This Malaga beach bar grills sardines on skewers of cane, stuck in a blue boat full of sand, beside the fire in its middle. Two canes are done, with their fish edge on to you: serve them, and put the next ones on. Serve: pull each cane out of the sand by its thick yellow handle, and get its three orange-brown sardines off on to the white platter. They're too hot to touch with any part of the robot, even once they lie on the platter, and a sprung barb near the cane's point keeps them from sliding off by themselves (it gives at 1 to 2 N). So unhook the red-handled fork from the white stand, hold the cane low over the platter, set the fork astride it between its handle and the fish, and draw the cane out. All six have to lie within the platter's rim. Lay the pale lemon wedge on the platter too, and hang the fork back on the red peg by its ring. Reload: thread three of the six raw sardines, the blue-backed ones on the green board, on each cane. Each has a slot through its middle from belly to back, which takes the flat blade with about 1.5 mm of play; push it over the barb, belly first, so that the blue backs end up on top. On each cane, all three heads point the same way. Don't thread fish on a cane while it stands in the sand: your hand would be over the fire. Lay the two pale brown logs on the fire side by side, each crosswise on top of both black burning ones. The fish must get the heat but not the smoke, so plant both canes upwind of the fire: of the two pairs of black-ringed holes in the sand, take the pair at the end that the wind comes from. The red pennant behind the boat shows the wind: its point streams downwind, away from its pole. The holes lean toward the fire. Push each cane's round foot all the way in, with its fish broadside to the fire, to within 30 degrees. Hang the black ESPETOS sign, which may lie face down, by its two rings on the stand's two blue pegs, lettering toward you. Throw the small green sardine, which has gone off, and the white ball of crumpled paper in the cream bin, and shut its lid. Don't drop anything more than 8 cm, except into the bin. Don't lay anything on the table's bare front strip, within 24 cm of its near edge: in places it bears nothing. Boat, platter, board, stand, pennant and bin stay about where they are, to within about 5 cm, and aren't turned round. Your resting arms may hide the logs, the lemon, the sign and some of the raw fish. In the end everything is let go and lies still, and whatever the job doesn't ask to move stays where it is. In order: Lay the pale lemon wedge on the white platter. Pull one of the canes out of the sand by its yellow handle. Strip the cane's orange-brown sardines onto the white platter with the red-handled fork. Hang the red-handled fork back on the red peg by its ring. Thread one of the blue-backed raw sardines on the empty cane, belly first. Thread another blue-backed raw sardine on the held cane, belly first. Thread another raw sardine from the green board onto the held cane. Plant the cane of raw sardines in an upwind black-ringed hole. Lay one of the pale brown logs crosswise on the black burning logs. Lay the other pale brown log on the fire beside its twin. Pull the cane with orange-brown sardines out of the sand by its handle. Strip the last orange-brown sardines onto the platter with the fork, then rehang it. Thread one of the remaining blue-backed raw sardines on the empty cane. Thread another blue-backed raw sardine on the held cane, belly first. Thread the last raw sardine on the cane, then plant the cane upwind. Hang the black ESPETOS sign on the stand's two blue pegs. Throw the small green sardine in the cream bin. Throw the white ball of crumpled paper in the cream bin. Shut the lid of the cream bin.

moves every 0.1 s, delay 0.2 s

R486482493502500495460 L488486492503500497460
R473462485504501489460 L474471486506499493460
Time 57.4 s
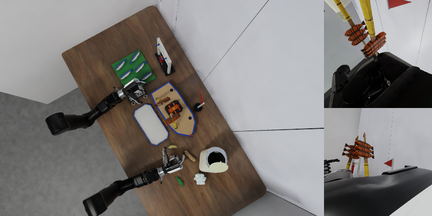C584 R522845224517451585596488473096e433867165 L474839309576445465527477593095e378873269

R465452480505502486481 L466465481508499491483
R463452479505502486491 L465465480508499491492
R463453479505502487500 L465465480508499492500
R463453480505502486500 L465465479508499492500
R463452480505501486500e487499486 L466465479508499491500
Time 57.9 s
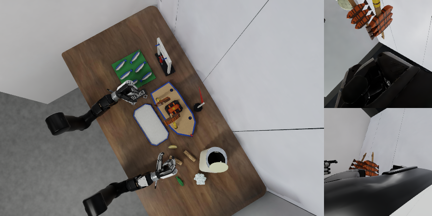C584 R508824217508442581591471471045e427867161 L462824301569440460522464591045e373873265

R464452480505501486500e491499486 L466466479508499491500
R477470487503501492500 L473473484507499494500
R491489494501501497500 L481482489505500496500
R499500497 L487488492503500497500
R500500497 L490491494503499498500
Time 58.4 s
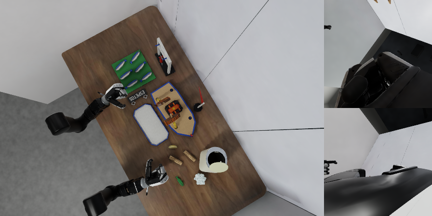C584 R495807211497437578585457468045e423867158 L449810292561436454516452586045e367873262

R500499497 L492493496
R500499498 L492493496502500498500
L493494497
Re502499493 L493494497502499499500
Re502499492 L493494497
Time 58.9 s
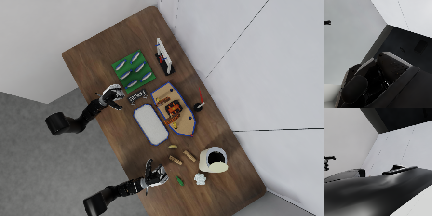C584 R495808211498437578585458468045e423867157 L446807291560436452514450586045e366873261

L494496498502500499500
L496498500
L497499500
L498499500
hold
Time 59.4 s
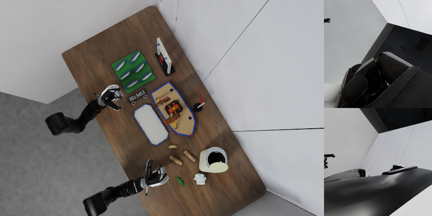C584 R495808211498437578585458468045e423867156 L445806290559435452514449585045e366873261

L498499500
L498499500
hold
hold
hold
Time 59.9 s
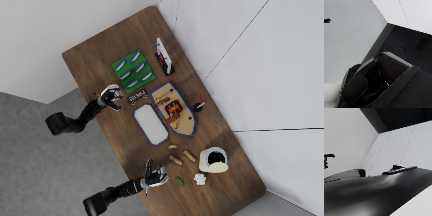C584 R495808211498437578585458468045e424867155 L444806290560436452513449585045e365873261

hold
R499500505499498498500e504500499
R494499521494493493500e517499497
R488500543485487486500e536498493
R479504562477480478500e556493490
R472514571471475470500e572486489
R470530570464473465500e582477489
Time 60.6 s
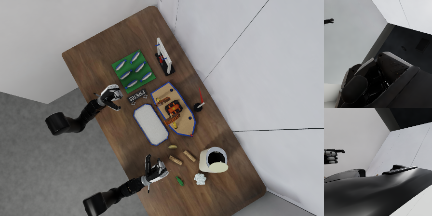C584 R491809224477454586579440489045e436864153 L444806290560436452513449585045e365873261

R475550560457474461500e588466490
R489567542452477458500e589454490
R511577519449481456500e584444491
R538577494449486456500e575437491
R562566472451492458500e564434491
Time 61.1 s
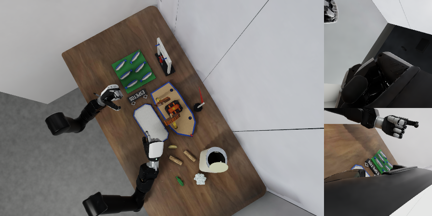C584 R481837248443548566519429568045e470849147 L444806290560436452513449585045e365873261

R577548458455498461500e551436491
R578528452462501467500e538443493
R565511457471502475500e526455494
R544501472483503484500e515470497
R520498488493501493500e507486499
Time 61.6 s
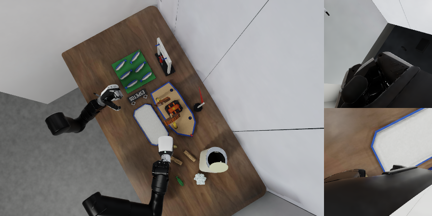C584 R512860230487599507488491599045e493826144 L444806290560436452513449585045e365873261

R506498497497500498500
R502500499
R502500500
hold
hold
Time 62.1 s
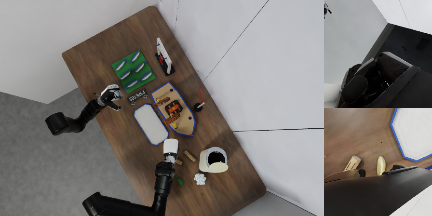C584 R517859226493600501489498599045e496820143 L444806290560436452513448585045e365873261

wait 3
R504513503500501497500
R508523505500501495500
R504527506500501497500
R500518502
R499514501e501498500
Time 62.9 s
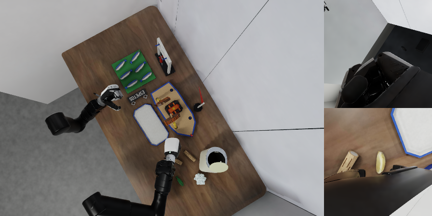C584 R521865228500600500489500599045e495822144 L444806290560436452513448585045e365873261

R500514501e502496499
R501515499
R502512498
R502509499
R501508501
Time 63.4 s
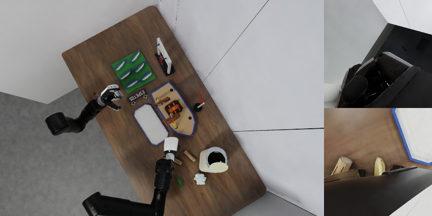C584 R520872228499600500490500599045e495823145 L444806290560436452513448585045e365873261

R499506501
R499505501501500499487
R499507500501500500487e501497500
R499508499500501501482e502496500
R499509499499500500485
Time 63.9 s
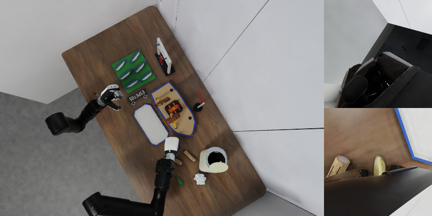C584 R521873229500600501490499599031e495824146 L444806290560436452513448585045e365873261

R497507498500500501484
R497504498500500501487
R497504498500500501493
R497504498500500501493
R497503499500500501493
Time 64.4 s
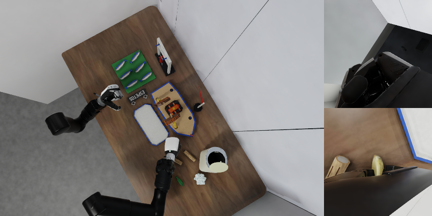C584 R521874228500600501490499600011e495823145 L444806290560436452513448585045e365873261

R497503498
R497503498
R498503498
R498503499
R498503499
R498503500
R498502499
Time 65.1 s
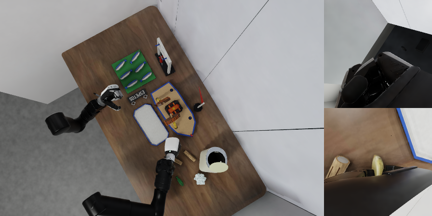C584 R521874228500600502490498600011e495822145 L444806290560436452513448585045e365873261

R498502500
R498502500
R498502500
R498502500
R498502500
R498502500
R496486501499498500493
R494469502500496500493
R491468507501489499493
R494472512502484497493
R493479514502483497493
R492483514502483497493e514472508
R491485513502483498493e515469509
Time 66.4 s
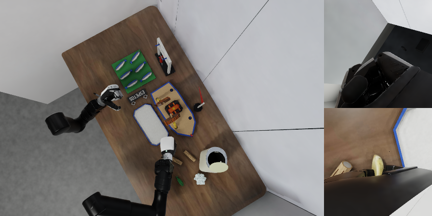C584 R512868230497600499470500595011e498817146 L444806290560436452513448585045e365873261

R492485511501482497493
R493484513502483497493
R492485514502483497493
R490486515502482497493e512472518
R489486516502482497493e514462523
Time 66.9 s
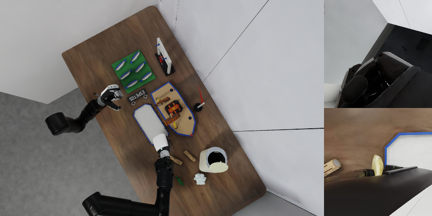C584 R504865234496600498442499581011e502808151 L444806290560436452513448585045e365873261

R492487515502482496493
R493488516502482496493
R497497513501488497493e506476524
R502503509501494496493
R506505507502498496493
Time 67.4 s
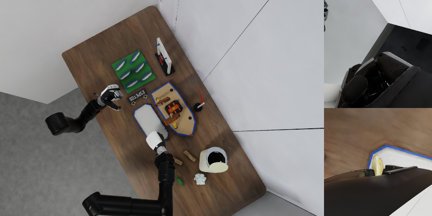C584 R496864239496600499421497561011e506798159 L444806290560436452513448585045e365873261

R504503506
R503501506e502487511
R504501506e503483513
R506501504
R506499506
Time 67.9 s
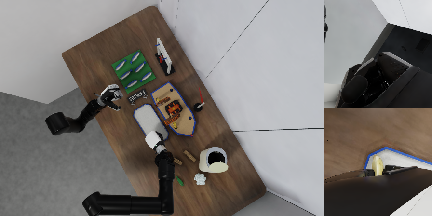C584 R495870239497600498420499559011e507796164 L444806290560436452513448585045e365873261

R505498507
R504498507e501487512
R505495507e502485512
R505495505
R504495505
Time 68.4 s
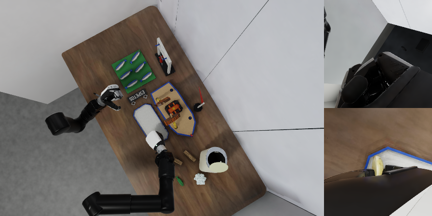C584 R496872240498600500420498559011e507794167 L444806290560436452513448585045e365873261

R504495505
R504494505
R503495504
R502496503
R502497502
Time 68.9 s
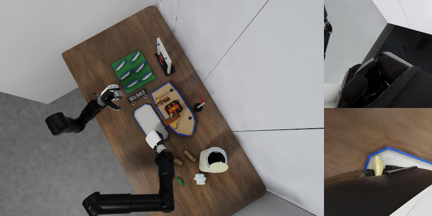C584 R496871240498600500419499559011e507792169 L444806290560436452513448585045e365873261

R501498501
hold
hold
R500499501500500500520
R500499501500500500520
R500500500500500500512
R500500500500500500505
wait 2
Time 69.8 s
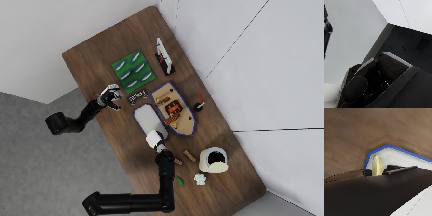C584 R497871241499600500419499559021e507792169 L444806290560436452513448585045e365873262

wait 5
L500500500499501499500e499500502
L501498501498503498500e496499512
L504497503496506497500e493498526
L507499507494508498500e489495540
L512502512492510500500e488491552
L516508518490510503500e486485561
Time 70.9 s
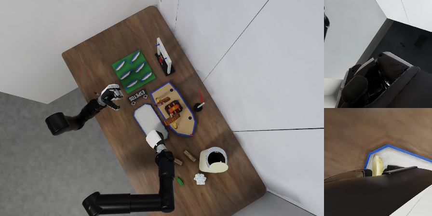C584 R497871241499600500419499559021e507792169 L444804291553430452517454587045e362872271

L521517525489508508500e485478567
L525527533488505513500e484471570
L525537542487500518500e485464569
L521545550488495522500e485458564
L513549557491491524500e486454558
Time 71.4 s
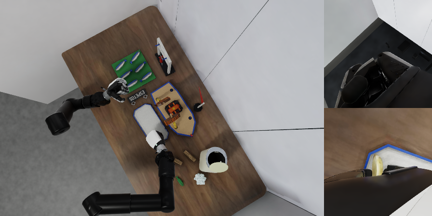C584 R497871241499600500419499559021e507792169 L453814307559427466530482594045e354861298

L504549561493487524500e487453550
L495544562496485523500e489455542
L488536556498485520500e491460533
L486525545500487515500e493468523
L490514528501492509500e496480514
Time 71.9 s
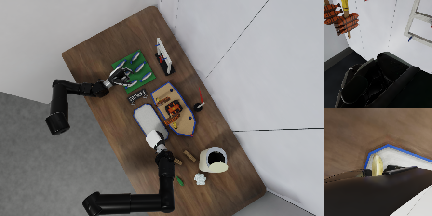C584 R497871241499600500419499559021e507792169 L453837336588452494511506599045e348843320

L496504512501497504500e499490506
L500500504
hold
hold
hold
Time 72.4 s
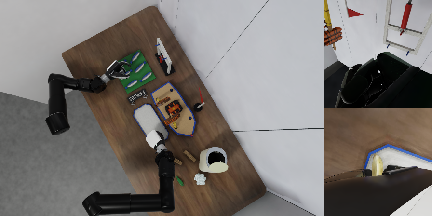C584 R497871241499600500419499559021e507790169 L451840343591460499503506600045e348836326

hold
R500486500 L514501507500499505500
R500471500 L527503513501499510500
R501473501 L523497511502500506500
R500477501500504504522e500474502 L525495512502499506500
R497479499499509509522e500475501 L531501514502499510500
R499486497499506504512 L525498510502499507500
R499491498499507505505 L526494512502499506500
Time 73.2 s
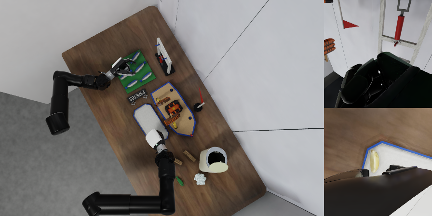C584 R495860241491600500424493565038e507784168 L462843349597476501500505600044e357834330

R495496497498511510500 L531500515502499510500
R498499497499508507500 L525498511502499507500
R497499497499508508500e500495499 L526494512502499507500
R496497498499512511500e500495499 L531500514502499510500e535477512
R498499497499508506500 L525497511502499507500e529476512
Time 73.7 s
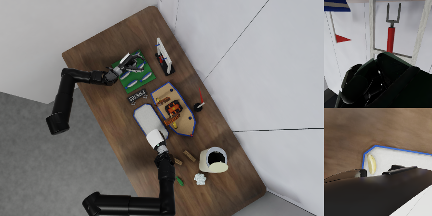C584 R494857241478597501436484575039e507781166 L473843355599489502498504600044e370830333

R498498498500508507500 L527493511504500507500
R496497498500512511500 L532496514503500509500
R499499498499509507500 L524496510502499505500
R499500497499509507500 L525495505501500503500e529481503
R498497499500513511500 L529501506501500505500e534478501
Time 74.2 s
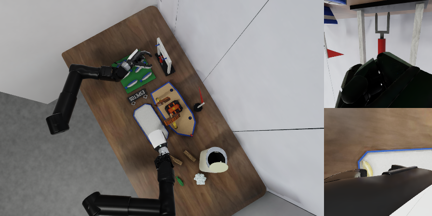C584 R493856241465593505452477585039e507781164 L486844362600503505495500600044e384823336

R499497498501515512500 L533498507502500504500
R500498498501515512500 L534494503
R503497499502515512500 L521496499
R505496500504515512500 L509500498e511487501
R510496501505515512500 L502501499e506484503
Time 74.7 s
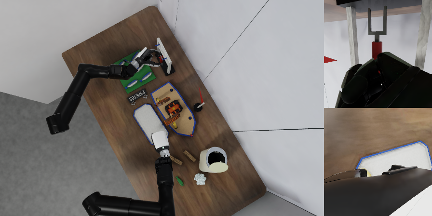C584 R493854241449584518480468593039e507784159 L498844362600508505495501600044e397817336

R513496501506514512500 L500498503
R518495503508513512500 L500496503
R522495504509513512500 L500498502
R524497505509513512500 Le504487503
R524497505509512513500 Le504484503
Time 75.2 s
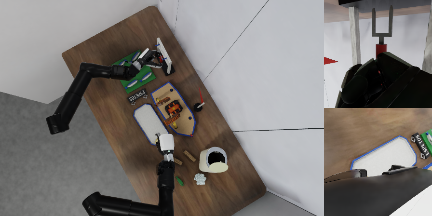C584 R499850243439568540510456589039e506790154 L499845362600508504496501600044e399814336

R523498505508511514500 L500498501
R522499505508511515500 L500497501
R519499506508510515500e495525497
R518500506507510515500e494527496
R516501505506510516500 Le505487501
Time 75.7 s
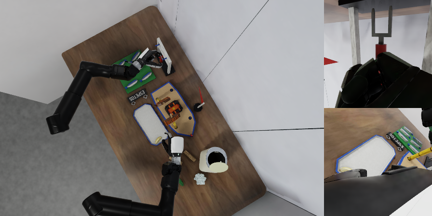C584 R510848246435545561538450577039e505798152 L499845362600509504496500600044e400811336

R514501505506510516500 Le505487501
R512501506505510516500 L501498501
R510501506505509516500e493524498 L501498500
R509501506505509516500e491526497
R510501505506511517500
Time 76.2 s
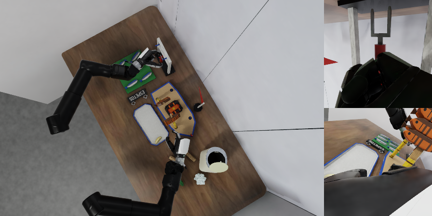C584 R517846249438520576563457564039e503807151 L499845362600509504496500600044e401808337

R509501505505510517500
R508501505504509517500 Le504491500
R508500506504509516500e492520500 Le504491500
R507501506504509516500e491521500
R505500508505510517500
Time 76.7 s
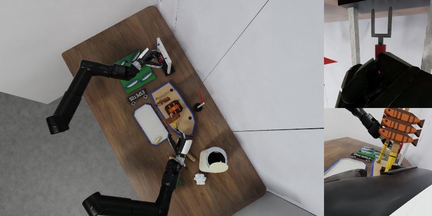C584 R523846252450498587584473547039e500815151 L499846362600509504496500600044e402807337

R503500510505510517500
R498498514503506510500
R494498514501501503500
R493497513
R496497511
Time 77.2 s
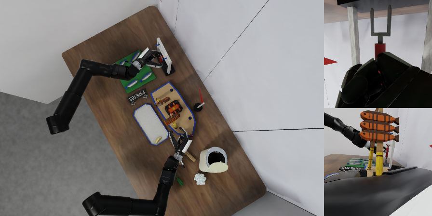C584 R524846256464484592593490535039e498821153 L499845362600509504496500600044e402805337

R497497510501501501500 Le503494500
R497497509 Le503493500
R496498509
R496498509
R497498507
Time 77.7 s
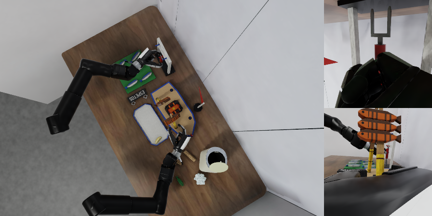C584 R522845260465483592593490534039e498822156 L499845362600509504496500600044e403804337

R498498504
R499499502
hold
hold
R499500504 L501500501
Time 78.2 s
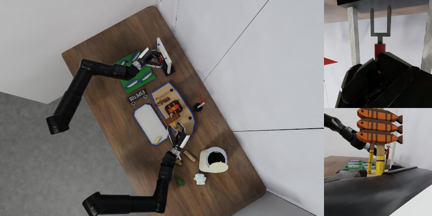C584 R521845262464483592593490534039e498822158 L499845362600509504496500600044e403804337

R499500507 L503499502
R499500508 L503499503
R500500507 L503500503
R500500505 L503500502
R500500505 L503501501
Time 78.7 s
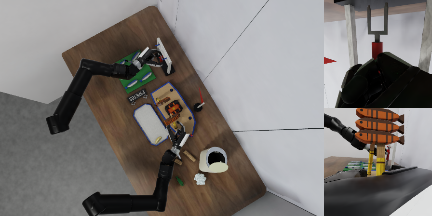C584 R520845265464482592593491535039e498822160 L499844364600508504496500600044e403803337

R500500503500500501460 L502501500500500500460
R501501502500500501460 L501501500500500501460
R501501500500500500489 L500501500500500501487
R502501500500500500489 L500501501501500500487
R501501500500500500489 L500501501501500500487
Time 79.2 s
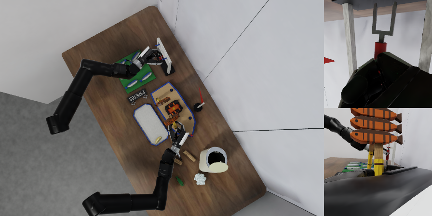C584 R520844266464481592593491535015e498823161 L500844364600508504496500600017e404803336

R502501500
hold
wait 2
R501494500 L499497500
R500488501 L499493499
R498476504 L497493497500502500490
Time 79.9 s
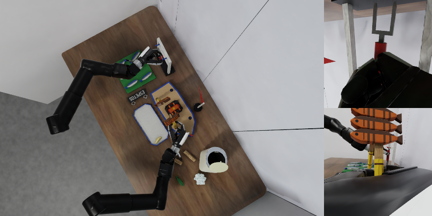C584 R520844266464481591593492535015e498822161 L500844364600508504496500600017e404803337

R496464506 L495491496500503500490
R497461498502495496490 L490492494500506500490
R499468488502492492490 L486493492500509499490
R504487474501490489490 L481494489500511499490
R507503466499489487490 L478495488500511499490
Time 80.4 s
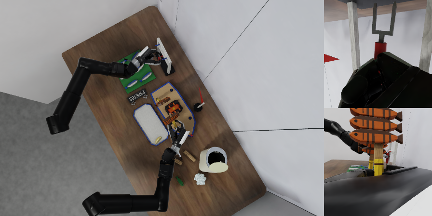C584 R520834266460483590591489539015e501816159 L497842362600509497503500600017e399801339

R508510472498492491490 L482498491499508500490
R509512471498493491490 L486497484499509498490
R507513467498490489490 L488495475499511495490
R505510474499492492490e494508486 L490497478499509496490
R509511472497495490490e493508484 L489498475499509497490
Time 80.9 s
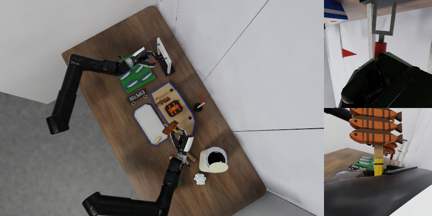C584 R522836252441494580578472556015e501813151 L489839355598505480520499598017e389798342

R507510469496494488490 L489494468499510495490
R504507475497496491490 L491495473498508496490
R507506476495498490490 L491496473498508496490
R503508475493497487490e494501483 L490494468499509495490
R502505480495497490490e493505485 L491496473499507497490
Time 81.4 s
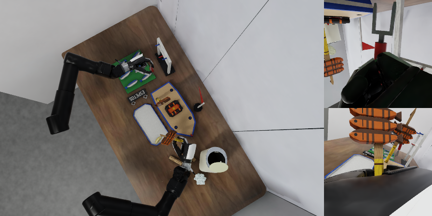C584 R525842240435512575568464564015e499814144 L485838343594499466534498594017e384798343

R503501481496499491490 L492496470499507497490
R502507478493499488490 L491494466499508495490
R501504481495499490490 L492495472498507496490e491509500
R501504481494499490490e494499484 L492497471498506497490e491512499
R500507479492498487490e493499483 L492495467499506496490
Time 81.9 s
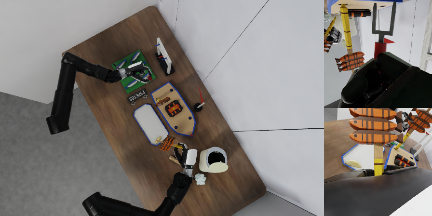C584 R527846230437534570557459571015e497812138 L481835328588492454546497589017e380799343

R499503484495499491490 L493496472499506496490
R499503488495500490490 L494497469498507496490
R498503491494500487490 L495496465498507495490
R496501493496500490490 L496497471499505496490
R495500499496501489490 L496497467498506496490e499518497
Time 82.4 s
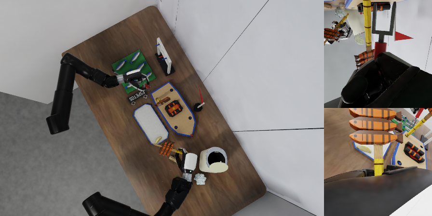C584 R528850223446555564548457577015e495811132 L478834316583488446554493584017e378804342

R495502504494502486490 L495497464498507495490e499522496
R492500506496501490490 L496498470498506496490
R490499510497501490490 L496500469498506496490
R492499513495502486490 L496498465499506495490
R491497513497501490490 L497499469498506496490
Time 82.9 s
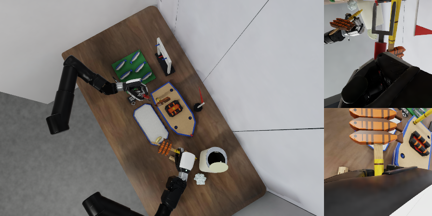C584 R528852224462570560542455579015e495809131 L476833301576482438561489579017e380811341

R489496516498500490490 L497499467498506496490e504522493
R491498516496502486490 L497499464499506495490e505527491
R490498515497501490490 L498499470498505495490
R487498516497500490490e498518511 L498499469498506496490
R491499516495502486490e483551515 L498499465499506495490
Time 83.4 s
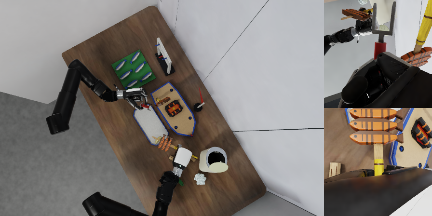C584 R526852229481581556537453580015e495813134 L475833286568475431568485572017e383819338

R489499516498502492490 L498498470499505496490
R484504517499504499490 L498500468498505496490e508523488
R487505516494506495490e479549530 L498499464499506495490e509527485
R486501516497505498490 L499499471498505496490
R480501517498505505490 L498498470498505496490
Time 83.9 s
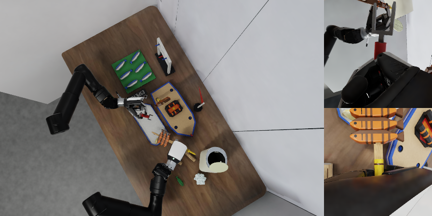C584 R526853234503590544534457584015e490829143 L474833271560471425572479566017e388827333

R484501512495507506490 L498497470499504496490
R485499513497507506490 L499498471499504497490
R488497511500503504490e487518523 L498498480499503498490e502517488
R492501506501501502490 L498498484499503498490e498517489
R496505502500501502490 L498498486498502498490
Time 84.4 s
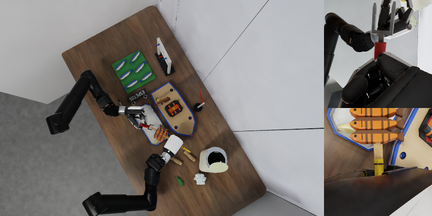C584 R519854240500593537544466583015e484841155 L474833259553468422575475561017e393835328

R496508500e485515509 L499497486499502498490
R497506501500501501490e483517511 L499497487499502498490
R496505502 L499497489
R497505501500501501490 L499498490500502498490
R499504499e486512510 L499498491e498510493
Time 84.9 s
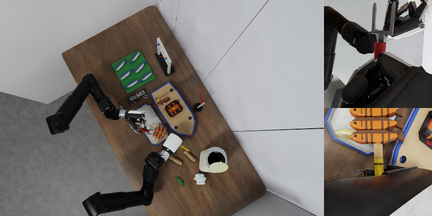C584 R517857241499593537546467583015e478847161 L474833253550466420576474559017e393840324

R498503500499501500490e483514512 L499498492e498510492
R497503501 L499498493498501499490
R497502501 L499498495
Re495504503 L499498497
R500498499e496503503 L499497499
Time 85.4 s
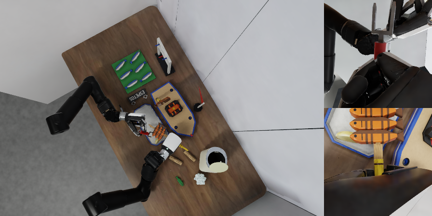C584 R517859241499593536547469583015e474851164 L474833250548465419577473558017e394843322

R499498500 L499497499
R500498499 L499497499
R500498499 L499497499
R500498500 L500497500
hold
hold
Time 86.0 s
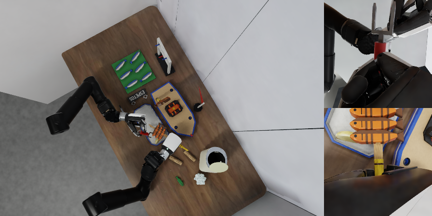C584 R517859241499593536547469582015e473852164 L474833250548465420577473558017e395843321

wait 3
L515498499501499504490
L529497499501498508490
Re491506508 L537492498502497508490
Re489507509 L528491499502498504490
R498500501 L528491498502498504490
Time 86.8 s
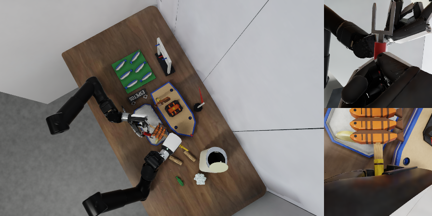C584 R518859241500594535547469583015e473852165 L482833249553470420579481559017e401841320

L534495498503497508490
L536494497503497508490e539471497
L527496496504498505490e535469499
Re492505507 L520503494506499504490
Re492505507 L512509495504500503490
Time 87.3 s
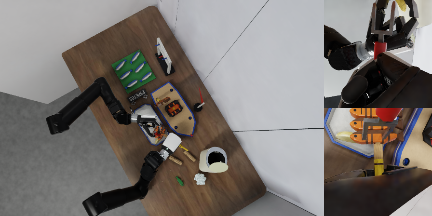C584 R517859241499593536547468582015e471854167 L496832248559479422578489562017e413834318

L507512497e510491498
L505515500e507493499
L505515500
L503514502
L499512502
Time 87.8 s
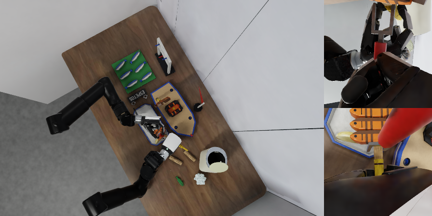C584 R517859241499593536547469582015e469855168 L500837247560483422578490562017e419830317

R501500500500501500490 L496511504
L494512506e495499505
R501500500 L491513509500501501490e491499508
R502499500501501500490 L488515512
R502499500e496502504 L485513515501501501490
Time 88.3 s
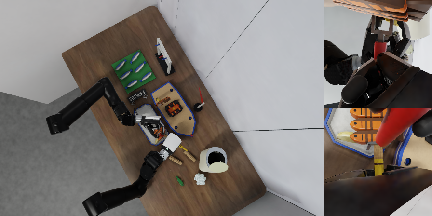C584 R517860241499594535548469582015e468855168 L498841248559482421579490561017e417831318

R502500500501502500490 L483513516
R502500500 L482511517501501501490
L481510516
R503500499500502500490 L481510517
R503500498 L482511516500501501490
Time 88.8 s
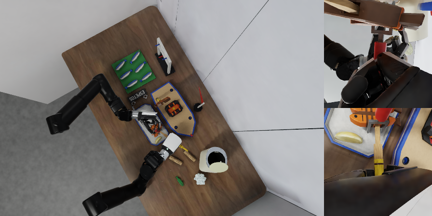C584 R517859241499593537549468581015e468855169 L491845255557483420580489559017e410831323

R507500492 L488510507
R510501486 L494510500
R513501481 L497507495
R515500479 L497506492
R515501479 L497505491e498510495
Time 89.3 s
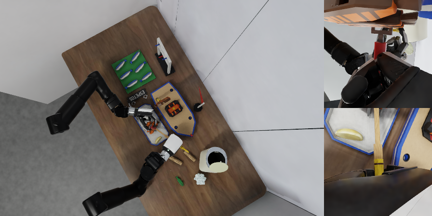C584 R520858238500593537549468581015e468855167 L486848258557483419580489559017e404831326

R515501480 L496504491e497510495
R515501480 L496503492
R514500479 L496502492
R512501481 L497502493
R510501484 L497502493
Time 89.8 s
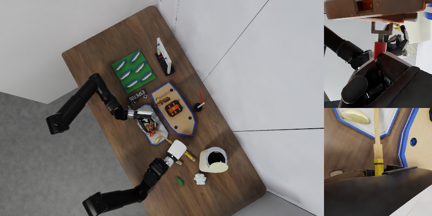C584 R526858230500593537550468580015e470854160 L485849254557483419580490558017e404834324

R508502487 L498502495
R505502491 L498502497
R504502493 L498502497
R504502493 L498502497
R505502492 L498502497
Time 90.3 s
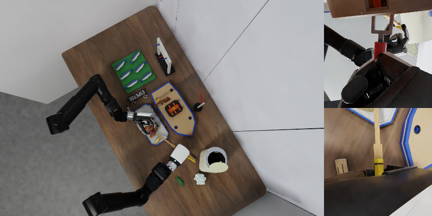C584 R529858225501593537550467580015e471852156 L485849252557483419580490559017e405835323

R506502491 L499502497
R505502491 L499502497
R503502494 L499502497
R502501497 L498502499
L499502500
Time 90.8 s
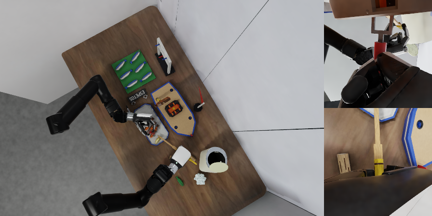C584 R531858222501593537550467580015e472852154 L484849250556483419580490558017e405836322

hold
R500501499
L499502501
hold
hold
hold
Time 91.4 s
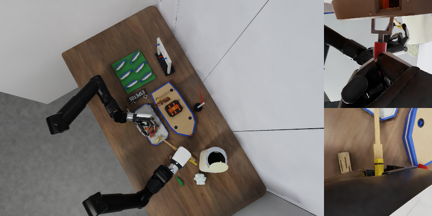C584 R531858222501593537550468580015e473851153 L484849250556483419581490558017e406835322

hold
R502488498501497500490 L500482503500499500490
R503475496501494501490 L499464506499498500490
R502480495501492501490 L498467519497496499490
R498490498501490500490 L498482532495493498490
R493500500500489502490 L497497540495491501490
R495503499500494502490e507490485 L497503527496494502490
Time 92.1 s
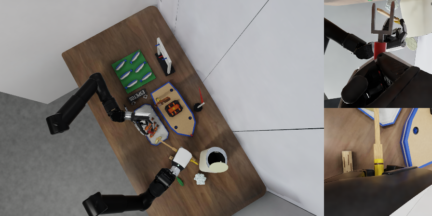C584 R530852221493592539541467585015e476847150 L483839255560480422578491562017e404832325

R495503499500494502490e509487483 L496502527497494502490
R492504499499490503490 L495502532497493503490
R491504499498489504490 L494503538497492504490
R495502499499493502490 L496501528498494503490e480499507
R494501500499493503490e511484488 L495499527498494504490e481496507
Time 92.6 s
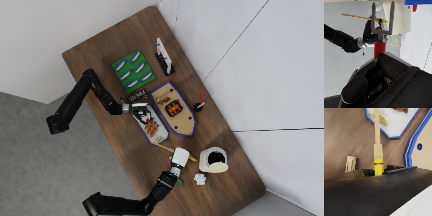C584 R525854222480591537529469591015e480842144 L481842271571480432569499572017e394830331

R489501502498491505490e514480486 L494499532497493506490
R489502499496490504490 L493499537498493507490
R494500500498493502490 L495498528500495504490
R492500502498493503490 L495496527501495504490
R487500503498492506490e513480494 L495494532500493507490
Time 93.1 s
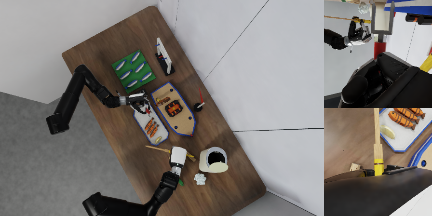C584 R520855222469590532517472594015e484836140 L478842286579485441560507579017e386825335

R485499503497490507490e515477493 L495492537500492508490
R493500499497494503490 L498491528501494504490
R492498500497495504490 L499490528502493503490
R485497502497493507490e511484501 L498493533501491505490e495475508
R482497503496492508490e513482502 L498491537502491505490e495471508
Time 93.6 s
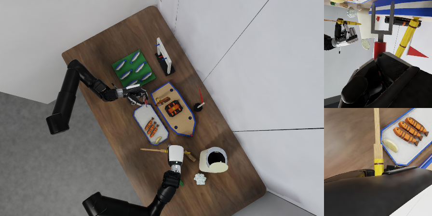C584 R513854224456586526508475596015e488830139 L476842299587495450550515585017e380816339

R490498501496495504490 L500490528503493502490
R490497502496496505490 L502492528503493501490
R483495502496496509490 L502495534501491502490
R481494503496496511490 L503495540502489502490
R488496503497497507490e507489504 L503494530502492501490e501482503
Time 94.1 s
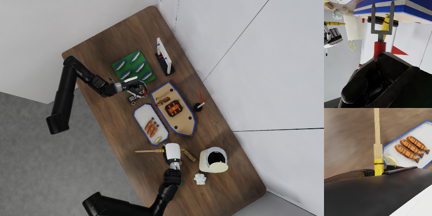C584 R505853224442580517502481598015e492825140 L475840312592502461538517591017e379808342

R488496504497498507490e507489504 L505496528502493501490e504484503
R485494503495499509490 L507497533503492500490
R483492502495499510490 L509496538503490499490
R488494502497499506490 L506497529502492500490
R488494502497500507490 L507498527501493499490
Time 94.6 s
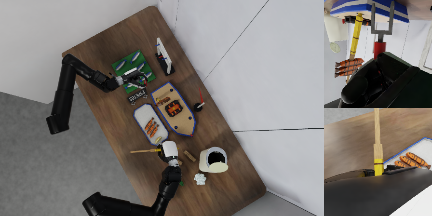C584 R497849226428569511502486599015e494822142 L477840328597506475524514596017e379804342

R484493503496501510490 L510500532502491499490
R481492504496501511490 L511502538502489499490e513496499
R487494503497500507490 L509500525501493499490e511494500
R487494502497500508490 L511498525502493499490
R484491503496502511490 L514499531502491498490
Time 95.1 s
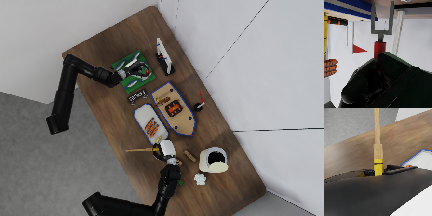C584 R491846227419558509506492600015e495821144 L480842344599507490509510599017e382804342

R482491503496502511490 L517500533502490498490
R480489504496503514490 L524498530501489498490
R477487505495505517490 L532496523500490498490
R485492503496503510490e503494500 L525495511500495498490
R485492503497503510490e503492499 L512495503
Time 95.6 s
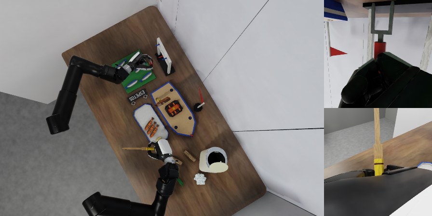C584 R483841228408538512514501599015e496821145 L489843357600506506493508599017e390805341

R482490504495505514490 L503497502
R481489504494507516490 L501497501e504492500
R480489505495507516490 L501497501e504491501
R480490506495507516490e511469492 L502495501
R482495504493507515490e514460492 L501495501
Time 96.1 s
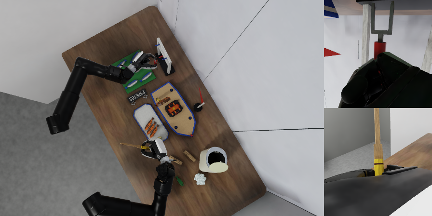C584 R474834231403513520522512597015e497818144 L492843357600506507493508599017e395806339

R487497503491508512490 L500498501
R486497503492508513490
R485497503493508514490
R484499503493508514490
R484500504492508514490e504488502
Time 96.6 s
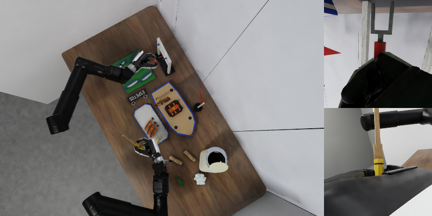C584 R466830234408487536531529590015e500808142 L492842357600505507493508599017e396804339

R485500504493507513490e503491503 Le503494500
R489500501496503507490 Le504493500
R491500501497503506490
R492499503496505508490
R490500503496505509490e504491504
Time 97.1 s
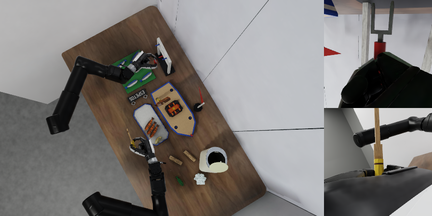C584 R461829237417474549535544583015e502804143 L492842357600505507493508599017e396803339

R491501501497503507490e505486506
R491502500496502506490
R493501502495505508490
R492500502495506509490
R493500500497502505490e503492505 Le503495500
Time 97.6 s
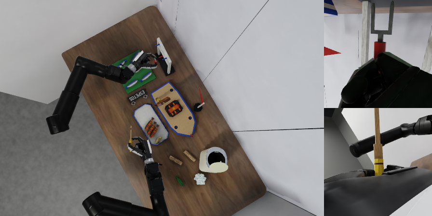C584 R458829238427466559536555575015e502802144 L492842357600505507493508599017e396802339

R495501499e504491505 Le503495500
R497501500
R498499500
R498499500
hold
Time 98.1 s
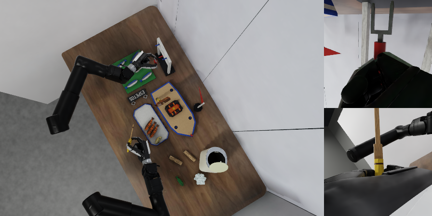C584 R457830238430465563536559573015e503801145 L492842357600505507493508599017e397801339

hold
hold
hold
hold
hold
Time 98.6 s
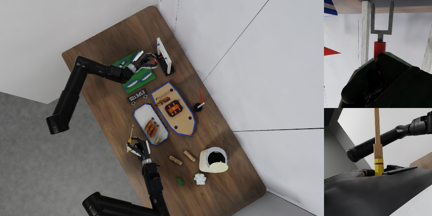C584 R456830238430465562535559573015e503801145 L492842357600505507493508599017e398801339

L505501505501499500490
L509501510502498500490
L512502511
L514504506
L510503504
L507503504
L507503504
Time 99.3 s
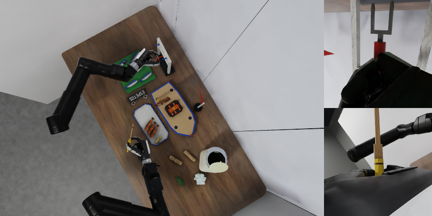C584 R456830238430465562535559573015e503801145 L496842362600503509490506599017e401802338

L507505504
L505506503
L504509503
L503511503
L501512503
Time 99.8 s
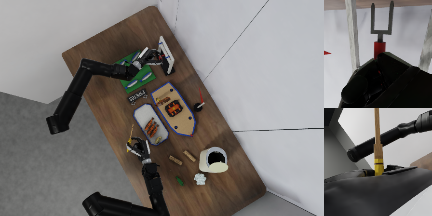C584 R456830238430465562535559573015e503801145 L500841363600501509491506599017e404803337

L498511502
L497508501
L499505499
L500502499
L500502499
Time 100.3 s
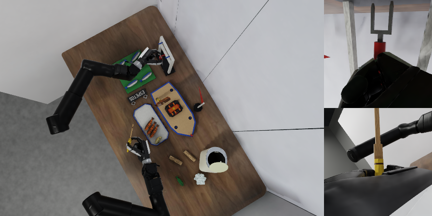C584 R456830238430465562535559573015e503801145 L500844364599504510490506599017e405804336

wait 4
L500500500500500500527
L500500500500500500527
L500500500500500500518
L500500501500500500506
L499500501
hold
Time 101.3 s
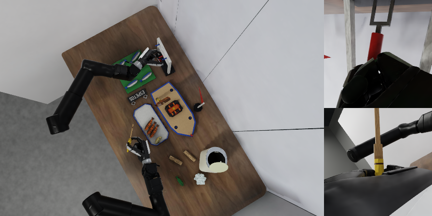C584 R456830238430465562535559573015e503801145 L500844364600504509491506599034e405804336

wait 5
L502501500499500500500
L503501501497500500500
L504501502494500500500
L506500501493500499500
L507499502493500499496
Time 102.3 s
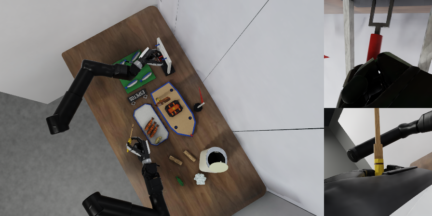C584 R456830238430465562535559573015e503801145 L501845364599505509490510599034e405804336

L508498502493500499500
L507497502493499499500
L507497502494499499500
L507497501495500499500
L506497501496500499500
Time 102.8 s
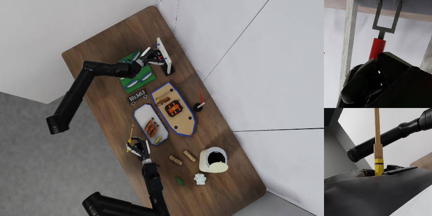C584 R456830238430465562535559573015e503801145 L503846365599505510489523597034e407804335

L504497500
L503498500e503494499
L502498500e503494500
L502497499
L502496500
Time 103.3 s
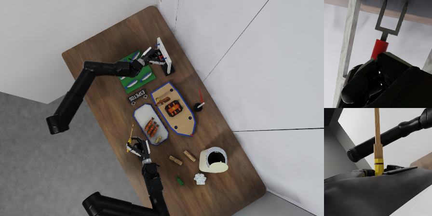C584 R456830238430465562535559573015e503801145 L504846366599506510489526596034e408803335

L502497500
L501498499
L501498499
L501498500
hold
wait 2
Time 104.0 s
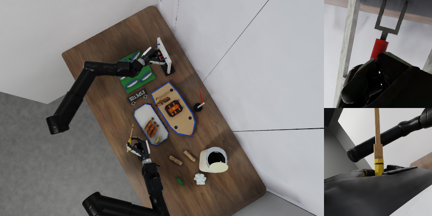C584 R456830238430465562535559573015e503801145 L504846366599506510489526596034e409803334

hold
hold
hold
hold
hold
L499501499
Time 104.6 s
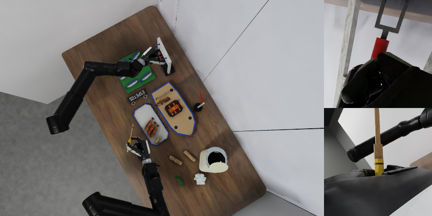C584 R456830238430465562535559573015e503801145 L505845366599505510489526596034e409802334

L498501498
L497500498
L497501498
L498501499
L498501502
L498502502
L498502501
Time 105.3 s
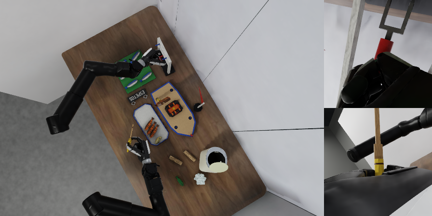C584 R456830238430465562535559573015e503801145 L505845364600505509491526596034e409802335

L498502501
L498501502
hold
hold
hold
hold
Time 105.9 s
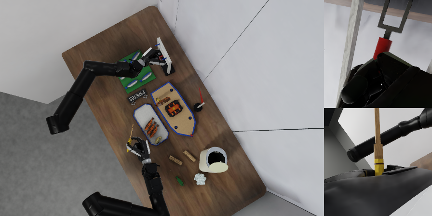C584 R456830238430465562535559573015e503801145 L505845364599505509490526596034e409803334

L501502501500499501500
L502503502500497501500
L504504502499495500500
L505505501499494500500
L506506500500494500500
L506507500500494500500
L505506500499494500500
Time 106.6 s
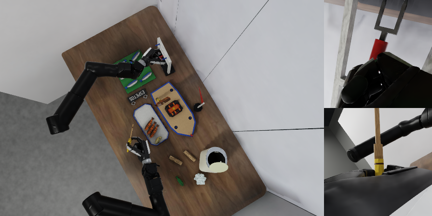C584 R456830238430465562535559573015e503801145 L505846366598505518482526595034e411804333

L504506500499495500500
L503503500
L502502499
hold
hold
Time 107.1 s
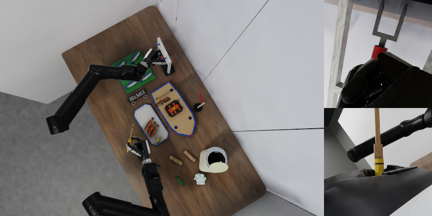C584 R456830238430465562535559573015e503801145 L507848367597505524475526593034e415806331

hold
hold
L501501500
L502501501
L502500501
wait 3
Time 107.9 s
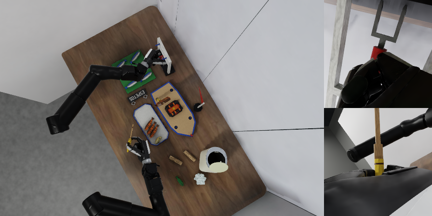C584 R456830238430465562535559573015e503801145 L507848367597505525475526593034e415806330

hold
L501499500
L501500501
L502499501
hold
hold
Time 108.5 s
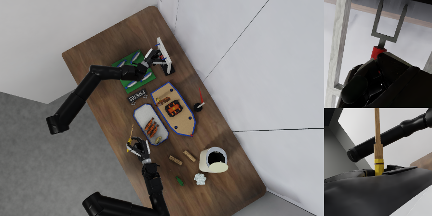C584 R456830238430465562535559573015e503801145 L508848367597505525475526593034e416806330

hold
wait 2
L500500499500500500508
L499500498500500500508
L497500497
L495500496
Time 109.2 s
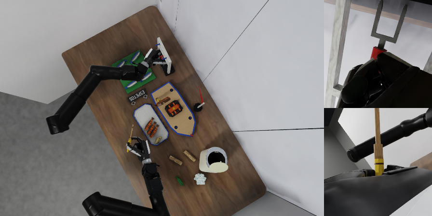C584 R456830238430465562535559573015e503801145 L508848367597505525475526593034e416806330

L497501496
L497500500
hold
hold
hold
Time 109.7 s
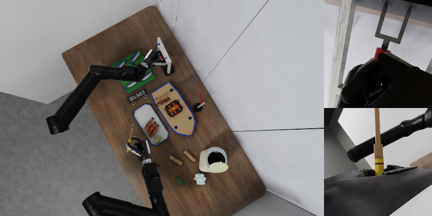C584 R456830238430465562535559573015e503801145 L507848366597506524475527593034e415806330

hold
hold
hold
L499503500503502502464
L499504499505504504464
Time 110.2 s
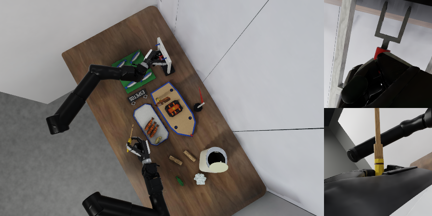C584 R456830238430465562535559573015e503801145 L507848366597505524475527593034e415806330

L498507499505505505500
L497506501506504505500
L496506501506504506500
L497506501506505506500
L496506500505505508500
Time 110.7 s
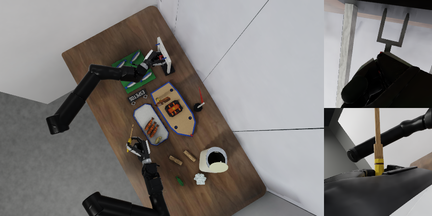C584 R456830238430465562535559573015e503801145 L507850364598509518481518596000e415805331

L495506500504504510500
L496504499505504510500
L498501498505504509500
L497502498505504510500e508482498
L496504498504504510500e509480497
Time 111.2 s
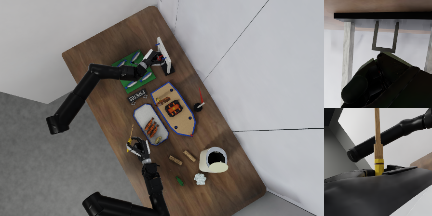C584 R456830238430465562535559573015e503801145 L505854364597522513485508599000e415803331

L497503498505505511500
L498502497505505511500
L501500497503503506500
L503497497
L503498498
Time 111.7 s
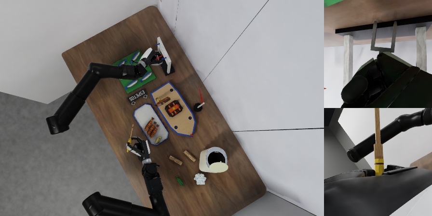C584 R456830238430465562535559573015e503801145 L502856365592537510489499599000e417797330

L502498498
L502498498
L502498499
L502498499
hold
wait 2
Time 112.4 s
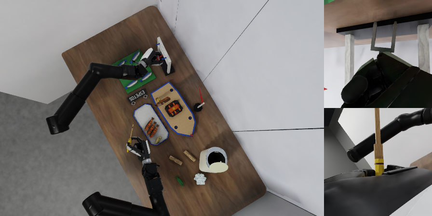C584 R456830238430465562535559573015e503801145 L502855364592537510490499599000e418797330

hold
L501499501500500496500
L502498501501499492500
L501499502501499490500
L500502501500499491500
L500502503500498493500e500506499
L501501504500497493500e502505498
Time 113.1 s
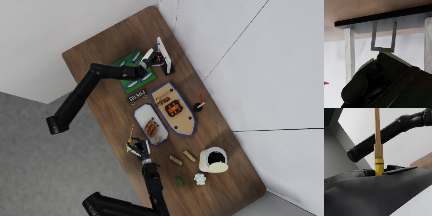C584 R456830238430465562535559573015e503801145 L504854364596526510490499599000e417799330

L502500504501497494500
L503499503501497494500
L502501503500497494500
L502500504500497494500
L501501503500498497500
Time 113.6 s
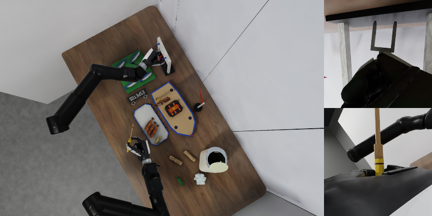C584 R456830238430465562535559573015e503801145 L506852365598515514486499599000e418802329

L499502502
L499502501
L499502501
L499501501
L499501501
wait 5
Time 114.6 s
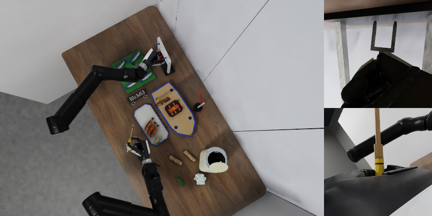C584 R456830238430465562535559573015e503801145 L506853366598513515485500599000e418803329

L496499499
L492499497
L494500495
L494497497
L493494498
L493491498
L495487498
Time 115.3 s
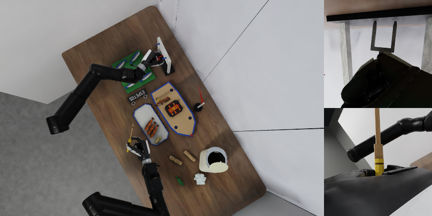C584 R456830238430465562535559573015e503801145 L503853364598513516484501599000e416802330

L498490498
L500494499
L501497499
L501497500
L500497500
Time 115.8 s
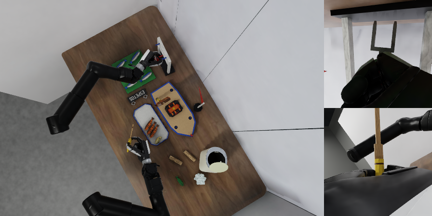C584 R456830238430465562535559573015e503801145 L501850364598513516484501599000e414800332

L500498500
hold
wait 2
L500500498497500503500
L500500497493499506500
L501498496491499508500
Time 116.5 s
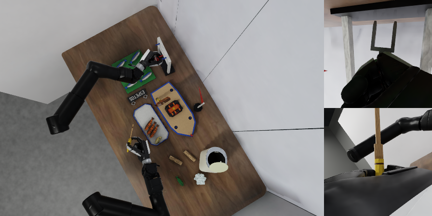C584 R456830238430465562535559573015e503801145 L502850363598514516484500599000e414798332

L502495495491500508500
L503495494491500507500
L503495495492500507500
L503496497495500504500e508485495
L503496498e507489496
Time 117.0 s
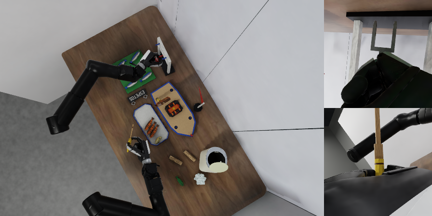C584 R456830238430465562535559573015e503801145 L501850361594531514481513597000e415793332

L502498500
L502500498
L501501498
L501501498
L501500498
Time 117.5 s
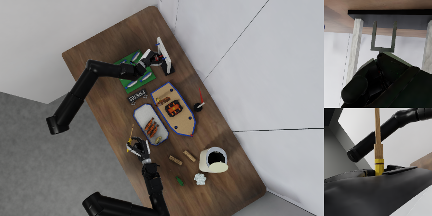C584 R456830238430465562535559573015e503801145 L501849362594532514481514597000e417790331

hold
hold
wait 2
L503501501
L506501503
L507501504
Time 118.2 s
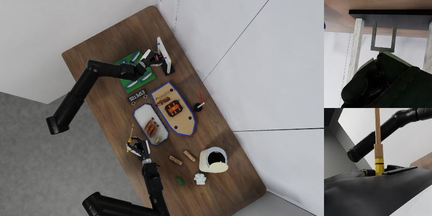C584 R456830238430465562535559573015e503801145 L502849361594532514481515597000e417790331

L506502504
L506503504e511497492
L505504504e512497491
L504501504
L504501503
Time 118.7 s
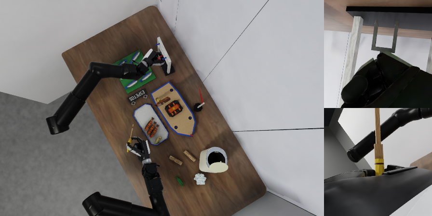C584 R456830238430465562535559573015e503801145 L505850363594532513481516597000e421790328

L505502503
L504502502
L501503501
L499504501e503498497
L498504501e503498498
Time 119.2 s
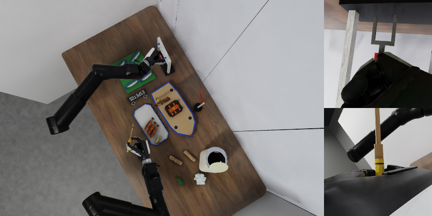C584 R456830238430465562535559573015e503801145 L507849364594531514481514597000e423790326

L498503500
L498503500
L498502501
L499502501
L499502501
L499502500
L499502500
L499502500
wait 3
L499504500
L500506501
L500506501500500501540
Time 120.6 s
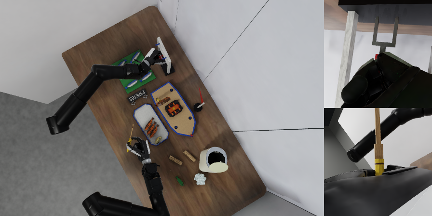C584 R456830238430465562535559573015e503801145 L507849364594531514481514597000e424790326

L499507499500500501540
L499503499500500500528
L503497498500500499510
L503495499500500499505
L503495499
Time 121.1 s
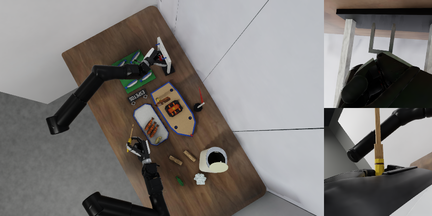C584 R456830238430465562535559573015e503801145 L506852365593533514480514597037e424791326

L503496499
L502497500
L502497499
L501498500
hold
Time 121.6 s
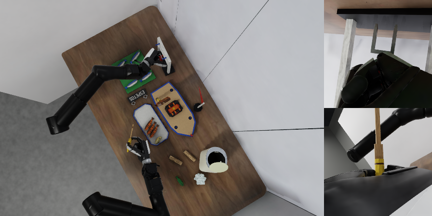C584 R456830238430465562535559573015e503801145 L507852365594532514480514597038e424791326

hold
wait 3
L486498495
L472496491
L476497493
L473495495500506501500
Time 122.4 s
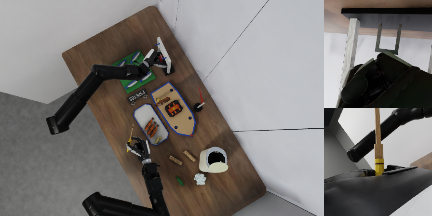C584 R456830238430465562535559573015e503801145 L503852361594532513481515597038e421789328

L469491493502511500500
L472494495501508500500
L481498498505509502500
L489500496510513503500
L492501494511514503500
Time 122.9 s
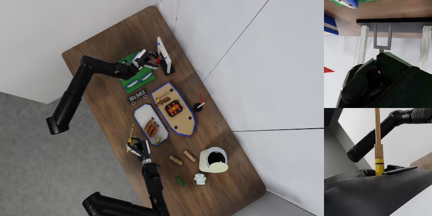C584 R456830238430465562535559573015e503801145 L491849360594533503493509599038e410782334

L491503495511514504500
L490503498511514504500
L491502498511514503500
L492502498512514503500
L492503498512514504500
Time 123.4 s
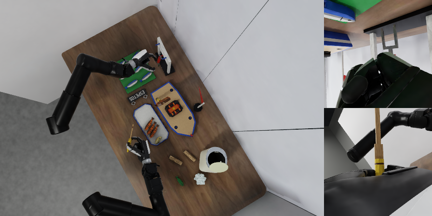C584 R456830238430465562535559573015e503801145 L489850356591539485521489597038e407781336

L491503497511514504500e488503506
L491502498511514504500e485504507
L490504499511513503500
L490506499511513504500
L490507499511513504500
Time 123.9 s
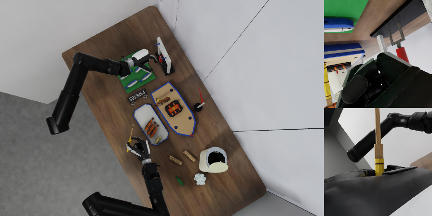C584 R456830238430465562535559573015e503801145 L486849353582549471547470583038e403780337

L491505498511514504500e489504505
L492503499512514504500e487504505
L491503501511512503500
L490504500511512504500
L491505499511513504500
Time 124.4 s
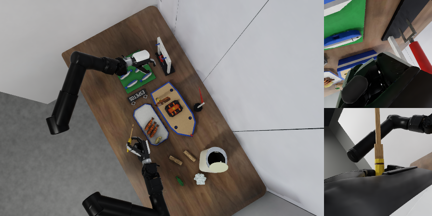C584 R456830238430465562535559573015e503801145 L483851350570561462569459560038e400781338

L492502499512514503500e490503503
L493501500512514503500e489503504
L493501501511512503500
L492504500511513504500
L492504498511514504500
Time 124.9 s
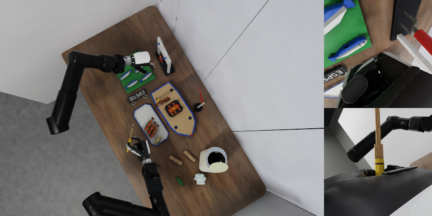C584 R456830238430465562535559573015e503801145 L480852349556573460583453531038e398781339

L493501498512514503500e493501502
L494501498512514503500e491502503
L495500499511513502500
L492502500511513503500
L492503498512514504500
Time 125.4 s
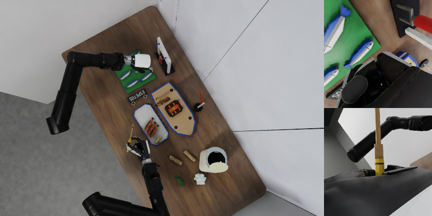C584 R456830238430465562535559573015e503801145 L477853347541584464589455497038e396780340

L494501498512514503500
L496499497512514503500e496500501
L496500496512514503500e495500502
L496499496510513502500
L494502497511514503500
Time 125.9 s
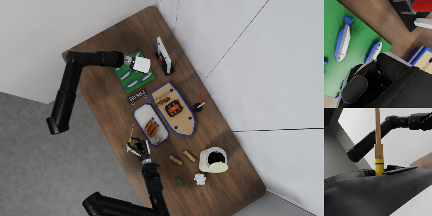C584 R456830238430465562535559573015e503801145 L474854345527593475587465465038e397778339

L494501497512515503500
L495499497512514503500
L496499495511514503500e500496499
L498499497507509501500e497500501
hold
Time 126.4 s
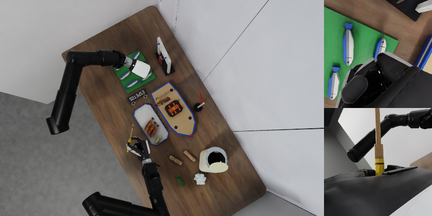C584 R456830238430465562535559573015e503801145 L470855345516598491576481438038e397776339

hold
L497503501
L497502501
L498502501
hold
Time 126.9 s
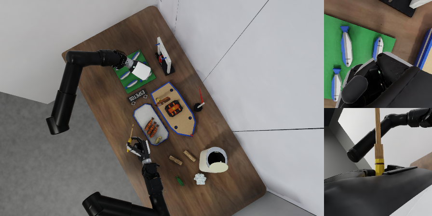C584 R456830238430465562535559573015e503801145 L471854344517598492574482435038e397776339

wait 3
L489506493503505502500
L478512487507510502500
L472515483508512502500
L473513483508511502500
L483507488504506501500e486502504
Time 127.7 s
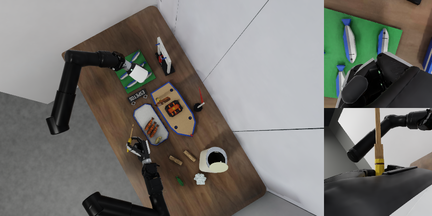C584 R456830238430465562535559573015e503801145 L464860341513599499567490426038e395776339

L489508491502504501500e488507504
L491512493503504500500
L489515493503504501500
L492511494501503501500
L497510498
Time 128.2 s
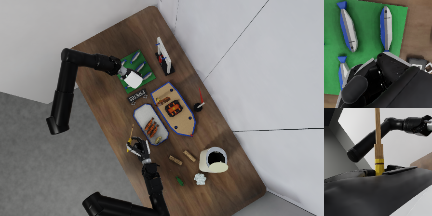C584 R456830238430465562535559573015e503801145 L458864336511599505559497419038e391777341

L500510500
L500510500e499511502
L501509500e499510502
L501508500
L500509500
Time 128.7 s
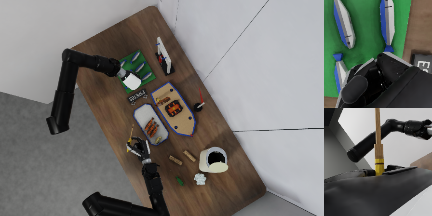C584 R456830238430465562535559573015e503801145 L457869335511599505559497419038e390781341

L500507499500501500490
L501505499500501500490
L501503500500501500466
L501502498500501500471
L501502497500501500484
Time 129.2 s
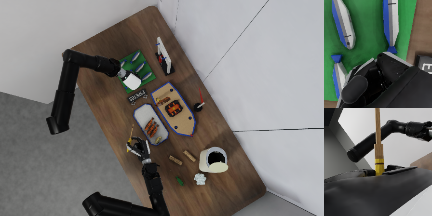C584 R456830238430465562535559573015e503801145 L456871336510599505559498419020e391783341

L500502498500501500484
L501501498500501500484
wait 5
L500482497502502498490
L500463494503504497490
L504455486505508492490
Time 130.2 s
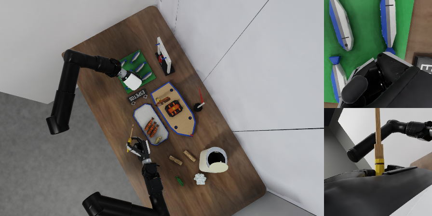C584 R456830238430465562535559573015e503801145 L456871335510599506557499418021e390781341

L508456483509511487490
L506461479509512487490
L505464476508513487490
L506464478508512487490
L505465478508512488490
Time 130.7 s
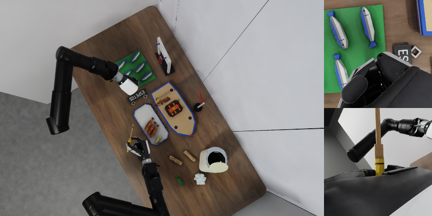C584 R456830238430465562535559573015e503801145 L458854326528595515539503408021e384773341

L505464478509512487490e481495501
L506464478509512487490e480498501
L506464478508512487490
L503467477508513488490
L504466478508513488490
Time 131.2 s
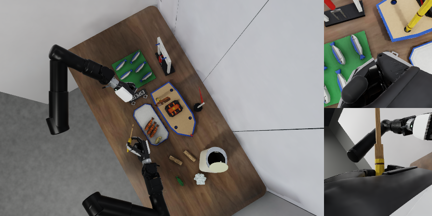C584 R456830238430465562535559573015e503801145 L460840315551584521518513403021e378769341

L505464478509513487490
L506463478509513487490e490498500
L506463478508512487490e490500500
L505465478508512487490
L503468478509513488490
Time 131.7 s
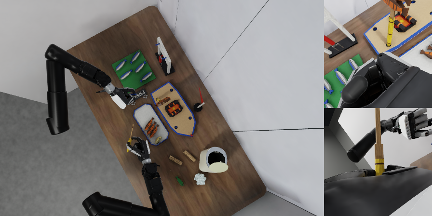C584 R456830238430465562535559573015e503801145 L462825303571568518498527404021e375767340

L503466478509513488490
L504464477509513487490
L504465476509514487490
L504465476509514487490e501496499
L504465477509514487490e502497499
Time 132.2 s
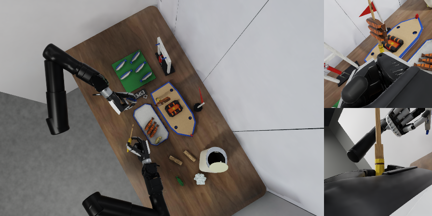C584 R456830238430465562535559573015e503801145 L463812293585551511484544412021e375764339

L504465476509513488490
L504467477510513488490
L504465475510514487490
L504465476509514487490
L504464476509514487490e509494497
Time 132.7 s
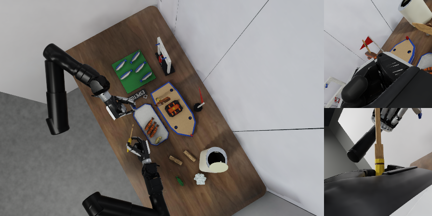C584 R456830238430465562535559573015e503801145 L465798281594534496475562426021e377761338

L504464477510514487490e511495497
L504464476509514487490
L504467476509513487490
L504466476509513487490
L501479480506509491490
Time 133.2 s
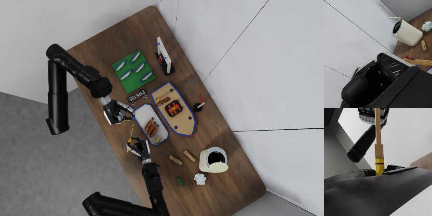C584 R456830238430465562535559573015e503801145 L467784270596517476472578444021e383758337

L500492486503504495490e508504500
L498500491501502498490e506509503
L497502493
L497503494500501498490
L498502494
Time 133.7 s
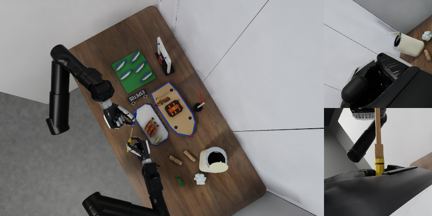C584 R456830238430465562535559573015e503801145 L467780263594511468474583451021e387758335

L498502494500501499490
L499501496
L499499498
L500498500
L500497500
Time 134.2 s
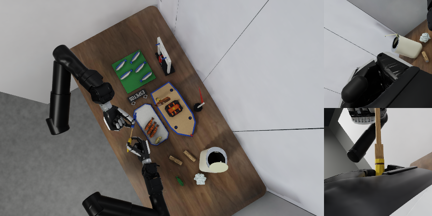C584 R456830238430465562535559573015e503801145 L466782261594510467474584452021e389758336

L500497501
L500497501
L500497500
L500498500
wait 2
L499501498
L498503497501500499490
L497505496
L498506496
L499506497
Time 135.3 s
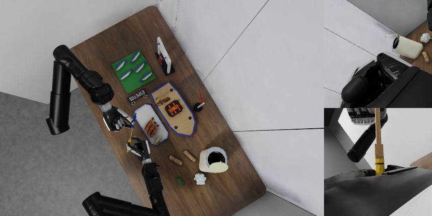C584 R456830238430465562535559573015e503801145 L466782260594509468476584452021e389759336

L499506497
L498508497
L498509497
L498510496
L498511495
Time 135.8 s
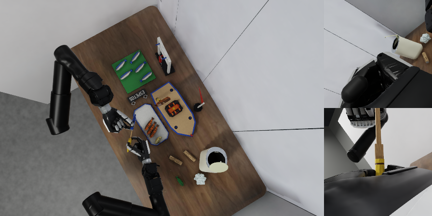C584 R456830238430465562535559573015e503801145 L465784258594508467476585452021e390759336

L497513493
L497514493
L495517490
L494519488
L493521487
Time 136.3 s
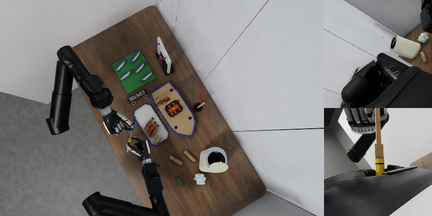C584 R456830238430465562535559573015e503801145 L465789256595508469477585452021e393761336

L493521487
L494515491
L494514492
L496513492
L495514492
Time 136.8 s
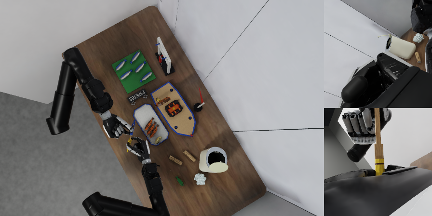C584 R456830238430465562535559573015e503801145 L463795251594508468477585452021e398764335

L496509495
L497508496
L498508496
L497509495
L497509495
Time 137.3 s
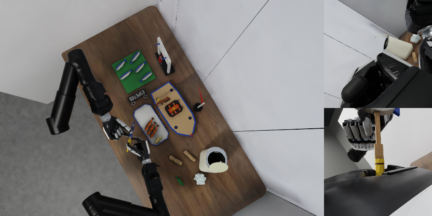C584 R456830238430465562535559573015e503801145 L462799249594509468476585453021e401766335

L498509495
L498507496
L498505498e503496498
L499503499e501495498
L499503500
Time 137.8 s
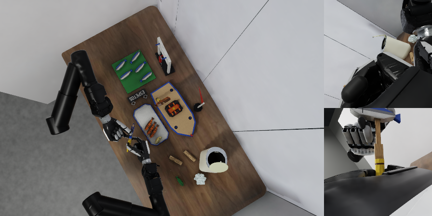C584 R456830238430465562535559573015e503801145 L461802247594509468476584452021e404767334

L499502500
hold
hold
L500501500500500501514
L500501500500500501514
L500500500500500500513
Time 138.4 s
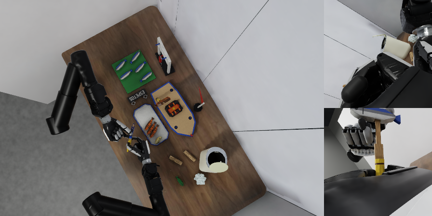C584 R456830238430465562535559573015e503801145 L461802247594509468476585453021e404766334

hold
hold
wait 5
L489500508500500501500
L477500515499499502500
L489504525496497506514
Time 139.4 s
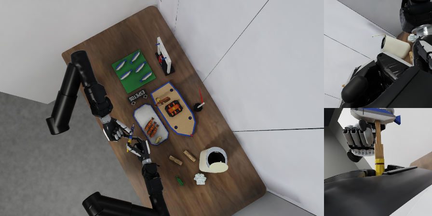C584 R456830238430465562535559573015e503801145 L460803248594510467475584453024e401766335

L507509531493496509513
L520513537492494510508
L516511527495495507500
L514512526495494507500
L513514529494494509500
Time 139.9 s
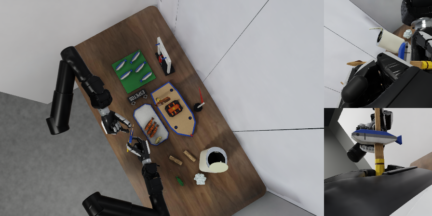C584 R456830238430465562535559573015e503801145 L460805260594517469468577445034e391770339

L515517534493494511500e488522507
L516519537493491511500e488525507
L515519537492490510500
L511518531493491509500
L510519531493490509500
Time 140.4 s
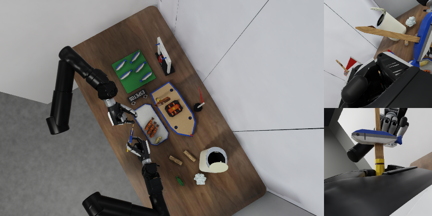C584 R456830238430465562535559573015e503801145 L466813273592530475461564434034e387777341

L508521532492489511500e490521504
L506519526494491509500e491521504
L505520526493489508500
L504523528491487509500
L502519522494491507500
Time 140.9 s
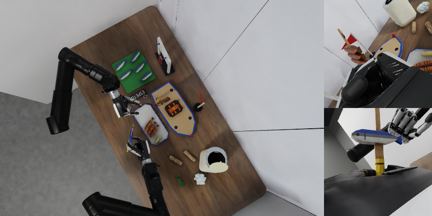C584 R456830238430465562535559573015e503801145 L470820285590540485464550421034e383784343

L501520523494489507500
L501524527492486508500e488519502
L500528531491484509500e485523502
L499530531490483509500
L498529531490482509500
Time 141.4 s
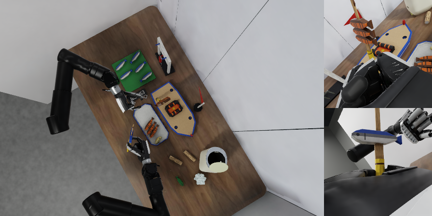C584 R456830238430465562535559573015e503801145 L471829297587550497477535409034e379790343

L497529530490483509500
L496527529490483509500
L496526529491483509500
L496524529491484510500e490513499
L496523529491484510500e491512499
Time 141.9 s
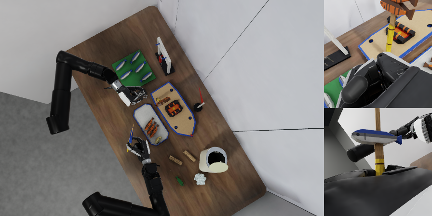C584 R456830238430465562535559573015e503801145 L471840311578562511501516401034e375796343

L496521530492484511500
L496520530492485512500
L497517530493485512500
L498516531494485512500
L499510519496491507500
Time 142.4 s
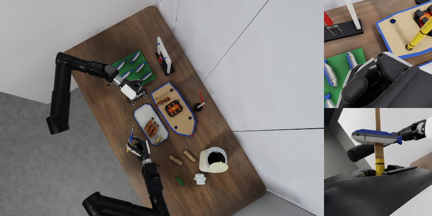C584 R456830238430465562535559573015e503801145 L469850325560578519526503404034e373799343

L500507517497493506500
L499509518496492508500
L500508517497492508500
L501505512499494505500
L500504509499496504500
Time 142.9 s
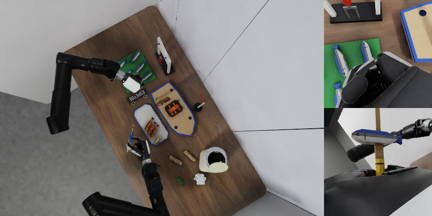C584 R456830238430465562535559573015e503801145 L468854335546586521541501409034e374798343

L499505508498496504500
L499505509498495504500
L500504508498496504500
L500504507498497504500e507492500
L500504508499496504500e507491500
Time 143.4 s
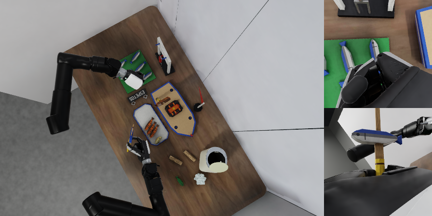C584 R456830238430465562535559573015e503801145 L468855339539589522548500412034e376797343

L500503508499496504500
L501501505499498502500
L500501503
L499502500
L499502500
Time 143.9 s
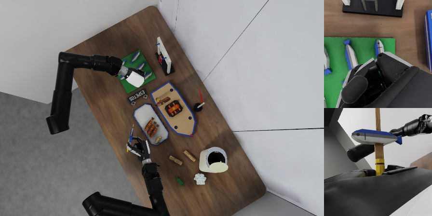C584 R456830238430465562535559573015e503801145 L469856342534591522552501415034e378795343

hold
hold
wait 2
L511507506497495503500
L522514513493490507500
L519510510495493505500
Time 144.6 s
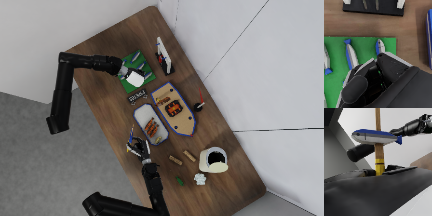C584 R456830238430465562535559573015e503801145 L469858342532593520554500416034e380796343

L517510509498495503500
L515514509497495503500e525500495
L515515511497494503500e526500494
L511510507499497502500
L508507504
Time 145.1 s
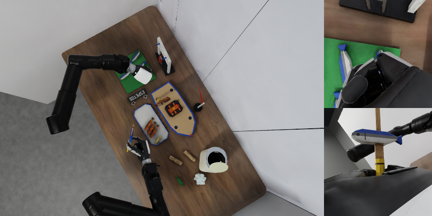C584 R456830238430465562535559573015e503801145 L476865347521596516563499423034e391799341

L505508503
L503510502
L501511501e509499497
L500511501e509498497
L500509503
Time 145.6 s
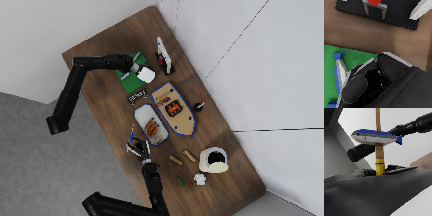C584 R456830238430465562535559573015e503801145 L479869348521597515564497424034e396800340

L503504502
L503503501500499500494
L501504501499499500494
L500503500499500500467
L500502500500500500470e503497499
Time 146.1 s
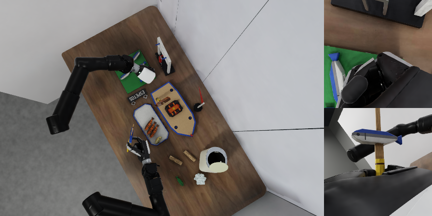C584 R456830238430465562535559573015e503801145 L480871349521597516564499424033e399800339

L500502500500500500485e502497500
L499502500501500500485
L499502499500500500485
hold
hold
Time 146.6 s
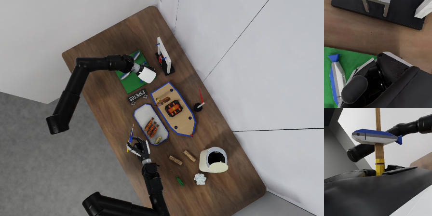C584 R456830238430465562535559573015e503801145 L480871349521597515565498424019e399799339

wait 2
L498483497502502499490
L498464493503504497490
L500457484506509493490
L501457480509512489490
L499463475509513488490
L497466472508514489490
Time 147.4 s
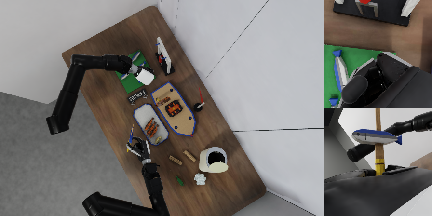C584 R456830238430465562535559573015e503801145 L479861344529594520556500417019e394793341

L497467473508513489490
L498466474509513488490
L498466474509513488490
L497467474509513489490
L497466474509513489490
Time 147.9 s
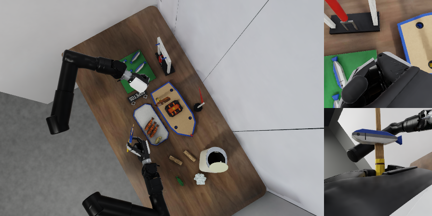C584 R456830238430465562535559573015e503801145 L477848331550583525535506407019e386787343

L498466474509513489490
L498466474509513488490
L498466474509513488490
L498466474508514489490
L498465474509514488490
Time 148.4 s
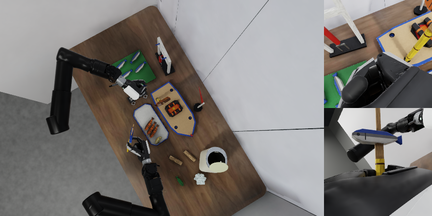C584 R456830238430465562535559573015e503801145 L475835318569568523515518403019e381782343

L498465474509513488490e491499501
L497466473509513488490e492500501
L497467474508514489490
L496470474508514490490
L497468475510513488490
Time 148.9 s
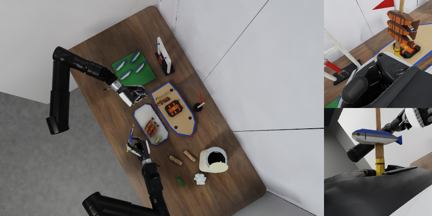C584 R456830238430465562535559573015e503801145 L474821305585551514496532405019e378780343

L497466473510514488490
L497465472509514488490e500498500
L497465473509514488490e502500500
L497467473509514488490
L496470474509513489490
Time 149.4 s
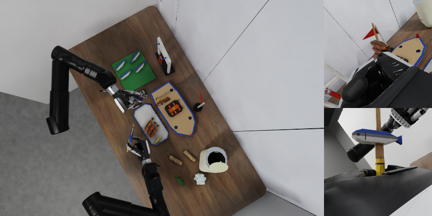C584 R456830238430465562535559573015e503801145 L473806293594533500483549415019e378777342

L497468473509514489490
L497466472510514488490
L497465472510514487490
L496465471510515488490e513496498
L496466471510515488490e515497497
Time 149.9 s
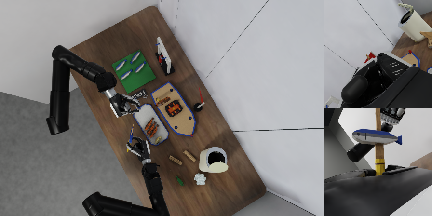C584 R456830238430465562535559573015e503801145 L471794281597519483475566429019e382774342

L497466472509514488490
L496470472509513488490
L497468471510513487490
L496481477507510491490
L497493485503505495490e511506499
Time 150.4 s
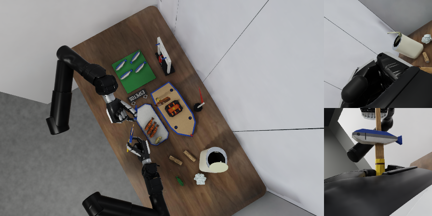C584 R456830238430465562535559573015e503801145 L468781267592507462472581448019e388772340

L497501490501502498490e507511501
L497504492
L497504493501501499490
L498503494
L498502494501501499490
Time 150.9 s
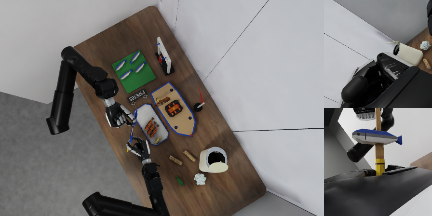C584 R456830238430465562535559573015e503801145 L468781262590504457474584452019e392773339

L498502495e504507500
L500500497e503507501
L500499498
hold
hold
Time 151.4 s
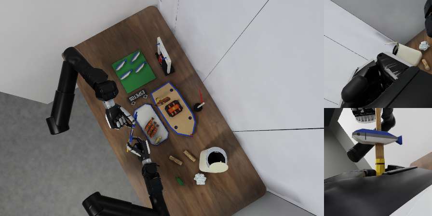C584 R456830238430465562535559573015e503801145 L467782261590504457474584452019e393774339

hold
hold
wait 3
L498500497500500499490
L496500493
L496502493
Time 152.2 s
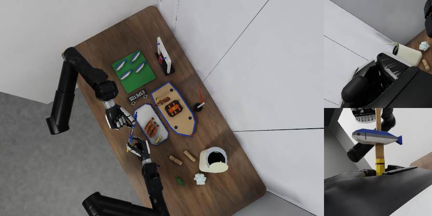C584 R456830238430465562535559573015e503801145 L467782260590504457474584453019e394775339

L498503495
L499503497
L499504497
L499506497
L499507497
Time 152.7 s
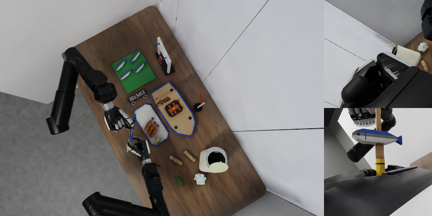C584 R456830238430465562535559573015e503801145 L465783258590503457475585453019e394775339

L499508496
L499509495
L498511494
L496513492
L494517489
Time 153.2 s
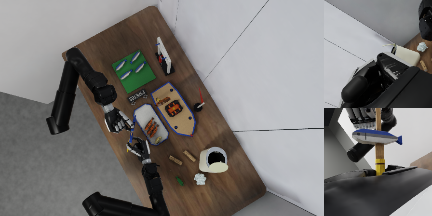C584 R456830238430465562535559573015e503801145 L465786256591502458476585453019e396777339

L494518488
L495512491
L495512492
L496512492
L495513492
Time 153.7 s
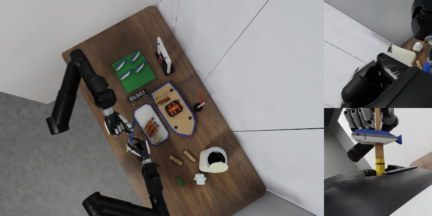C584 R456830238430465562535559573015e503801145 L464792252590502457476585453019e398780339

L497508495
L497507495
L498507496
L498508496
L498507496
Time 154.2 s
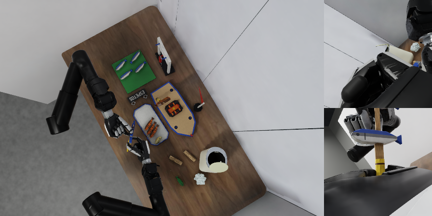C584 R456830238430465562535559573015e503801145 L463796249590503457475585453019e400782339

L498507495
L499506496
L499504498
hold
hold
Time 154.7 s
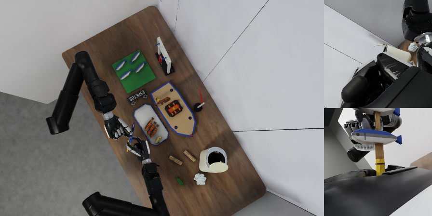C584 R456830238430465562535559573015e503801145 L462799248590503457475585453019e401784338

hold
hold
L500500500499500500515
L500500500500500500515
L500500500500500500513
L500499500500500500505
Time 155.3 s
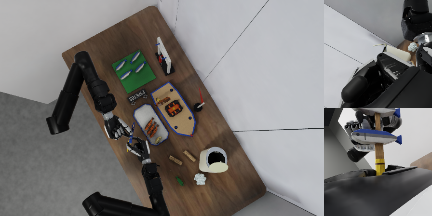C584 R456830238430465562535559573015e503801145 L462799248590503457475584453023e401784338

hold
hold
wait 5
L488500508
L476501515499499501500
L483506527495494505513
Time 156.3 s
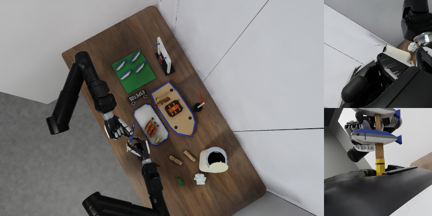C584 R456830238430465562535559573014e503801145 L461799248590503456475585453025e398784339

L497511535491490509513
L502511527493492508508
L504513529493491508500
L504514532491490509500
L504513528493491508500
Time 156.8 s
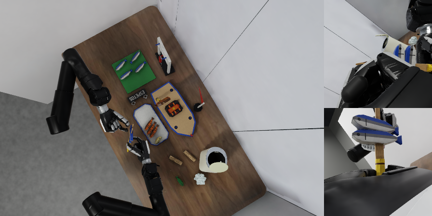C584 R456830238430465562535559573015e503801145 L457802260593507465472577442034e385786343

L503514529493491508500
L502515532491490508500
L502514528493491507500
L502516528494490508500
L502516531492488509500
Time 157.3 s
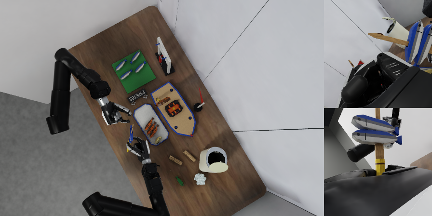C584 R456830238430465562535559573015e503801145 L458807274597515479474565428034e374789344

L502513527494490507500e483511500
L502514528494490507500e483512499
L502516532492488508500
L501515527494490506500
L500516527494490506500
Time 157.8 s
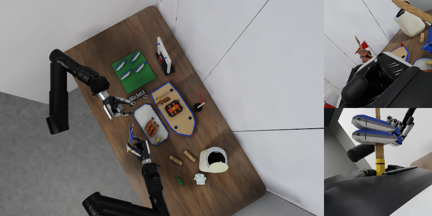C584 R456830238430465562535559573015e503801145 L460813287597525492480552417034e367792343

L500517531492488508500
L501514527494490507500
L500515527494490506500
L500517531493488507500e488509498
L499516527494490506500e489509498
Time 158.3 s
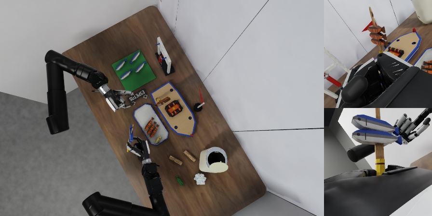C584 R456830238430465562535559573015e503801145 L460819299594535504489541410034e361793343

L498516528494490506500
L498518532492488507500
L499515528494490506500
L498516528494490506500
L497518531493488507500
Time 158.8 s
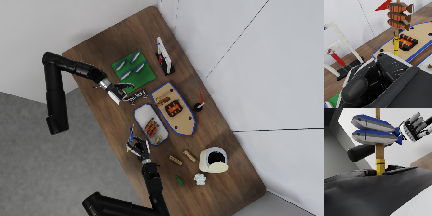C584 R456830238430465562535559573014e503801145 L460826313588545517502530405034e358795342

L497517527495489506500
L496517528494489506500e494508498
L496519531492488507500e494509498
L496517527494490506500
L496517527494490506500
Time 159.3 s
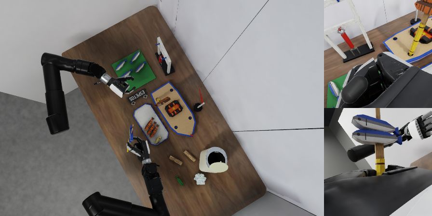C584 R456830238430465562535559573014e503801145 L459833327579556527519520404034e355797342

L496518531493488506500
L496516527494490505500
L496517527494490506500
L496519529492488507500
L497517526494490505500
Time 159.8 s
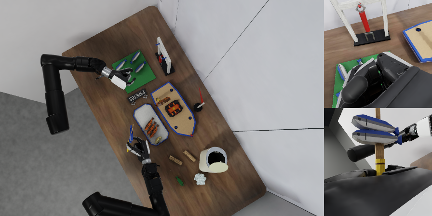C584 R456830238430465562535559573014e503801145 L457839340569565533533512406034e355798341

L496518527494490505500
L495520529493488506500
L495517525494490506500
L495518525494490505500
L496517526494489505500
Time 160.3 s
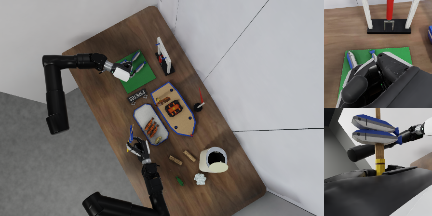C584 R456830238430465562535559573014e503801145 L455847353556575536550505414034e356800341

L495517525494490505500
L497511515496494503500
L498509512497495502500
L497509511497495502500
L497509511497495503500
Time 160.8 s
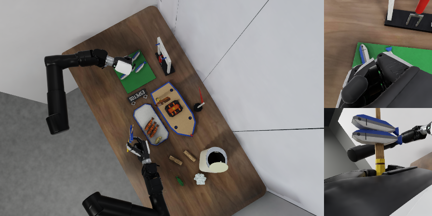C584 R456830238430465562535559573014e503801145 L453853363546580537561501421034e358802342

L497508510497496503500
L499506508498497502500
L499504506498497501500
L499504506498497501500
L499505507498497501500
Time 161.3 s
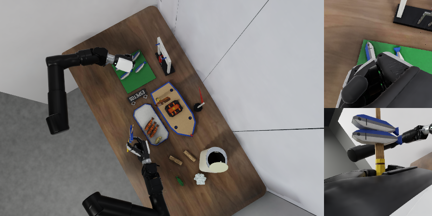C584 R456830238430465562535559573014e503801145 L452856367541583537566500425034e359803342

L499505506498497501500
L499503503
hold
hold
hold
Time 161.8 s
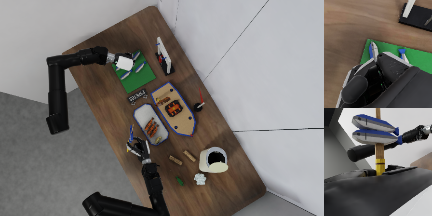C584 R456830238430465562535559573014e503801145 L452857369539584537569499428034e362804342

L507508511496495503500
L514515523492489506500
L513510518495492504500
L513508514496495502500
L512512514495495503500
L510512517496494503500e527499500
L509508510497496502500e521495501
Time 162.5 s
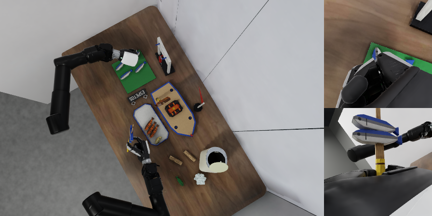C584 R456830238430465562535559573014e503801145 L456864378527591532578499438034e370807342

L506508507
L506507506
L504509504
L503508503
L503508503
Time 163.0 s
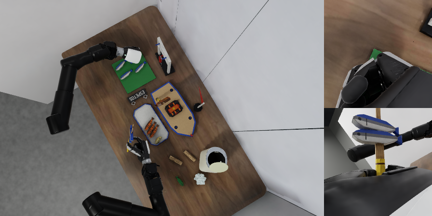C584 R456830238430465562535559573014e503801145 L458868381524592529581498441034e378808342

L502508503e509498499
L501507502e508497500
L500505502501500501494
L502503501501500500494
L501503500501500500467
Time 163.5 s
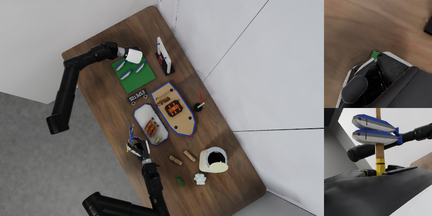C584 R456830238430465562535559573014e503801145 L459871382524592530581498441035e382809341

L501502499500500500470
L500502499500500500484
L500502499500501500484
L500502499500501500484
L500502499
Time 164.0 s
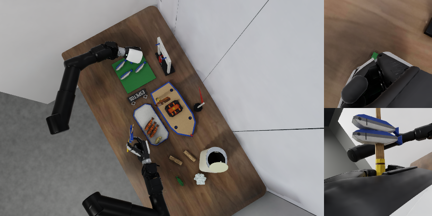C584 R456830238430465562535559573014e503801145 L459872383524592530581498441020e382809341

hold
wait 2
L500483494501502499490
L501465490503504497490
L502459480507509493490
L502459475510512490490
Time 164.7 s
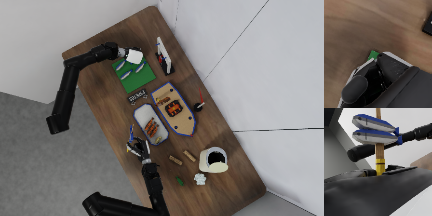C584 R456830238430465562535559573014e503801145 L460869379525592530578499438020e379807342

L500467468510514491490
L500471466510514491490
L500472466510514491490
L499472467510513490490
L499472467510513490490
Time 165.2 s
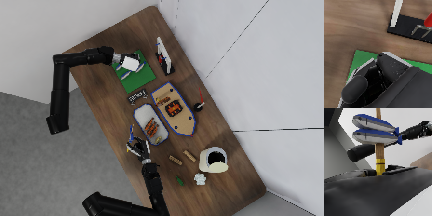C584 R456830238430465562535559573014e503801145 L461853365546580538562500422020e368799343

L500472466510514491490
L500472466510514491490
L501471467510514490490
L501470466509514490490
L501471466509514491490
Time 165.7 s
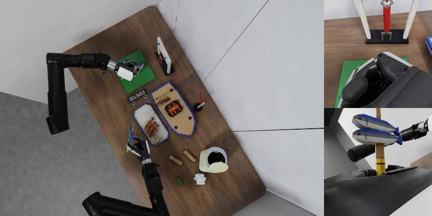C584 R456830238430465562535559573014e503801145 L463841349567564537542508410020e362796343

L501470467510514490490
L501468467511514490490e492503499
L502468467510514490490e493505499
L501471467509513490490
L500473467510513490490
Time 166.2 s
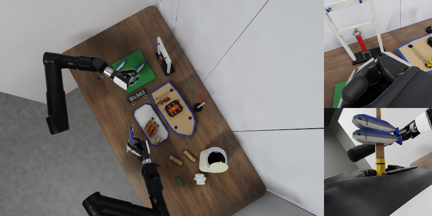C584 R456830238430465562535559573014e503801145 L464827332584546528521520404020e359794342

L501471466510514490490
L502469467510514490490
L503467467511514490490e505507500
L502467466511515489490e507510501
L502469465509514489490
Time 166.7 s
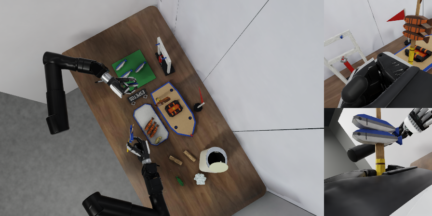C584 R456830238430465562535559573014e503801145 L465815316595529514503536407020e360794343

L502472466510514490490
L502470465511514490490
L503468466511514490490
L502468465511515490490e523504501
L503467465511515489490e526506501
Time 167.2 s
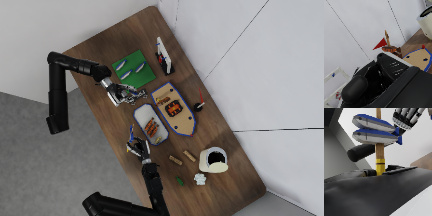C584 R456830238430465562535559573014e503801145 L466803299599514494487552415020e367796343

L503466465510514489490
L502467465511514489490
L502467465511515489490
L502468465511515489490
L503467465511514489490
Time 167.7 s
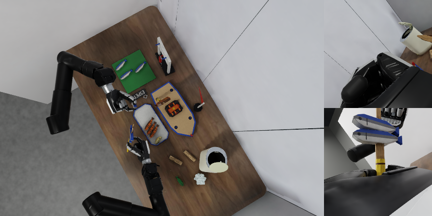C584 R456830238430465562535559573014e503801145 L467790282595502470476569431020e380795343

L503468465511514488490
L502470463511514488490
L500483473507509492490
L498494484503504496490
L498502491
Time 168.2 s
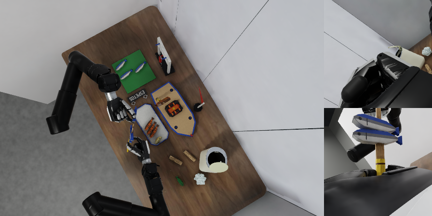C584 R456830238430465562535559573014e503801145 L468779265586495449475582449020e394790341

L498503494501501499490
L498503495
L498503495501501499490
L498504495
L499503496e499497500
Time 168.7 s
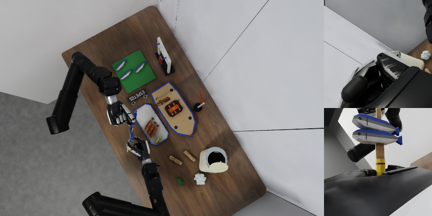C584 R456830238430465562535559573014e503801145 L467780262585495447475584451020e397789340

L500502499e498496501
hold
L500497501
L500496501
L500496501
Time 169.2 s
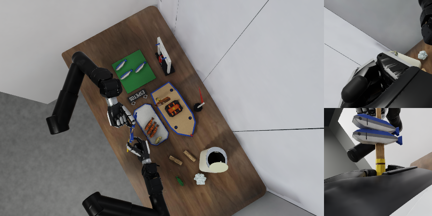C584 R456830238430465562535559573014e503801145 L467783261585496447474583452020e397789340

L500497501
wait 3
L499501497501499499490
L497502495501498500490
L496504494
L498506496
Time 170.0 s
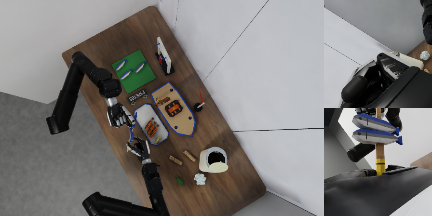C584 R456830238430465562535559573014e503801145 L467782260585494448476584452020e397789340

L499506497
L499507497
L499508497
L499510496
L498511496
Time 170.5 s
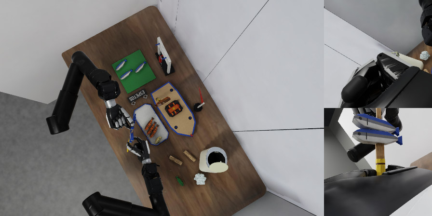C584 R456830238430465562535559573014e503801145 L466783258585494448477585452020e397789340

L498512495
L498514493
L497516492
L496517491
L495517490
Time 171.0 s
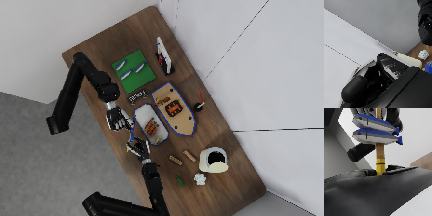C584 R456830238430465562535559573014e503801145 L465787256586494449478585452020e398791340

L496512492
L496511493
L496512493
L496513492
L497509494
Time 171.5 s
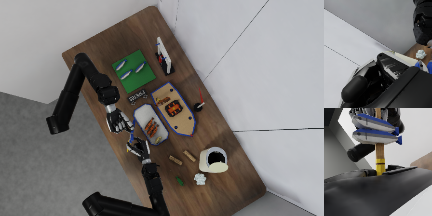C584 R456830238430465562535559573014e503801145 L464792254586494449478585452020e398794339

L497508495
L497509495
L496511494
L496511494
L497509495
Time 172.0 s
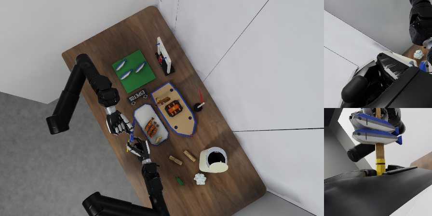C584 R456830238430465562535559573014e503801145 L464795252586494449478585452020e399796339

L498506497
L499504498
L499503498
L499503499
L499503499
L500502499
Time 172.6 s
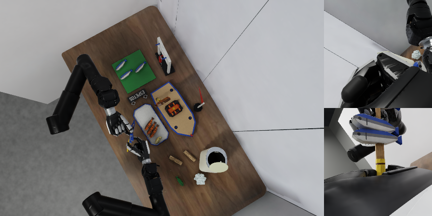C584 R456830238430465562535559573014e503801145 L463796251586495449477585452020e400797339

hold
hold
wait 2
L500500500500500500514
L500500500500500500514
L500500500500500500513
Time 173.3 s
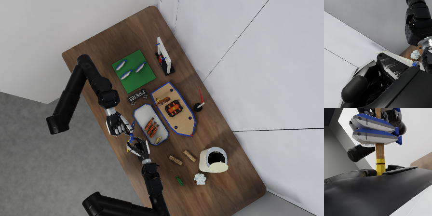C584 R456830238430465562535559573014e503801145 L463797250586495449476584452020e400797339

L500500500500500500505
hold
hold
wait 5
L488501508499499501500
L476502516
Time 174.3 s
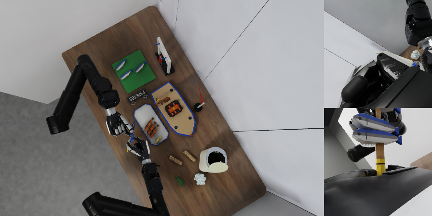C584 R456830238430465562535559573014e503801145 L463797250586495449476584452024e398798339

L482504518494497507519
Re505485506 L494504515489495512519
R501500501e505481508 L502505513487494513511
R502500500500500499490 L504504512487494513505
R516499508502505496490 L506505513488494513500
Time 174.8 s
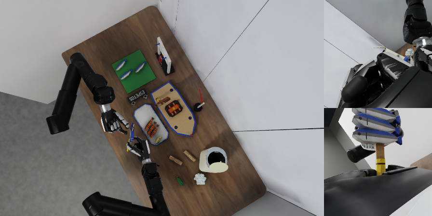C584 R456830238430465562535559573014e504799146 L457799255588501452467574441039e390799341

R528499515503509494490 L506504513488494513500
R524498514503507495490e504485508 L504503509492496508500
R524498514503507494490e504485509 L504503509492496508500
R529499516502509493490 L505503510489495511500
R523499512502507495490 L504503509492496507500
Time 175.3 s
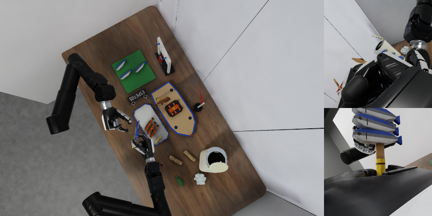C584 R465829243434467567545554571014e505795148 L458801260590511458459554427040e386802342

R524498513503507495490 L504504510493496508500
R529498517503508493490 L505504511490495511500
R524498514503507494490 L505503510493495508500
R524497514503507494490 L505505510492495508500
R528498517504508493490 L505505511489495511500
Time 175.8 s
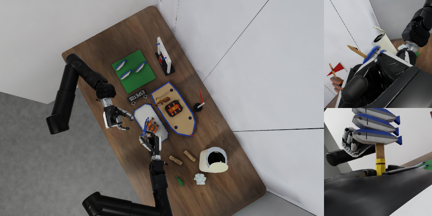C584 R478829250440471575559547566014e505794151 L460802264590518461457536417040e383804342

R523498514503507494490 L504505509492496508500
R524497514503507494490 L505505510493496508500
R527498516503508493490 L505505511490495511500
R523497514503507494490 L505504510492495508500
R523497514503506493490 L505506510492495508500
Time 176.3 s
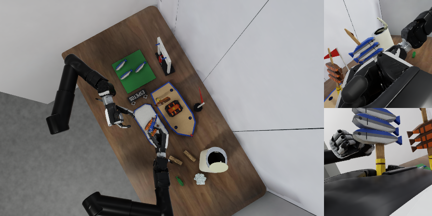C584 R490829256447474581571538559014e506795154 L462804268589527463458514410040e381805342

R528497517504508492490 L505506511490495511500
R523497514503507494490 L504505510493496508500
R523497514503506494490 L505505510493496508500
R527497517504507492490 L506506511489495511500
R523497514503507494490 L505506510493495508500
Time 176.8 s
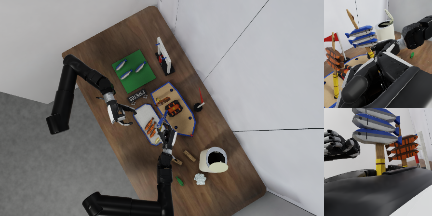C584 R501829263454476585580529552014e506796159 L464805272587534464463494407040e379806342

R523497515503507494490 L504507510493495508500
R527497518504508492490 L505506511489495511500
R522496514503506493490 L504505510492496508500
R522496514503506493490 L505506510493495508500
R527496517504507492490e498508518 L505507511490494511500
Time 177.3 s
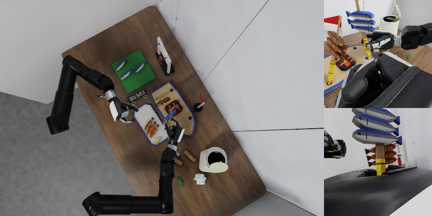C584 R514829270463476590589519542014e506799165 L466808276583542464472474407040e378808342

R522496515503506494490e498508515 L504506509493496508500
R522497515503507494490 L504507510493496508500
R527498517503508492490 L505507512489495511500
R520498514503506494490 L504506510493495508500e496507499
R521498514503506493490 L504507510493495508500e496507499
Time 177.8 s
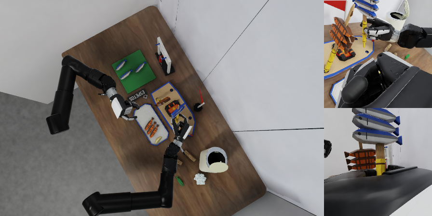C584 R526827277472476593595508531014e505802172 L468810280578549461485455412040e377809342

R523498515503506492490 L504506510490495509500
R520499513503505494490 L504505509492496507500
R515500511503504494490 L504505509493496507500
R513502509502503494490 L505505509492495508500
R510503509502502495490e494512513 L504505509493495507500
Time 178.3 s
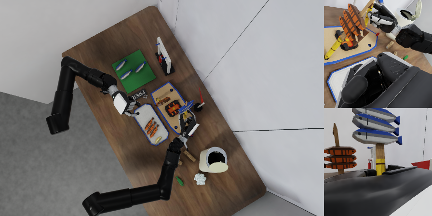C584 R537829282480475595598499520014e503806180 L469813284574554460498442419040e375811341

R506501507501501496490e495511509 L503503507495497504500
R504503504 L503503506496497504500
R502504502501500498490 L503502506495497504500
R501504502501500497490 L502502506495497504500
R500503502502499497490 L503503507496497504500
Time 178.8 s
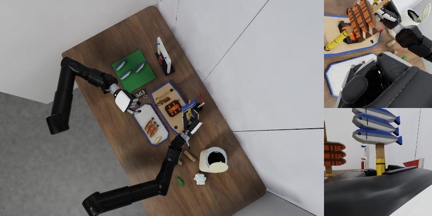C584 R541831283483475595599496517014e501810184 L470815286570557457508435425040e375811341

R500503502501499497490 L503503507496497504500
R500503503501499497490 L503502506496497504500
R499499503501499497490 L502501504498498502500
R497497503501499497490 L501500503
R497495503501498497490 L501500503
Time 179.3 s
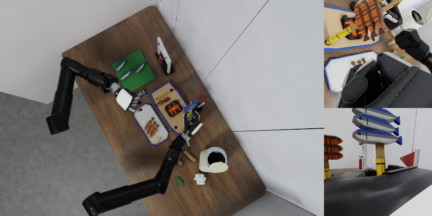C584 R543835283484474595599496515014e500813185 L471817288568559456514431429040e374812341

R496495503501498497490 L501499503
R497495503501498497490 L501499502
R497494503501498497490
R497496503
R498497502
hold
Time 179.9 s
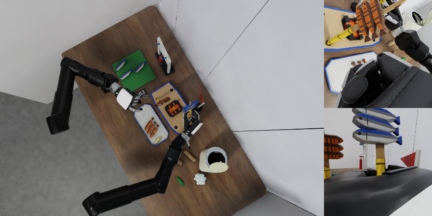C584 R542834283483473595599494516014e500813186 L471816288568558456515430430040e374812341

hold
hold
hold
R499501499499503498490
R499502498499507497490
R499504499500505499490
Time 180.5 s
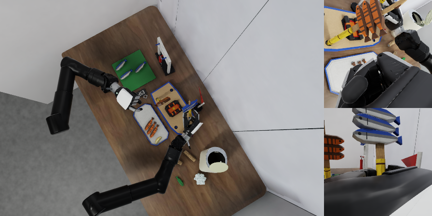C584 R542834284483474595599492515014e500813186 L471816288568558456515430430040e374812341

R499506499
R501505498
R501503498
R501502499
R500502499
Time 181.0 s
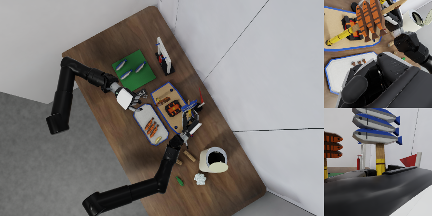C584 R541835283487474596599491511014e500813186 L471816288568558456515430430040e374812341

hold
hold
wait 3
R502503499
R503506498
R502507498
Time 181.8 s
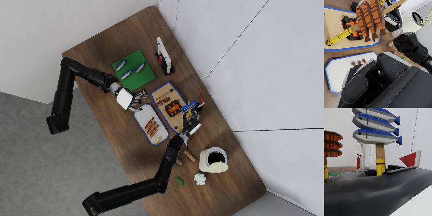C584 R542835283487474596599491511014e500814186 L471816288568558456515430430040e374812341

R500507499
R499507499
R499507499
R500509499e495512499
R501511498e494513499
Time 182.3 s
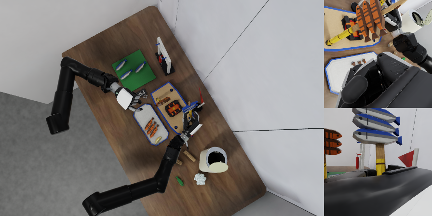C584 R543837283487473596599490511014e499815186 L471816289568558456515430430040e374812341

R504513496
R504513496
R504511496
R502507497
R502504498
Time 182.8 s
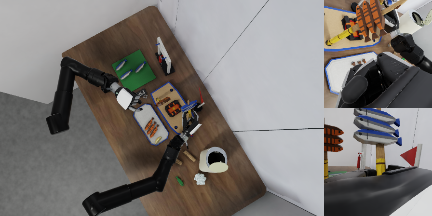C584 R542840283486473595599491512014e497819187 L471816289568558456515430430040e374812341

R501502499
R501502499
R501502499
hold
R502502497501500501490
R502504494503499501490
R504506493
R505508493
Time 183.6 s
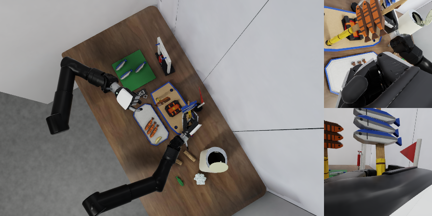C584 R542841282485472595599491513014e497820186 L471816289568558456515430430040e374812341

R502507495
R498506496e495512495
R497506499e494512497
R498505500502501503490
R500507502
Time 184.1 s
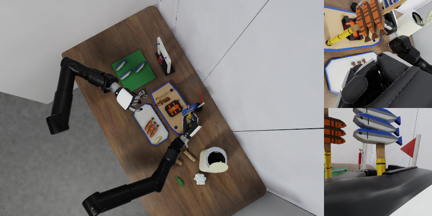C584 R543844280485472595599490512014e495823186 L471816289568558456515430430040e374812341

R501508503
R504507500
R506507496
R504508494e496508497
R502508493e496510494
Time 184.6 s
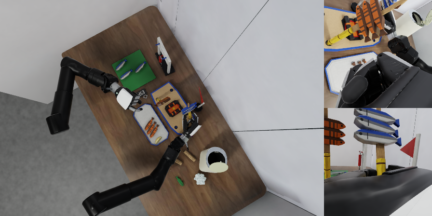C584 R542845281484469594599491514014e494825187 L471816289568558456515430430040e374812341

R503508493499503502490
R503508494499502502490
R502508495
R502508495
R502509495
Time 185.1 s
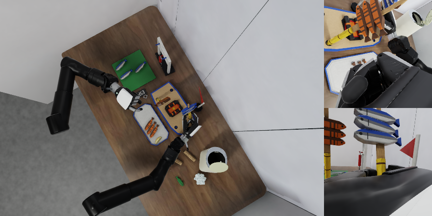C584 R542844281485469594599491513014e493827187 L471816289568558456515430430041e374812341

R502509495
R502508496
R502508496
R502507496
R502507496
R502507497
R502507497
R502507497
R502507497
R502507497
R502507497
R502507497
R501505498498501501532
R499503500498501501532
R499502500499501500520
R498496502501500499506
R497496502
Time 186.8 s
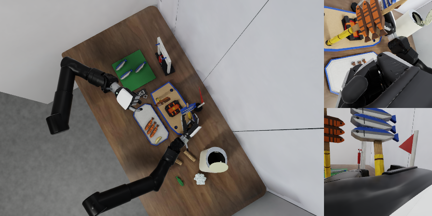C584 R543846279487472595599492511035e493827186 L471816289568558456515430430041e374812341

R497496503
R498496503
R498496503
R497496503
R498496503
R498497503
R498497503
R499497501
R500498501
R500498501
R500498501
hold
R501491489 L501504505493501504500
R503484478 L503508509485501507500
R504483466500498498506 L504511513484501508500
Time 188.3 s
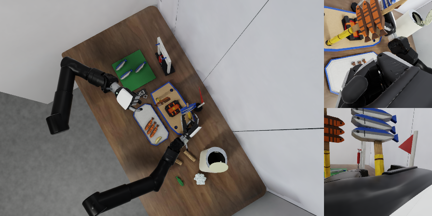C584 R542845279486471595599492512035e494826182 L472816289567558454516428433041e374812341

R504488459499496497506 L503513511485501508500
R503495469499497497505 L502510508490501506500
R496497475498493494500e501500474 L502510508489501506500
R486498479497487491500 L503510509485502507500
R485498475496486490500 L504513511483501509500
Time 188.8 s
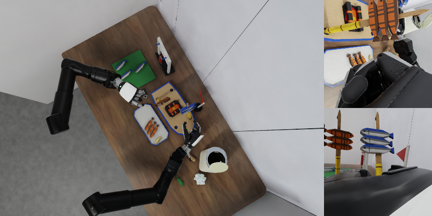C584 R543840265478475594597485519037e498823168 L473820294560552439524416452041e375815340

R488500471494487489500 L504514512483501509500
R489504469492488489500 L503513510484500509500e504500500
R487508470491488489500e499495473 L503513510484499510500e503499500
R487511468489488489500e497497473 L503513507485497511500
R488512466490490491500 L504510506486495511500
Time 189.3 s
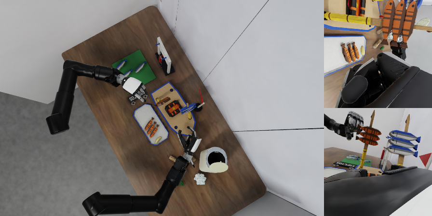C584 R534842253451492587585472545037e499820156 L474826298551540424538410479041e376817339

R492513465489491491500 L503510503488494511500
R492515464487491491500 L501510501489493511500
R495510476491495494500 L499507499493496507500
R496509476491495495500e496497483 L499506498493496507500
R495513471488494494500e495497481 L501506500490493510500
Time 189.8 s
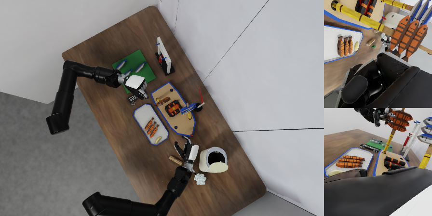C584 R530848238440515578573471562038e498816146 L476828301554532422553415502041e375818339

R497510477492496496500 L500506499493495508500
R500510473491497495500 L500505499493495507500
R498513468487496494500 L501506501490493509500
R498510474489497495500 L500505500493495507500
R499510473489497496500 L500505500493496508500
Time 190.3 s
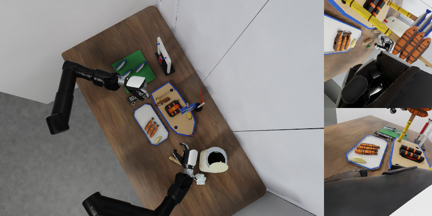C584 R528854226435535568564476573038e497814139 L477831301559527424564426523041e374819339

R498512469487496495500e496492484 L502505502491494510500
R498510474489497496500e496495487 L502504502494495507500
R501506473490499497500 L502502503494496507500e503490503
R499511468486498496500 L503504506492495511500e505486504
R500509471488498496500 L504503507496496509500
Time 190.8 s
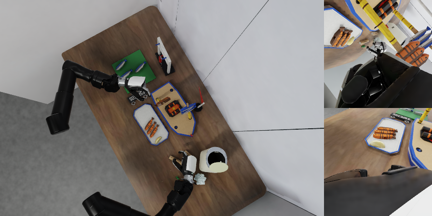C584 R527859214435551556558487580038e496809132 L478833302561525425571441538041e374818339

R500504484494499498500 L505502509495497509500
R500499496 L506504512492496513500
L508505516492495515500e512476506
L509504519493494515500e514471506
Re498505499 L509503518495495514500
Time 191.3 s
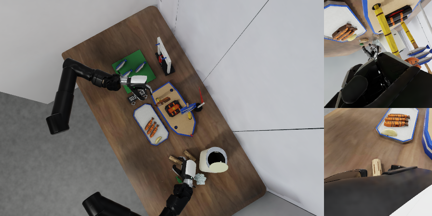C584 R527862206436558549557493582038e495806129 L480837306560527425579465551041e377812341

Re498505499 L508502515496496511500
L507501513497497509500
L504500509499499505500
L504499508500499504500
L503501507498498505500e509481501
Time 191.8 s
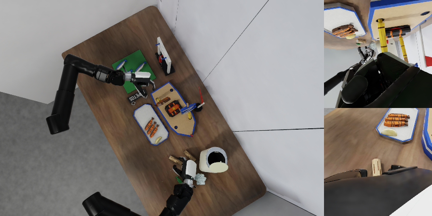C584 R527861206436559549557493582038e495807129 L483839312559533426580485558041e383802342

L504501507497498506500e510480500
L504501508498498506500
L505499509498498505500
L504500505499499504500
L502500503e506487500
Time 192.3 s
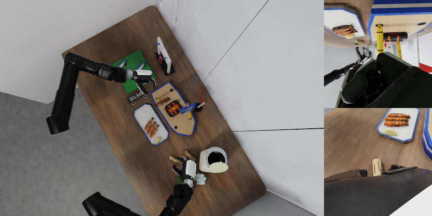C584 R527862206436559549557494582038e495807129 L484840316559534427579497561041e386796342

Le504490500
hold
L501498501
hold
hold
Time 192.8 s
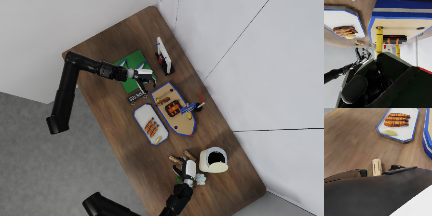C584 R527862206436559549557494582038e495807129 L484840316558536427579499562041e387793342

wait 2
R504510497495495498500
R508517495492492495500
R507514498494494496500
R502510502497497498500
R498511503
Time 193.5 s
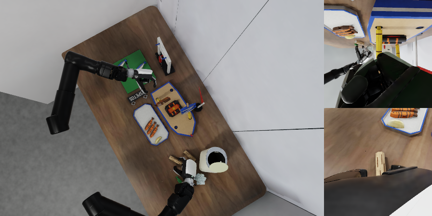C584 R528867204435565539550498586038e496808132 L484840316558536427579499562041e387793342

R497511503
R497510502
R498509501
R498509500
R498507501
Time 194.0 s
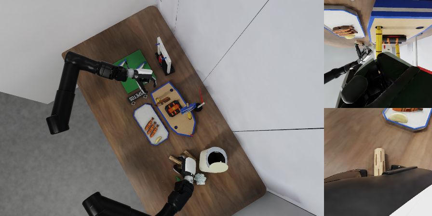C584 R527871206435566537549499587038e496810134 L484840316558536427579499562041e387793342

R499507501500499500489
R500507500500499500489
R500504500500500500466e498507501
R500503501500501500471e498507500
R499503501500501500483
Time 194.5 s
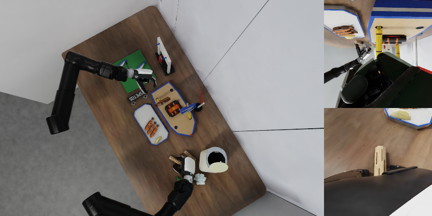C584 R527873206435567536548499588022e496812135 L484840316558536427579499562041e387793342

R500502500500500500483
R500502499500500500483
R499502500
hold
R499502500
R499502499
R499502499
R499502499
R499502499
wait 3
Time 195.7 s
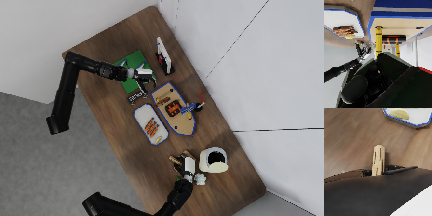C584 R527873206435567537549498587022e496812134 L484840316558536427579499562041e387793342

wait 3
R498483503499501503490
R497465505499502505490
R495463515499503510490
R498467524499506512490
R496474529498507515490
R492478531499507516490
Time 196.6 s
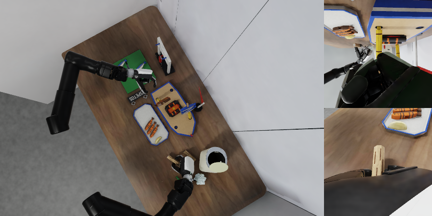C584 R524866209428558539554511584022e497810136 L484840316558536427579499562041e387793342

R493479531499507516490
R494479530499507516490
R495480535502508511490
R495480539505508505490
R494482537506507503490
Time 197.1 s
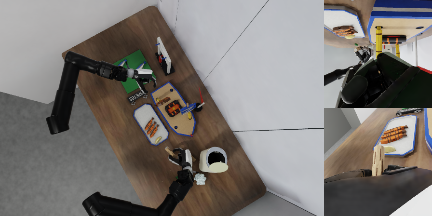C584 R519860222420538547559531575022e501810145 L484840316558536427579499562041e387793342

R495485538510506496490
R498488539512507488490
R496489539513506486490e500504505
R494493536513505486490e500504507
R495495533511505485490
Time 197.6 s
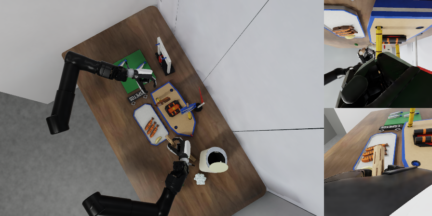C584 R518856241432537564571512569022e501814151 L484840316558536427579499562041e387793342

R495493535512505485490
R494493536512506486490
R494493537512507487490e500507521
R495492538509509487490e511481531
R495492538506511488490
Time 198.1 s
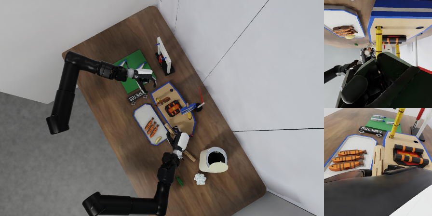C584 R517856257452540578578479559022e500817159 L484840316558536427579499562041e387793342

R497486539502512486490
R497483539500513488490e510453565
R500485539498511489490
R503485538499509490490
R505488529500507493490
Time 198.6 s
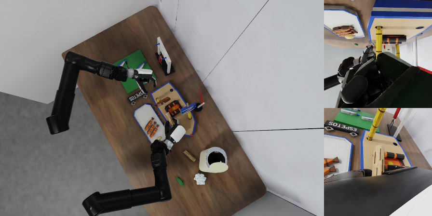C584 R516855273480542588586464537022e503807179 L484840316558536427579499562041e387793342

R508494521500503496490
R511499515
R514500511e496488519
R512499509e496485519
R508495509
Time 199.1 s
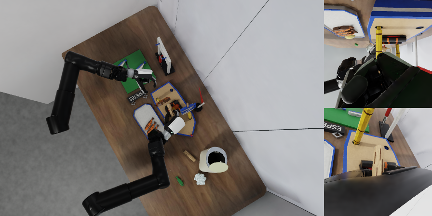C584 R519856283488543589586460531022e500804194 L484840316558536427579499562042e387793342

R508496506
R507498505
R508499505e497492511
R507499505e496491513
R506499504
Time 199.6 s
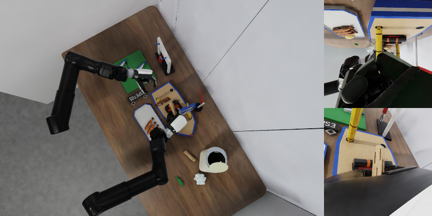C584 R522857286488542590586459531022e499801199 L484840316558536427579499562042e387793342

R504498503
R503497501
R502497500
R502497500
R502497500
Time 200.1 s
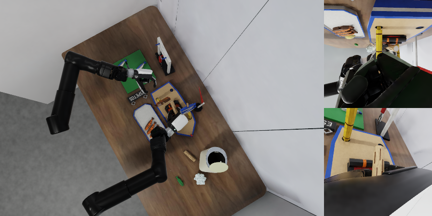C584 R523857287489543589585457531022e498800202 L484840316558536427579499562042e387793342

R502497500
R502497500
R501498500
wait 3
R501499500500501500517
R500499500500501500517
R500499500500500500513
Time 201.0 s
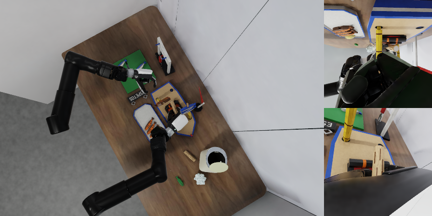C584 R523857287489543589585458531022e498800202 L484840316558536427579499562042e387793342

hold
hold
hold
hold
hold
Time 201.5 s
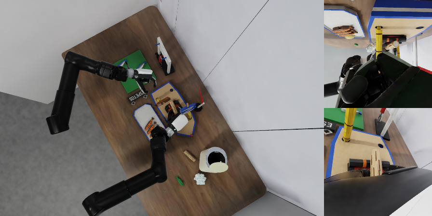C584 R523857287489543589586459531028e498799201 L484840316558536427579499562042e387793342

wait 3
R497493491
R492486482499500501500
R494485471496500505500
R496486466493499507500
R500488468493499506500e508461485
R503496471491495501511e503462494
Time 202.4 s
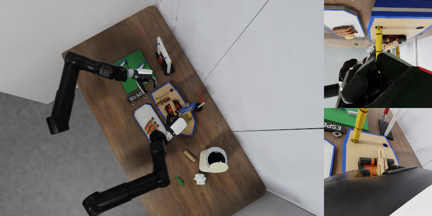C584 R520853277486548587588466533028e501792196 L484840316558536427579499562042e387793342

R505503472487490494511
R506507468485489492507
R507509464485489492505
R506509461487490494500e500477493
R506508461488491495500e500479492
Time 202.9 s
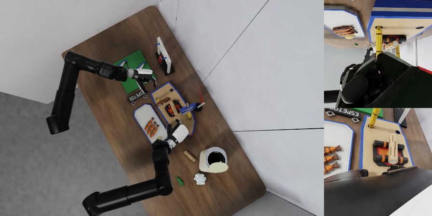C584 R521855263477565573580470552035e504779190 L484840316558536427579499562042e387793342

R504506466490492495500
R506505467491493495500
R505507469490492496500
R506507472491494496500
R504503483495497497500
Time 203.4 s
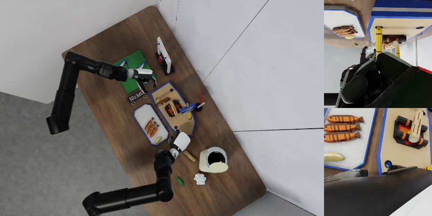C584 R524858246474579556569474568035e504772186 L484840316558536427579499562042e387793342

R503503486495497498500
R503503487495496498500e502500490
R504503487496496498500e503501488
R504503489497498498500
R502504491497498499500
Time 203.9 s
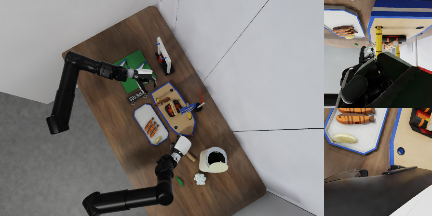C584 R526859239475584547562477575035e505770183 L484840316558536427579499562042e387793342

R501504492497498499500
R502503491497498499500
R502503491497498498500
R501503493497499499500e502502492
R500502496e502503492
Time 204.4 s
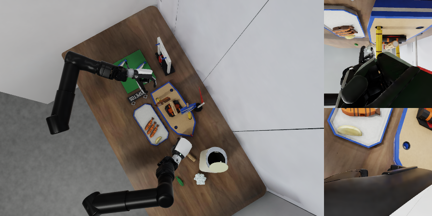C584 R526861235475587543559479578035e505770181 L484840316558536427579499562042e387793342

hold
hold
hold
hold
hold
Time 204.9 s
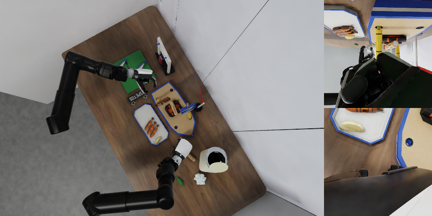C584 R527861234475588541559480578036e505771178 L484840316558536427579499562042e387793342

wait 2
R511503490499499498500
R521507480497499496500
R529509472496502495500
R528511471496502495500e504511479
R523511476496501496500e504514478
R520510480498502498500
R516508485499502498500
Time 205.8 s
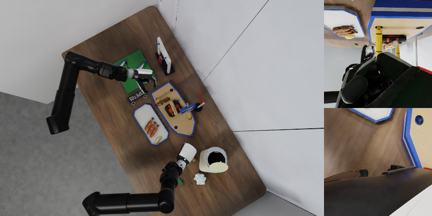C584 R537865224481592535556481581036e506773173 L484840316558536427579499562042e387793342

R510505491
R505507495
R504509496e501512492
R504510496e501513491
R504509496
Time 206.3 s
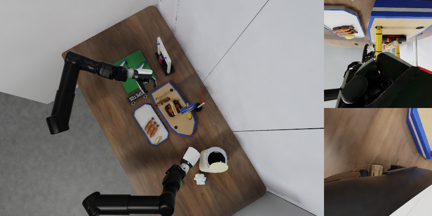C584 R541868220483593533556481581036e507778169 L484840316558536427579499562042e387793342

R504508497
R504507498
R502506499
R501505499499500500491
R500505501500499500491
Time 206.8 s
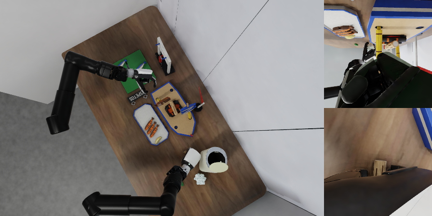C584 R543872217484593534557481580036e507782167 L484840316558536427579499562042e387793342

R499505502500499500467e500506497
R499503502500500500471e500505497
R499502500500501501483
R498502499500500501483
R498502499500500501483
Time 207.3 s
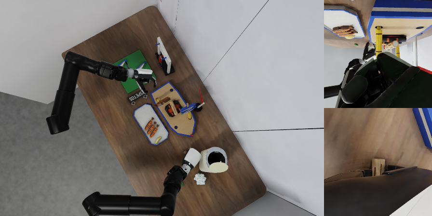C584 R544872218484593534557480580022e507783166 L484840316558536427579499562042e387793342

R498503499
R499502500
hold
hold
hold
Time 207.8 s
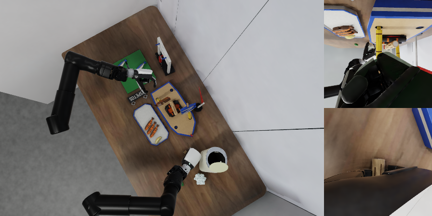C584 R544872218484593534557480580021e507783166 L484840316558536427579499562042e387793342

hold
R486495501500497501490
R472489503501494502490
R478489504501494501490
R482492505502495500490
R483494505502495499490
R480494505502495500490
R484494505502496500490
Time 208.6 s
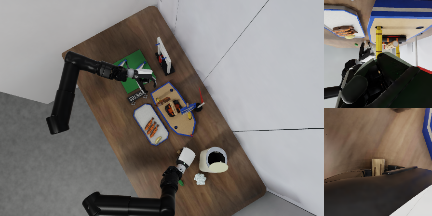C584 R531872219477592532550483585021e507780165 L484840316558536427579499562042e387793342

R490494505502497499490
R494496504502497499490
R495498504502497499490
R496499503
R496500504
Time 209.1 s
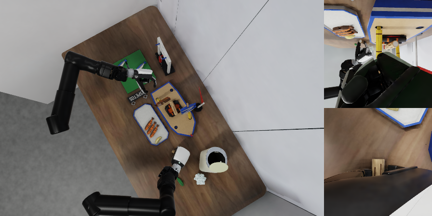C584 R525872220474591532546482587021e507780165 L484840316558536427579499562042e387793342

R495500503502498499490
R494501504
R495501503
R496500503
R498500503
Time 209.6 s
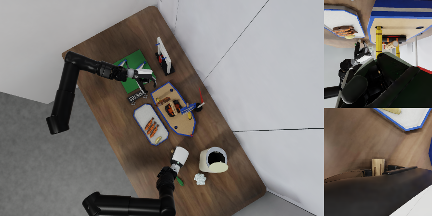C584 R524872220475591534545480587021e507781165 L484840316558536427579499562042e387793342

R497500503
R498500503
R498500503
R498500502
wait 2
R500500500500499500527
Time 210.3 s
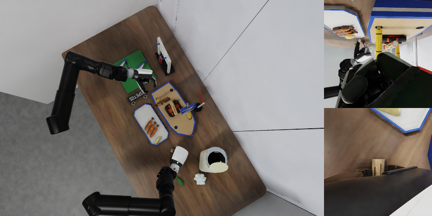C584 R523872221475591534544480587021e507781165 L484840316558536427579499562042e387793342

R500500500500499500527
R500500500500500500518
R500502496498500501506
R500502496
R500502496
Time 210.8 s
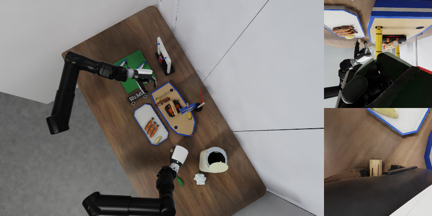C584 R523871222475590535543478588036e507781165 L484840316558536427579499562042e387793342

R500502497
R504499495500501507500
R507495492501502514500
R510494492502503516500
R515492493503503514500
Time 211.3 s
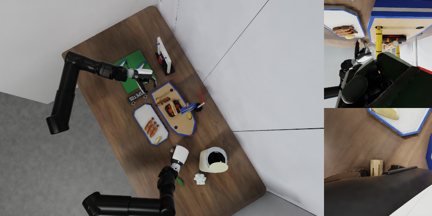C584 R522872221464587534545484588037e507781164 L484840316558536427579499562042e387793342

R515492499503502507500e499505484
R516492501504503505500e499508484
R515492503505503508500
R516492502505503508500
R517492502504503507500
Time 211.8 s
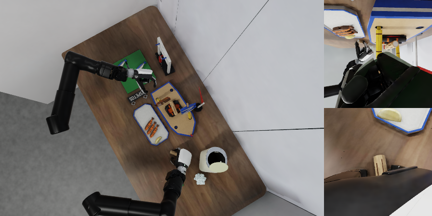C584 R524873217446576535549496587037e507783158 L484840316558536427579499562042e387793342

R516493502504503508500
R516493503505503507500e498517490
R513493505504502502500e498513491
R510493507504502499500
R508492506503501498500
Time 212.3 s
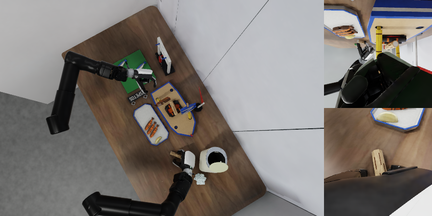C584 R527873215436567538552502585037e507788156 L484840316558536427579499562042e387793342

R508491507503501497500
R508491507503501497500
R508491506503501498500
R506494505503501498500
R504496503
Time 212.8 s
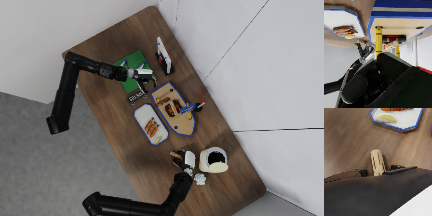C584 R528872215436566538552501585037e507789155 L484840316558536427579499562042e387793342

R502498502
hold
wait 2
R500502498499496499500
R500504496499492498500
R501505494499492498500
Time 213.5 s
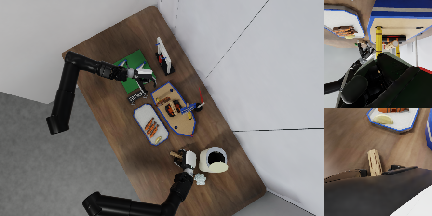C584 R529871216437567539551499586037e506790155 L484840316558536427579499562042e387793342

R499506495498493499500e498513495
R499508496498496500490e497515492
R500507500501500501490
R501505499501501500466
R499504498500500500471
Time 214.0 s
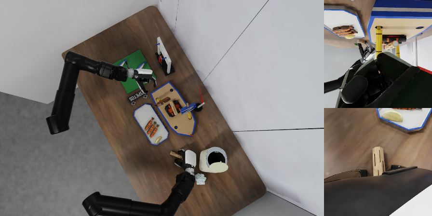C584 R529873215435569532542498591032e506793154 L484840316558536427579499562042e387793342

R498503499499500501483
R499502499499500501483
R499502499499500500483
R499502499
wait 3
R500483504501502499490
R499465508502504498490
R496463521505507495490
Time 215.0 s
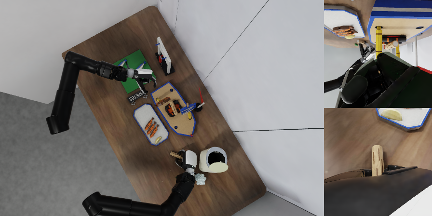C584 R529873214436570532544499590021e506792153 L484840316558536427579499562042e387793342

R498467533507511492490e499485491
R494478530507508494490e499495495
R489483533508506497490
R491488534507508498490
R490488539507509498490
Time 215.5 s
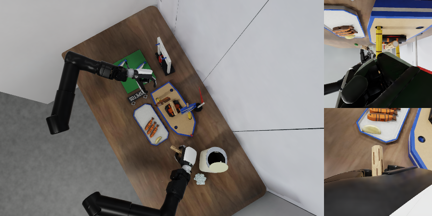C584 R529862225449573546557488581021e506786151 L484840316558536427579499562042e387793342

R490490529505504499490
R490492529505502502490
R492493534506505504490
R492493541507506503490
R492494532505503502490e502500524
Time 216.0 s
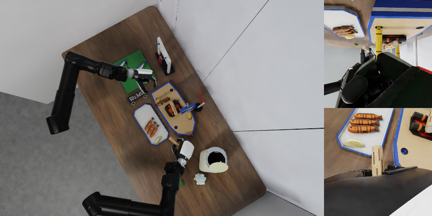C584 R526859239456569558567483572021e507788157 L484840316558536427579499562042e387793342

R491495531505503503490e501498525
R492495533506505503490
R491492540508506502490
R491493531506503502490
R489492530507505500490e498499526
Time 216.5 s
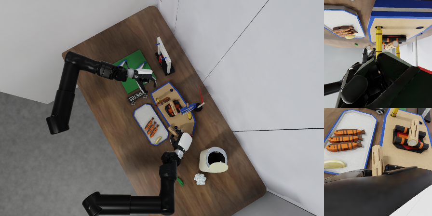C584 R522858254459561568575480563021e507791169 L484840316558536427579499562043e387793342

R490491532509510498490e497500530
R489491530507507496490
R483490534508507495490
R486489532509510494490
R486491527508507496490e493503529
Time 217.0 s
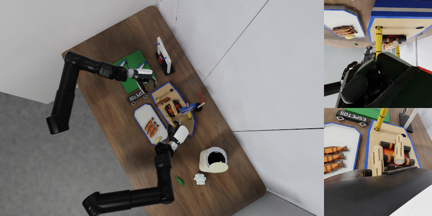C584 R519855267473554580582470548021e506793180 L484840316558536427579499562043e387793342

R487500522505502500490e493497528
R495502519
R500498518
R501498516502501499490
R500498512e494491520
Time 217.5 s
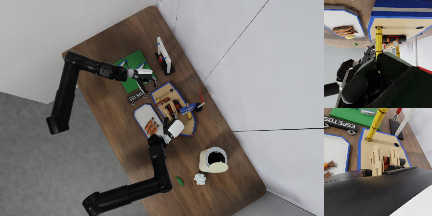C584 R515855277480550585584464541021e503796191 L484840316558536427579499562043e387793342

R499500510e494488520
R502499509
R504499509
R503501508
R502501507e495495512
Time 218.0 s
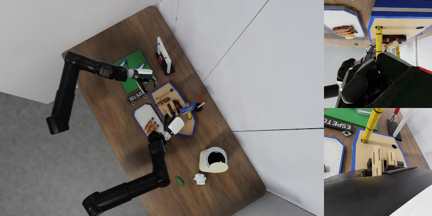C584 R516856281481549585584463540021e501794198 L484840316558536427579499562043e387793342

R501500504e496493510
R500499502
R499498501
R499498501
hold
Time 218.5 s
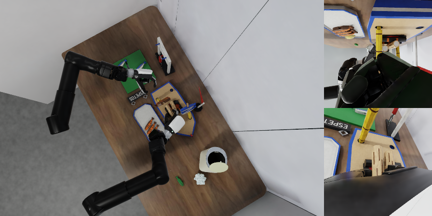C584 R517856283481548585584462540021e499793201 L484840316558536427579499562043e387793342

hold
R500499501501500500514
R500499501500500500513
R500500501500500500512
hold
hold
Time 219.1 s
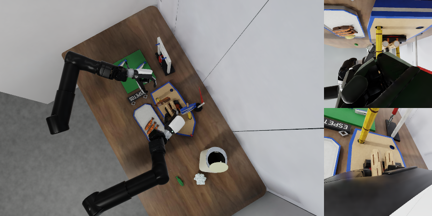C584 R517856283481548586584463539024e499793201 L484840316558536427579499562043e387793342

hold
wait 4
R501491494 L507511492
R502482488499500501500 L513521483
R503483488 L511522482
R504484483498501503500 L509520482e520501495
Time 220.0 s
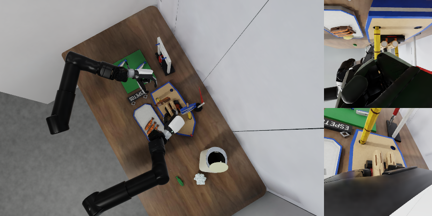C584 R515855281480549585584465541024e500790200 L487842315559536428578497563043e390794342

R502487479497501505500e505471489 L509517485e521496495
R502487478497500505500e503470490 L509513487
R502488481497499503500 L509509489
R501492488 L506504493
R501496495 L505504493e513491496
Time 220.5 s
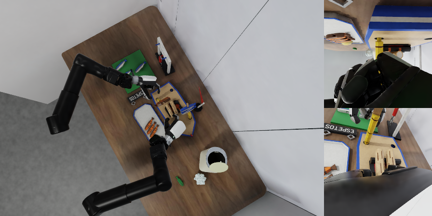C584 R517849273478551583587471541024e502781195 L490850307558536427579498561043e398796339

R500499498e498492505 L505504493e515487495
Re497492507 L505504493
L506502494
L506502495
L505503494e514491494
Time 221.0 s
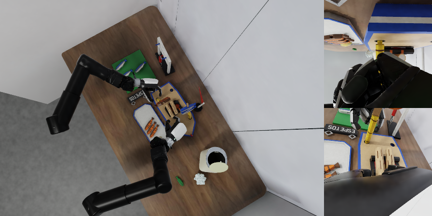C584 R517848271478551583587472540024e502777194 L493852304558536427579499561043e404794338

L505503494e515489494
L503501496
L503499499
Re498496504
Re498496504
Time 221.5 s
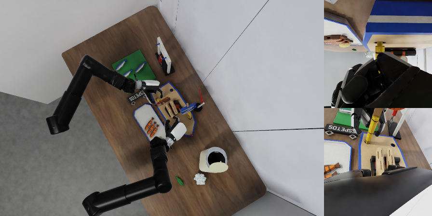C584 R517848271478551583587472541024e502776195 L494853302557536427579499561043e407792336

hold
hold
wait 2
L503500498
L505501497
L504501497
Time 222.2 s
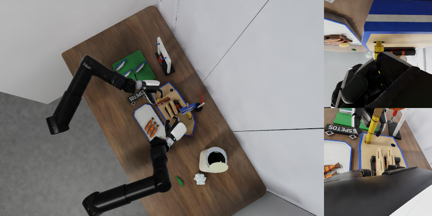C584 R517848271477551583587472541024e502776196 L495853302558536427579499562043e408792336

L504501498
L503501498e509492495
L502500499500500500460e508492496
L501500499501501500460
L501499501501500500490
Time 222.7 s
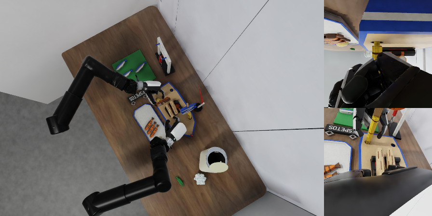C584 R517848271477551583587472541024e501776196 L496854301558536426579499561014e410791335

L501499501501500499490
L501499501500500499490
hold
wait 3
R495496500506500505519 L500494500
R489492500512500509519 L500488499
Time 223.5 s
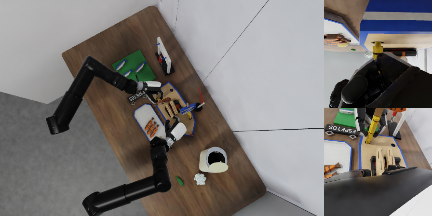C584 R517848271477551583587472541024e502776195 L496854301557536426579499561014e411790334

R488491497515501510511 L502479495
R489492496515501511505 L505468493
R489492496515501511500 L503461488498501497490e501470497
R489492497515501510500e507527473 L499460483496502496490e499471497
R493496497509501507500e506524477 L497474486498502497490
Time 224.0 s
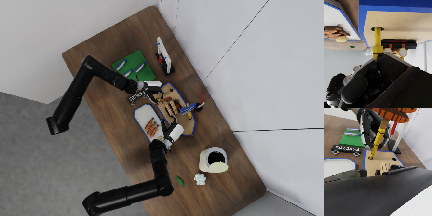C584 R511843272470525592591478535039e504781189 L498845299559534427578499563014e411786334

R494496496510502508500 L490484482494502495490
R491493497513501509500 L482488475488502493490
R488491498515501511500 L477490470485502492490
R489494497514501510500e499538475 L477494472486501493490
R493496497510501507500e498536476 L483498479490502496490
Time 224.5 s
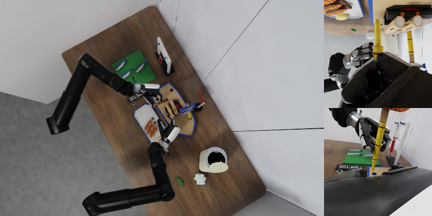C584 R505839272469501595594484531039e506792180 L494834290561517423579498562014e408782335

R495497495510502509500 L490501489495502499490
R491495496513501510500 L495501495
R488493498514500510500e491539483 L497499497
R489495498512500509500e489540483 L498499497
R493497497510501509500 L498499497
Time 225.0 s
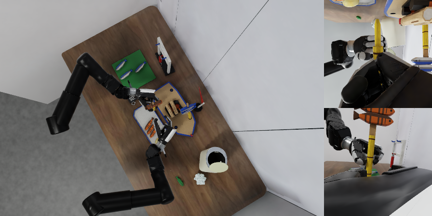C584 R500834272470476593595490528039e504805173 L490834285561508421579500561014e405786337

R496500497506501506500 L498499497
R495498499505500504500e491524491 L499500498
R494496500506500504500e488528490
R494496499507501506500
R494499498507501505500
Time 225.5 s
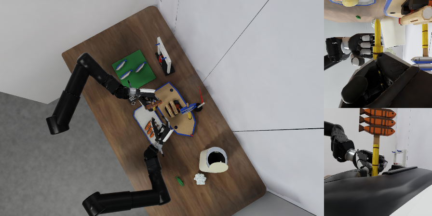C584 R498832272474462589596496527039e500818169 L490834285561508421579500561014e405786337

R494498499506500504500e487525494
R497499500503500502500e490519494
R501501498
R501501498
hold
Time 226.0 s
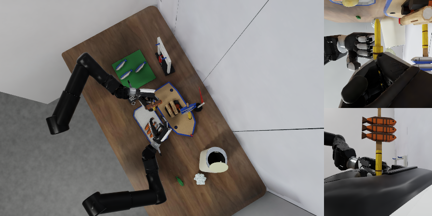C584 R495832271477454586597500526039e496826167 L490834285561508421579500561014e405786337

hold
hold
hold
hold
R497495510499503500500
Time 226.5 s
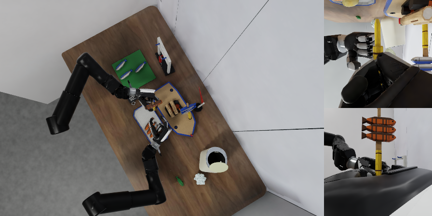C584 R495832271477454586597499526039e496827168 L490834285561508421579500561014e405786337

R494490518498506500500
R492489517499503500500
R492488516500501500500e492512514
R497492514e490515512
R498492512501503501500
R498496509
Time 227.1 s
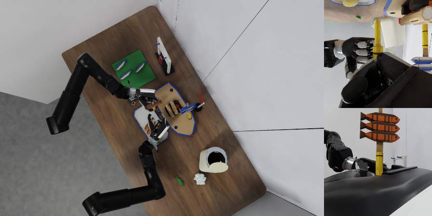C584 R493827278480457588598499521039e495828174 L490834285561508421579500561014e405786337

R499497507
R500497507e492510506
R500496507e491511507
R500496507
R500498507
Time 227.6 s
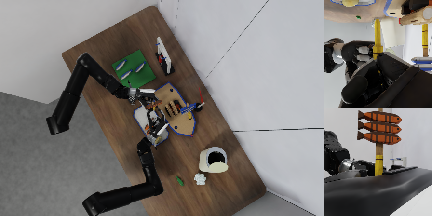C584 R492825282482457588598498519040e492831177 L490834285561508421579500561014e405786337

R499498506
R500499504
Re496504502
Re497504501
hold
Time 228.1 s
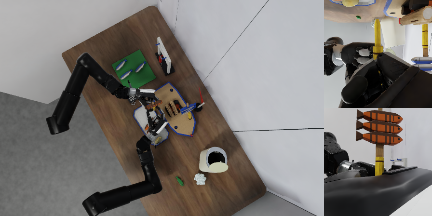C584 R492825284482457589598499519040e491833179 L490834285561508421579500561014e405786337

hold
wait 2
R499499502
R498498505
R497498507
R497498506
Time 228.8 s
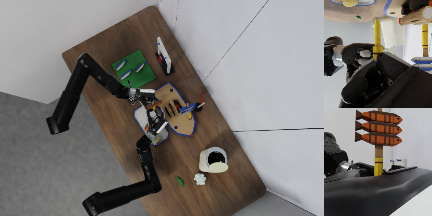C584 R491825285482457588598499519040e490833180 L490834285561508421579500561014e405786337

R498497505
R500498503500501500460
R501499501499501500460
R500499500499500500488
R500499500500500500489e498503500
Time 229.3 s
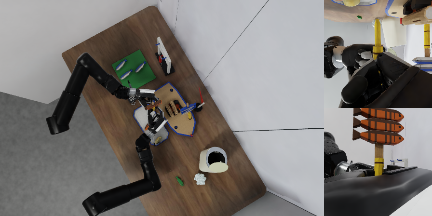C584 R490824287483457589598500519015e489834182 L489833285560507420580500560014e405786337

R501500500500500500489e497503500
R501499500500500500489
hold
hold
hold
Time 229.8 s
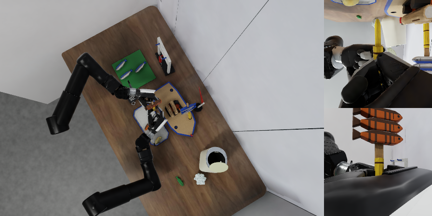C584 R491824287483457589598500519015e489834182 L490833285560507420580500560014e405786337

hold
L499500500500500500536
L499500501500500500536
L500500501500500500524
L500500500500500500506
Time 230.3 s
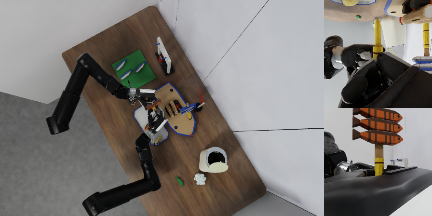C584 R491824287483457589598500519015e489834182 L490833285560507421580500560037e405786337

hold
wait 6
L492501513
L484503525500499500500
L485504527
L491506530500493501500
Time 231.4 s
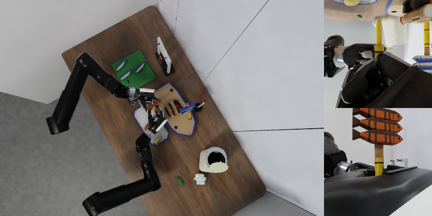C584 R491824287483457589598500519015e489834182 L487833288560507420580500560040e402786338

L495505534500489500500
L497505533500489500500
L498507536500488501500
L500507539500486501500e486509504
L501506536500487500500e488510503
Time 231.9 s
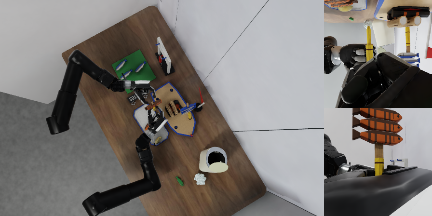C584 R491824287483457589598500519015e489834182 L484835302570507429571500570040e394787341

L501506536500486500500
L501507537500486501500
L501506535500487500500
L501506535500487500500
L501507537500486501500
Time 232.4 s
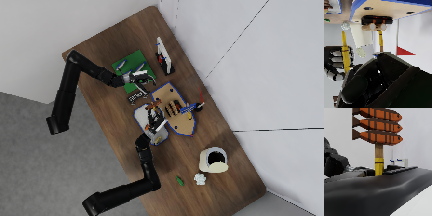C584 R491824287483457589598500519015e489834182 L486838320584508447553500585040e391789342

L502505535500487500500
L502505535500487500500
L502505536500486500500
L502505534501487500500e500511500
L503505533500487500500e501512499
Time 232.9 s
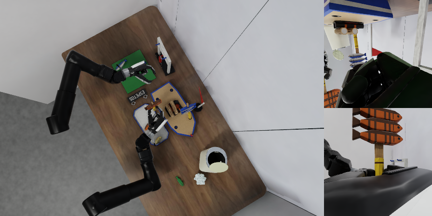C584 R491824287483457589598500519015e489834182 L486840338595509469532500595040e390792342

L502507535500486500500
L501508533500488500500
L504507532500488500500
L506506530500488501500
L507505526500490500500
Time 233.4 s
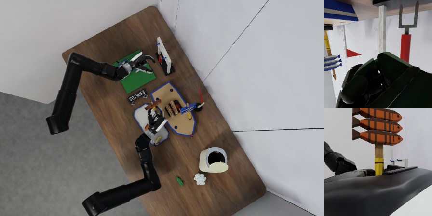C584 R491824287483457589598500519015e489834182 L488842354599508490510500599040e392795341

L506504518500493500500
L509503510500496500500
L512503504
L513502501
L511502500
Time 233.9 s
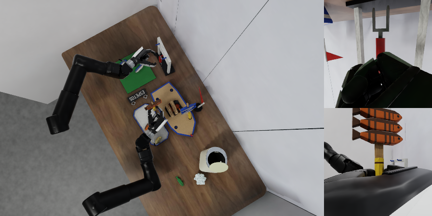C584 R491824287483457589598500519015e489834182 L491843363600508501499499600040e397798340

L509501500
L509501500
L509500500
L510499499
L507499499500499500500
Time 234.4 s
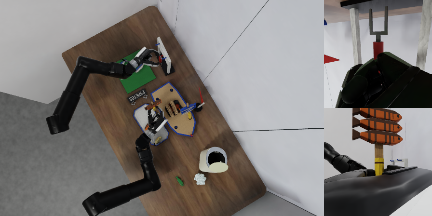C584 R491824287483457589598500519015e489834182 L495845363600508501499499600040e401799338

L504499499
L502499499
hold
hold
hold
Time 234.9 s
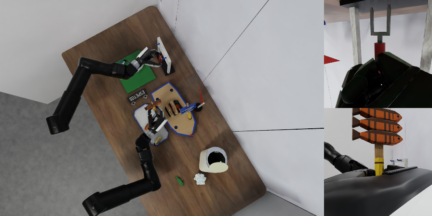C584 R491824287483457589598500519015e489834182 L497844363600508502498500600040e403800337

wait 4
L503500501
L506499502
L505499501
L505499500
L504500500
L503500499500501500460
L501500499500501500460
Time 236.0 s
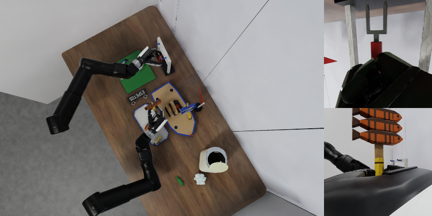C584 R491824287483457589598500519015e489834182 L499844364600508503497499600040e404800337

L500500499500501500489
L500500500500500500488
L500500500500500500488
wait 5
R503500496501495494490
R507501491501489489490
R513503487500488486490
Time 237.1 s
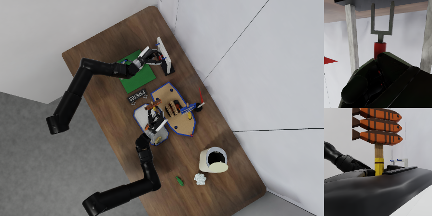C584 R489824287478457587597497523015e490833181 L499844364600508502498499600017e405800337

R517502486500489485490
R515500487501488485490
R514500487501488486490
R515500488501489486490
R515501488501489485490
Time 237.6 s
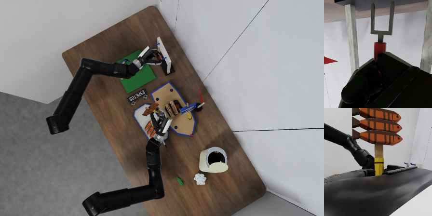C584 R493825281448464578585474545015e496827173 L499844364600508502498499600017e405800337

R514501488500489485490
R515501488499489485490e503495496
R515502488497490484490e502496496
R517500487496492485490
R515503486493494485490
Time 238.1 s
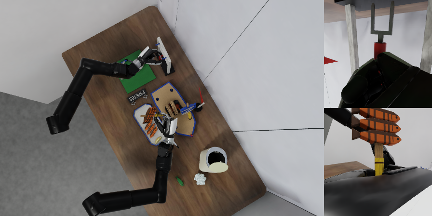C584 R497826275424482563563455563015e499821170 L499844364600508502498499600017e405800337

R514502487492495484490e506487493
R512503486491495483490e505489493 L500495499
R512501487492496485490 L499491499
R512501487492496485490 L495490497500503500490
R512502487491495484490 L489492496500506500490
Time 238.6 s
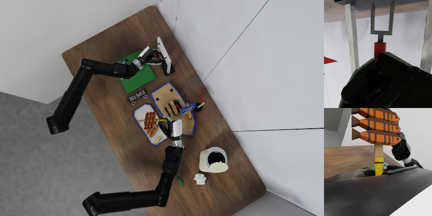C584 R502830268417514554542451577015e501816167 L500843363600508501499499600017e403799337

R511503486491495484490e505486496 L477494492500511500490
R510503487491495484490e504488496 L469494487500516500490
R508502490494497486490 L470495480500514497490
R506503493495498487490 L476495475500510494490
R504504494495499489490 L482499470499509494490
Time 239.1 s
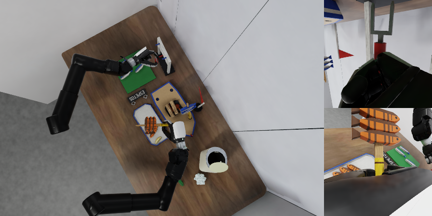C584 R507834261421544542521456587015e504809165 L490839358598507483517498598017e394795341

R501507497496501489490 L485501465499509495490
R500509498498503488490e499503492 L486499465499509495490
R497510499499503488490e498506492 L486498467499508494490
R495511501501505490490 L486498467500507494490e483516501
R495513502501506490490 L487500464499508495490e483519501
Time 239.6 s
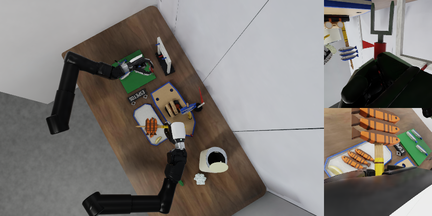C584 R509839260434564539514459590015e504807163 L484836341594496466534495594017e385796343

R493515502501505491490 L487500465498507495490
R493514502500505492490 L488500466499507495490
R495513502499506492490 L488499465499508495490
R495511503499506492490 L489498465499508495490e489519498
R495509504498506492490 L489499464499507495490e489523497
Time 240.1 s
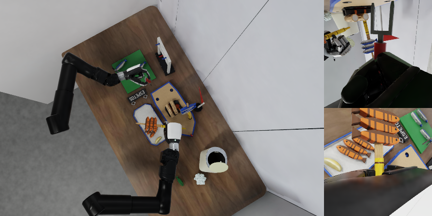C584 R509846260452575545517457589015e503810161 L479835323587487453546490588017e380802343

R495507505497505493490 L488501465498507495490
R496506505497505494490 L488502465498508496490
R497504505497505494490e496511508 L489501464498508496490
R498504505496505494490e486535509 L489500463499508495490e494525494
R497502506497505496490 L489501463499508495490e493528493
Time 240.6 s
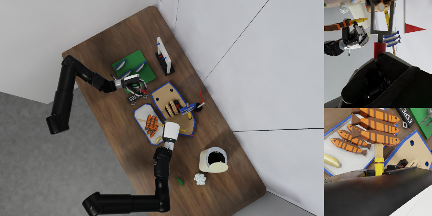C584 R510850261470584545520460589015e501815163 L474833307579480442556484581017e377810341

R495504505498507499490 L489502464498507496490
R497504505498507498490e478538515 L488503463498507496490
R496504506499506499490 L489501463498508495490
R496505505498506498490 L489502463498508496490e497526490
R498504505496506497490 L489503464499508496490e497528489
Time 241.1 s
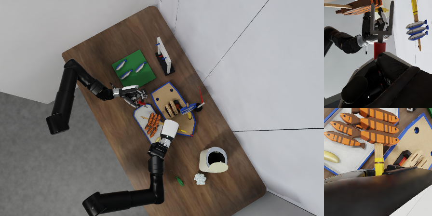C584 R511852262483590541526464590015e494829169 L469832289568473432565478573017e376819339

R497502506498505498490 L489502467498507496490
R497501506499503499490 L493502478498505498490
R498505503 L494501481499504499490
R499507502500501499490e484517507 L494501482500504498490
R500509501499502499490e481520508 L494500481500504498490e498515492
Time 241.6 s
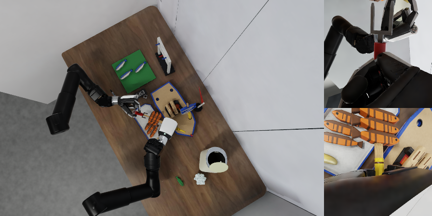C584 R510854264491592537530467589015e489836174 L465832276559469425570474566017e377828335

R496510502 L495501485499503499490e496515492
R497507502 L496500488499503499490
R500505501500501500490 L497500490
R501503501e484514508 L497500491500502499490
R499503502e480517510 L496500491
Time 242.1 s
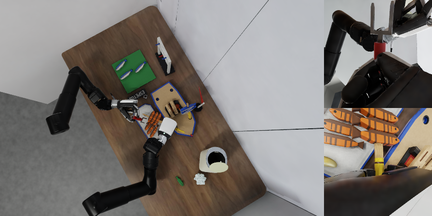C584 R511858263492593535533469589015e483842176 L463833270554468422573472562017e377832333

R496504503501501501490 L497501492499502499490
R498505501 L497501492
R499503500 L498501495
Re492506504 L498501497
Re493505505 L499500498
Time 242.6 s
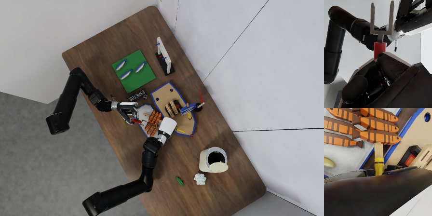C584 R511859264494593535533469589015e479846178 L462832267552467421574471561017e378833332

R498500502
hold
hold
L514499502500500503490
L529498504501500506490
L536492505502500505490
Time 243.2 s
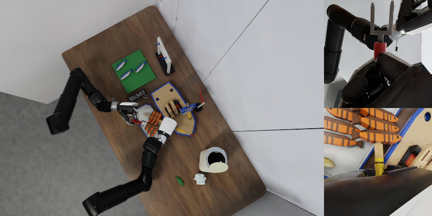C584 R511859264494593536533468589015e477847179 L463833266552467421575474561017e380832332

Re488508507 L538489506502500505490
Re487509508 L539489506502500505490
R498501501 L538489506502500505490
L537492504503500506490
L537496502504500507490
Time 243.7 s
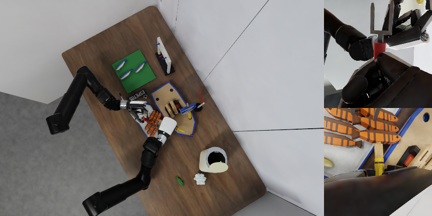C584 R510859265494593536533468589015e474849181 L480832269557475421578484561017e392827332

L528500499504500505490
Re492505506 L518502497503500503490
Re492505506 L510508497e514490499
L506510498e510492499
L504511499
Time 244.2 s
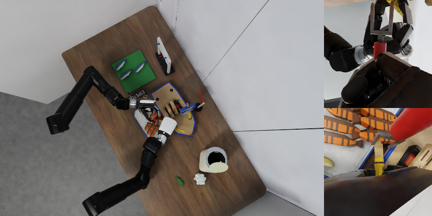C584 R510859265494593536533468589015e473850182 L491834269559484420579489560017e402823331

L505511501
L503511501
L500512502
L495511503
L493511505
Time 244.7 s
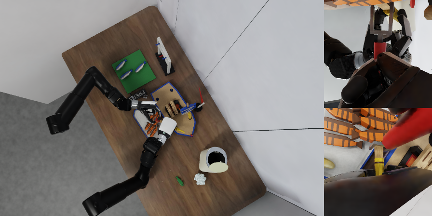C584 R510859264494593536533468589015e472850182 L493839269559485421579488561017e403823331

L488512507
R500499500 L485513509
R500499501 L482513512
Re496502505 L479511513
Re496502505 L478509513
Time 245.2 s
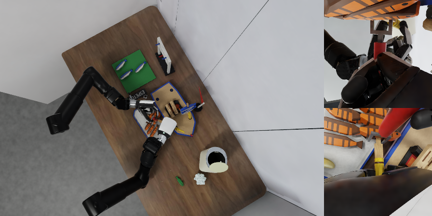C584 R510859264494593536533468589015e472851183 L488844271559485421579488561017e398825331

R499500500500501501490 L478509513
R501501499 L478509513
L478510513500500501490
R505500494 L485509506
R509500488 L491508500
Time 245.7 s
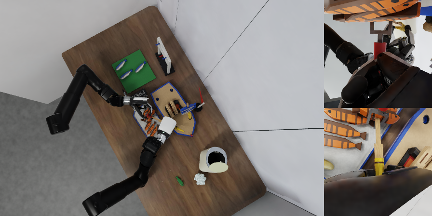C584 R510859265494593536533468589015e471851183 L478847276558484420579488560017e390826334

R511500484 L494506494
R511501482 L495505493
R511501482 L495504493
R512501482 L494503493
R512501482 L494504493
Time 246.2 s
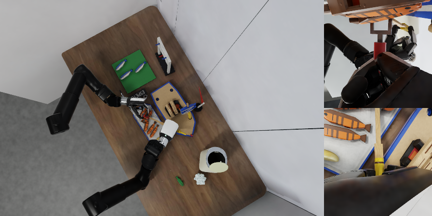C584 R513858259493593536533468589015e473851179 L475848274558483420579488560017e387827334

R514501481 L494505493
R509502487 L495505495
R508502488 L495505496
R508501489 L495505495
R509500487 L495505495
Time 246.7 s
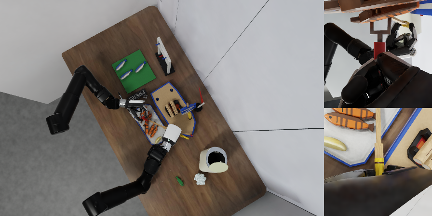C584 R517859254493593536533468589015e474850174 L473848271558483420579488560017e387828333

R507500491 L496506497
R505501493 L497505498
R504501494 L497503497
R504501493 L498501497
R504501493 L497501497
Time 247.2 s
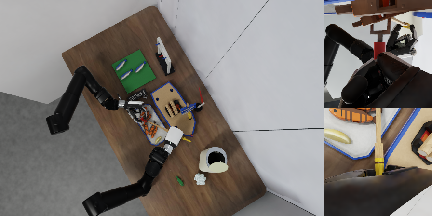C584 R520858250494593536534468589015e475850171 L472849270559484420579489560017e386829333

R503501494 L497501497
R501501497 L498501498
hold
hold
hold
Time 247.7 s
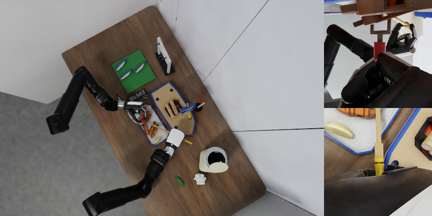C584 R522858247495593535534468589015e476850169 L471849269559485421579489560017e386829333

hold
hold
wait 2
L500486499
L500471499
L510466495
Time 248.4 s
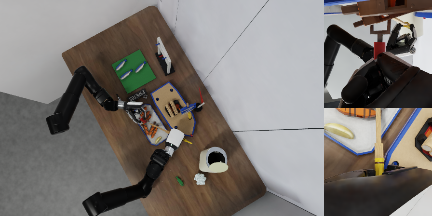C584 R521859248494593536533468589015e476850169 L470849268559486420579489560017e387828333

L521469493
L529477488501499499490
L533483483
L535485481
L536487483
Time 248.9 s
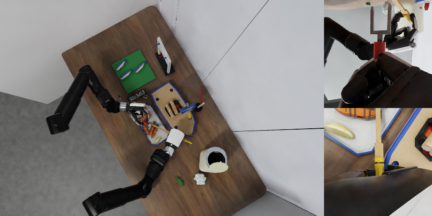C584 R521859248494593536533468589015e476850169 L479838263559486421579490560017e396825332

L530493487501499499490
L525499490e526495489
L516508495e516498492
L510513498
L506516500
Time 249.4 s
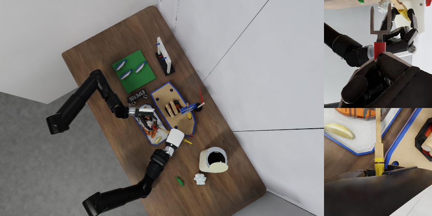C584 R521859248494593536533468589015e476850169 L491838257559486421579490561017e409826327

L506517501
L503519501
L501521503
R499499502 L495522507501499503490
R498499502 L490522509501498504490
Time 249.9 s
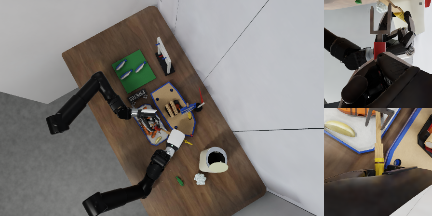C584 R522859246494593535535469588015e476850168 L493840256558482421578486561017e410828325

R498499501 L486523510501499505490
R500498501 L484524510502499506490
R502498499 L483523510502499506490
R503497499 L483522509502499506490
R503498499 L483522509501500506490
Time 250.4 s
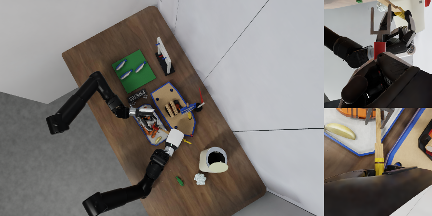C584 R521860247493594535533469589015e475850169 L488842259559481421578485561016e406830326

R502498499 L483521509501500505490
R502498500 L482520508501500505490
L482518508501500505490
L482516508501500505490
L483515508501500504490e479505504
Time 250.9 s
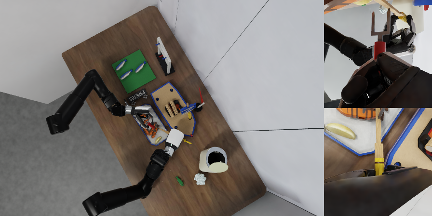C584 R521859247494594535533469589015e475850169 L482844262559482421578486561017e399830329

L485512508501500504490e480506504
R499502499 L487508508
R498504499 L491502507
R498504499 L495501505
R499504499 L495501505
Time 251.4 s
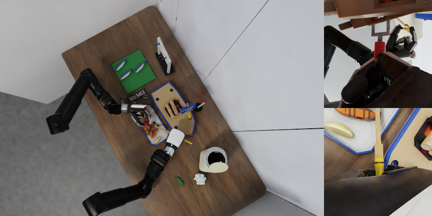C584 R522858247495593536533468589015e476850169 L476849265560486421578489561017e392831331

R499503499 L494501506
L493502507
L493502506
L496502504
L498502503
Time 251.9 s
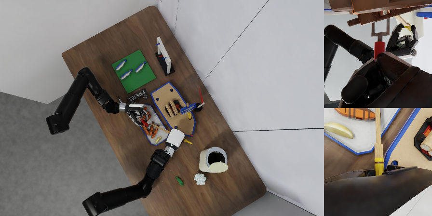C584 R522858248494593536533468589015e476850169 L473848266560486421578489561017e390830332

L499502502
L499502501
L499502502
L499502502
L500502501
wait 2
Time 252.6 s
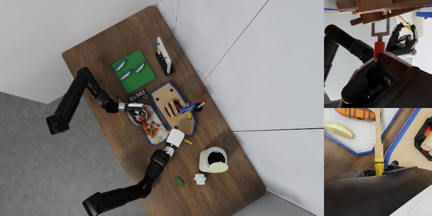C584 R521858248494593536533468589015e476850169 L472849267560485421578490561017e389829332

L500485500
L500470500
L511466496
L523466490500500496490
L531474485500500496490
L534480482500501496490
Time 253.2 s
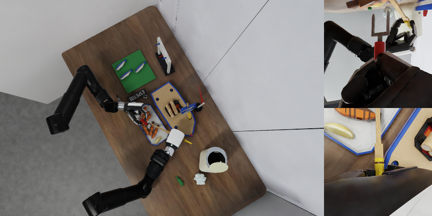C584 R521858248494593536533468589015e476850169 L475841266561487422578491562017e393826333

L536482482501501497490
L537483482
L529491486500500497490
L521500490500500497490
L513510495e513500492
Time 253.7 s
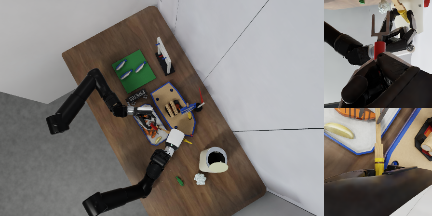C584 R521858248494593536533468589015e476850169 L490836258560486421578489561017e407826328

L508513497e508501494
L506514497
L506515497
L501517500
R499499502 L496520503
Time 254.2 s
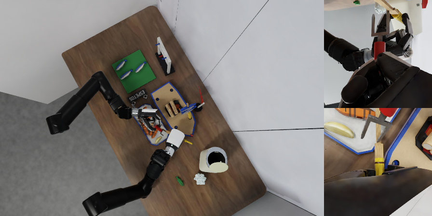C584 R522859247495593535534469588015e476850169 L494840257559483421578487561017e411827325

R498498503 L491519506501499503490
R498498502 L488519507501499504490
R499498502 L485519507501500504490
R500497501 L483519507501500504490
R502497500 L482517506501500504490
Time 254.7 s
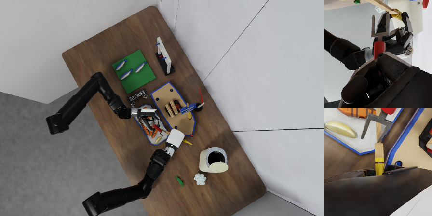C584 R521860247493594534534470589015e476850168 L492842259559481422577485562017e408830325

R502497500 L482515505501500504490
R502499499 L484510506
R501503498 L486503507
R501504498 L487500507e482504505
R500503498 L486501508e481505505
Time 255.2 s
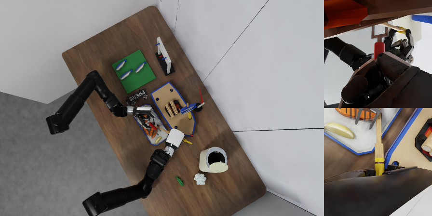C584 R521858247494593536533468589015e476850169 L484849262560486421578489562017e401831328

R500502499 L486499508
L487499507
L488497507
L489498506
L491497504
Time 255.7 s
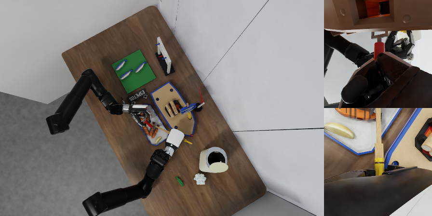C584 R521858247494593536533468589015e476850169 L478850265561486422578489562017e394831330

L495497502
L496497502
L495496502e490503501
L493496503e488503501
L493496503
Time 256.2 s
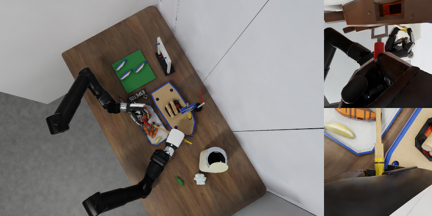C584 R521858247494593536533468589015e476850169 L474850267560486422578489562017e390831331

L496497503
L499497501
L500496500
L501496500
L501496500
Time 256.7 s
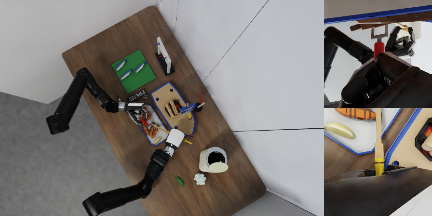C584 R521858247494593536533468589015e476850169 L472850268561486422578489562017e387831332

L501496500
L500497499
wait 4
R506490495499500501490 L499483503
R512481491499499503490 L497466506
R504480489500496506490 L501464519501496502490
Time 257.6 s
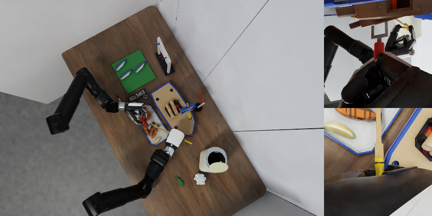C584 R521859247492593535533469589015e477849168 L472848267560485421578490562016e387829333

R492484489500495510490 L505470529502493504490
R488491490499495509490 L505479527503493503490
R487493492499495509490 L506485530503491503490
R485494492499494510490e511489486 L507490534503490506490
R485493491499494510490e513487484 L507492536503490506490e499470509
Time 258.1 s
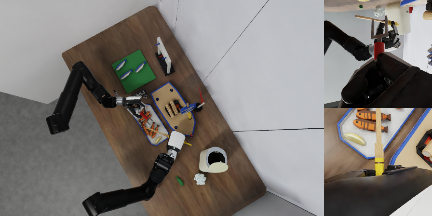C584 R517853243473591533531476592015e482845166 L473837279569491428572494570016e385818338

R488494489498495509490 L509490538504490505490e500469509
R487494491497495510490 L509492538504490506490
R486493492498495510490 L509493540504489505490
R493494496499497506490e512485487 L507494526503493502490
R495495495497498506490e516480485 L506496526502493503490e503478503
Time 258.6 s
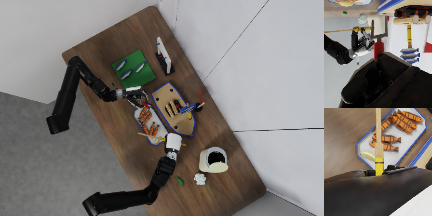C584 R508851239453584526524483596015e486840162 L476835295580502440560500580016e384807341

R492495492494497508490 L506499533501491506490e504474503
R490493493494496509490 L508497540503489506490
R495495497497498505490e512482493 L507494528504493502490
R495495498496498506490e515478492 L506498526503493503490
R494494494492497508490 L506503532502490506490e508478500
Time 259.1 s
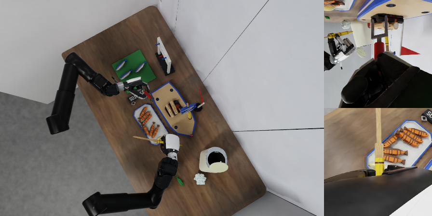C584 R503848237440577520521491597015e491833159 L479834309587510452548502588016e385798342

R493492495492497509490 L506502537503489507490e510474500
R492491497493498510490 L508498540505489506490
R491491497493498511490e514474501 L508498540504488506490
R492492498493498510490e515472499 L507501537503489506490
R497494497493500509490 L507503536503489506490e515480496
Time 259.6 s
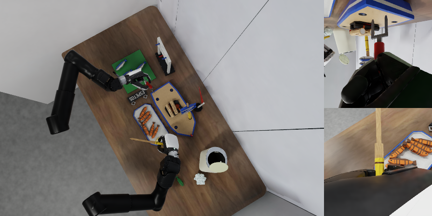C584 R497845235425565508516506599015e496826159 L482836325592522468532504595016e388791342

R494493498495501512490 L507504537503488507490e519478495
R492494498496501512490e506487499 L508501533504490506490
R492495500498503512490e505488494 L510499534504489506490
R495497500499505512490 L509504536503487507490
R496498499500505510490 L508504529503490506490e523485492
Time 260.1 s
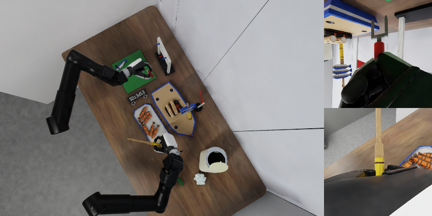C584 R492842234413549504514517598015e499819159 L484839342593534487513504599016e395784340

R494498500500506512490e500497491 L511503529503489506490e529484488
R491498501501507516490e500497489 L515501533504487507490
R497502498499506510490 L515497524504491504490
R496501499500506511490 L521497517503491501490
R491498500501507516490 L527500518501488501490e540497478
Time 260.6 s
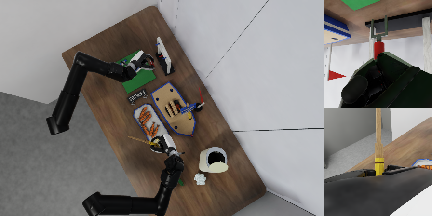C584 R489840235405530513519519596015e500818156 L489842356590544506493500600016e406781336

R489498500501509518490e496504487 L521500511501492500490e533493481
R488498501501509519490e496502486 L513494503504499500490
R490502498499508517490 L505493502
R489500499500508517490 L500497503
R484498500500509518490 L500499502e507488493
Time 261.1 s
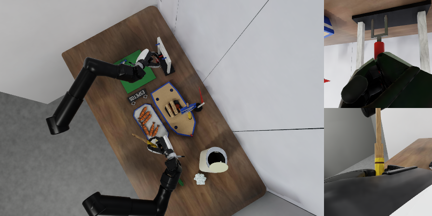C584 R484838236404500527526524594015e498820151 L496843359588546515483499599016e417780330

R481497500499509518490e501488481 Le509485491
R475499498494509515490 L500496503
R471497498492509513490 L502496499
R467496498491507511490
R469496498491505509490e508474494 Le510488490
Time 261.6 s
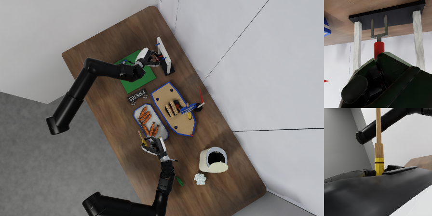C584 R474834237416470545534536587015e497818144 L495842360588546516483499598016e418776328

R473496498493503506490 Le511487489
R484497498496501502490 L501498501
R487496499497502503490 L501498501
R488496501497503504490e506485502
R486497500497502504490e507483503
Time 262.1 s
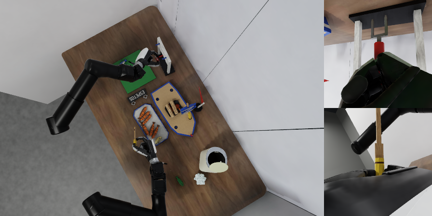C584 R464832238424466555536549579015e499810142 L496842360588546516483498598016e420774326

R489497499497501502490
R491497499497501502490
R492497500498502502490
R491498500498502502490e506485505 Le503496497
R491498500498501503490e507481507 Le503496497
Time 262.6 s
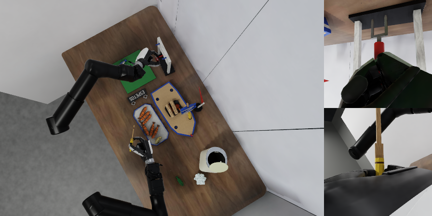C584 R459831238428465560536555576015e501806143 L496842360588546516483498599016e421773326

R493499499
R497499499
hold
hold
hold
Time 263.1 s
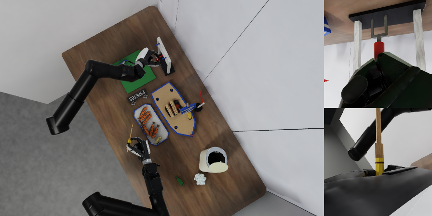C584 R456831238429464561535557574015e502802144 L496842360588546516483498599016e422773325

hold
hold
L504500501498498501490
L507500503498496503490
L507500503499497503490
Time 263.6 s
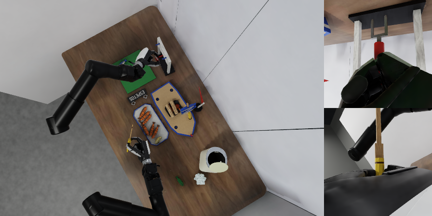C584 R456830238429464561535557574015e502802144 L496842361587546517481500598016e422773325

L507500502
L506502503499498502490
L505503503499498502490
L506504502499499502490
L505505503499498502490
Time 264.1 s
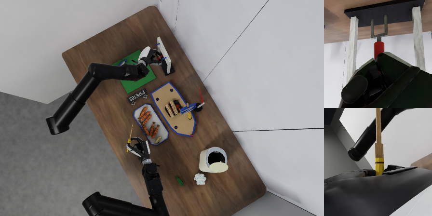C584 R456830238429464561535557574015e502802144 L499841362585549520477500597016e426774322

L504505502
L502504500
L499504500
L498504500
L498504500
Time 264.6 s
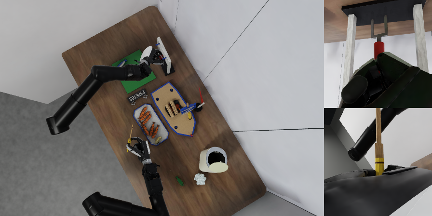C584 R456830238429464561535557574015e502802144 L501842363584549521476500597016e428776321

L498503500
L499503500
hold
hold
hold
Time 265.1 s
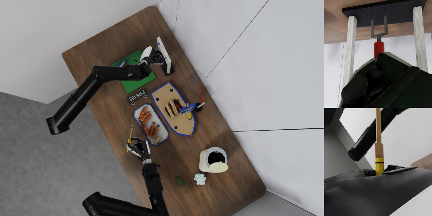C584 R456830238429464561535557574015e502802144 L501843363584550521476500597016e428776321

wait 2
L500503500
L500506500
L500505500
L500503500500500501530
L499502500500500501530
L499501500500500500520
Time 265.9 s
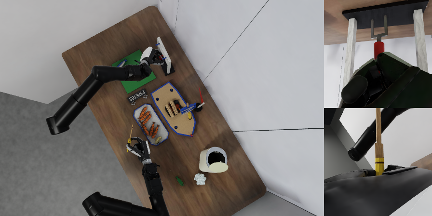C584 R456830238429464561535557574015e502802144 L501844363584550521476501597018e428777321

L499501500500500500506
hold
hold
hold
hold
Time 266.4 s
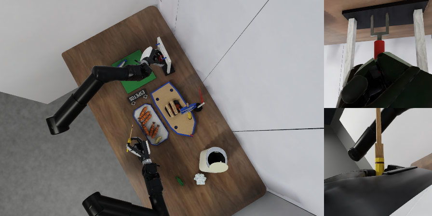C584 R456830238429464561535557574015e502802144 L501844363584550521476501597036e428777321

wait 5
L486498497501504500500
L471496494501508500500
L472496497500506501500
L478496499503509502500
L483496498508515503500
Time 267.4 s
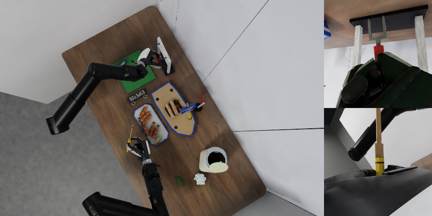C584 R456830238429464561535557574015e502802144 L493845361584552514483501598036e423773324

L484500496508516504500
L485503497509516504500
L486503499510516504500e481502513
L486504499509515504500e479504514
L486506500508514504500
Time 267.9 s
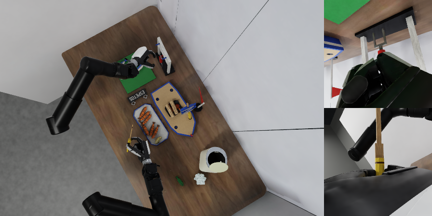C584 R456830238429464561535557574015e502802144 L488844359583555499513482597036e415770329

L485508499508514505500
L485507499509515505500
L486505499509515505500e480506511
L486505500509515505500e477507512
L486505501508514504500
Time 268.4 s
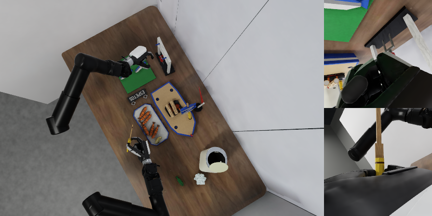C584 R456830238429464561535557574015e502802144 L482846358576564486542467584036e408771333

L486507501509514505500
L486506500509514505500
L487505499509515504500e480506509
L487504500510515504500e477508510
L486504503509513504500
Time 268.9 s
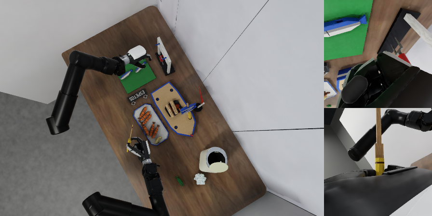C584 R456830238429464561535557574015e502802144 L477849357565573478567458561036e401772336

L486506502509514505500
L487505501509515504500e484505505
L488504502509515504500e482506506
L488503503509513504500
L488504502509514504500
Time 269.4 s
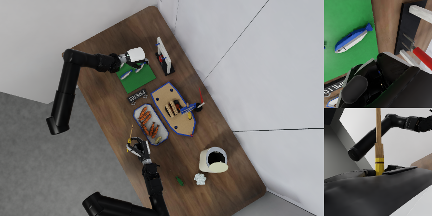C584 R456830238429464561535557574015e502802144 L470852356552582475584457532036e394774339

L489503500510515504500e487504504
L488503502510515504500e484506504
L489502502509514503500
L488503502509514504500
L489503501510515504500
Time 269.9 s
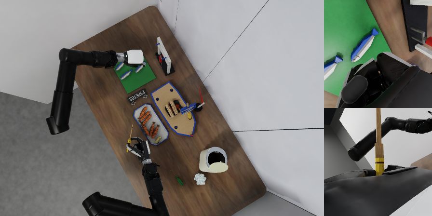C584 R456830238429464561535557574015e502802144 L465853356539589477592460499036e388776341

L490502501510515504500e489505503
L492500501510516504500e487506503
L491501501509514503500
L490502502509513503500
L492502500507512503500
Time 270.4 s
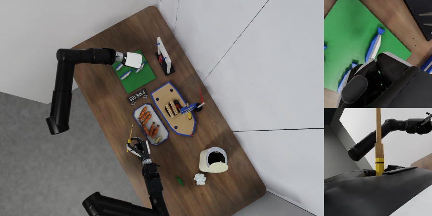C584 R456830238429464561535557574015e502802144 L459855356525596485590471466036e386777341

L494501500506510502500
L496499501506509502500e495502501
L495499500506510502500e494502501
L496499499506510501500
L496501501504505501500
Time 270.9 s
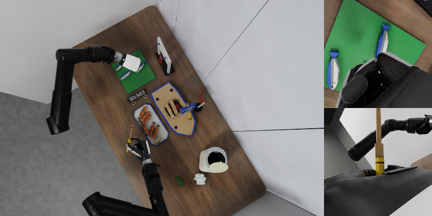C584 R456830238429464561535557574015e502802144 L456857355518598493582481445036e385777342

hold
hold
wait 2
L491506495504506502500
L481513490508512504500
L479517488508513504500
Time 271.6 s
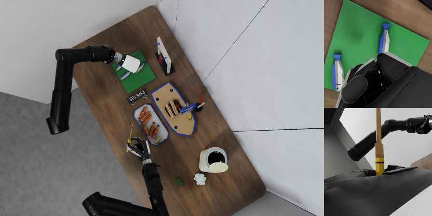C584 R456830238429464561535557574015e502802144 L454858356515599498578487438036e384777342

L484516489506510502500
L488514492504508502500e491508502
L492510495502504501500e491508502
L497510498
L499512499
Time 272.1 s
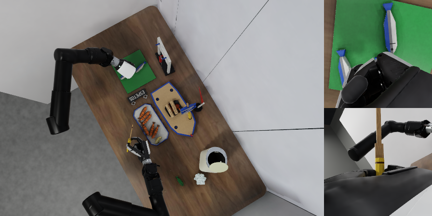C584 R456830238429464561535557574015e502802144 L447864352511599506566498425036e382778342

L499512500
L500511500
L501509499500501500500
L501509499
L501508500
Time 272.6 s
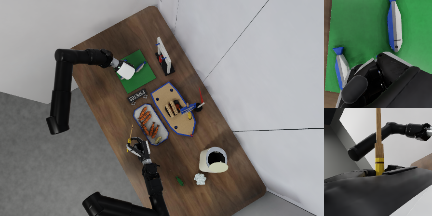C584 R456830238429464561535557574015e502802144 L446869352510599506566498425037e382781343

L501507500500500500491
L501505500500500500491
L501503499500500500467
L501503498500501500472
L501502499500501500493
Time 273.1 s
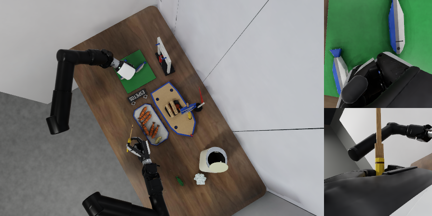C584 R456830238429464561535557574015e502802144 L446871352510599506567498425011e383783343

L501501498500500500493
L500501498500500500493
hold
hold
hold
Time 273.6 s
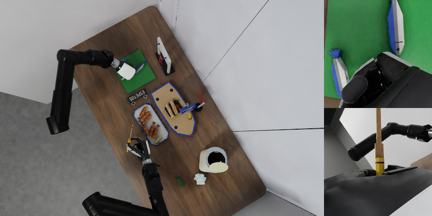C584 R456830238429464561535557574015e502802144 L446871352510599506566498425011e383782343

hold
L501482496501502499493
L502464493503504497493
L507457484506508492493
L508461479508512489493
L508466472508513489493
L507468472509513489493
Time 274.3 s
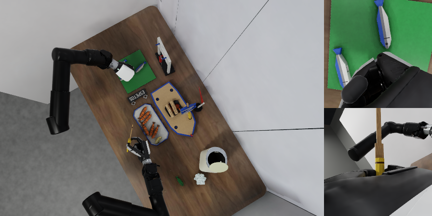C584 R456830238429464561535557574015e502802144 L448860346519597513557500418011e378776342

L507468472509513489493e479491498
L507468473508512489493e480494498
L508468473508512488493
L507468473508513489493
L507468472508513489493
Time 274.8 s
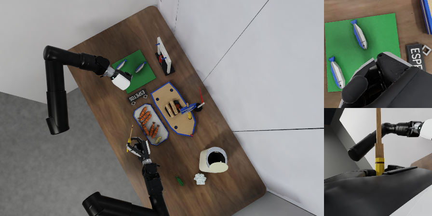C584 R456830238429464561535557574015e502802144 L451847334539589522536507407011e370771341

L508468473509513488493
L507468473509513489493e488499499
L507469473509513489493e489500499
L507470474508512489493
L505473473508513490493
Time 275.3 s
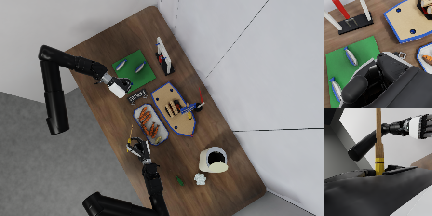C584 R456830238429464561535557574015e502802144 L455832320561576524515518403011e366769340

L506470473509513489493
L507468473509513488493
L507468473509513489493e499499500
L507468473509513489493e500500500
L507470473509513489493
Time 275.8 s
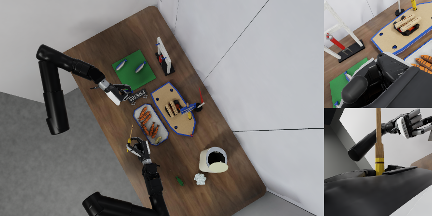C584 R456830238429464561535557574015e502802144 L457820307577561518497533406011e365767340

L505473473509513490493
L506471473510514490493
L506470471510515489493
L507470472510514489493e510496499
L506470472510514489493e511497499
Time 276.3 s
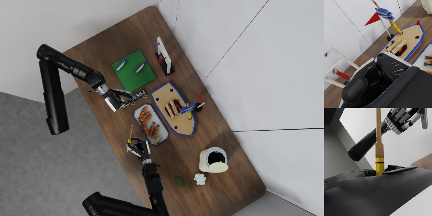C584 R456830238429464561535557574015e502802144 L461807295590543509484549415011e368765340

L506470472510514489493
L506472472510514490493
L507470472510514489493
L507469471510514489493
L507469472510513489493
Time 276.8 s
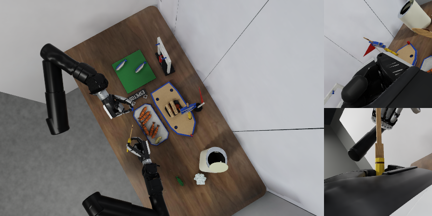C584 R456830238429464561535557574015e502802144 L463794281596527491475566430011e374762339

L506469472510514488493e520494496
L506470471510514489493e521496496
L507471471509514489493
L504487479506509493493
L501498486502504497493
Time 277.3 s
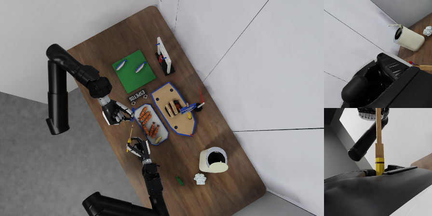C584 R456830238429464561535557574015e502802144 L466780267595513472473582449011e383758337

L498503491
L498504493501501499493
L498505493e505507502
L499506494e506508502
L499505494500501499493
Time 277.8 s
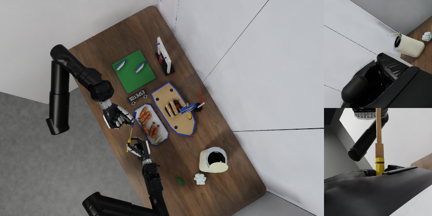C584 R456830238429464561535557574015e502802144 L466780263594510468475584452011e387758336

L499504496
L499502498
hold
hold
hold
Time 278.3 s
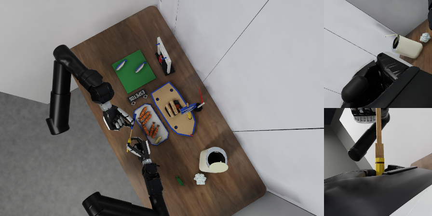C584 R456830238429464561535557574015e502802144 L466782261594509467475584453011e389760336

L499501497
L498503495
L498504494
L498505495
L499506497
L498506497
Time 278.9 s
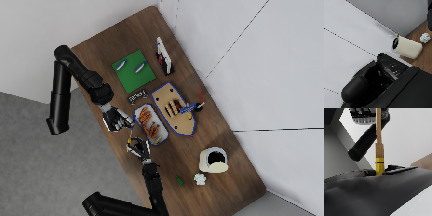C584 R456830238429464561535557574015e502802144 L465783259594509467476585452011e390760336

L499507497
L498508496
L498509496
L497510495
L497512494
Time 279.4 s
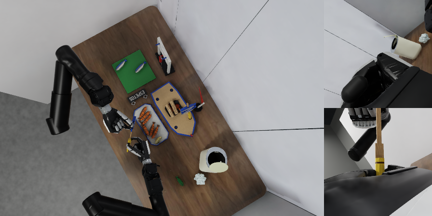C584 R456830238429464561535557574015e502802144 L465785257594508467476585453011e391761336

L497513493
L496516491
L495518489
L494520488
L493521488
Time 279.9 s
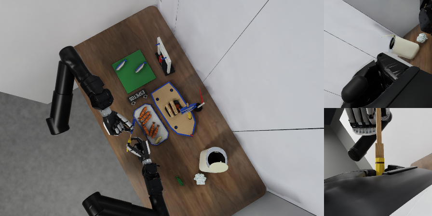C584 R456831237429464561535557574015e502802144 L464791254594508468477585452011e394763336

L494515492
R501498502 L492515491501502503493
R501496503 L492517490501502503493
R501495503 L490518488500503503493
R501495503 L489517489500503504493
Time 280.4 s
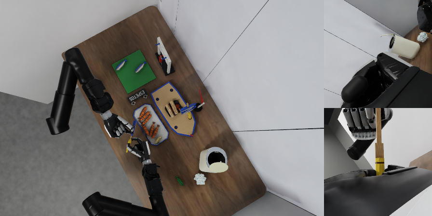C584 R456832237429466562535559573015e502802144 L465795252596504471481586452011e398766336

R501494503 L487519489501504506493
R501493503 L487520489501504506493
R500497501 L490516491501503504493
R498505497 L496510495
R498505497 L497510496
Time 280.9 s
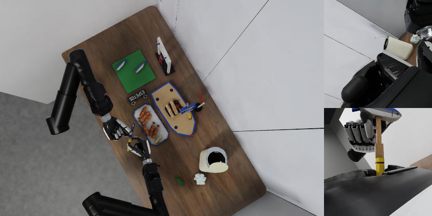C584 R457829238430464561536556575015e502802144 L462800248594508467476585453011e402767335

R499504498 L498508497e505495496
R499503498 L499505499e502493497
L500503501
hold
hold
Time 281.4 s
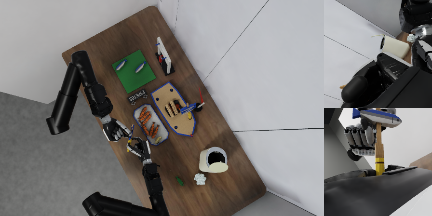C584 R457831238429465561536557574015e502802144 L461803247594510467475585453011e404767334

hold
hold
L500500500500500500523
L500500500500500500523
L500500500500500500514
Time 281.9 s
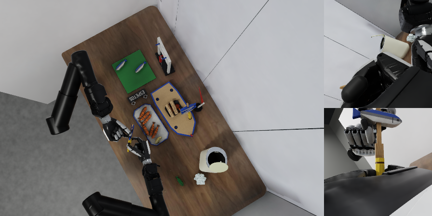C584 R457831238429465561536557574015e502802144 L461803247594510467475585454012e404767334

L500499500500500500505
hold
hold
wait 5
L489501511
L479502521
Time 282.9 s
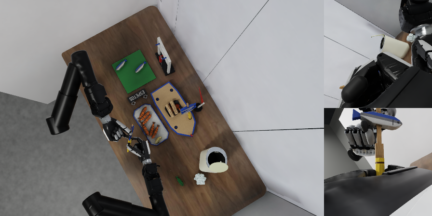C584 R457831238429465561535557574015e502802144 L461803247594510467475585454024e402767335

L483502520
L497507526498496502500
L506509533497495502500
L509512538497493504500
L510512534495488506513
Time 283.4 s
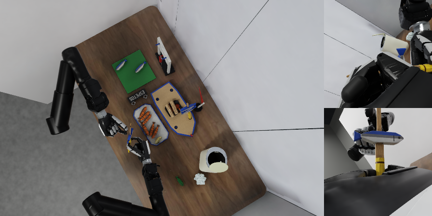C584 R456831238429464561535557574015e502802144 L455804256594509467475584452025e391769339

L509512528493484508513
L507512525492482509508
L506512525492483509500
L505513524491484508500
L505515526491483508500
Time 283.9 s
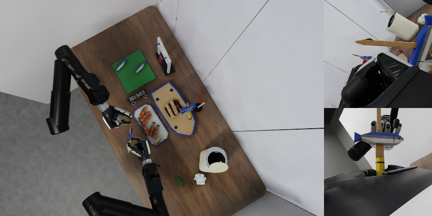C584 R456831238429464561535557574015e502802144 L460808270598518489479575437034e383772341

L505517528491483509500
L505518530491483509500
L505520532490484508500
L505522535490484508500e487515503
L503516525493490506500
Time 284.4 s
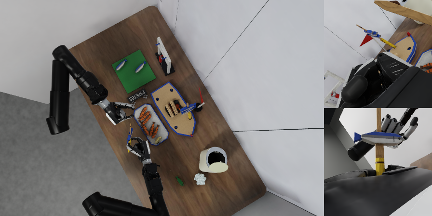C584 R456831238429464561535557574015e502802144 L463815283594531511489561422034e379776342

L503516524494491505500
L503518528492490506500
L502520529492490507500
L502521531493491507500
L501522532492492506500
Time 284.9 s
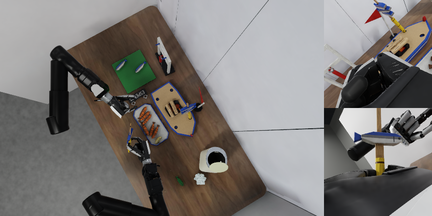C584 R456831238429464561535557574015e502802144 L464823296588542522498549413034e374780343

L501524536492491506500
L500519526495494505500
L499519525495494505500
L498520529492493506500e491514501
L497523534492492507500e490516501
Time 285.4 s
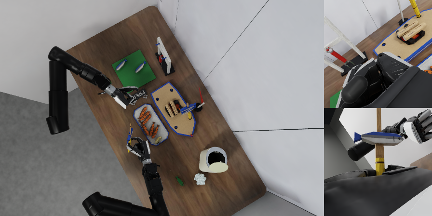C584 R456831238429464561535557574015e502802144 L466831309581552526505539408034e371783343

L498518528495493505500
L497519526494493506500
L496520529492492507500
L496521532492491507500
L496521535492489507500
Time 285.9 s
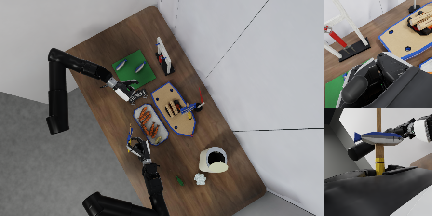C584 R456831238429464561535557574015e502802144 L465839322573563527512527405034e369787343

L494522535491488508500
L494518526493491507500e497510500
L494518526493490507500e498510500
L494518529490487508500
L493519530490485509500
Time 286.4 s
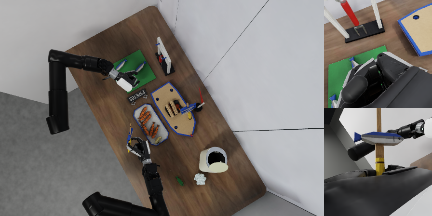C584 R456831238429464561535557574015e502802144 L463846337560574530527516405034e368789344

L493517529490485508500
L495511518494491505500
L495510516495492505500
L495510515494491506500
L496510515495491505500
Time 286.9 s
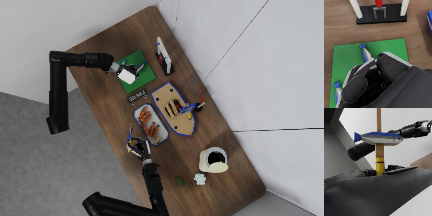C584 R456831238429464561535557574015e502802144 L460852348546584528545506411034e368791344

L497507511497494503500
L497506508497495503500
L496507507496494503500
L496506508496494503500
L496506507497495503500
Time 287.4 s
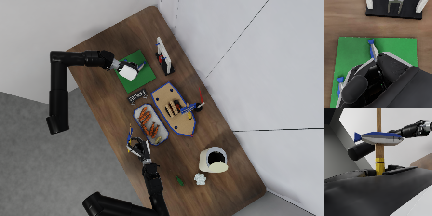C584 R456831238429464561535557574015e502802144 L459854353538588527555502416034e369792344

L497506507497496503500
L497506506497496503500
L497505506497496502500
L498504503498498501500
L499503501
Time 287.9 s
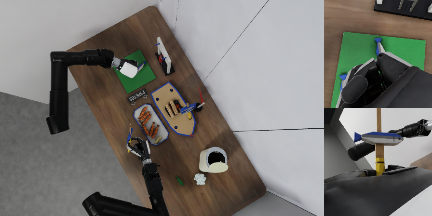C584 R456831238429464561535557574015e502802144 L458856357533591526561500421034e370792344

L499504499
L498503499
L498503499
L498503499
L499502499
hold
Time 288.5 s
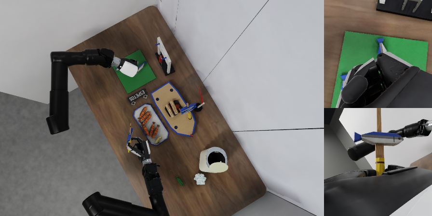C584 R456831238429464561535557574015e502802144 L457857357532591526561500421034e371793344

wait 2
L511508506496495503500
L522514513493490506500
L519510510496493505500
L518509509497495503500
L516512510496494503500
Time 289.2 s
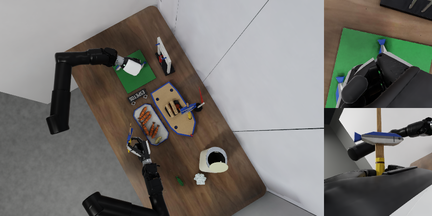C584 R456831238429464561535557574015e502802144 L462861360524595521568499427034e377795343

L516512512497494503500e528503496
L512509506498497502500e522498497
L507508505
L505508505
L503508504
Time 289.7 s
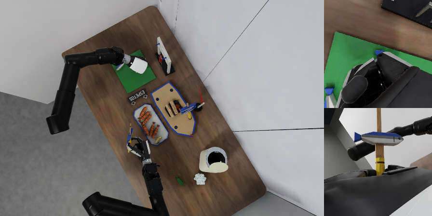C584 R456831238429464561535557574015e502802144 L467867363519597517573498432034e387798342

L502508502
L501509502
L502508503e509499498
L502507503e509497498
L501505503502500501494
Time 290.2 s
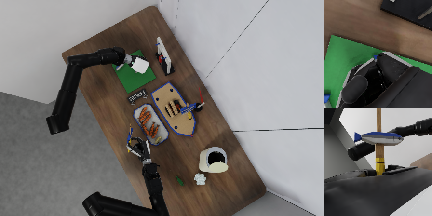C584 R456831238429464561535557574015e502802144 L468871364519597516574497432034e390799341

L501503502502499501494
L500503500501500500467
L500502499500500500470
L500501500500500500491
L500501500500500500491
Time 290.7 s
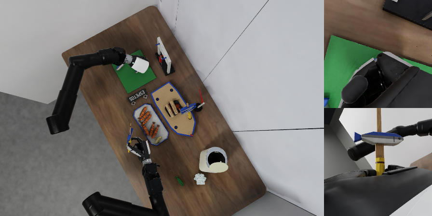C584 R456831238429464561535557574015e502802144 L468871365519597518574498433013e392799341

L500501500501500500491
hold
hold
hold
hold
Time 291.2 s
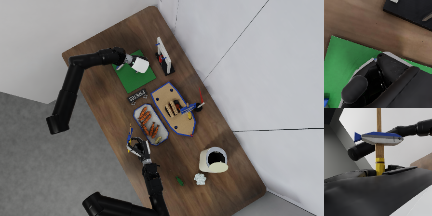C584 R456831238429464561535557574015e502802144 L468871365519596518574498433013e391798341

L500482496502502499491
L499464491503504498491
L501457481506510493491
L502458478510513489491
L499464473510513488491
L498468468509514489491
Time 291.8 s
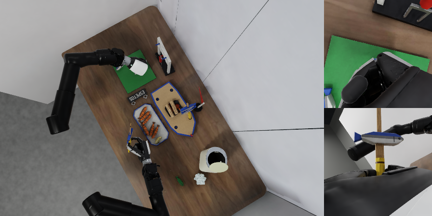C584 R456831238429464561535557574015e502802144 L468860359528593524566499425013e385792343

L498469468510514490491
L499468470510513489491
L499468470509513489491
L498469471510513489491
L499468471510513489491
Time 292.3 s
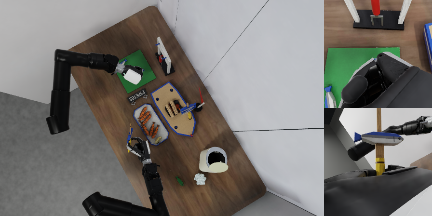C584 R456831238429464561535557574015e502802144 L468848343550582529545504411013e376786343

L499468471510513489491
L499468471510513489491
L499468471510513489491e486499499
L499468471510513489491e487502500
L499469472509513489491
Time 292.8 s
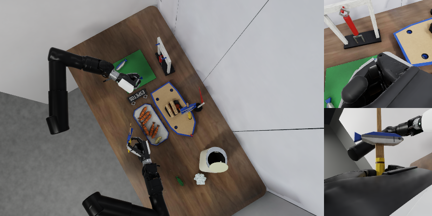C584 R456831238429464561535557574015e502802144 L467834329570565529524516404013e370782343

L497472472509513490491
L498471471510513490491
L499468470510514489491
L499467470510514489491e496502500
L499467470511514488491e497504500
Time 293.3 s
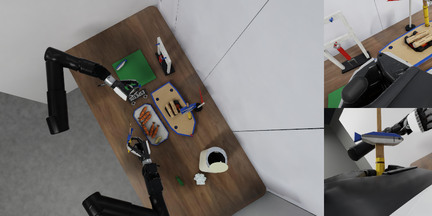C584 R456831238429464561535557574015e502802144 L467822315585548520506530405013e367782343

L498469470510514489491
L498472471510514490491
L499471471510514489491
L499468470510514489491
L499467469511514489491e509501501
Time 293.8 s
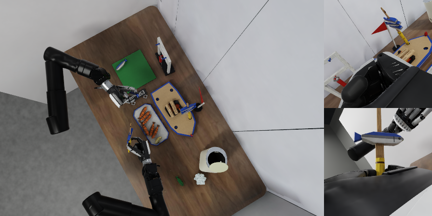C584 R456831238429464561535557574015e502802144 L466808301595530506491547412013e367781343

L499467468511514488491e511502501
L499468469510514488491
L499471469511514489491
L499468469511514489491
L499467468511515488491
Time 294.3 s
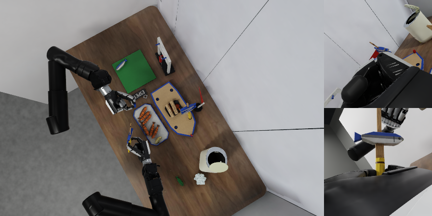C584 R456831238429464561535557574015e502802144 L465795286598513486481565426013e373780343

L499467468511515488491e523496498
L499468468511514488491e526497497
L499469468511514488491
L499483476507509492491
L499495485503504495491
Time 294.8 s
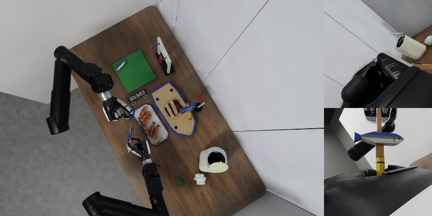C584 R456831238429464561535557574015e502802144 L464782270593502462476580445013e382778342

L498502491
L498503493
L499504494501501499491e506510500
L499505494e506511501
L499504494
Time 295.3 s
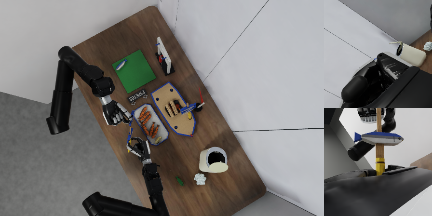C584 R456831238429464561535557574015e502802144 L464781265591499459478583449013e387777341

L498503495
L500501497
L500499499
hold
L501498501
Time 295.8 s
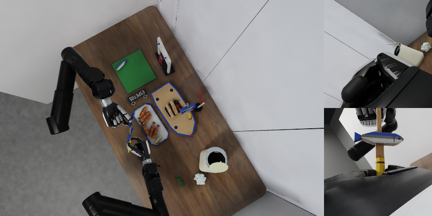C584 R456831238429464561535557574015e502802144 L463783263591499458477583449013e388780341

L501498501
L501498501
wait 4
L499501499501500499491
L498502497
L497504496
L498506496
L498507496
L498507496
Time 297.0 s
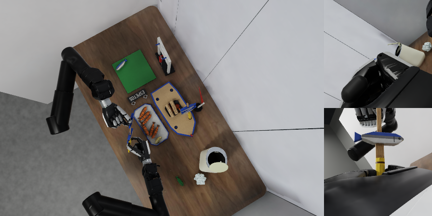C584 R456831238429464561535557574015e502802144 L463783262591498459480584450013e389780341

L498507495
L499508495
L498510494
L498511494
L497512493
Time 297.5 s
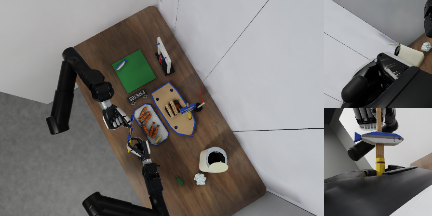C584 R456831238429464561535557574015e502802144 L463786260591497459480584450013e390781341

L496514492
L495518488
L495519488
L495519488
L495517489
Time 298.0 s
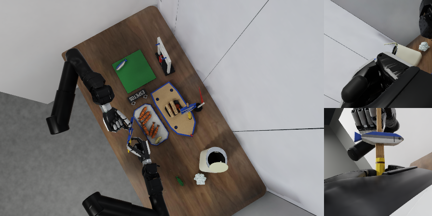C584 R456831238430464561535558574015e502802144 L462792257591497459481584450013e392784341

L495516490
L496510494
L496509495
L497508495
L498510495
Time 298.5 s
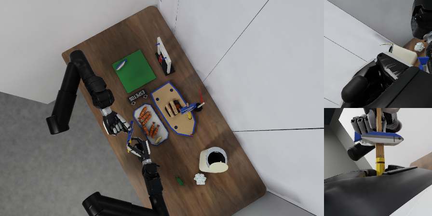C584 R456831237430464561535558574015e502802144 L461797253591497459480584450013e394788341

L498509495
L498509495
L498508496
L498505497
L499503499
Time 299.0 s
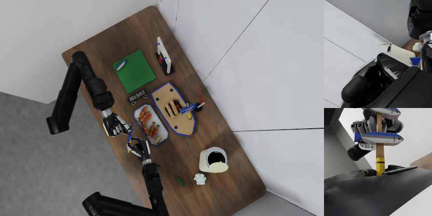C584 R456831238430464561535557574015e502802144 L460800251591498459480584450013e396790340

L499503499
L499503499
L499502500
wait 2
L499501500500499501521
L499501500500499501521
L500501500501500500513
L501499500500500499505
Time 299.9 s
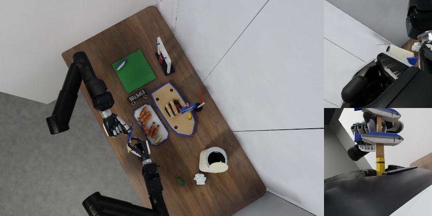C584 R456831238430464561535557574015e502802144 L460801251591498459479584450022e396790340

hold
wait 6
L486500506
L472501512
L478501510
L488506519497496505514
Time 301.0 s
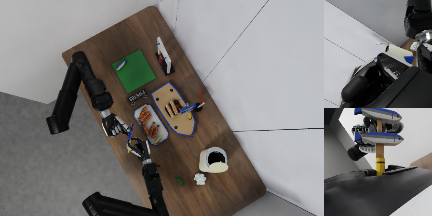C584 R456831238430464561535557574015e502802144 L455801253591498459479584450024e392790341

L492510528493494510514
L496509524495494507508
L500511526495493507500
L500513530492492510500
L501511525494493508500
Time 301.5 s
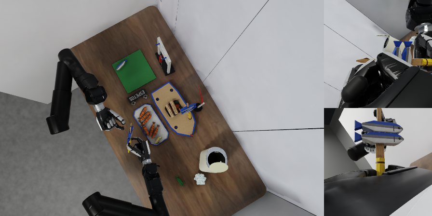C584 R456831238430464561535557574015e502802144 L451804262593504464475577442034e377790343

L501512526494492509500
L499513530492490511500
L500511524495492507500
L499513525495492508500e480506498
L498514530492490510500e477506497
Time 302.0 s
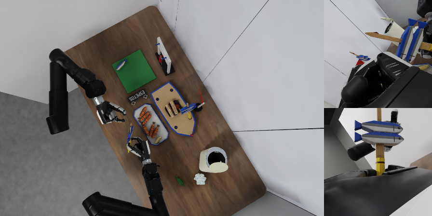C584 R456831238430464561535557574015e502802144 L451809275596514478474566430034e367791343

L499511523495492507500
L498512524495491508500
L497514529493489510500
L495517534492488511500
L495519536492487512500
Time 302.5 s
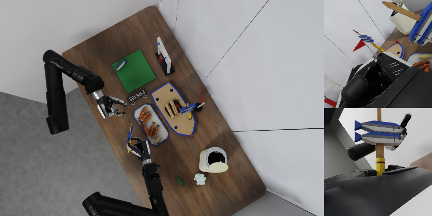C584 R456831238430464561535557574015e502802144 L450814287596527489476553418034e358792342

L494519536492486512500e480501495
L494519535492486512500e482502495
L493520535492486511500
L492521535492486511500
L494514522496492507500
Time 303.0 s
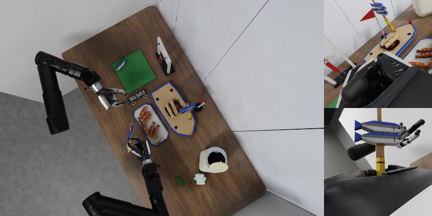C584 R456831238430464561535557574015e502802144 L448823303590544505488535407034e350790340

L493513522496492507500
L492516527493489509500
L494513521496492507500
L493514523496491507500
L491515528493489509500
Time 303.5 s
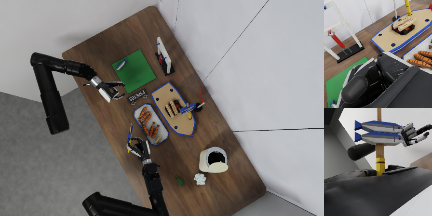C584 R456831238430464561535557574015e502802144 L445829316582556515500526403034e346789339

L492513521495492507500
L492513523495491507500
L490516526493489509500
L492513520496492507500
L491513523495491507500
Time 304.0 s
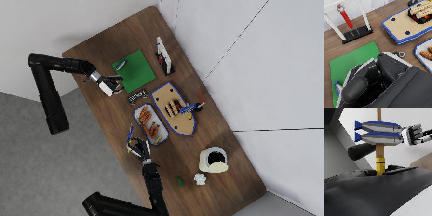C584 R456831238430464561535557574015e502802144 L442835326571567520514515402034e344788338

L490515527492489508500
L492512520496492506500e496504499
L491513522496491507500
L489516526493489508500
L492513522495491506500
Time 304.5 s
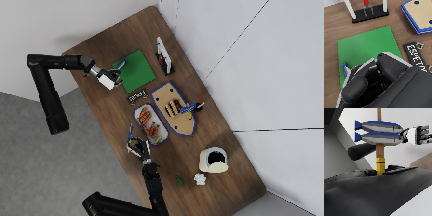C584 R456831238430464561535557574015e502802144 L437841336559577523527508404034e343788338

L492512522495491506500
L490515526493489507500
L492513521495491506500
L492513520496491505500
L491513520495491506500
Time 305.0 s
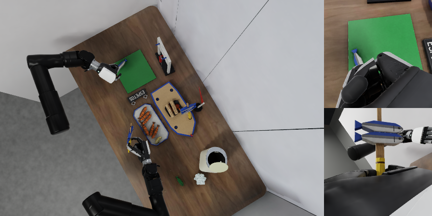C584 R456831238430464561535557574015e502802144 L433848349546585525544503410034e343789338

L491514519494492506500
L495508514497494503500
L496506510498495502500
L496506510497495503500
L495507509497496503500
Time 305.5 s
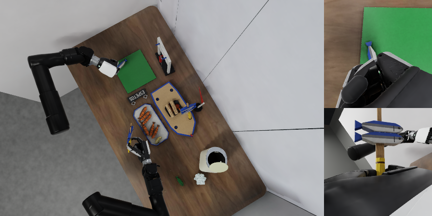C584 R456831238430464561535557574015e502802144 L429852356537590524554500416034e343790338

L496506509498496502500
L497504507498497502500e505496502
L498504505498497502500e505495502
L499502506499498501500
L500500507499498500500
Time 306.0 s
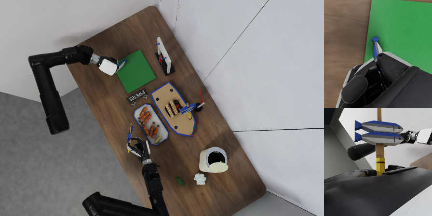C584 R456831238430464561535557574015e502802144 L426857359530593521559499419034e344790339

L500500507
L501500502
L502499499
L502499499
L502499499
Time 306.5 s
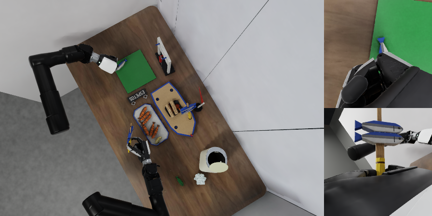C584 R456831238430464561535557574015e502802144 L426857362529593522562500421034e345790339

L502499499
L501499499
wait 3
L510506506496494504500
L521513512492489508500
L525517514493490508500
L524515511494493506500
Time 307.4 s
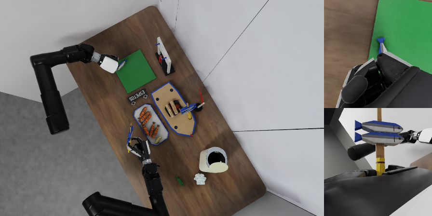C584 R456831238430464561535557574015e502802144 L428859364522596518568498426034e349791340

L518514509495494505500e529504506
L511509507498496503500e521496504
L505509506
L504509505
L501510504
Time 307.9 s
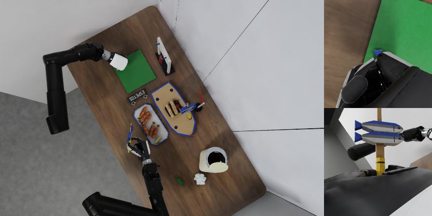C584 R456831238430464561535557574015e502802144 L436866367514598512574498432034e360796343

L501510501
L500510501e509497501
L499511502e510495501
L500508503
L502504502500500500494
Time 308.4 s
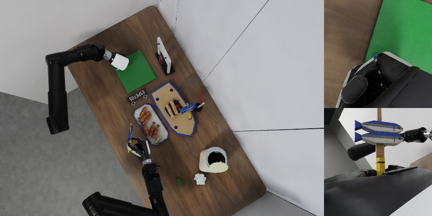C584 R456831238430464561535557574015e502802144 L436871367514598512574498433034e363796343

L501503501500500500494
L500503501500500500468
L499502501500500500470
L499502500500500500490e503497500
L499501501501499501490e502496500
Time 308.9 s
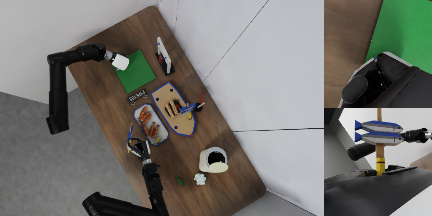C584 R456831238430464561535557574015e502802144 L437871368514598512574498432014e365796343

L499501501501500501490
hold
hold
hold
hold
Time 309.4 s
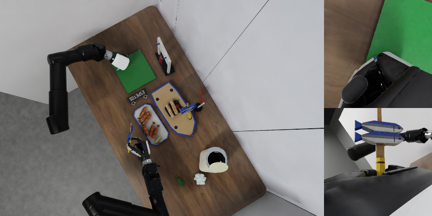C584 R456831238430464561535557574015e502802144 L437871368514598512574498433014e365794343

L501482497501502499490
L502463494503504498490
L508454487506509494490
L512456482508513490490
L513461475508515489490
L513463472509516489490e489479497
L513463471509515489490e490480497
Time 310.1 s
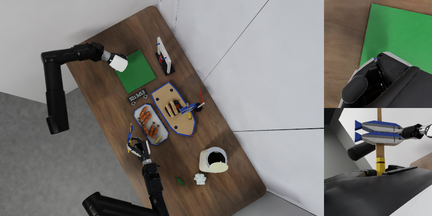C584 R456831238430464561535557574015e502802144 L440856361525595518562499422014e360787342

L512463471510515490490
L512463470509515489490
L512464469509515489490
L512464469509515489490
L512464467509515489490
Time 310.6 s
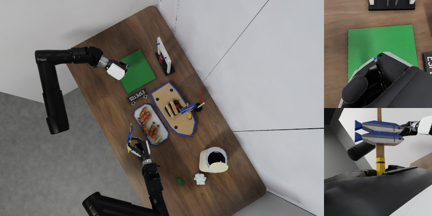C584 R456831238430464561535557574015e502802144 L446840348546585524540505408014e356781341

L513465467510515488490
L512465466510515488490
L511466466509514489490
L511466466509514488490
L511466466510515488490
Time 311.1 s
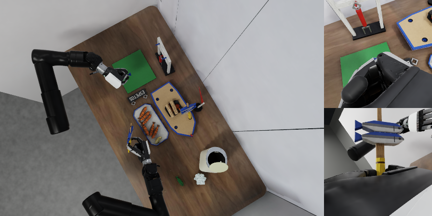C584 R456831238430464561535557574015e502802144 L452825332566572524518516403014e354778340

L510467465510515489490
L509466464510515488490
L509466464510515488490
L509468463510515488490
L509469463510515488490
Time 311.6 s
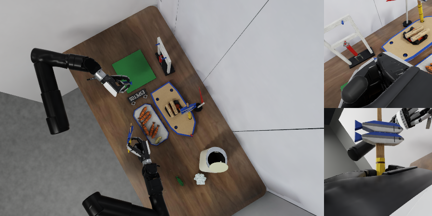C584 R456831238430464561535557574015e502802144 L456810317582554517499532405014e356775340

L508469462510515488490
L508469462510515488490
L507470462510514488490
L506471462510514488490
L506473462510515488490
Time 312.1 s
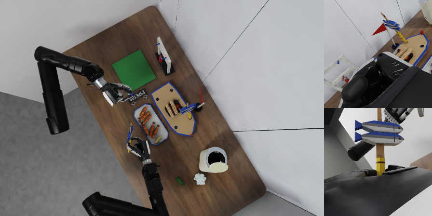C584 R456831238430464561535557574015e502802144 L460797300593536504485550415014e362773341

L506473463511515488490
L505475464511514488490
L504475465510514488490e525499500
L504478465510515488490e526500500
L504480467510514488490
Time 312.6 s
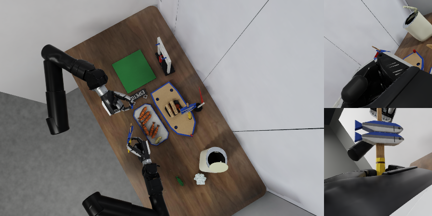C584 R456831238430464561535557574015e502802144 L464784283598517486478568430014e372770341

L502489480506508494490
L500489480505508494490
L500490479507509492490
L501490479506509492490
L499497483504506495490
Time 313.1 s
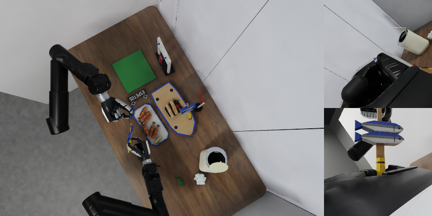C584 R456831238430464561535557574015e502802144 L465779271596507471478580444014e380769341

L499503488502503498490
L498506491
L498507493e506508501
L499507494e505508501
L499507494500501500490
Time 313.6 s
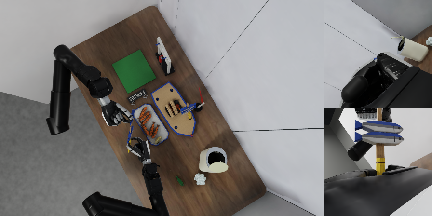C584 R456831238430464561535557574015e502802144 L464779266594503466479583448014e385769340

L499506494
L499505495
L499503498
L500502499
hold
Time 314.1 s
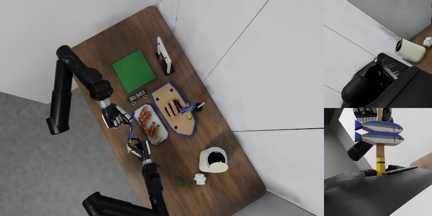C584 R456831238430464561535557574015e502802144 L464782263594503465478583449014e387771340

hold
L499504498501499500490
L497508497502497500490
L497509495
L497507495
L499505496
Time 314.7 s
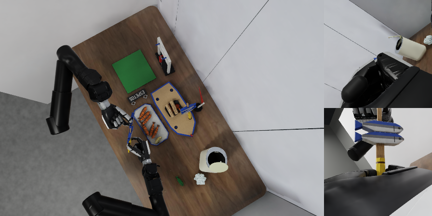C584 R456831238430464561535557574015e502802144 L463784262595503468480584449014e387771340

L499505497
L499507497
L499508496
L499509495
L498509494
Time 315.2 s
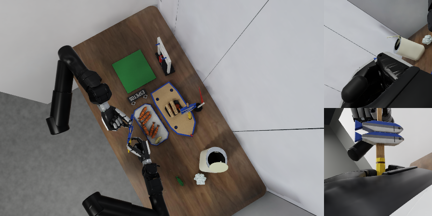C584 R456831238430464561535557574015e502802144 L463786261595503468480584449014e388772340

L498511493
L497513492
L497514492
L496515490
L496514491
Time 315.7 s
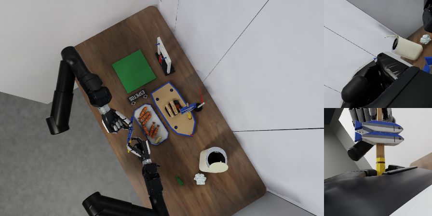C584 R456831238430464561535557574015e502802144 L462791258595503468480584450014e391774340

L496513492
L497512493
L498508495
L498507496
L498507496e504496498
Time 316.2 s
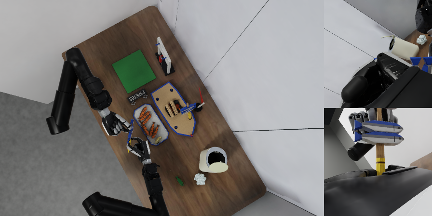C584 R456831238430464561535557574015e502802144 L461796254595503468480584449014e394777340

L498508495e504496498
L498508496
L499505497
L499502498
hold
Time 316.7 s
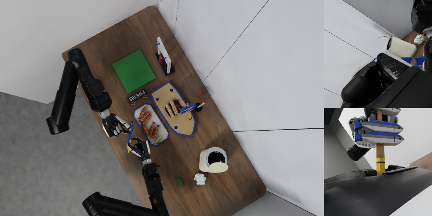C584 R456831238430465562535557574015e502802144 L461798253595504468479584449014e396777339

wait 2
L500501499500500500520
L500500500500500500520
L500500500500500500514
L500500500500500500505
hold
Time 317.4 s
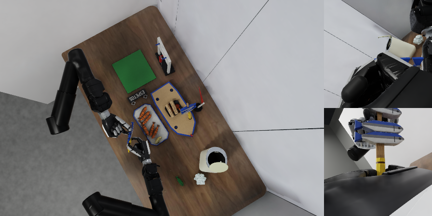C584 R456831238430464561535557574015e502802144 L460799252594504467479584449023e396777339

hold
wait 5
L487500508
L475500516
L480501514
Re505484507 L490505522
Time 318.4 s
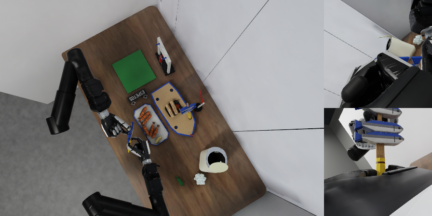C584 R456831238430464561535557574015e503801144 L456799254594504467479584450024e392777340

Re506481509 L493508530
L496510538
L499515538497494505530
L500519537495491508530
Re503488506 L500516526496493507515
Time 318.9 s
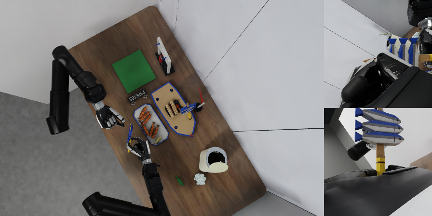C584 R456831238429465561536557574015e504798146 L452802266594504467478583449038e376779343

R512499506502505497490e503486505 L500516518494491509505e487512501
R524499511503508493490 L500518513492489511500e491513501
R531498515504510491490 L499521513491488512500
R533499515504511491490 L499520512491488512500
R532497515505511491490 L499520512492487513500
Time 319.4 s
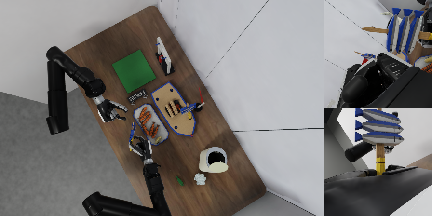C584 R462830241432466565544553573015e504795147 L452810276597516482476573436050e368783343

R532498515505510491490 L499521512492487513500
R532498515505510491490 L499520512492488512500
R533498516505510491490 L499521512491488512500
R531497516505510491490 L498521513491488513500
R531497516505510491490 L498521513492488513500
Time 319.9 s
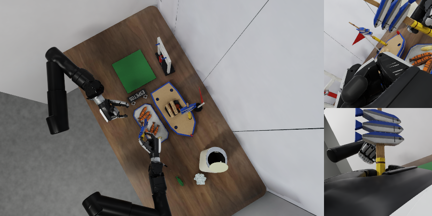C584 R478830247439471574563540567015e505795148 L453819282594535499478557421050e366785343

R530497516505510491490 L499520513492488512500
R531498516505510492490 L500520513492488512500
R530498516505510492490 L500521513492488512500
R530498516505510491490 L500521513492487512500
R530498515505510491490 L500521513492488513500
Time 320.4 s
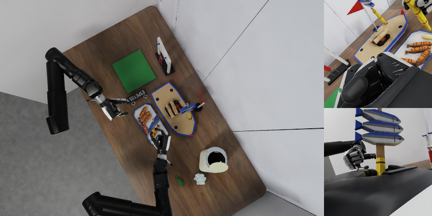C584 R493828255448473581578524558015e505797151 L452828288583555510485539409050e366787343

R530498515506510492490e499514510 L500520512492488513500
R530498516505510492490e499516511 L501519513492488512500
R530499516505510492490 L500520512492488512500
R529501515505510492490 L500520513493488512500
R527501513505509493490 L500518511493490511500
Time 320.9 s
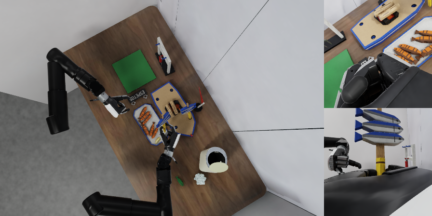C584 R507827262458474587589508545015e505802156 L452837295566573517499523403050e367788343

R518501510503506495490 L500513508495493507500
R514504507502504496490 L501513508496493507500
R513506505503504496490e496517505 L500514508495492508500
R512506505503504497490e495519504 L500513508495493507500
R507506503502503499490 L500508505497495505500
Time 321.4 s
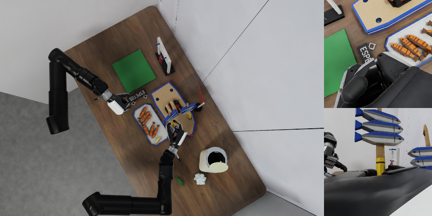C584 R517828266464473589593496536015e504806160 L452844299552584517511513402050e369789344

R503507501 L500507504498496504500
R502508500 L500507503497496504500
R503507501 L500508504497496505500
R503507501501501499490 L500508505497496505500
R502507501e495513500 L500508505497496504500
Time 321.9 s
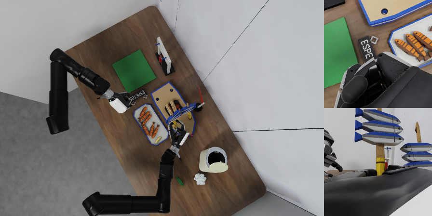C584 R520832266467472590594496533015e503812161 L452848301544588516518509402050e370790344

R501506501e495513500 L500506505498496504500e505496500
R501503500 L500505502499497503500e505495500
R499503500 L502500501
R498501501 L502498500
R499500502
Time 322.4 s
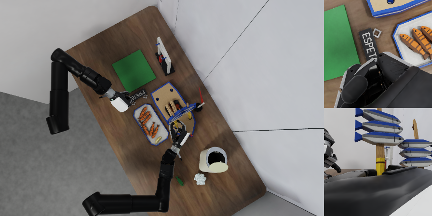C584 R521834266468472591595496532015e501815161 L451851302538591516522508403050e371790344

R499499502
R499499502
R499499501
hold
hold
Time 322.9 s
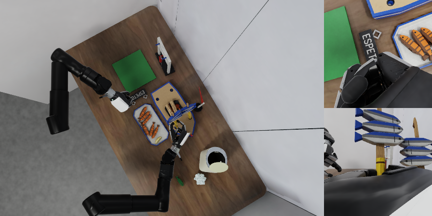C584 R521834266468472590595495532015e501815161 L451850302538591516522507403050e371789344

hold
R497501501501503499490 L500506503497497504500
R495503502502505498490 L499511506495494507500
R493505502502505499490 L500512508495493507500
R494505501 L499508505497496504500
R497504500 L499507504498497503500
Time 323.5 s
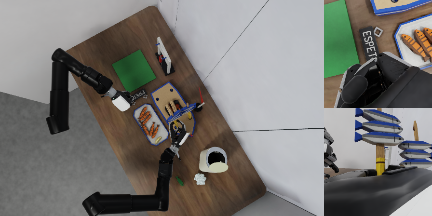C584 R520834267471471591596491527015e501817162 L451853304531594512529503404050e372790344

R500503499e496509498 L498508504498497505500
R501502499e496509498 L499509505498496505500
R502503499 L499508505498496505500
R501505499 L499508504497496505500
R500504499 L499507504498497504500
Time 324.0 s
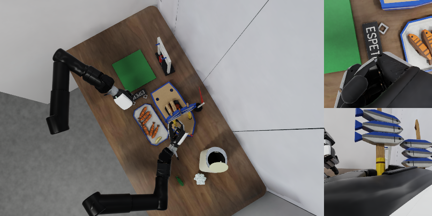C584 R519835267472470591596491527015e500819162 L451856306524596510535501406050e374790344

R500502499 L499505503e504496500
L499503501e503495500
hold
hold
hold
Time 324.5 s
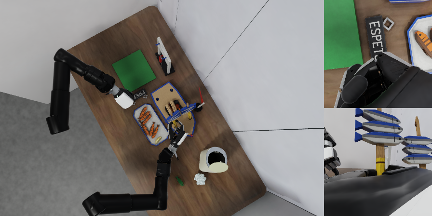C584 R519836267473471592596492526015e499820161 L450858307520598510538502407050e375790344

hold
hold
R500502500
R500504500
R500505499
R500505499
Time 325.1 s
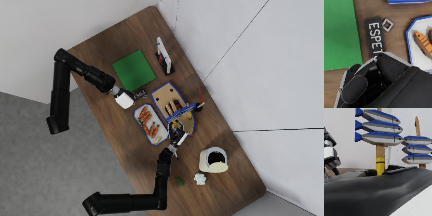C584 R520836267473471592596492526015e499821161 L451858307520598509538501407050e375790344

R501507499
R500507499
R500508498e495510498
R501510498e494511498
R503511497
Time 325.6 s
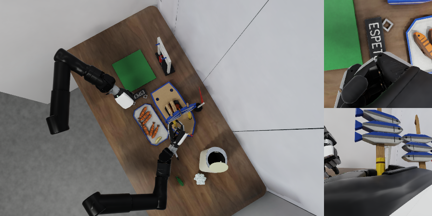C584 R519838267471470591596491527015e498822162 L451858307520598509538501407050e375790344

R504512497
R503508498
R502504499
R501502499
hold
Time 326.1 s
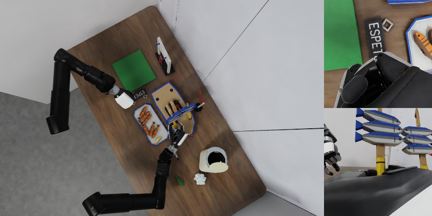C584 R520842266473471592596493526015e497825161 L451858307520598509538501407050e375790344

hold
R501502498501500501490
R501505496502500501490
R502507495
R504508495
R502507495
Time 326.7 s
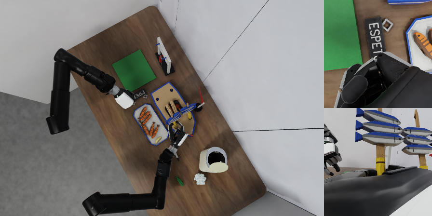C584 R520843265472469591596492527015e496826161 L451858307520598509538501407050e375790344

R499507495e492512495
R497508498e491514497
R498509499
R499510501
R500510503
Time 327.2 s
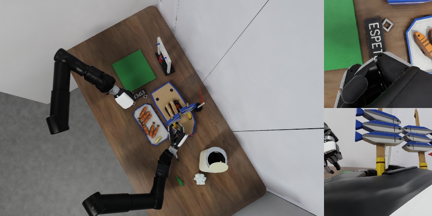C584 R520844264473467591596491526015e494830160 L451858307520598509538501407050e375790344

R503508501
R505508498
R504509495e494508497
R501510494e493509495
R502509495498502502490
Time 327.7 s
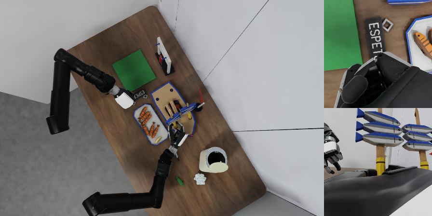C584 R520845265470467589595491528015e493831161 L451858307520598509538501407051e375790344

R501509496498501502490
R501510497
R501510497
R501510497497501501490
R501510497497501501490
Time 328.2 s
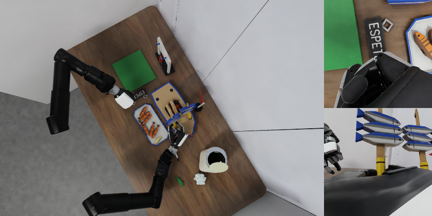C584 R520845265471466589596491527015e492833160 L451858307520598509538501407051e375790344

R500509497
R500509497
R500508498
R500508498
R500508498
R500508497
R500508497
R501508498
R501508498
R500508498
R501508497
R501505498498501501532
R500502499498501501532
R500502499498500501520
R500490502502499499506
R500487504504500499500
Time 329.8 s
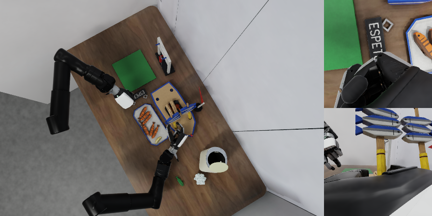C584 R520850263473471592596495526035e491833160 L451858307520598509538501407051e375790344

R500486504504500499500
R499487504503499499500
R500487504503499499500
R499490503503499499500
R500493502
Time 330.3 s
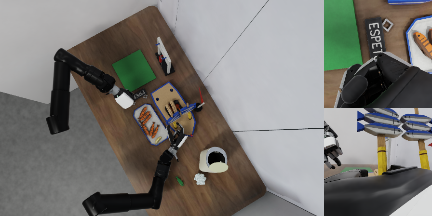C584 R520849263473470592596494527035e491833159 L451858307520598509538501407051e375790344

R500497501
R500498500
hold
hold
hold
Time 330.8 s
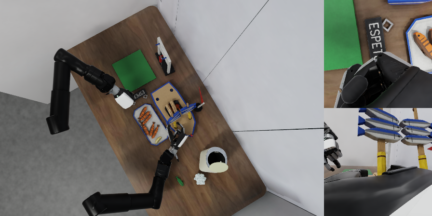C584 R521847263473469591596493526035e492832158 L451858307520598509538501407051e377790344

hold
R504497487 L510507506496496506500
R508495473499500499500 L521515512492492512500
R511499462492500496500 L527520516493491512500
R510506459486499494500 L526521515494492511500
R506505470489499495500 L517516510496495508500e528500495
R504507471488498495500 L509519506499498503500e520501496
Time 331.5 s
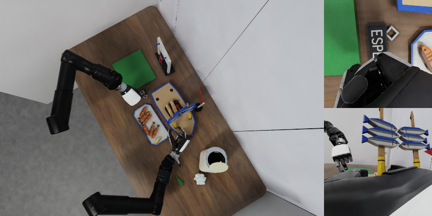C584 R524846252471477593596491528036e493827150 L459865311503600499549497413051e385792343

R503508468485497493500 L504523503501499501500
R504506474488498494500 L499520501
R506505472488498494500 L498513500500500501496
R503507468485497493500 L498509500
R503505474488498495500 L499506501e506496499
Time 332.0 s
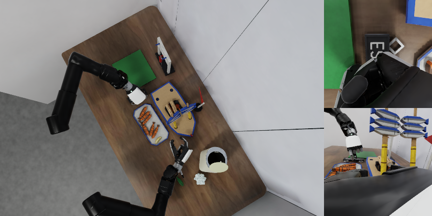C584 R526849239466498594594488533036e495817138 L461872312500600497551497414051e392794341

R506504472488499495500 L498505501500500501460e507494499
R504507467485497493500 L497505503501500502460
R503506474488498495500 L498503501501500501466
R506505472488499495500 L498503501501500501466
R505507468485497493500 L498503501501500501466
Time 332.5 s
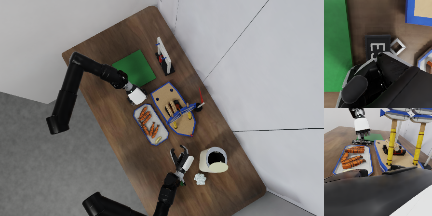C584 R528851225464522591591487539036e495808131 L461873312501600496550496413039e394793341

R503505475489498495500 L498503501
R506505472488499495500 L498503501e505494499
R504507467485497493500 L498503501e506493499
R503505474489498495500e500477493 L498502501
R505505472488499495500e500475494 L498502501
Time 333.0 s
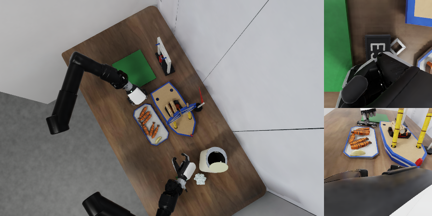C584 R529855212463545581588488547036e495799125 L461873312501600496551496414039e394792341

R505506467485498493500 L498502501
R505503475489498494500 L498502501
R505504473488499495500 L499502501
R505507467485498494500 L498502501
R503505475489499496500 L498502501e504495499
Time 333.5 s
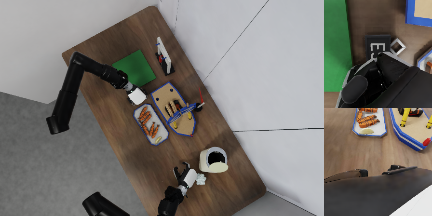C584 R531857200466563570585489552036e494790122 L461873312501600496551496414039e395791341

R504504474489499495500e499482498 L498502500e505494499
R503506474488498495500e500481499 L498502501
R504505474489498495500 L498502501
R505501484493499496500 L498502501
R503501486494500497500 L499502501
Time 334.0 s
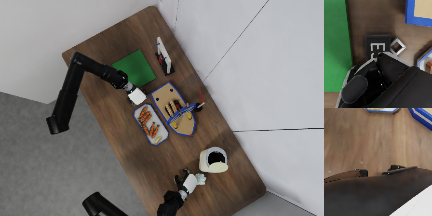C584 R533860187469578555582493557036e493784120 L461873312501600496550496414039e396790340

R502502487494499497500 L499502501
R501503486494500498500 L499501501
R501503487495500498500e501489503 L499501501
R501503489495499498500e502489504 L499502501
R502501491496499498500 L499502501
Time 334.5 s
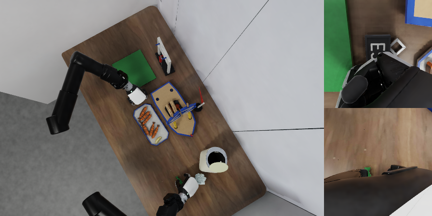C584 R534861181472584547581495558036e493781119 L461873312501600497550497414039e396789340

R502500492497500498500 L499501501e504495499
R502501491496500498500 L499502501e504495499
R501502492497500498500 L498502501
R501501495e502493504 L498502501
R501501497e502494504 L498502500
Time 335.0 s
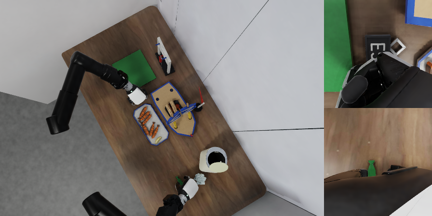C584 R534861178474587542581496559036e493778120 L462873312501600496550497414039e397789340

L498502500
L498502500
L498502500
L498502500
L498502500
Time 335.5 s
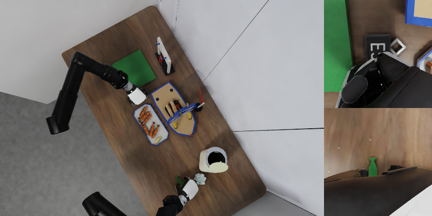C584 R534861177475587541581495559036e493777121 L461873312501600497550497414039e396787340

L498502500
L498502500
L498502500
L498502500
L498502500
L498502500
L499484502501499500490
L500466504502498498490
L507459510506497491490
L516457515510496485490
L517463516511495483490
L516466515510495483490
L514468515509494483490
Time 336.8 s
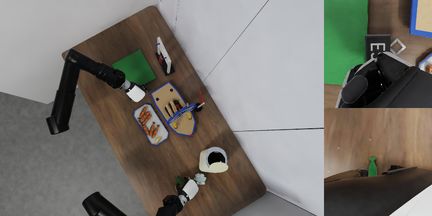C584 R534861177475587542581495559036e493777121 L463861319512599512556503417039e391782341

L514468516508494483490
L514469516503493482490
L513471516498492482490e475517505
L510476516493492483490e472524505
L508480515489492483490
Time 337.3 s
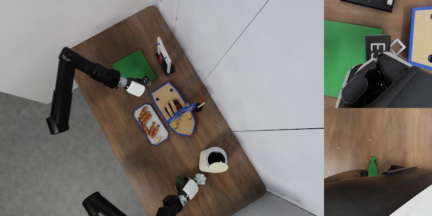C584 R534861177475587542581495559036e493777121 L470848328536590526565496424039e384782342

L506483514488493484490
L507482516488493484490
L508481516488494484490e482525500
L508480516488493484490e482529500
L506482516488493484490
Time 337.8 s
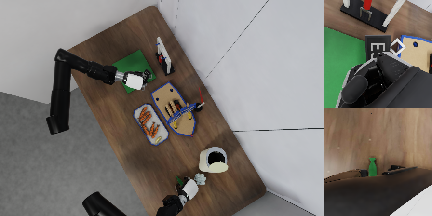C584 R534861177475587542581495559036e493777121 L473841334556581515568465436039e375792343

L505483515488493484490
L507482515488493483490e488536495
L507481515488493483490
L506483514487491484490
L506483515488490485490
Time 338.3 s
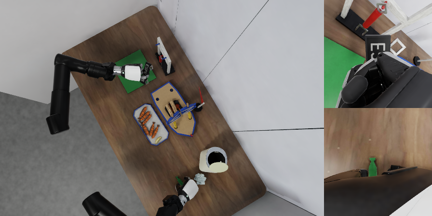C584 R534861177475587542581495559036e493777121 L476835341573568508563438453039e369807341

L506483515489488485490
L505484515490487487490
L504485514489486487490
L504484513489485487490e517559466
L504484513489484487490e524556462
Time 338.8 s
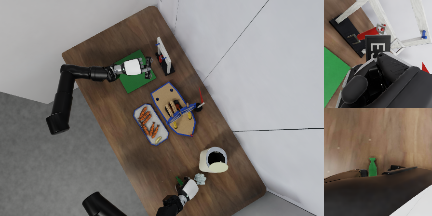C584 R534861177475587542581495559036e493777121 L479830348583554515556421476039e371830333

L503484513489484487490
L504483511489485487490
L504481511490486487490
L507481513491486486490
L509482514492487487490e546518461
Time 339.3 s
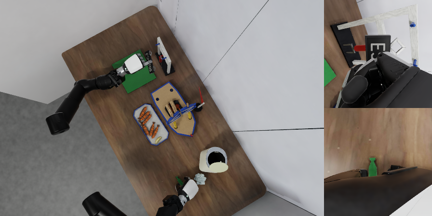C584 R534861177475587542581495559036e493777121 L481826354584545531546411503039e383850317

L508484509494492490490
L508487506497497491490
L508488507501499493490
L508489508502499494490e521501485
L507488507502499494490e523502482
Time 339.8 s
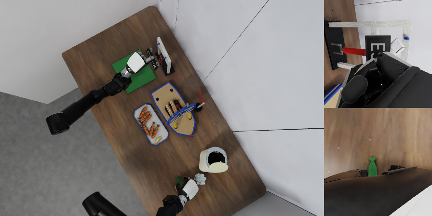C584 R534861177475587542581495559036e493777121 L486824357585536539534407514039e397857304

L507490505500499493490
L506489506501499494490
L506489506502499495490
L504488505502499495490e518498488
L501488504501500496490e515499488
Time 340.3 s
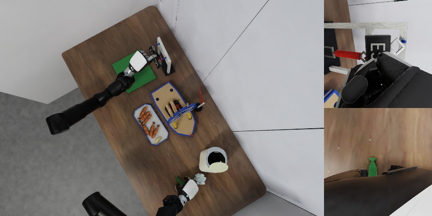C584 R534861177475587542581495559036e493777121 L489823360586532540529405513039e403857299

L500490502499500496490
L498489503501499497490
L498490503501499497490
L498490503501500497490
L499492502
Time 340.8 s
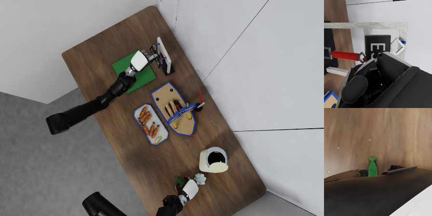C584 R534861177475587542581495559036e493777121 L490823360586531540528405514039e407857296

L500495501
L500497501
hold
hold
hold
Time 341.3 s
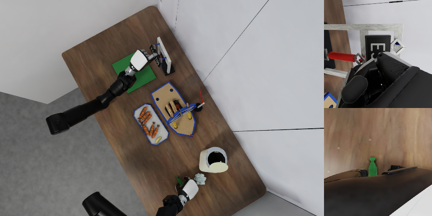C584 R534861177475587542581495559036e493777121 L490821360587529540526404513039e407857297

hold
hold
L500501502
L501502505501499499490
L501501504e507500494
L501502502e506500493
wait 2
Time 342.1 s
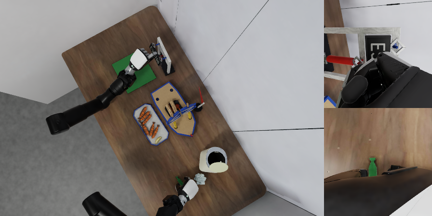C584 R534861177475587542581495559036e493777121 L490821363587528541525404512039e408856297

hold
hold
L502500499
L503500499
L505501500
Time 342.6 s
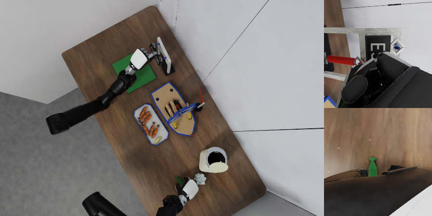C584 R534861177475587542581495559037e493777121 L490822362587528541525404512039e409856296

L507501502500500499490e513497491
L508502503e515496490
L508503503499500498490
L506502503
L506502504500500499490
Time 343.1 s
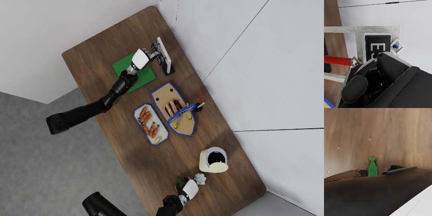C584 R534861177475587542581495559037e493777121 L493821363587525541523403511039e413855294

L506502504
L504501503e508497495
Le506498495
hold
hold
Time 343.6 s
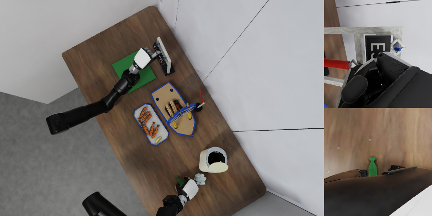C584 R534861177475587542581495559037e493777121 L495823364587525541523403511039e415853293

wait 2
L500502500500500498490
L501505500501500496490
L501506501501500497490
L501508501500500498490
L500505501500500499520
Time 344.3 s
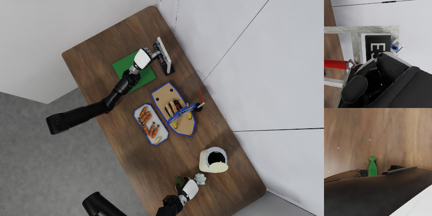C584 R534861177475587542581495559037e493777121 L496823364589521542519402508039e416853292

L500504501499500500520
L500502501499499500518e503500496
L499502501499499500506
L500501500
hold
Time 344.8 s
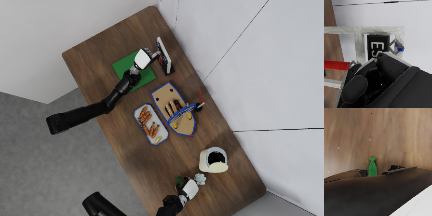C584 R534861177475587542581495559037e493777121 L496824364589520542517402509047e416854292

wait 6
R498512491501500503500 L488496495
R497524483502500506500 L477492490501500499500
R497525481501501505500 L477493490
R494525490499501503500 L481488492503500498500
R493522502 L484481492504500496500
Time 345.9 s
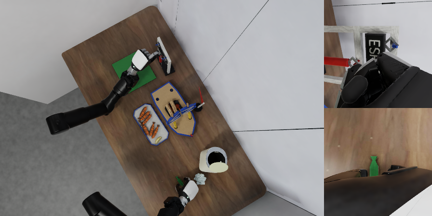C584 R534866173470585544581498559037e493780121 L490820362589518543516402508048e415856290

R492520507 L485479492504499496500
R494513504500500501489 L489481494504499496500
R497507501500500501489 L492485495503500497500
R499505500e504498506 L494489497502500498500
R499504501e505497508 L495490497502500498500
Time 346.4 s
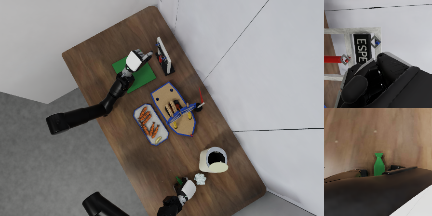C584 R532873174469585543581499559030e494784122 L484812359589510545510401502048e412858288

R500504502 L496493498
R500504502 L497494498501500499500
R500505502 L497494498502500499500
R500505502 L497493498502500498500
R500505502 L497493498
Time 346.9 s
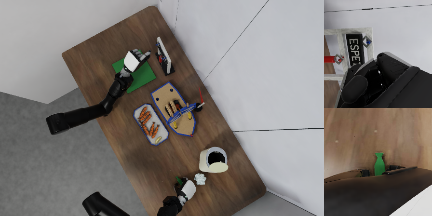C584 R532873174469584544581499559030e495783123 L483808358589507545508400499048e412858288

R500505502 L498495499
R500505502500500500472e504500507 L499498500
R500505502500500500472e504500507
R498504501499499501485
R497504499499500501485
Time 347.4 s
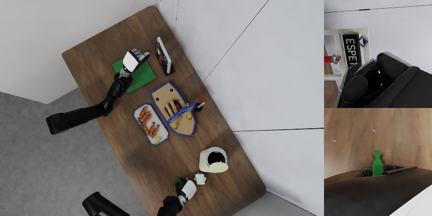C584 R533873175471584545581497559019e496782124 L482806358589505545507400498048e412858288

R497503499499500501485
R497503499
R498503499
R498503498
R498503498
R498503498
R498503498
R498503498
R498503498
R498503498
R498503499
R497503499
R497503499
R498503498
R498485500499499501490
R498467501498497500490
R500454510495492498490
R507448519493487495490
R508449528493484495490
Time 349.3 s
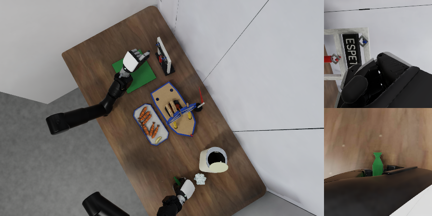C584 R529868174465586537578505563019e496777125 L482806357589505545506400498048e412858288

R506452530493483495490
R506455530492484495490
R506456530491484495490
R510458533489486493490
R513460535488488492490
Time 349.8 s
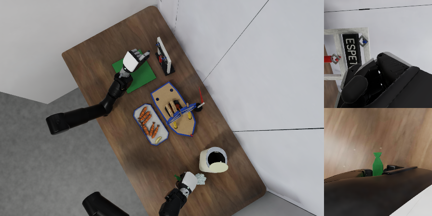C584 R530849185462592511559515579019e497763134 L482806357589505545506400498048e412858288

R517464536487490491490e505469550
R520467537486492490490e504471555
R521469536484493489490
R520470537485494489490
R520472536485494489490
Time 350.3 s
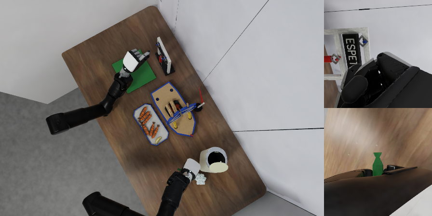C584 R536835199472594481549531581019e499752155 L482806357589505545506400498048e412858288

R521473535485494489490
R524474532486495489490
R527475529488496488490
R521481520492497490490
R522483517494498490490
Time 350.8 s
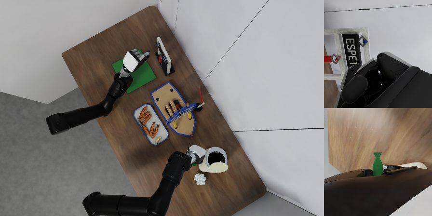C584 R547825213490589455550543575019e498748179 L482806357589505545506400498048e412858288

R528482515493499488490
R527484513494499489490
R527485513495499489490
R531485511494499488490
R529486510495500488490e503519513
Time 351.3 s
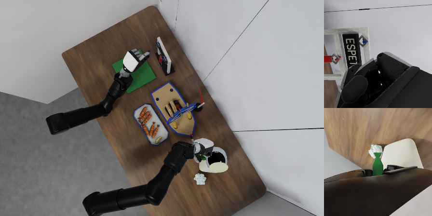C584 R559817220507583445557542571019e496751192 L482806357589505545506400498048e412858288

R530488509495500488490e504524512
R531493510497500489490
R528494508497500490490
R521504499498500493490
R516511492499499496490
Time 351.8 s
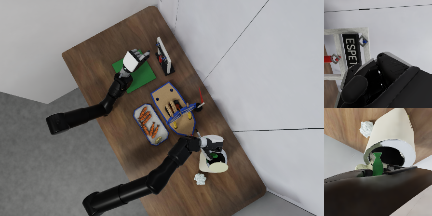C584 R573811223523574437565537566019e497761200 L482806357589505545506400498048e412858288

R513514488499499498490
R509508491
R507505491e506508490
R506504492e506507489
R503507492
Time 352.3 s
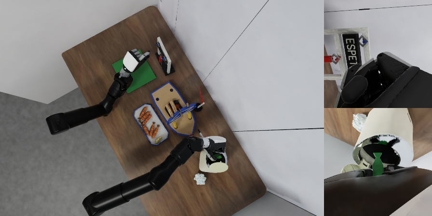C584 R578817220528570434565536566019e498768201 L482806357589505545506400498048e412858288

R503505493
R503505494
R504504495
R504503495
R504501495
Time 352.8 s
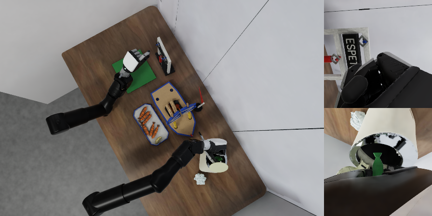C584 R579820217526571435566536566019e500770198 L482806357589505545506400498048e412858288

R504498497
R503497499
R502497500
R502496500
R502495500
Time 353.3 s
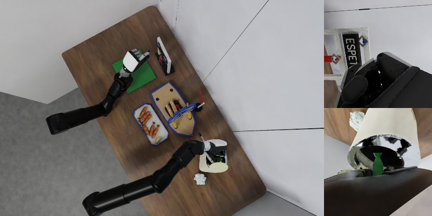C584 R579822216526571435566536566019e500771197 L482806357589505545506400498048e412858288

R502495500
R502497500
R502498500
hold
hold
hold
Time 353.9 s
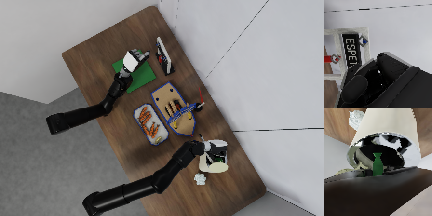C584 R580821216526572435566535566019e500771197 L482806357589505545506400498048e412858288

hold
R500500500500500499527
R500500500500500499527
R500500500500500500518
R499500500500500500506
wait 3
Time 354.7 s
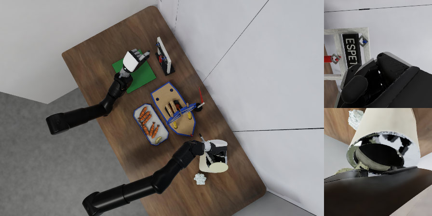C584 R580821216527572436566535566035e500770197 L482806357589505545506400498049e412858288

hold
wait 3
R496486511500500500496
R491472521
R480471524499496502500
R470477522498493505500
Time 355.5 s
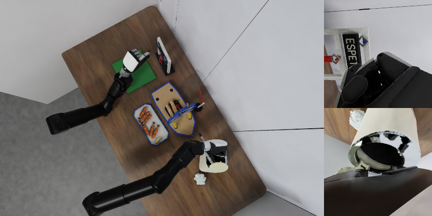C584 R579817218526571435566536566035e499767197 L482806357589505545506400498049e412858288

R474487513498494505500
R474496502498493505500
R468505495497491507500
R468508493497491508500
R469508493497489508500e503485473
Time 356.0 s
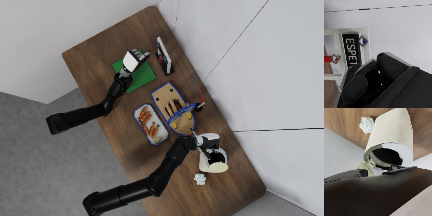C584 R565813224528571436555543572035e497756195 L482806357589505545506400498049e412858288

R467508493498487508500e504487470
R472509493499491508500
R477513488500489507540
R479516485501485506540
R486522477504483506540
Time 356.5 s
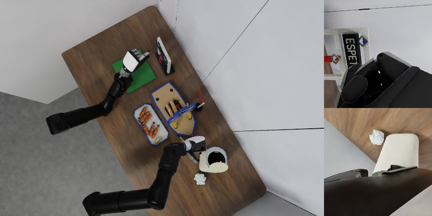C584 R552818220531573439535551578050e498750181 L482806357589505545506400498049e412858288

R494525473506483505527e511513446
R500528468506486504514e511521442
R502531466507487505506
R501533466507486505500
R503531464507486504500
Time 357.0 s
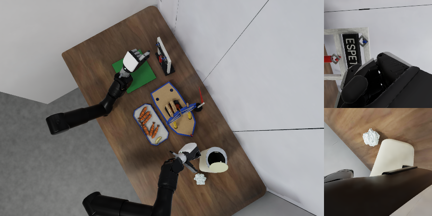C584 R550827211544579458505544590089e501753161 L482806357589505545506400498049e412858288

R502522473504493504500e499520463
R503522470504495503500e497522464
R504522472507491501500
R504520472506493502500
R505523465505495502500
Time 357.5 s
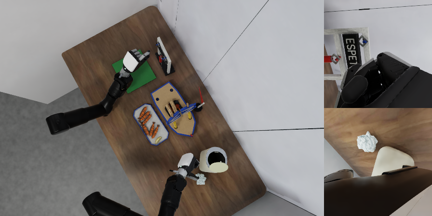C584 R551837201549584479483533593089e500763142 L482806357589505545506400498049e412858288

R505522466506493500500
R505522466506494500500e491524469
R504517474503497501500e493520478
R502515479503498502500
R502512483503497501500
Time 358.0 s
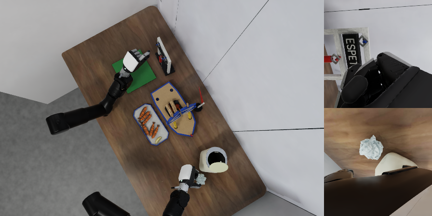C584 R553846187550586492473524593089e497770130 L482806357589505545506400498049e412858288

R502511484503497500500
R503510484502498500500
R502509486502498500500e495513489
R502507490e495513490
R501507490502499500500
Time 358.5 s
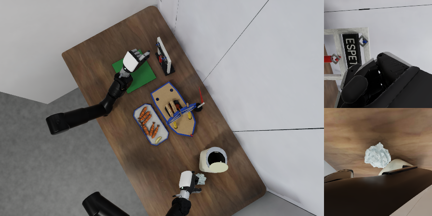C584 R554849182551586501466519592089e496775125 L482806357589505545506400498049e412858288

R500507491502498501500
R501507490
R502506492501499500500
R501504495
R500503497
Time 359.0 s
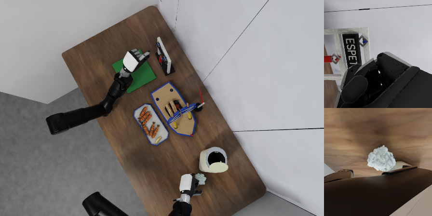C584 R554851178550586505464516592089e495779123 L482806357589505545506400498049e412858288

hold
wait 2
R506511502501495501500
R511520503502491501500
R510520501500494501500
R507520501499496501500
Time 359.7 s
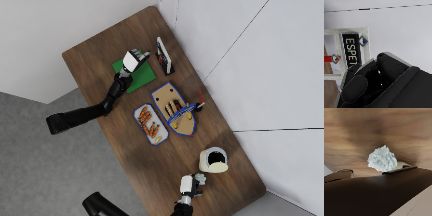C584 R557853178550586510458514590089e495782124 L482806357589505545506400498049e412858288

R507517502500497501500
R508517502500497501500
R505513502e501519505
R504511501e500516502
R504509501
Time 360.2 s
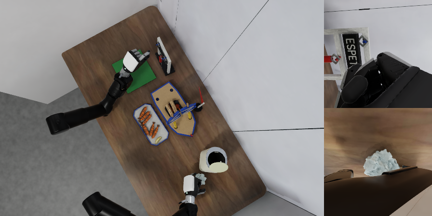C584 R560860179549586513452515586089e498790129 L482806357589505545506400498049e412858288

R503510501
R502510502
R503509502
R503509502
R502506502500500501460
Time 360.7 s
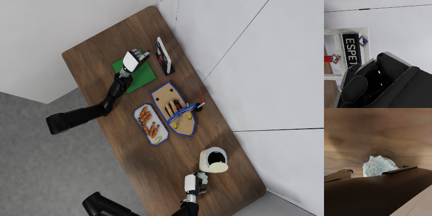C584 R562864179549586513452514587089e499795131 L482806357589505545506400498049e412858288

R500504502500500501460
R499501502500500501460
R499501501500501501460
R499501501500501500472e498504497
R500501501501500500495e498504498
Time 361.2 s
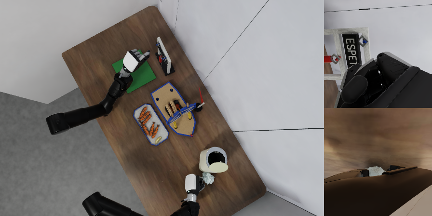C584 R562865179548587513452514586008e499797132 L482806357589505545506400498049e412858288

hold
hold
hold
hold
hold
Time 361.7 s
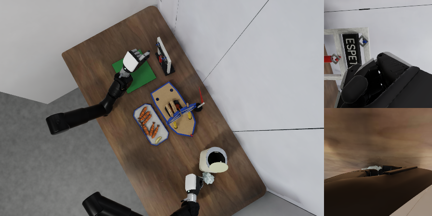C584 R563865179548586513452513587000e499796131 L482806357589505545506400498049e412858288

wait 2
R491484497500501501500
R483468495501503502500
R491470493506508505500
R502481493509513507500
R507493494509515508540
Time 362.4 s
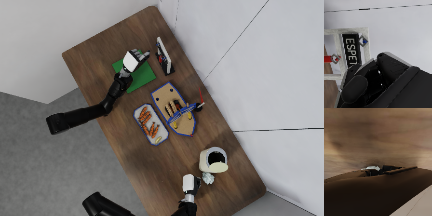C584 R558858178545588514456508589000e497792127 L482806357589505545506400498049e412858288

R506500496509514510540
R507501495509514510533
R508500494509515509516
R507501495509515509509
R507501496509515509505
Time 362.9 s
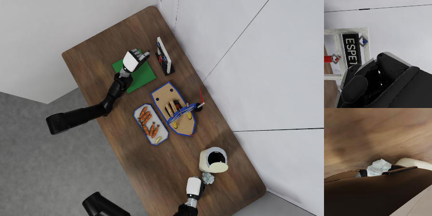C584 R562856176535592519481487597042e495791124 L482806357589505545506400498049e412858288

R506501496508515509500
R506501497508514510500
R504500498508514510500
R504500499508515509500
R503499500508515509540
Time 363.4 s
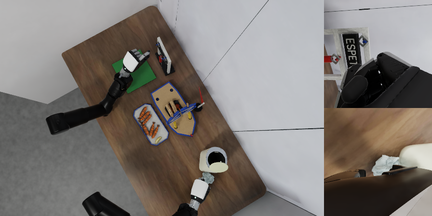C584 R566856174525594525511471595043e494793123 L482806357589505545506400498049e412858288

R503499499508515509540
R503499499508515509528
R503499498507515509514
R503498499507515509508
R503497499508515509500
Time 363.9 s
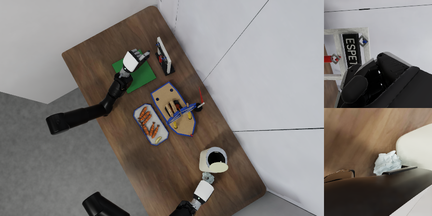C584 R567857174517593533542463583088e494794122 L482806357589505545506400498049e412858288

R503497499508515509500e497505497
R504498498507516509500e498506498
R504499499508516510500
R503499500508515510500
R504499501508514510500
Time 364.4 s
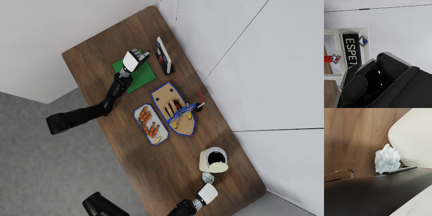C584 R569856172512590541569462562089e493796122 L482806357589505545506400498049e412858288

R505498500508514511500
R507498499507514512500
R509497498507514512500
R510495500507513511500
R510495499507513511500
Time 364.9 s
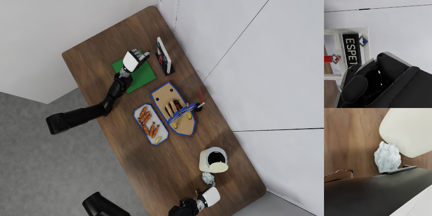C584 R571857171504586551589473538089e494796124 L482806357589505545506400498049e412858288

R507496500505508507500
R507496499504508506500
R507498499506511510500
R506497500505509507500
R508496500505509507500
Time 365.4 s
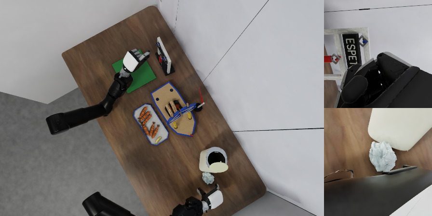C584 R573856170500581559597486519089e497796128 L482806357589505545506400498049e412858288

R507497499506511511500e509492515
R507497499504508507500e507491512
R506496499
R502497501
R500500501
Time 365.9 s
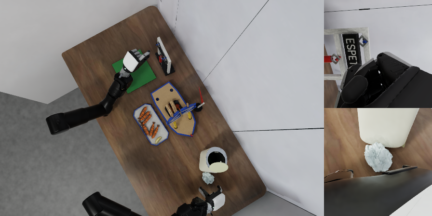C584 R576855170499577564600496506089e499795132 L482806357589505545506400498049e412858288

hold
hold
hold
hold
hold
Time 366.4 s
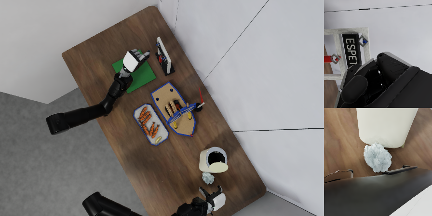C584 R576855170499577564600496506089e500795133 L482806357589505545506400498049e412858288

R500508508500503501500
R500516515500505502500
R499515517500503501500
R500513513
R501510510499500500500
R501510507
R501508505
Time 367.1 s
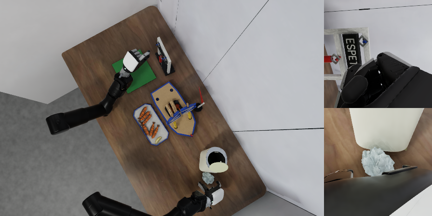C584 R576861176500576565600498501089e502796138 L482806357589505545506400498049e412858288

R500507505e503497509
R500507504e504495509
R501506502
R502504504
R502504506
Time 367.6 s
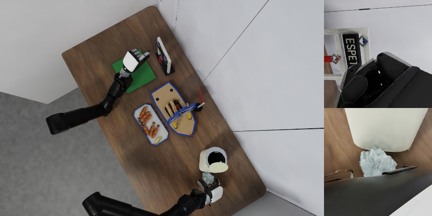C584 R575865178500577564600499500089e503796142 L482806357589505545506400498049e412858288

R501504504
R500502501500501499495e502496505
R501501499500501499495e502495503
R501500497498499499489
R501499500499499500489
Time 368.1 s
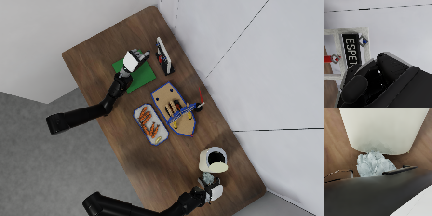C584 R576867180502576565600499499089e503796144 L482806357589505545506400498049e412858288

R501499500500500500489
R500500500500500500489
R500500500500500500489
R500500500500500500489
R500500500500500500489
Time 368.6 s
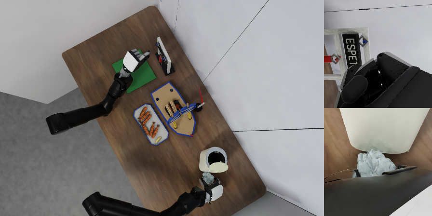C584 R576866180502577564600498500061e504796144 L482806357589505545506400498050e412858288

R500500500500500500489
R500500500500500500495
R500500500500500500495
R500500500500500500495
R500500500500500500505
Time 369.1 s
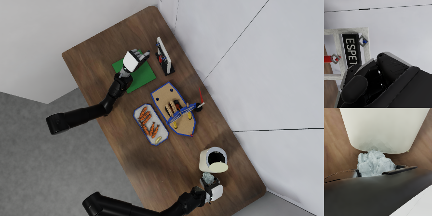C584 R576866180502577564600498500060e504795144 L482806357589505545506400498050e412858288

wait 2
R497492496
R495484491
R495478487
R496476485
R498484490e499480493
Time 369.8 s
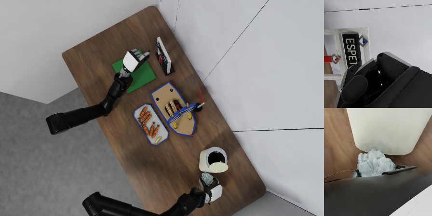C584 R574862178500576565600499501060e503792141 L482806357589505545506400498050e412858288

R500493496e501487500
R501498498
hold
hold
hold
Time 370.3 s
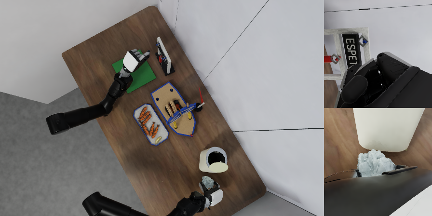C584 R574858175502577564600498500060e502786138 L482806357589505545506400498050e412858288

R491491502499492499500
R483482503497484498500
R480476502496481497500
R480475500496482497500
R479475500497482497500e492471488
R478475502497481497500e492472490
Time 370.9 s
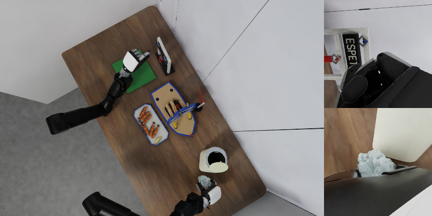C584 R566851178489580559597495524060e500779134 L482806357589505545506400498050e412858288

R479475500495481497500
R480474501496481497500
R480475505496481497500
R480475507495482497500
R480476516493484496500
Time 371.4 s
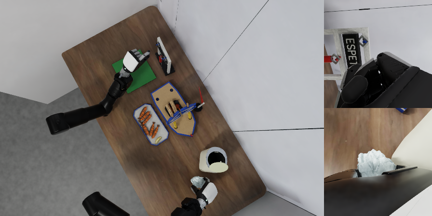C584 R556841180474584547583494556060e497768129 L482806357589505545506400498050e412858288

R480476523492485496500
R486483519494489497500
R489485523493491497500
R488487527490492497500
R486487530490491497500
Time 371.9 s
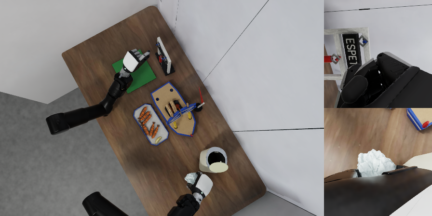C584 R548832188470590531568497573060e495760132 L482806357589505545506400498050e412858288

R486484534491490496500
R487484534489490496500
R488486532490491496500
R491486535488491494500
R493485535485491493500
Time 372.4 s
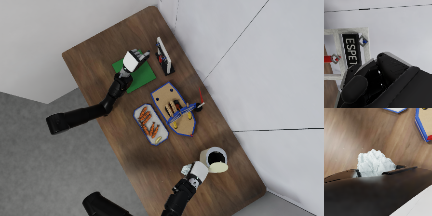C584 R541826203471595511557508582060e498754143 L482806357589505545506400498050e412858288

R495489526490494495500
R504489521489495493500
R513490516485497490500
R518491518483498488500
R520491519484498487500e494490553
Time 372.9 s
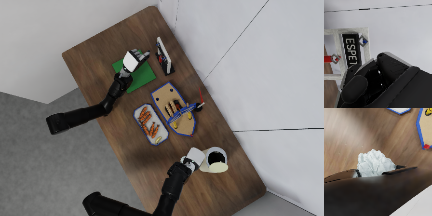C584 R541822213482597486551521583060e498747162 L482806357589505545506400498050e412858288

R523491517484499486500e492493552
R525492514483500486500
R524492514483500487500
R524493515483500487500
R524494514483500487500
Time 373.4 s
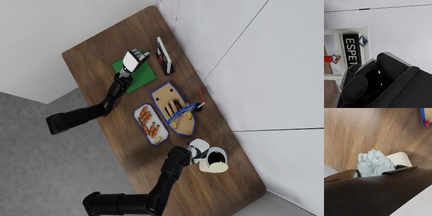C584 R552817221503591460555532577060e496746184 L482806357589505545506400498050e412858288

R523495514484500487500
R523497512483500488500
R524497511483500488500e500534530
R525497510484500487500e501540526
R523502509486501489500
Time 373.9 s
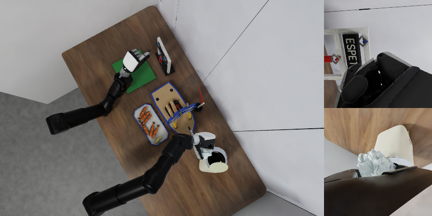C584 R564812227523572434563540567060e493756203 L482806357589505545506400498050e412858288

R524507500486501490500
R526510493486501490500
R521515484491501494500
R513518481497501497500e512520486
R509515481e513510482
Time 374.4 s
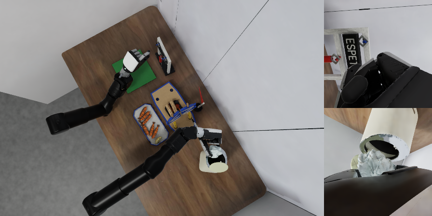C584 R575813228533552421570543557060e493773212 L482806357589505545506400498050e412858288

R504515485503502502500
R504509488
R504507490
R504506491
R504506491
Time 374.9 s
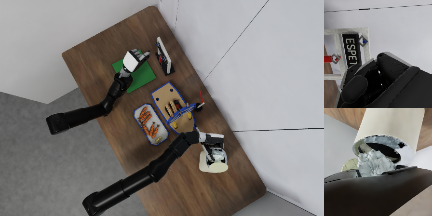C584 R578817222534551421570542557060e496777207 L482806357589505545506400498050e412858288

R503506492
R503505492
R504505492
R503503494e504506493
R502502496e503505494
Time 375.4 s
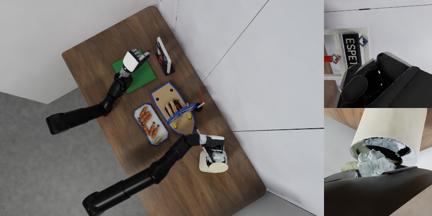C584 R579820219533551421570542557060e497778205 L482806357589505545506400498050e412858288

R499504497
R500502497
R500500497
R501500497
R501500498
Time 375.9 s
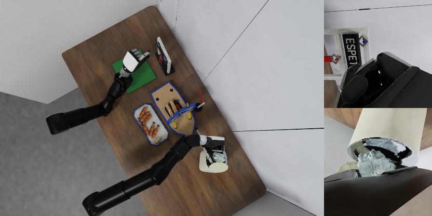C584 R579820219534551421570542558060e498779204 L482806357589505545506400498050e412858288

hold
hold
hold
hold
R500499500500500500534
R500500500500500500534
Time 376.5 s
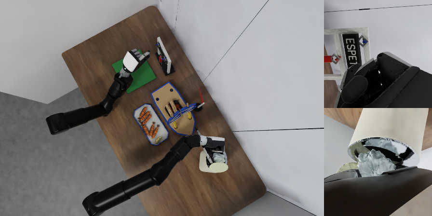C584 R580820218534551421570542557060e498779204 L482806357589505545506400498050e412858288

R500500500500500500516
R500500500500500500505
hold
hold
hold
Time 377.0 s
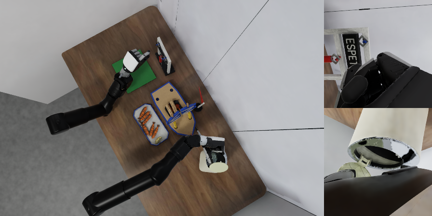C584 R580820218534551421570542557082e498779204 L482806357589505545506400498050e412858288

hold
hold
hold
R494487514500500500460
R489474527500500500460
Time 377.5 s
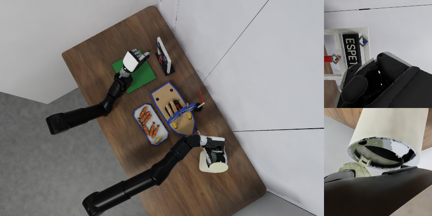C584 R580820218534551421570542557082e498777204 L482806357589505545506400498050e412858288

R486467531508498500460
R487464526515496500460
R491468508518496501478
R495471496519497501500
R496476492520497502500
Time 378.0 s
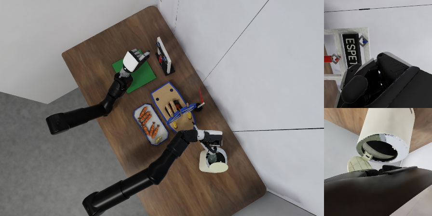C584 R574809228535562430568535565000e497768203 L482806357589505545506400498050e412858288

R496479493521496503500
R497481490520496503500e509483452
R498482487520497503500e509489450
R499485485522498504500
R500486484521498503500
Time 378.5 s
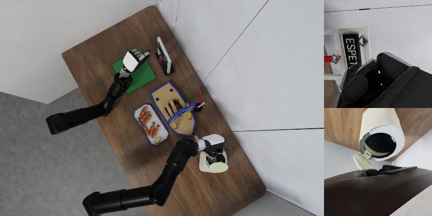C584 R572800223535582456563514576000e500756183 L482806357589505545506400498050e412858288

R502490481520498503500
R503493479520498503500
R506504471519499501500e505520447
R508514466518500499500e505530446
R508526466517501501500
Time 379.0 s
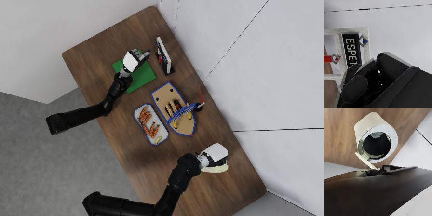C584 R574795215534593488559489580000e502757162 L482806357589505545506400498050e412858288

R509530467515501501500
R507529488510501501500
R505527507505501501500
R501527522502500502500
R500525526
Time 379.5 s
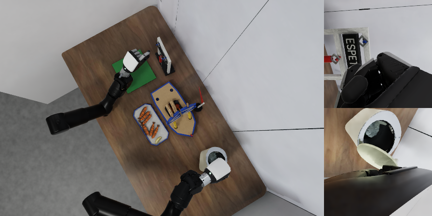C584 R578805205536593505559473576000e504773147 L482806357589505545506400498050e412858288

R500526523
R501527519
R500520512
R499518509
R500517508
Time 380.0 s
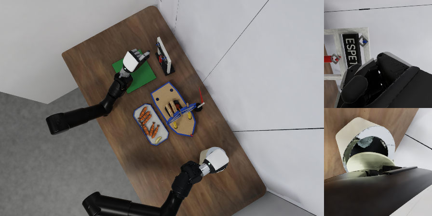C584 R579815216535593506558473577000e506785154 L482806357589505545506400498050e412858288

R501516506e500523507
R499517505e499523505
R498516504502500503500
R499514503
R500509502
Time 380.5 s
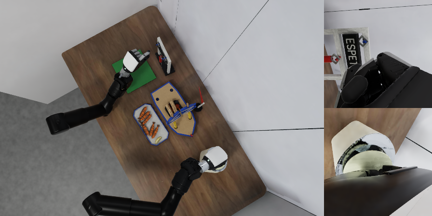C584 R579821218535593507559473576000e507793157 L482806357589505545506400498050e412858288

R499507502e498518503
R499507503e497522503
R498512503
R499512502
R499508500
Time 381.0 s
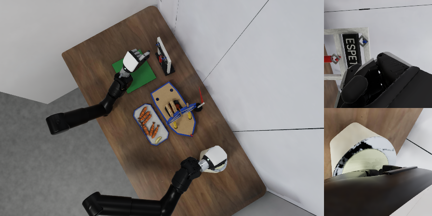C584 R579823219536593507558472576000e506798158 L482806357589505545506400498050e412858288

R498508500e498510501
R499508499e498509501
R498508500
R498508500
R498508500
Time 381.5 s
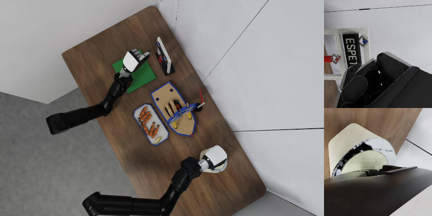C584 R580823219536593508558471576000e505800158 L482806357589505545506400498050e412858288

R498507500
R498507500
R498507500
R498507500
R498506500
R498506500
R498506500
R498506500
R498506500
R498506500
R494489496500497497500
R490472492501495493500
R483469484499493492540
R480468477498493491540e492504464
R480472476497494491540e490509467
R477479476498494493526
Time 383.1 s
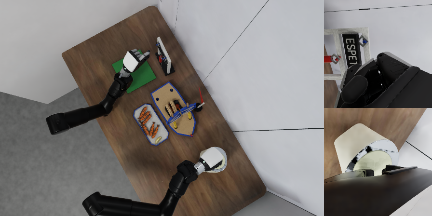C584 R573817214541591508550470582031e504800149 L482806357589505545506400498050e412858288

R476481475497493494515
R478481475497494493506
R487483482498497494500e491505480
R489485486498497495500e492508486
R488486489500497496500
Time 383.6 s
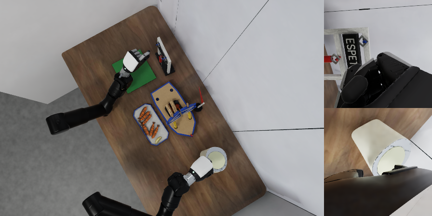C584 R563812204547588506540473588053e499801135 L482806357589505545506400498050e412858288

R489486489499497495500
R492485488499498495500
R494486491499498495500
R495486494500498496500e495503493
R495487495500498496500e496504494
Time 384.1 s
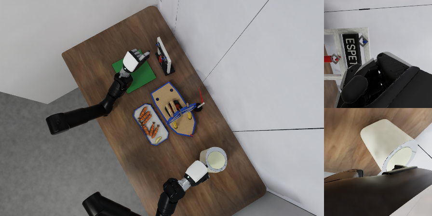C584 R557811199548587506536475590053e496803129 L482806357589505545506400498050e412858288

R496487495501498496500
R496488495500498496500
R497487494500499496500
R498487498501499496500
R500488500501499496500
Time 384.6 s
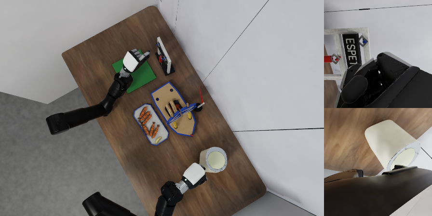C584 R555811196549587505533476591053e494803126 L482806357589505545506400498050e412858288

R501488501501500496500
R501488501501500497500
R501488501501499497500
R501488500501499496500
R501491500
R501494501
R501497501
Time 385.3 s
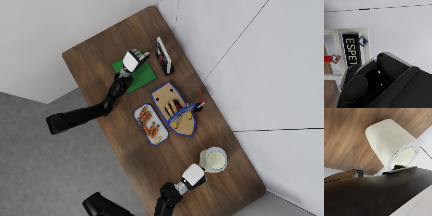C584 R555809196551586506532475591053e494803125 L482806357589505545506400498050e412858288

R500498500
hold
hold
hold
hold
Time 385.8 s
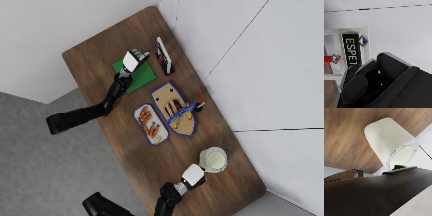C584 R555808196552585506532474591053e494803125 L482806357589505545506400498051e412858288

hold
hold
hold
hold
hold
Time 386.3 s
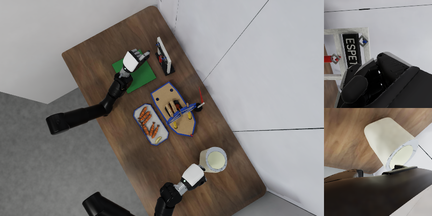C584 R555808196552585506531474591053e494803125 L482806357589505545506400498051e412858288

hold
hold
hold
hold
hold
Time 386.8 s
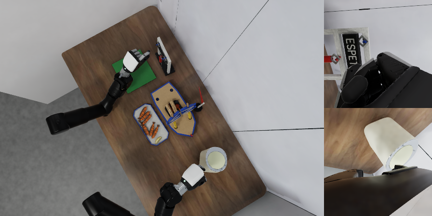C584 R555808196552585506531474591053e494803125 L482806357589505545506400498051e412858288

done
